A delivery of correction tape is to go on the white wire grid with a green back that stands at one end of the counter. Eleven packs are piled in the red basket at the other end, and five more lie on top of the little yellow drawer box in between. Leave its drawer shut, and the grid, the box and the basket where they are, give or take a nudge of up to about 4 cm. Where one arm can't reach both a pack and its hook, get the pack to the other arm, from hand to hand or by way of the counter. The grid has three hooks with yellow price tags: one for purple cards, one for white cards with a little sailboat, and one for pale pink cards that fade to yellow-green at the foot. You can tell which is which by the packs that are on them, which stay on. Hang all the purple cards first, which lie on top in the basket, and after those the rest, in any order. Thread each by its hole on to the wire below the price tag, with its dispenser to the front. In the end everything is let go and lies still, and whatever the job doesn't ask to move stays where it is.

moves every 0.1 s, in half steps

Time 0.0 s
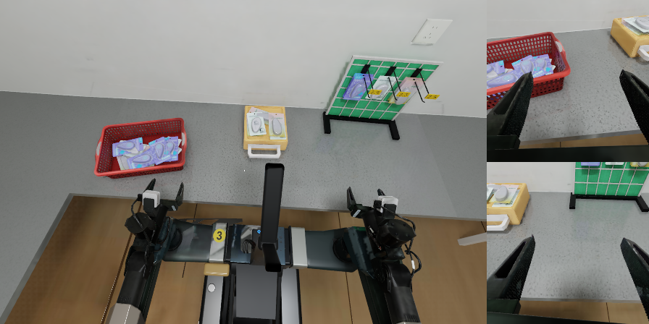C560 R599672320505517598600500495089 L436679329512508599599504487090

L501476514488500501500
L502454526476500501500
L504434562464500502500
L505430588456500503500
L501462618450498501500
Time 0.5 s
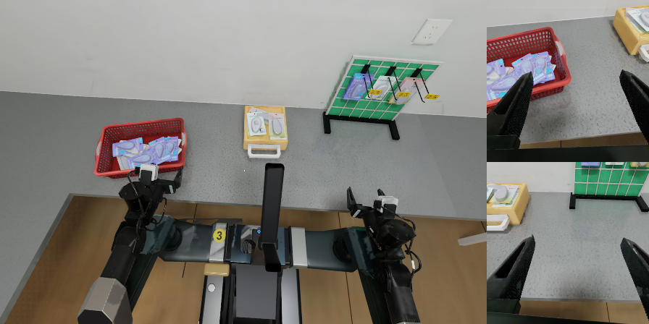C560 R599672320505517598600500495089 L437666341513530594599502486089

L490488635448492501500
L456542625442478498491
L441570608441474494491
L423594589441468494488
L421596581443468494492
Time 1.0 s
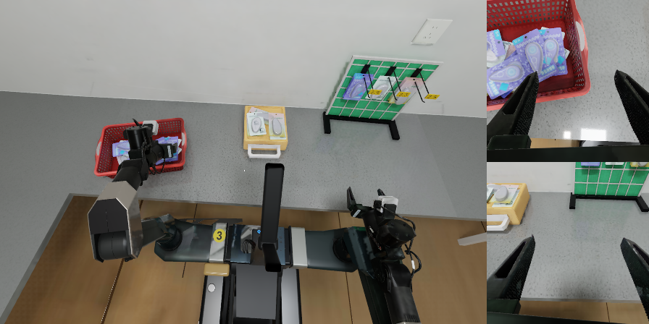C560 R599672320505517598600500495089 L426677367500569573600496503076

L421598577443468494489
L421598577445468493492
L423596575447470493489
L424594573447470493493
L438576560458476495493
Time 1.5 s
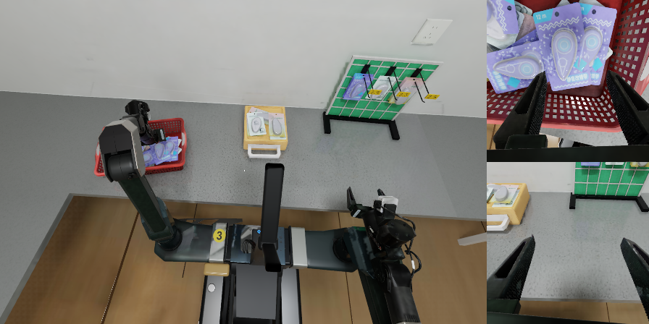C560 R599672320505517598600500495089 L408698384491593535595497530060

L449562549468480496500
L471536524482488497500
L487514513494496500500
L498504500
hold
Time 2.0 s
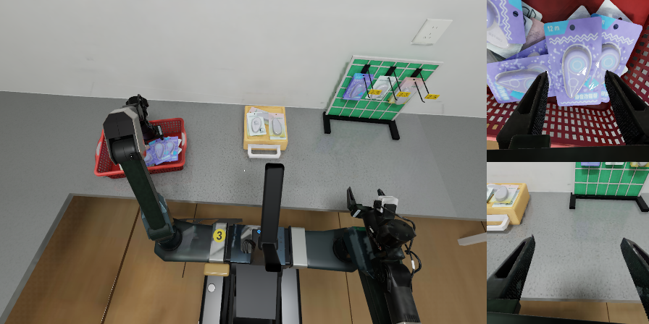C560 R599672320505517598600500495089 L404704389491597524593499536057

hold
hold
hold
hold
L504520498502498494500
L510540495503496488500
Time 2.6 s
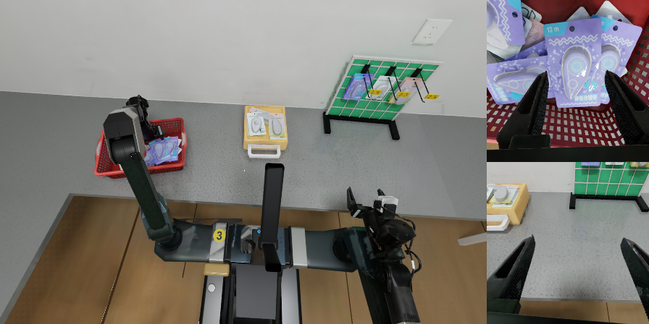C560 R599672320505517598600500495089 L404705389492596526593497537057

L507556492501496490500
L501564492500498494500
L500554496
L500542496
L500520498500500498460
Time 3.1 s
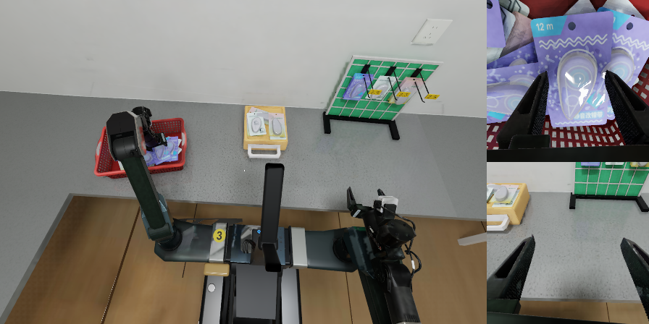C560 R599672320505517598600500495089 L405717388496596526592494538051

L500508498500500498460
L500502500500500500460
L498502500500500500465
L500502500500500500465
L500502500500500500465
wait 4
L500474500
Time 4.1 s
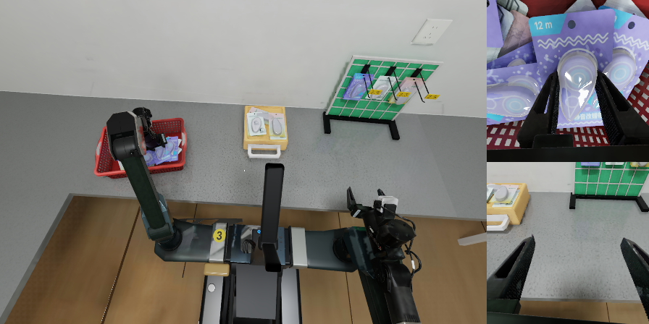C560 R599672320505517598600500495089 L405717388496597525592494538035

L500444500
L506402500
L512370503
L564400490506510502490
L613444475506518504490
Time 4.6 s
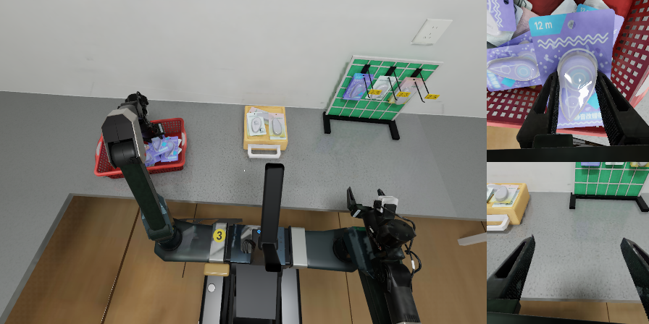C560 R599672320505517598600500495089 L411698386496597526593494537035

L650486457500524502490
L651500454500524502490
L649504455502524502490
L649506455502524502490
L649510455502526502490
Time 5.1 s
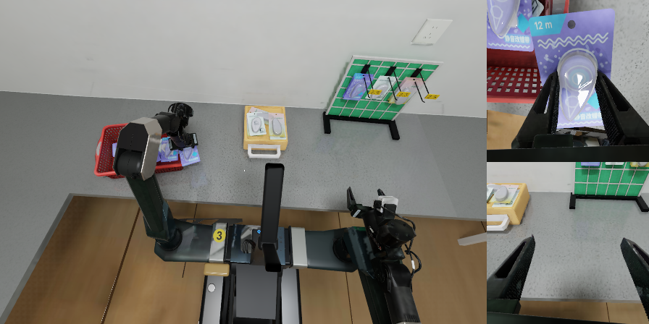C560 R599672320505517598600500495089 L446699376498597526597496522035

L649514455500526502490
L647520453500526502490
L647524455500526502490
L647530455500524502490
L647532455500524502490
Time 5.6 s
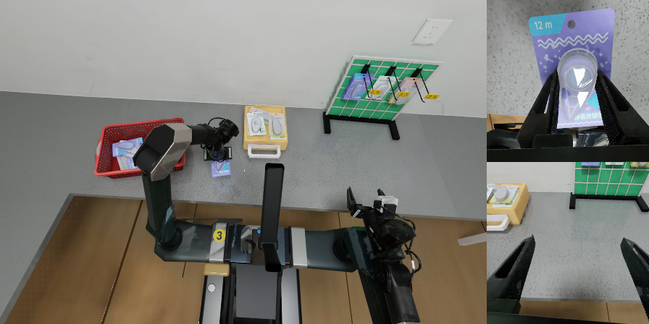C560 R599672320505517598600500495089 L479705365501597526600498506035

L645538455500524502490
L643540455500524502490
L641540455502522502490
L637540455502522502490
L614532461500518502490
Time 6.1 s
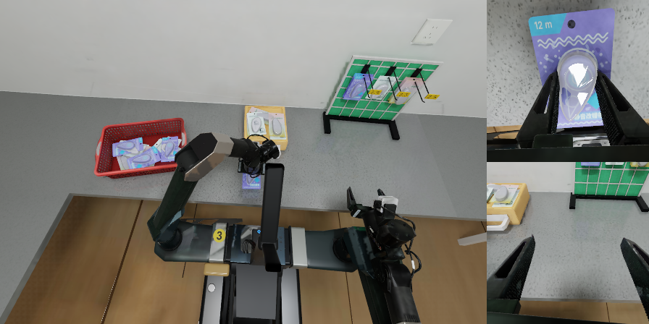C560 R599672320505517598600500495089 L512715356503596526599499489035

L592526468500514502490
L551512483500508500490
L524500493
L504494498
L504492500
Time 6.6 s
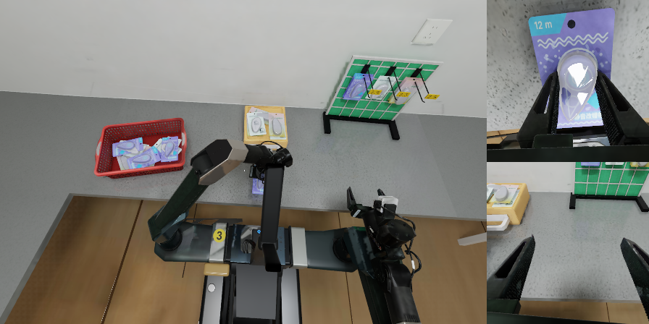C560 R599672320505517598600500495089 L520718353504597525599501484035

L502494500
L502494500
L502494500
L502496500
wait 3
L500512500
L500522500
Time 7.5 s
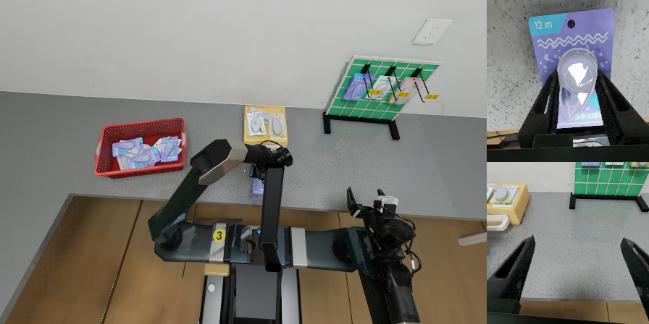C560 R599672320505517598600500495089 L521718353505596526599499484035

L498528498
L498526498
L498522498
L498520498
L498520500
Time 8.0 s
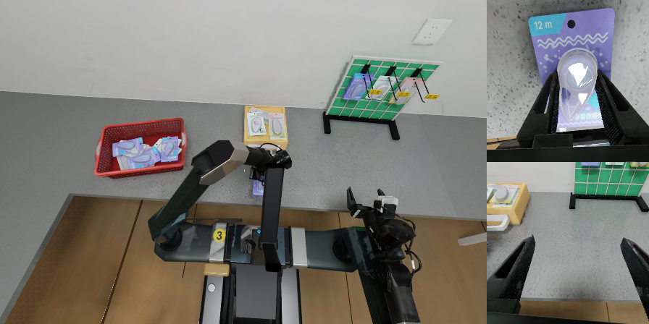C560 R599672320505517598600500495089 L521722353505596526599499485035

L498522500
L498522500
L496516500500500502522
L496510500500500502522
L498506500500500500519
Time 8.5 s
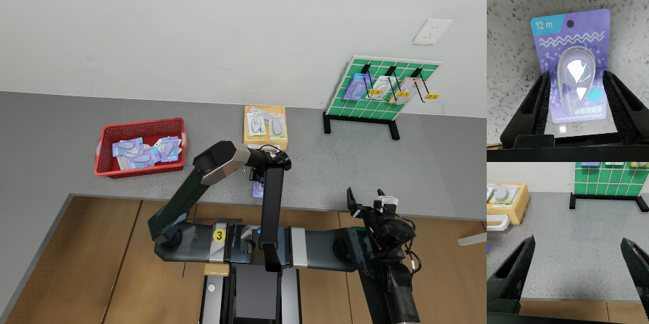C560 R599672320505517598600500495089 L521724353505596526599499484055

L498506500
L498506500
L498504500
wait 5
R501478518490500501500 L498470500
R502458536478500501500 L498440500
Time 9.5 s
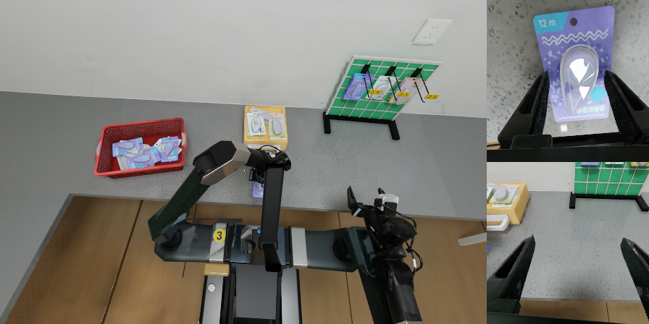C560 R599669321506520598600500494089 L520723352503597525599501484056

R503444576464500502500 L459420511500510500500
R503448606454500503500 L421414519502520496500
R484484629444500501500 L375430524500522498500
R467512644438500502500 L361444525500522500500
R409556614440492502493 L353452523500522500500
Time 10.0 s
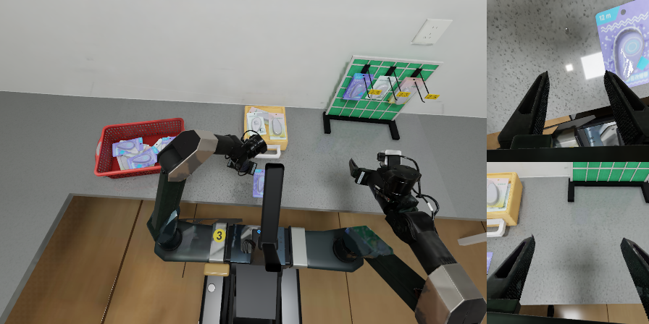C560 R599660341509546588599502490088 L497707357508597524593501463056

R373588582442492502493 L355454525502522498500
R339608548446486499490 L353458525502522498500
R327614527448486497494 L351462525502522500500
R327614517452484495492 L349470525502520500500
R340612510453486493494 L349476525500520500500
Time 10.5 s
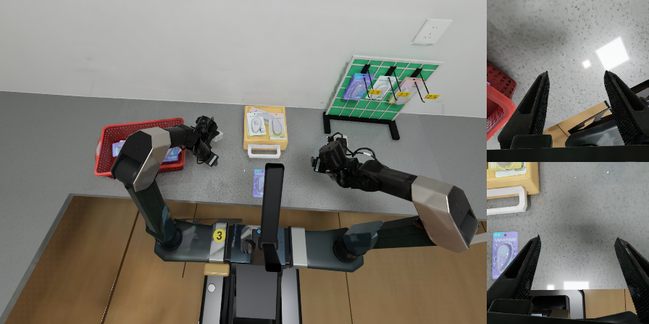C560 R569679350503574567599505490075 L463699363515596522580502439056

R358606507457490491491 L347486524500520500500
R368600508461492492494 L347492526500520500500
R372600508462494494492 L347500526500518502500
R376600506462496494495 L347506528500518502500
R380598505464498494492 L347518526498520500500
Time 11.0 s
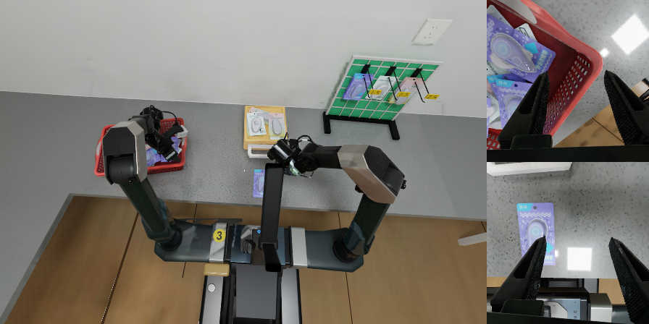C560 R539698353501591543600503492064 L428699369519596519561504421056

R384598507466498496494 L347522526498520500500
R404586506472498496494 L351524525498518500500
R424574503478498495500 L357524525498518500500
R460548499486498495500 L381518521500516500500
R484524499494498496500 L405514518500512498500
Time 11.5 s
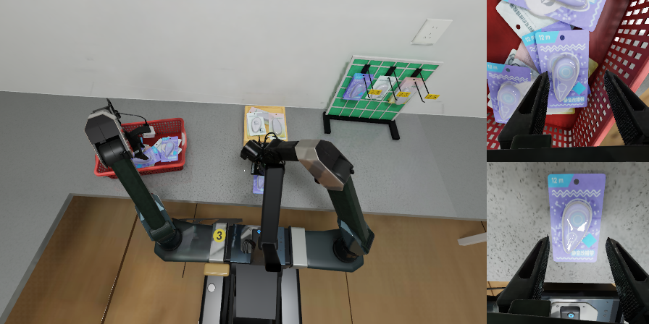C560 R522712354501597526600501493058 L396704374521597514544504410056

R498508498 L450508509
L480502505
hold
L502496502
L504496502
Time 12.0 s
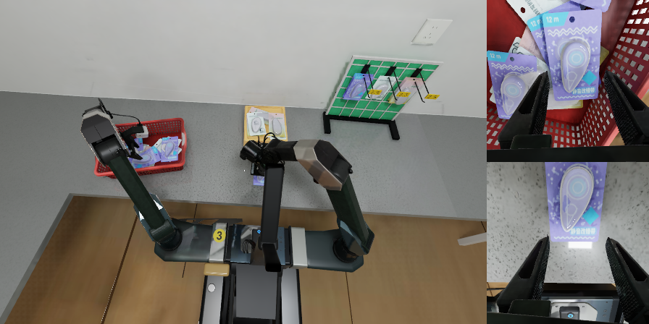C560 R522712354501597525600500493058 L391705375522597514543503410056

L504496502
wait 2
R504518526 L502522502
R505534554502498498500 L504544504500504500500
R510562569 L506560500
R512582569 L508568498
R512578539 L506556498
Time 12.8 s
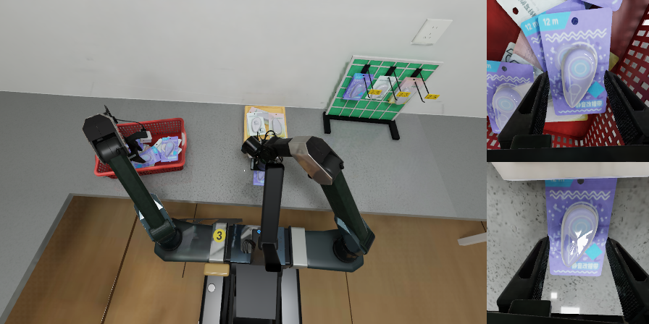C560 R522722365501596527600500495058 L391715376522597514541504409056

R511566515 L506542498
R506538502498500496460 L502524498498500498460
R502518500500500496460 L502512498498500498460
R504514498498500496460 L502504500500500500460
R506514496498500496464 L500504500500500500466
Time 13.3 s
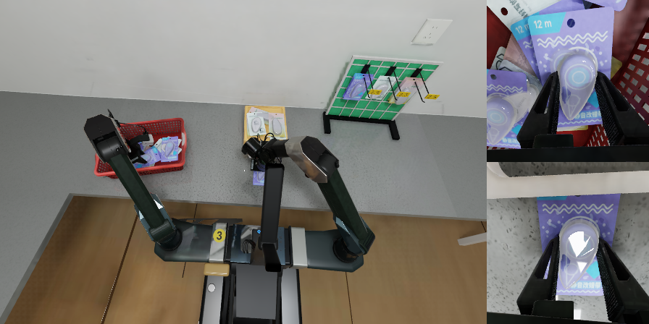C560 R522726367501596528600500494036 L391718376522596514541503409035

R506514498498500496464 L500504500500500500466
R506514496498500496464 L500504500500500500466
R506514496 L500502500
R506514496 L500502500
R506514496
R506514496
R506514496
R506514496
R506514496
R506514496
R506484496 L500472500
R506452496 L502444500
R512406501502500500490 L508398500500498500490
R511368511510500503490 L512366501502496502490
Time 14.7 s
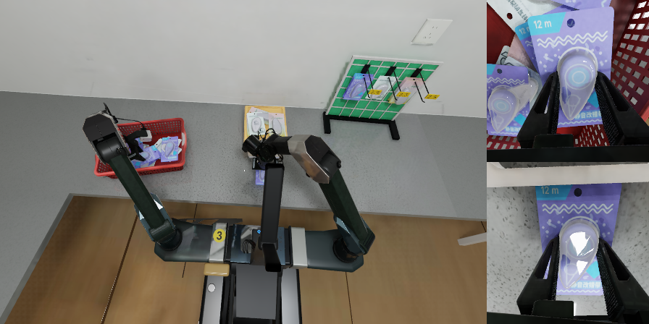C560 R525719365506597524600495495035 L393708374524596511542500409035

R556374527530500504490 L564398494504484504490
R595392542549502507490 L615444485504474504490
R631410540552504505490 L654482468500476500490
R642412535552506503490 L654494466502476500490
R642412535552506505490 L654500466502476500490
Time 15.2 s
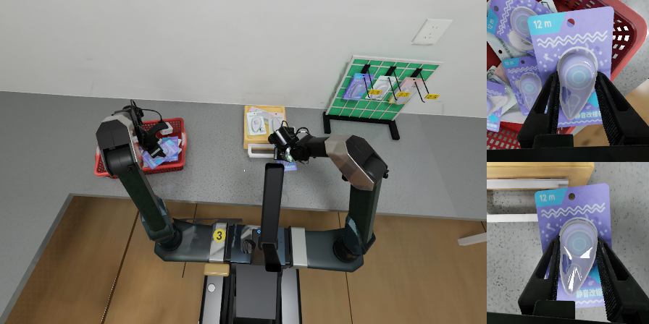C560 R544702372505585553600496496034 L417699372520596517563501422035

R644414535554506505490 L654502464500476500490
R646416535554508505490 L652506466502476500490
R648420533554510503490 L652512466502478500490
R648422533554510503490 L652518466502480500490
R650426531552510503490 L652520466502480500490
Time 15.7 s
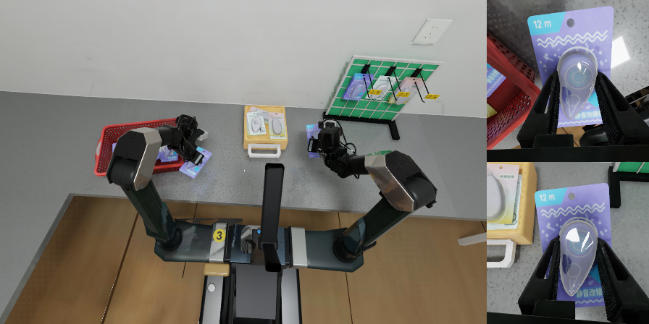C560 R578684382503552585600500496034 L456703364514596523584501446035

R654430528552510501490 L652526466500478500490
R658432528552512499490 L652532466498478500490
R658438528550514497490 L650536469500478500490
R656444528546514497490 L651536473502478498490
R630464532534512498490 L646538471500478498490
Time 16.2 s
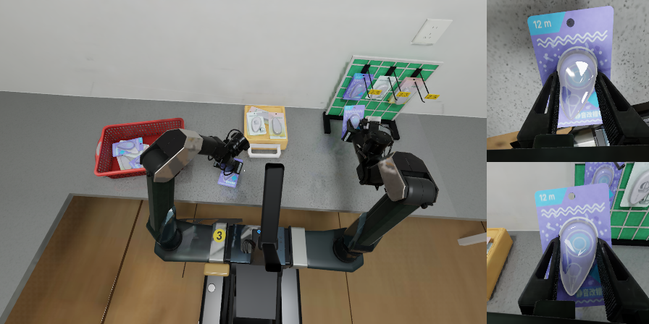C560 R609667390505511599600502495034 L491711358509596525596499471035

R606480535524510499490 L642538471500478500490
R563496540512508499490 L619530477500484502490
R535504544504506500490 L597524482500488500490
R512504529 L552510491500492500490
R505500512 L520498497
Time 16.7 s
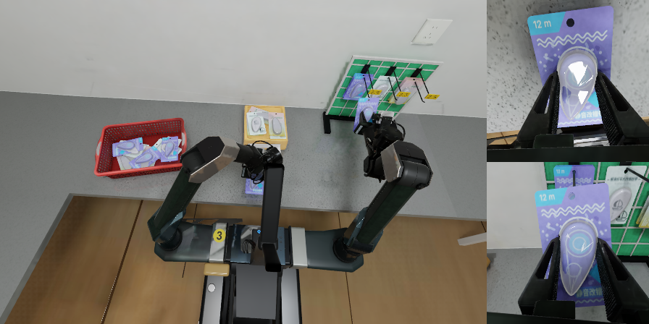C560 R620667398509504600600502491034 L513719353505597525599499483035

L500492502
R500496500 L500492504
R500496500 L500492504
R500494500 L500494502
R500496500 L500494502
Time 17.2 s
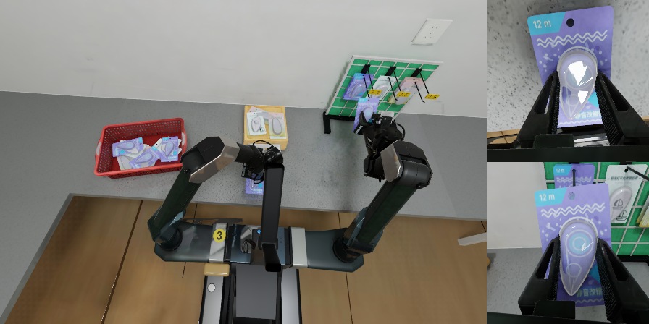C560 R620667398509504600600502491034 L513718353504597525599500483035

R500496500 L498496502
hold
hold
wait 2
R502494498 L500514500
R504490496 L500526498
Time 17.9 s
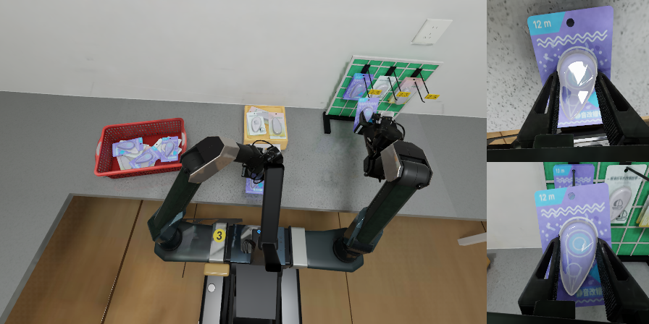C560 R620667398509504600600502491034 L513718353506596526599499483035

R504488494 L500530498
R502486494 L498528498500502500490
R504490496 L498522498
R502492498 L496520498
R502496498 L498520500
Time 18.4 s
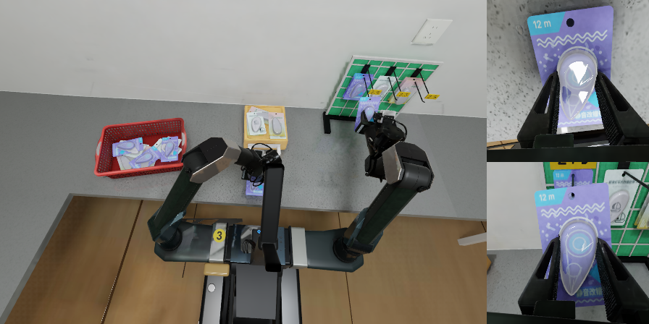C560 R620665397509504600600502491034 L514722353507596526599498483034

L498522500
L498522500
L496516500
L496510500498500502523
L498506500498500502523
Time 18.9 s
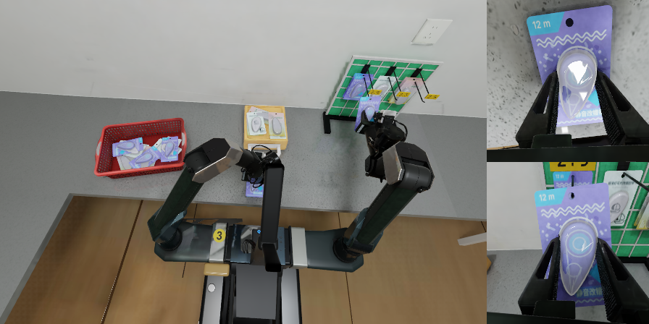C560 R620664397509503600600502491034 L513725353506596526598498483045

L498504502498500500520
L498504500
L498504502
hold
hold
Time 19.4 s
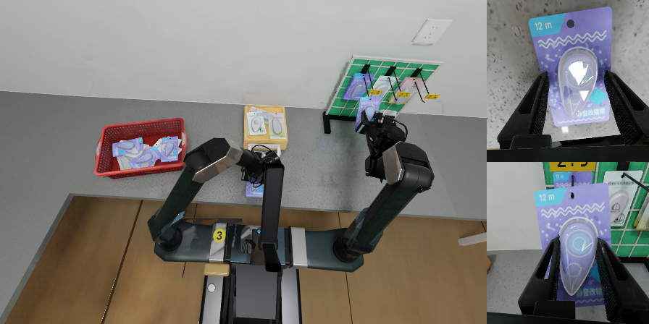C560 R620664397509503600600502491034 L513726353506596526599499483056

hold
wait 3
R502504506 L500468500
R503510512 L498436500
R503512516 L457420515504482500500
R503512518 L416418527506464500500
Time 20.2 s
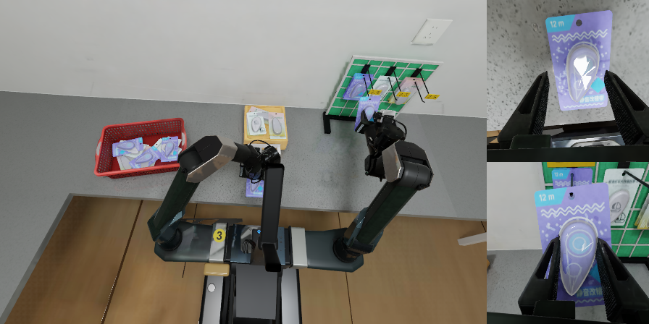C560 R621665398509504600600502491034 L508716354503597526599499490056

R501508518 L372436536504452504500
R501508518 L358448539504448506500
R501506512 L352456539504446506500
R500506506 L354456539504446504500
R498504502 L352460539506444504500
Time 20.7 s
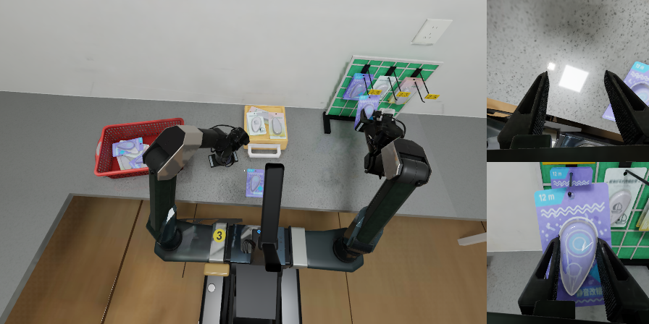C560 R621666401509503600600502491034 L475705364488596527594502533056

L350462541506442506500
L350468539504442506500
L350472539504442506500
L350478539506442506500
L348482540506442506500
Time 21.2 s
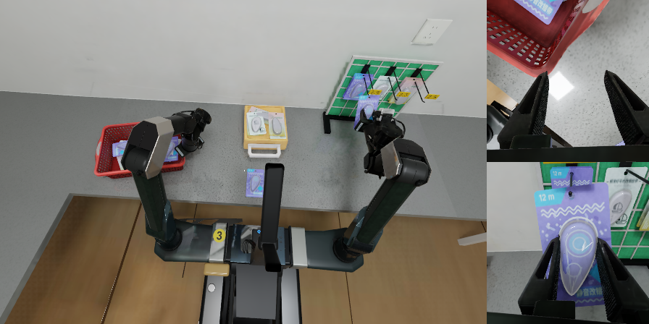C560 R621666401509503600600502491034 L440699373472594521569504573056

L348490540504442504500
L348496540504440504500
L348508540504440506500
L350514537502442506500
L350518537502442506500
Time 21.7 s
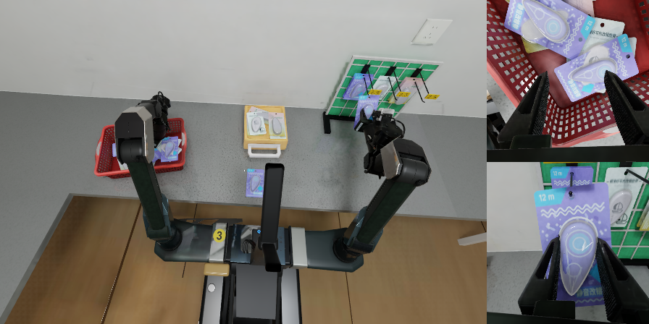C560 R621667401509503600600502491034 L405699383462592509526502596056

L350518537502442506500
L352520537504444506500
L354520537504446506500
L380518532502456504500
L403514526502464504500
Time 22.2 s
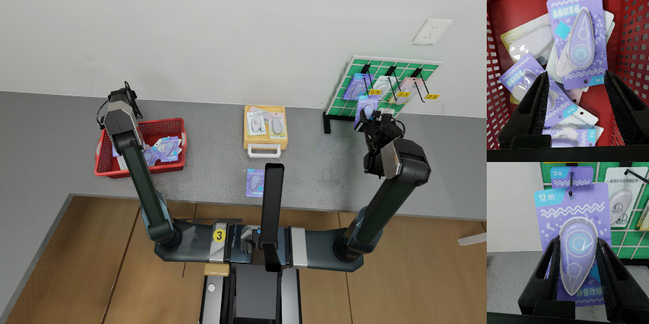C560 R621667401509503600600502491034 L373703391459591493483500599056

L449506515502480502500
L480502507500494502500
hold
L500496502
hold
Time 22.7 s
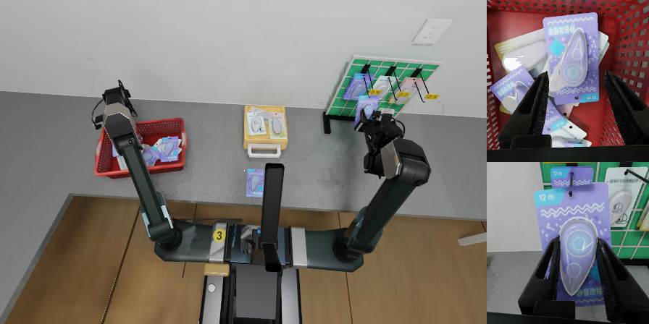C560 R621667401509503600600502491034 L368705392459591491477499597056

L502496500
hold
hold
R501500512 L500522500
R501500522 L500546498502498502500
R504500536 L500564496
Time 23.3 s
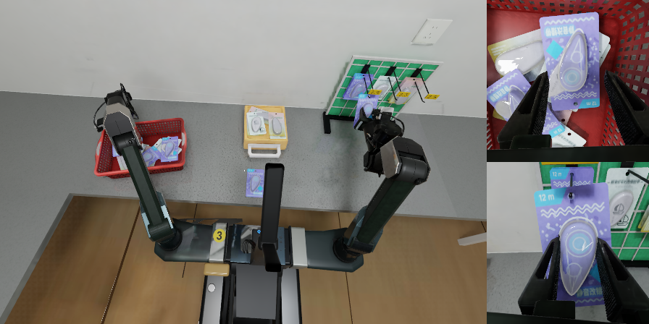C560 R621666403509503600600502491034 L367710392458590491476498597056

R505500542 L502568494
R505502544 L502552496
R505502544 L504540498
R505502546 L502522500498500500460
R505502546 L502510502498500500460
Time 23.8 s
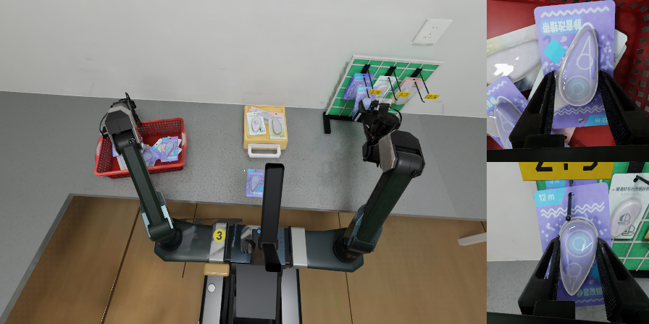C560 R622666413509503600600502491034 L367719392458590491476498597039

R504502528500500500523 L502504502500500500460
R501502512500500500523 L502502502500502500465
R500502502500500500520 L502502502500502500465
L502502502500500500465
hold
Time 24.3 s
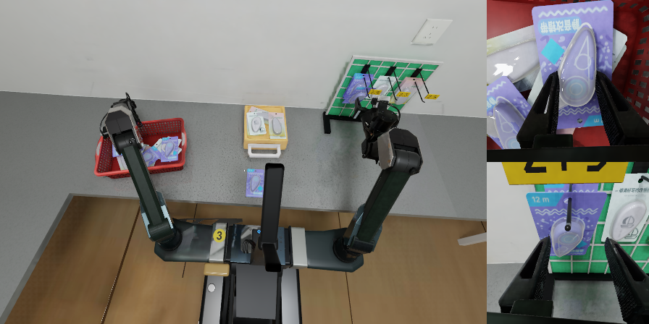C560 R623667416509504600600502491055 L367719392457590491476498597035

hold
hold
hold
hold
R498500472
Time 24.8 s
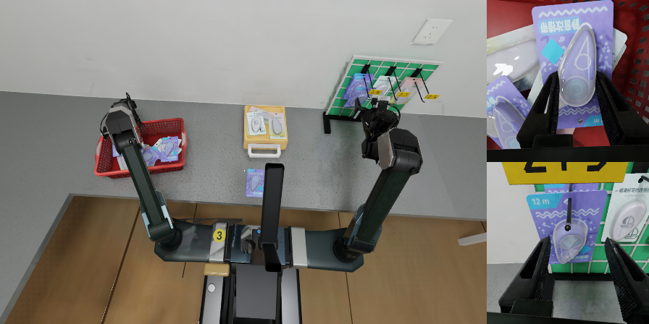C560 R622667415509504600600502491055 L367719392457590491476498597035

R494500442
R473506418494500500500
R454508407488500501500
R415518417476498500500
R383528429468496500500
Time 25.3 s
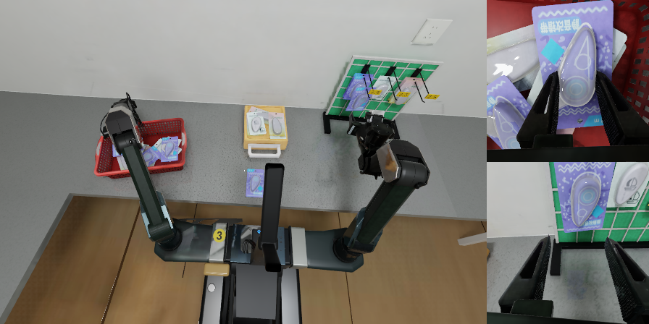C560 R613674398511518598599502488055 L367719392457590491476499597035

R362532439464492502500
R356534441464492504500
R354534443462492504500
R352536443462490504500
R354536443464488504500
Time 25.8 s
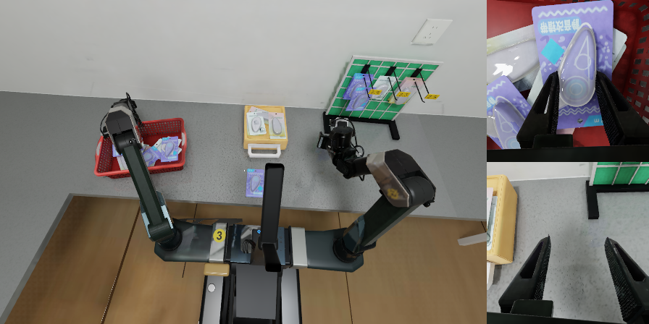C560 R586685386511548587599501487055 L367719392457590491476499597035

R354540443462488504500
R356546445460490502500
R356550445458490501500
R358556443458490501500
R360558443458490501500
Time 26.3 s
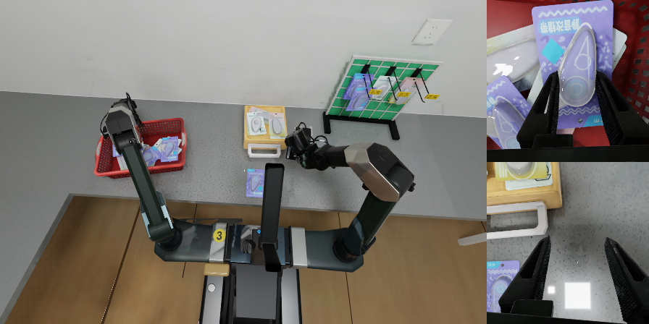C560 R552696371505576564599502490055 L367719392457590491476499597035

R362562440456492499500
R362564440456492499500
R366566442456492499500
R372566442458492499500
R397558452466494496500
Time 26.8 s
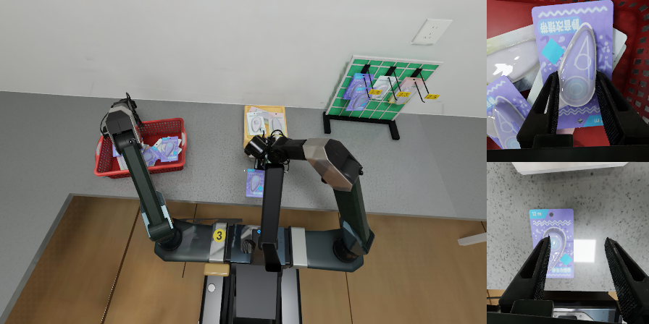C560 R522707358500594535600502492055 L367719392457590491476499597035

R417552461472496496500
R455536479484498497500
R482522493494498496500
R500510496
hold
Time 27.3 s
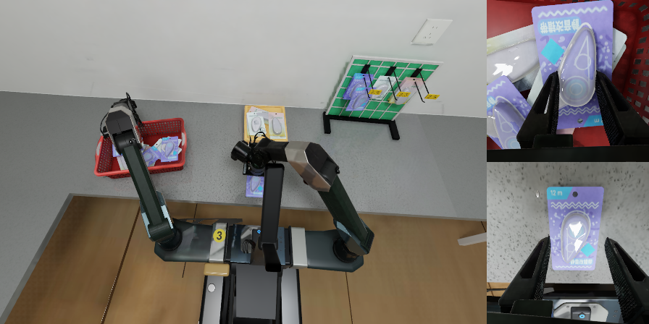C560 R514713354502597525600500494055 L367719392457590491476499597035

hold
hold
R502522496
R504546494502498500500
R505568492
R507576492
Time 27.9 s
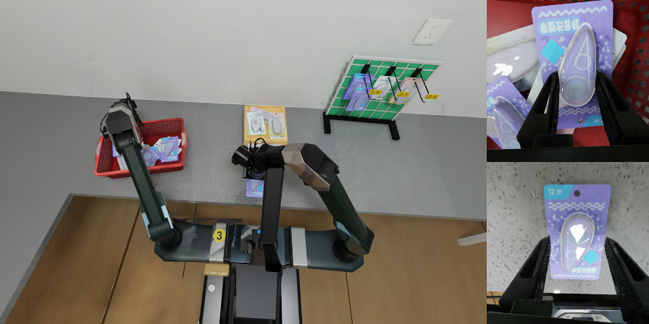C560 R514720354500596526600501494055 L367719392457590491476499597035

R506564494
R506550496
R502526500500498496460
R502512500500498498460
R504512498498500496460
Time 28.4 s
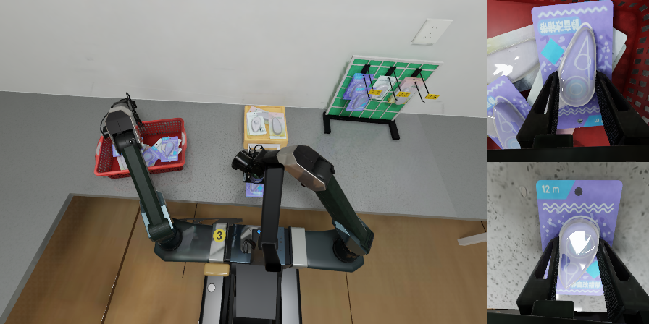C560 R514727353501596527600501495036 L367719392457590491476499597035

R506514496498500496464
R504512496498500496464
R506512496498498496464
R504512496
R504512496
R504512496
R506512496
R506512496
R506512496
R506512496
R506512496
R506480496 L500472500
R508448498 L500444500504500500490
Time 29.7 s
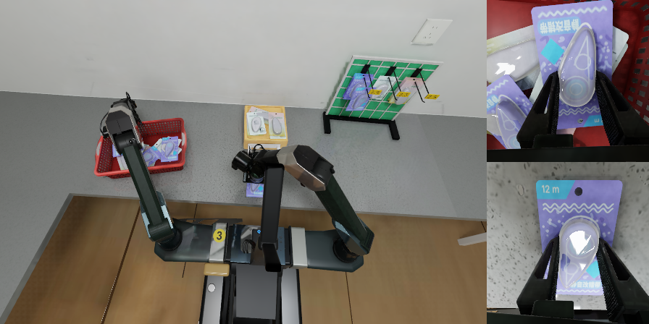C560 R515726353504597525600498495036 L368718391458590490476500597035

R543420515514500499490 L502398504508504503490
R573402540532502504490 L504366506512506507490
R611404549542504503490 L541378515506530500490
R626408554546504505490 L577412521494556492490
R636412554546506503490 L606452521485570487490
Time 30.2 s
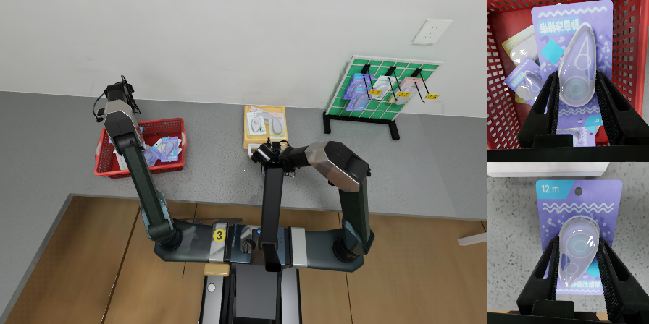C560 R536710361505586550600496496036 L377696394460591499502501600035

R638412554548506503490 L609472517485572485490
R638412556550506505490 L609480505485570487490
R642416553550508505490 L608478499485570487490
R644416553550510505490 L606478493487572489490
R645418551548510503490 L603478488487572489490
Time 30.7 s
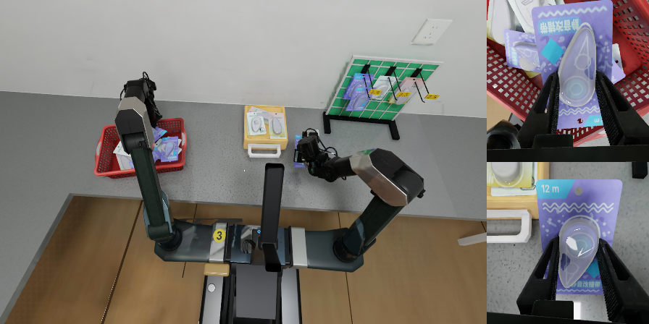C560 R566693375505561579600497496036 L403694395474596506561512578035

R647420551550510503490 L599480476491574489490
R649422549550510501490 L596480470493574490490
R653428547548512499490 L592484462493572490490
R655430548546514499490 L594488466495572490490
R655434548546514497490 L592494468495572490490
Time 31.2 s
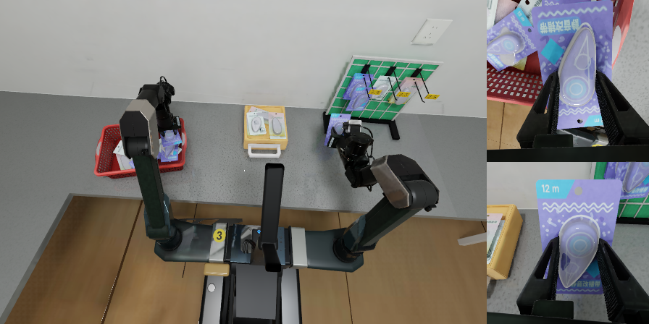C560 R596674387505523597600501495036 L426692388489599511597508524035

R655442546544512495490 L594496468495574490490
R631462546532512496490 L592500470497574488490
R609478547524512499490 L592504472497574488490
R563490548514506499490 L590508472497574490490
R533504548 L593512474497574490490
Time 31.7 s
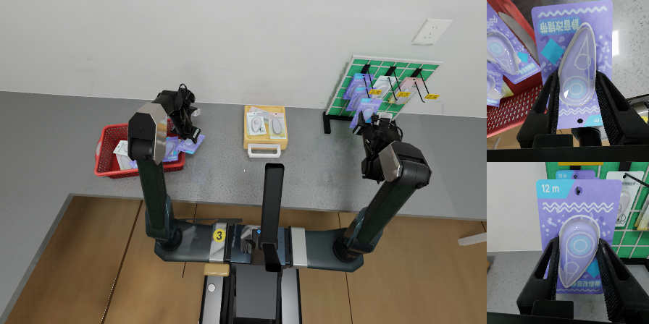C560 R619666398510501599599501490036 L448695382505600508591498460035

R510508531 L591516476497574488490
R503502514 L591520478499574488490
L589528480499572488490
R500494500 L591532478497574488490
R500494500 L591534478499574488490
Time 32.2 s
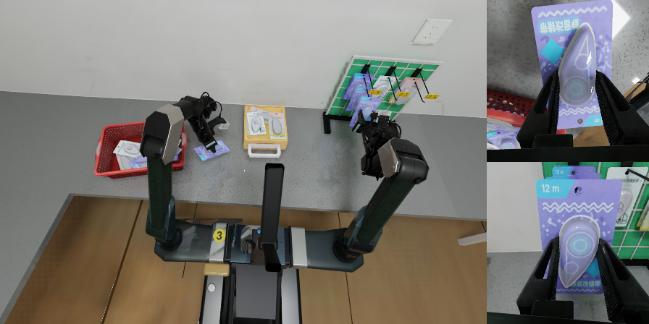C560 R620667400510502599599501490036 L470701376519598498547489413035

R500494500 L591536478499572486490
R500496500 L588534470503572484490
R500496500 L586536463505572482490
L583534451505572482490
L579534445503572480490
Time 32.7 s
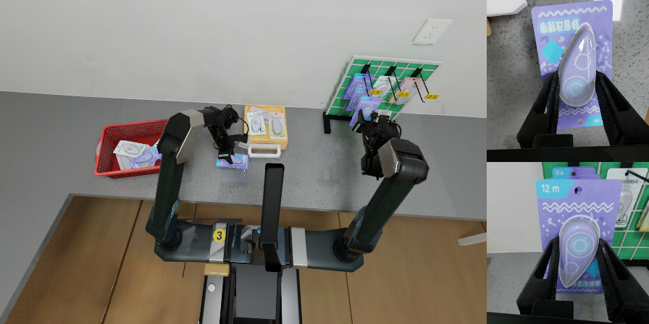C560 R620667401510501599599501490036 L489709369527595487490490401035

L574534441503570480490
L570532439505568480490
L557526446505556482490
L545518455503542486490
L523508477501522492490
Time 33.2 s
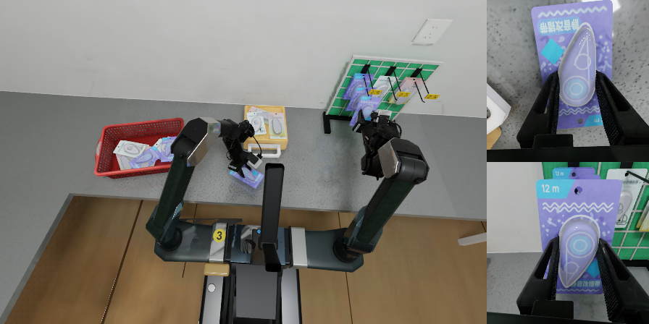C560 R620667401510501599599501490036 L504717356532591473440498420035

L509500491502508496490
L502496500
L500494502
L500494502
L500494502
L500496502
hold
R498502504 L500514500
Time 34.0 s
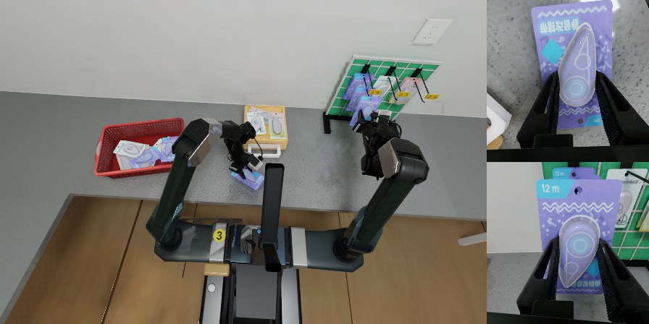C560 R620667401510501599599501490036 L505718355533591473438499421035

R498506506 L500526500
R499508508 L498532498498500502490
R498510506 L498526498
R499508508 L498524498
R499506508 L498520500
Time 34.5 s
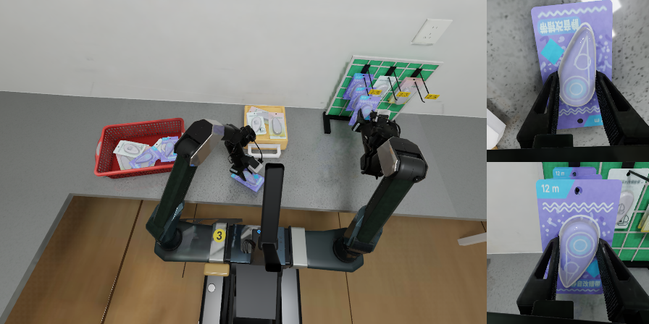C560 R619667402510501599599501490036 L506723355533591473438499422035

R499506508 L498520500
R499506508 L498520500
R501506510 L498514500498500500523
R501506514 L498508500498500500523
R501508510 L498504500500500500519
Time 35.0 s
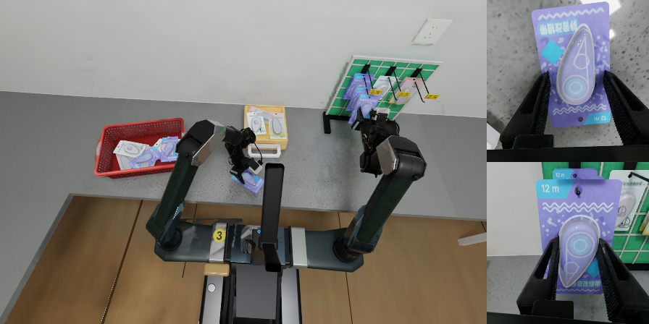C560 R619667404510500599599501490036 L506725355533590473437499422054

R500508504
R500506502
R498504500
hold
R500504500
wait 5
R501504514 L500468500
R502506528 L498438500
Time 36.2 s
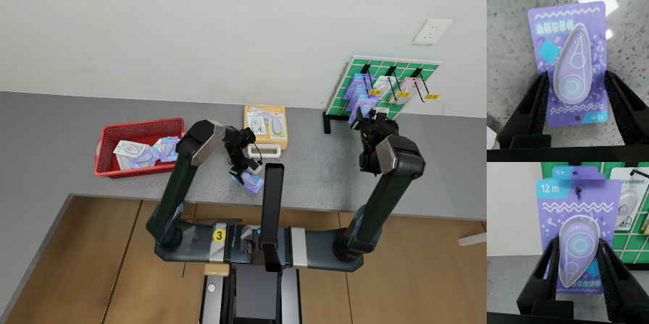C560 R620668406510500599599501490036 L505724354532590471437497422056

R505506544 L461418512502486502500
R505504552 L423414523504470502500
R505504554 L381428527502458506500
R505504554 L368442528502454508500
R502506534498500500521 L361450527500450508500
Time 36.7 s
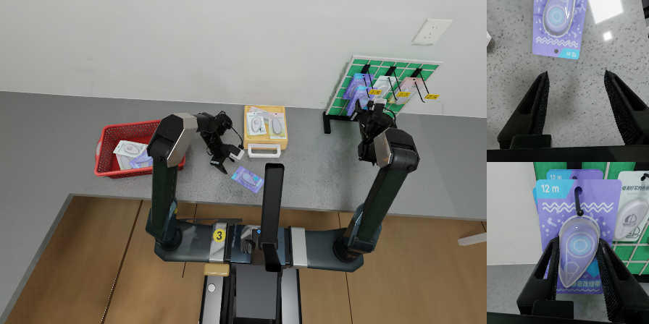C560 R621669417511500599599501489036 L483707360535592482461497408056

R499504514498500500521 L359450527502450506500
R498502502500500500519 L357456527502450508500
L355464527502450508500
R494500470 L355474527502448508500
R492500440 L354482529500448508500
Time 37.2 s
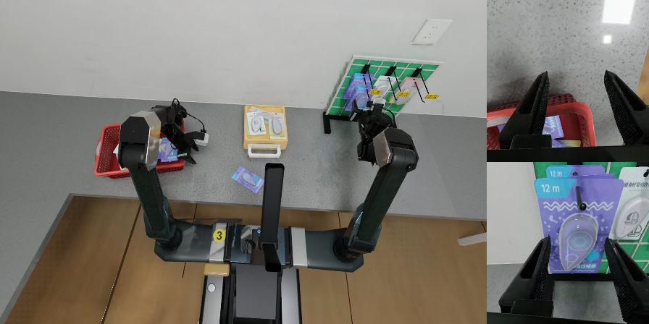C560 R621670415511501599599501489055 L449699367533594498502497400056

R471504414494494498500 L351494527500448508500
R452504403490490495500 L352500531502448508500
R413516415479482487500 L352512529502448508500
R377526432469474484500 L354520529502448508500
R356532443465468482500 L356524529500448508500
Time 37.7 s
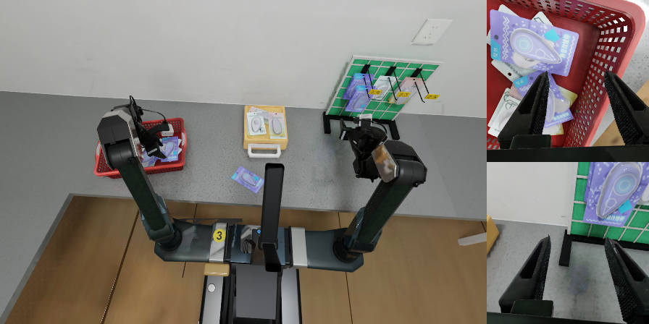C560 R604678397500521598600491502055 L414700374525596513543501410056

R350530443465464482500 L358524529500450508500
R350532443465464484500 L383522523502460506500
R350532443465464484500 L407518518502468504500
R350532447465464482500 L450508509500484502500
R348534447463464482500 L480502505
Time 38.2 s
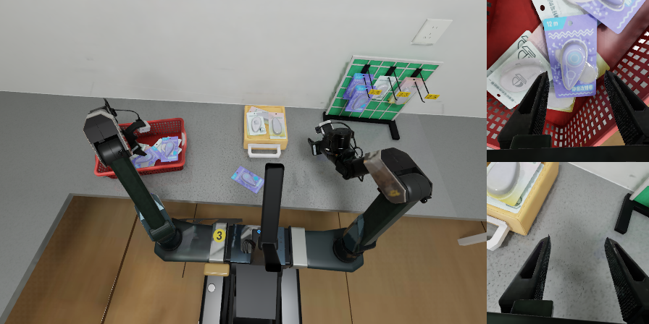C560 R571689384482554582593482532055 L392704378517597520565504424056

R348538445463464484500
R346542445463462484500
R348550443459464483500
R350554443459464481500
R350556443459464481500
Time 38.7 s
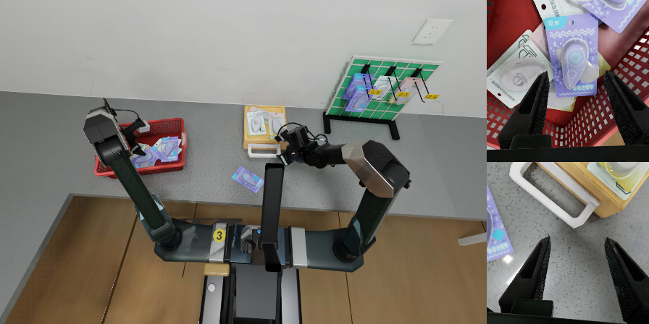C560 R538699371473580554578485561055 L392704378517597520565504425056

R352560443459466481500
R356562445459466481500
R360566443459466479500
R383560453465474482500
R403556462471480484500
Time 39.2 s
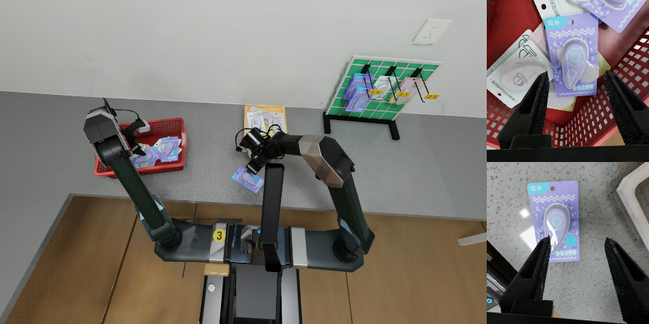C560 R508708360477595520559497581055 L392704378517597519565504425056

R448540477483488489500
R477526491494496496500
R498514494
hold
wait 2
R502524498500498500500 L500526500
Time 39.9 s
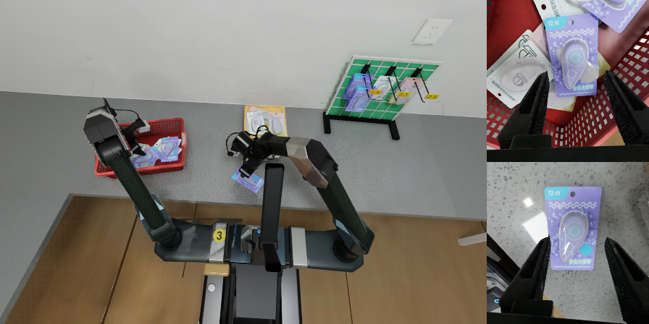C560 R503713358479597515556500583055 L392705379517597520565504425056

R506548496502498498500 L500554500500500496500
R510568493 L502578498
R508574496500496498500 L502588496
R506564498 L504570496
R506550498 L504550496
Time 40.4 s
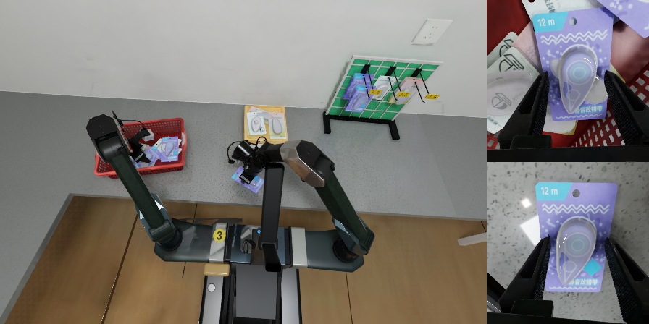C560 R504726357478596515555499584055 L391720379518597519566503425056

R504526500500500498460 L502524498500500498460
R504514500500500498460 L502510500500500498460
R508514498500500496460 L502504500500500498460
R508514496498500496465 L502502500500500498466
R508514496498500496465 L502504500500500498466
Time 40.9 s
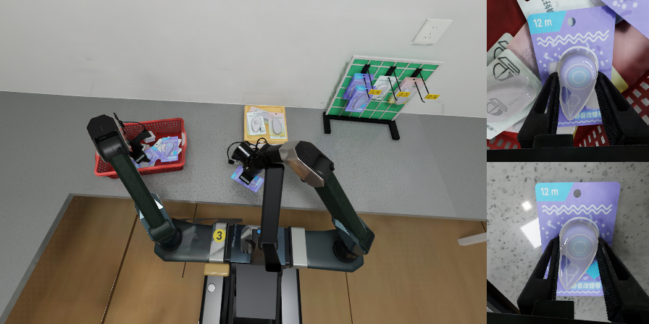C560 R503726358477596516555499584035 L392722379518597519566503424035

R508514496498500494465 L502504500500500498466
R508514496
R508512498
R506512496
R506512496
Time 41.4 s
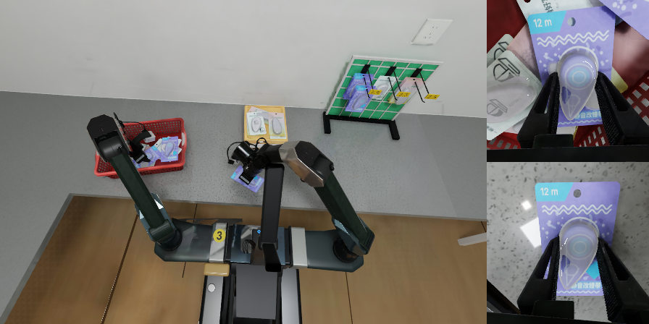C560 R503726358477596516555499584035 L392722379518596519566503424035

R506512496
R508512496
R506512496
R506512496
R508482496 L500472498
R508452498 L500442498
R539424512512508505490 L498392502
R564402532527518516490 L499356508506498506490
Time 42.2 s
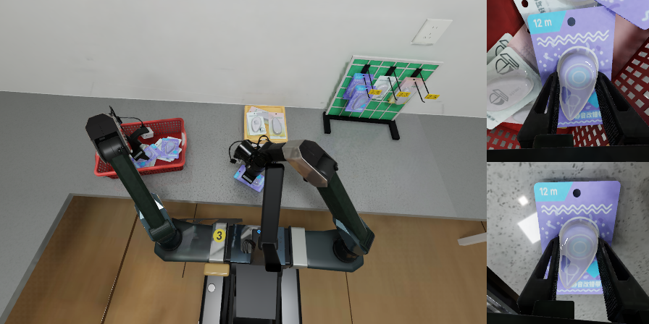C560 R509722358481596519557496582035 L393711377521596515566498425035

R603398542537526522490 L548378499508490507490
R620400553544530527490 L599420484506482506490
R631406550544532527490 L644466469502484502490
R633408550544532525490 L652486466502484502490
R633410550546532525490 L654498464502484502490
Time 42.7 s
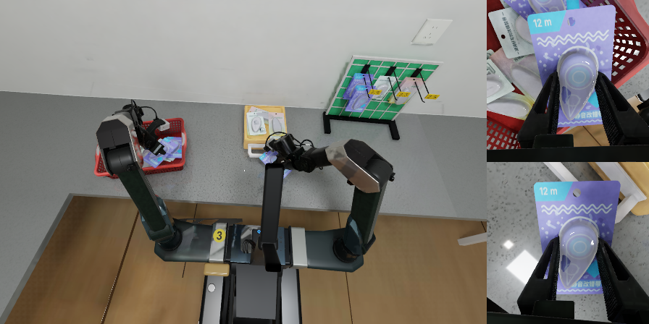C560 R537706368474581552576484563035 L419700373516597520580499440035

R635412548546534525490 L656500464502486502490
R637416548546534523490 L654504464504486502490
R637416548546534523490 L654508464504486502490
R639418547544534523490 L654514464504486502490
R641422545543534521490 L654518464504488502490
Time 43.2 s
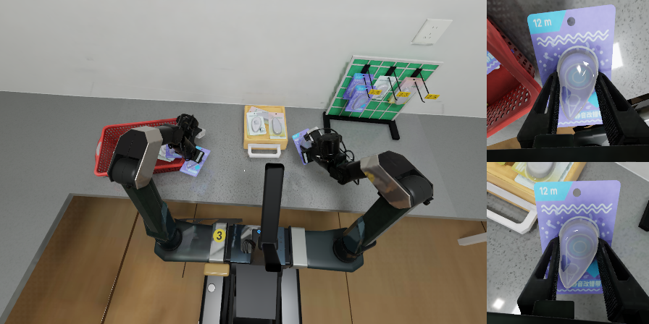C560 R567690378478554582592483536035 L455703366511597523591500458035

R645424545545536519490 L654524464502488500490
R645428543543536519490 L654530464500488500490
R645432543541536519490 L652534468502488500490
R645432543541536517490 L652534470504486500490
R645440541539536518490 L648536469502486500490
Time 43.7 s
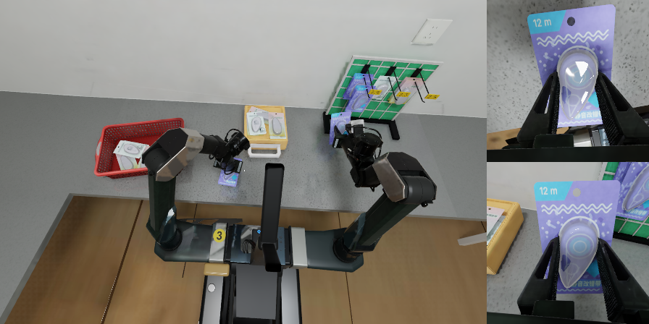C560 R598673388496519598600492505035 L490712358506597524597500475035

R641444539537534518490 L646536469502486500490
R615458541529526512490 L623528476502488500490
R589468545523520509490 L601520480502492500490
R549484547514512505490 L554506493
R523494547506504502490 L524496500
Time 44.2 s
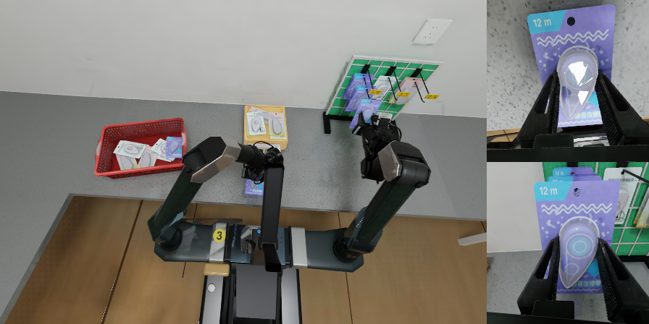C560 R619667398512501599599502488035 L513720352503597523599501483035

R506498530 L502488504
R501494514 L500488506
R498490504 L500488506
R498486502 L500488506
R498486500 L500490504
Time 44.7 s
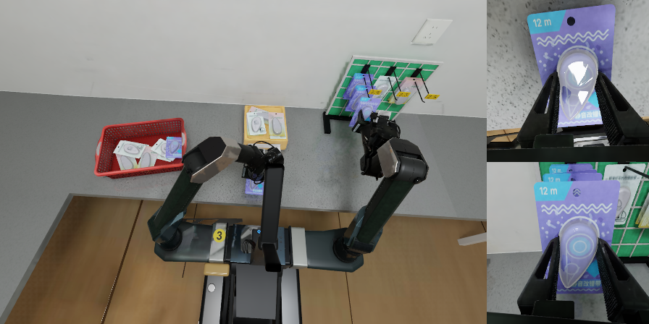C560 R620668401513502599599502487035 L513719352503597524599501483035

R498486500 L502492502
R498488500 L500496502
R498492500
R498494500
hold
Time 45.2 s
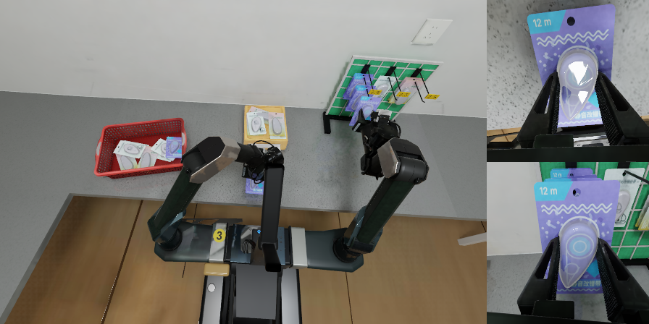C560 R620667401512501599599502488035 L513718353504597525599500483035

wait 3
R500504504 L500516500
R500508506 L500530500
R500508508 L498536498500500500490
R500510506 L496532498
R500508506 L496526498
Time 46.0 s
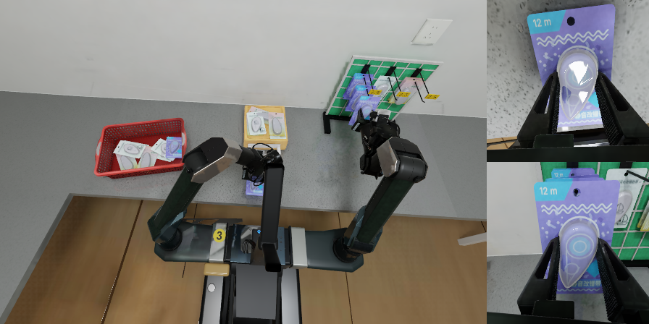C560 R619667402512500599599502488035 L513723353505597525599499483034

R500508508 L498522500
R500508508 L498522500
R502508508 L498522500
R503506512 L498514500500500500523
R503508514 L498508500500502500523
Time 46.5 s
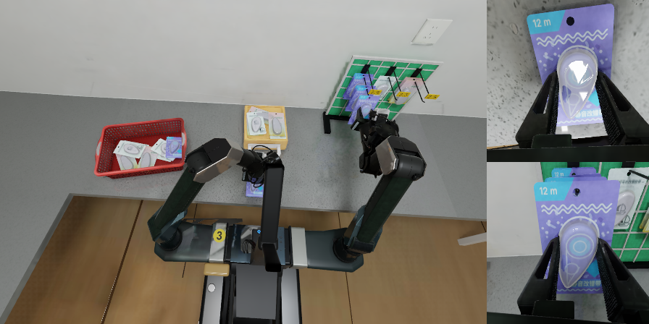C560 R619668404511500599599502489035 L514726353505597525599499483045

R503508510 L498504500500502500520
R502508504 L498504500
R502504502 L498504500
R502504502 L498504500
R502504500
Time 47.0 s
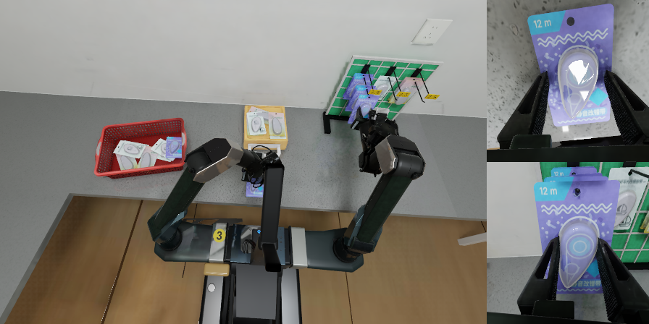C560 R619668404512500599599502488035 L513726353505597526599499483056

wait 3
R503502514 L500470500
R504502530 L498438500
R505502544 L459422521500496498500
R503504550 L422422539502494496500
R505504552 L377442552500488500500
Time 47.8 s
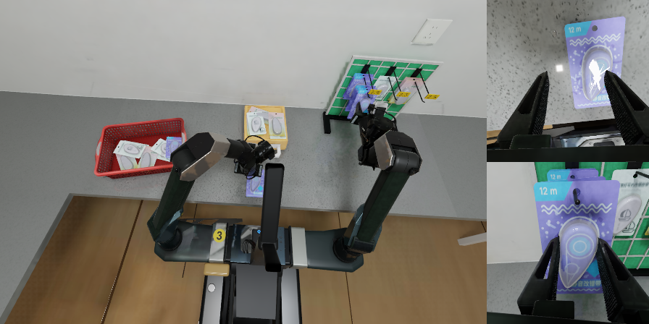C560 R621668412512500599599503488035 L503714357504597525599500484056

R505506554 L363456553500486500500
R502506534500500498522 L359464553500486500500
R499506514500500498522 L361464555502486498500
R498504502500500500519 L361464557502486498500
L359464557500486498500
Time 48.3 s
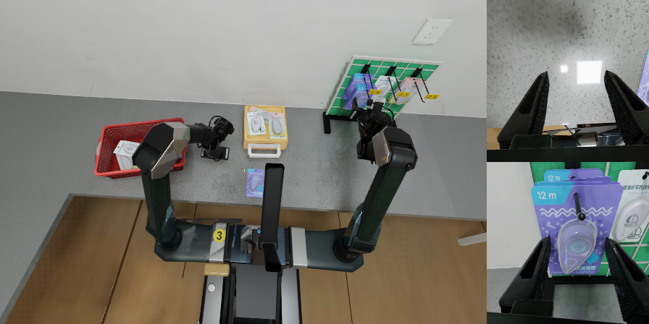C560 R621669418512500599599502488055 L470705370503597525600500491056

R496500472 L357468557500486500500
R492500442 L357472557500484500500
R477506415494500500500 L357478559502484500500
R462502404490500501500 L357484559502484500500
R424514413478498501500 L359502557502484500500
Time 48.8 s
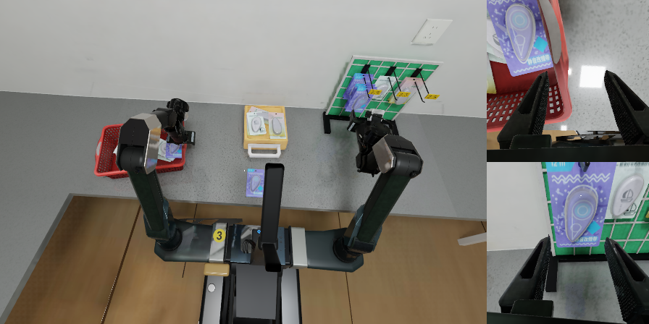C560 R617674403514508599599502486055 L437700384500596527600500500056

R391522427468496502500 L363520555500486498500
R366530436462492502500 L386526543498488498500
R358528439464490504500 L408526536498488500500
R354530441462490504500 L453514519
R354534441462488504500 L484506507
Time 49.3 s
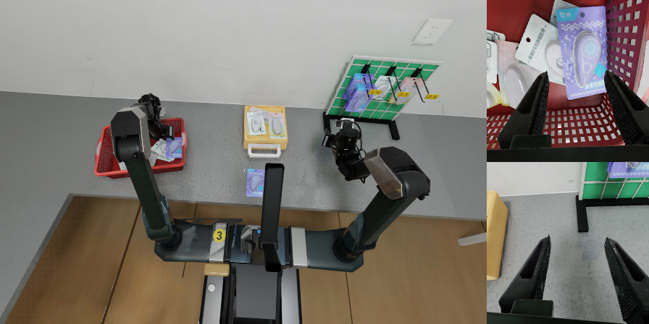C560 R589685388514542590599500485055 L415705392498597526600500507056

R352532443462488506500
R354536443460488506500
R354540443458490505500
R356544443458490503500
R358552443456488501500
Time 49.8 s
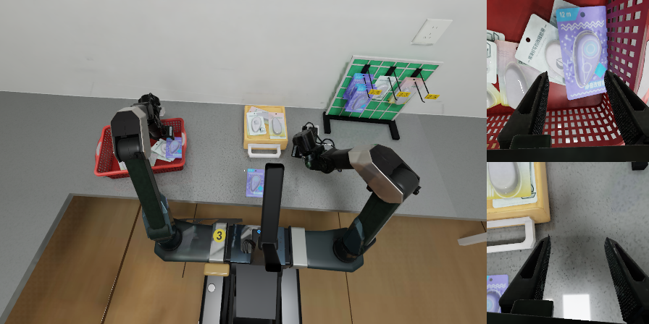C560 R558694374508571570599501488055 L415705392499597526600500507056

R360556443456490501500
R362558440456492501500
R362562439454490501500
R366562440454490499500
R372562444456492499500
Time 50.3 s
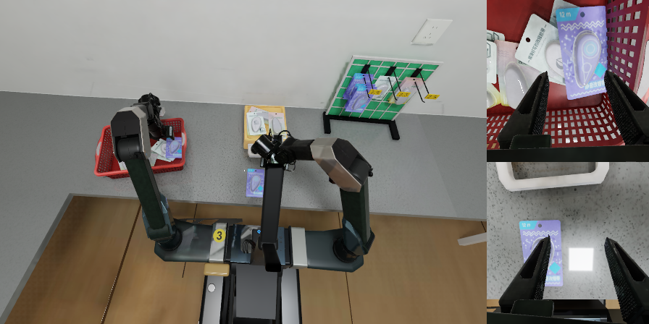C560 R528705361502591540600502491055 L415705392499597526600500507056

R395556452466494498500
R417550461472496498500
R454534477484498497500
R482520493494498498500
R498510496
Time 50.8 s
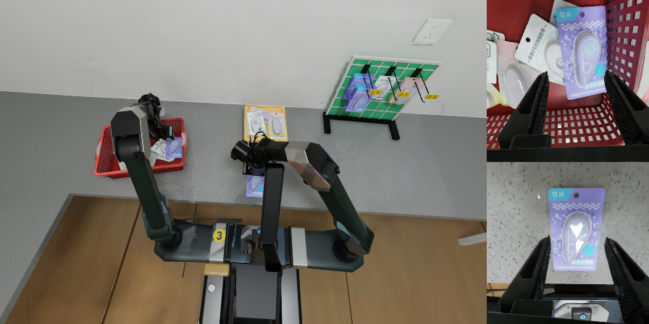C560 R514712355502597526600500494055 L415705392499597526600500507056

hold
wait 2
R504524496 L504504504512510499500
R506548494500498498500 L510510507522518499500
R509568489 L514514505534528498500
R507574492 L514518507540534498500
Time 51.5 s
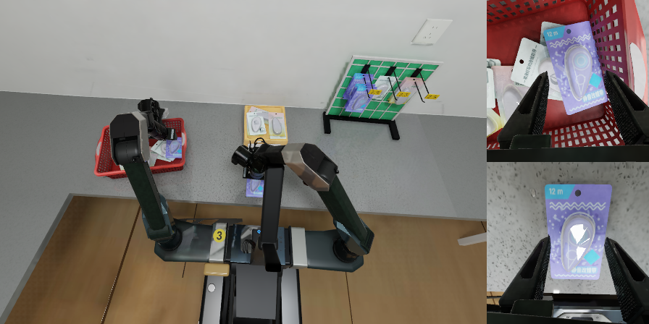C560 R514720354501597526600501494055 L419706395506590543599498490056

R506564494 L512526505544534497500
R506550498 L514532505544536497500
R504526500500500498460 L508554498528522498500
R504512502500500498460 L500570494512508499500
R506512498498500496460 L500570492
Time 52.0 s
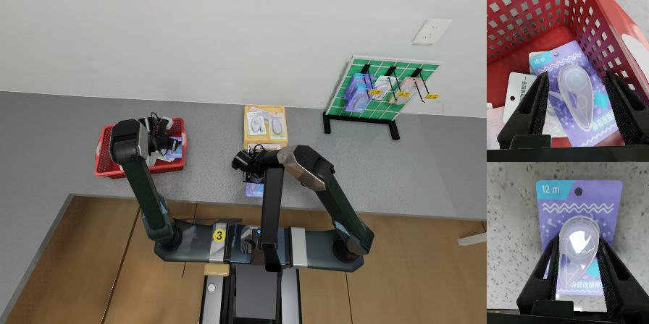C560 R514727354501596527600501495036 L421716397518575563595503469056

R506512498498500496464 L500554492
R504512498498500496464 L498526496500500498460
R506512498498500496464 L498510496500500500460
R506512498 L496502498500498500460
R506512498 L498502498500500500464
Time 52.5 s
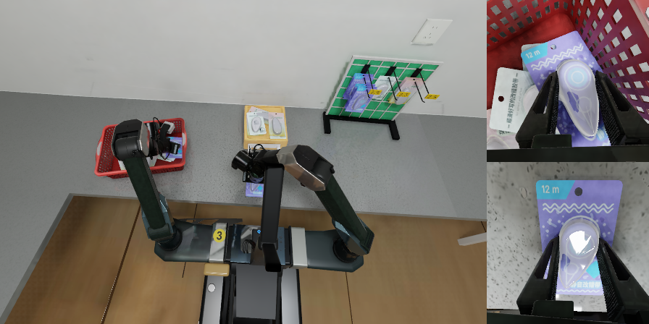C560 R514727354501596527600501495036 L421720397519576563595502468036

R506512498 L498502498500500500464
R506512498 L498502498500498500464
R506512498
R506512498
R506512498
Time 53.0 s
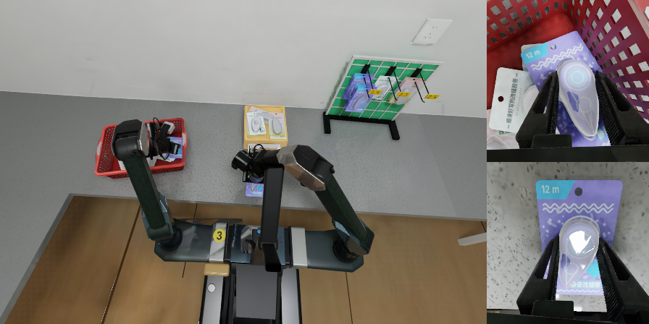C560 R514727354501596527600501495036 L421720397519575563595503468036

R506512498
R506512498
R506512498
R506512498
R506512498
R506480498 L500472500
R508448498 L500446500
R543420515514500499490 L500402502
R570402538532500504490 L499370510
R609404549542502503490 L528368500508504500490
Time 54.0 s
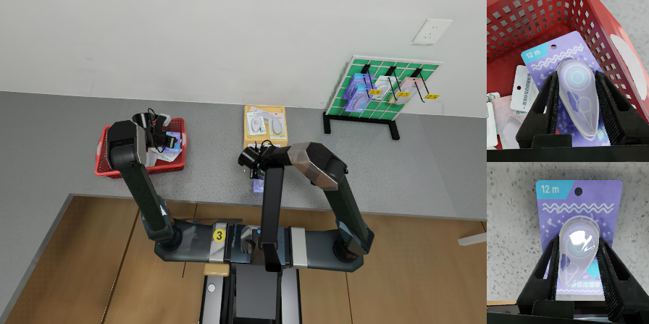C560 R524716357505593536600496496036 L421704395519577561595501469036

R626408554546504503490 L557382486508506498490
R636410554548506503490 L602436466508510494490
R636412554548506505490 L629478454509512491490
R638412554548506505490 L645510441507514490490
R642414553548508503490 L644516437505516490490
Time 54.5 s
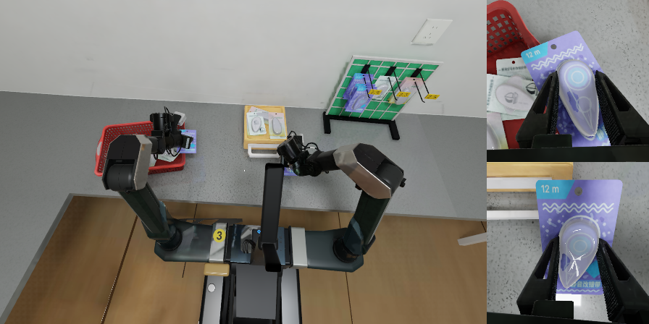C560 R553700370505573568600496496036 L445695386526572564594497466036

R644414553550508503490 L644516439505516492490
R643418551550508503490 L644516439507516492490
R647420549550510503490 L646524437507518490490
R649424549548510503490 L642530437505518490490
R651426549548512501490 L640540437503516492490
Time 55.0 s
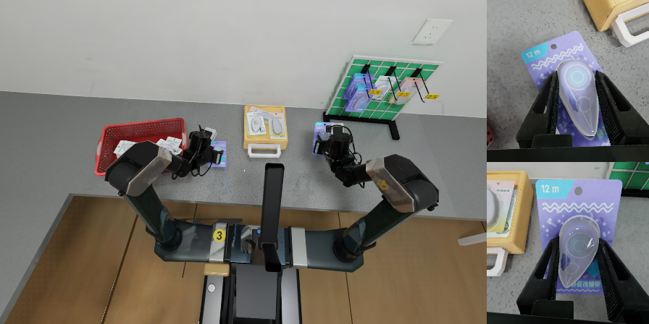C560 R583682382504540591600500496036 L477699373536565567591492459036

R655430546548514499490 L640546435503516492490
R653434547546512497490 L640550435503516492490
R653444547542512495490 L638552435504516494490
R631460546532512496490 L634554435504516494490
R607474547524510499490 L632550438503516492490
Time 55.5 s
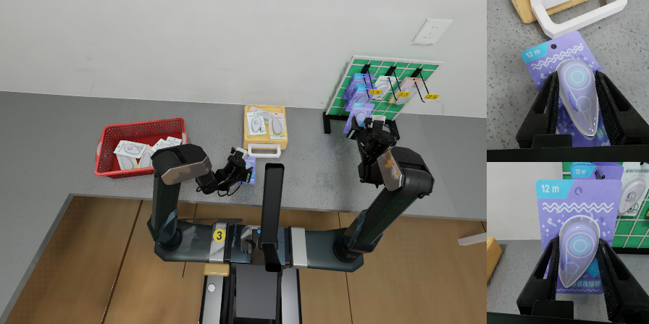C560 R613667393508506600600501492036 L507711360545560566587488452036

R561490548514506499490 L609542449503512492490
R531504548504506500490 L590532458504510494490
R510508531 L551516475502506498490
R501502514 L525504486
L510496495
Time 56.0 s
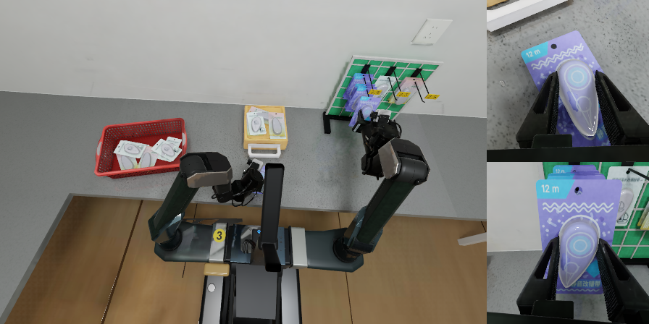C560 R619667400510503599599501490036 L520717354549558565584487448036

R498494502 L508496498
R498494502 L508496498
R498494500 L508496498
R500496500 L506498496
L504500496
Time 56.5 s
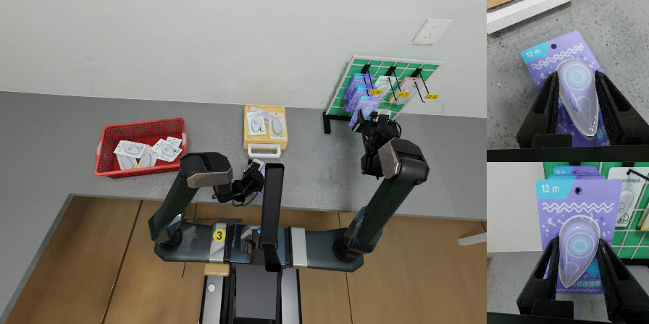C560 R619667401510502599599501490036 L521716354550558565584486447036

hold
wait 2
R500502502 L500516500
R500506506 L500528500
R500506506 L496538498
R500508506 L494532500
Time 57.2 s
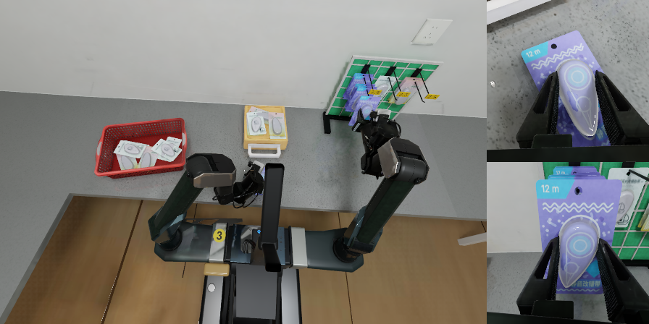C560 R619667401510502599599501490036 L522720354550557565584486447036

R500508506 L496524500
R500506508 L498518500
R500508508 L498520500
R500506506 L498518502
R501506510 L496514502500500500522
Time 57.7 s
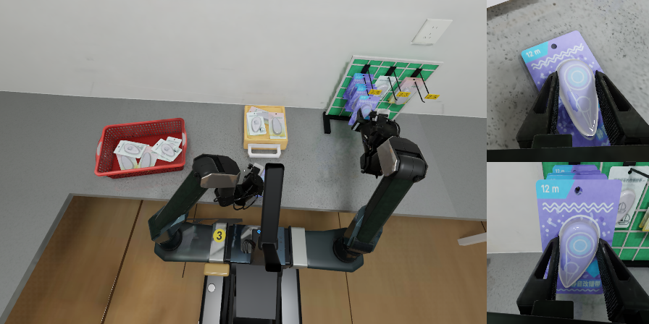C560 R619668403510502599599501490036 L522724353551557565584485447037

R501506514 L496506502500500500522
R501506510 L496504502500498500519
R500508504 L496502502
R498506500 L496502502
R500504500 L498502502
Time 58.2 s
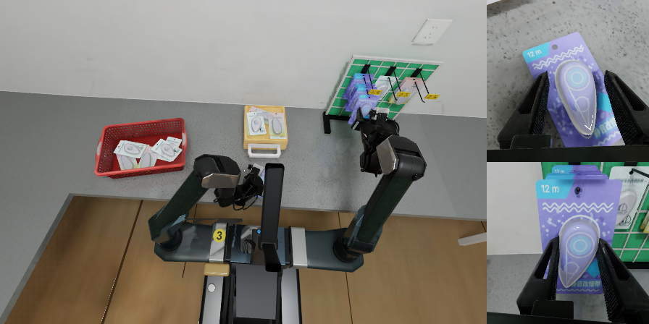C560 R620668404510501599599501490036 L522724353551557565584485447056

R500504500
R500504500
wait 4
R501502516 L498470500
R502502530 L498442500
R503502544 L465414514494486496500
R503504550 L430408526486474495500
R505504554 L392420537482462499500
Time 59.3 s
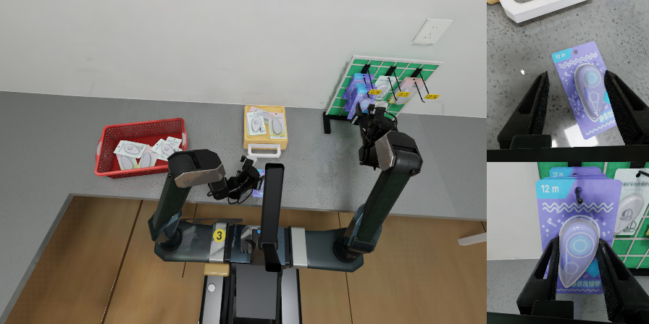C560 R620668412510501599599501490036 L511713356541563565590483459056

R505506554 L376432542478456499500
R502504534500500500521 L370442542478456499500
R499506514500500500521 L369444544478454497500
R498504504500500500519 L369452544476454498500
L367456544476452498500
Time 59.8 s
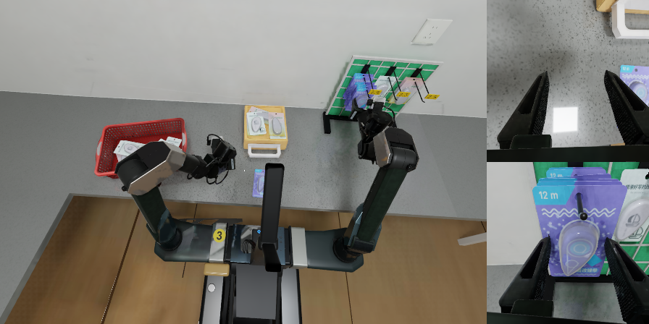C560 R621669418510502599599501490055 L479702365516578561598480500056

R496500470 L363466547476450500500
R492500438 L361476547476450500500
R472506412492500500500 L359490545476450500500
R454508401486500501500 L359498545476450500500
R414518409474498502500 L358508543476450500500
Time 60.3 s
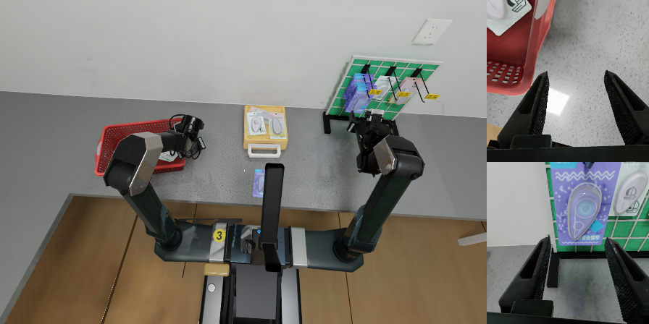C560 R615674402512511599599502488055 L446699375494589544589485543056

R381530421464496502500 L358520543474450502500
R357534431458494503500 L362524541472452502500
R352534433458492505500 L366526540474454500500
R350534435458490507500 L390520535480462499500
R350534437458490507500 L414516527484468501500
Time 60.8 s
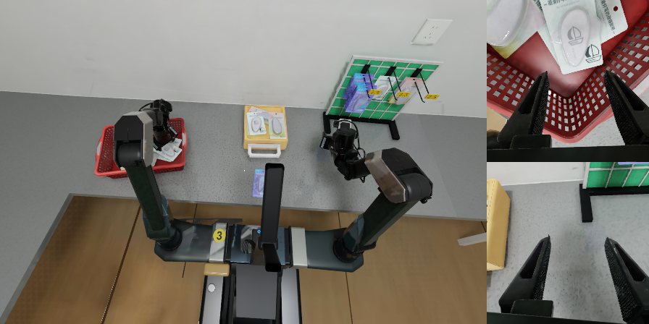C560 R590686387513545588599501485055 L418703383481596521569497573056

R350538435458490505500 L455508517492484500500
R350542435456488505500 L484504507
R352548435454490505500
R354556437452490503500
R356560435452490501500
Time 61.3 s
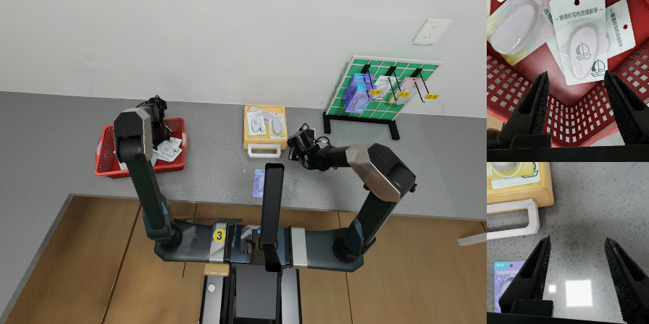C560 R555697370507578562599502486055 L412705385480597516563500577056

R358564435452492501500
R362566435452492501500
R364568434452492499500
R388560445460494499500
R411554455468494498500
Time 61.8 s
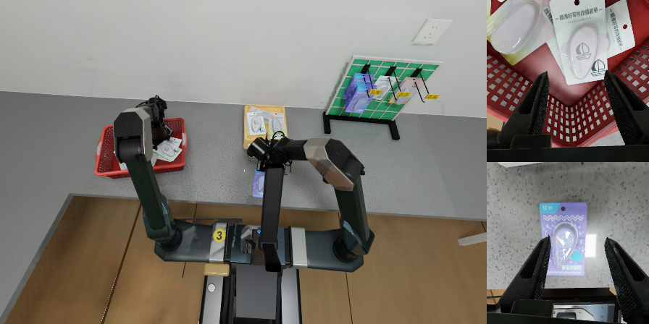C560 R526709356502595531599502488055 L412705385480597516563500577056

R452536475482496497500
R481518491494498496500
R498508496
hold
hold
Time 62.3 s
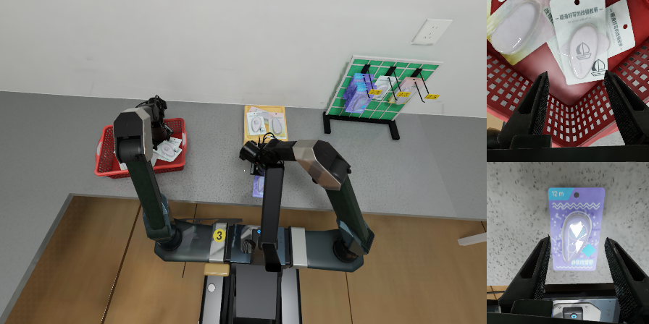C560 R522712354503597526599500489055 L412705385480597516563500577056

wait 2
R504524496 L499526512
R506548494 L498552524500498498500
R509568491500498496500 L496578526
R508574494 L497594520498500496500
R506564496 L499576510
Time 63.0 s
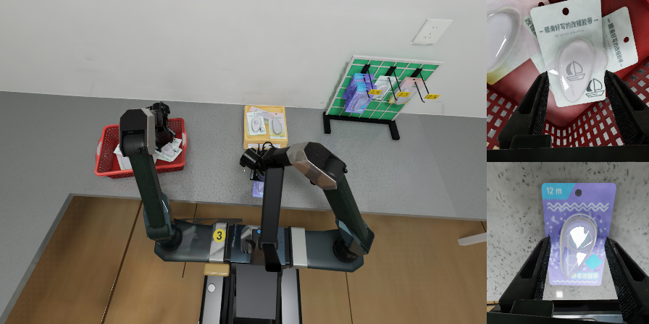C560 R522724353503596526599500489055 L412718390481597517563499577056

R506550498 L498556500
R504526500498500498460 L498530498500498500460
R504514500498500498460 L498512500500498500460
R508512498498500496460 L498504502500500500460
R508512498498500496464 L498502502500500500461
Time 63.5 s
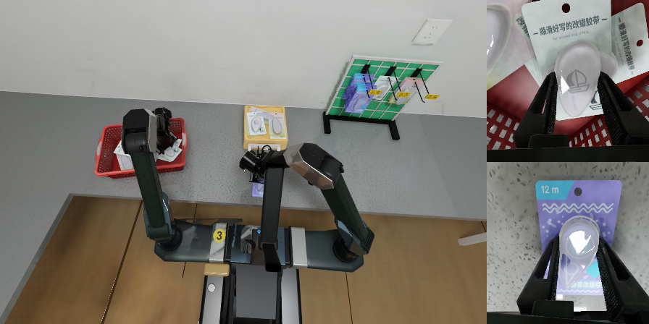C560 R521727353502596527599501489036 L412723390481597517563499577039

R508512498498500496464 L500502502500500500461
R508512498498500496464 L500502502500500500461
R508512498
R508512498
R508512498
R508512498
R508512498
R508512498
R508512498
R508512498
R508482498 L500474500
R508452498 L500446500
R539422516512500499490 L500400502
R563402538530500504490 L500366506506500500490
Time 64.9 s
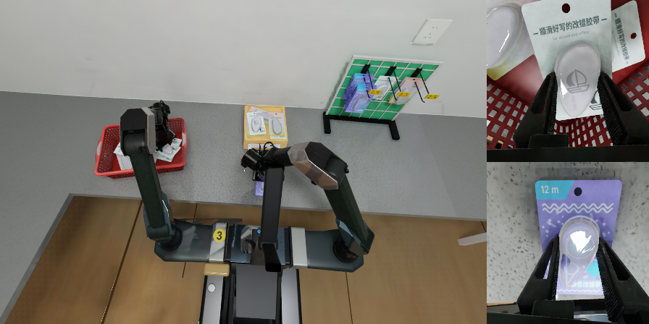C560 R527720354506595529599496491035 L412713389481597513563502577039

R599402550542502501490 L540378494508512500490
R614408555548502503490 L581406477508524501490
R624412554548502503490 L624454456502536502490
R630414556548504503490 L639482449502542500490
R630412556550506503490 L643500443500544500490
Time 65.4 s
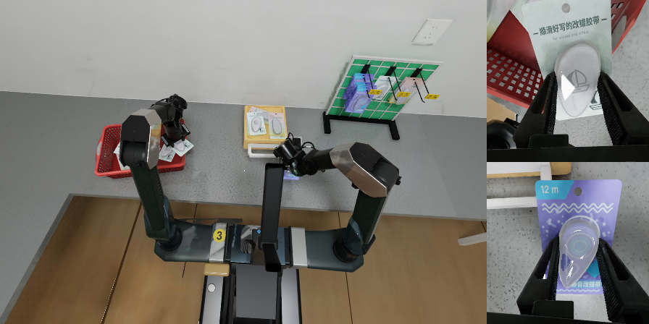C560 R552703366507578562600497493036 L434699382485597520579500561039

R634414554550508503490 L641504443502544500490
R634416554552506503490 L641506445502544500490
R636418554552506503490 L641510443502544500490
R639420551550508503490 L641516445502544500490
R643422549550510501490 L639522443502544500490
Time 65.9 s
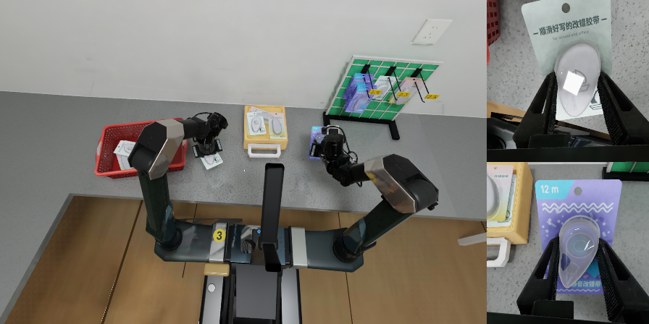C560 R580685380505547588600501494036 L467702370493597525595499530039

R645424549550512499490 L639530443500542500490
R645430547548512497490 L637534443500542500490
R643434547546510495490 L637536445500542500490
R643442547542510495490 L637536447502542500490
R621460547532510496490 L635538447502540500490
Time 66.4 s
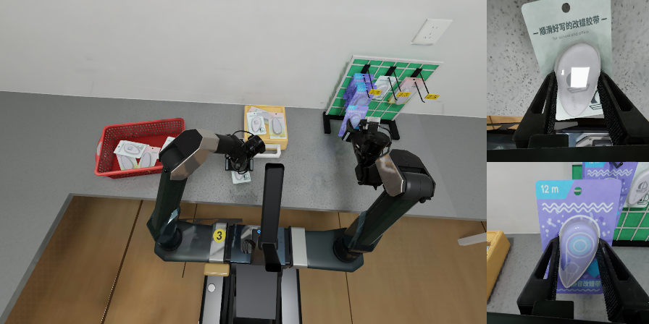C560 R606669390506512599600503494035 L496711358500597525600500500039

R597474548524510497490 L631538448502540500490
R555492547512506497490 L608530457500532500490
R527502546504504500490 L588524466500526500490
R510504529 L547510481500514500490
R503500512 L520498493502506498490
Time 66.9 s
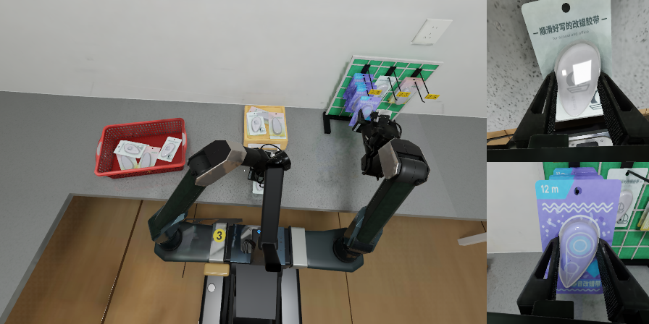C560 R619667400510502599599502490035 L520719349506597524597500476039

L502494498
R500494500 L502492500
R500492500 L502490500
R500492500 L502490500
R500494500 L502492500
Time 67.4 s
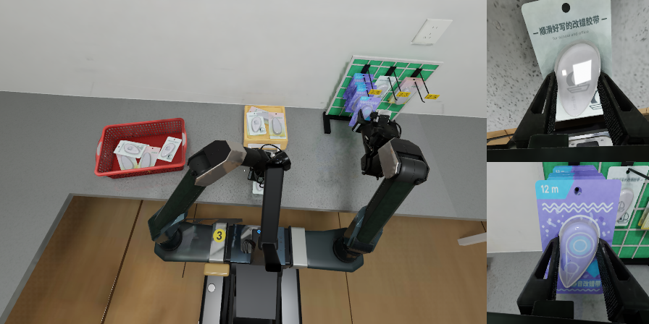C560 R619667400510502599599502489035 L520719349506597525597500476039

R500494500 L500496500
R500496500
hold
hold
hold
R500504502 L500516500
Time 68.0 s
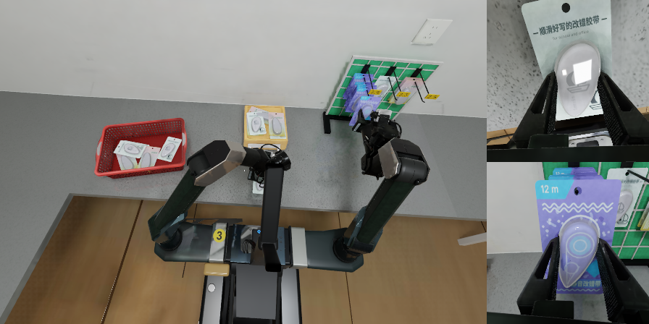C560 R619667401511502599599502489035 L520718349507597525597500476039

R500506506 L500528500
R499508508 L498534498
R500510506 L496530498
R500510506 L496526500
R500508508 L498522502
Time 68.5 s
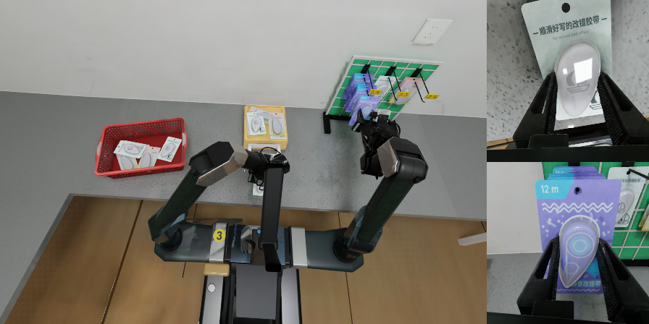C560 R619668402511501599599502489035 L520723349507596525597499475039

R500508508 L498522502
R500506508 L496520500
R501506510 L496514500498500500522
R501508514 L498508502500500500522
R501508510 L498506502500498500519
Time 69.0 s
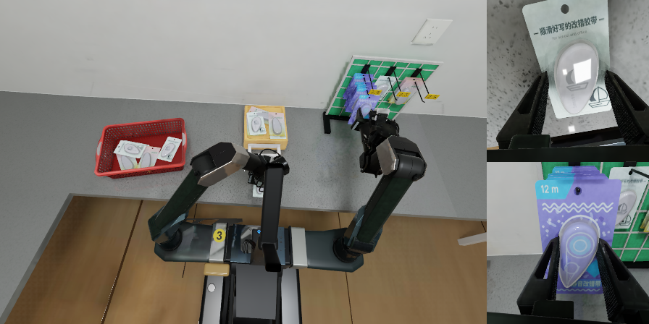C560 R619668404511501599599502489035 L520726349508596526597499475059

R500506506 L498504500
R500504502 L496504500
L496504502
R500504500 L498504500
hold
R500504500
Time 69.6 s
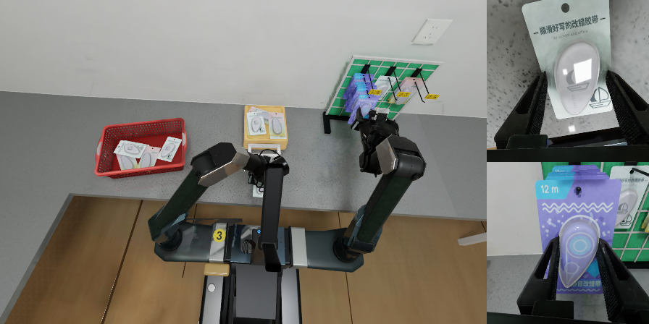C560 R619668404511501599599502489036 L520726349507596525597499475060

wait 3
R503502510 L500470502
R503504520 L498440502
R504502532 L465420516500502498500
R504502538 L432410530502504496500
R504502540 L390424543
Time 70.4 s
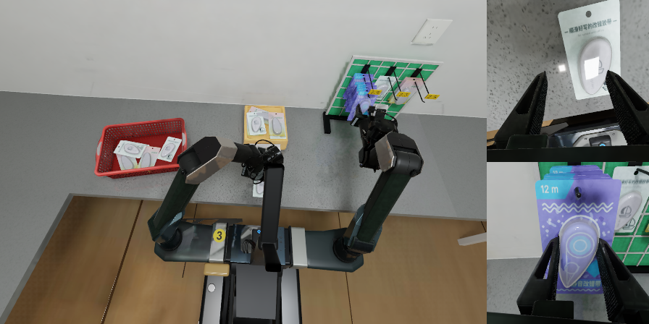C560 R620669410511501599599502489036 L511713352507597525596500473060

R504504540 L375438546500502498500
R504504540 L369448546500502500500
R505504542 L369448550502502498500
R502502526500500500521 L367454548502502498500
R501504512500500500521 L363462549502500498500
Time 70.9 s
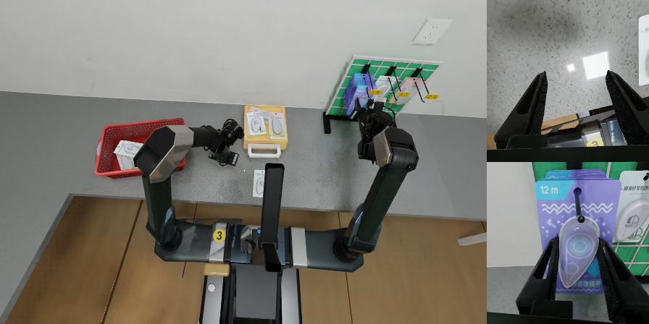C560 R621669417511501599599502489037 L483702363509597524595500467060

R500502502500500500519 L361474549500500500500
L361480549
R496500470 L359492551500498500500
R492500438 L359500549500500500500
R472506410492500500500 L359510549500500500500
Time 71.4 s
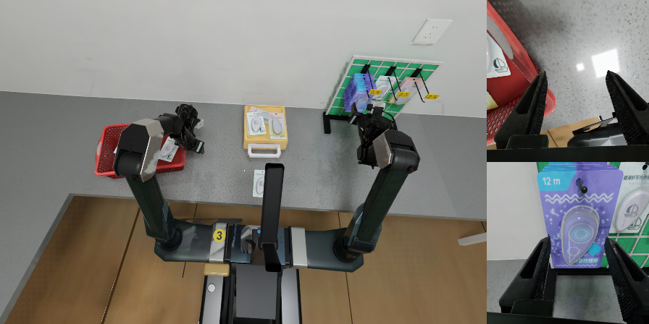C560 R620671411511503599599503489055 L448699376510596524592500462060

R454506399488500501500 L361516551
R414518407474500502500 L363524549500498500500
R381530419464498502500 L367524548500500500500
R357534429458494505500 L390520539
R351534429458492507500 L412516532500498500500
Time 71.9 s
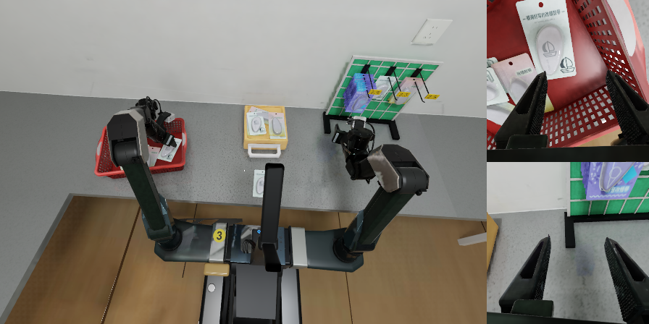C560 R599683391515534593599501484055 L418704386510596524592501460060

R349534431458492507500 L453508517
R348532433460490508500 L482502507
R348538433458490509500
R350542433456490507500 L504498500
R350546435454490505500 L504496500
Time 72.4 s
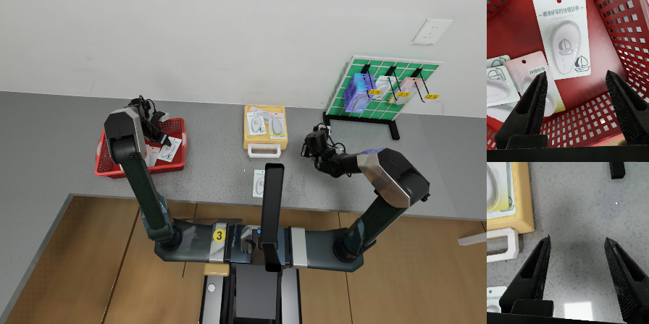C560 R568693375511567574598503483055 L414705388510597524592500461060

R352554433452492503500 L504498502
R356560433452492503500 L502498500
R355564431450492501500
R359566431450494501505
R364568432452494501505
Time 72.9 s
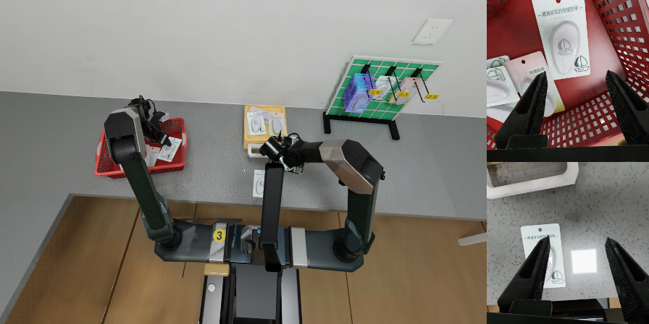C560 R538703361505589545598503483057 L414705388510597524592500461060

R388562443460494501500
R413552453468496498500
R452534475482498497500
R479520491494498498500
R498508496
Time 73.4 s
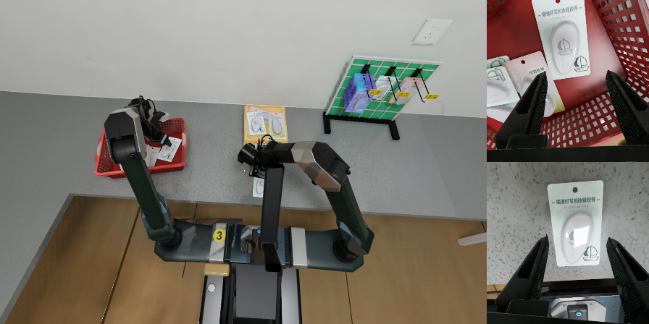C560 R521712352504597526599500485059 L414705388510597524592500461060

hold
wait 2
R504524496 L484500503500484500500
R506548494498500498500 L468500504500468500500
R509566491 L446500505500446502500
R508574494 L426500507502432502500
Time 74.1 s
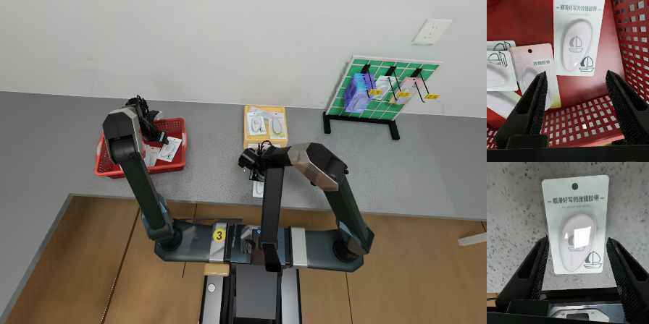C560 R521720351503597525599500485059 L408704388504596526599499486060

R506564496 L418500507502426502500
R506548498 L416502505502426502500
R504526500500498496460 L418504505500426500500
R502512500500498498460 L418504505500424500500
R506512498498500496460 L416504505500424502500
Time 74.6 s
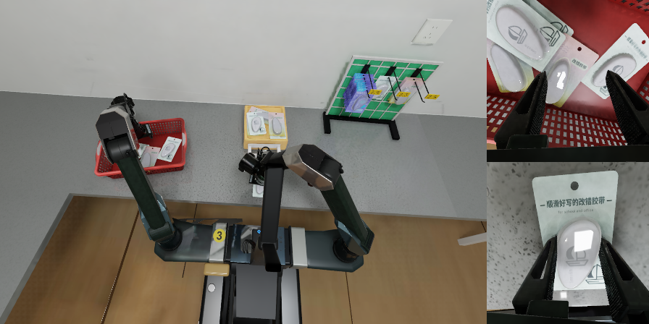C560 R521727351503596526599501485040 L390704390487596524587499550060

R506512496498500496460 L418504503500426502500
R506512496498500496460 L420504503500428500500
R506512498498498496460 L420504503500428500500
R506512498 L432504504500440500500
R506512496 L446504503500454502500
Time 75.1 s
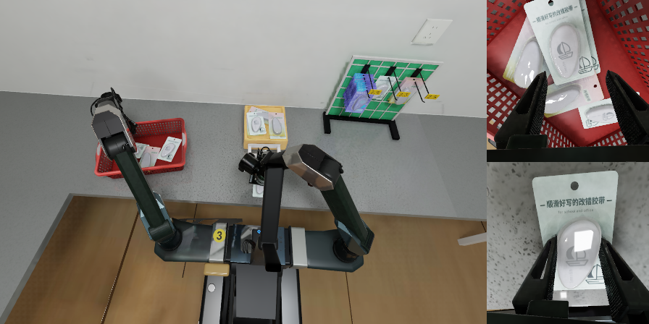C560 R521727351503596526599501485040 L374704391476596514545498589060

R506512496 L468504500500476502500
R506512496 L484502497500492500500
R506512496 L492502497
R506512496 L492502497
R506512496 L494504496
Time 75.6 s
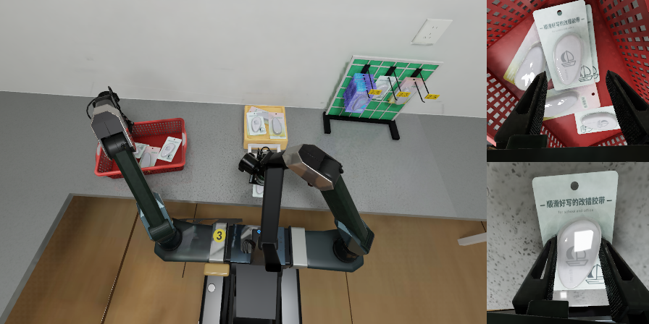C560 R521727351503596526599501485040 L371704392475596513539498592060

R506512496 L494504494
R506512496 L496502496
R506512496 L498502498
R506512496
R506512496
R506512498
R506480498 L496528496498498500500
R508450498 L494554494
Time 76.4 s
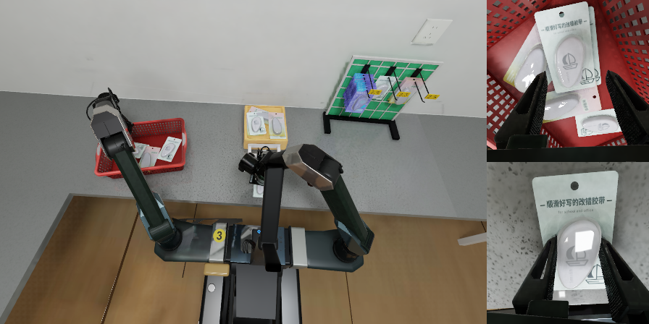C560 R522726350506597524599497486040 L370707391475596513538498592060

R545422513512500497490 L496580492
R574406533528502504490 L498588492496498498500
R613410543538502504490 L500570494
R629416550542504503490 L500552496
R639422549544506503490 L500524500500500502460
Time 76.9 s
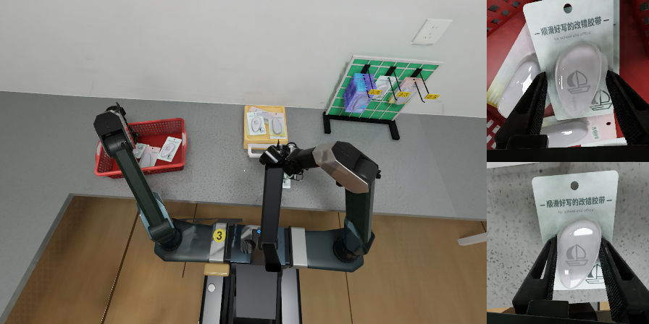C560 R544711358508588546599497487040 L369722390475596511537499593053

R641422549544506505490 L500508500500500502460
R643422547546506505490 L504506498498500500460
R645422547546508505490 L506504498498500498460
R647424545546508503490 L506504498498500498461
R649426545548510503490 L504504498498500498461
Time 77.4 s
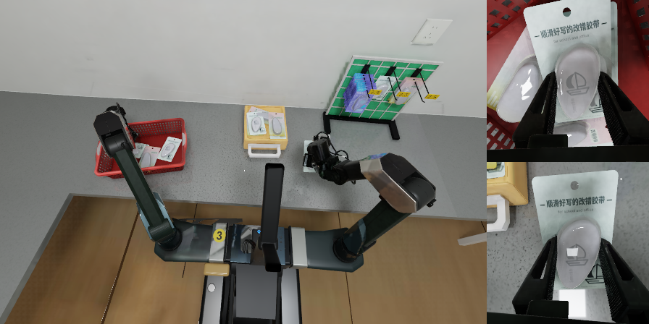C560 R575696369507567574599502489040 L369722391475596512537498593040

R653428545548510503490 L504504498
R655430542546512501490 L502504498
R661432542544514499490 L502504498
R661436540544512497490 L502504498
R663442540542514495490 L502504498
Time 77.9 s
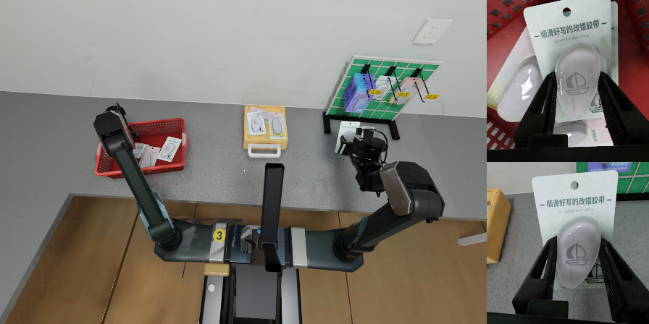C560 R606680380505535594599507492041 L369722391475596511536499593040

R665450538540514496490 L502504498
R661454538538512498490 L502504498
R661456540538512498490 L500504498
R635470542528510498490 L502504498
R609484543520508499490
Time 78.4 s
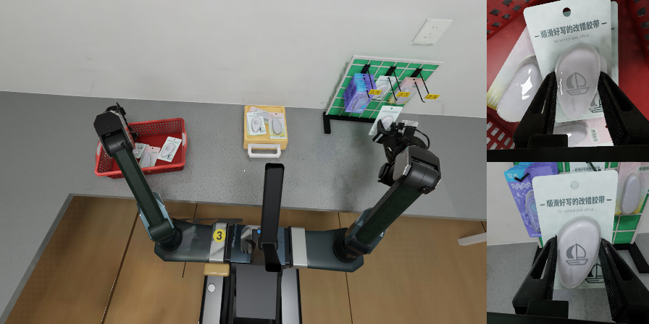C560 R638668389510505599599508489041 L369722391475596511536499593040

R563498544510506499490
R531504546
R510506529
R501498514
R500496504
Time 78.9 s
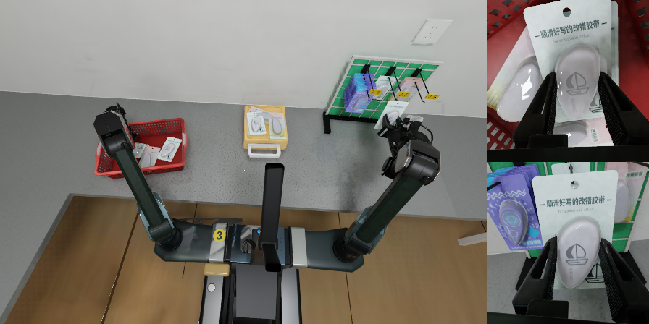C560 R644669396512502599599509488041 L369722391475596511536499593040

R500492502
R498492502
R498492500
R498494500
R500496500
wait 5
R500504506 L500474498
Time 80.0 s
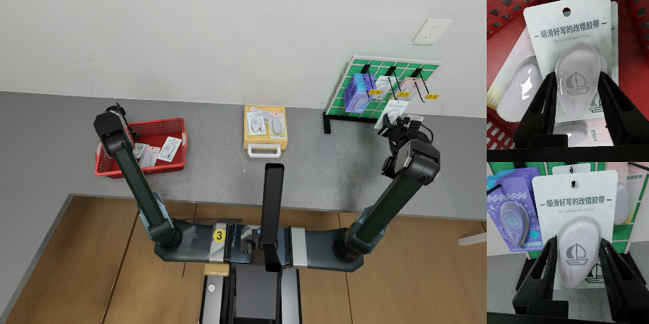C560 R644668396512501599599509488041 L369722390475596510536499593040

R501508510 L500448498
R501512514 L498400504
R501514516 L493362516510502505490
R501512516 L529358510514514507490
R501510516 L566376496512524507490
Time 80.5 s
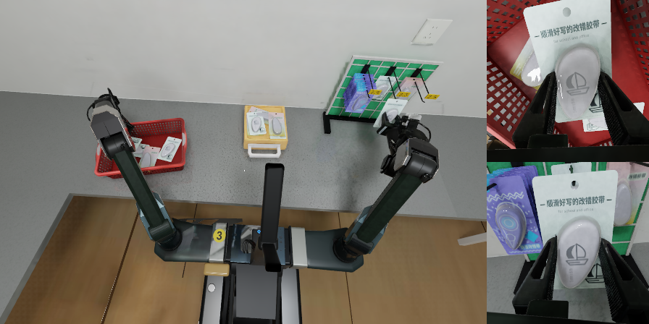C560 R644670399512501599599509488041 L373704387477597508540502592040

R501510514 L613420477508536503490
R501510514 L635452476508542503490
R501508510 L644470467508544503490
R500506504 L642472467508544503490
R500504502 L642474467508544503490
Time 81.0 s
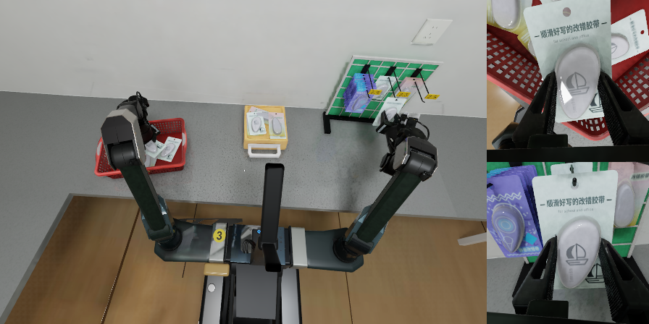C560 R644670401512501599599509488041 L405697378481597515568502574040

R502504500 L642478469508546501490
R502504500 L644486469508546501490
R500504500 L642490469510544501490
L644498469510546499490
L644504469510546499490
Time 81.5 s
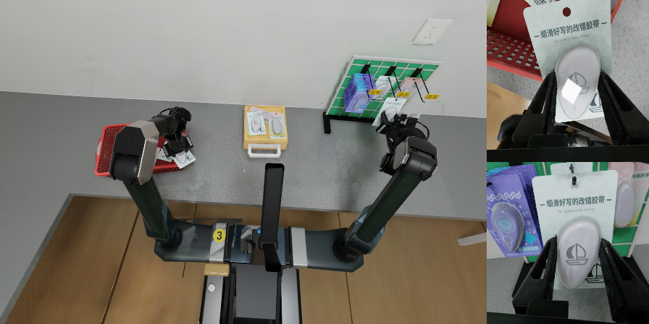C560 R644670401512501599599509488041 L439699369487597521589503545040

L644512469508544498490
L644518467508544498490
L642526469508544498490
L644534467506546498490
L642536467506544496490
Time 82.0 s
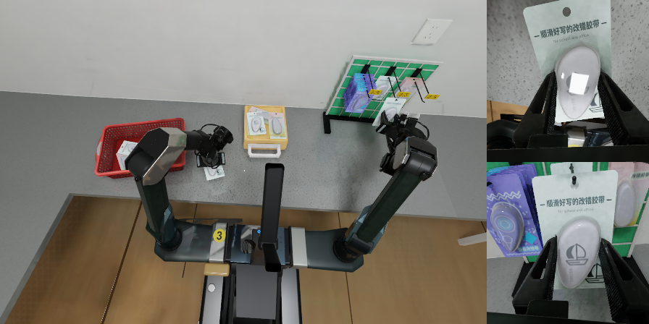C560 R644670401512501599599509488041 L471707360495597526599503511040

L644538467506542496490
L640536467504540496490
L640536469504540494490
L619526477506532494490
L599518482506526494490
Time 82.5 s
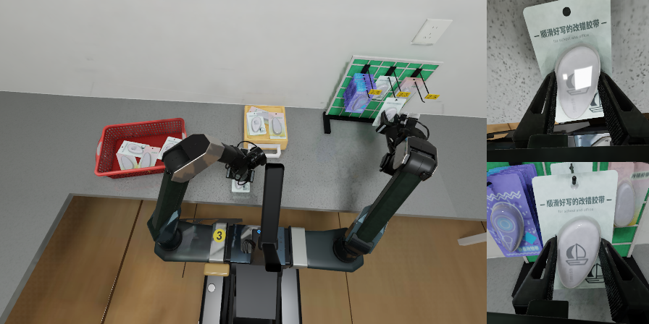C560 R644670401512501599599509488041 L499719351501597525598503481040

L560500496506514494490
L532488506505506492490
L517484509505502492490
L515482509505500492490
L515482509505500492490
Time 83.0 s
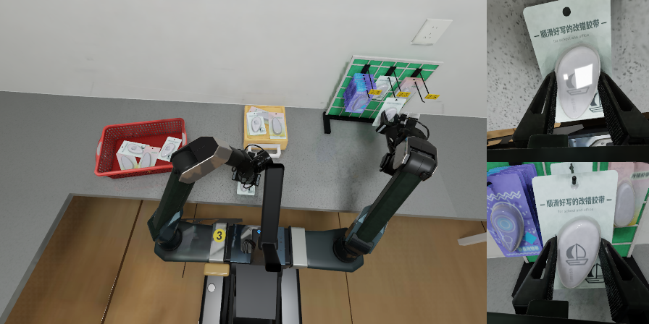C560 R644670401512501599599509488041 L504720350503597525597503477040

L513482509506500494490
L508486507504500494490
L506490506
L504494502
L502498500
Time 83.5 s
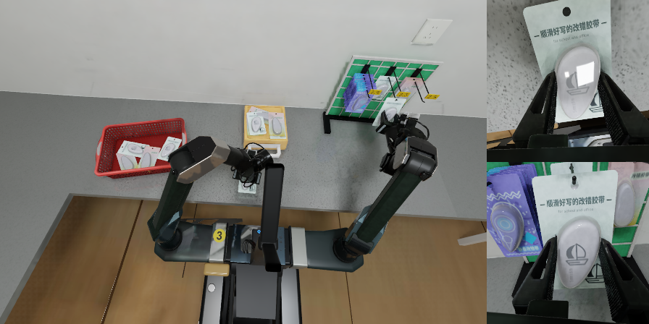C560 R644670401512501599599509488041 L505718351505596527597501477040

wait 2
R503502516 L500522500
R504502530 L500546500
R505502544 L496552496
R503502550 L492550495
R503504554 L494528498498500502522
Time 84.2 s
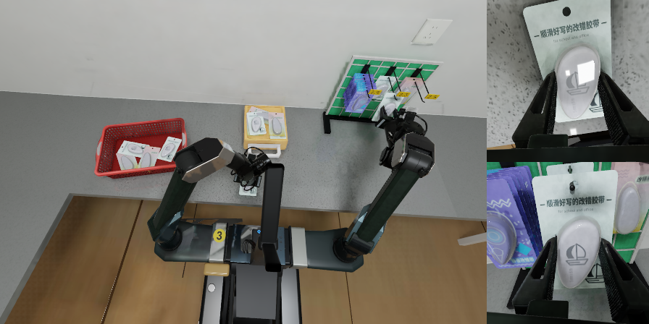C560 R646670409513501599599509487041 L506725351507596528597500476040

R501504554 L494512500498500502522
R500504536500498500516 L496504500498500502519
R499504516500498500516 L498504500
R500504504500500500515 L498504500
L496506500
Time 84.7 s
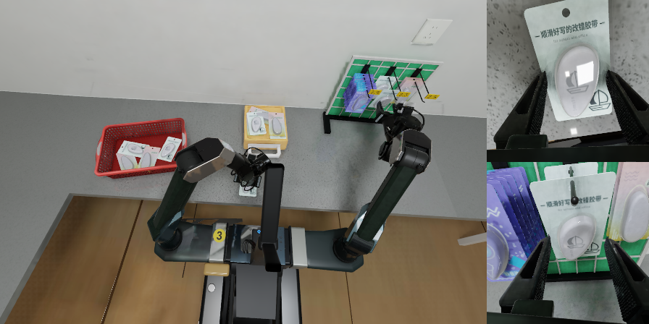C560 R646671415512501599599509488055 L506726351506596528597500476060

L496504500
hold
hold
hold
hold
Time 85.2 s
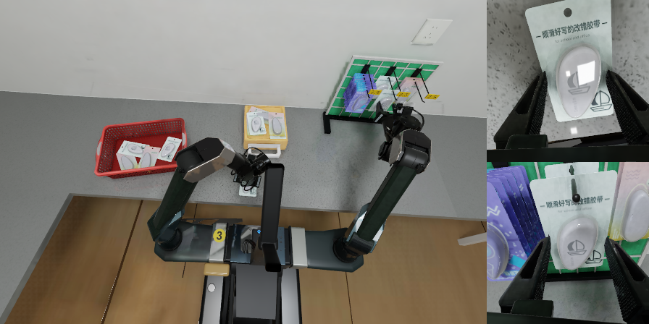C560 R646671415512501599599509488055 L505726351506596527597501476060

R496498472
R495500446
R493498416496500500500
R494492400494500498500
R493488384482500493500
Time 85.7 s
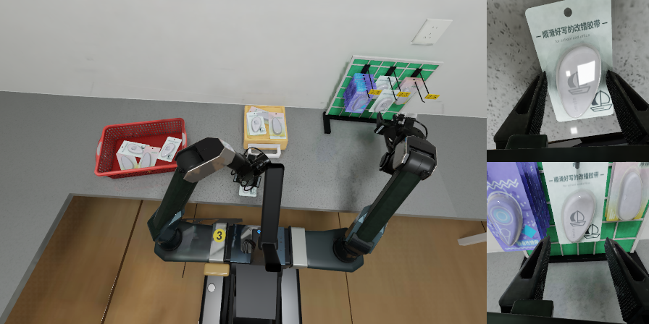C560 R643674400510507599599508489055 L505726351506596527597501476060

R492486376471500492500
R495478390473500492500
R496468408481500491500
R499472446492502495500
R500480476
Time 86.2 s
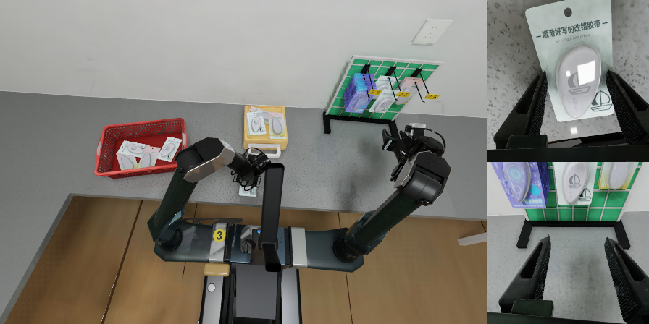C560 R642672381510525596599501490055 L505726351506596527597501476060

R500490494
hold
hold
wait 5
R472508494494500500500 L500468500
R441516488488500501500 L498436500
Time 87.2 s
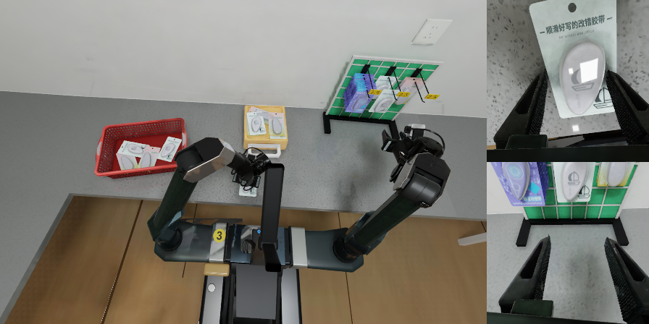C560 R640673379512528595599501487055 L504724350504597526597503476060

R395524483480498503500 L459416519502484496500
R366526478476496503500 L418416533504470494500
R344526476474492504500 L374432544502460498500
R336524476474490504500 L361446545502456500500
R332526476474488504500 L357452545500454500500
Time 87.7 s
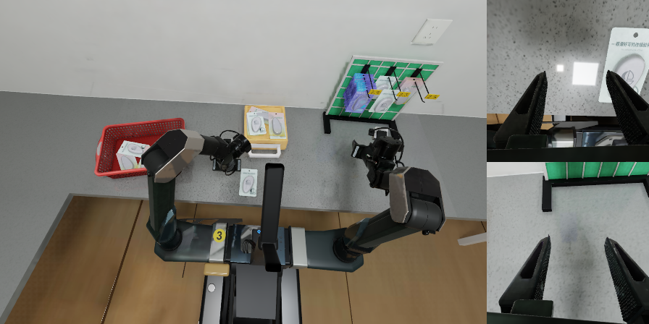C560 R612683373515551585598500482055 L481708359498596527600501502060

R330528477474488506500 L356454543500454498500
R330530477474488506500 L355458545502454498500
R326534477472488506500 L353462545502452500500
R324540475470486506500 L351470545502452500500
R326546473468486504500 L353476549502452498500
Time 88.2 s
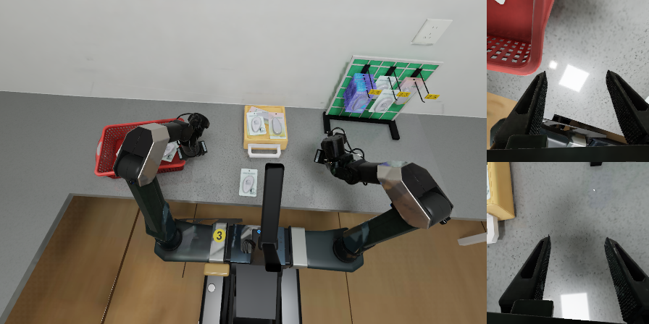C560 R578691367512569571598502482055 L446700369489596524592501539060

R332550472466488502500 L351484549502450500500
R336552472466490502500 L349490550502450500500
R338552472466492500500 L349502548500452500500
R342554470466492500500 L347508546498452500500
R342558468468492500500 L349516546498452500500
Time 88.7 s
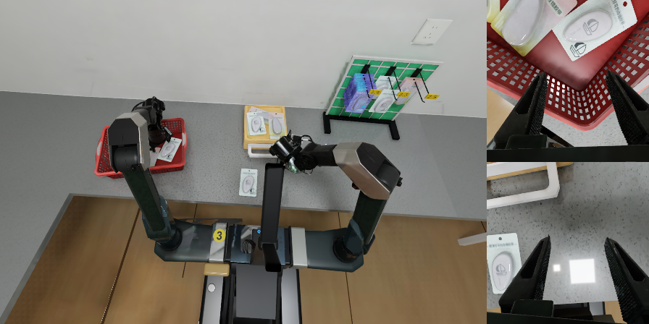C560 R543700360506586551599503483055 L411699380481596518570500572060

R346560468468494500500 L349520546500452500500
R348560467468494498505 L353522545500452500500
R352560469468496498505 L355522545500454500500
R376556474474496500500 L380520540500462500500
R400554478480498499500 L402516532500470500500
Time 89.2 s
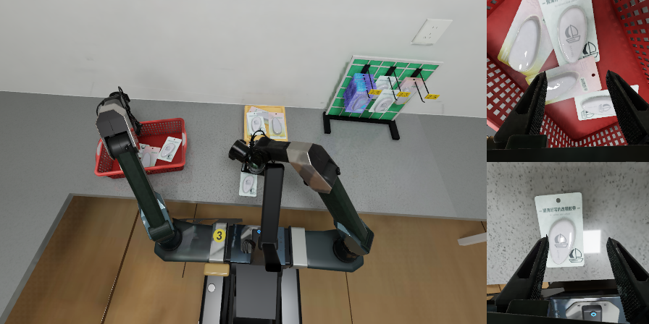C560 R511708354503596529599502484059 L379704390476597510540501592060

R447540485488498497500 L447508517500484500500
R476524494494498498500 L479502509502494502500
R496514494
R496502498 L502496502
R496502500 L502496502
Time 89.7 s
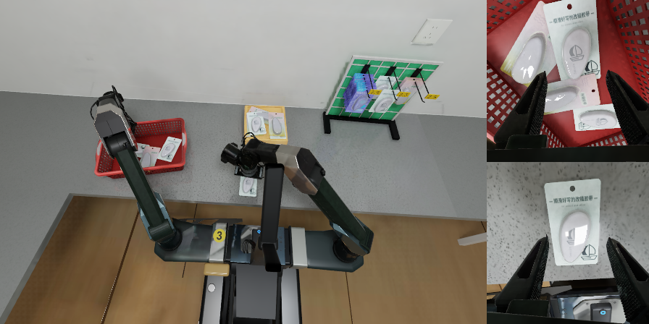C560 R507712353504597525599500485059 L374705391476597508535501594060

R496500500 L500496502
L500496502
hold
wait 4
R502524496500500498500 L508504494500516500500
R506548494500498496500 L515510487500532500500
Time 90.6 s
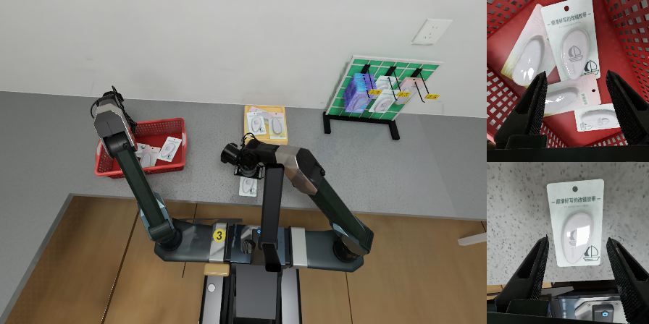C560 R506714353503597525599501485059 L374705391476596511542500591060

R507568492500498494500 L526514472500550500500
R508574494 L530518466500562502500
R506562498 L533520458498568502500
R506546498 L533522456498568502500
R504524500500498498460 L531524456498568502500
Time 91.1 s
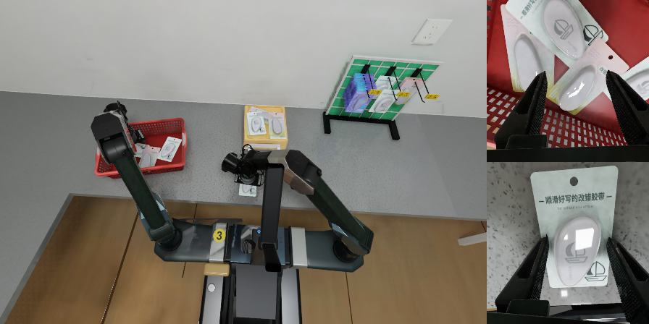C560 R506727352504597525599500486053 L383710385484596523586502551060

R504512502500500498460 L531522456500568502500
R510512497498500496460 L531524458500566502500
R508512498498500496460 L529524458498564502500
R508512498498500496460 L520546467498546500500
R508512498498500496460 L511566477498526498500
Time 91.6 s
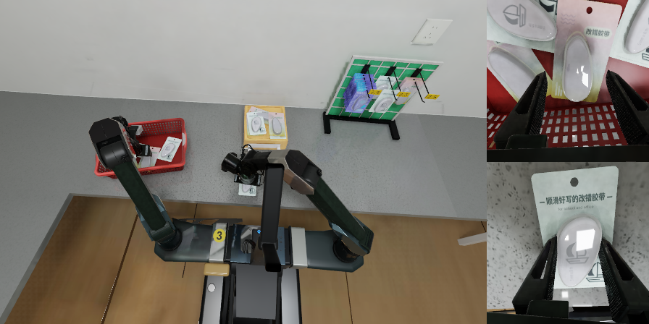C560 R506727352503597526599501486040 L390716378495595530600505500060

R508510498 L505566486498512498500
R508510498 L503560488
R508510498 L500532494498500498460
R508510498 L500514494498500500460
R508510498 L498504496500500500460
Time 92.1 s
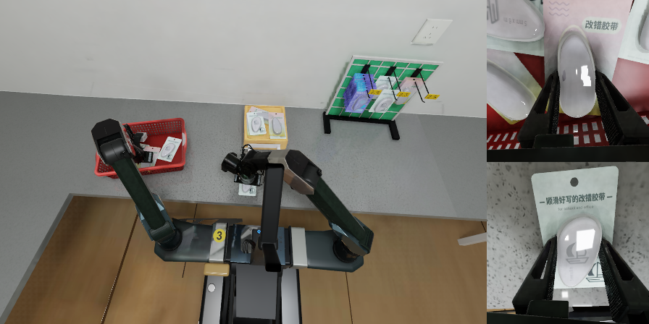C560 R506727352503597526599501486040 L391725376497596529600504497034

R508510498 L500504496500500500466
R508510498 L500504496498500500466
R508510498 L500502496498500500466
R508510498 L498502498
R508510498
R508510498
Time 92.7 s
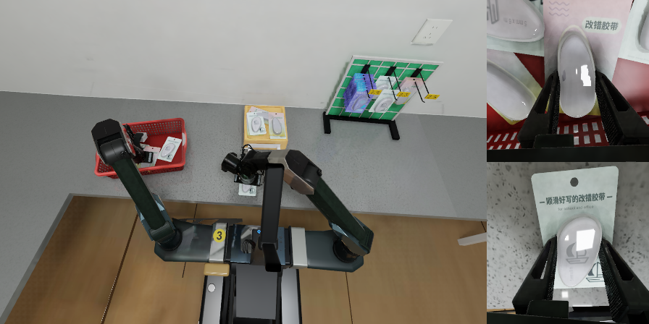C560 R506727352503597526599501486040 L391725376497595530600504497034

R508510498
R508510498
R508510498
R508510498
R508510498
R510480497 L500474500
R510448499 L500446500
R545424513512500497490 L498402504
R572408532526500504490 L497368510506500502490
R613410539534502504490 L526368506508500503490
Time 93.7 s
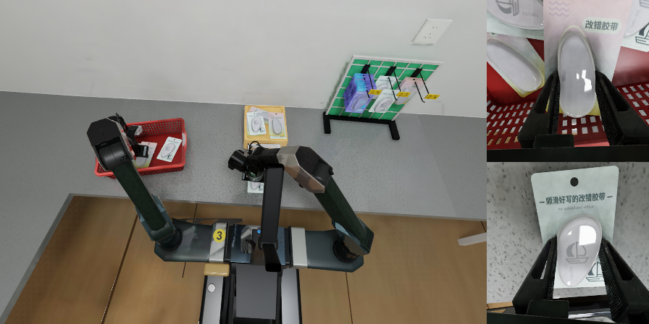C560 R517718354509594532599495488040 L391709374498596526600502498034

R627412546541504507490 L558382498506500504490
R637418546541504507490 L607432483
R641418543541504507490 L633472480506504502490
R641420545543506507490 L650500469
R643422545545506507490 L650502469502506500490
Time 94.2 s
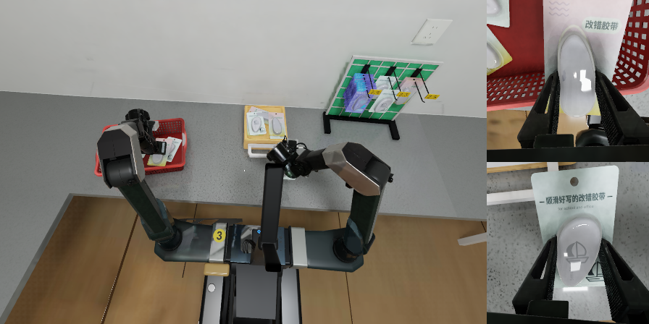C560 R549705364508580560599498488040 L417699369497596527600503501034

R643424543543506507490 L650502471502506500490
R647424543542508505490 L650506471502506500490
R649424543544508505490 L652512468502508500490
R651428543544508505490 L652514466502510498490
R655430540544510503490 L650518467502510498490
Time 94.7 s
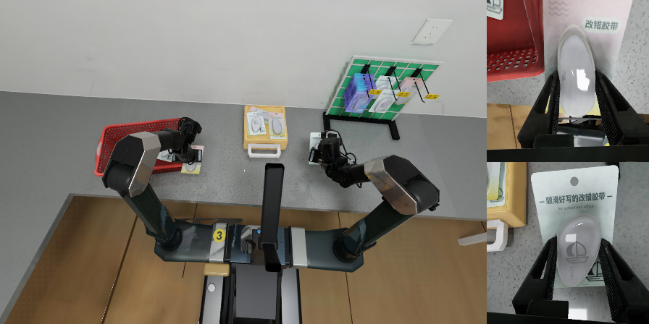C560 R580692374506557582600504491040 L451702362496596527600503503034

R659432540544512501490 L648524467500508498490
R661434538542512499490 L650530467500508498490
R663438536542514499490 L650532467502508498490
R665442536540514498490 L648536467502508498490
R665450536538512496490 L646536467500506498490
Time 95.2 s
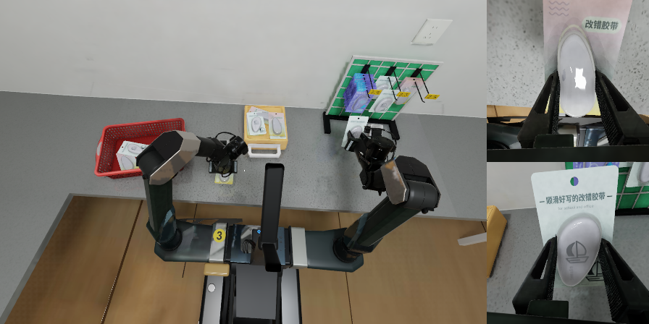C560 R613677384506526596599508492040 L484710354497596526600502503034

R663454536536512498490 L644536467
R661454536536512498490 L640536465
R633468538528510498490 L616530471
R607480541520508497490 L595522476
R561494544510504497490 L553510487
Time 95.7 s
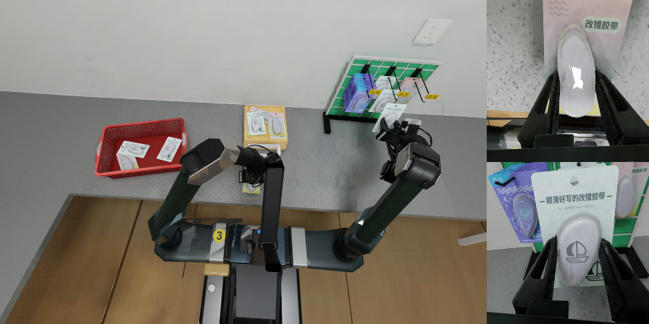C560 R641669393511503599599509489040 L510718349497597525600503501034

R529498546506502500490 L526498494
R508498530 L508492498
R497494514 L506492500
R496492504 L506494500
R496488502 L506494498
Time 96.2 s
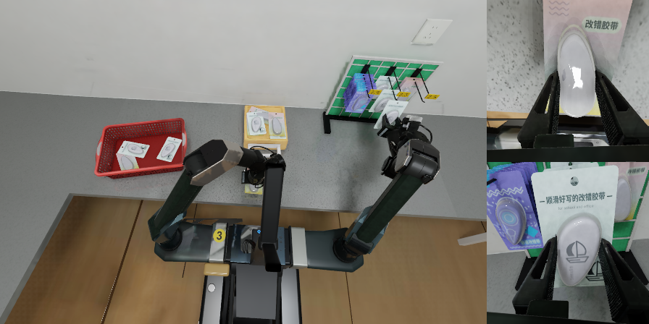C560 R644670397512503599599510488040 L511719348497597525600503500034

R496486502 L506494498
R496486502 L504494498
R498488502 L502496500
R498492500
R500494500
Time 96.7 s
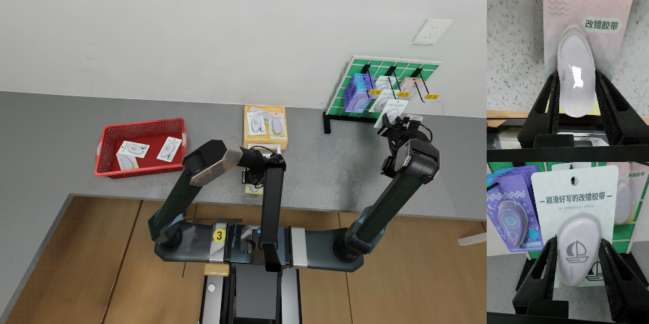C560 R644669397512502599599510488040 L511718348497597526600503500034

hold
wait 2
R500502502 L500516500
R500506506 L500530500
R500508508 L496536498498500500490
R500510506 L496530498
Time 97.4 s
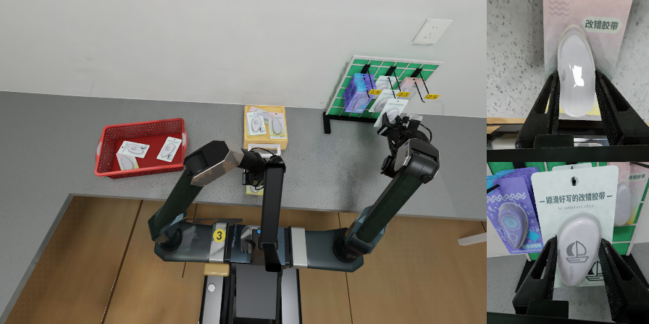C560 R644669398512501599599509488040 L512721348499596527600501500034

R502510506 L496526498
R502510508 L496522500
R501508510 L496522500
R500510508 L496520500
R501508510 L496516500498500500524
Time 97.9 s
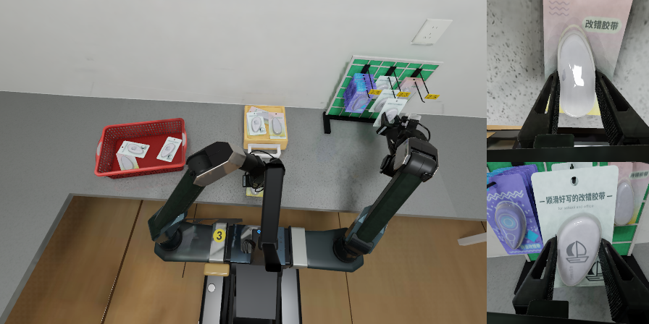C560 R644670400512501599599509488040 L513725348500596527600500500035

R503508514 L494510500498500500524
R501508510 L494506500498498500521
R500508506 L496504502
R500508502 L496504502
R500506502 L496504502
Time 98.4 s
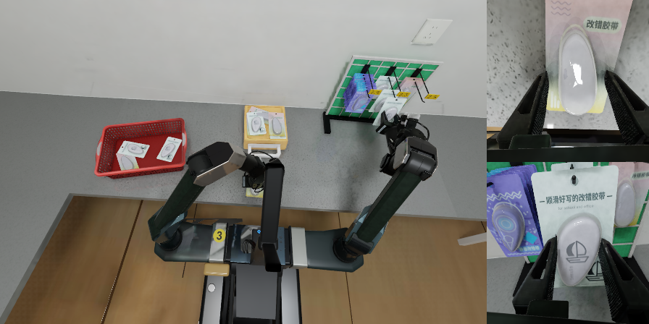C560 R644670401511500599599509489040 L512726348500596526600500500057

R500504500 L496502502
R500504500
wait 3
R503504510 L498470500
R503506518 L498440500
R504506530 L461422516502490498500
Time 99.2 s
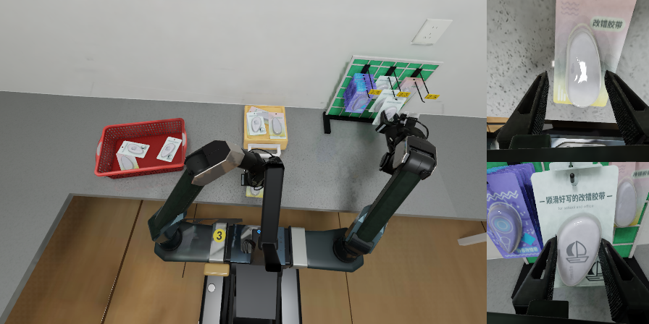C560 R645671403512501599599510488040 L510721348498597525600502501057

R502506538 L424418531504480496500
R503504542 L378434542502470500500
R503502542 L365448545502466500500
R502502540 L359456545500464500500
R502502540 L358458543500464500500
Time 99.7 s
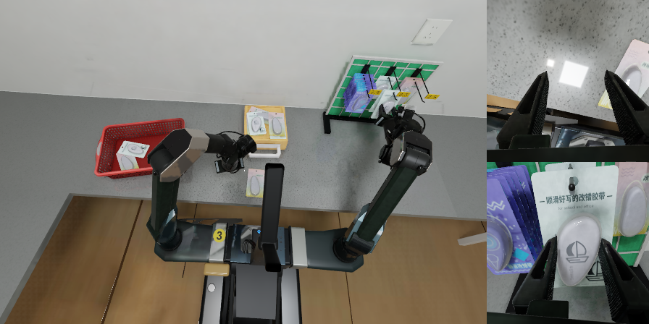C560 R646671412512501599599510488040 L482707358492597525597501526057

R500504526500498498517 L359460545502464500500
R499504512500498498517 L356462543502464500500
R500504502500500500515 L355468545502464500500
L355472545502462500500
R496500470 L355480545502462500500
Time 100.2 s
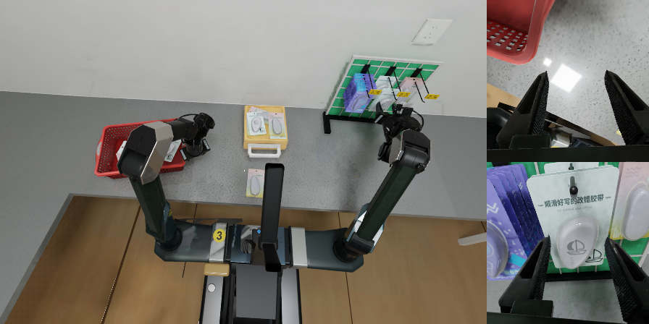C560 R646672414511501599599509489055 L448700369485596522585501552057

R492500438 L355486545502462500500
R471506414492500500500 L353492547502460500500
R452504405488500499500 L353496547502460502500
R409510418478496499500 L353506545500462502500
R376516434472496498500 L355512545500464500500
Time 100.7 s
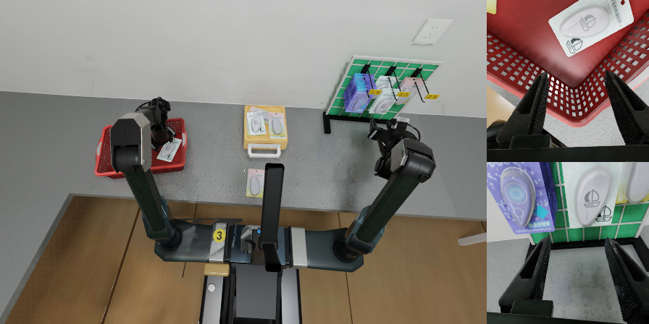C560 R635678396512515598599508486055 L414699380479596518566500575057

R352520445468492500500 L355518545500462500500
R343520450468490500500 L355520545500462500500
R343520450468488500500 L358520543500464500500
R339520450468486500500 L360520543502466500500
R341522450466488502500 L384518537502472502500
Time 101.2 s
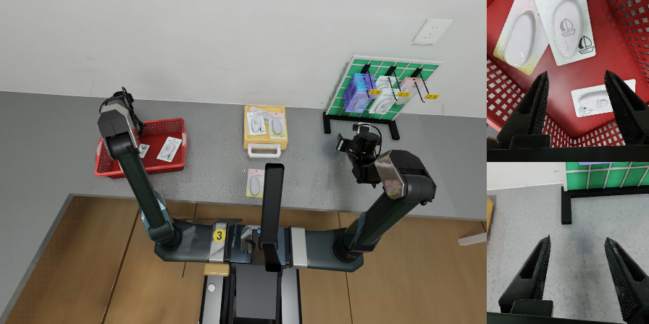C560 R602688384511546588599504485055 L381703390475596512541499591057

R341524450466488502500 L408516530500478502500
R339524452468486502500 L451506517500488500500
R339528452466484504500 L480502507
R339534450464486502500
R343540450462488500500 L500496502
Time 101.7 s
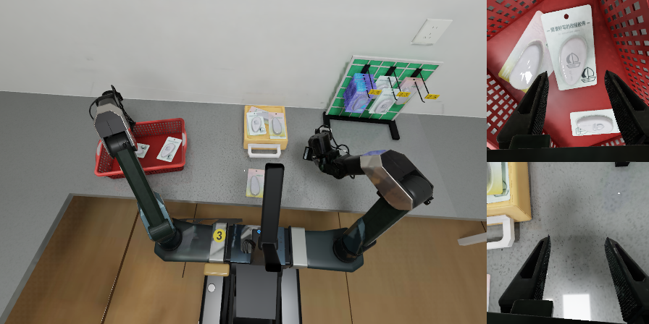C560 R569696372507570571599503487055 L372705393474596510535500594057

R342544448462486500500 L500496502
R344548448460486499500 L500496502
R348550447460488499500
R348554447460490497500
R352556447460490497500
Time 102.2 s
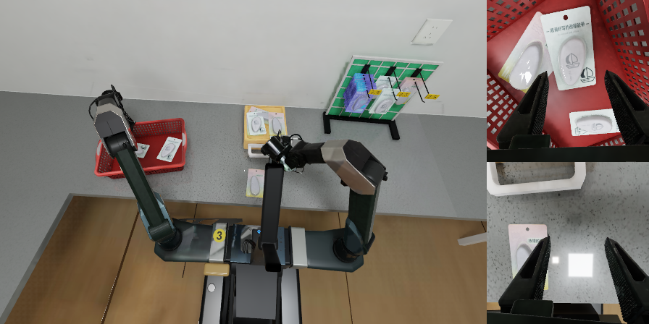C560 R534704361501589545600503492055 L372705393474596510534500594057

R356558447462490496500
R383552457468492496500
R406546464474494496500
R449532479486498497500
R479522491494498498500
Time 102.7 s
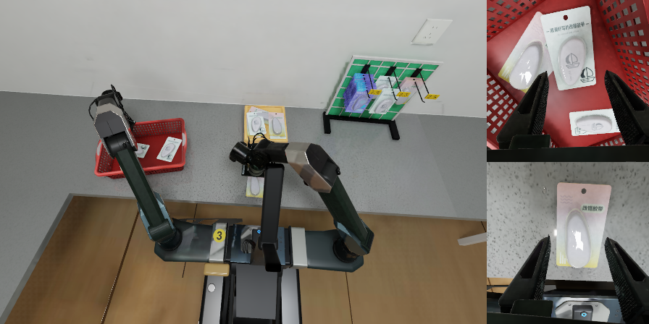C560 R512712353500596526600501496055 L372705393474596510534500594057

R500510496
hold
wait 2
R504524498500500498500 L500530498
R506548494 L502560498
R508568494 L504588494496500500500
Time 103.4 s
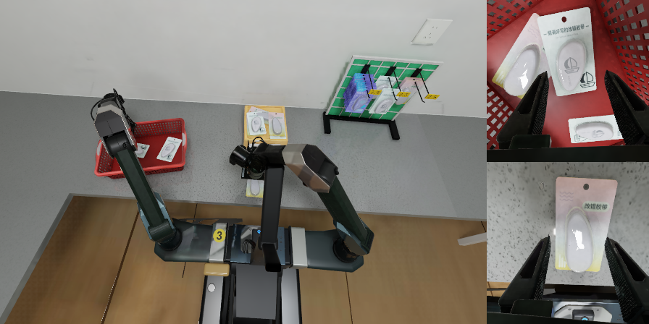C560 R512717352500597526600501496055 L371711393473596511534498594057

R508576494500498496500 L503602492
R508562498 L504586494
R506548500 L506562494
R504526502500500498460 L502530500498500500460
R502512502500500498460 L502510500498500500460
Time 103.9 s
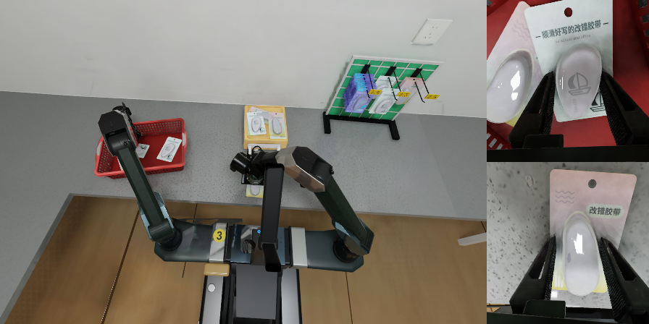C560 R512726352500596527600501497037 L371725392474596509534501594042

R506512500498500496460 L502502502500500500460
R506512498498500496469 L502502502500502500461
R506512498498500498469 L502502502500502500461
R506512498498500498469 L502502502500500500461
R506512498
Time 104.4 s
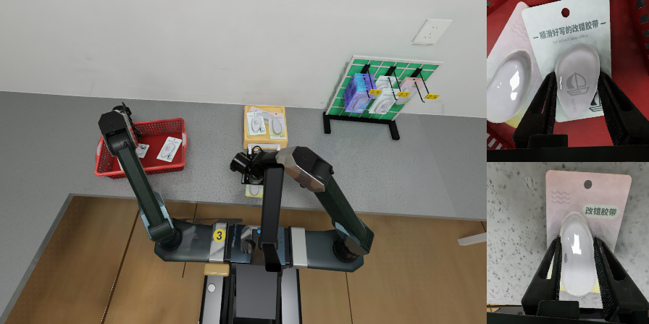C560 R512726352500596527600500497031 L371725393474596509534501594040

R508512498
R506512498
R506512498
R506512498
R506512498
R506512498
R506512498
R508480498 L500472500
R508450498 L500444500
R547426511510500497490 L500402502
R578412529524500502490 L496368504
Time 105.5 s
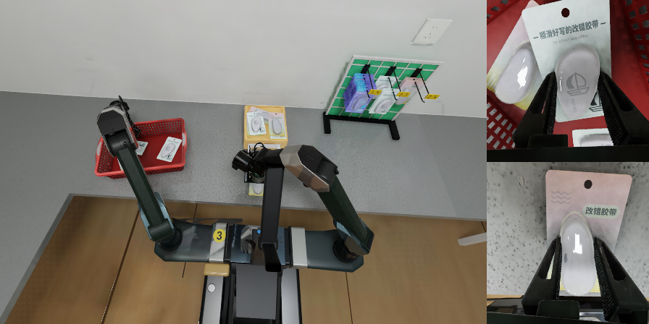C560 R518720352504596529600496498031 L372715392475597506533503594040

R620418535532502502490 L526366496506510502490
R637424540536504506490 L555380487504520502490
R645428537536504504490 L602424468502532500490
R647428539536506504490 L630462462502540500490
R647430539538506506490 L645484451498544498490
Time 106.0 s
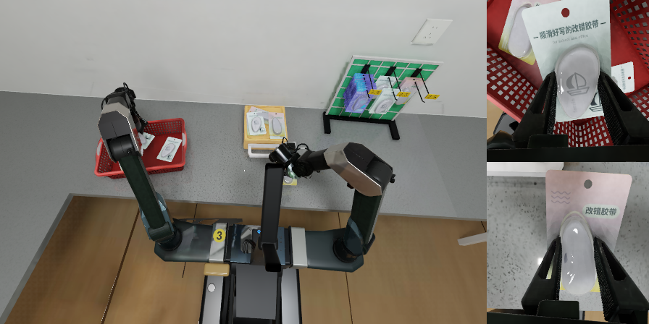C560 R549708360505585552600495499031 L392696387476596514554501584040

R651432539540506505490 L645488449498544498490
R653434537540508503490 L643490451500544500490
R652434535538510504490 L643492451500546500490
R655436536538510504490 L643498451500546500490
R659436536540510501490 L641504451500546500490
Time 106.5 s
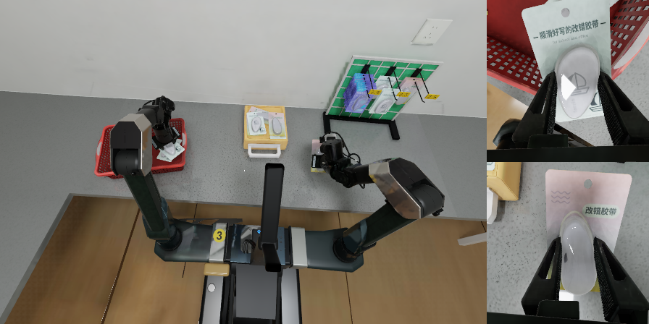C560 R578697368503569572600496500031 L423695377483596520579501561040

R664438534540512499490 L639512451500546498490
R666442532538514500490 L639518453500546498490
R670444531538514498490 L637524453500544500490
R670450529536514496490 L637530453500544500490
R672456527532514496490 L637538451500544500490
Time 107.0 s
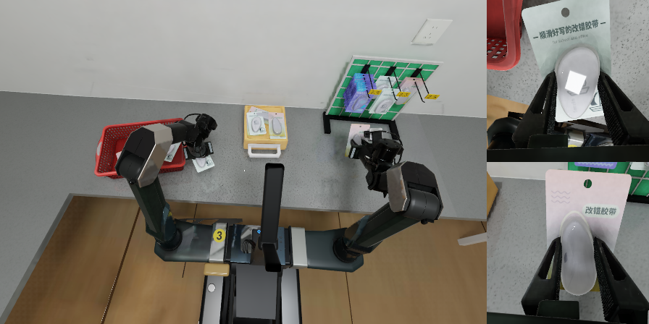C560 R615682377502539592600497499031 L460701366494596526597499526040

R670462527530514496490 L635546451498544500490
R670460529532512496490 L633550452498544500490
R666464530532510498490 L631552454498544500490
R664468530530510498490 L627552456498542502490
R660470530530508498490 L626550458500540502490
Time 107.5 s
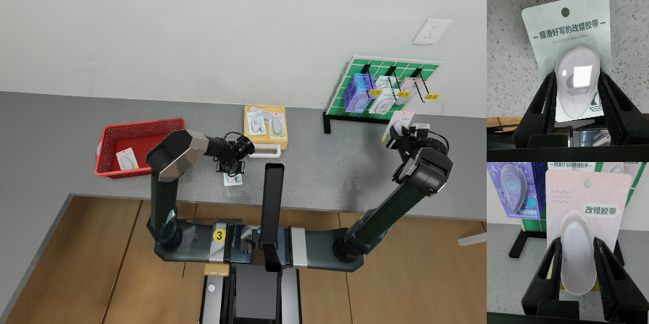C560 R650670385506511599600496495031 L491713355503597525600500491040

R632480532524506499490 L606540465500534500490
R608490535518506499490 L584532471500528500490
R563502540508502500490 L543516487500514500490
R529506544 L518504497
R508506530
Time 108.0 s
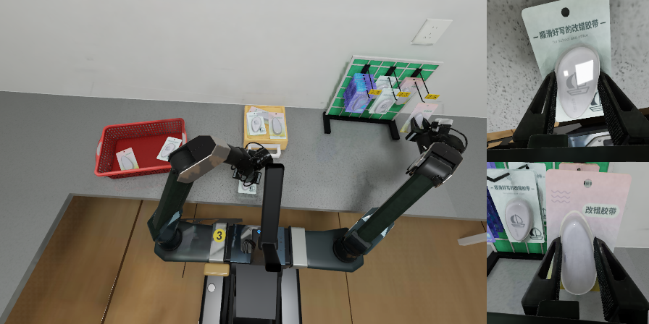C560 R668668393508502600600496492031 L505719351506597524597500475040

R499500514 L500496502
R498496504 L498496502
R500494502 L498496502
R500492502
R500492502
R498494500
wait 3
R500502504 L500518500
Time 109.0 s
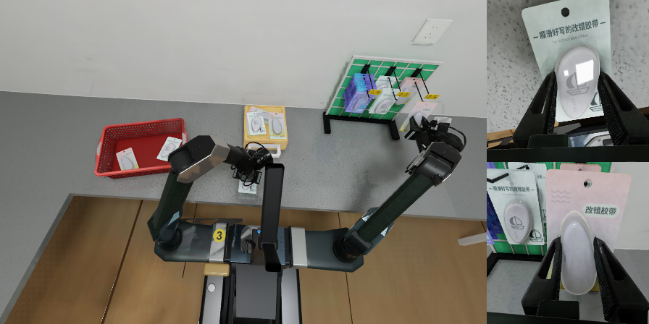C560 R668668394508501600600496492031 L505718351507597525597499475040

R500506508 L500530500
R501508510 L496536500
R500508508 L494532498
R500506508 L496526500
R500506508 L498522500
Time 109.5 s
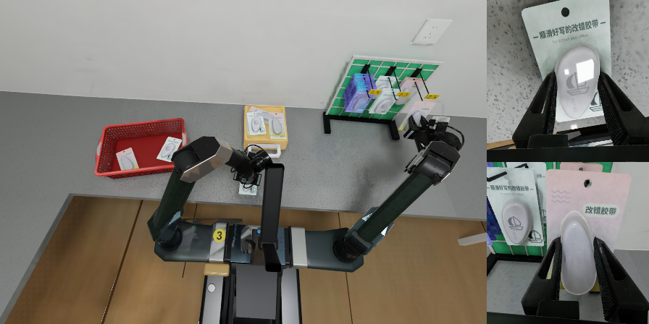C560 R668669396508501600600496492031 L506723351508596525597499475040

R500506508 L496522500
R500508508 L496522500
R503506512 L496516500500500500522
R503506516 L496510500500500500522
R501506512 L496506500500500500519
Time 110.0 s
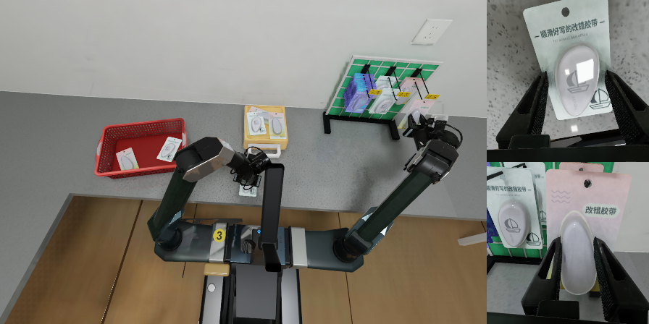C560 R668669398508501600600495492031 L506726351508596525597499475059

R500506504 L496504500
L496504500
hold
hold
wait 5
R501500516 L500468500
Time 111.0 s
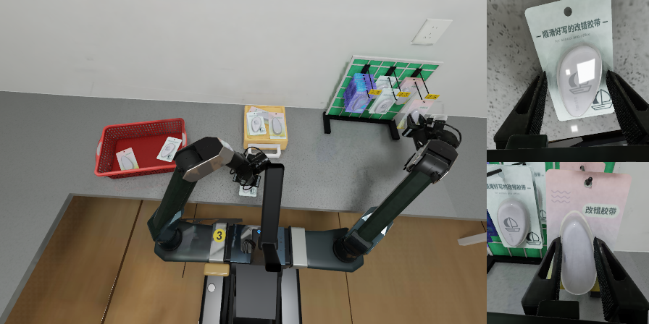C560 R668670399508501600600496492031 L505726351507597525597500475060

R504502530 L498438502
R505502544 L465414522
R503504550 L430410538502502496500
R503504554 L391422553500502500500
R501504554 L377434556500502500500
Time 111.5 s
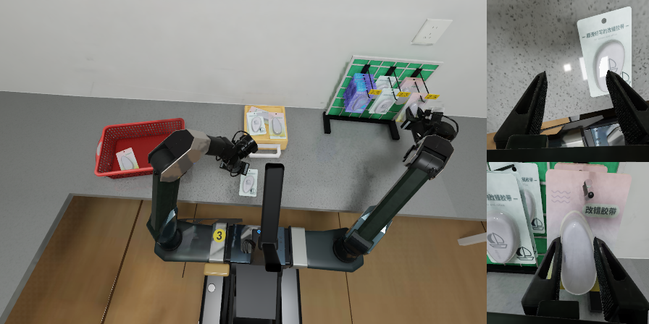C560 R670670409509501600600495491031 L490709358508597524595500470060

R500504534500500500526 L369444558500500500500
R499504514500500500526 L367448558502500500500
R500502504500500502523 L364458561502500500500
R500500502500500500505 L362468561500500500500
R496500470 L360480563
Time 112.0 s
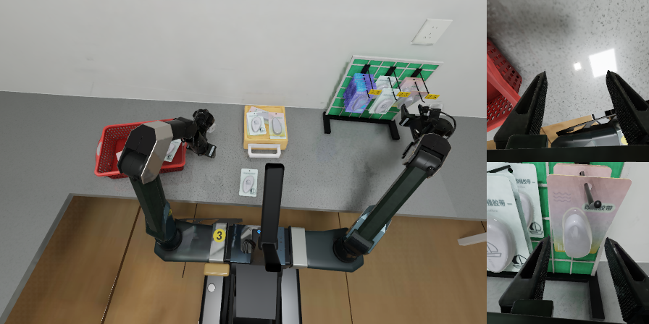C560 R669671411508501600600495492055 L459700372509597524593500464060

R492502440 L360490565502498500500
R471504416494500502500 L360504563502500500500
R450502407490502501500 L360518563498498500500
R407506424482502501500 L362526561498498500500
R374510444476502501500 L366528561498500500500
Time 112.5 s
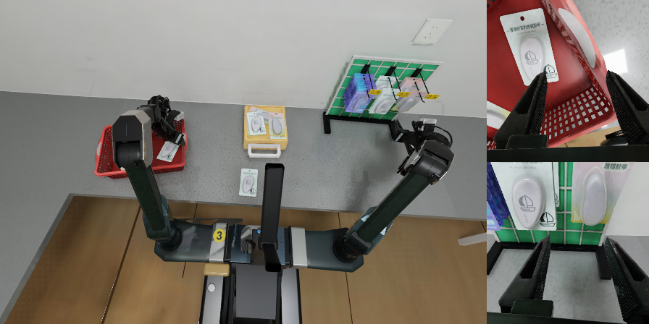C560 R658677394511513599599497490055 L427701387510596525591501459060

R351512457474500504500 L389524547
R341512462474496504500 L410520540498498500500
R341512462474496504500 L455512521
R339514462472494504500 L483504509
R337514462474494504500
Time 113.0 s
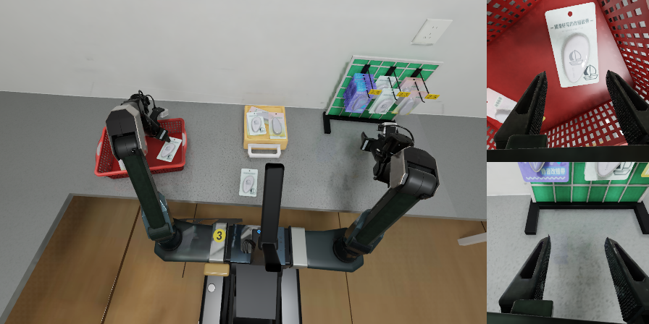C560 R626685385513539591599498486055 L412705393510597524592501460060

R337514462474494504500
R335518462474492506500 L504498500
R333520462474490506500 L504498500
R333522462472490506500
R333524464472490506500
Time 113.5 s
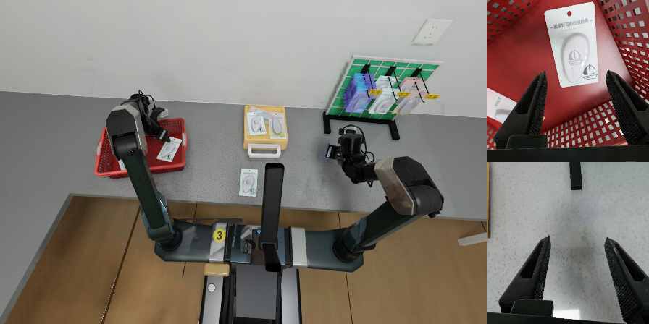C560 R592692375514562577599499484055 L412705393510597523592500460060

R333526464472490506500
R335534462470490506500
R335538460468490504500
R339542460466492504500
R341544460466492502500
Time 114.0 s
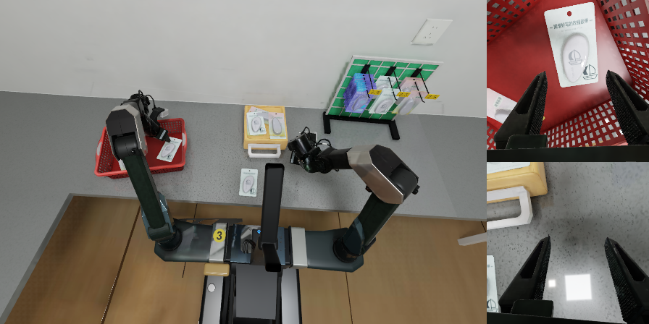C560 R556699367508580560599502484055 L412705393510597523592500460060

R345546458466494500500
R347548457466496500500
R347552457466496502500
R351552457466496502505
R355554457468496500505
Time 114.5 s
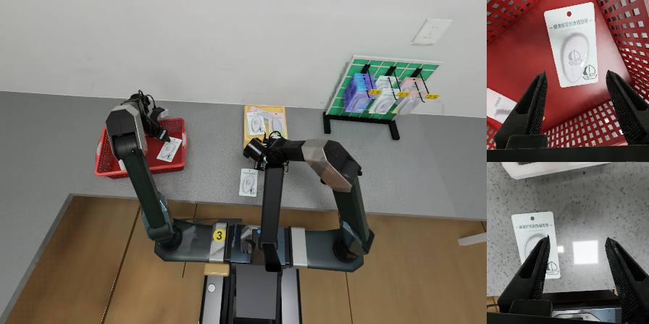C560 R522706357504593537599502484058 L412705393510597523592500460060

R382548465474498500500
R404546472478498499500
R449534483488498497500
R478522495
R498514496
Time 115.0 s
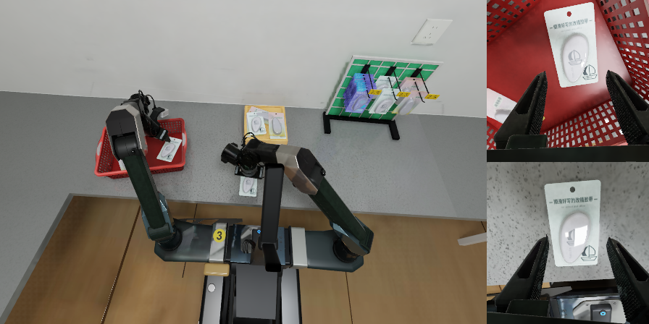C560 R507713353504597525599500485059 L412705393510597523592500460060

hold
hold
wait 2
R502522496 L502532500
R505546492498498498500 L504562500
R507566492 L506590496498502498500
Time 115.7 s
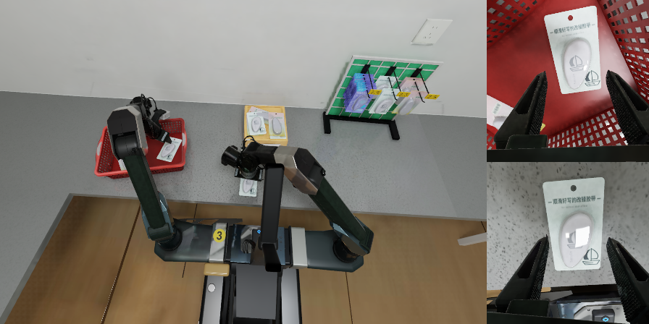C560 R507717352504597526599500485059 L412710394510596526591502459060

R506572494 L506606494
R506562496 L503588492
R506548496 L501566492
R504526500500500498460 L500534496498500498460
R502512502500500498460 L500514498500500500460
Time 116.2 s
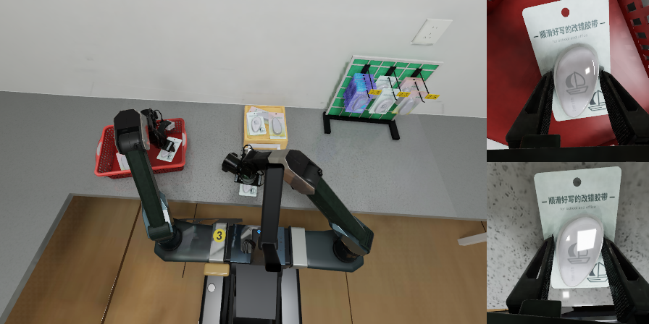C560 R506727352503597526599501485044 L413726393511596524591500458044

R506512500498498496460 L498504498500498500460
R506512500498498496460 L498504498500498500461
R506512498498500496460 L498504498498500500461
R506512498498500496460 L498504498498500500461
R506512498
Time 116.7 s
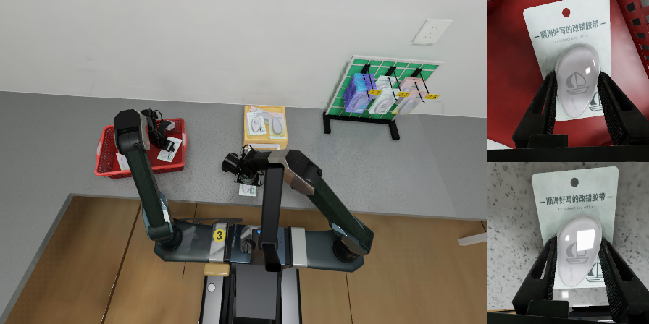C560 R506727352503597526599500486040 L413726393511596524591500458040

R506510500
R506510500
R506510498
R506510498
R506510498
R506510498
R506510498
R506480500 L500472500
R508448500 L500442500
R545424513512500499490 L500398504
R574408531526500504490 L499362510506500502490
R615406539534502504490 L530366496508498501490
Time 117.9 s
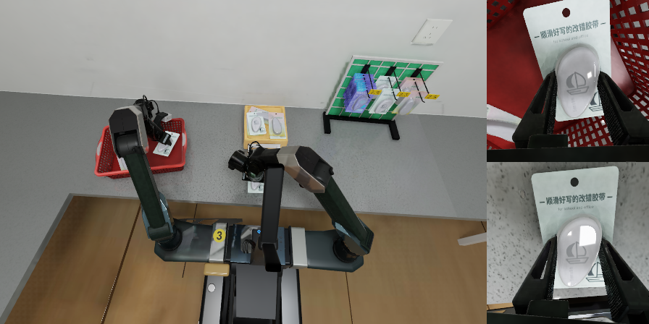C560 R518718354509594533599495487040 L414708392512597521591498459040

R627410546539504508490 L563386482508496501490
R637416546541504507490 L610440459504498502490
R639418543541504507490 L635478451504498502490
R641418543541506507490 L648502439
R641420545543506507490 L646504437500502500490
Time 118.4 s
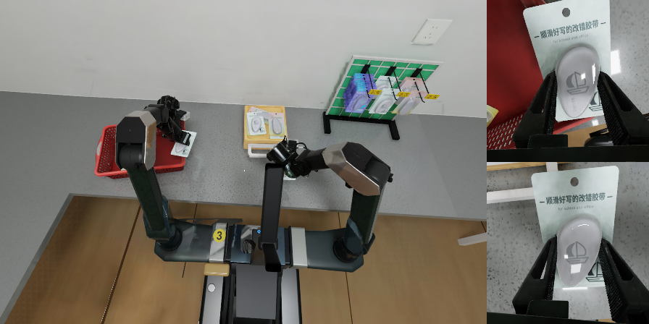C560 R549705364509581559599498488040 L440699382509597523594499466040

R643422545543506507490 L645506441502500500490
R647424543543508507490 L645510441502500500490
R649424541545508507490 L643516441502502500490
R651426541544510505490 L642520439502502500490
R655428540544510503490 L643528441502502500490
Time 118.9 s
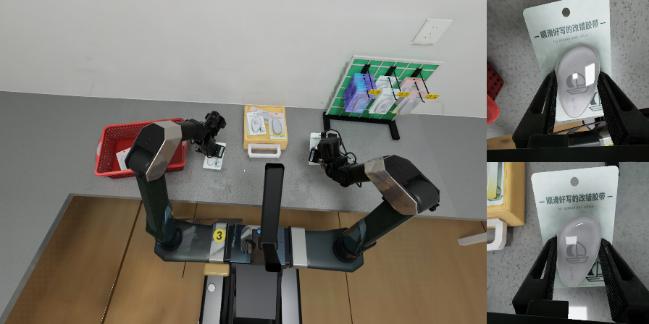C560 R580692374506559581599503490040 L473703369508597525596500472040

R657430540544512501490 L642536439500502500490
R661432538542514499490 L641540441500500500490
R661436536540512499490 L641538443
R663440536540512498490 L639540443502502500490
R666446534538514496490 L635540443502500500490
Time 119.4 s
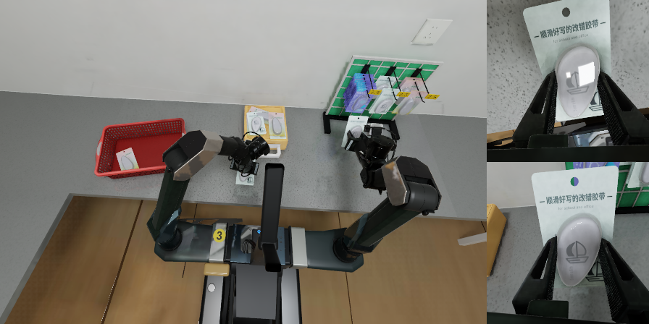C560 R613677383506528596599508491040 L506713356507597525597500476040

R662452534536512496490 L611534453500500500490
R659452536536510496490 L590526462
R635464538528510498490 L549512481
R607478539520508499490 L520502495
R561490542512504499490 L502494500
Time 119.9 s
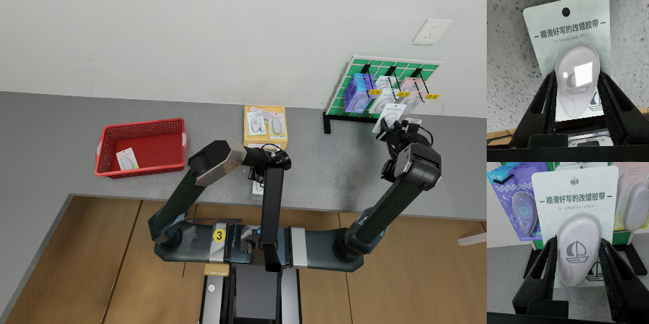C560 R641669392511506599599509488040 L520719349506597524597501475040

R529496544506502498490 L502492502
R508498530 L502494502
R497492514 L502494502
R496488504 L500494502
R496486502 L500494502
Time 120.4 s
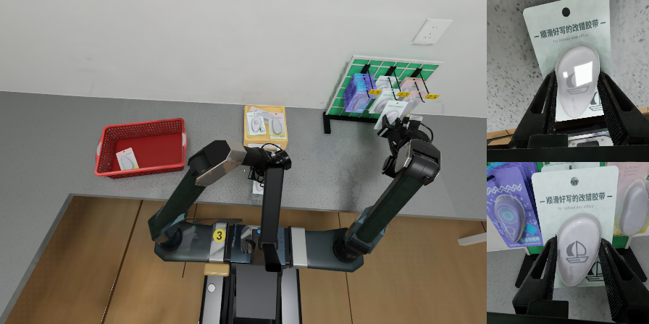C560 R644671397512506599599509488040 L520718350506597525597500475040

R496484502
R496484500
R498488500
R498490500
R498492500
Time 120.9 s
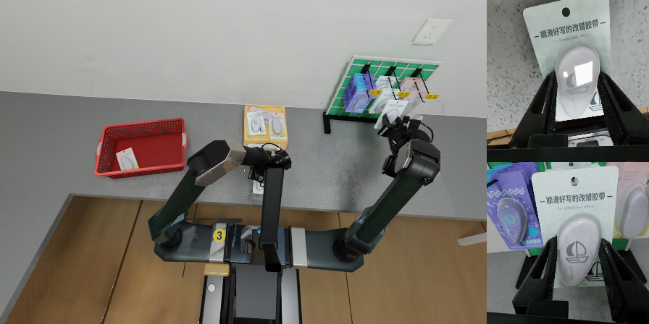C560 R644669397512505599599509488040 L520718350506597525597500475040

R500496500
hold
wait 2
R500504504 L500518498
R502508506 L500530500
R500510506 L498536498
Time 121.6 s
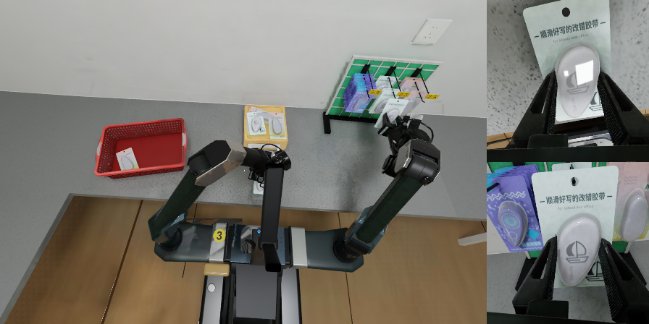C560 R644669397512503599599508488040 L521719350508596526597499475040

R500510506 L498530498
R500508506 L496528498
R500508508 L498524500
R500508508 L496524500
R500508508 L496522500
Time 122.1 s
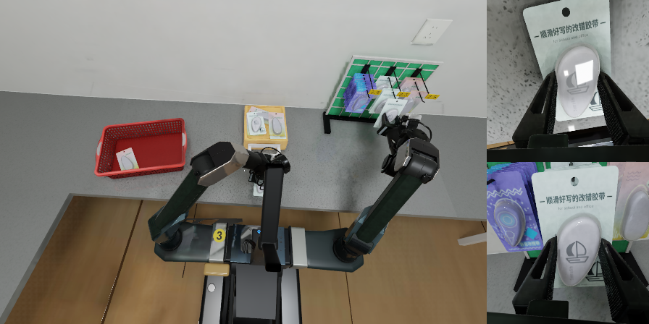C560 R644670399512504599599509488040 L521724350507596525597499475040

R501506510 L496516500500498500522
R501508514 L496510500500498500522
R501506510 L498506500500500502519
R500508504 L498504500
R500506500 L498504500
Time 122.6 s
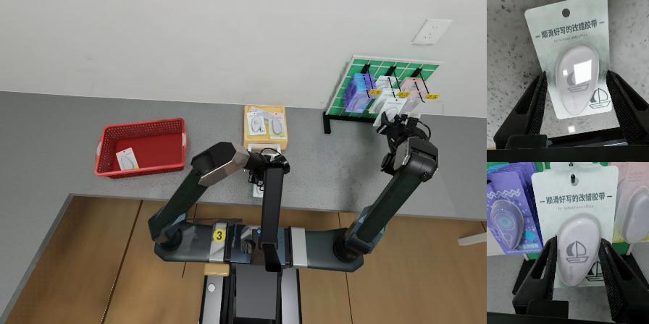C560 R644671400512503599599508488040 L521725350507596526597499475060

R498506500 L498504500
R500506500
R500504500
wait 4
R499502514 L498468500
R500504530 L498436500
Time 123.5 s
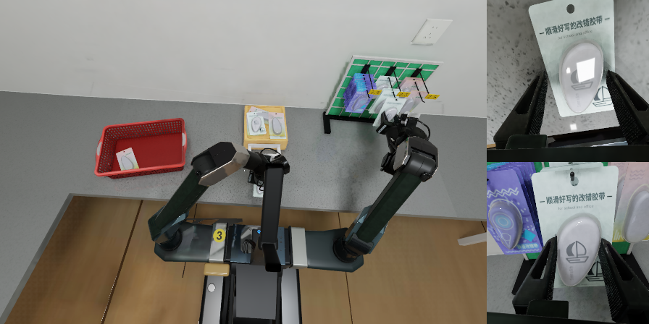C560 R644671402512504599599509488040 L519724349505597524597502475060

R501502546 L456420509502492496500
R503504552 L415418517504484494500
R503504554 L367434524502478498500
R503504554 L353448525500476500500
R502504534500500500517 L349456523500476500500
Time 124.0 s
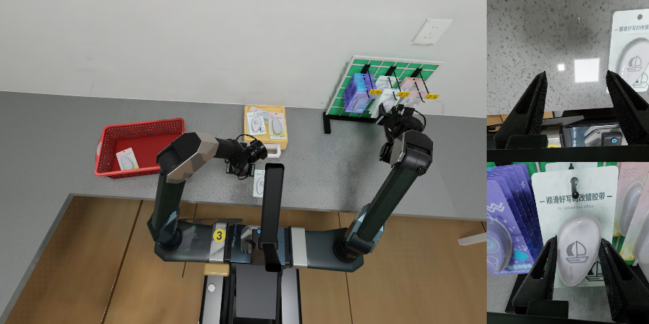C560 R646671413512503599599509488041 L494709354501596526599501489060

R499504516500500500516 L351458523500476498500
R500504504500500500515 L351460523502476496500
L351462523502474498500
R496500472 L349468523502472498500
R494500442 L349474523500472498500
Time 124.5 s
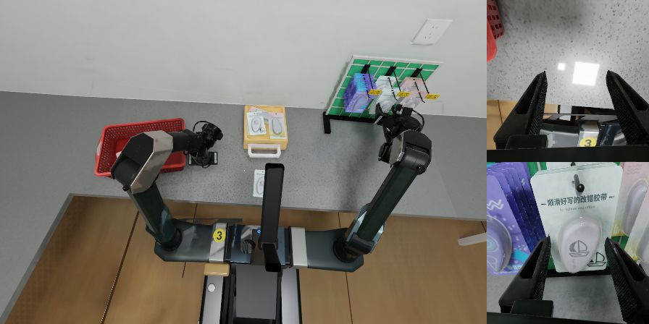C560 R645673411511504599599509488055 L459701360497596526600501508060

R475504417494500500500 L345482522500472498500
R458504408490500501500 L345486522502472498500
R417512419480500501500 L343492522502470500500
R388520433472500502500 L343498524502470500500
R360522445466494502500 L343504526502470500500
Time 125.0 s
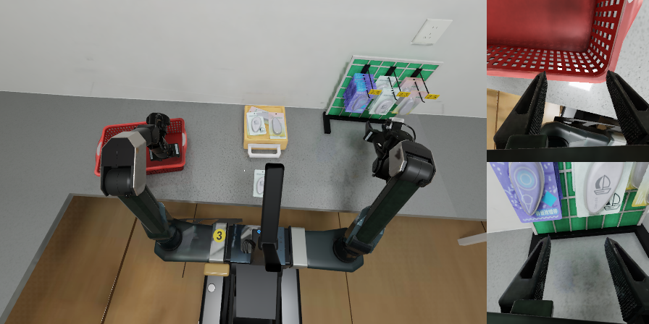C560 R630680394514523596598508484055 L422698365493596526596500527060

R353520449468492502500 L343512526502470500500
R351518449470492502500 L343518526500470500500
R351522449468490504500 L345520526500472500500
R349524449466490504500 L347520526500472500500
R351526451468490504500 L349520523502474498500
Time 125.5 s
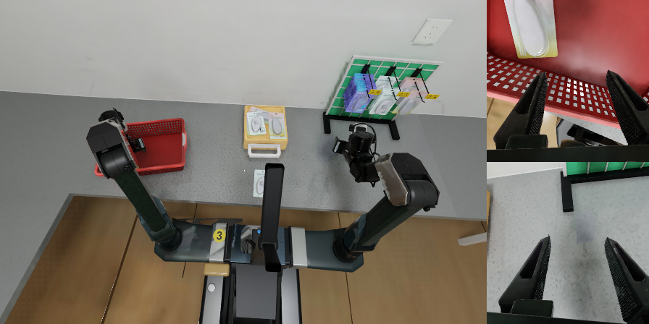C560 R599690381514553584598505481055 L386702371487596524588500547060

R347524453468488506500 L375516520502480498500
R349532449466488504500 L399514514500482500500
R349534451466490504500 L448506509500492500500
R349540449464490504500 L480500507
R351544449460488502500
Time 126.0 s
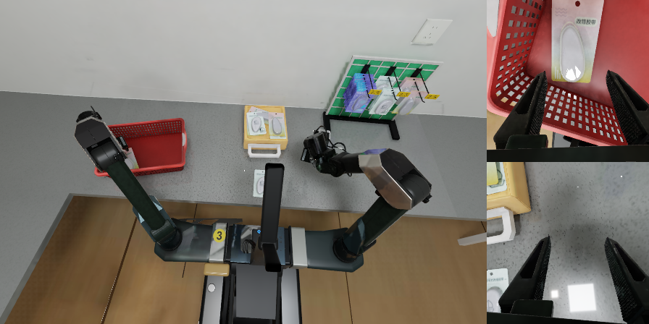C560 R567697369508575565598505481055 L369705373485596522583500556060

R354546447460490501500 L502498504
R357550449462492500500 L502498502
R358552447460490499500 L502498502
R362554446460492499505
R367554448462494498505
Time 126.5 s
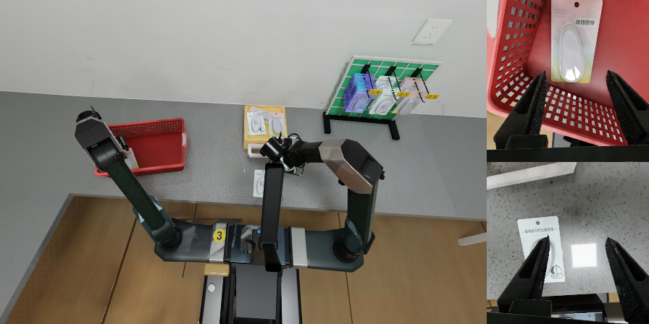C560 R536706357504592538598503483058 L369705374485596522583500555060

R391550457470494498500
R412544465476494498500
R453530479486498497500
R480516493
R498508496
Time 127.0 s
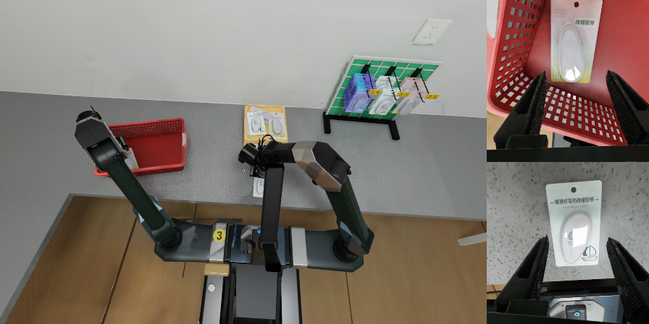C560 R522712352504597526599499486060 L369705374485596522583500555060

hold
hold
hold
hold
R504524496 L498530500
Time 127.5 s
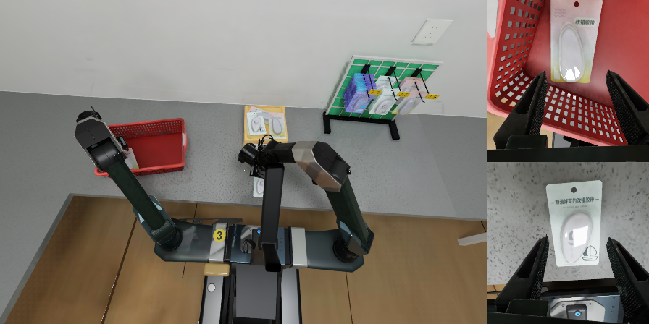C560 R521713352504597526599500485060 L369705374485596523583500555060

R505548492498498498500 L498560498
R507568490 L500588494500498500500
R505574492 L500606492
R506564496 L501586492
R506550498 L504562494
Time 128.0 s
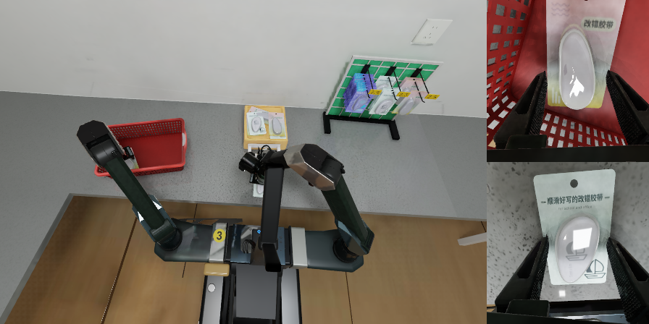C560 R522726350504597525599500486060 L368723373485596523583500556060

R504526500498500498460 L502530498498498500460
R502512500500500498460 L502512502500500500460
R508512498498498496460 L500504502500500500460
R508512498498498496460 L500502500500500500466
R508510498498498496460 L500500500500500500466
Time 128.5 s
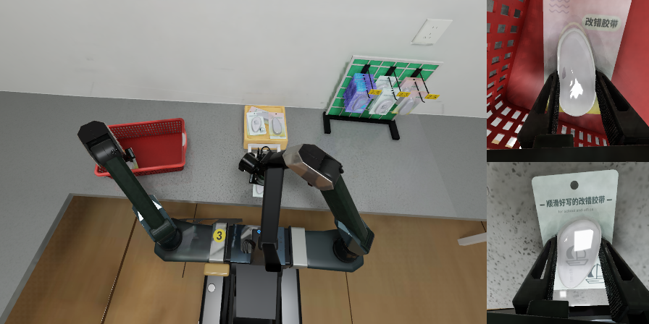C560 R521727351503597526599501486040 L368726373484596523583500556035

R508510498498500496460 L500500500500500500466
R506510498
R508510498
R506510498
R506510498
R506510498
R506510498
R506510498
R506510498
R508478498 L500474500
R508446498 L500446500
R545420515514500499490 L498404502
R572404538530500504490 L494372506
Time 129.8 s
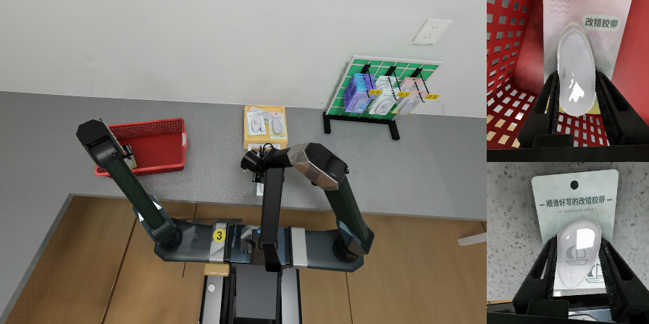C560 R527720351508596528599496487040 L370715373486597521583500556035

R611408545538502504490 L524368502504504504490
R625414550544504505490 L552378493504506504490
R635420550546504505490 L599424482502512502490
R639420549545506507490 L629460482502516502490
R641418549547506507490 L649486473500520498490
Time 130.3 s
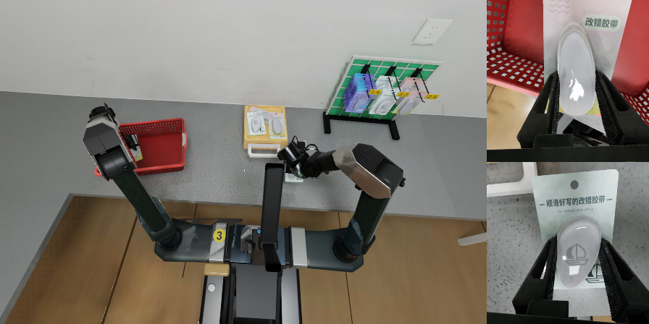C560 R557706362507582557599498489040 L389696370487596524587500549035

R643418551548508505490 L648488471500522498490
R645422549548510505490 L646490471500520500490
R647424547546510505490 L647494473500520502490
R651426545546510503490 L647500473500522500490
R655426546548510501490 L649506473502524500490
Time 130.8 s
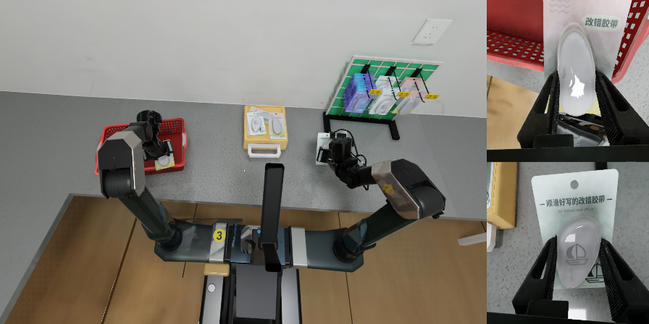C560 R587691374505557582600504491041 L423695363490596525593500538035

R659428544548512499490 L649514473502524500490
R661434542544514499490 L649520473500526500490
R661438542542514497490 L646526471498524500490
R661444542540512496490 L644532471498524500490
R659450540540512496490 L642544469498524500490
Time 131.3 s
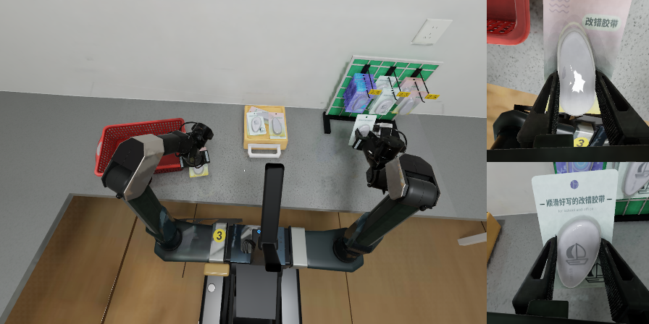C560 R620675385507522597599508492041 L458700357495596527597498524035

R659450542540512498490 L640548471498524500490
R633466542530508498490 L640550471498522502490
R607480543522508499490 L641552473500522502490
R563494546512504499490 L639552473500522500490
R529500548 L633550474500520500490
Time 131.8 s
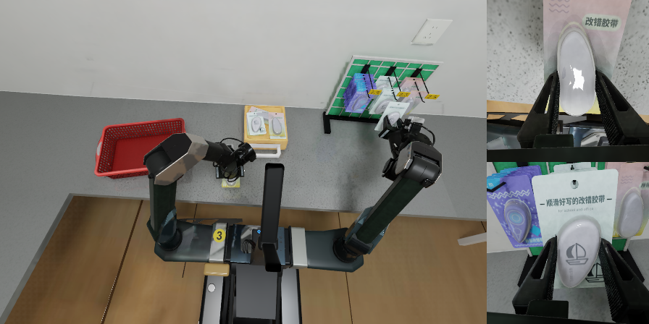C560 R644669395511503599599509488041 L490712351499596527600499508035

R508500532 L609540479500514500490
R497496514 L589534482500512500490
R496492504 L548518491500506500490
R496490502 L518506497
R496488502
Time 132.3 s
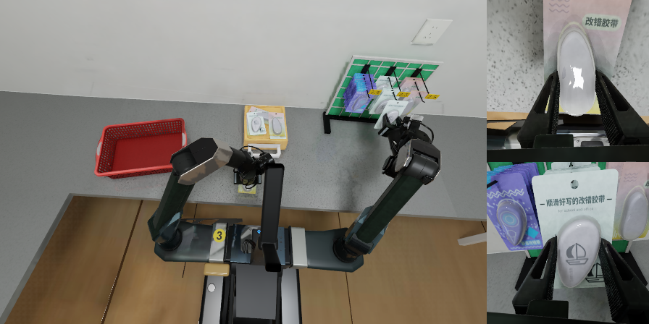C560 R644670397511503599599509489041 L504718348501596526600499501035

R496488502
R498490502
R498492500
R500494500
hold
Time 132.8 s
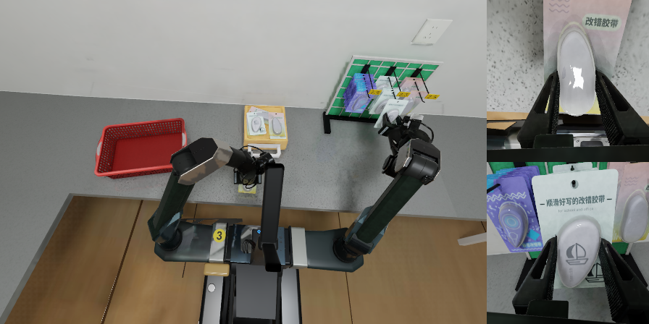C560 R644669397511502599599509489041 L504718348501596526600499501035

hold
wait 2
R500504502 L500516500
R500508506 L500530500
R500510506 L498534498
R500510506 L496530496
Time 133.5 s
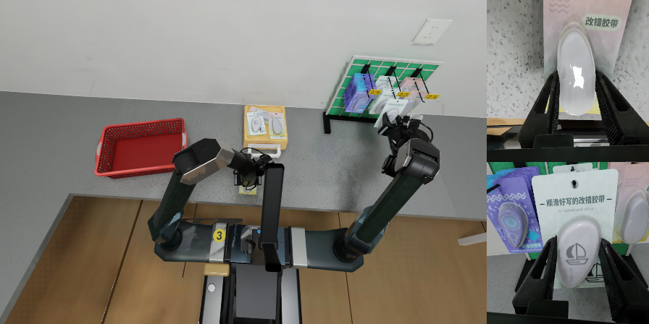C560 R644669398511502599599508489041 L505722348502596527600498502035

R500508506 L498522498
R500508508 L500520500
R500508508 L498520500
R500508508 L496520500
R501506510 L496514500500500500524
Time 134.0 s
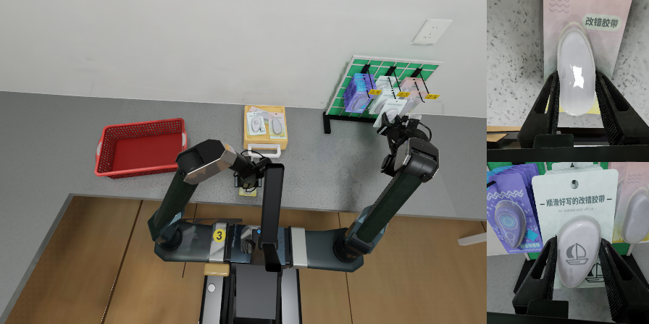C560 R644670399511502599599508489041 L505725348502596527600498502035

R501506514 L498508500500500500524
R501506510 L498504500498500500521
R500508506
R500506502
R500504500
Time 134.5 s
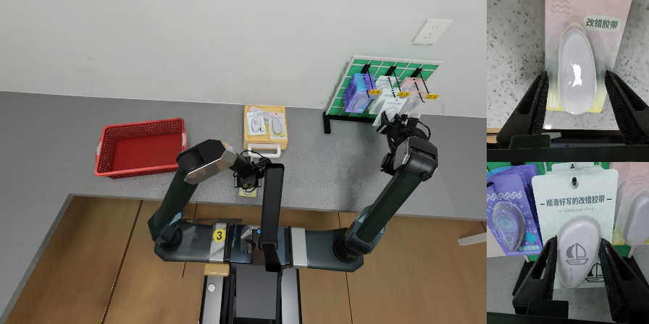C560 R644670401511501599599508489041 L505726348502596527600498502057

R500504500
R500504500
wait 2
R503504510 L498468500
R503506520 L498436500
R504506530 L467406516510506497500
R502504538 L436396532518514495500
R503502542 L394402541522514497500
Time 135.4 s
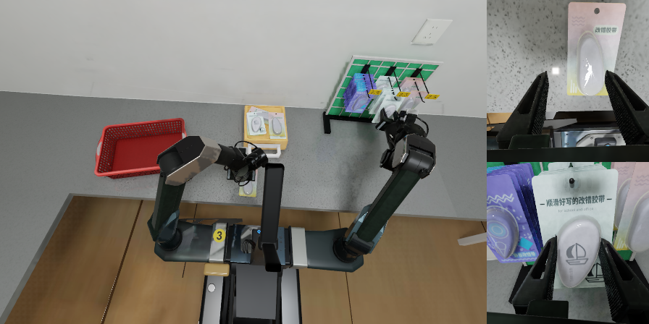C560 R645671407511502599599509489041 L496710351503595532600499493057

R503502542 L381412546524514497500
R502504540 L375416546524514495500
R502504540 L375416546524514495500
R502504526500500500516 L376416544524512495500
R501504512500500500516 L378418544524510495500
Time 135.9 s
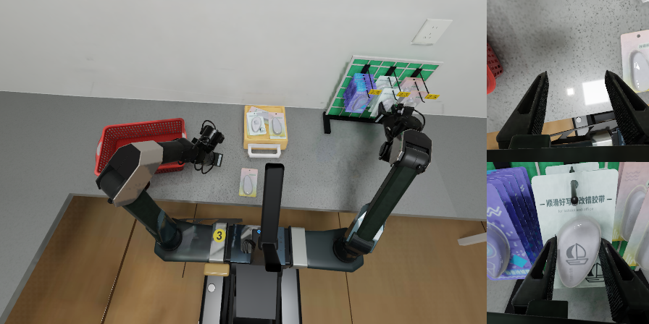C560 R646671414511501599599509489047 L468691362512587547597500475058

R500504502500500500515 L398432538522508495500
L416444531518502495500
R496502472 L451470517510500497500
R492500442 L478488507
R475504417494500500500 L498496500
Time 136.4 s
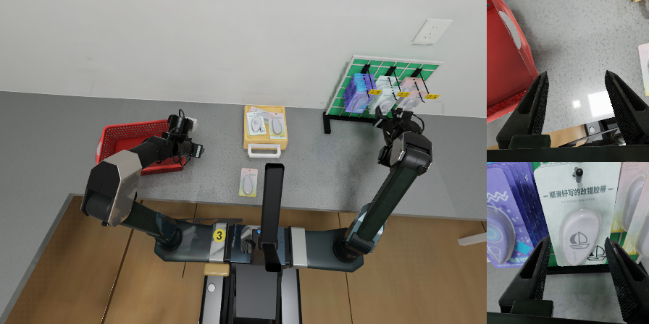C560 R645673410510502599599509489055 L454683367516582555596500471058

R460502406490500499500
R417508421482498499500
R384514437474498500500
R357520449470492500500
R349518453470490500500
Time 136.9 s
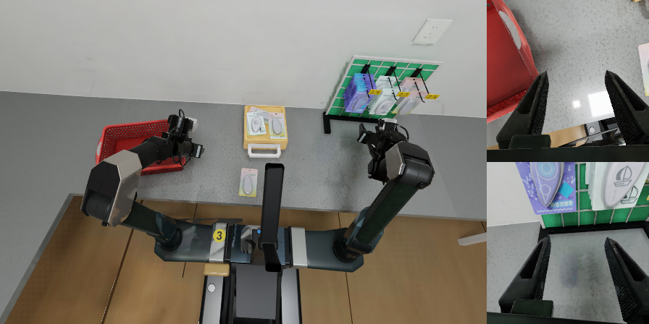C560 R624681393512526596599507485055 L454683367516582555596500471058

R349518453470490500500
R345518454470488500500
R345520454472488502500
R345522456472486502500
R343524458470486502500
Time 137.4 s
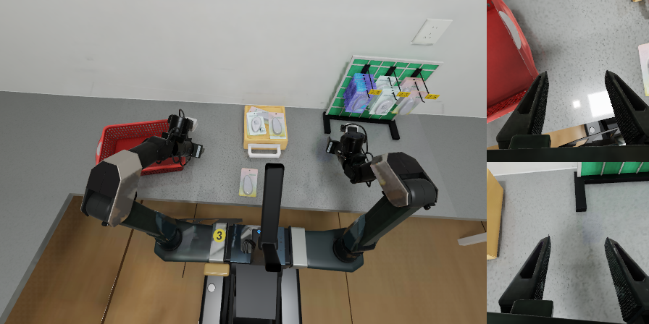C560 R592690381511552585599503486055 L454683367516582555596500471058

R343526458468486504500
R343528456468486504500
R345534456466488502500
R347540453464488500500
R347542453464486498500
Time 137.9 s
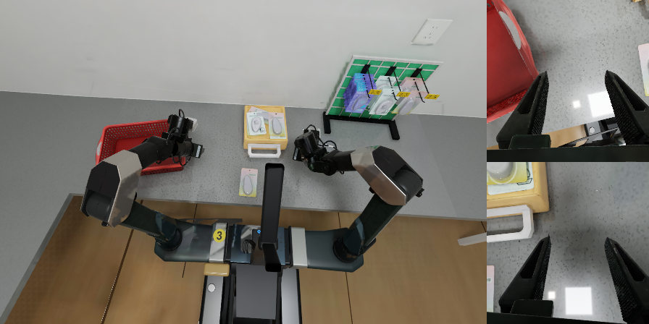C560 R559696371505574567599504489055 L454682367516582555596500471058

R351546453464488498500
R353548453464490498500
R355552451462490496500
R355554451462490496500
R359554453464492496500
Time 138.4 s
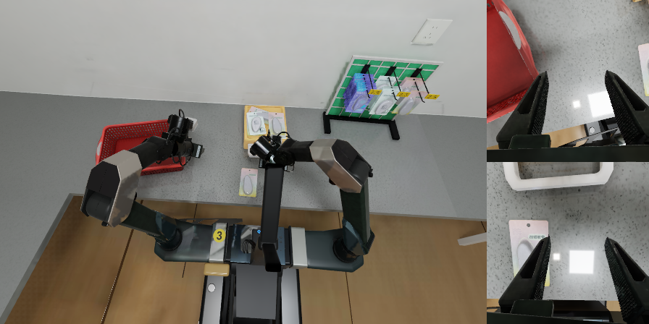C560 R526704361501590543600502492055 L454682367516582555596500471058

R365556452466492496500
R387552461472492496500
R410548468476494498500
R451534481486498497500
R482524493494500496500
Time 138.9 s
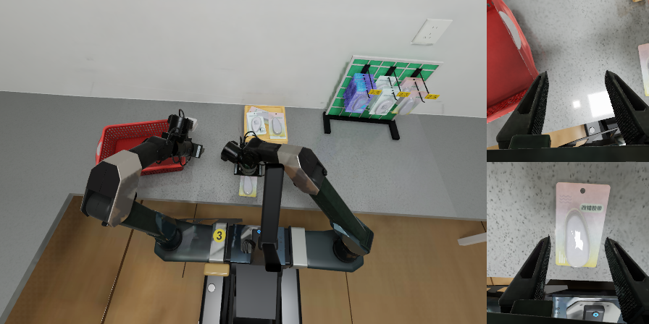C560 R505712354501597526600500496055 L454682367516582555596500471058

R500514496
hold
hold
hold
R502522496
R504546494500498498500
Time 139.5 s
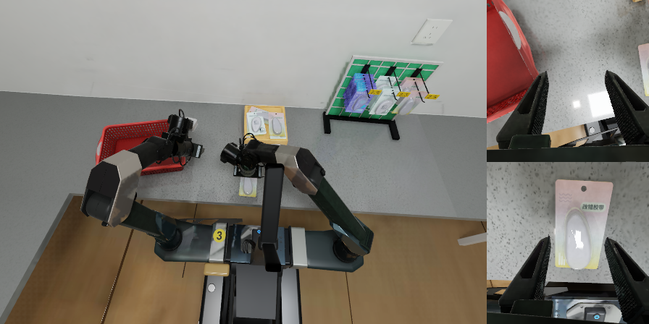C560 R505713353501597526600500496055 L454682367516582555596500471058

R507566492
R508574494
R506560496
R504546498
R502524502500498498460
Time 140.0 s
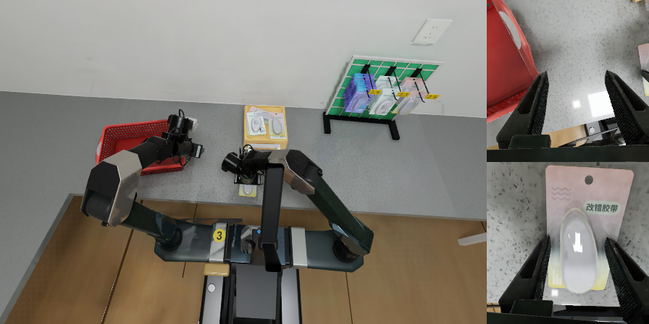C560 R505727352501597526600500497049 L454682367516582555596500471058

R502512502500498498460
R508510500498500496460
R506510498498500498469
R506512498498500498469
R506512498498500496469
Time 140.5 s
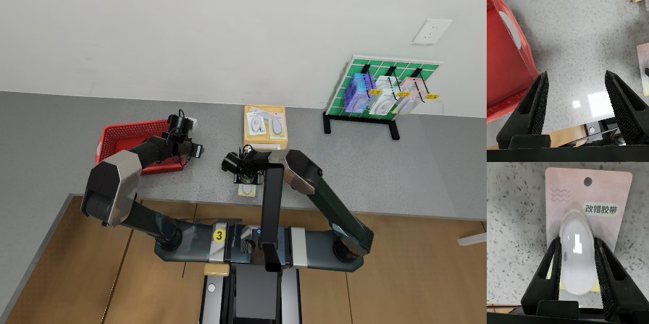C560 R505727352500596527600501497031 L454682367516582555596500471058

R506510498
R506510498
R506510498
R506510498
R506510498
R506510498
R506510500
R506510500
R508476500 L521502515502496500500
R508444500 L544504531504494500500
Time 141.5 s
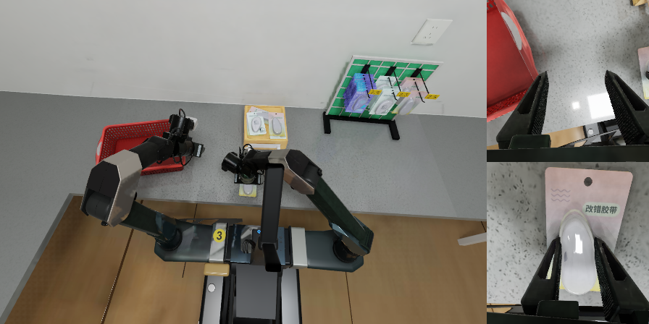C560 R507726352504597524600497497031 L456682368515581557597500474058

R549422513512500499490 L579508553506496500500
R582410529526500506490 L598512564504494500500
R628412534532502504490 L613514571506494500500
R641414541537502508490 L617514575508492500500
R647418541539504508490 L619516575508492500500
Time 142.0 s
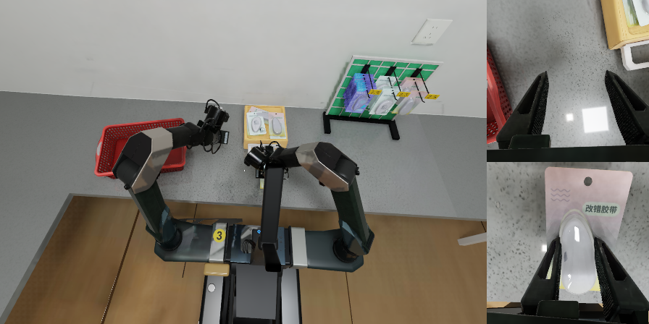C560 R527715356506592539600494499031 L476683383510578562598501482058

R651420541541504507490 L619516575508492500500
R649422539540504505490 L619516575506492500500
R653424539540506505490 L619516575506492500500
R653426539540508505490 L615516573508490498500
R657428538541508507490 L611516571508490498500
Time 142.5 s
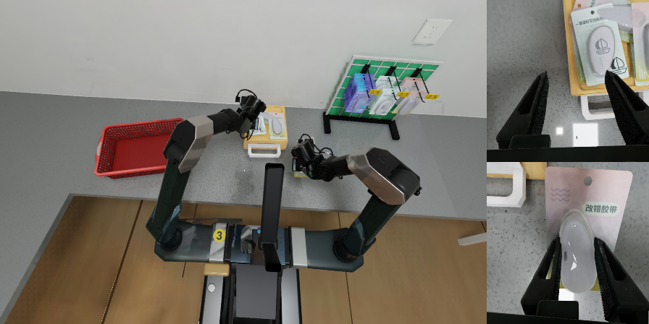C560 R565702366505575565600494500031 L504685403505573569600500493058

R659430538540508505490 L592514556506494500500
R665430538542510503490 L575512547506494500500
R667432536542512501490 L544508525
R671434535540514499490 L521506509
R672436533540514499490 L504504500
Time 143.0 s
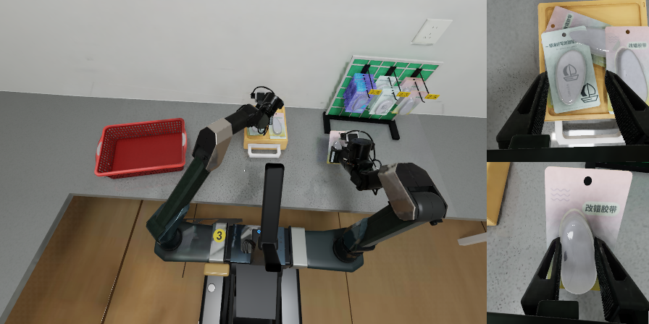C560 R598689375501553585600497501031 L516688411502571570600501496058

R676440533540514498490
R678446529536514496490
R676454529534514496490
R676452531534514496490
R672458529532510496490
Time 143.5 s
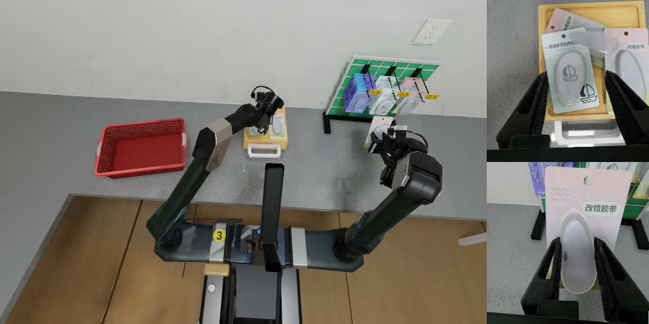C560 R634676382504525597600497497031 L516688411502571571600500496058

R670460529532510496490
R668462530532508496490
R640472531526506496490
R616482535520506497490
R565492542512504497490
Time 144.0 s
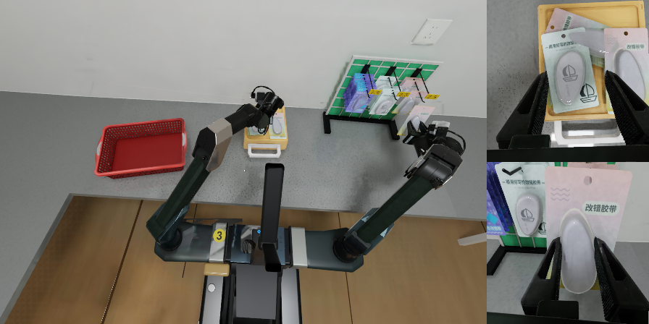C560 R665669390508504600600497492031 L516688411502571571600500496058

R529498546506502498490
R506498532
R497490516
R496486504
R496484502
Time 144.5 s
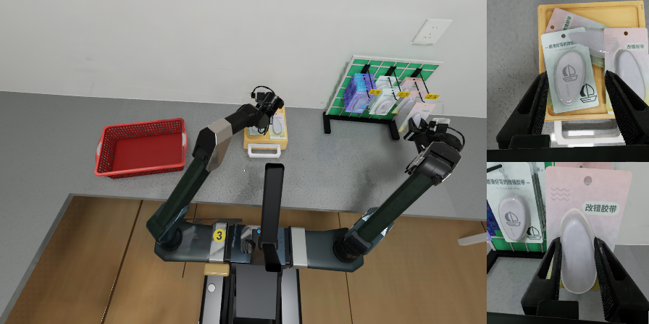C560 R668671394509503600600497492031 L516688411502571571600500496058

R496484502
R496484502
R496486502
R498488502
R498492500
R500496500
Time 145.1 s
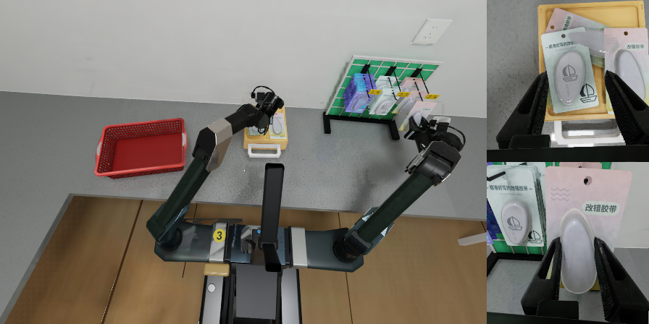C560 R668669395508502600600496492031 L516688411502571571600500496058

hold
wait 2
R502506504 L497522510
R503512510 L493544522502500498500
R503514514 L489564521
R503516514 L483574517500498500500
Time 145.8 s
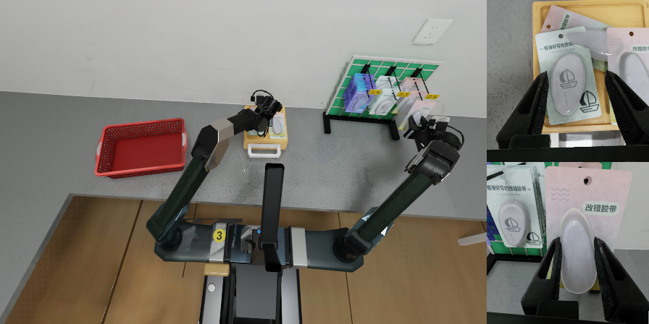C560 R668670396509501600600496491031 L517695413503569572600499497058

R503512514 L489562509
R503510514 L492548502
R501508510 L494524502500500500460
R500508506 L494512502500500500460
R500506502 L494504504500500500460
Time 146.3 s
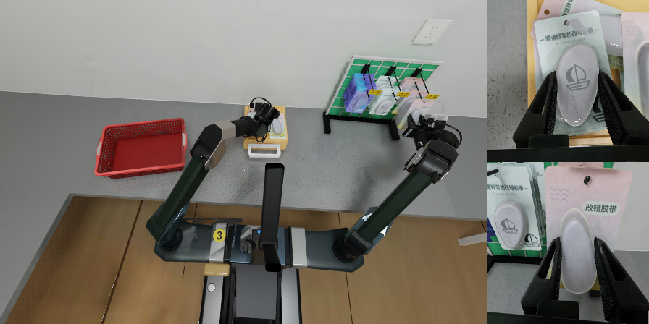C560 R668670398508501600600496492031 L516703414503569572600499497039

R500506500 L494502502498500500461
R500504500 L494502502498500500461
R500504500 L494502504498500500461
R500504500 L494502502
L496502502
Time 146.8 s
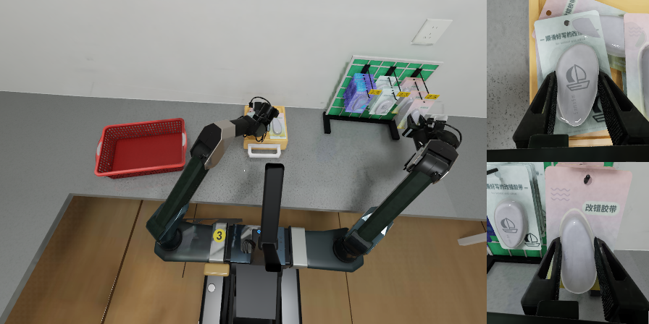C560 R668671398508501600600496492031 L515703414503569572600498497039

hold
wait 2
R501502514 L502470498
R502502530 L502440494
R503502544 L517422453502510500490
R503502550 L533420412504518498490
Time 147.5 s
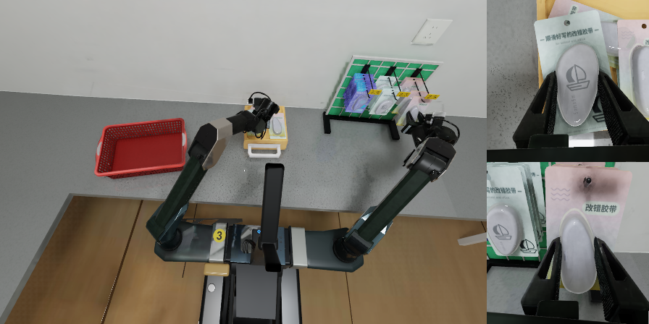C560 R669671404509502600600497491031 L515694410504570571600500494039

R503502554 L550432373502524500490
R503504554 L555444360502526500490
R500504534500498498526 L570478369502528500490
R499504514500498498526 L587504380502528500490
R500502502500498500522 L602542405500526502490
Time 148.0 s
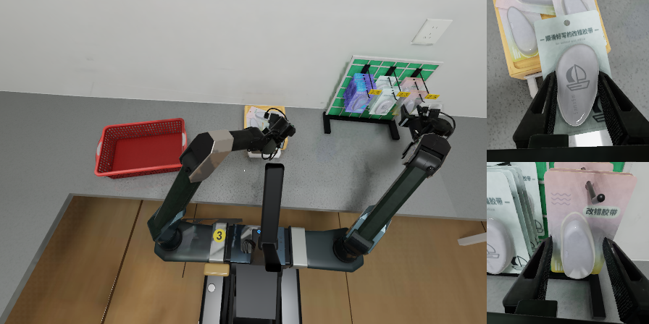C560 R669671412508502600600496492053 L531687381520569569596500473039

R500500502500500500505 L611572423498526502490
R498500472 L615592447500522502490
R494500442 L616598459500520502490
R475506417492502502500 L616598465500518502490
R458506406488506503500 L614600467500518500490
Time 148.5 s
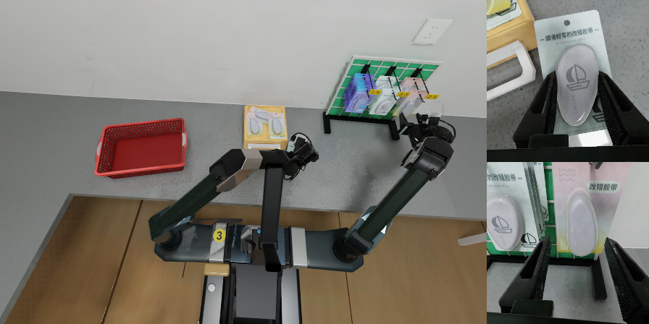C560 R666675402509506599600498491055 L557708371529570565591501458039

R415516425474508506500 L582596473500514500490
R384526445462510508500 L553594479500510500490
R357528461459506513500 L523574489
R348524465461504510500 L514550493
R348524465461504510500 L506522494500500498522
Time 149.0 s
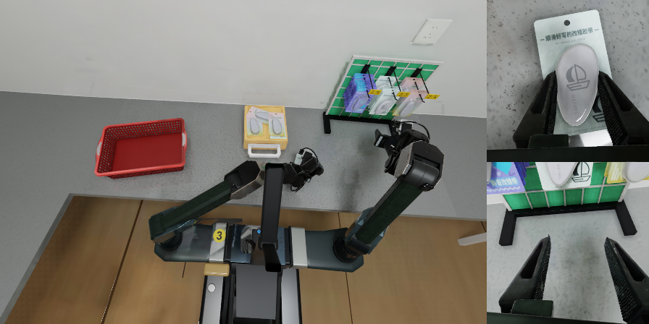C560 R641687389518542589598502479055 L566726369532570563588502453040

R348528467461502510500 L504508494500500500522
R348530467461502512500 L504500496500500500520
R348534469459502513500 L506498496
R346538470459502513500 L504470496
R346538474459502513500 L502444494
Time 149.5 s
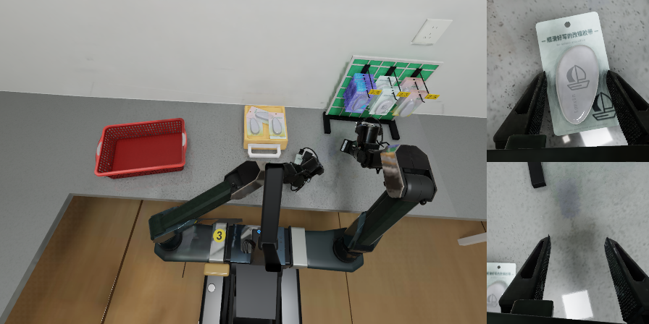C560 R609698380520574565594503467055 L565725368531571563588503453061

R346544470457502515500 L466424498502498498500
R348548469455500515500 L434410500502496496500
R354554467455500513505 L390424505500492498500
R360556469455502511505 L370442510500490498500
R384552473460500508500 L355456513500488500500
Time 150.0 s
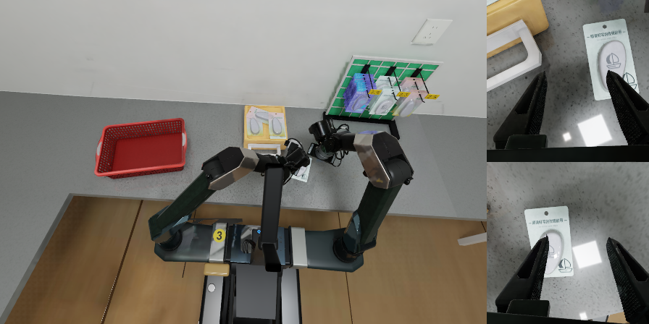C560 R580707372513592536591503459059 L549709368531570564590501456061

R407546480468500506500 L358458509500488500500
R447530487482500503500 L360454509500488500500
R478516495492498500500 L362454509500490500500
R496504498 L362454511500490498500
L360454511500488498500
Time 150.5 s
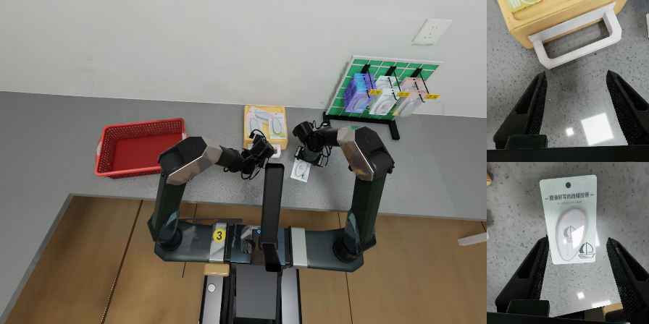C560 R568713370511597523592500460059 L512699371524571566593501464061

L360452511500488498500
L362452511500488498500
L362452511502486498500
L360454509502486500500
L362456509500488500500
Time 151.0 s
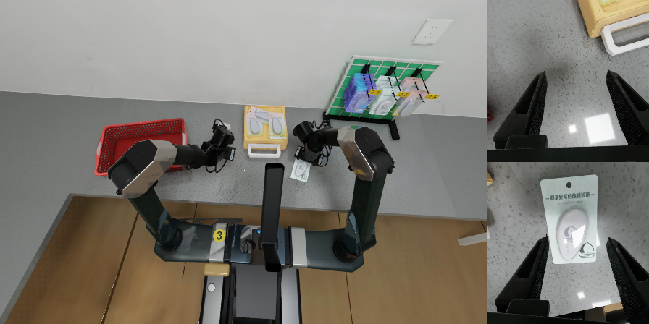C560 R568713370510597523592500460059 L480689373519571568596501472061

L366456510500488498500
L388462509502488498500
L408470506502488500500
L450484503500492500500
L480494501
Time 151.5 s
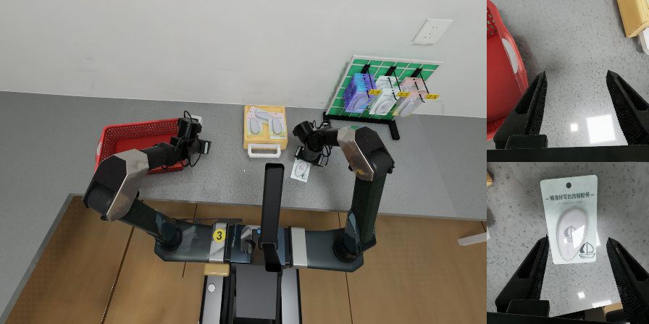C560 R568713370510597523592500460059 L460682374515571569598500478061

hold
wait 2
R498524500500498498500
R498548502498496498500
R498570498496496496500
R500578496496496496500
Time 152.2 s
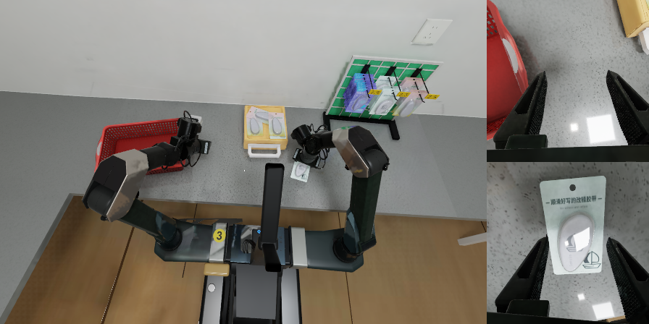C560 R567720371510597524592500461059 L460682374515571569598500478061

R502566494
R504550494
R504528496498498498460
R502512498500500498460
R505512492496500496460
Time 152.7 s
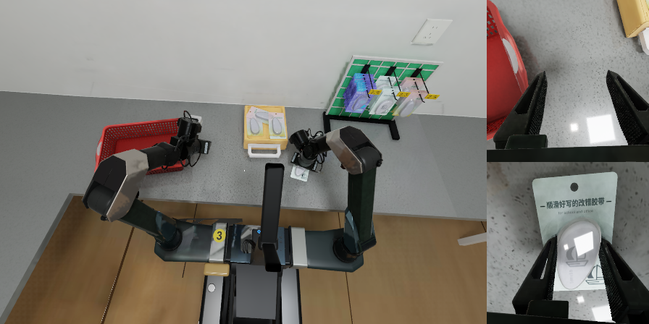C560 R567726371510596525592501461040 L460682374515571569598500478061

R503512492496498498460
R503512492496498498460
R503512492496500498460
R503512492
R503512492
R503512492
R503512492
R503512492
R503512492
R503512492
R503512492
R503480492
R505450492
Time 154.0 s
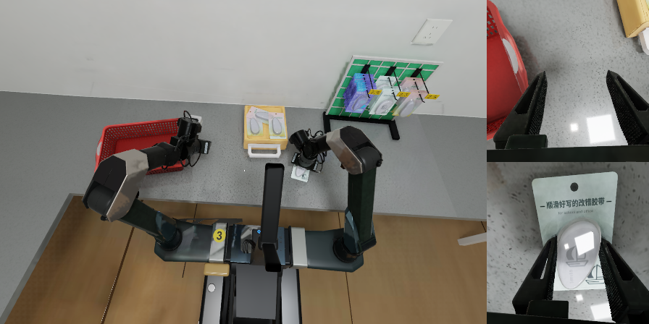C560 R568726370511597521592498462040 L460682374515571569598500478061

R539416508518496495490
R570392532542494495490
R607388537558496492490
R623392538564496492490
R630396534566496492490
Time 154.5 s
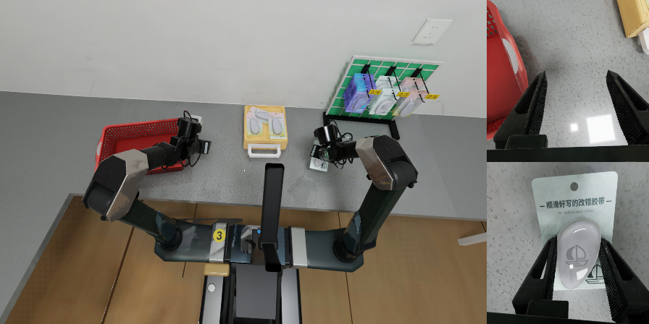C560 R587706377514583554595503470041 L460682374515571569598500478061

R634398532568498492490
R638398531568500492490
R642402527565500490490
R646406527563502488490
R648412525561502488490
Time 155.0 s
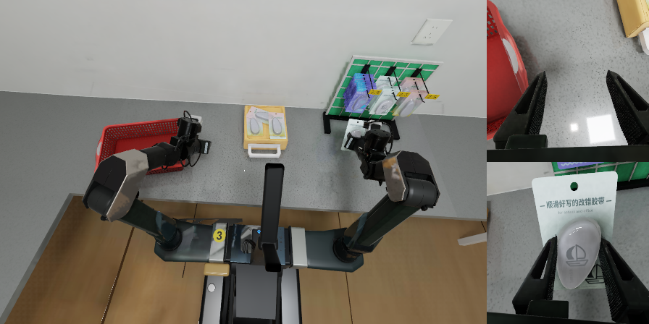C560 R615683386511541591598511483040 L460682374515571569598500478061

R646418525559502488490
R646428523555502489490
R624450526541504489490
R602470534532504492490
R559490540518502497490
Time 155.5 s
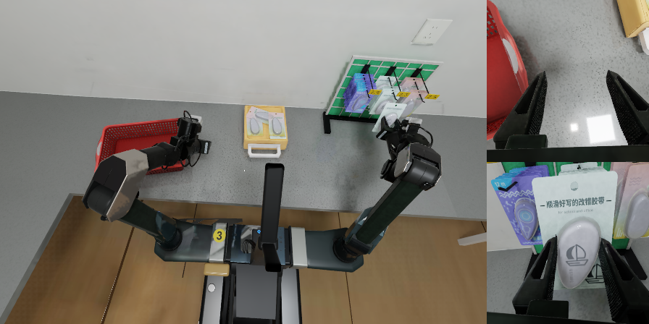C560 R641667393511502599599508489040 L460682374515571569598500478061

R531506544506502500490
R512508529
R499500514
R498496504
R498494502
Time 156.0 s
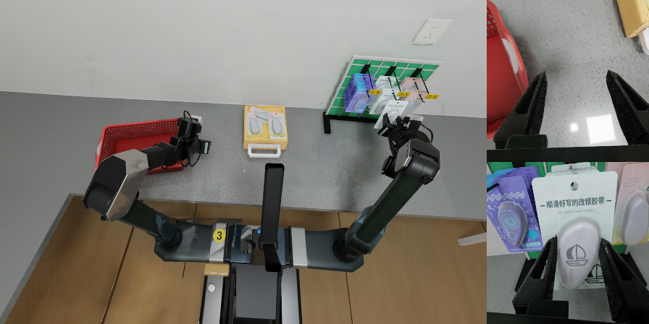C560 R644669397512501599599509488040 L460682374515571569598500478061

R498492502
R498492502
R498494502
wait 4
R500504504
R500510508
R500510508
R501512510
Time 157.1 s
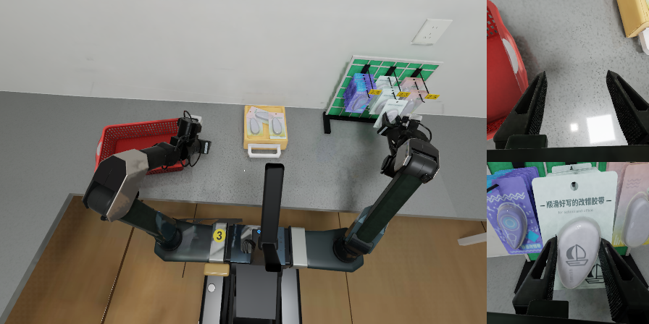C560 R644669398512501599599509488040 L460682374515571569598500478061

R501510512
R501508510
R501506510
R501508512
R501506510
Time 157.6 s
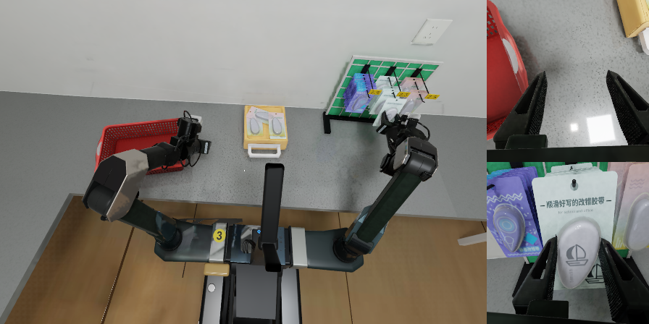C560 R644670400512500599599509488040 L460682374515571569598500478061

R500506504
R502504502
hold
R502504500
R500504500
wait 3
R501502510
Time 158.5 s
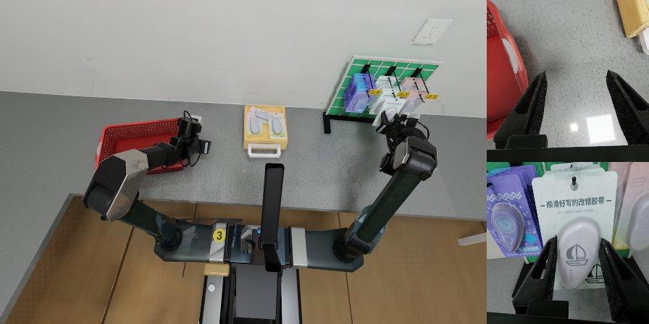C560 R644670401512501599599509488040 L460682374515571569598500478061

R503502518
R504502530
R502502538
R503502542
R501502542
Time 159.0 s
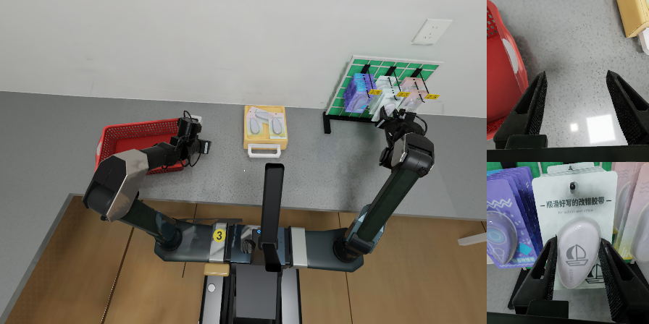C560 R645670408512501599599509488040 L460682374515571569598500478061

R502504540
R502504540
R502502526500500498517
R499504512500500500517
R498502504500500500515
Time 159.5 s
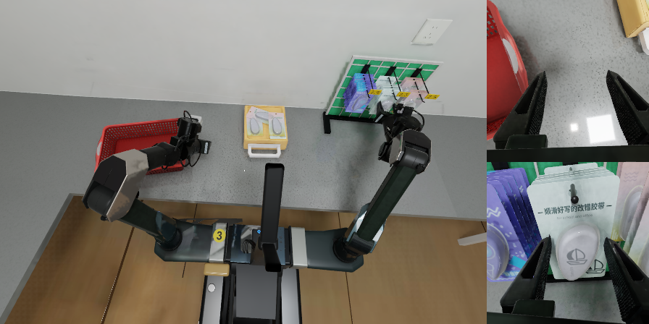C560 R646671414512501599599509488055 L460682374515571569598500478061

hold
hold
hold
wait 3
R496500468
R492500436
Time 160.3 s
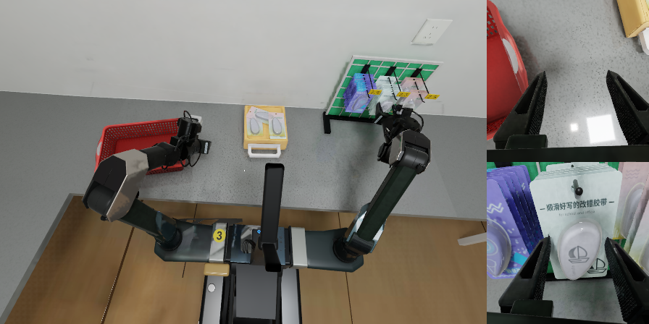C560 R645672412512501599599509488055 L460682374515571569598500478061

R459504422490498501500
R431502424484498499500
R383502459474494498500
R351504491468490496500
R326500511468486498500
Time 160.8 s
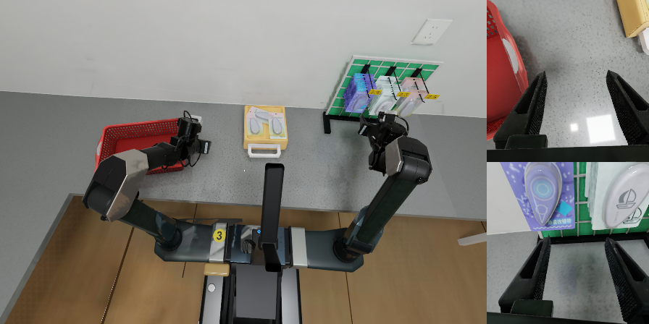C560 R625678402512524596599506486055 L460682374515571569598500478061

R323498515468486498500
R321500517466484498500
R321504517466482500500
R323508517466484502500
R325514515464486500500
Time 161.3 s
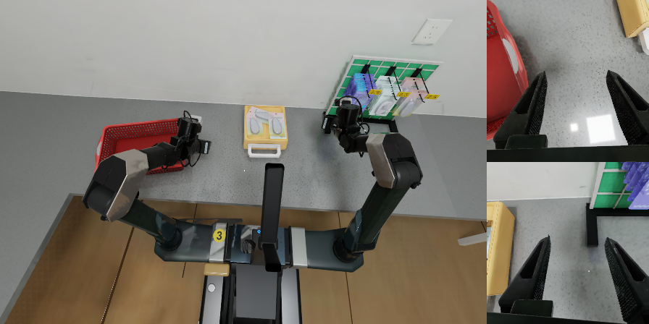C560 R587681405507553585600502491055 L460682374515571569598500478061

R325522515462486500500
R325528517460486501500
R331534517460486499500
R333538516460488499500
R361540513466490498500
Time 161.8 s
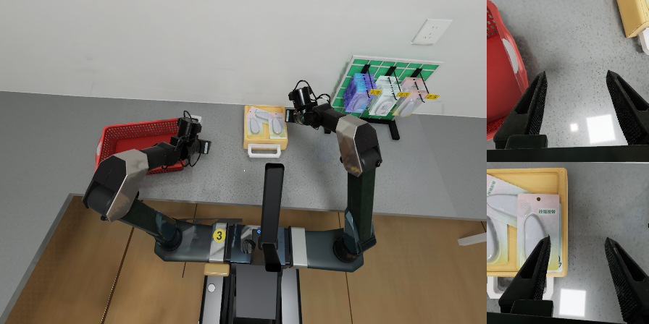C560 R552684408500576565600501498055 L460682374515571569598500478061

R382540511470492498500
R424536509482494497500
R458532505490496499500
R484526501494498498500
R498514498
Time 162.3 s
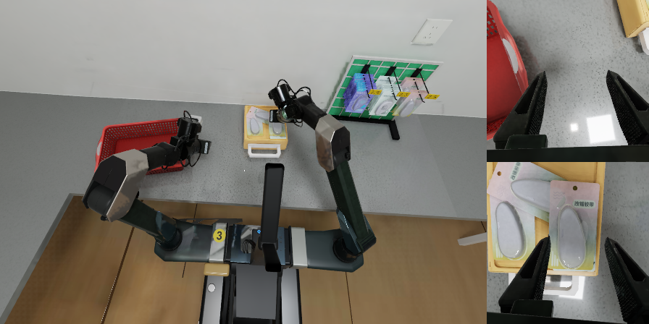C560 R539689409499582557600500502056 L460682374515571569598500478061

hold
hold
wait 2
R497522510504500504500
R491544519506498508500
R495564514504498506500
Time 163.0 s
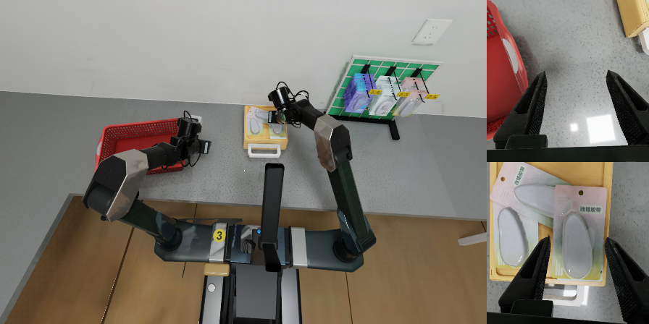C560 R538694412496580560600504502056 L460682374515571569598500478061

R499570508502498502500
R502556502
R502542500
R502522500500500500460
R502510500500500500460
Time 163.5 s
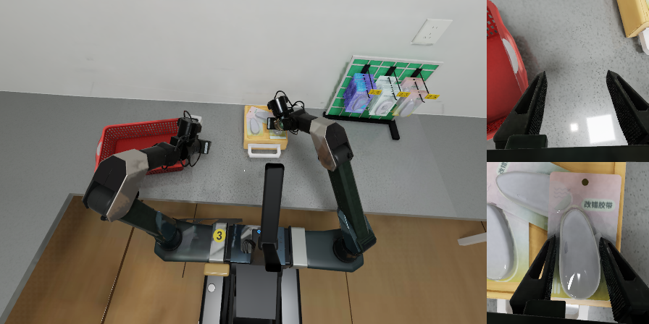C560 R537703413495579561600505502038 L460682374515571569598500478061

R502506500500500500460
R502506500500500500467
R502506500498498498467
R502506498498498498467
R502506500
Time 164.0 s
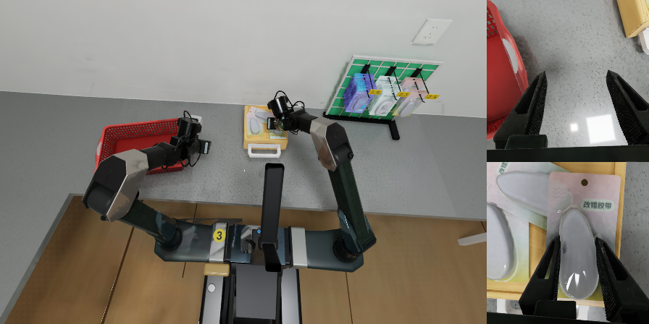C560 R537703413495579561600505503033 L460682374515571569598500478061

R502504500
R502504500
R502504500
R502504500
R502504498
R502504498
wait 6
R504472498
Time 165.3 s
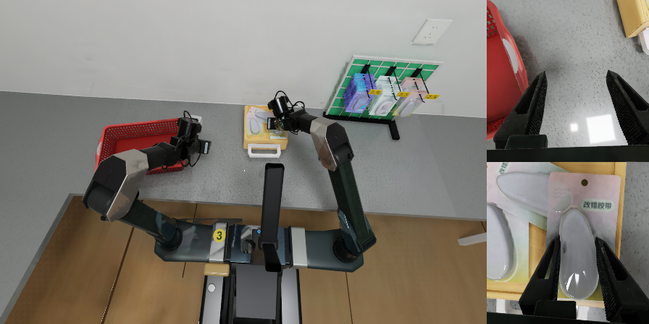C560 R538703413495579561600504503033 L460682374515571569598500478061

R506442496
R549428483514502501490
R587422475528502504490
R627422456532506502490
R639412453538506504490
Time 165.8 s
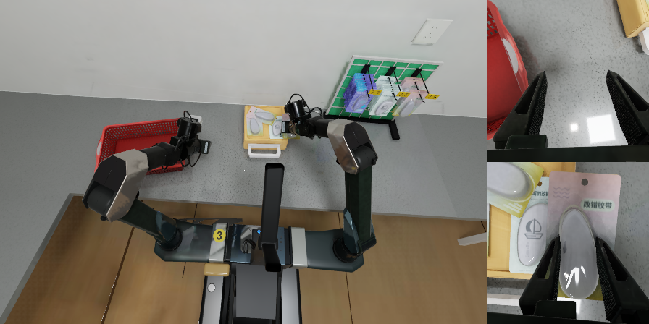C560 R555698405498575566600500503033 L460682374515571569598500478061

R641414451540506505490
R641418451540506505490
R643422455540508503490
R646424459540508501490
R648428463540508499490
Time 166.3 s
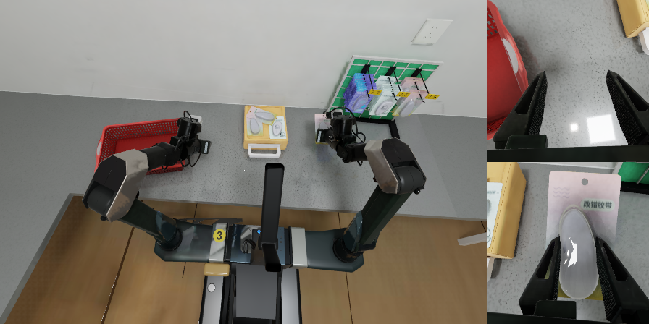C560 R587688394498557582600500503033 L460682374515571569598500478061

R652430466540510499490
R659434472538510500490
R661436474538512498490
R665440478538514496490
R665444482536512494490
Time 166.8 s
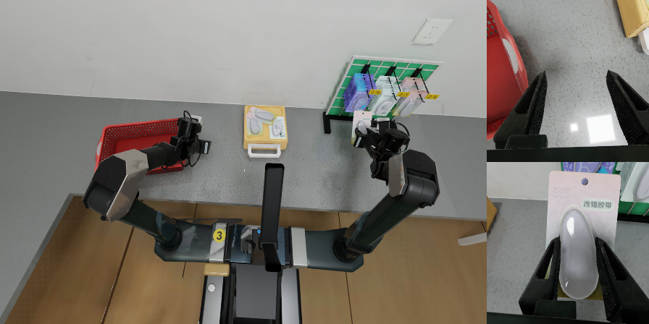C560 R620677387499532595600500501033 L460682374515571569598500478061

R667450486534512494490
R670456487534512494490
R666458490532512494490
R664464490530510494490
R636470499526508494490
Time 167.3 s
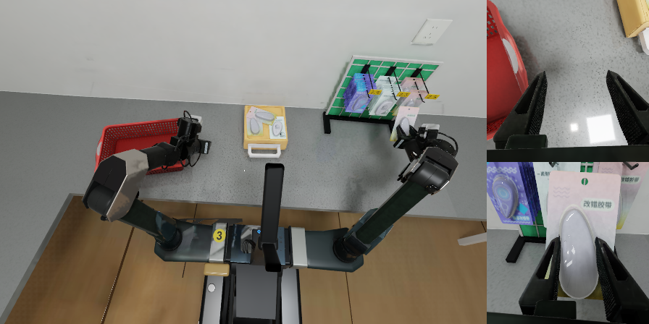C560 R656669384505508600600498495033 L460682374515571569598500478061

R613478511522508495490
R562488528512504495490
R527492542506500496490
R504488532504498496490
R493482518506496494490
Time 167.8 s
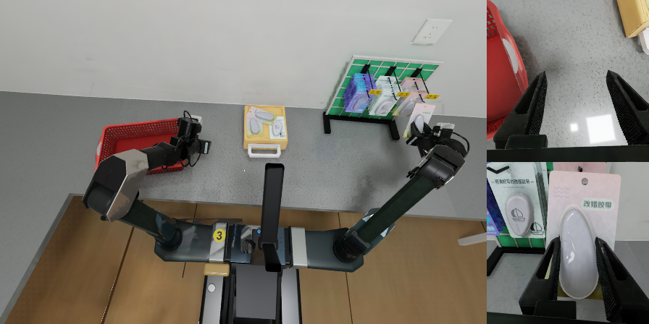C560 R668670388508504600600499492033 L460682374515571569598500478061

R495480508506498494490
R495476508506498494490
R494476506506498494490
R494474506506498494490
R494482504506498496490
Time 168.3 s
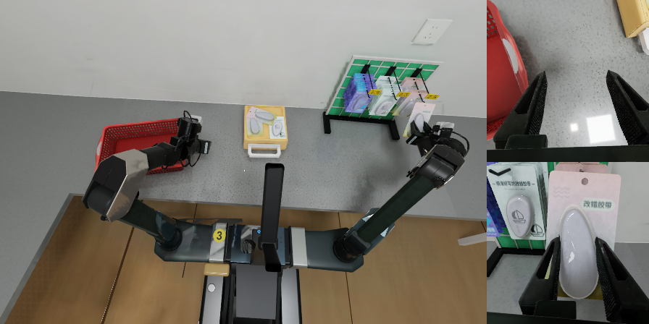C560 R667669389507502600600498493033 L460682374515571569598500478061

R496486502
R498494502
hold
hold
hold
hold
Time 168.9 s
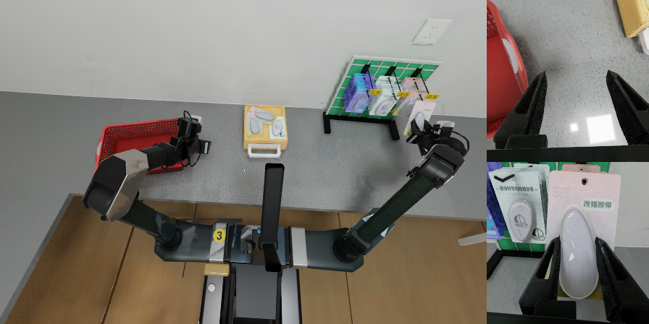C560 R667668390507501600600497493033 L460682374515571569598500478061

R502504504
R502508508
R502510508
R503512510
R503512512
R501510510
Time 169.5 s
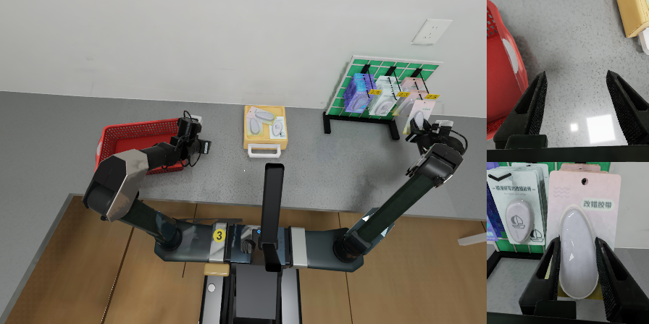C560 R667668391507500600600497493033 L460682374515571569598500478061

R501510512
R503508514
R503508510
R500506504
R500506500
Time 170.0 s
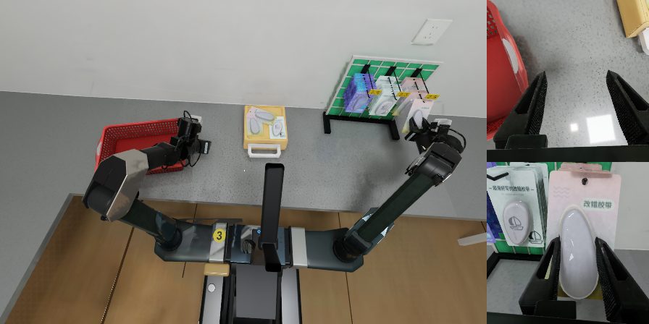C560 R668669393507500600600497493033 L460682374515571569598500478061

R500504500
R500504500
R500506500
R500504500
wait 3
R503502512
R503504524
R504502536
R503502542
R503502544
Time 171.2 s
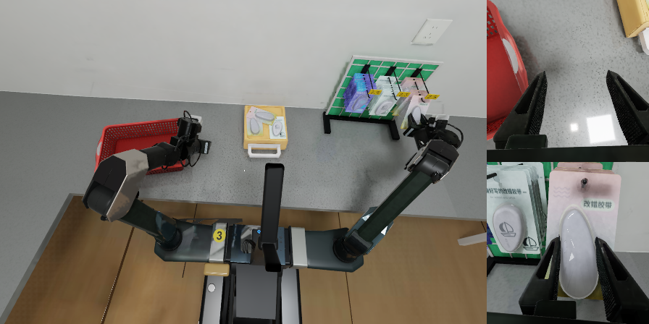C560 R669670400507500600600497493033 L460682374515571569598500478061

R503502546
R503502546
R503502546
R500502528500500500524
R499504512498500500524
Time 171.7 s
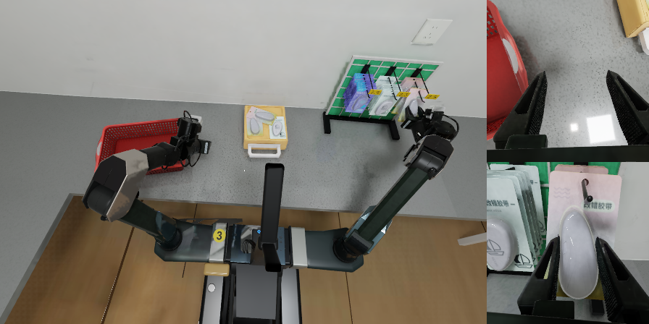C560 R669670408507501600600497493044 L460682374515571569598500478061

R500502502498500500521
hold
hold
hold
hold
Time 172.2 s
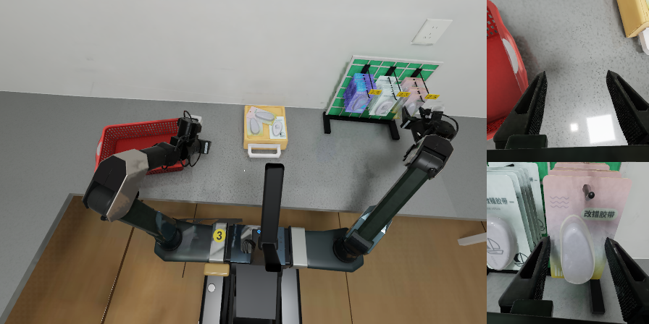C560 R669670409507501600600497493056 L460682374515571569598500478061

hold
hold
R496500470
R492500442
R454504437496492498500
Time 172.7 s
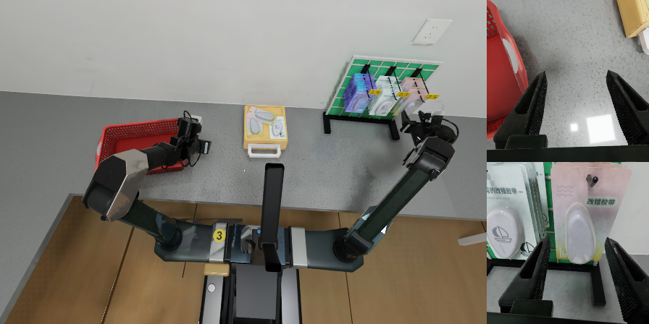C560 R667672403506503600600497494056 L460682374515571569598500478061

R417506447492484495500
R376510476488474493500
R358510497488470493500
R346510508486466493500
R342514510484466493500
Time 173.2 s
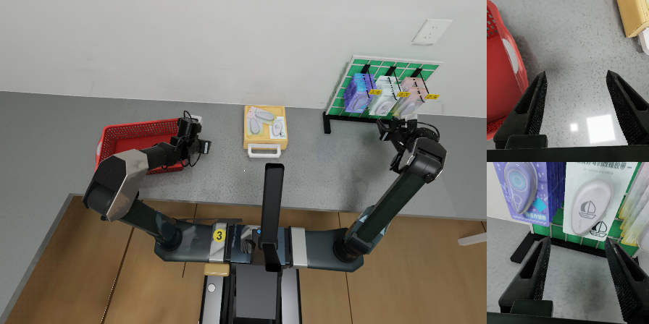C560 R640677399486515598598491515056 L460682374515571569598500478061

R342512512486466493500
R343512514486466493500
R343516516484466495500
R343516520484466495500
R343514526486466493500
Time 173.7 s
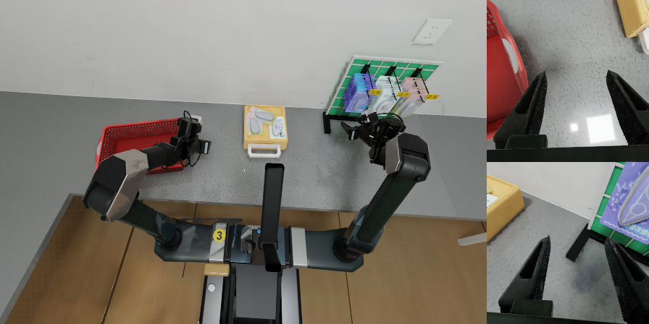C560 R605682403463531588591490541056 L460682374515571569598500478061

R345516528486464493500
R346518532486464493500
R348522536484466495500
R348526540484466495500
R348530544484468493500
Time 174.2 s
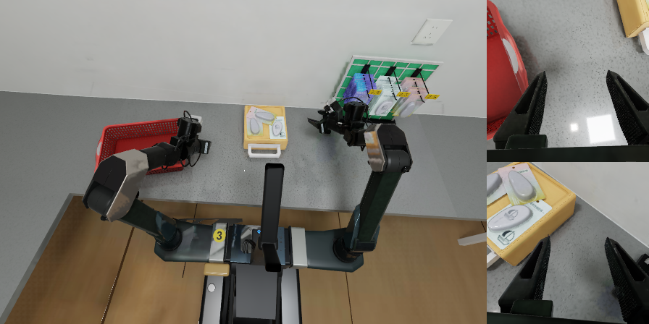C560 R572686412444543571576492565056 L460682374515571569598500478061

R351532545482468493500
R351536545482466493500
R357536545484468493500
R361540545482470493500
R382540535484476495500
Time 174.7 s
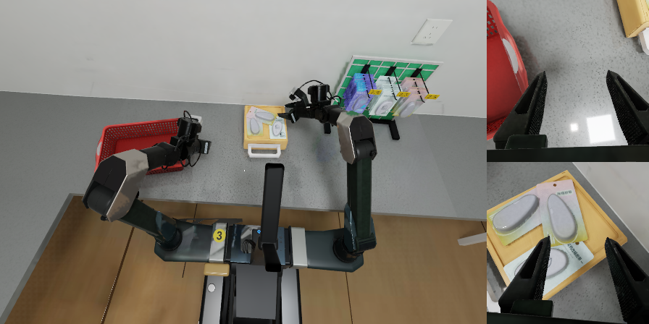C560 R540689422432555549558497582056 L460682374515571569598500478061

R402540530488480495500
R443536518492488497500
R474530508494496498500
R496524500
R500508502
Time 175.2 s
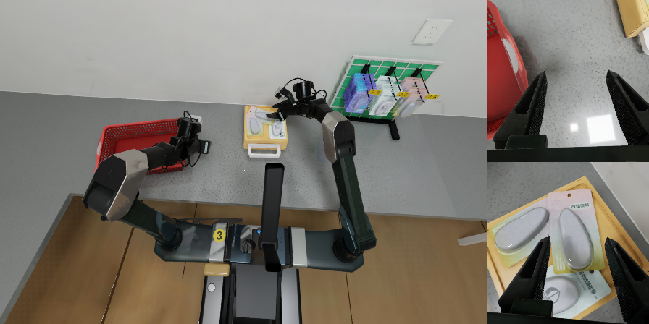C560 R530694425430558542551500586056 L460682374515571569598500478061

hold
hold
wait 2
R486518507
R473534516502500500500
R473558516
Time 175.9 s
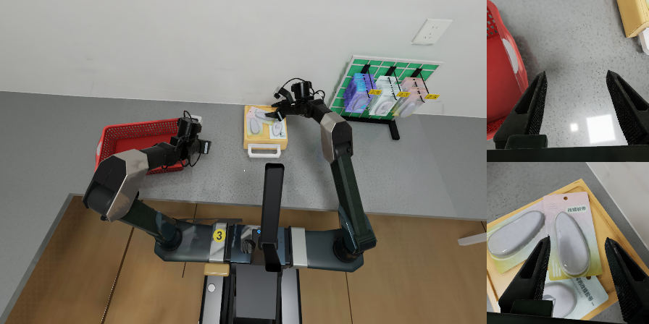C560 R529695427431558543552499585056 L460682374515571569598500478061

R474574508
R488566501
R494552498
R498526498500500500460
R498510498500500500460
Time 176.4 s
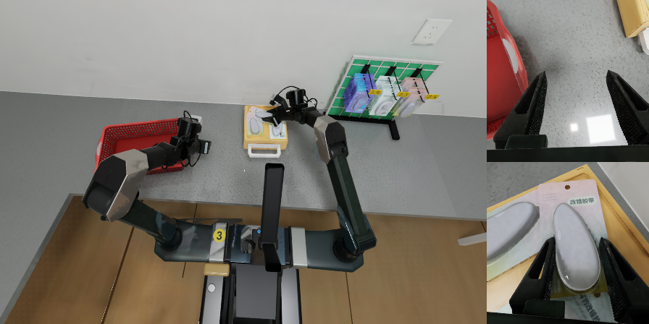C560 R526706429430556543551498586042 L460682374515571569598500478061

R500510496498500498460
R500510498498500498461
R500510498498502498461
R500508498498502498461
R502508498
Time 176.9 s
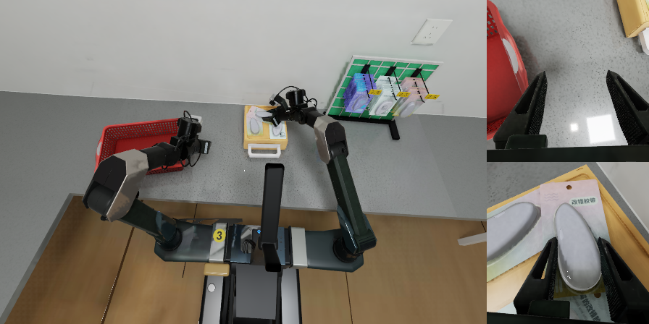C560 R526705429430556544552498586039 L460682374515571569598500478061

R502508498
R502508498
R502508498
R500508498
R502508498
R502508498
R502506498
R502486496
R504464496
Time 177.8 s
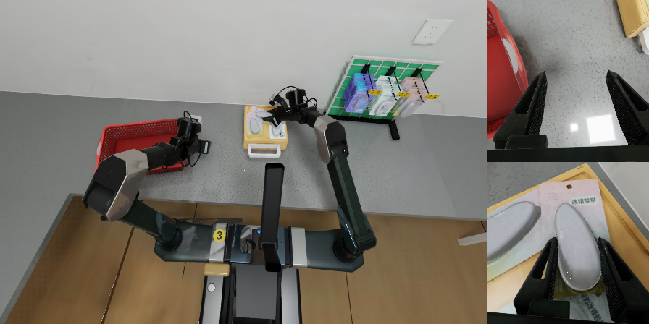C560 R526705428431558543552499585039 L460682374515571569598500478061

R523452487498512500490
R541440481504522504490
R564434466508532503490
R578426461510536503490
R587424456512540505490
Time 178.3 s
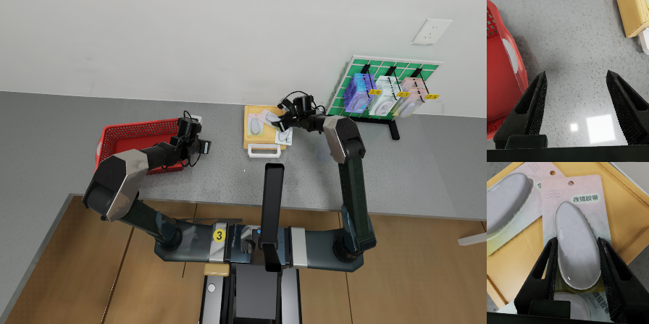C560 R539705419445563555572502570039 L460682374515571569598500478061

R590422458516542505490
R589432454516544505490
R587440454514544505490
R587450454514542505490
R587458456514542503490
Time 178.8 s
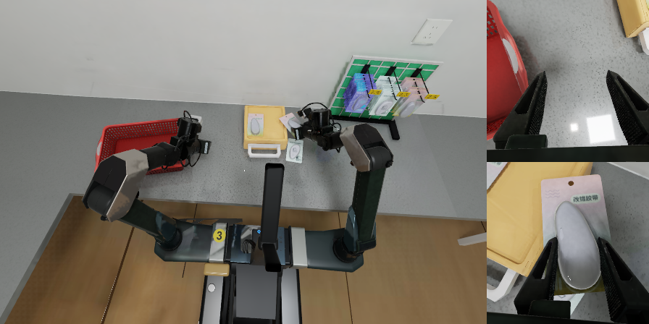C560 R559702408469562572591500540039 L460682374515571569598500478061

R587470456512542503490
R585478457512542505490
R586488459512542505490
R584496461512542503490
R582506463512540501490
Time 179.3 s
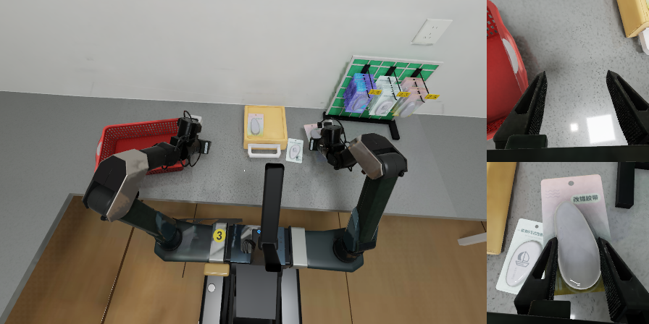C560 R584706394502561579600498499039 L460682374515571569598500478061

R580514463510538501490
R578520463508538503490
R576524465508538503490
R570524470508534501490
R566524472508532501490
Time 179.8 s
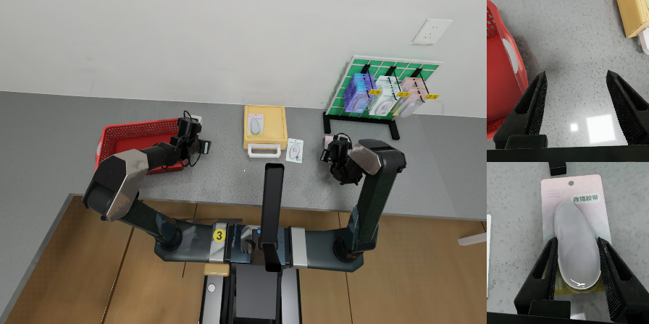C560 R602715383528559576594498467039 L460682374515571569598500478061

R555520479508528503490
R545516485506522502490
R524502499506512502490
R509490509508504501490
R499482516510500503490
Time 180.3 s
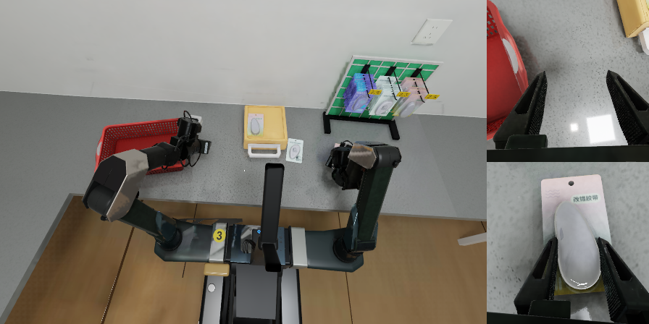C560 R610720378538560570589497454039 L460682374515571569598500478061

R499478518512498503490
R497478518510498503490
R497480518510498501490
R497484514508498501490
R499488510506500502490
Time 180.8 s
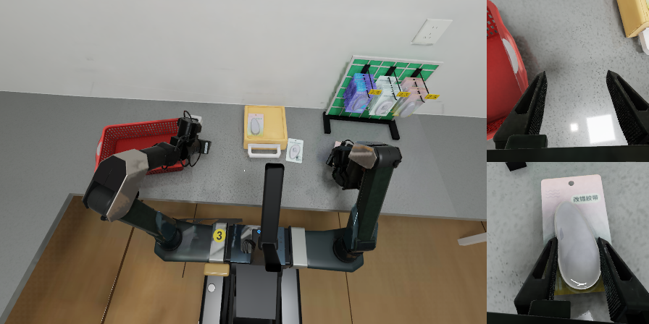C560 R610718379537558572589499455039 L460682374515571569598500478061

R498492506
R500496502
hold
hold
hold
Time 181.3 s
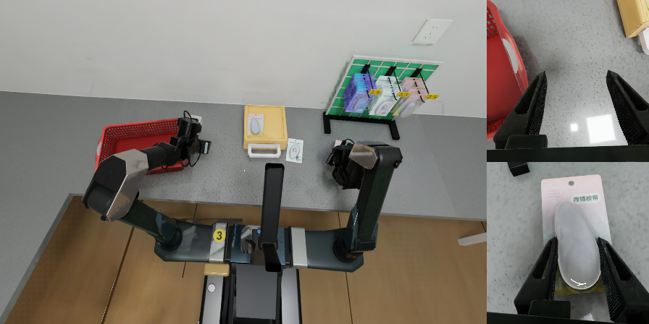C560 R610718380537557573589500455039 L460682374515571569598500478061

hold
R498524500494496504490 L523502515500498500500
R498546500489494511490 L548506529500494500500
R502552498491496509490 L585512549500492500500
R506546498494500502490 L608516559498492500500
R504530498496500500519 L622516566498492500500
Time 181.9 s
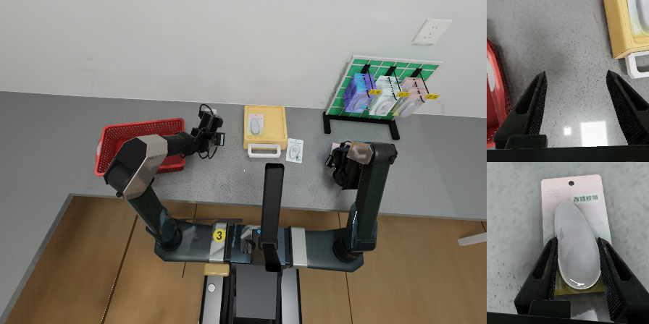C560 R609725380532561572590503457039 L474683384509570570599499487061

R502520494494500500519 L625518568498490502500
R500508496498500500518 L627518568500490502500
R500504498 L629518568500490500500
R500504498 L624518566500490500500
R500504498 L622516566500490500500
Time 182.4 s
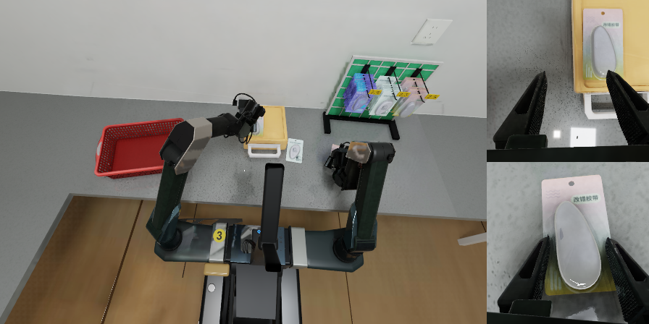C560 R610726380532562572590503457057 L502686401501571571600500498061

L602514556500492500500
L585510547500492500500
L552506527
L527504512
L510504501
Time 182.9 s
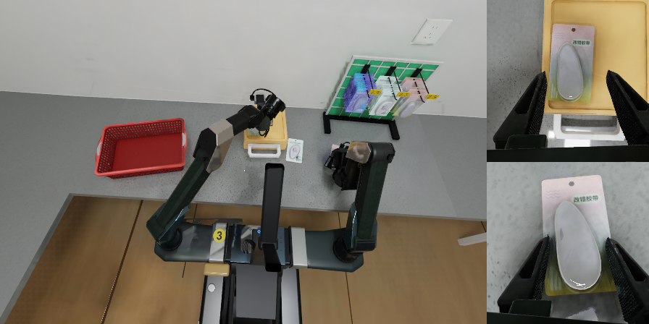C560 R610726380532562572590503457057 L515689408498571570600500503061

hold
hold
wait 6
R500480498 L497524512
R500458498 L491550523502500500500
R500444504492498504500 L486578525502498502500
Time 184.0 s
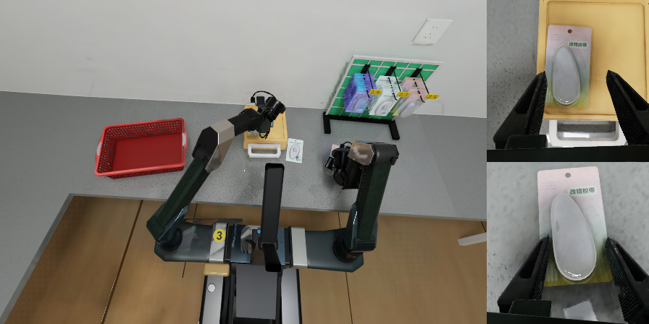C560 R609726377532567567591500458057 L516693410499569572600499503061

R501432520490496507500 L479592523
R506426530483494511500 L485578513
R506428532475492514500 L490560505
R510438535471494514500 L494532502498500502460
R510452535469492514500 L496514502498500502460
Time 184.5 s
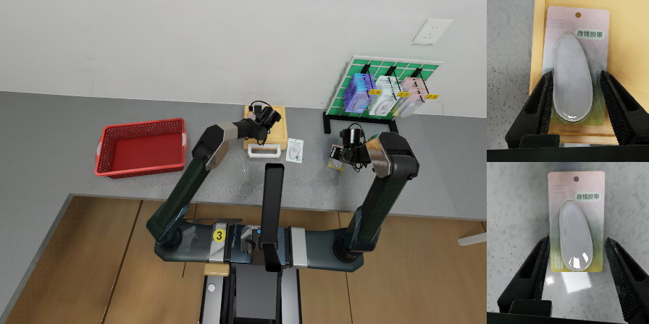C560 R609716380518586547593499465057 L514705412498569572600500504042

R510468529469492512500 L496506502498500502460
R510478525471494510500 L496506504498500502465
R507486524473494510500 L496506504500500500465
R507488524477496509500 L496506502500500500465
R507494518488498505500 L494504502
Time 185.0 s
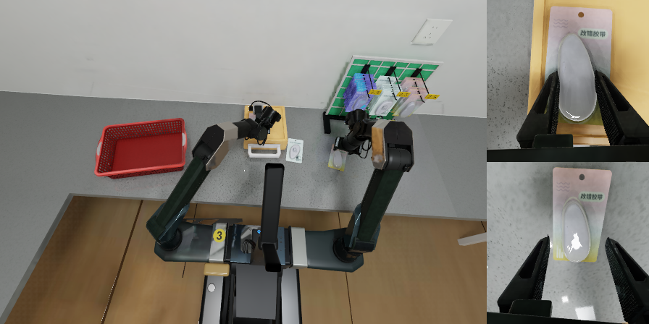C560 R610713384508597524595500470057 L515705412498569572600500503035

R505496514 L494504502
R502496506 L496504502
R502492506 L498504500
R502490508 L500504498
R500492508
R500492508
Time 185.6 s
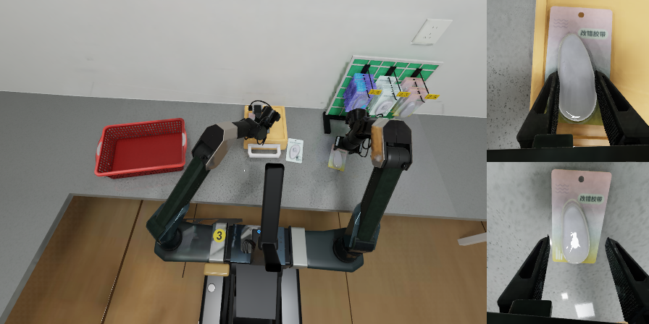C560 R610713384508597522595499470057 L514705413498569572600500504035

R500494504
R500496504
hold
hold
hold
R500524502 L502472496498502502490
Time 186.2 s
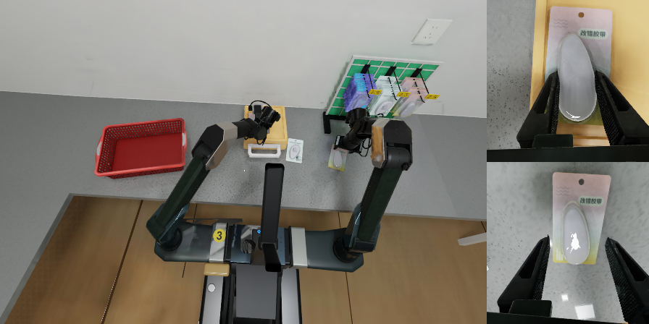C560 R610713385508597524595500470057 L514705412497569572600500504035

R502546504502498498500 L506442494498504502490
R502570498 L543442455502532498490
R500580492 L581452423505558492490
R500568492 L599474386502572494490
R500554492 L603482381504572494490
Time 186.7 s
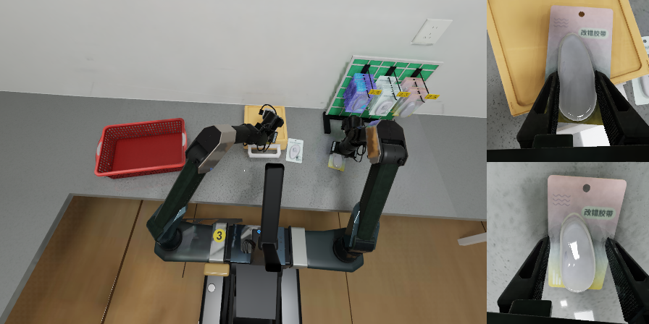C560 R611725386508596526596500471057 L527701397524572566594501465035

R500532494496500498460 L599498384504572494490
R500516494496500498460 L599508384502572494490
R500512492496500498460 L595520388502570496490
R501512490494500498472 L595528392504568496490
R501512490494500498472 L596536394502568494490
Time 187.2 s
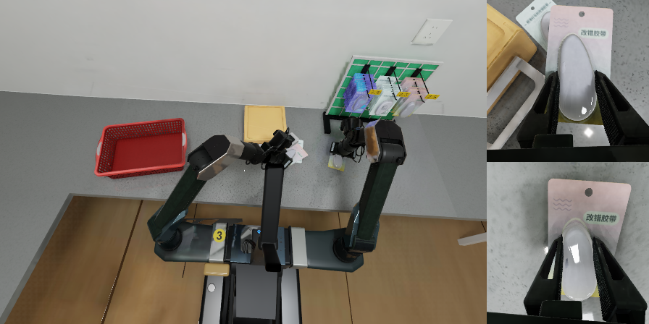C560 R611726387508596527596500471028 L549708369559571539555500416035

R501512490494500498472 L591550392500568496490
R499512490 L567556424502548496490
R499512490 L549560453502528496490
R501512490 L527548480502512496490
R501512490 L516538493502504496490
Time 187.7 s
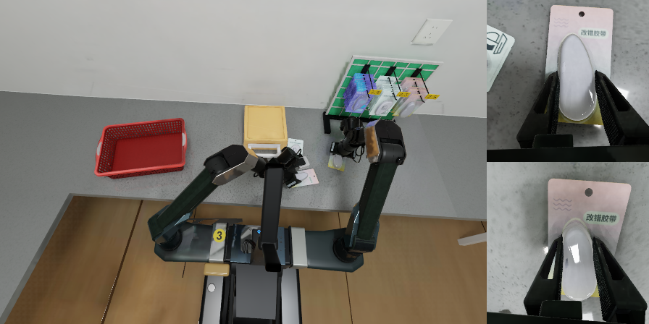C560 R611726387509596527596499471028 L560723356567572518528498404035

R501512490 L512512497504502496523
R501512490 L508496500504502496523
R501512490 L508492498502502498520
R499512490 L508486500
R499512490 L510484501
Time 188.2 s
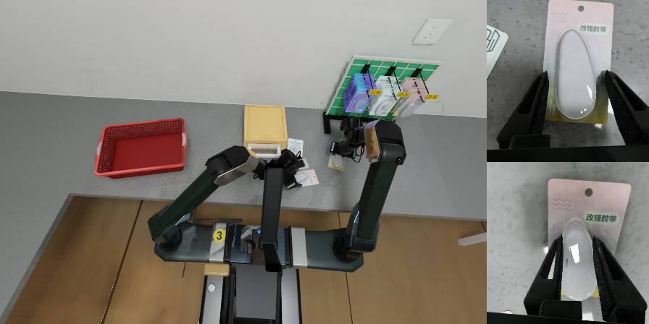C560 R611726387509596527596499471028 L560726355568571518527499404057

R499512490 L510484501
R501512490 L508486501
R501512490 L506490500
R501512490 L504494500
R501512490 L502466500
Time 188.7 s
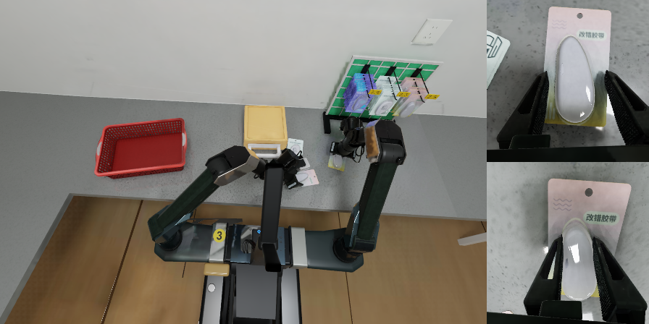C560 R611726387509596527596499471028 L561725355568571518526499404057

R501512490 L498436500
R499512490 L457412511502484496500
R499512490 L415408521504470496500
R501512490 L371432526500462500500
R501512490 L356448533500458502500
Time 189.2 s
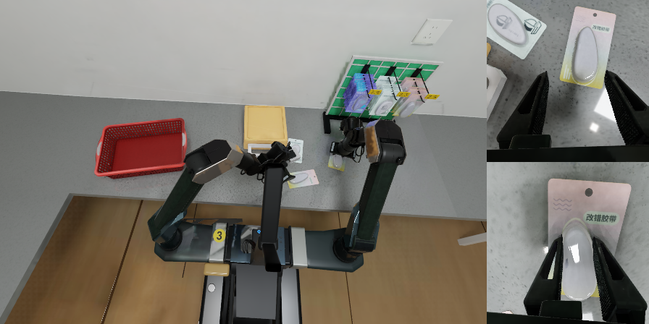C560 R611726387509596527596499471028 L545708357565570530543499410057

R501512490 L348456536500456502500
R499512490 L350454531500456500500
R499512490 L350452531500456500500
R501512490 L350452531500454500500
R501512490 L350454531500454502500
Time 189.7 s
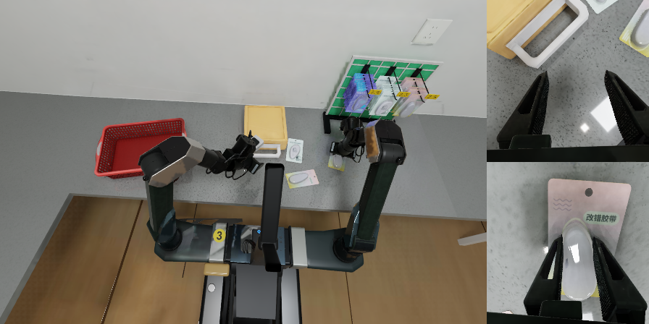C560 R611726387509596527596499471028 L510697364549571551573499432057

R501512490 L348454530500456502500
R499512490 L348452532500456500500
R499512490 L348452532502454500500
R501512490 L350454529502454502500
R501512490 L353456527500454502500
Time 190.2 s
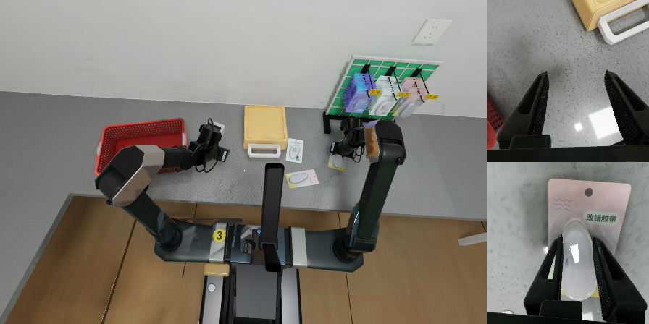C560 R611726387509596527596499471028 L479688370530571564591500458057

R501512490 L377462524500460500500
R499512490 L401466522502468500500
R499512490 L443482512502482500500
R501512490 L476492505500492498500
R501512490 L494498500
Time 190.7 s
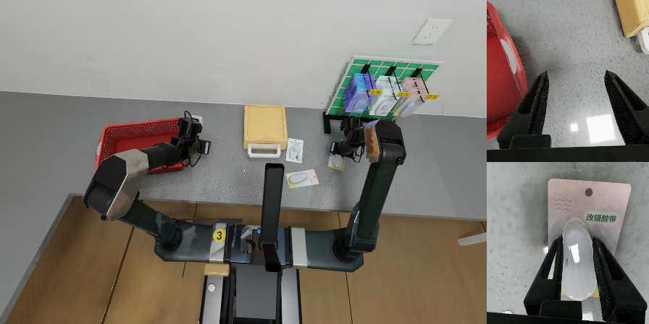C560 R611726387509596527596499471028 L460682374516571569597500478057

R501512490 L494500500
R501512490 L496500502
R499512490 L496500502
R499512490
R499512490
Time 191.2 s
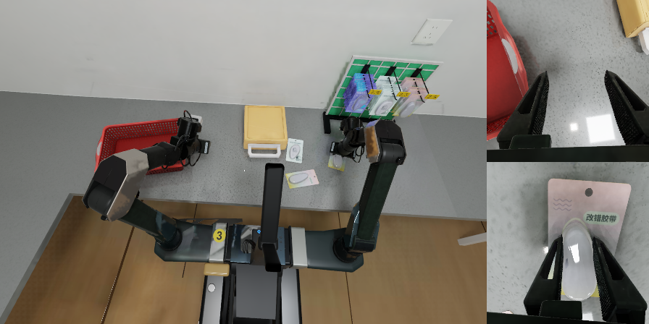C560 R611726387509596527596499471028 L460682374515571569598500478057

R501512490
R501512490
R501480490
R501450490
R532412500520498497490
R563380518548494491490
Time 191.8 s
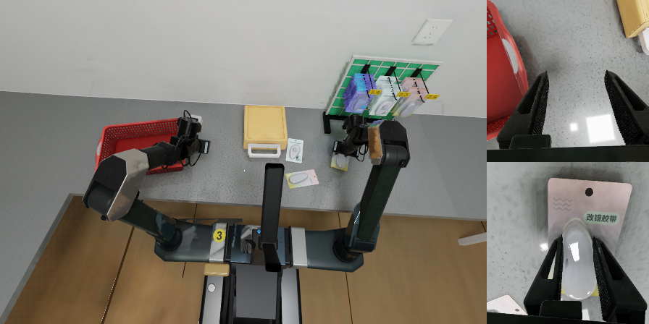C560 R612722385509596525596498474028 L460682374515571569598500478057

R597368514567494488490
R611368511575492487490
R623372504577494485490
R626376500577496483490
R626380498575496483490
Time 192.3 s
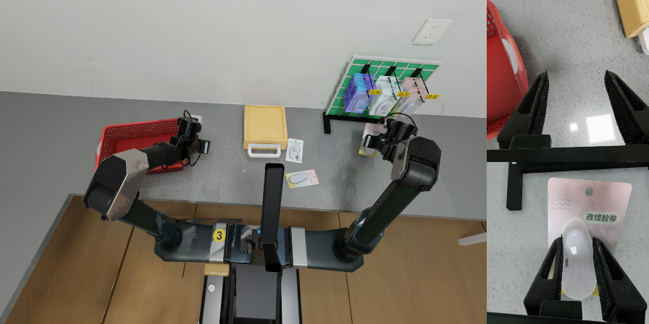C560 R637692389510560580599502486028 L460682374515571569598500478057

R626386494573496483490
R628392494571496484490
R626402494567496486490
R608432503551498489490
R589454512539498490490
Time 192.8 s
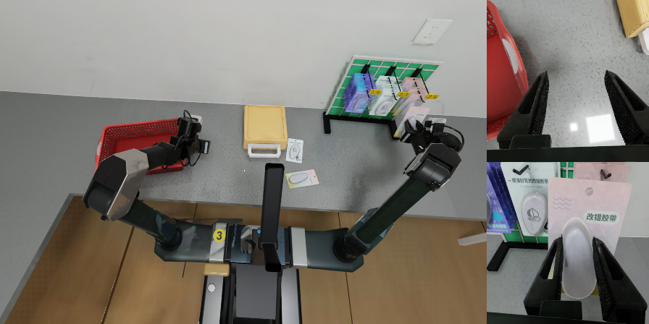C560 R662667390509507599600496492028 L460682374515571569598500478057

R552482529522498495490
R524502539508500498490
R506506528
R497498516
R498492504
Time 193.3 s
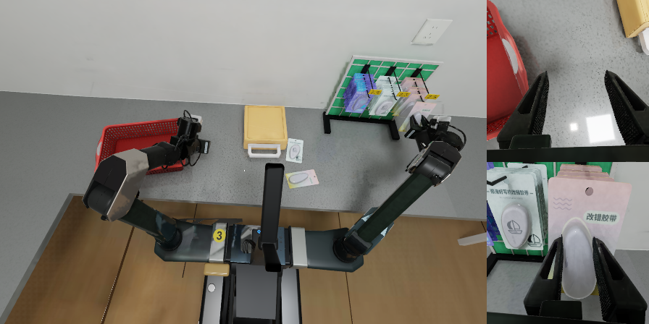C560 R667668395509502600600495492028 L460682374515571569598500478057

R498490502
R496490502
R496490502
R498490500
R498494500
R498494500
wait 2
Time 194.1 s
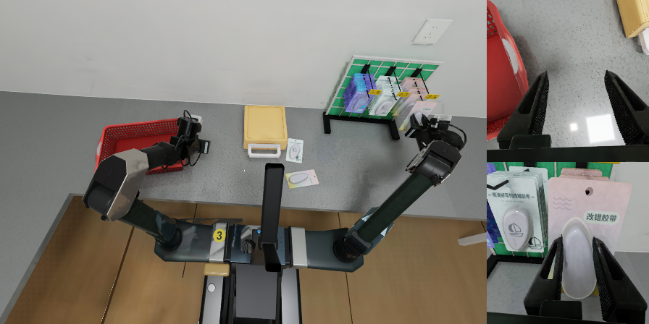C560 R667667395508501600600495492028 L460682374515571569598500478057

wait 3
R502506504
R503510510
R502510508
R503512510
R503512512
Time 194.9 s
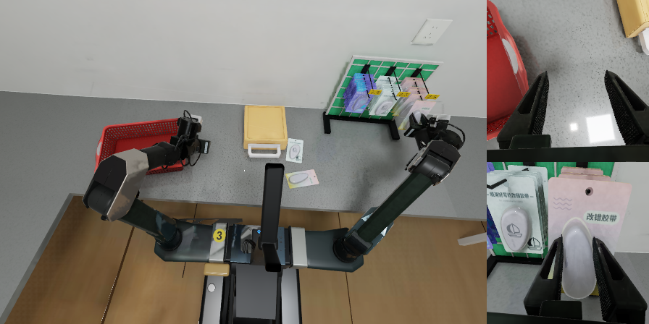C560 R667667397508501600600495492028 L460682374515571569598500478057

R503510510
R501508510
R503506512
R503506510
R502506506
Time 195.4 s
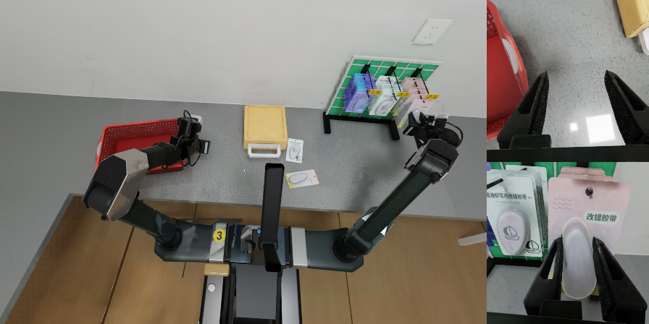C560 R667668399508500600600495492028 L460682374515571569598500478057

R502506502
R500504500
R500504500
R502504500
hold
R502504500
hold
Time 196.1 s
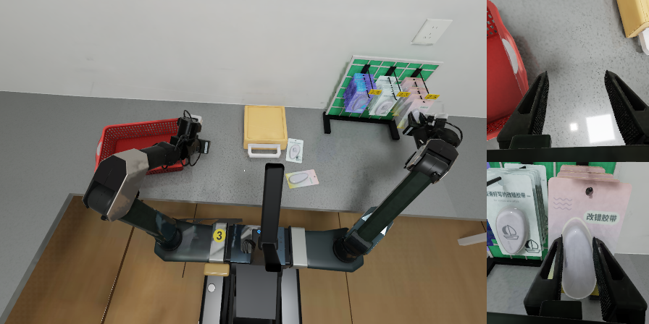C560 R668668399508501600600495492028 L460682374515571569598500478057

hold
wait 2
R501502514
R502502528
R501502544
R501504550
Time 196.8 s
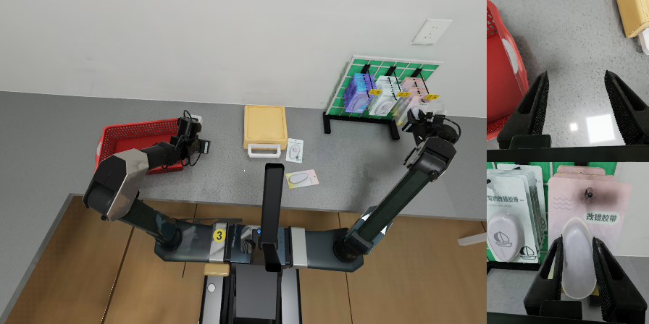C560 R669668404509501600599495491028 L460682374515571569598500478057

R501504552
R503504552
R500504534500498500529
R499504516500498500529
R498504504500498500525
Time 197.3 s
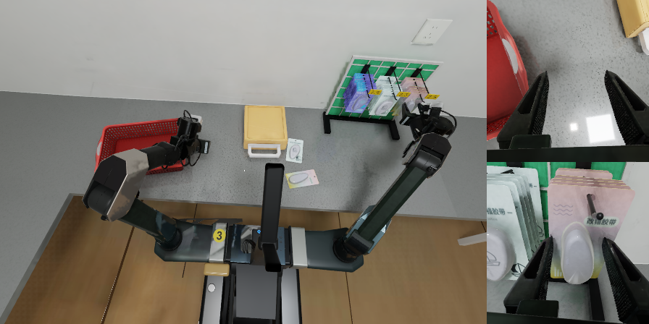C560 R669669412508500600600495492053 L460682374515571569598500478057

R498502502500500500506
hold
hold
hold
hold
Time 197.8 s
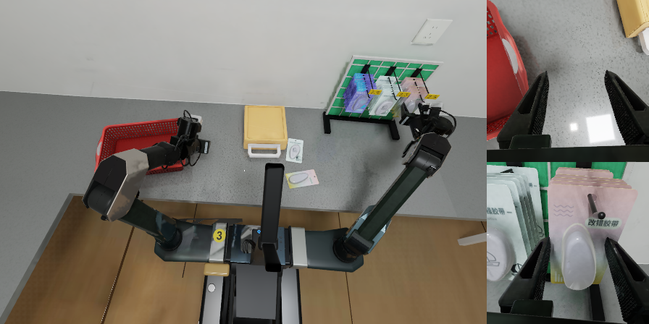C560 R669669412508501600600495492056 L460682374515571569598500478057

hold
R496500470
R494500440
R473506420492500500500
R452508413486502499500
R408520442474500500500
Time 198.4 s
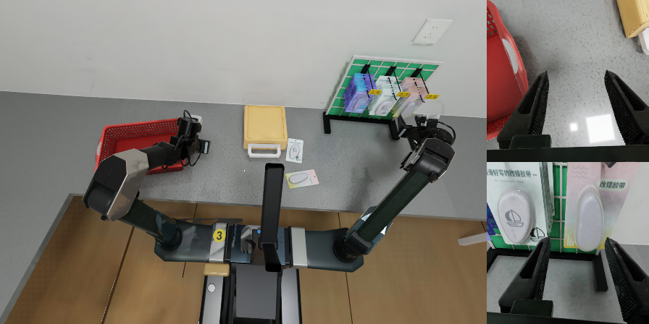C560 R664674400508507599600495492056 L460682374515571569598500478057

R376528470466498498500
R349532491462494500500
R343532496462492500500
R343534496462490500500
R341536496462490500500
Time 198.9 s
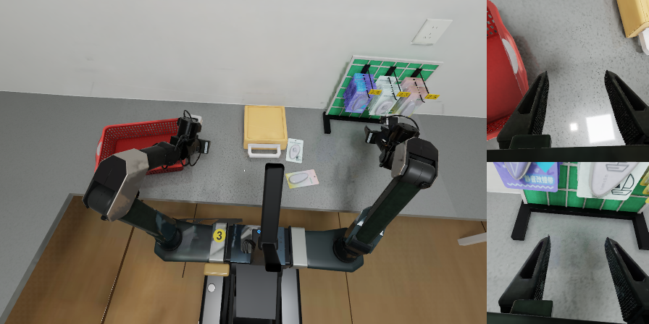C560 R632687396509544589600493494056 L460682374515571569598500478057

R341538496462490500500
R342542498460490502500
R342542498460490502500
R342544498460490502500
R342550498460490502500
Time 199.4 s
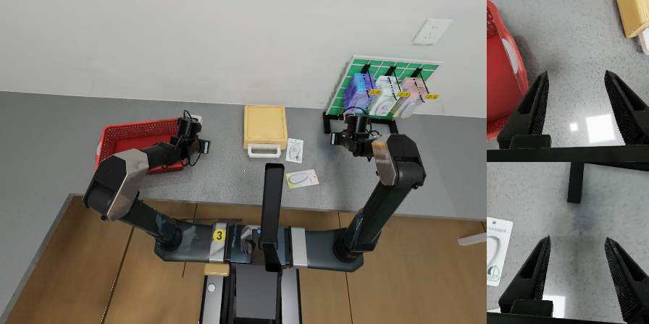C560 R599698394507572569600492498056 L460682374515571569598500478057

R342556498458490501500
R347560496456490501500
R349562495456490501500
R378556498464492500505
R400550496472494500505
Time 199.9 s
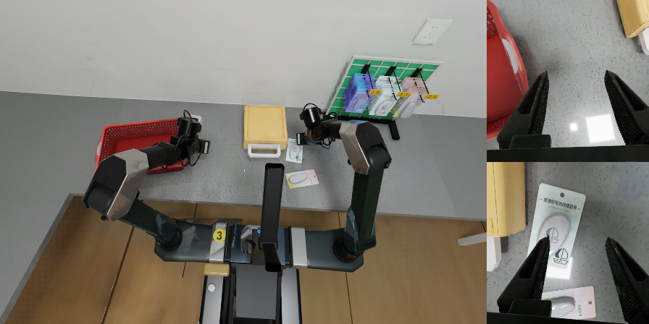C560 R567709393503590543600495505058 L460682374515571569598500478057

R446534497484496499500
R478518499492498499500
R496508498
hold
hold
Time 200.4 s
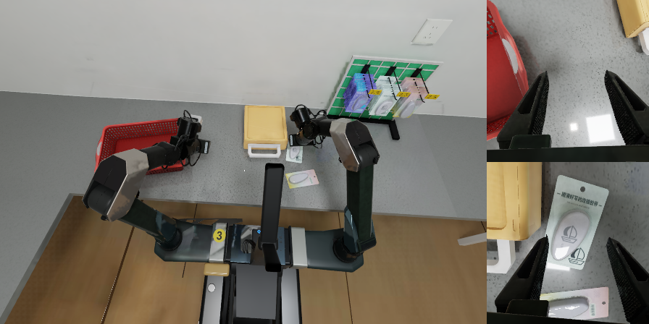C560 R562712393503593538600494507060 L460682374515571569598500478057

hold
hold
R500524498498500502500
R500548496496498504500
R501570492494498502500
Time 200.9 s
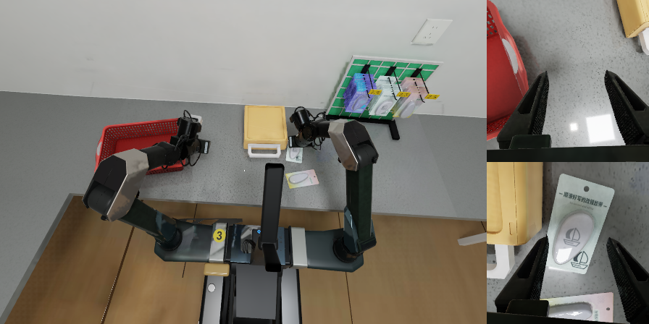C560 R562717393501593538600496507060 L460682374515571569598500478057

R504578494
R502564494
R502550496
R502528498498498502460
R502514498498498502460
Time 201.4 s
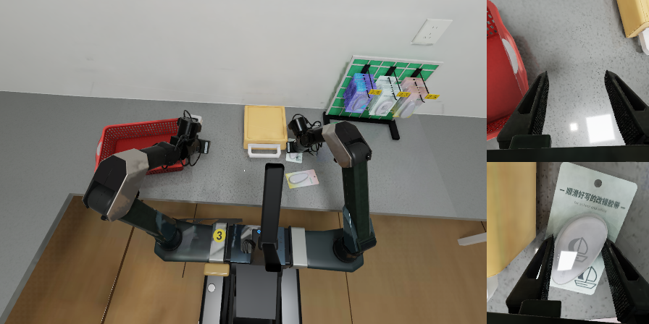C560 R561726393499593538600498507046 L460682374515571569598500478057

R506512494496500498460
R505512492496500498460
R505512492496500498460
R505512492496500498460
R505512492
R505512492
R505512492
R505512492
R505512492
R505512492
R505512492
R505512492
R505480492
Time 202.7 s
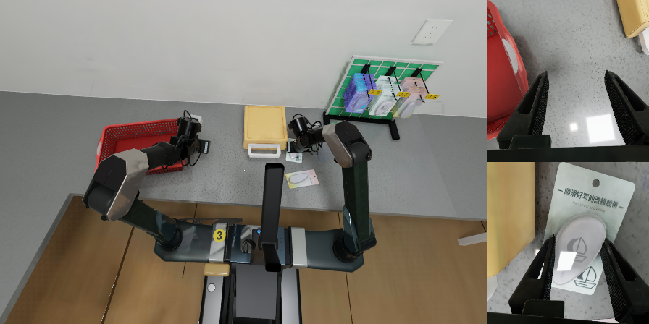C560 R561726393499593537600498507044 L460682374515571569598500478057

R507448492
R544414497516498497490
R575390509540498498490
R614386503552500497490
R630390500558500498490
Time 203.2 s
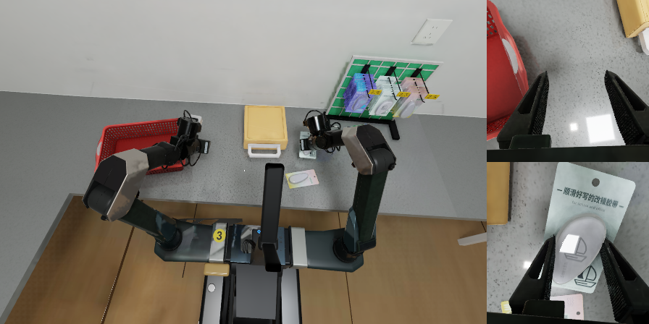C560 R576711392501584554599491511044 L460682374515571569598500478057

R640392495560502498490
R644396493560504496490
R646396493560504496490
R648400491560504494490
R650404491560506494490
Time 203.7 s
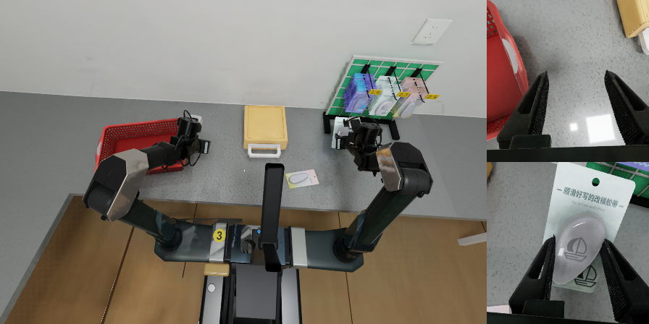C560 R607689391500549587599485509044 L460682374515571569598500478057

R652410489558506494490
R651416487554506493490
R653422486552506491490
R632442498542506493490
R613462507532508496490
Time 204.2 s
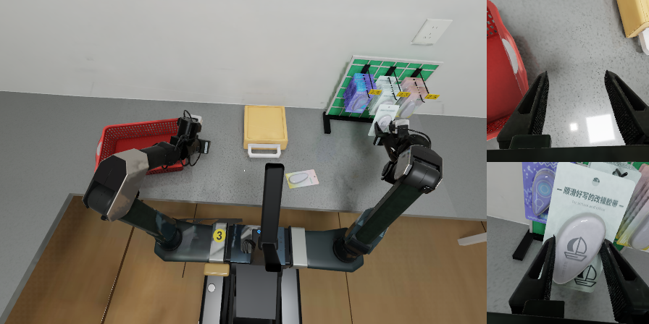C560 R637669390501508600598479501044 L460682374515571569598500478057

R566486526518504497490
R533502540506502498490
R508506530
R499500514
R498496504
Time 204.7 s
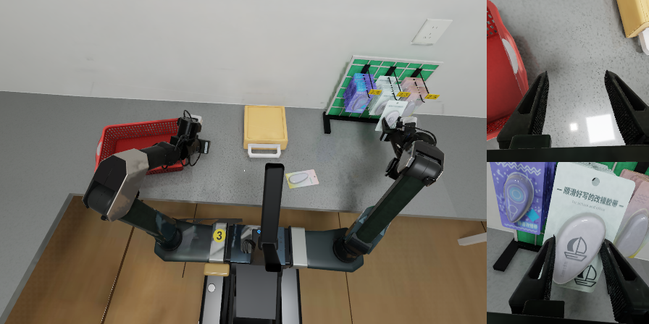C560 R643670395502504600598478499044 L460682374515571569598500478057

R498492502
R496492502
R496492502
R498494502
R500496500
hold
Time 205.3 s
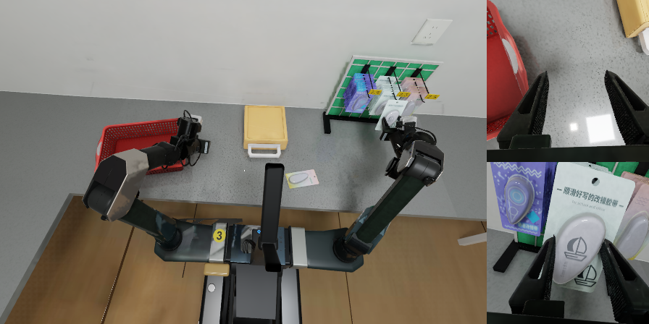C560 R643669395502503600598478499044 L460682374515571569598500478057

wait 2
R500504504
R503508510
R503508510
R503512510
R503510512
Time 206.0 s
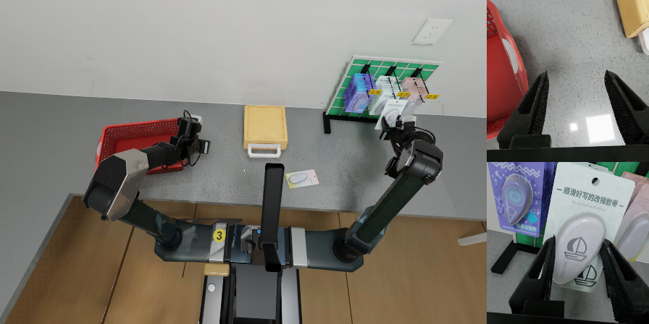C560 R643670396502503600597478499044 L460682374515571569598500478057

R503508510
R501508512
R501508514
R501506510
R500506506
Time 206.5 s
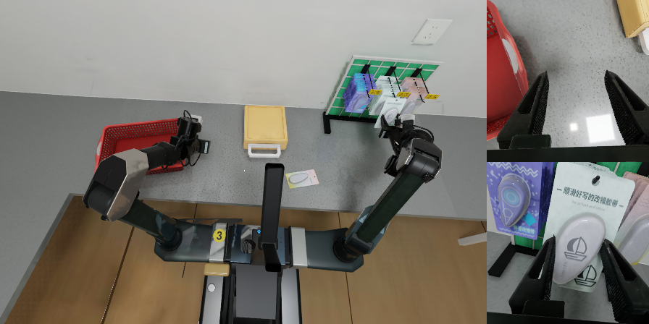C560 R644670399502502600597478499044 L460682374515571569598500478057

R500506502
R500504502
R500504502
R500504502
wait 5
R500502508
R503504518
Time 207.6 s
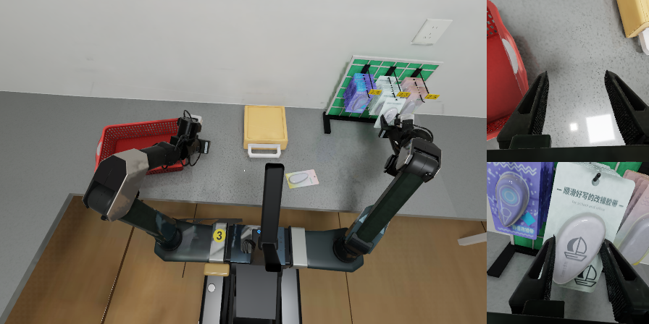C560 R644671399502503600597478499044 L460682374515571569598500478057

R504506530
R504506536
R502504540
R502504540
R502504540
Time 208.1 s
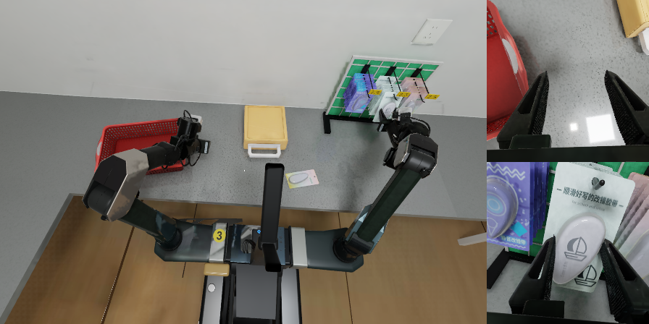C560 R645671408502502600597478498044 L460682374515571569598500478057

R502504540
R502504526500500500515
R499506512498500500515
R498504502498500502514
hold
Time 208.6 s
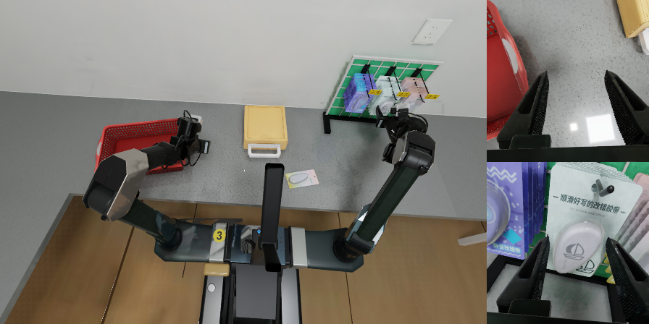C560 R645672412502503600597477498058 L460682374515571569598500478057

hold
hold
hold
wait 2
R496502472
R495502446
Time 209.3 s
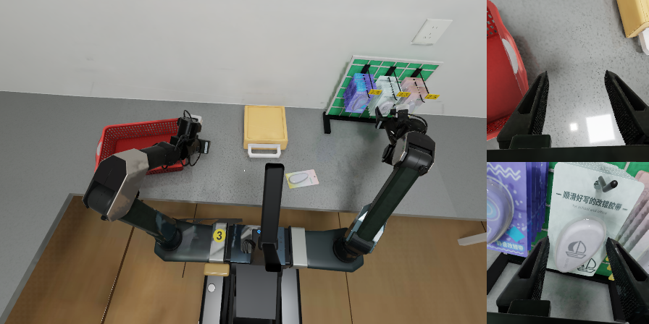C560 R644673410502503600598478499058 L460682374515571569598500478057

R475510425492510506500
R459514418487520515500
R425522423479528523500
R404526432476534528500
R384530439470536534500
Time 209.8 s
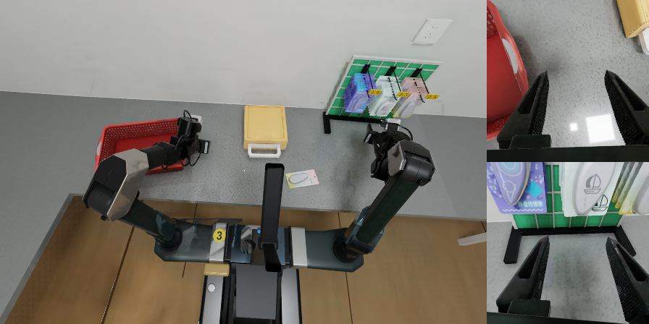C560 R634682392527525593596495473058 L460682374515571569598500478057

R376530444470534534500
R372528448472534534500
R373532450472534536500
R371534452470532536500
R375534454468532534500
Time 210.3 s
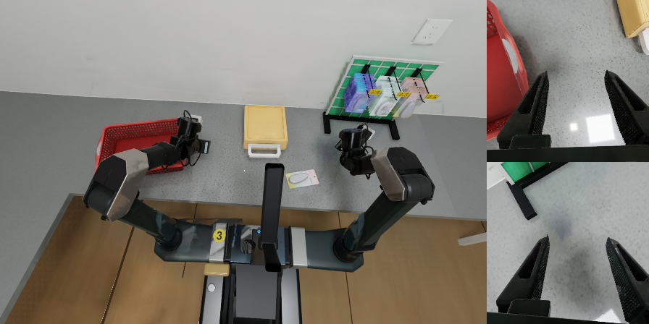C560 R609694377545559566576513437058 L460682374515571569598500478057

R377538454468532534500
R379546451464536536500
R378554447460536537500
R382558447460536535500
R389558451460532533500
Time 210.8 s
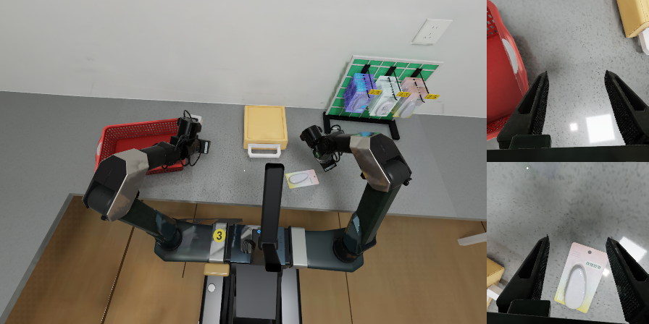C560 R583704364537588530542513410058 L460682374515571569598500478057

R397558452462532530500
R417550461469528524500
R436542466475522520500
R465526480485512509500
R488510495494502502500
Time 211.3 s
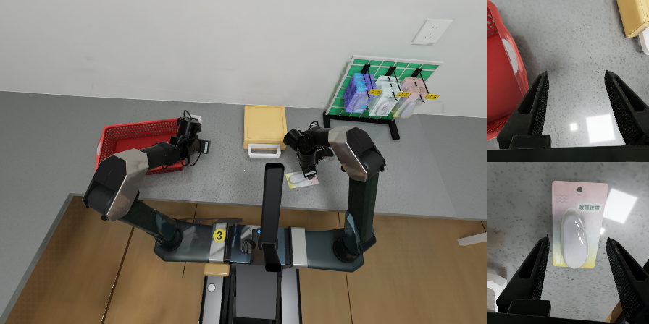C560 R567712357525597506522501403058 L460682374515571569598500478057

R498504500
hold
hold
R496524500498498500500
R492548500
R494566498
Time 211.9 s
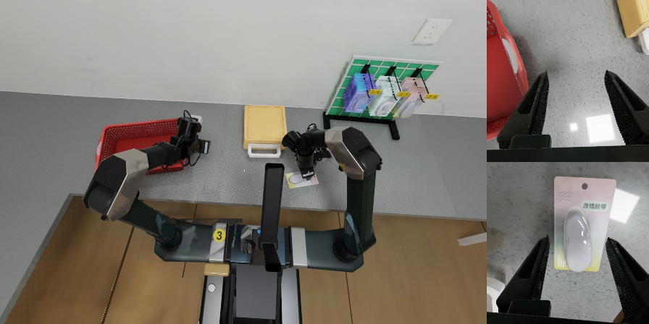C560 R566717357524597507523501403058 L460682374515571569598500478057

R498574494
R500562494
R502548494
R502526496496498498460
R500512498498498498460
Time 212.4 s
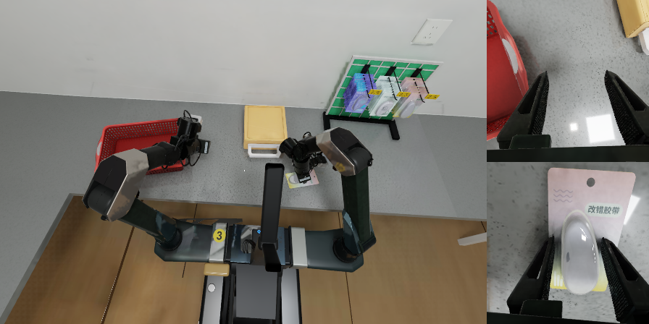C560 R565727357524597507523501403046 L460682374515571569598500478057

R502512494496498498460
R502512494496500500469
R502512496496500500469
R502512494496500500469
R500512494
R500512494
R500512494
R500512494
R500512494
R500512494
R500512494
R500512494
R502480494
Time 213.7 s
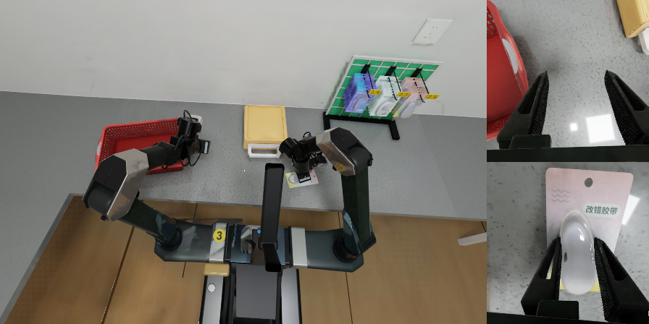C560 R566726357525597506524500403031 L460682374515571569598500478057

R502452494
R539424512509488489490
R570408532525476482490
R607412537535470476490
R623422538539468476490
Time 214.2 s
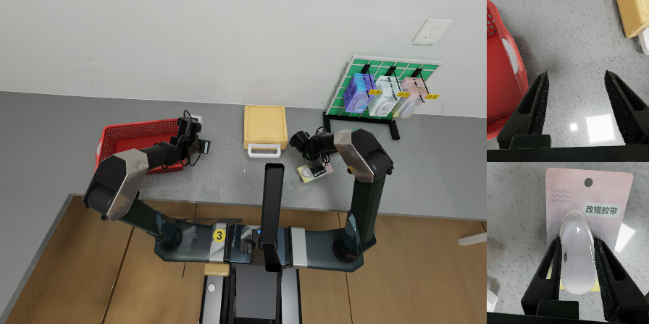C560 R580711362536590524544506410031 L460682374515571569598500478057

R633426538540470473490
R636424536542470473490
R638424535544470473490
R642422531544474473490
R644424529542474473490
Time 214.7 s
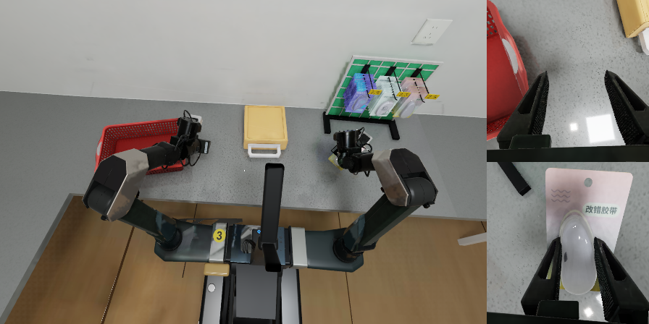C560 R609696373539567564575517436031 L460682374515571569598500478057

R646426529542474471490
R650430527542476469490
R654436524540478469490
R656444522536478470490
R658450522532478468490
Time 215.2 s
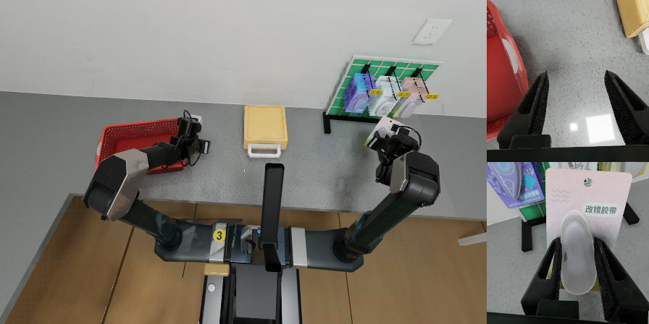C560 R638677383525529592595512471031 L460682374515571569598500478057

R658454524532478470490
R656456526532476470490
R632476530525482476490
R606490533517488483490
R563506540508494494490
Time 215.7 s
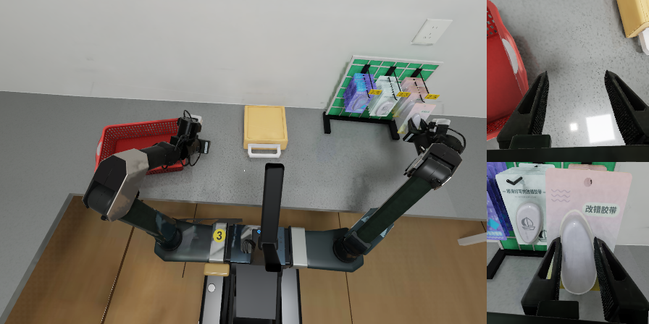C560 R665667391509503600600495491031 L460682374515571569598500478057

R533514542
R512514527
R501508514
hold
hold
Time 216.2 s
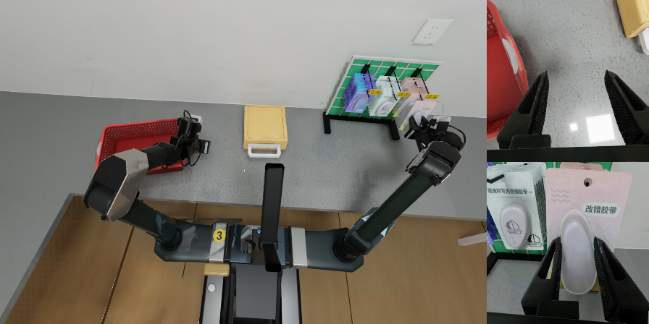C560 R667668395509502600600496491031 L460682374515571569598500478057

hold
R502504504
R502508508
R502510506
R500510508
R503508512
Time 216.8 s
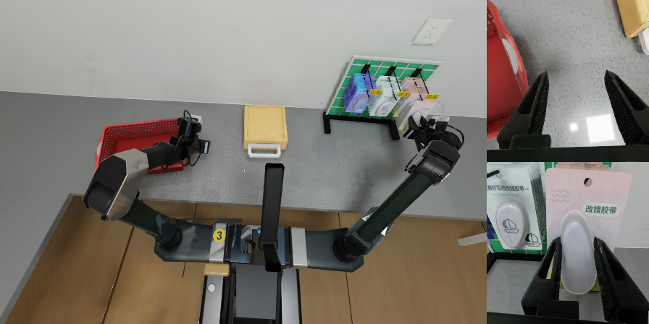C560 R668670396509503600600496491031 L460682374515571569598500478057

R501506510
R501506510
R501506512
R500506508
R500504504
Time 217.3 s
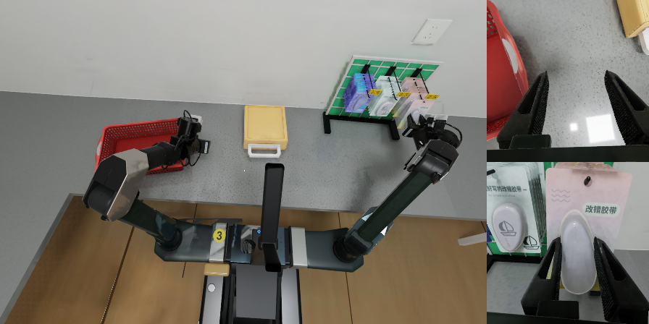C560 R668670398509502600600496491031 L460682374515571569598500478057

hold
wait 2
R501502514
R502502526
R501502540
R503504546
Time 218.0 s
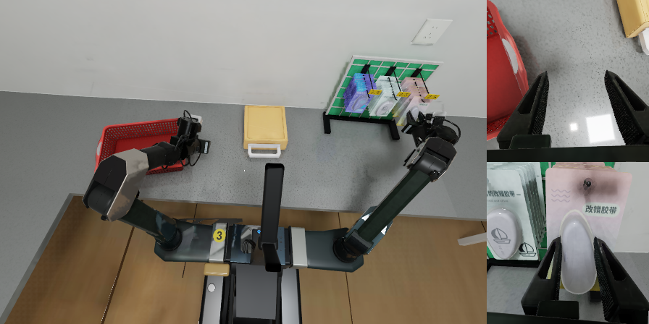C560 R669670403509502600599496491031 L460682374515571569598500478057

R503504550
R503504550
R500504532500498498526
R499506514500498498526
R498504502498500500523
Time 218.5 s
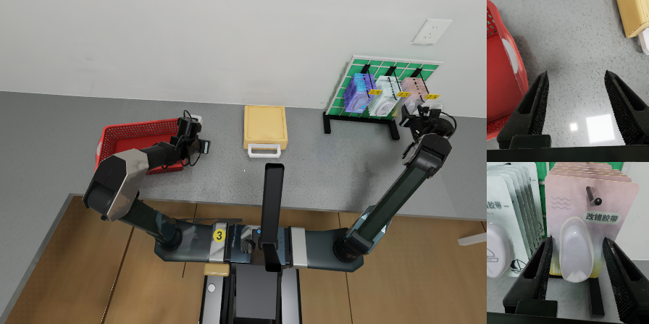C560 R670671411509502600600495491053 L460682374515571569598500478057

R500502500498500500505
hold
hold
hold
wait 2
R496500474
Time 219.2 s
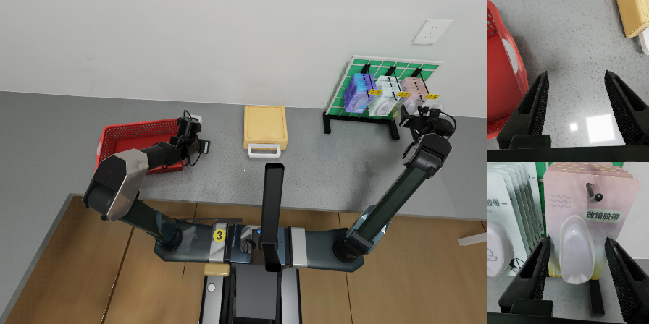C560 R669671411509503600600495492056 L460682374515571569598500478057

R495500448
R493498418496502502500
R496494402492504502500
R493490388482506505500
R493486380476506505500
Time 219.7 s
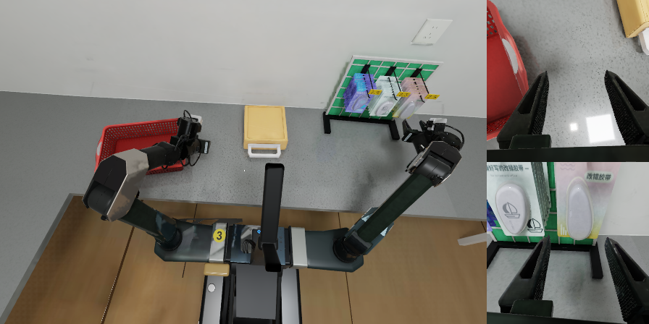C560 R667674394508511599600498492056 L460682374515571569598500478057

R493480394476506505500
R497474414482508503500
R497478452492506500500
R499484478
R500494494
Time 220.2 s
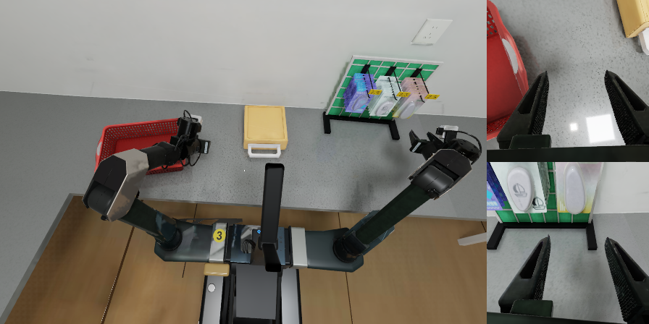C560 R666671378512524596599499488056 L460682374515571569598500478057

hold
hold
hold
hold
hold
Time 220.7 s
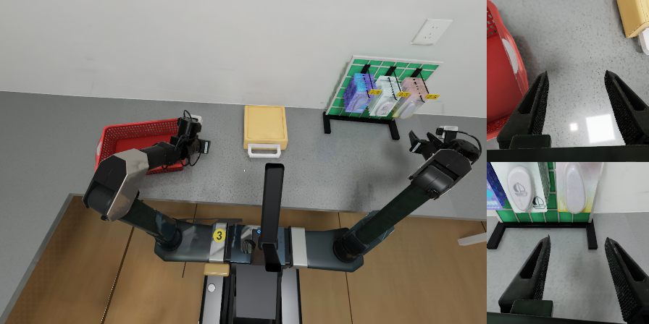C560 R666671378511524596599500488056 L460682374515571569598500478057

hold
hold
hold
hold
hold
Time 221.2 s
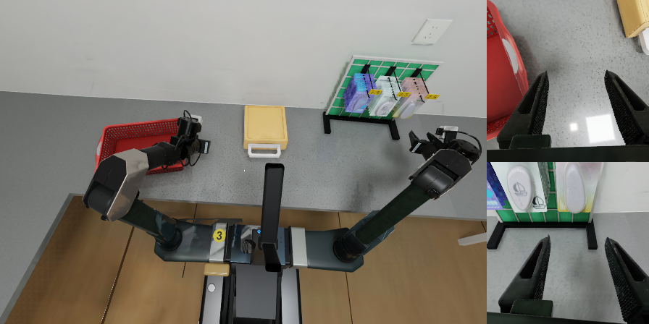C560 R666671378511524596599500488056 L460682374515571569598500478057

hold
hold
hold
hold
hold
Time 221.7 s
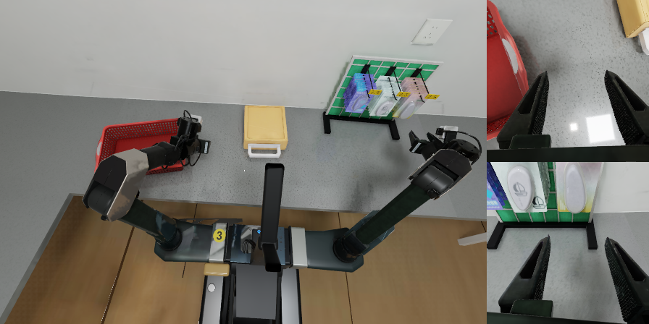C560 R666671378511524596599500488056 L460682374515571569598500478057

done
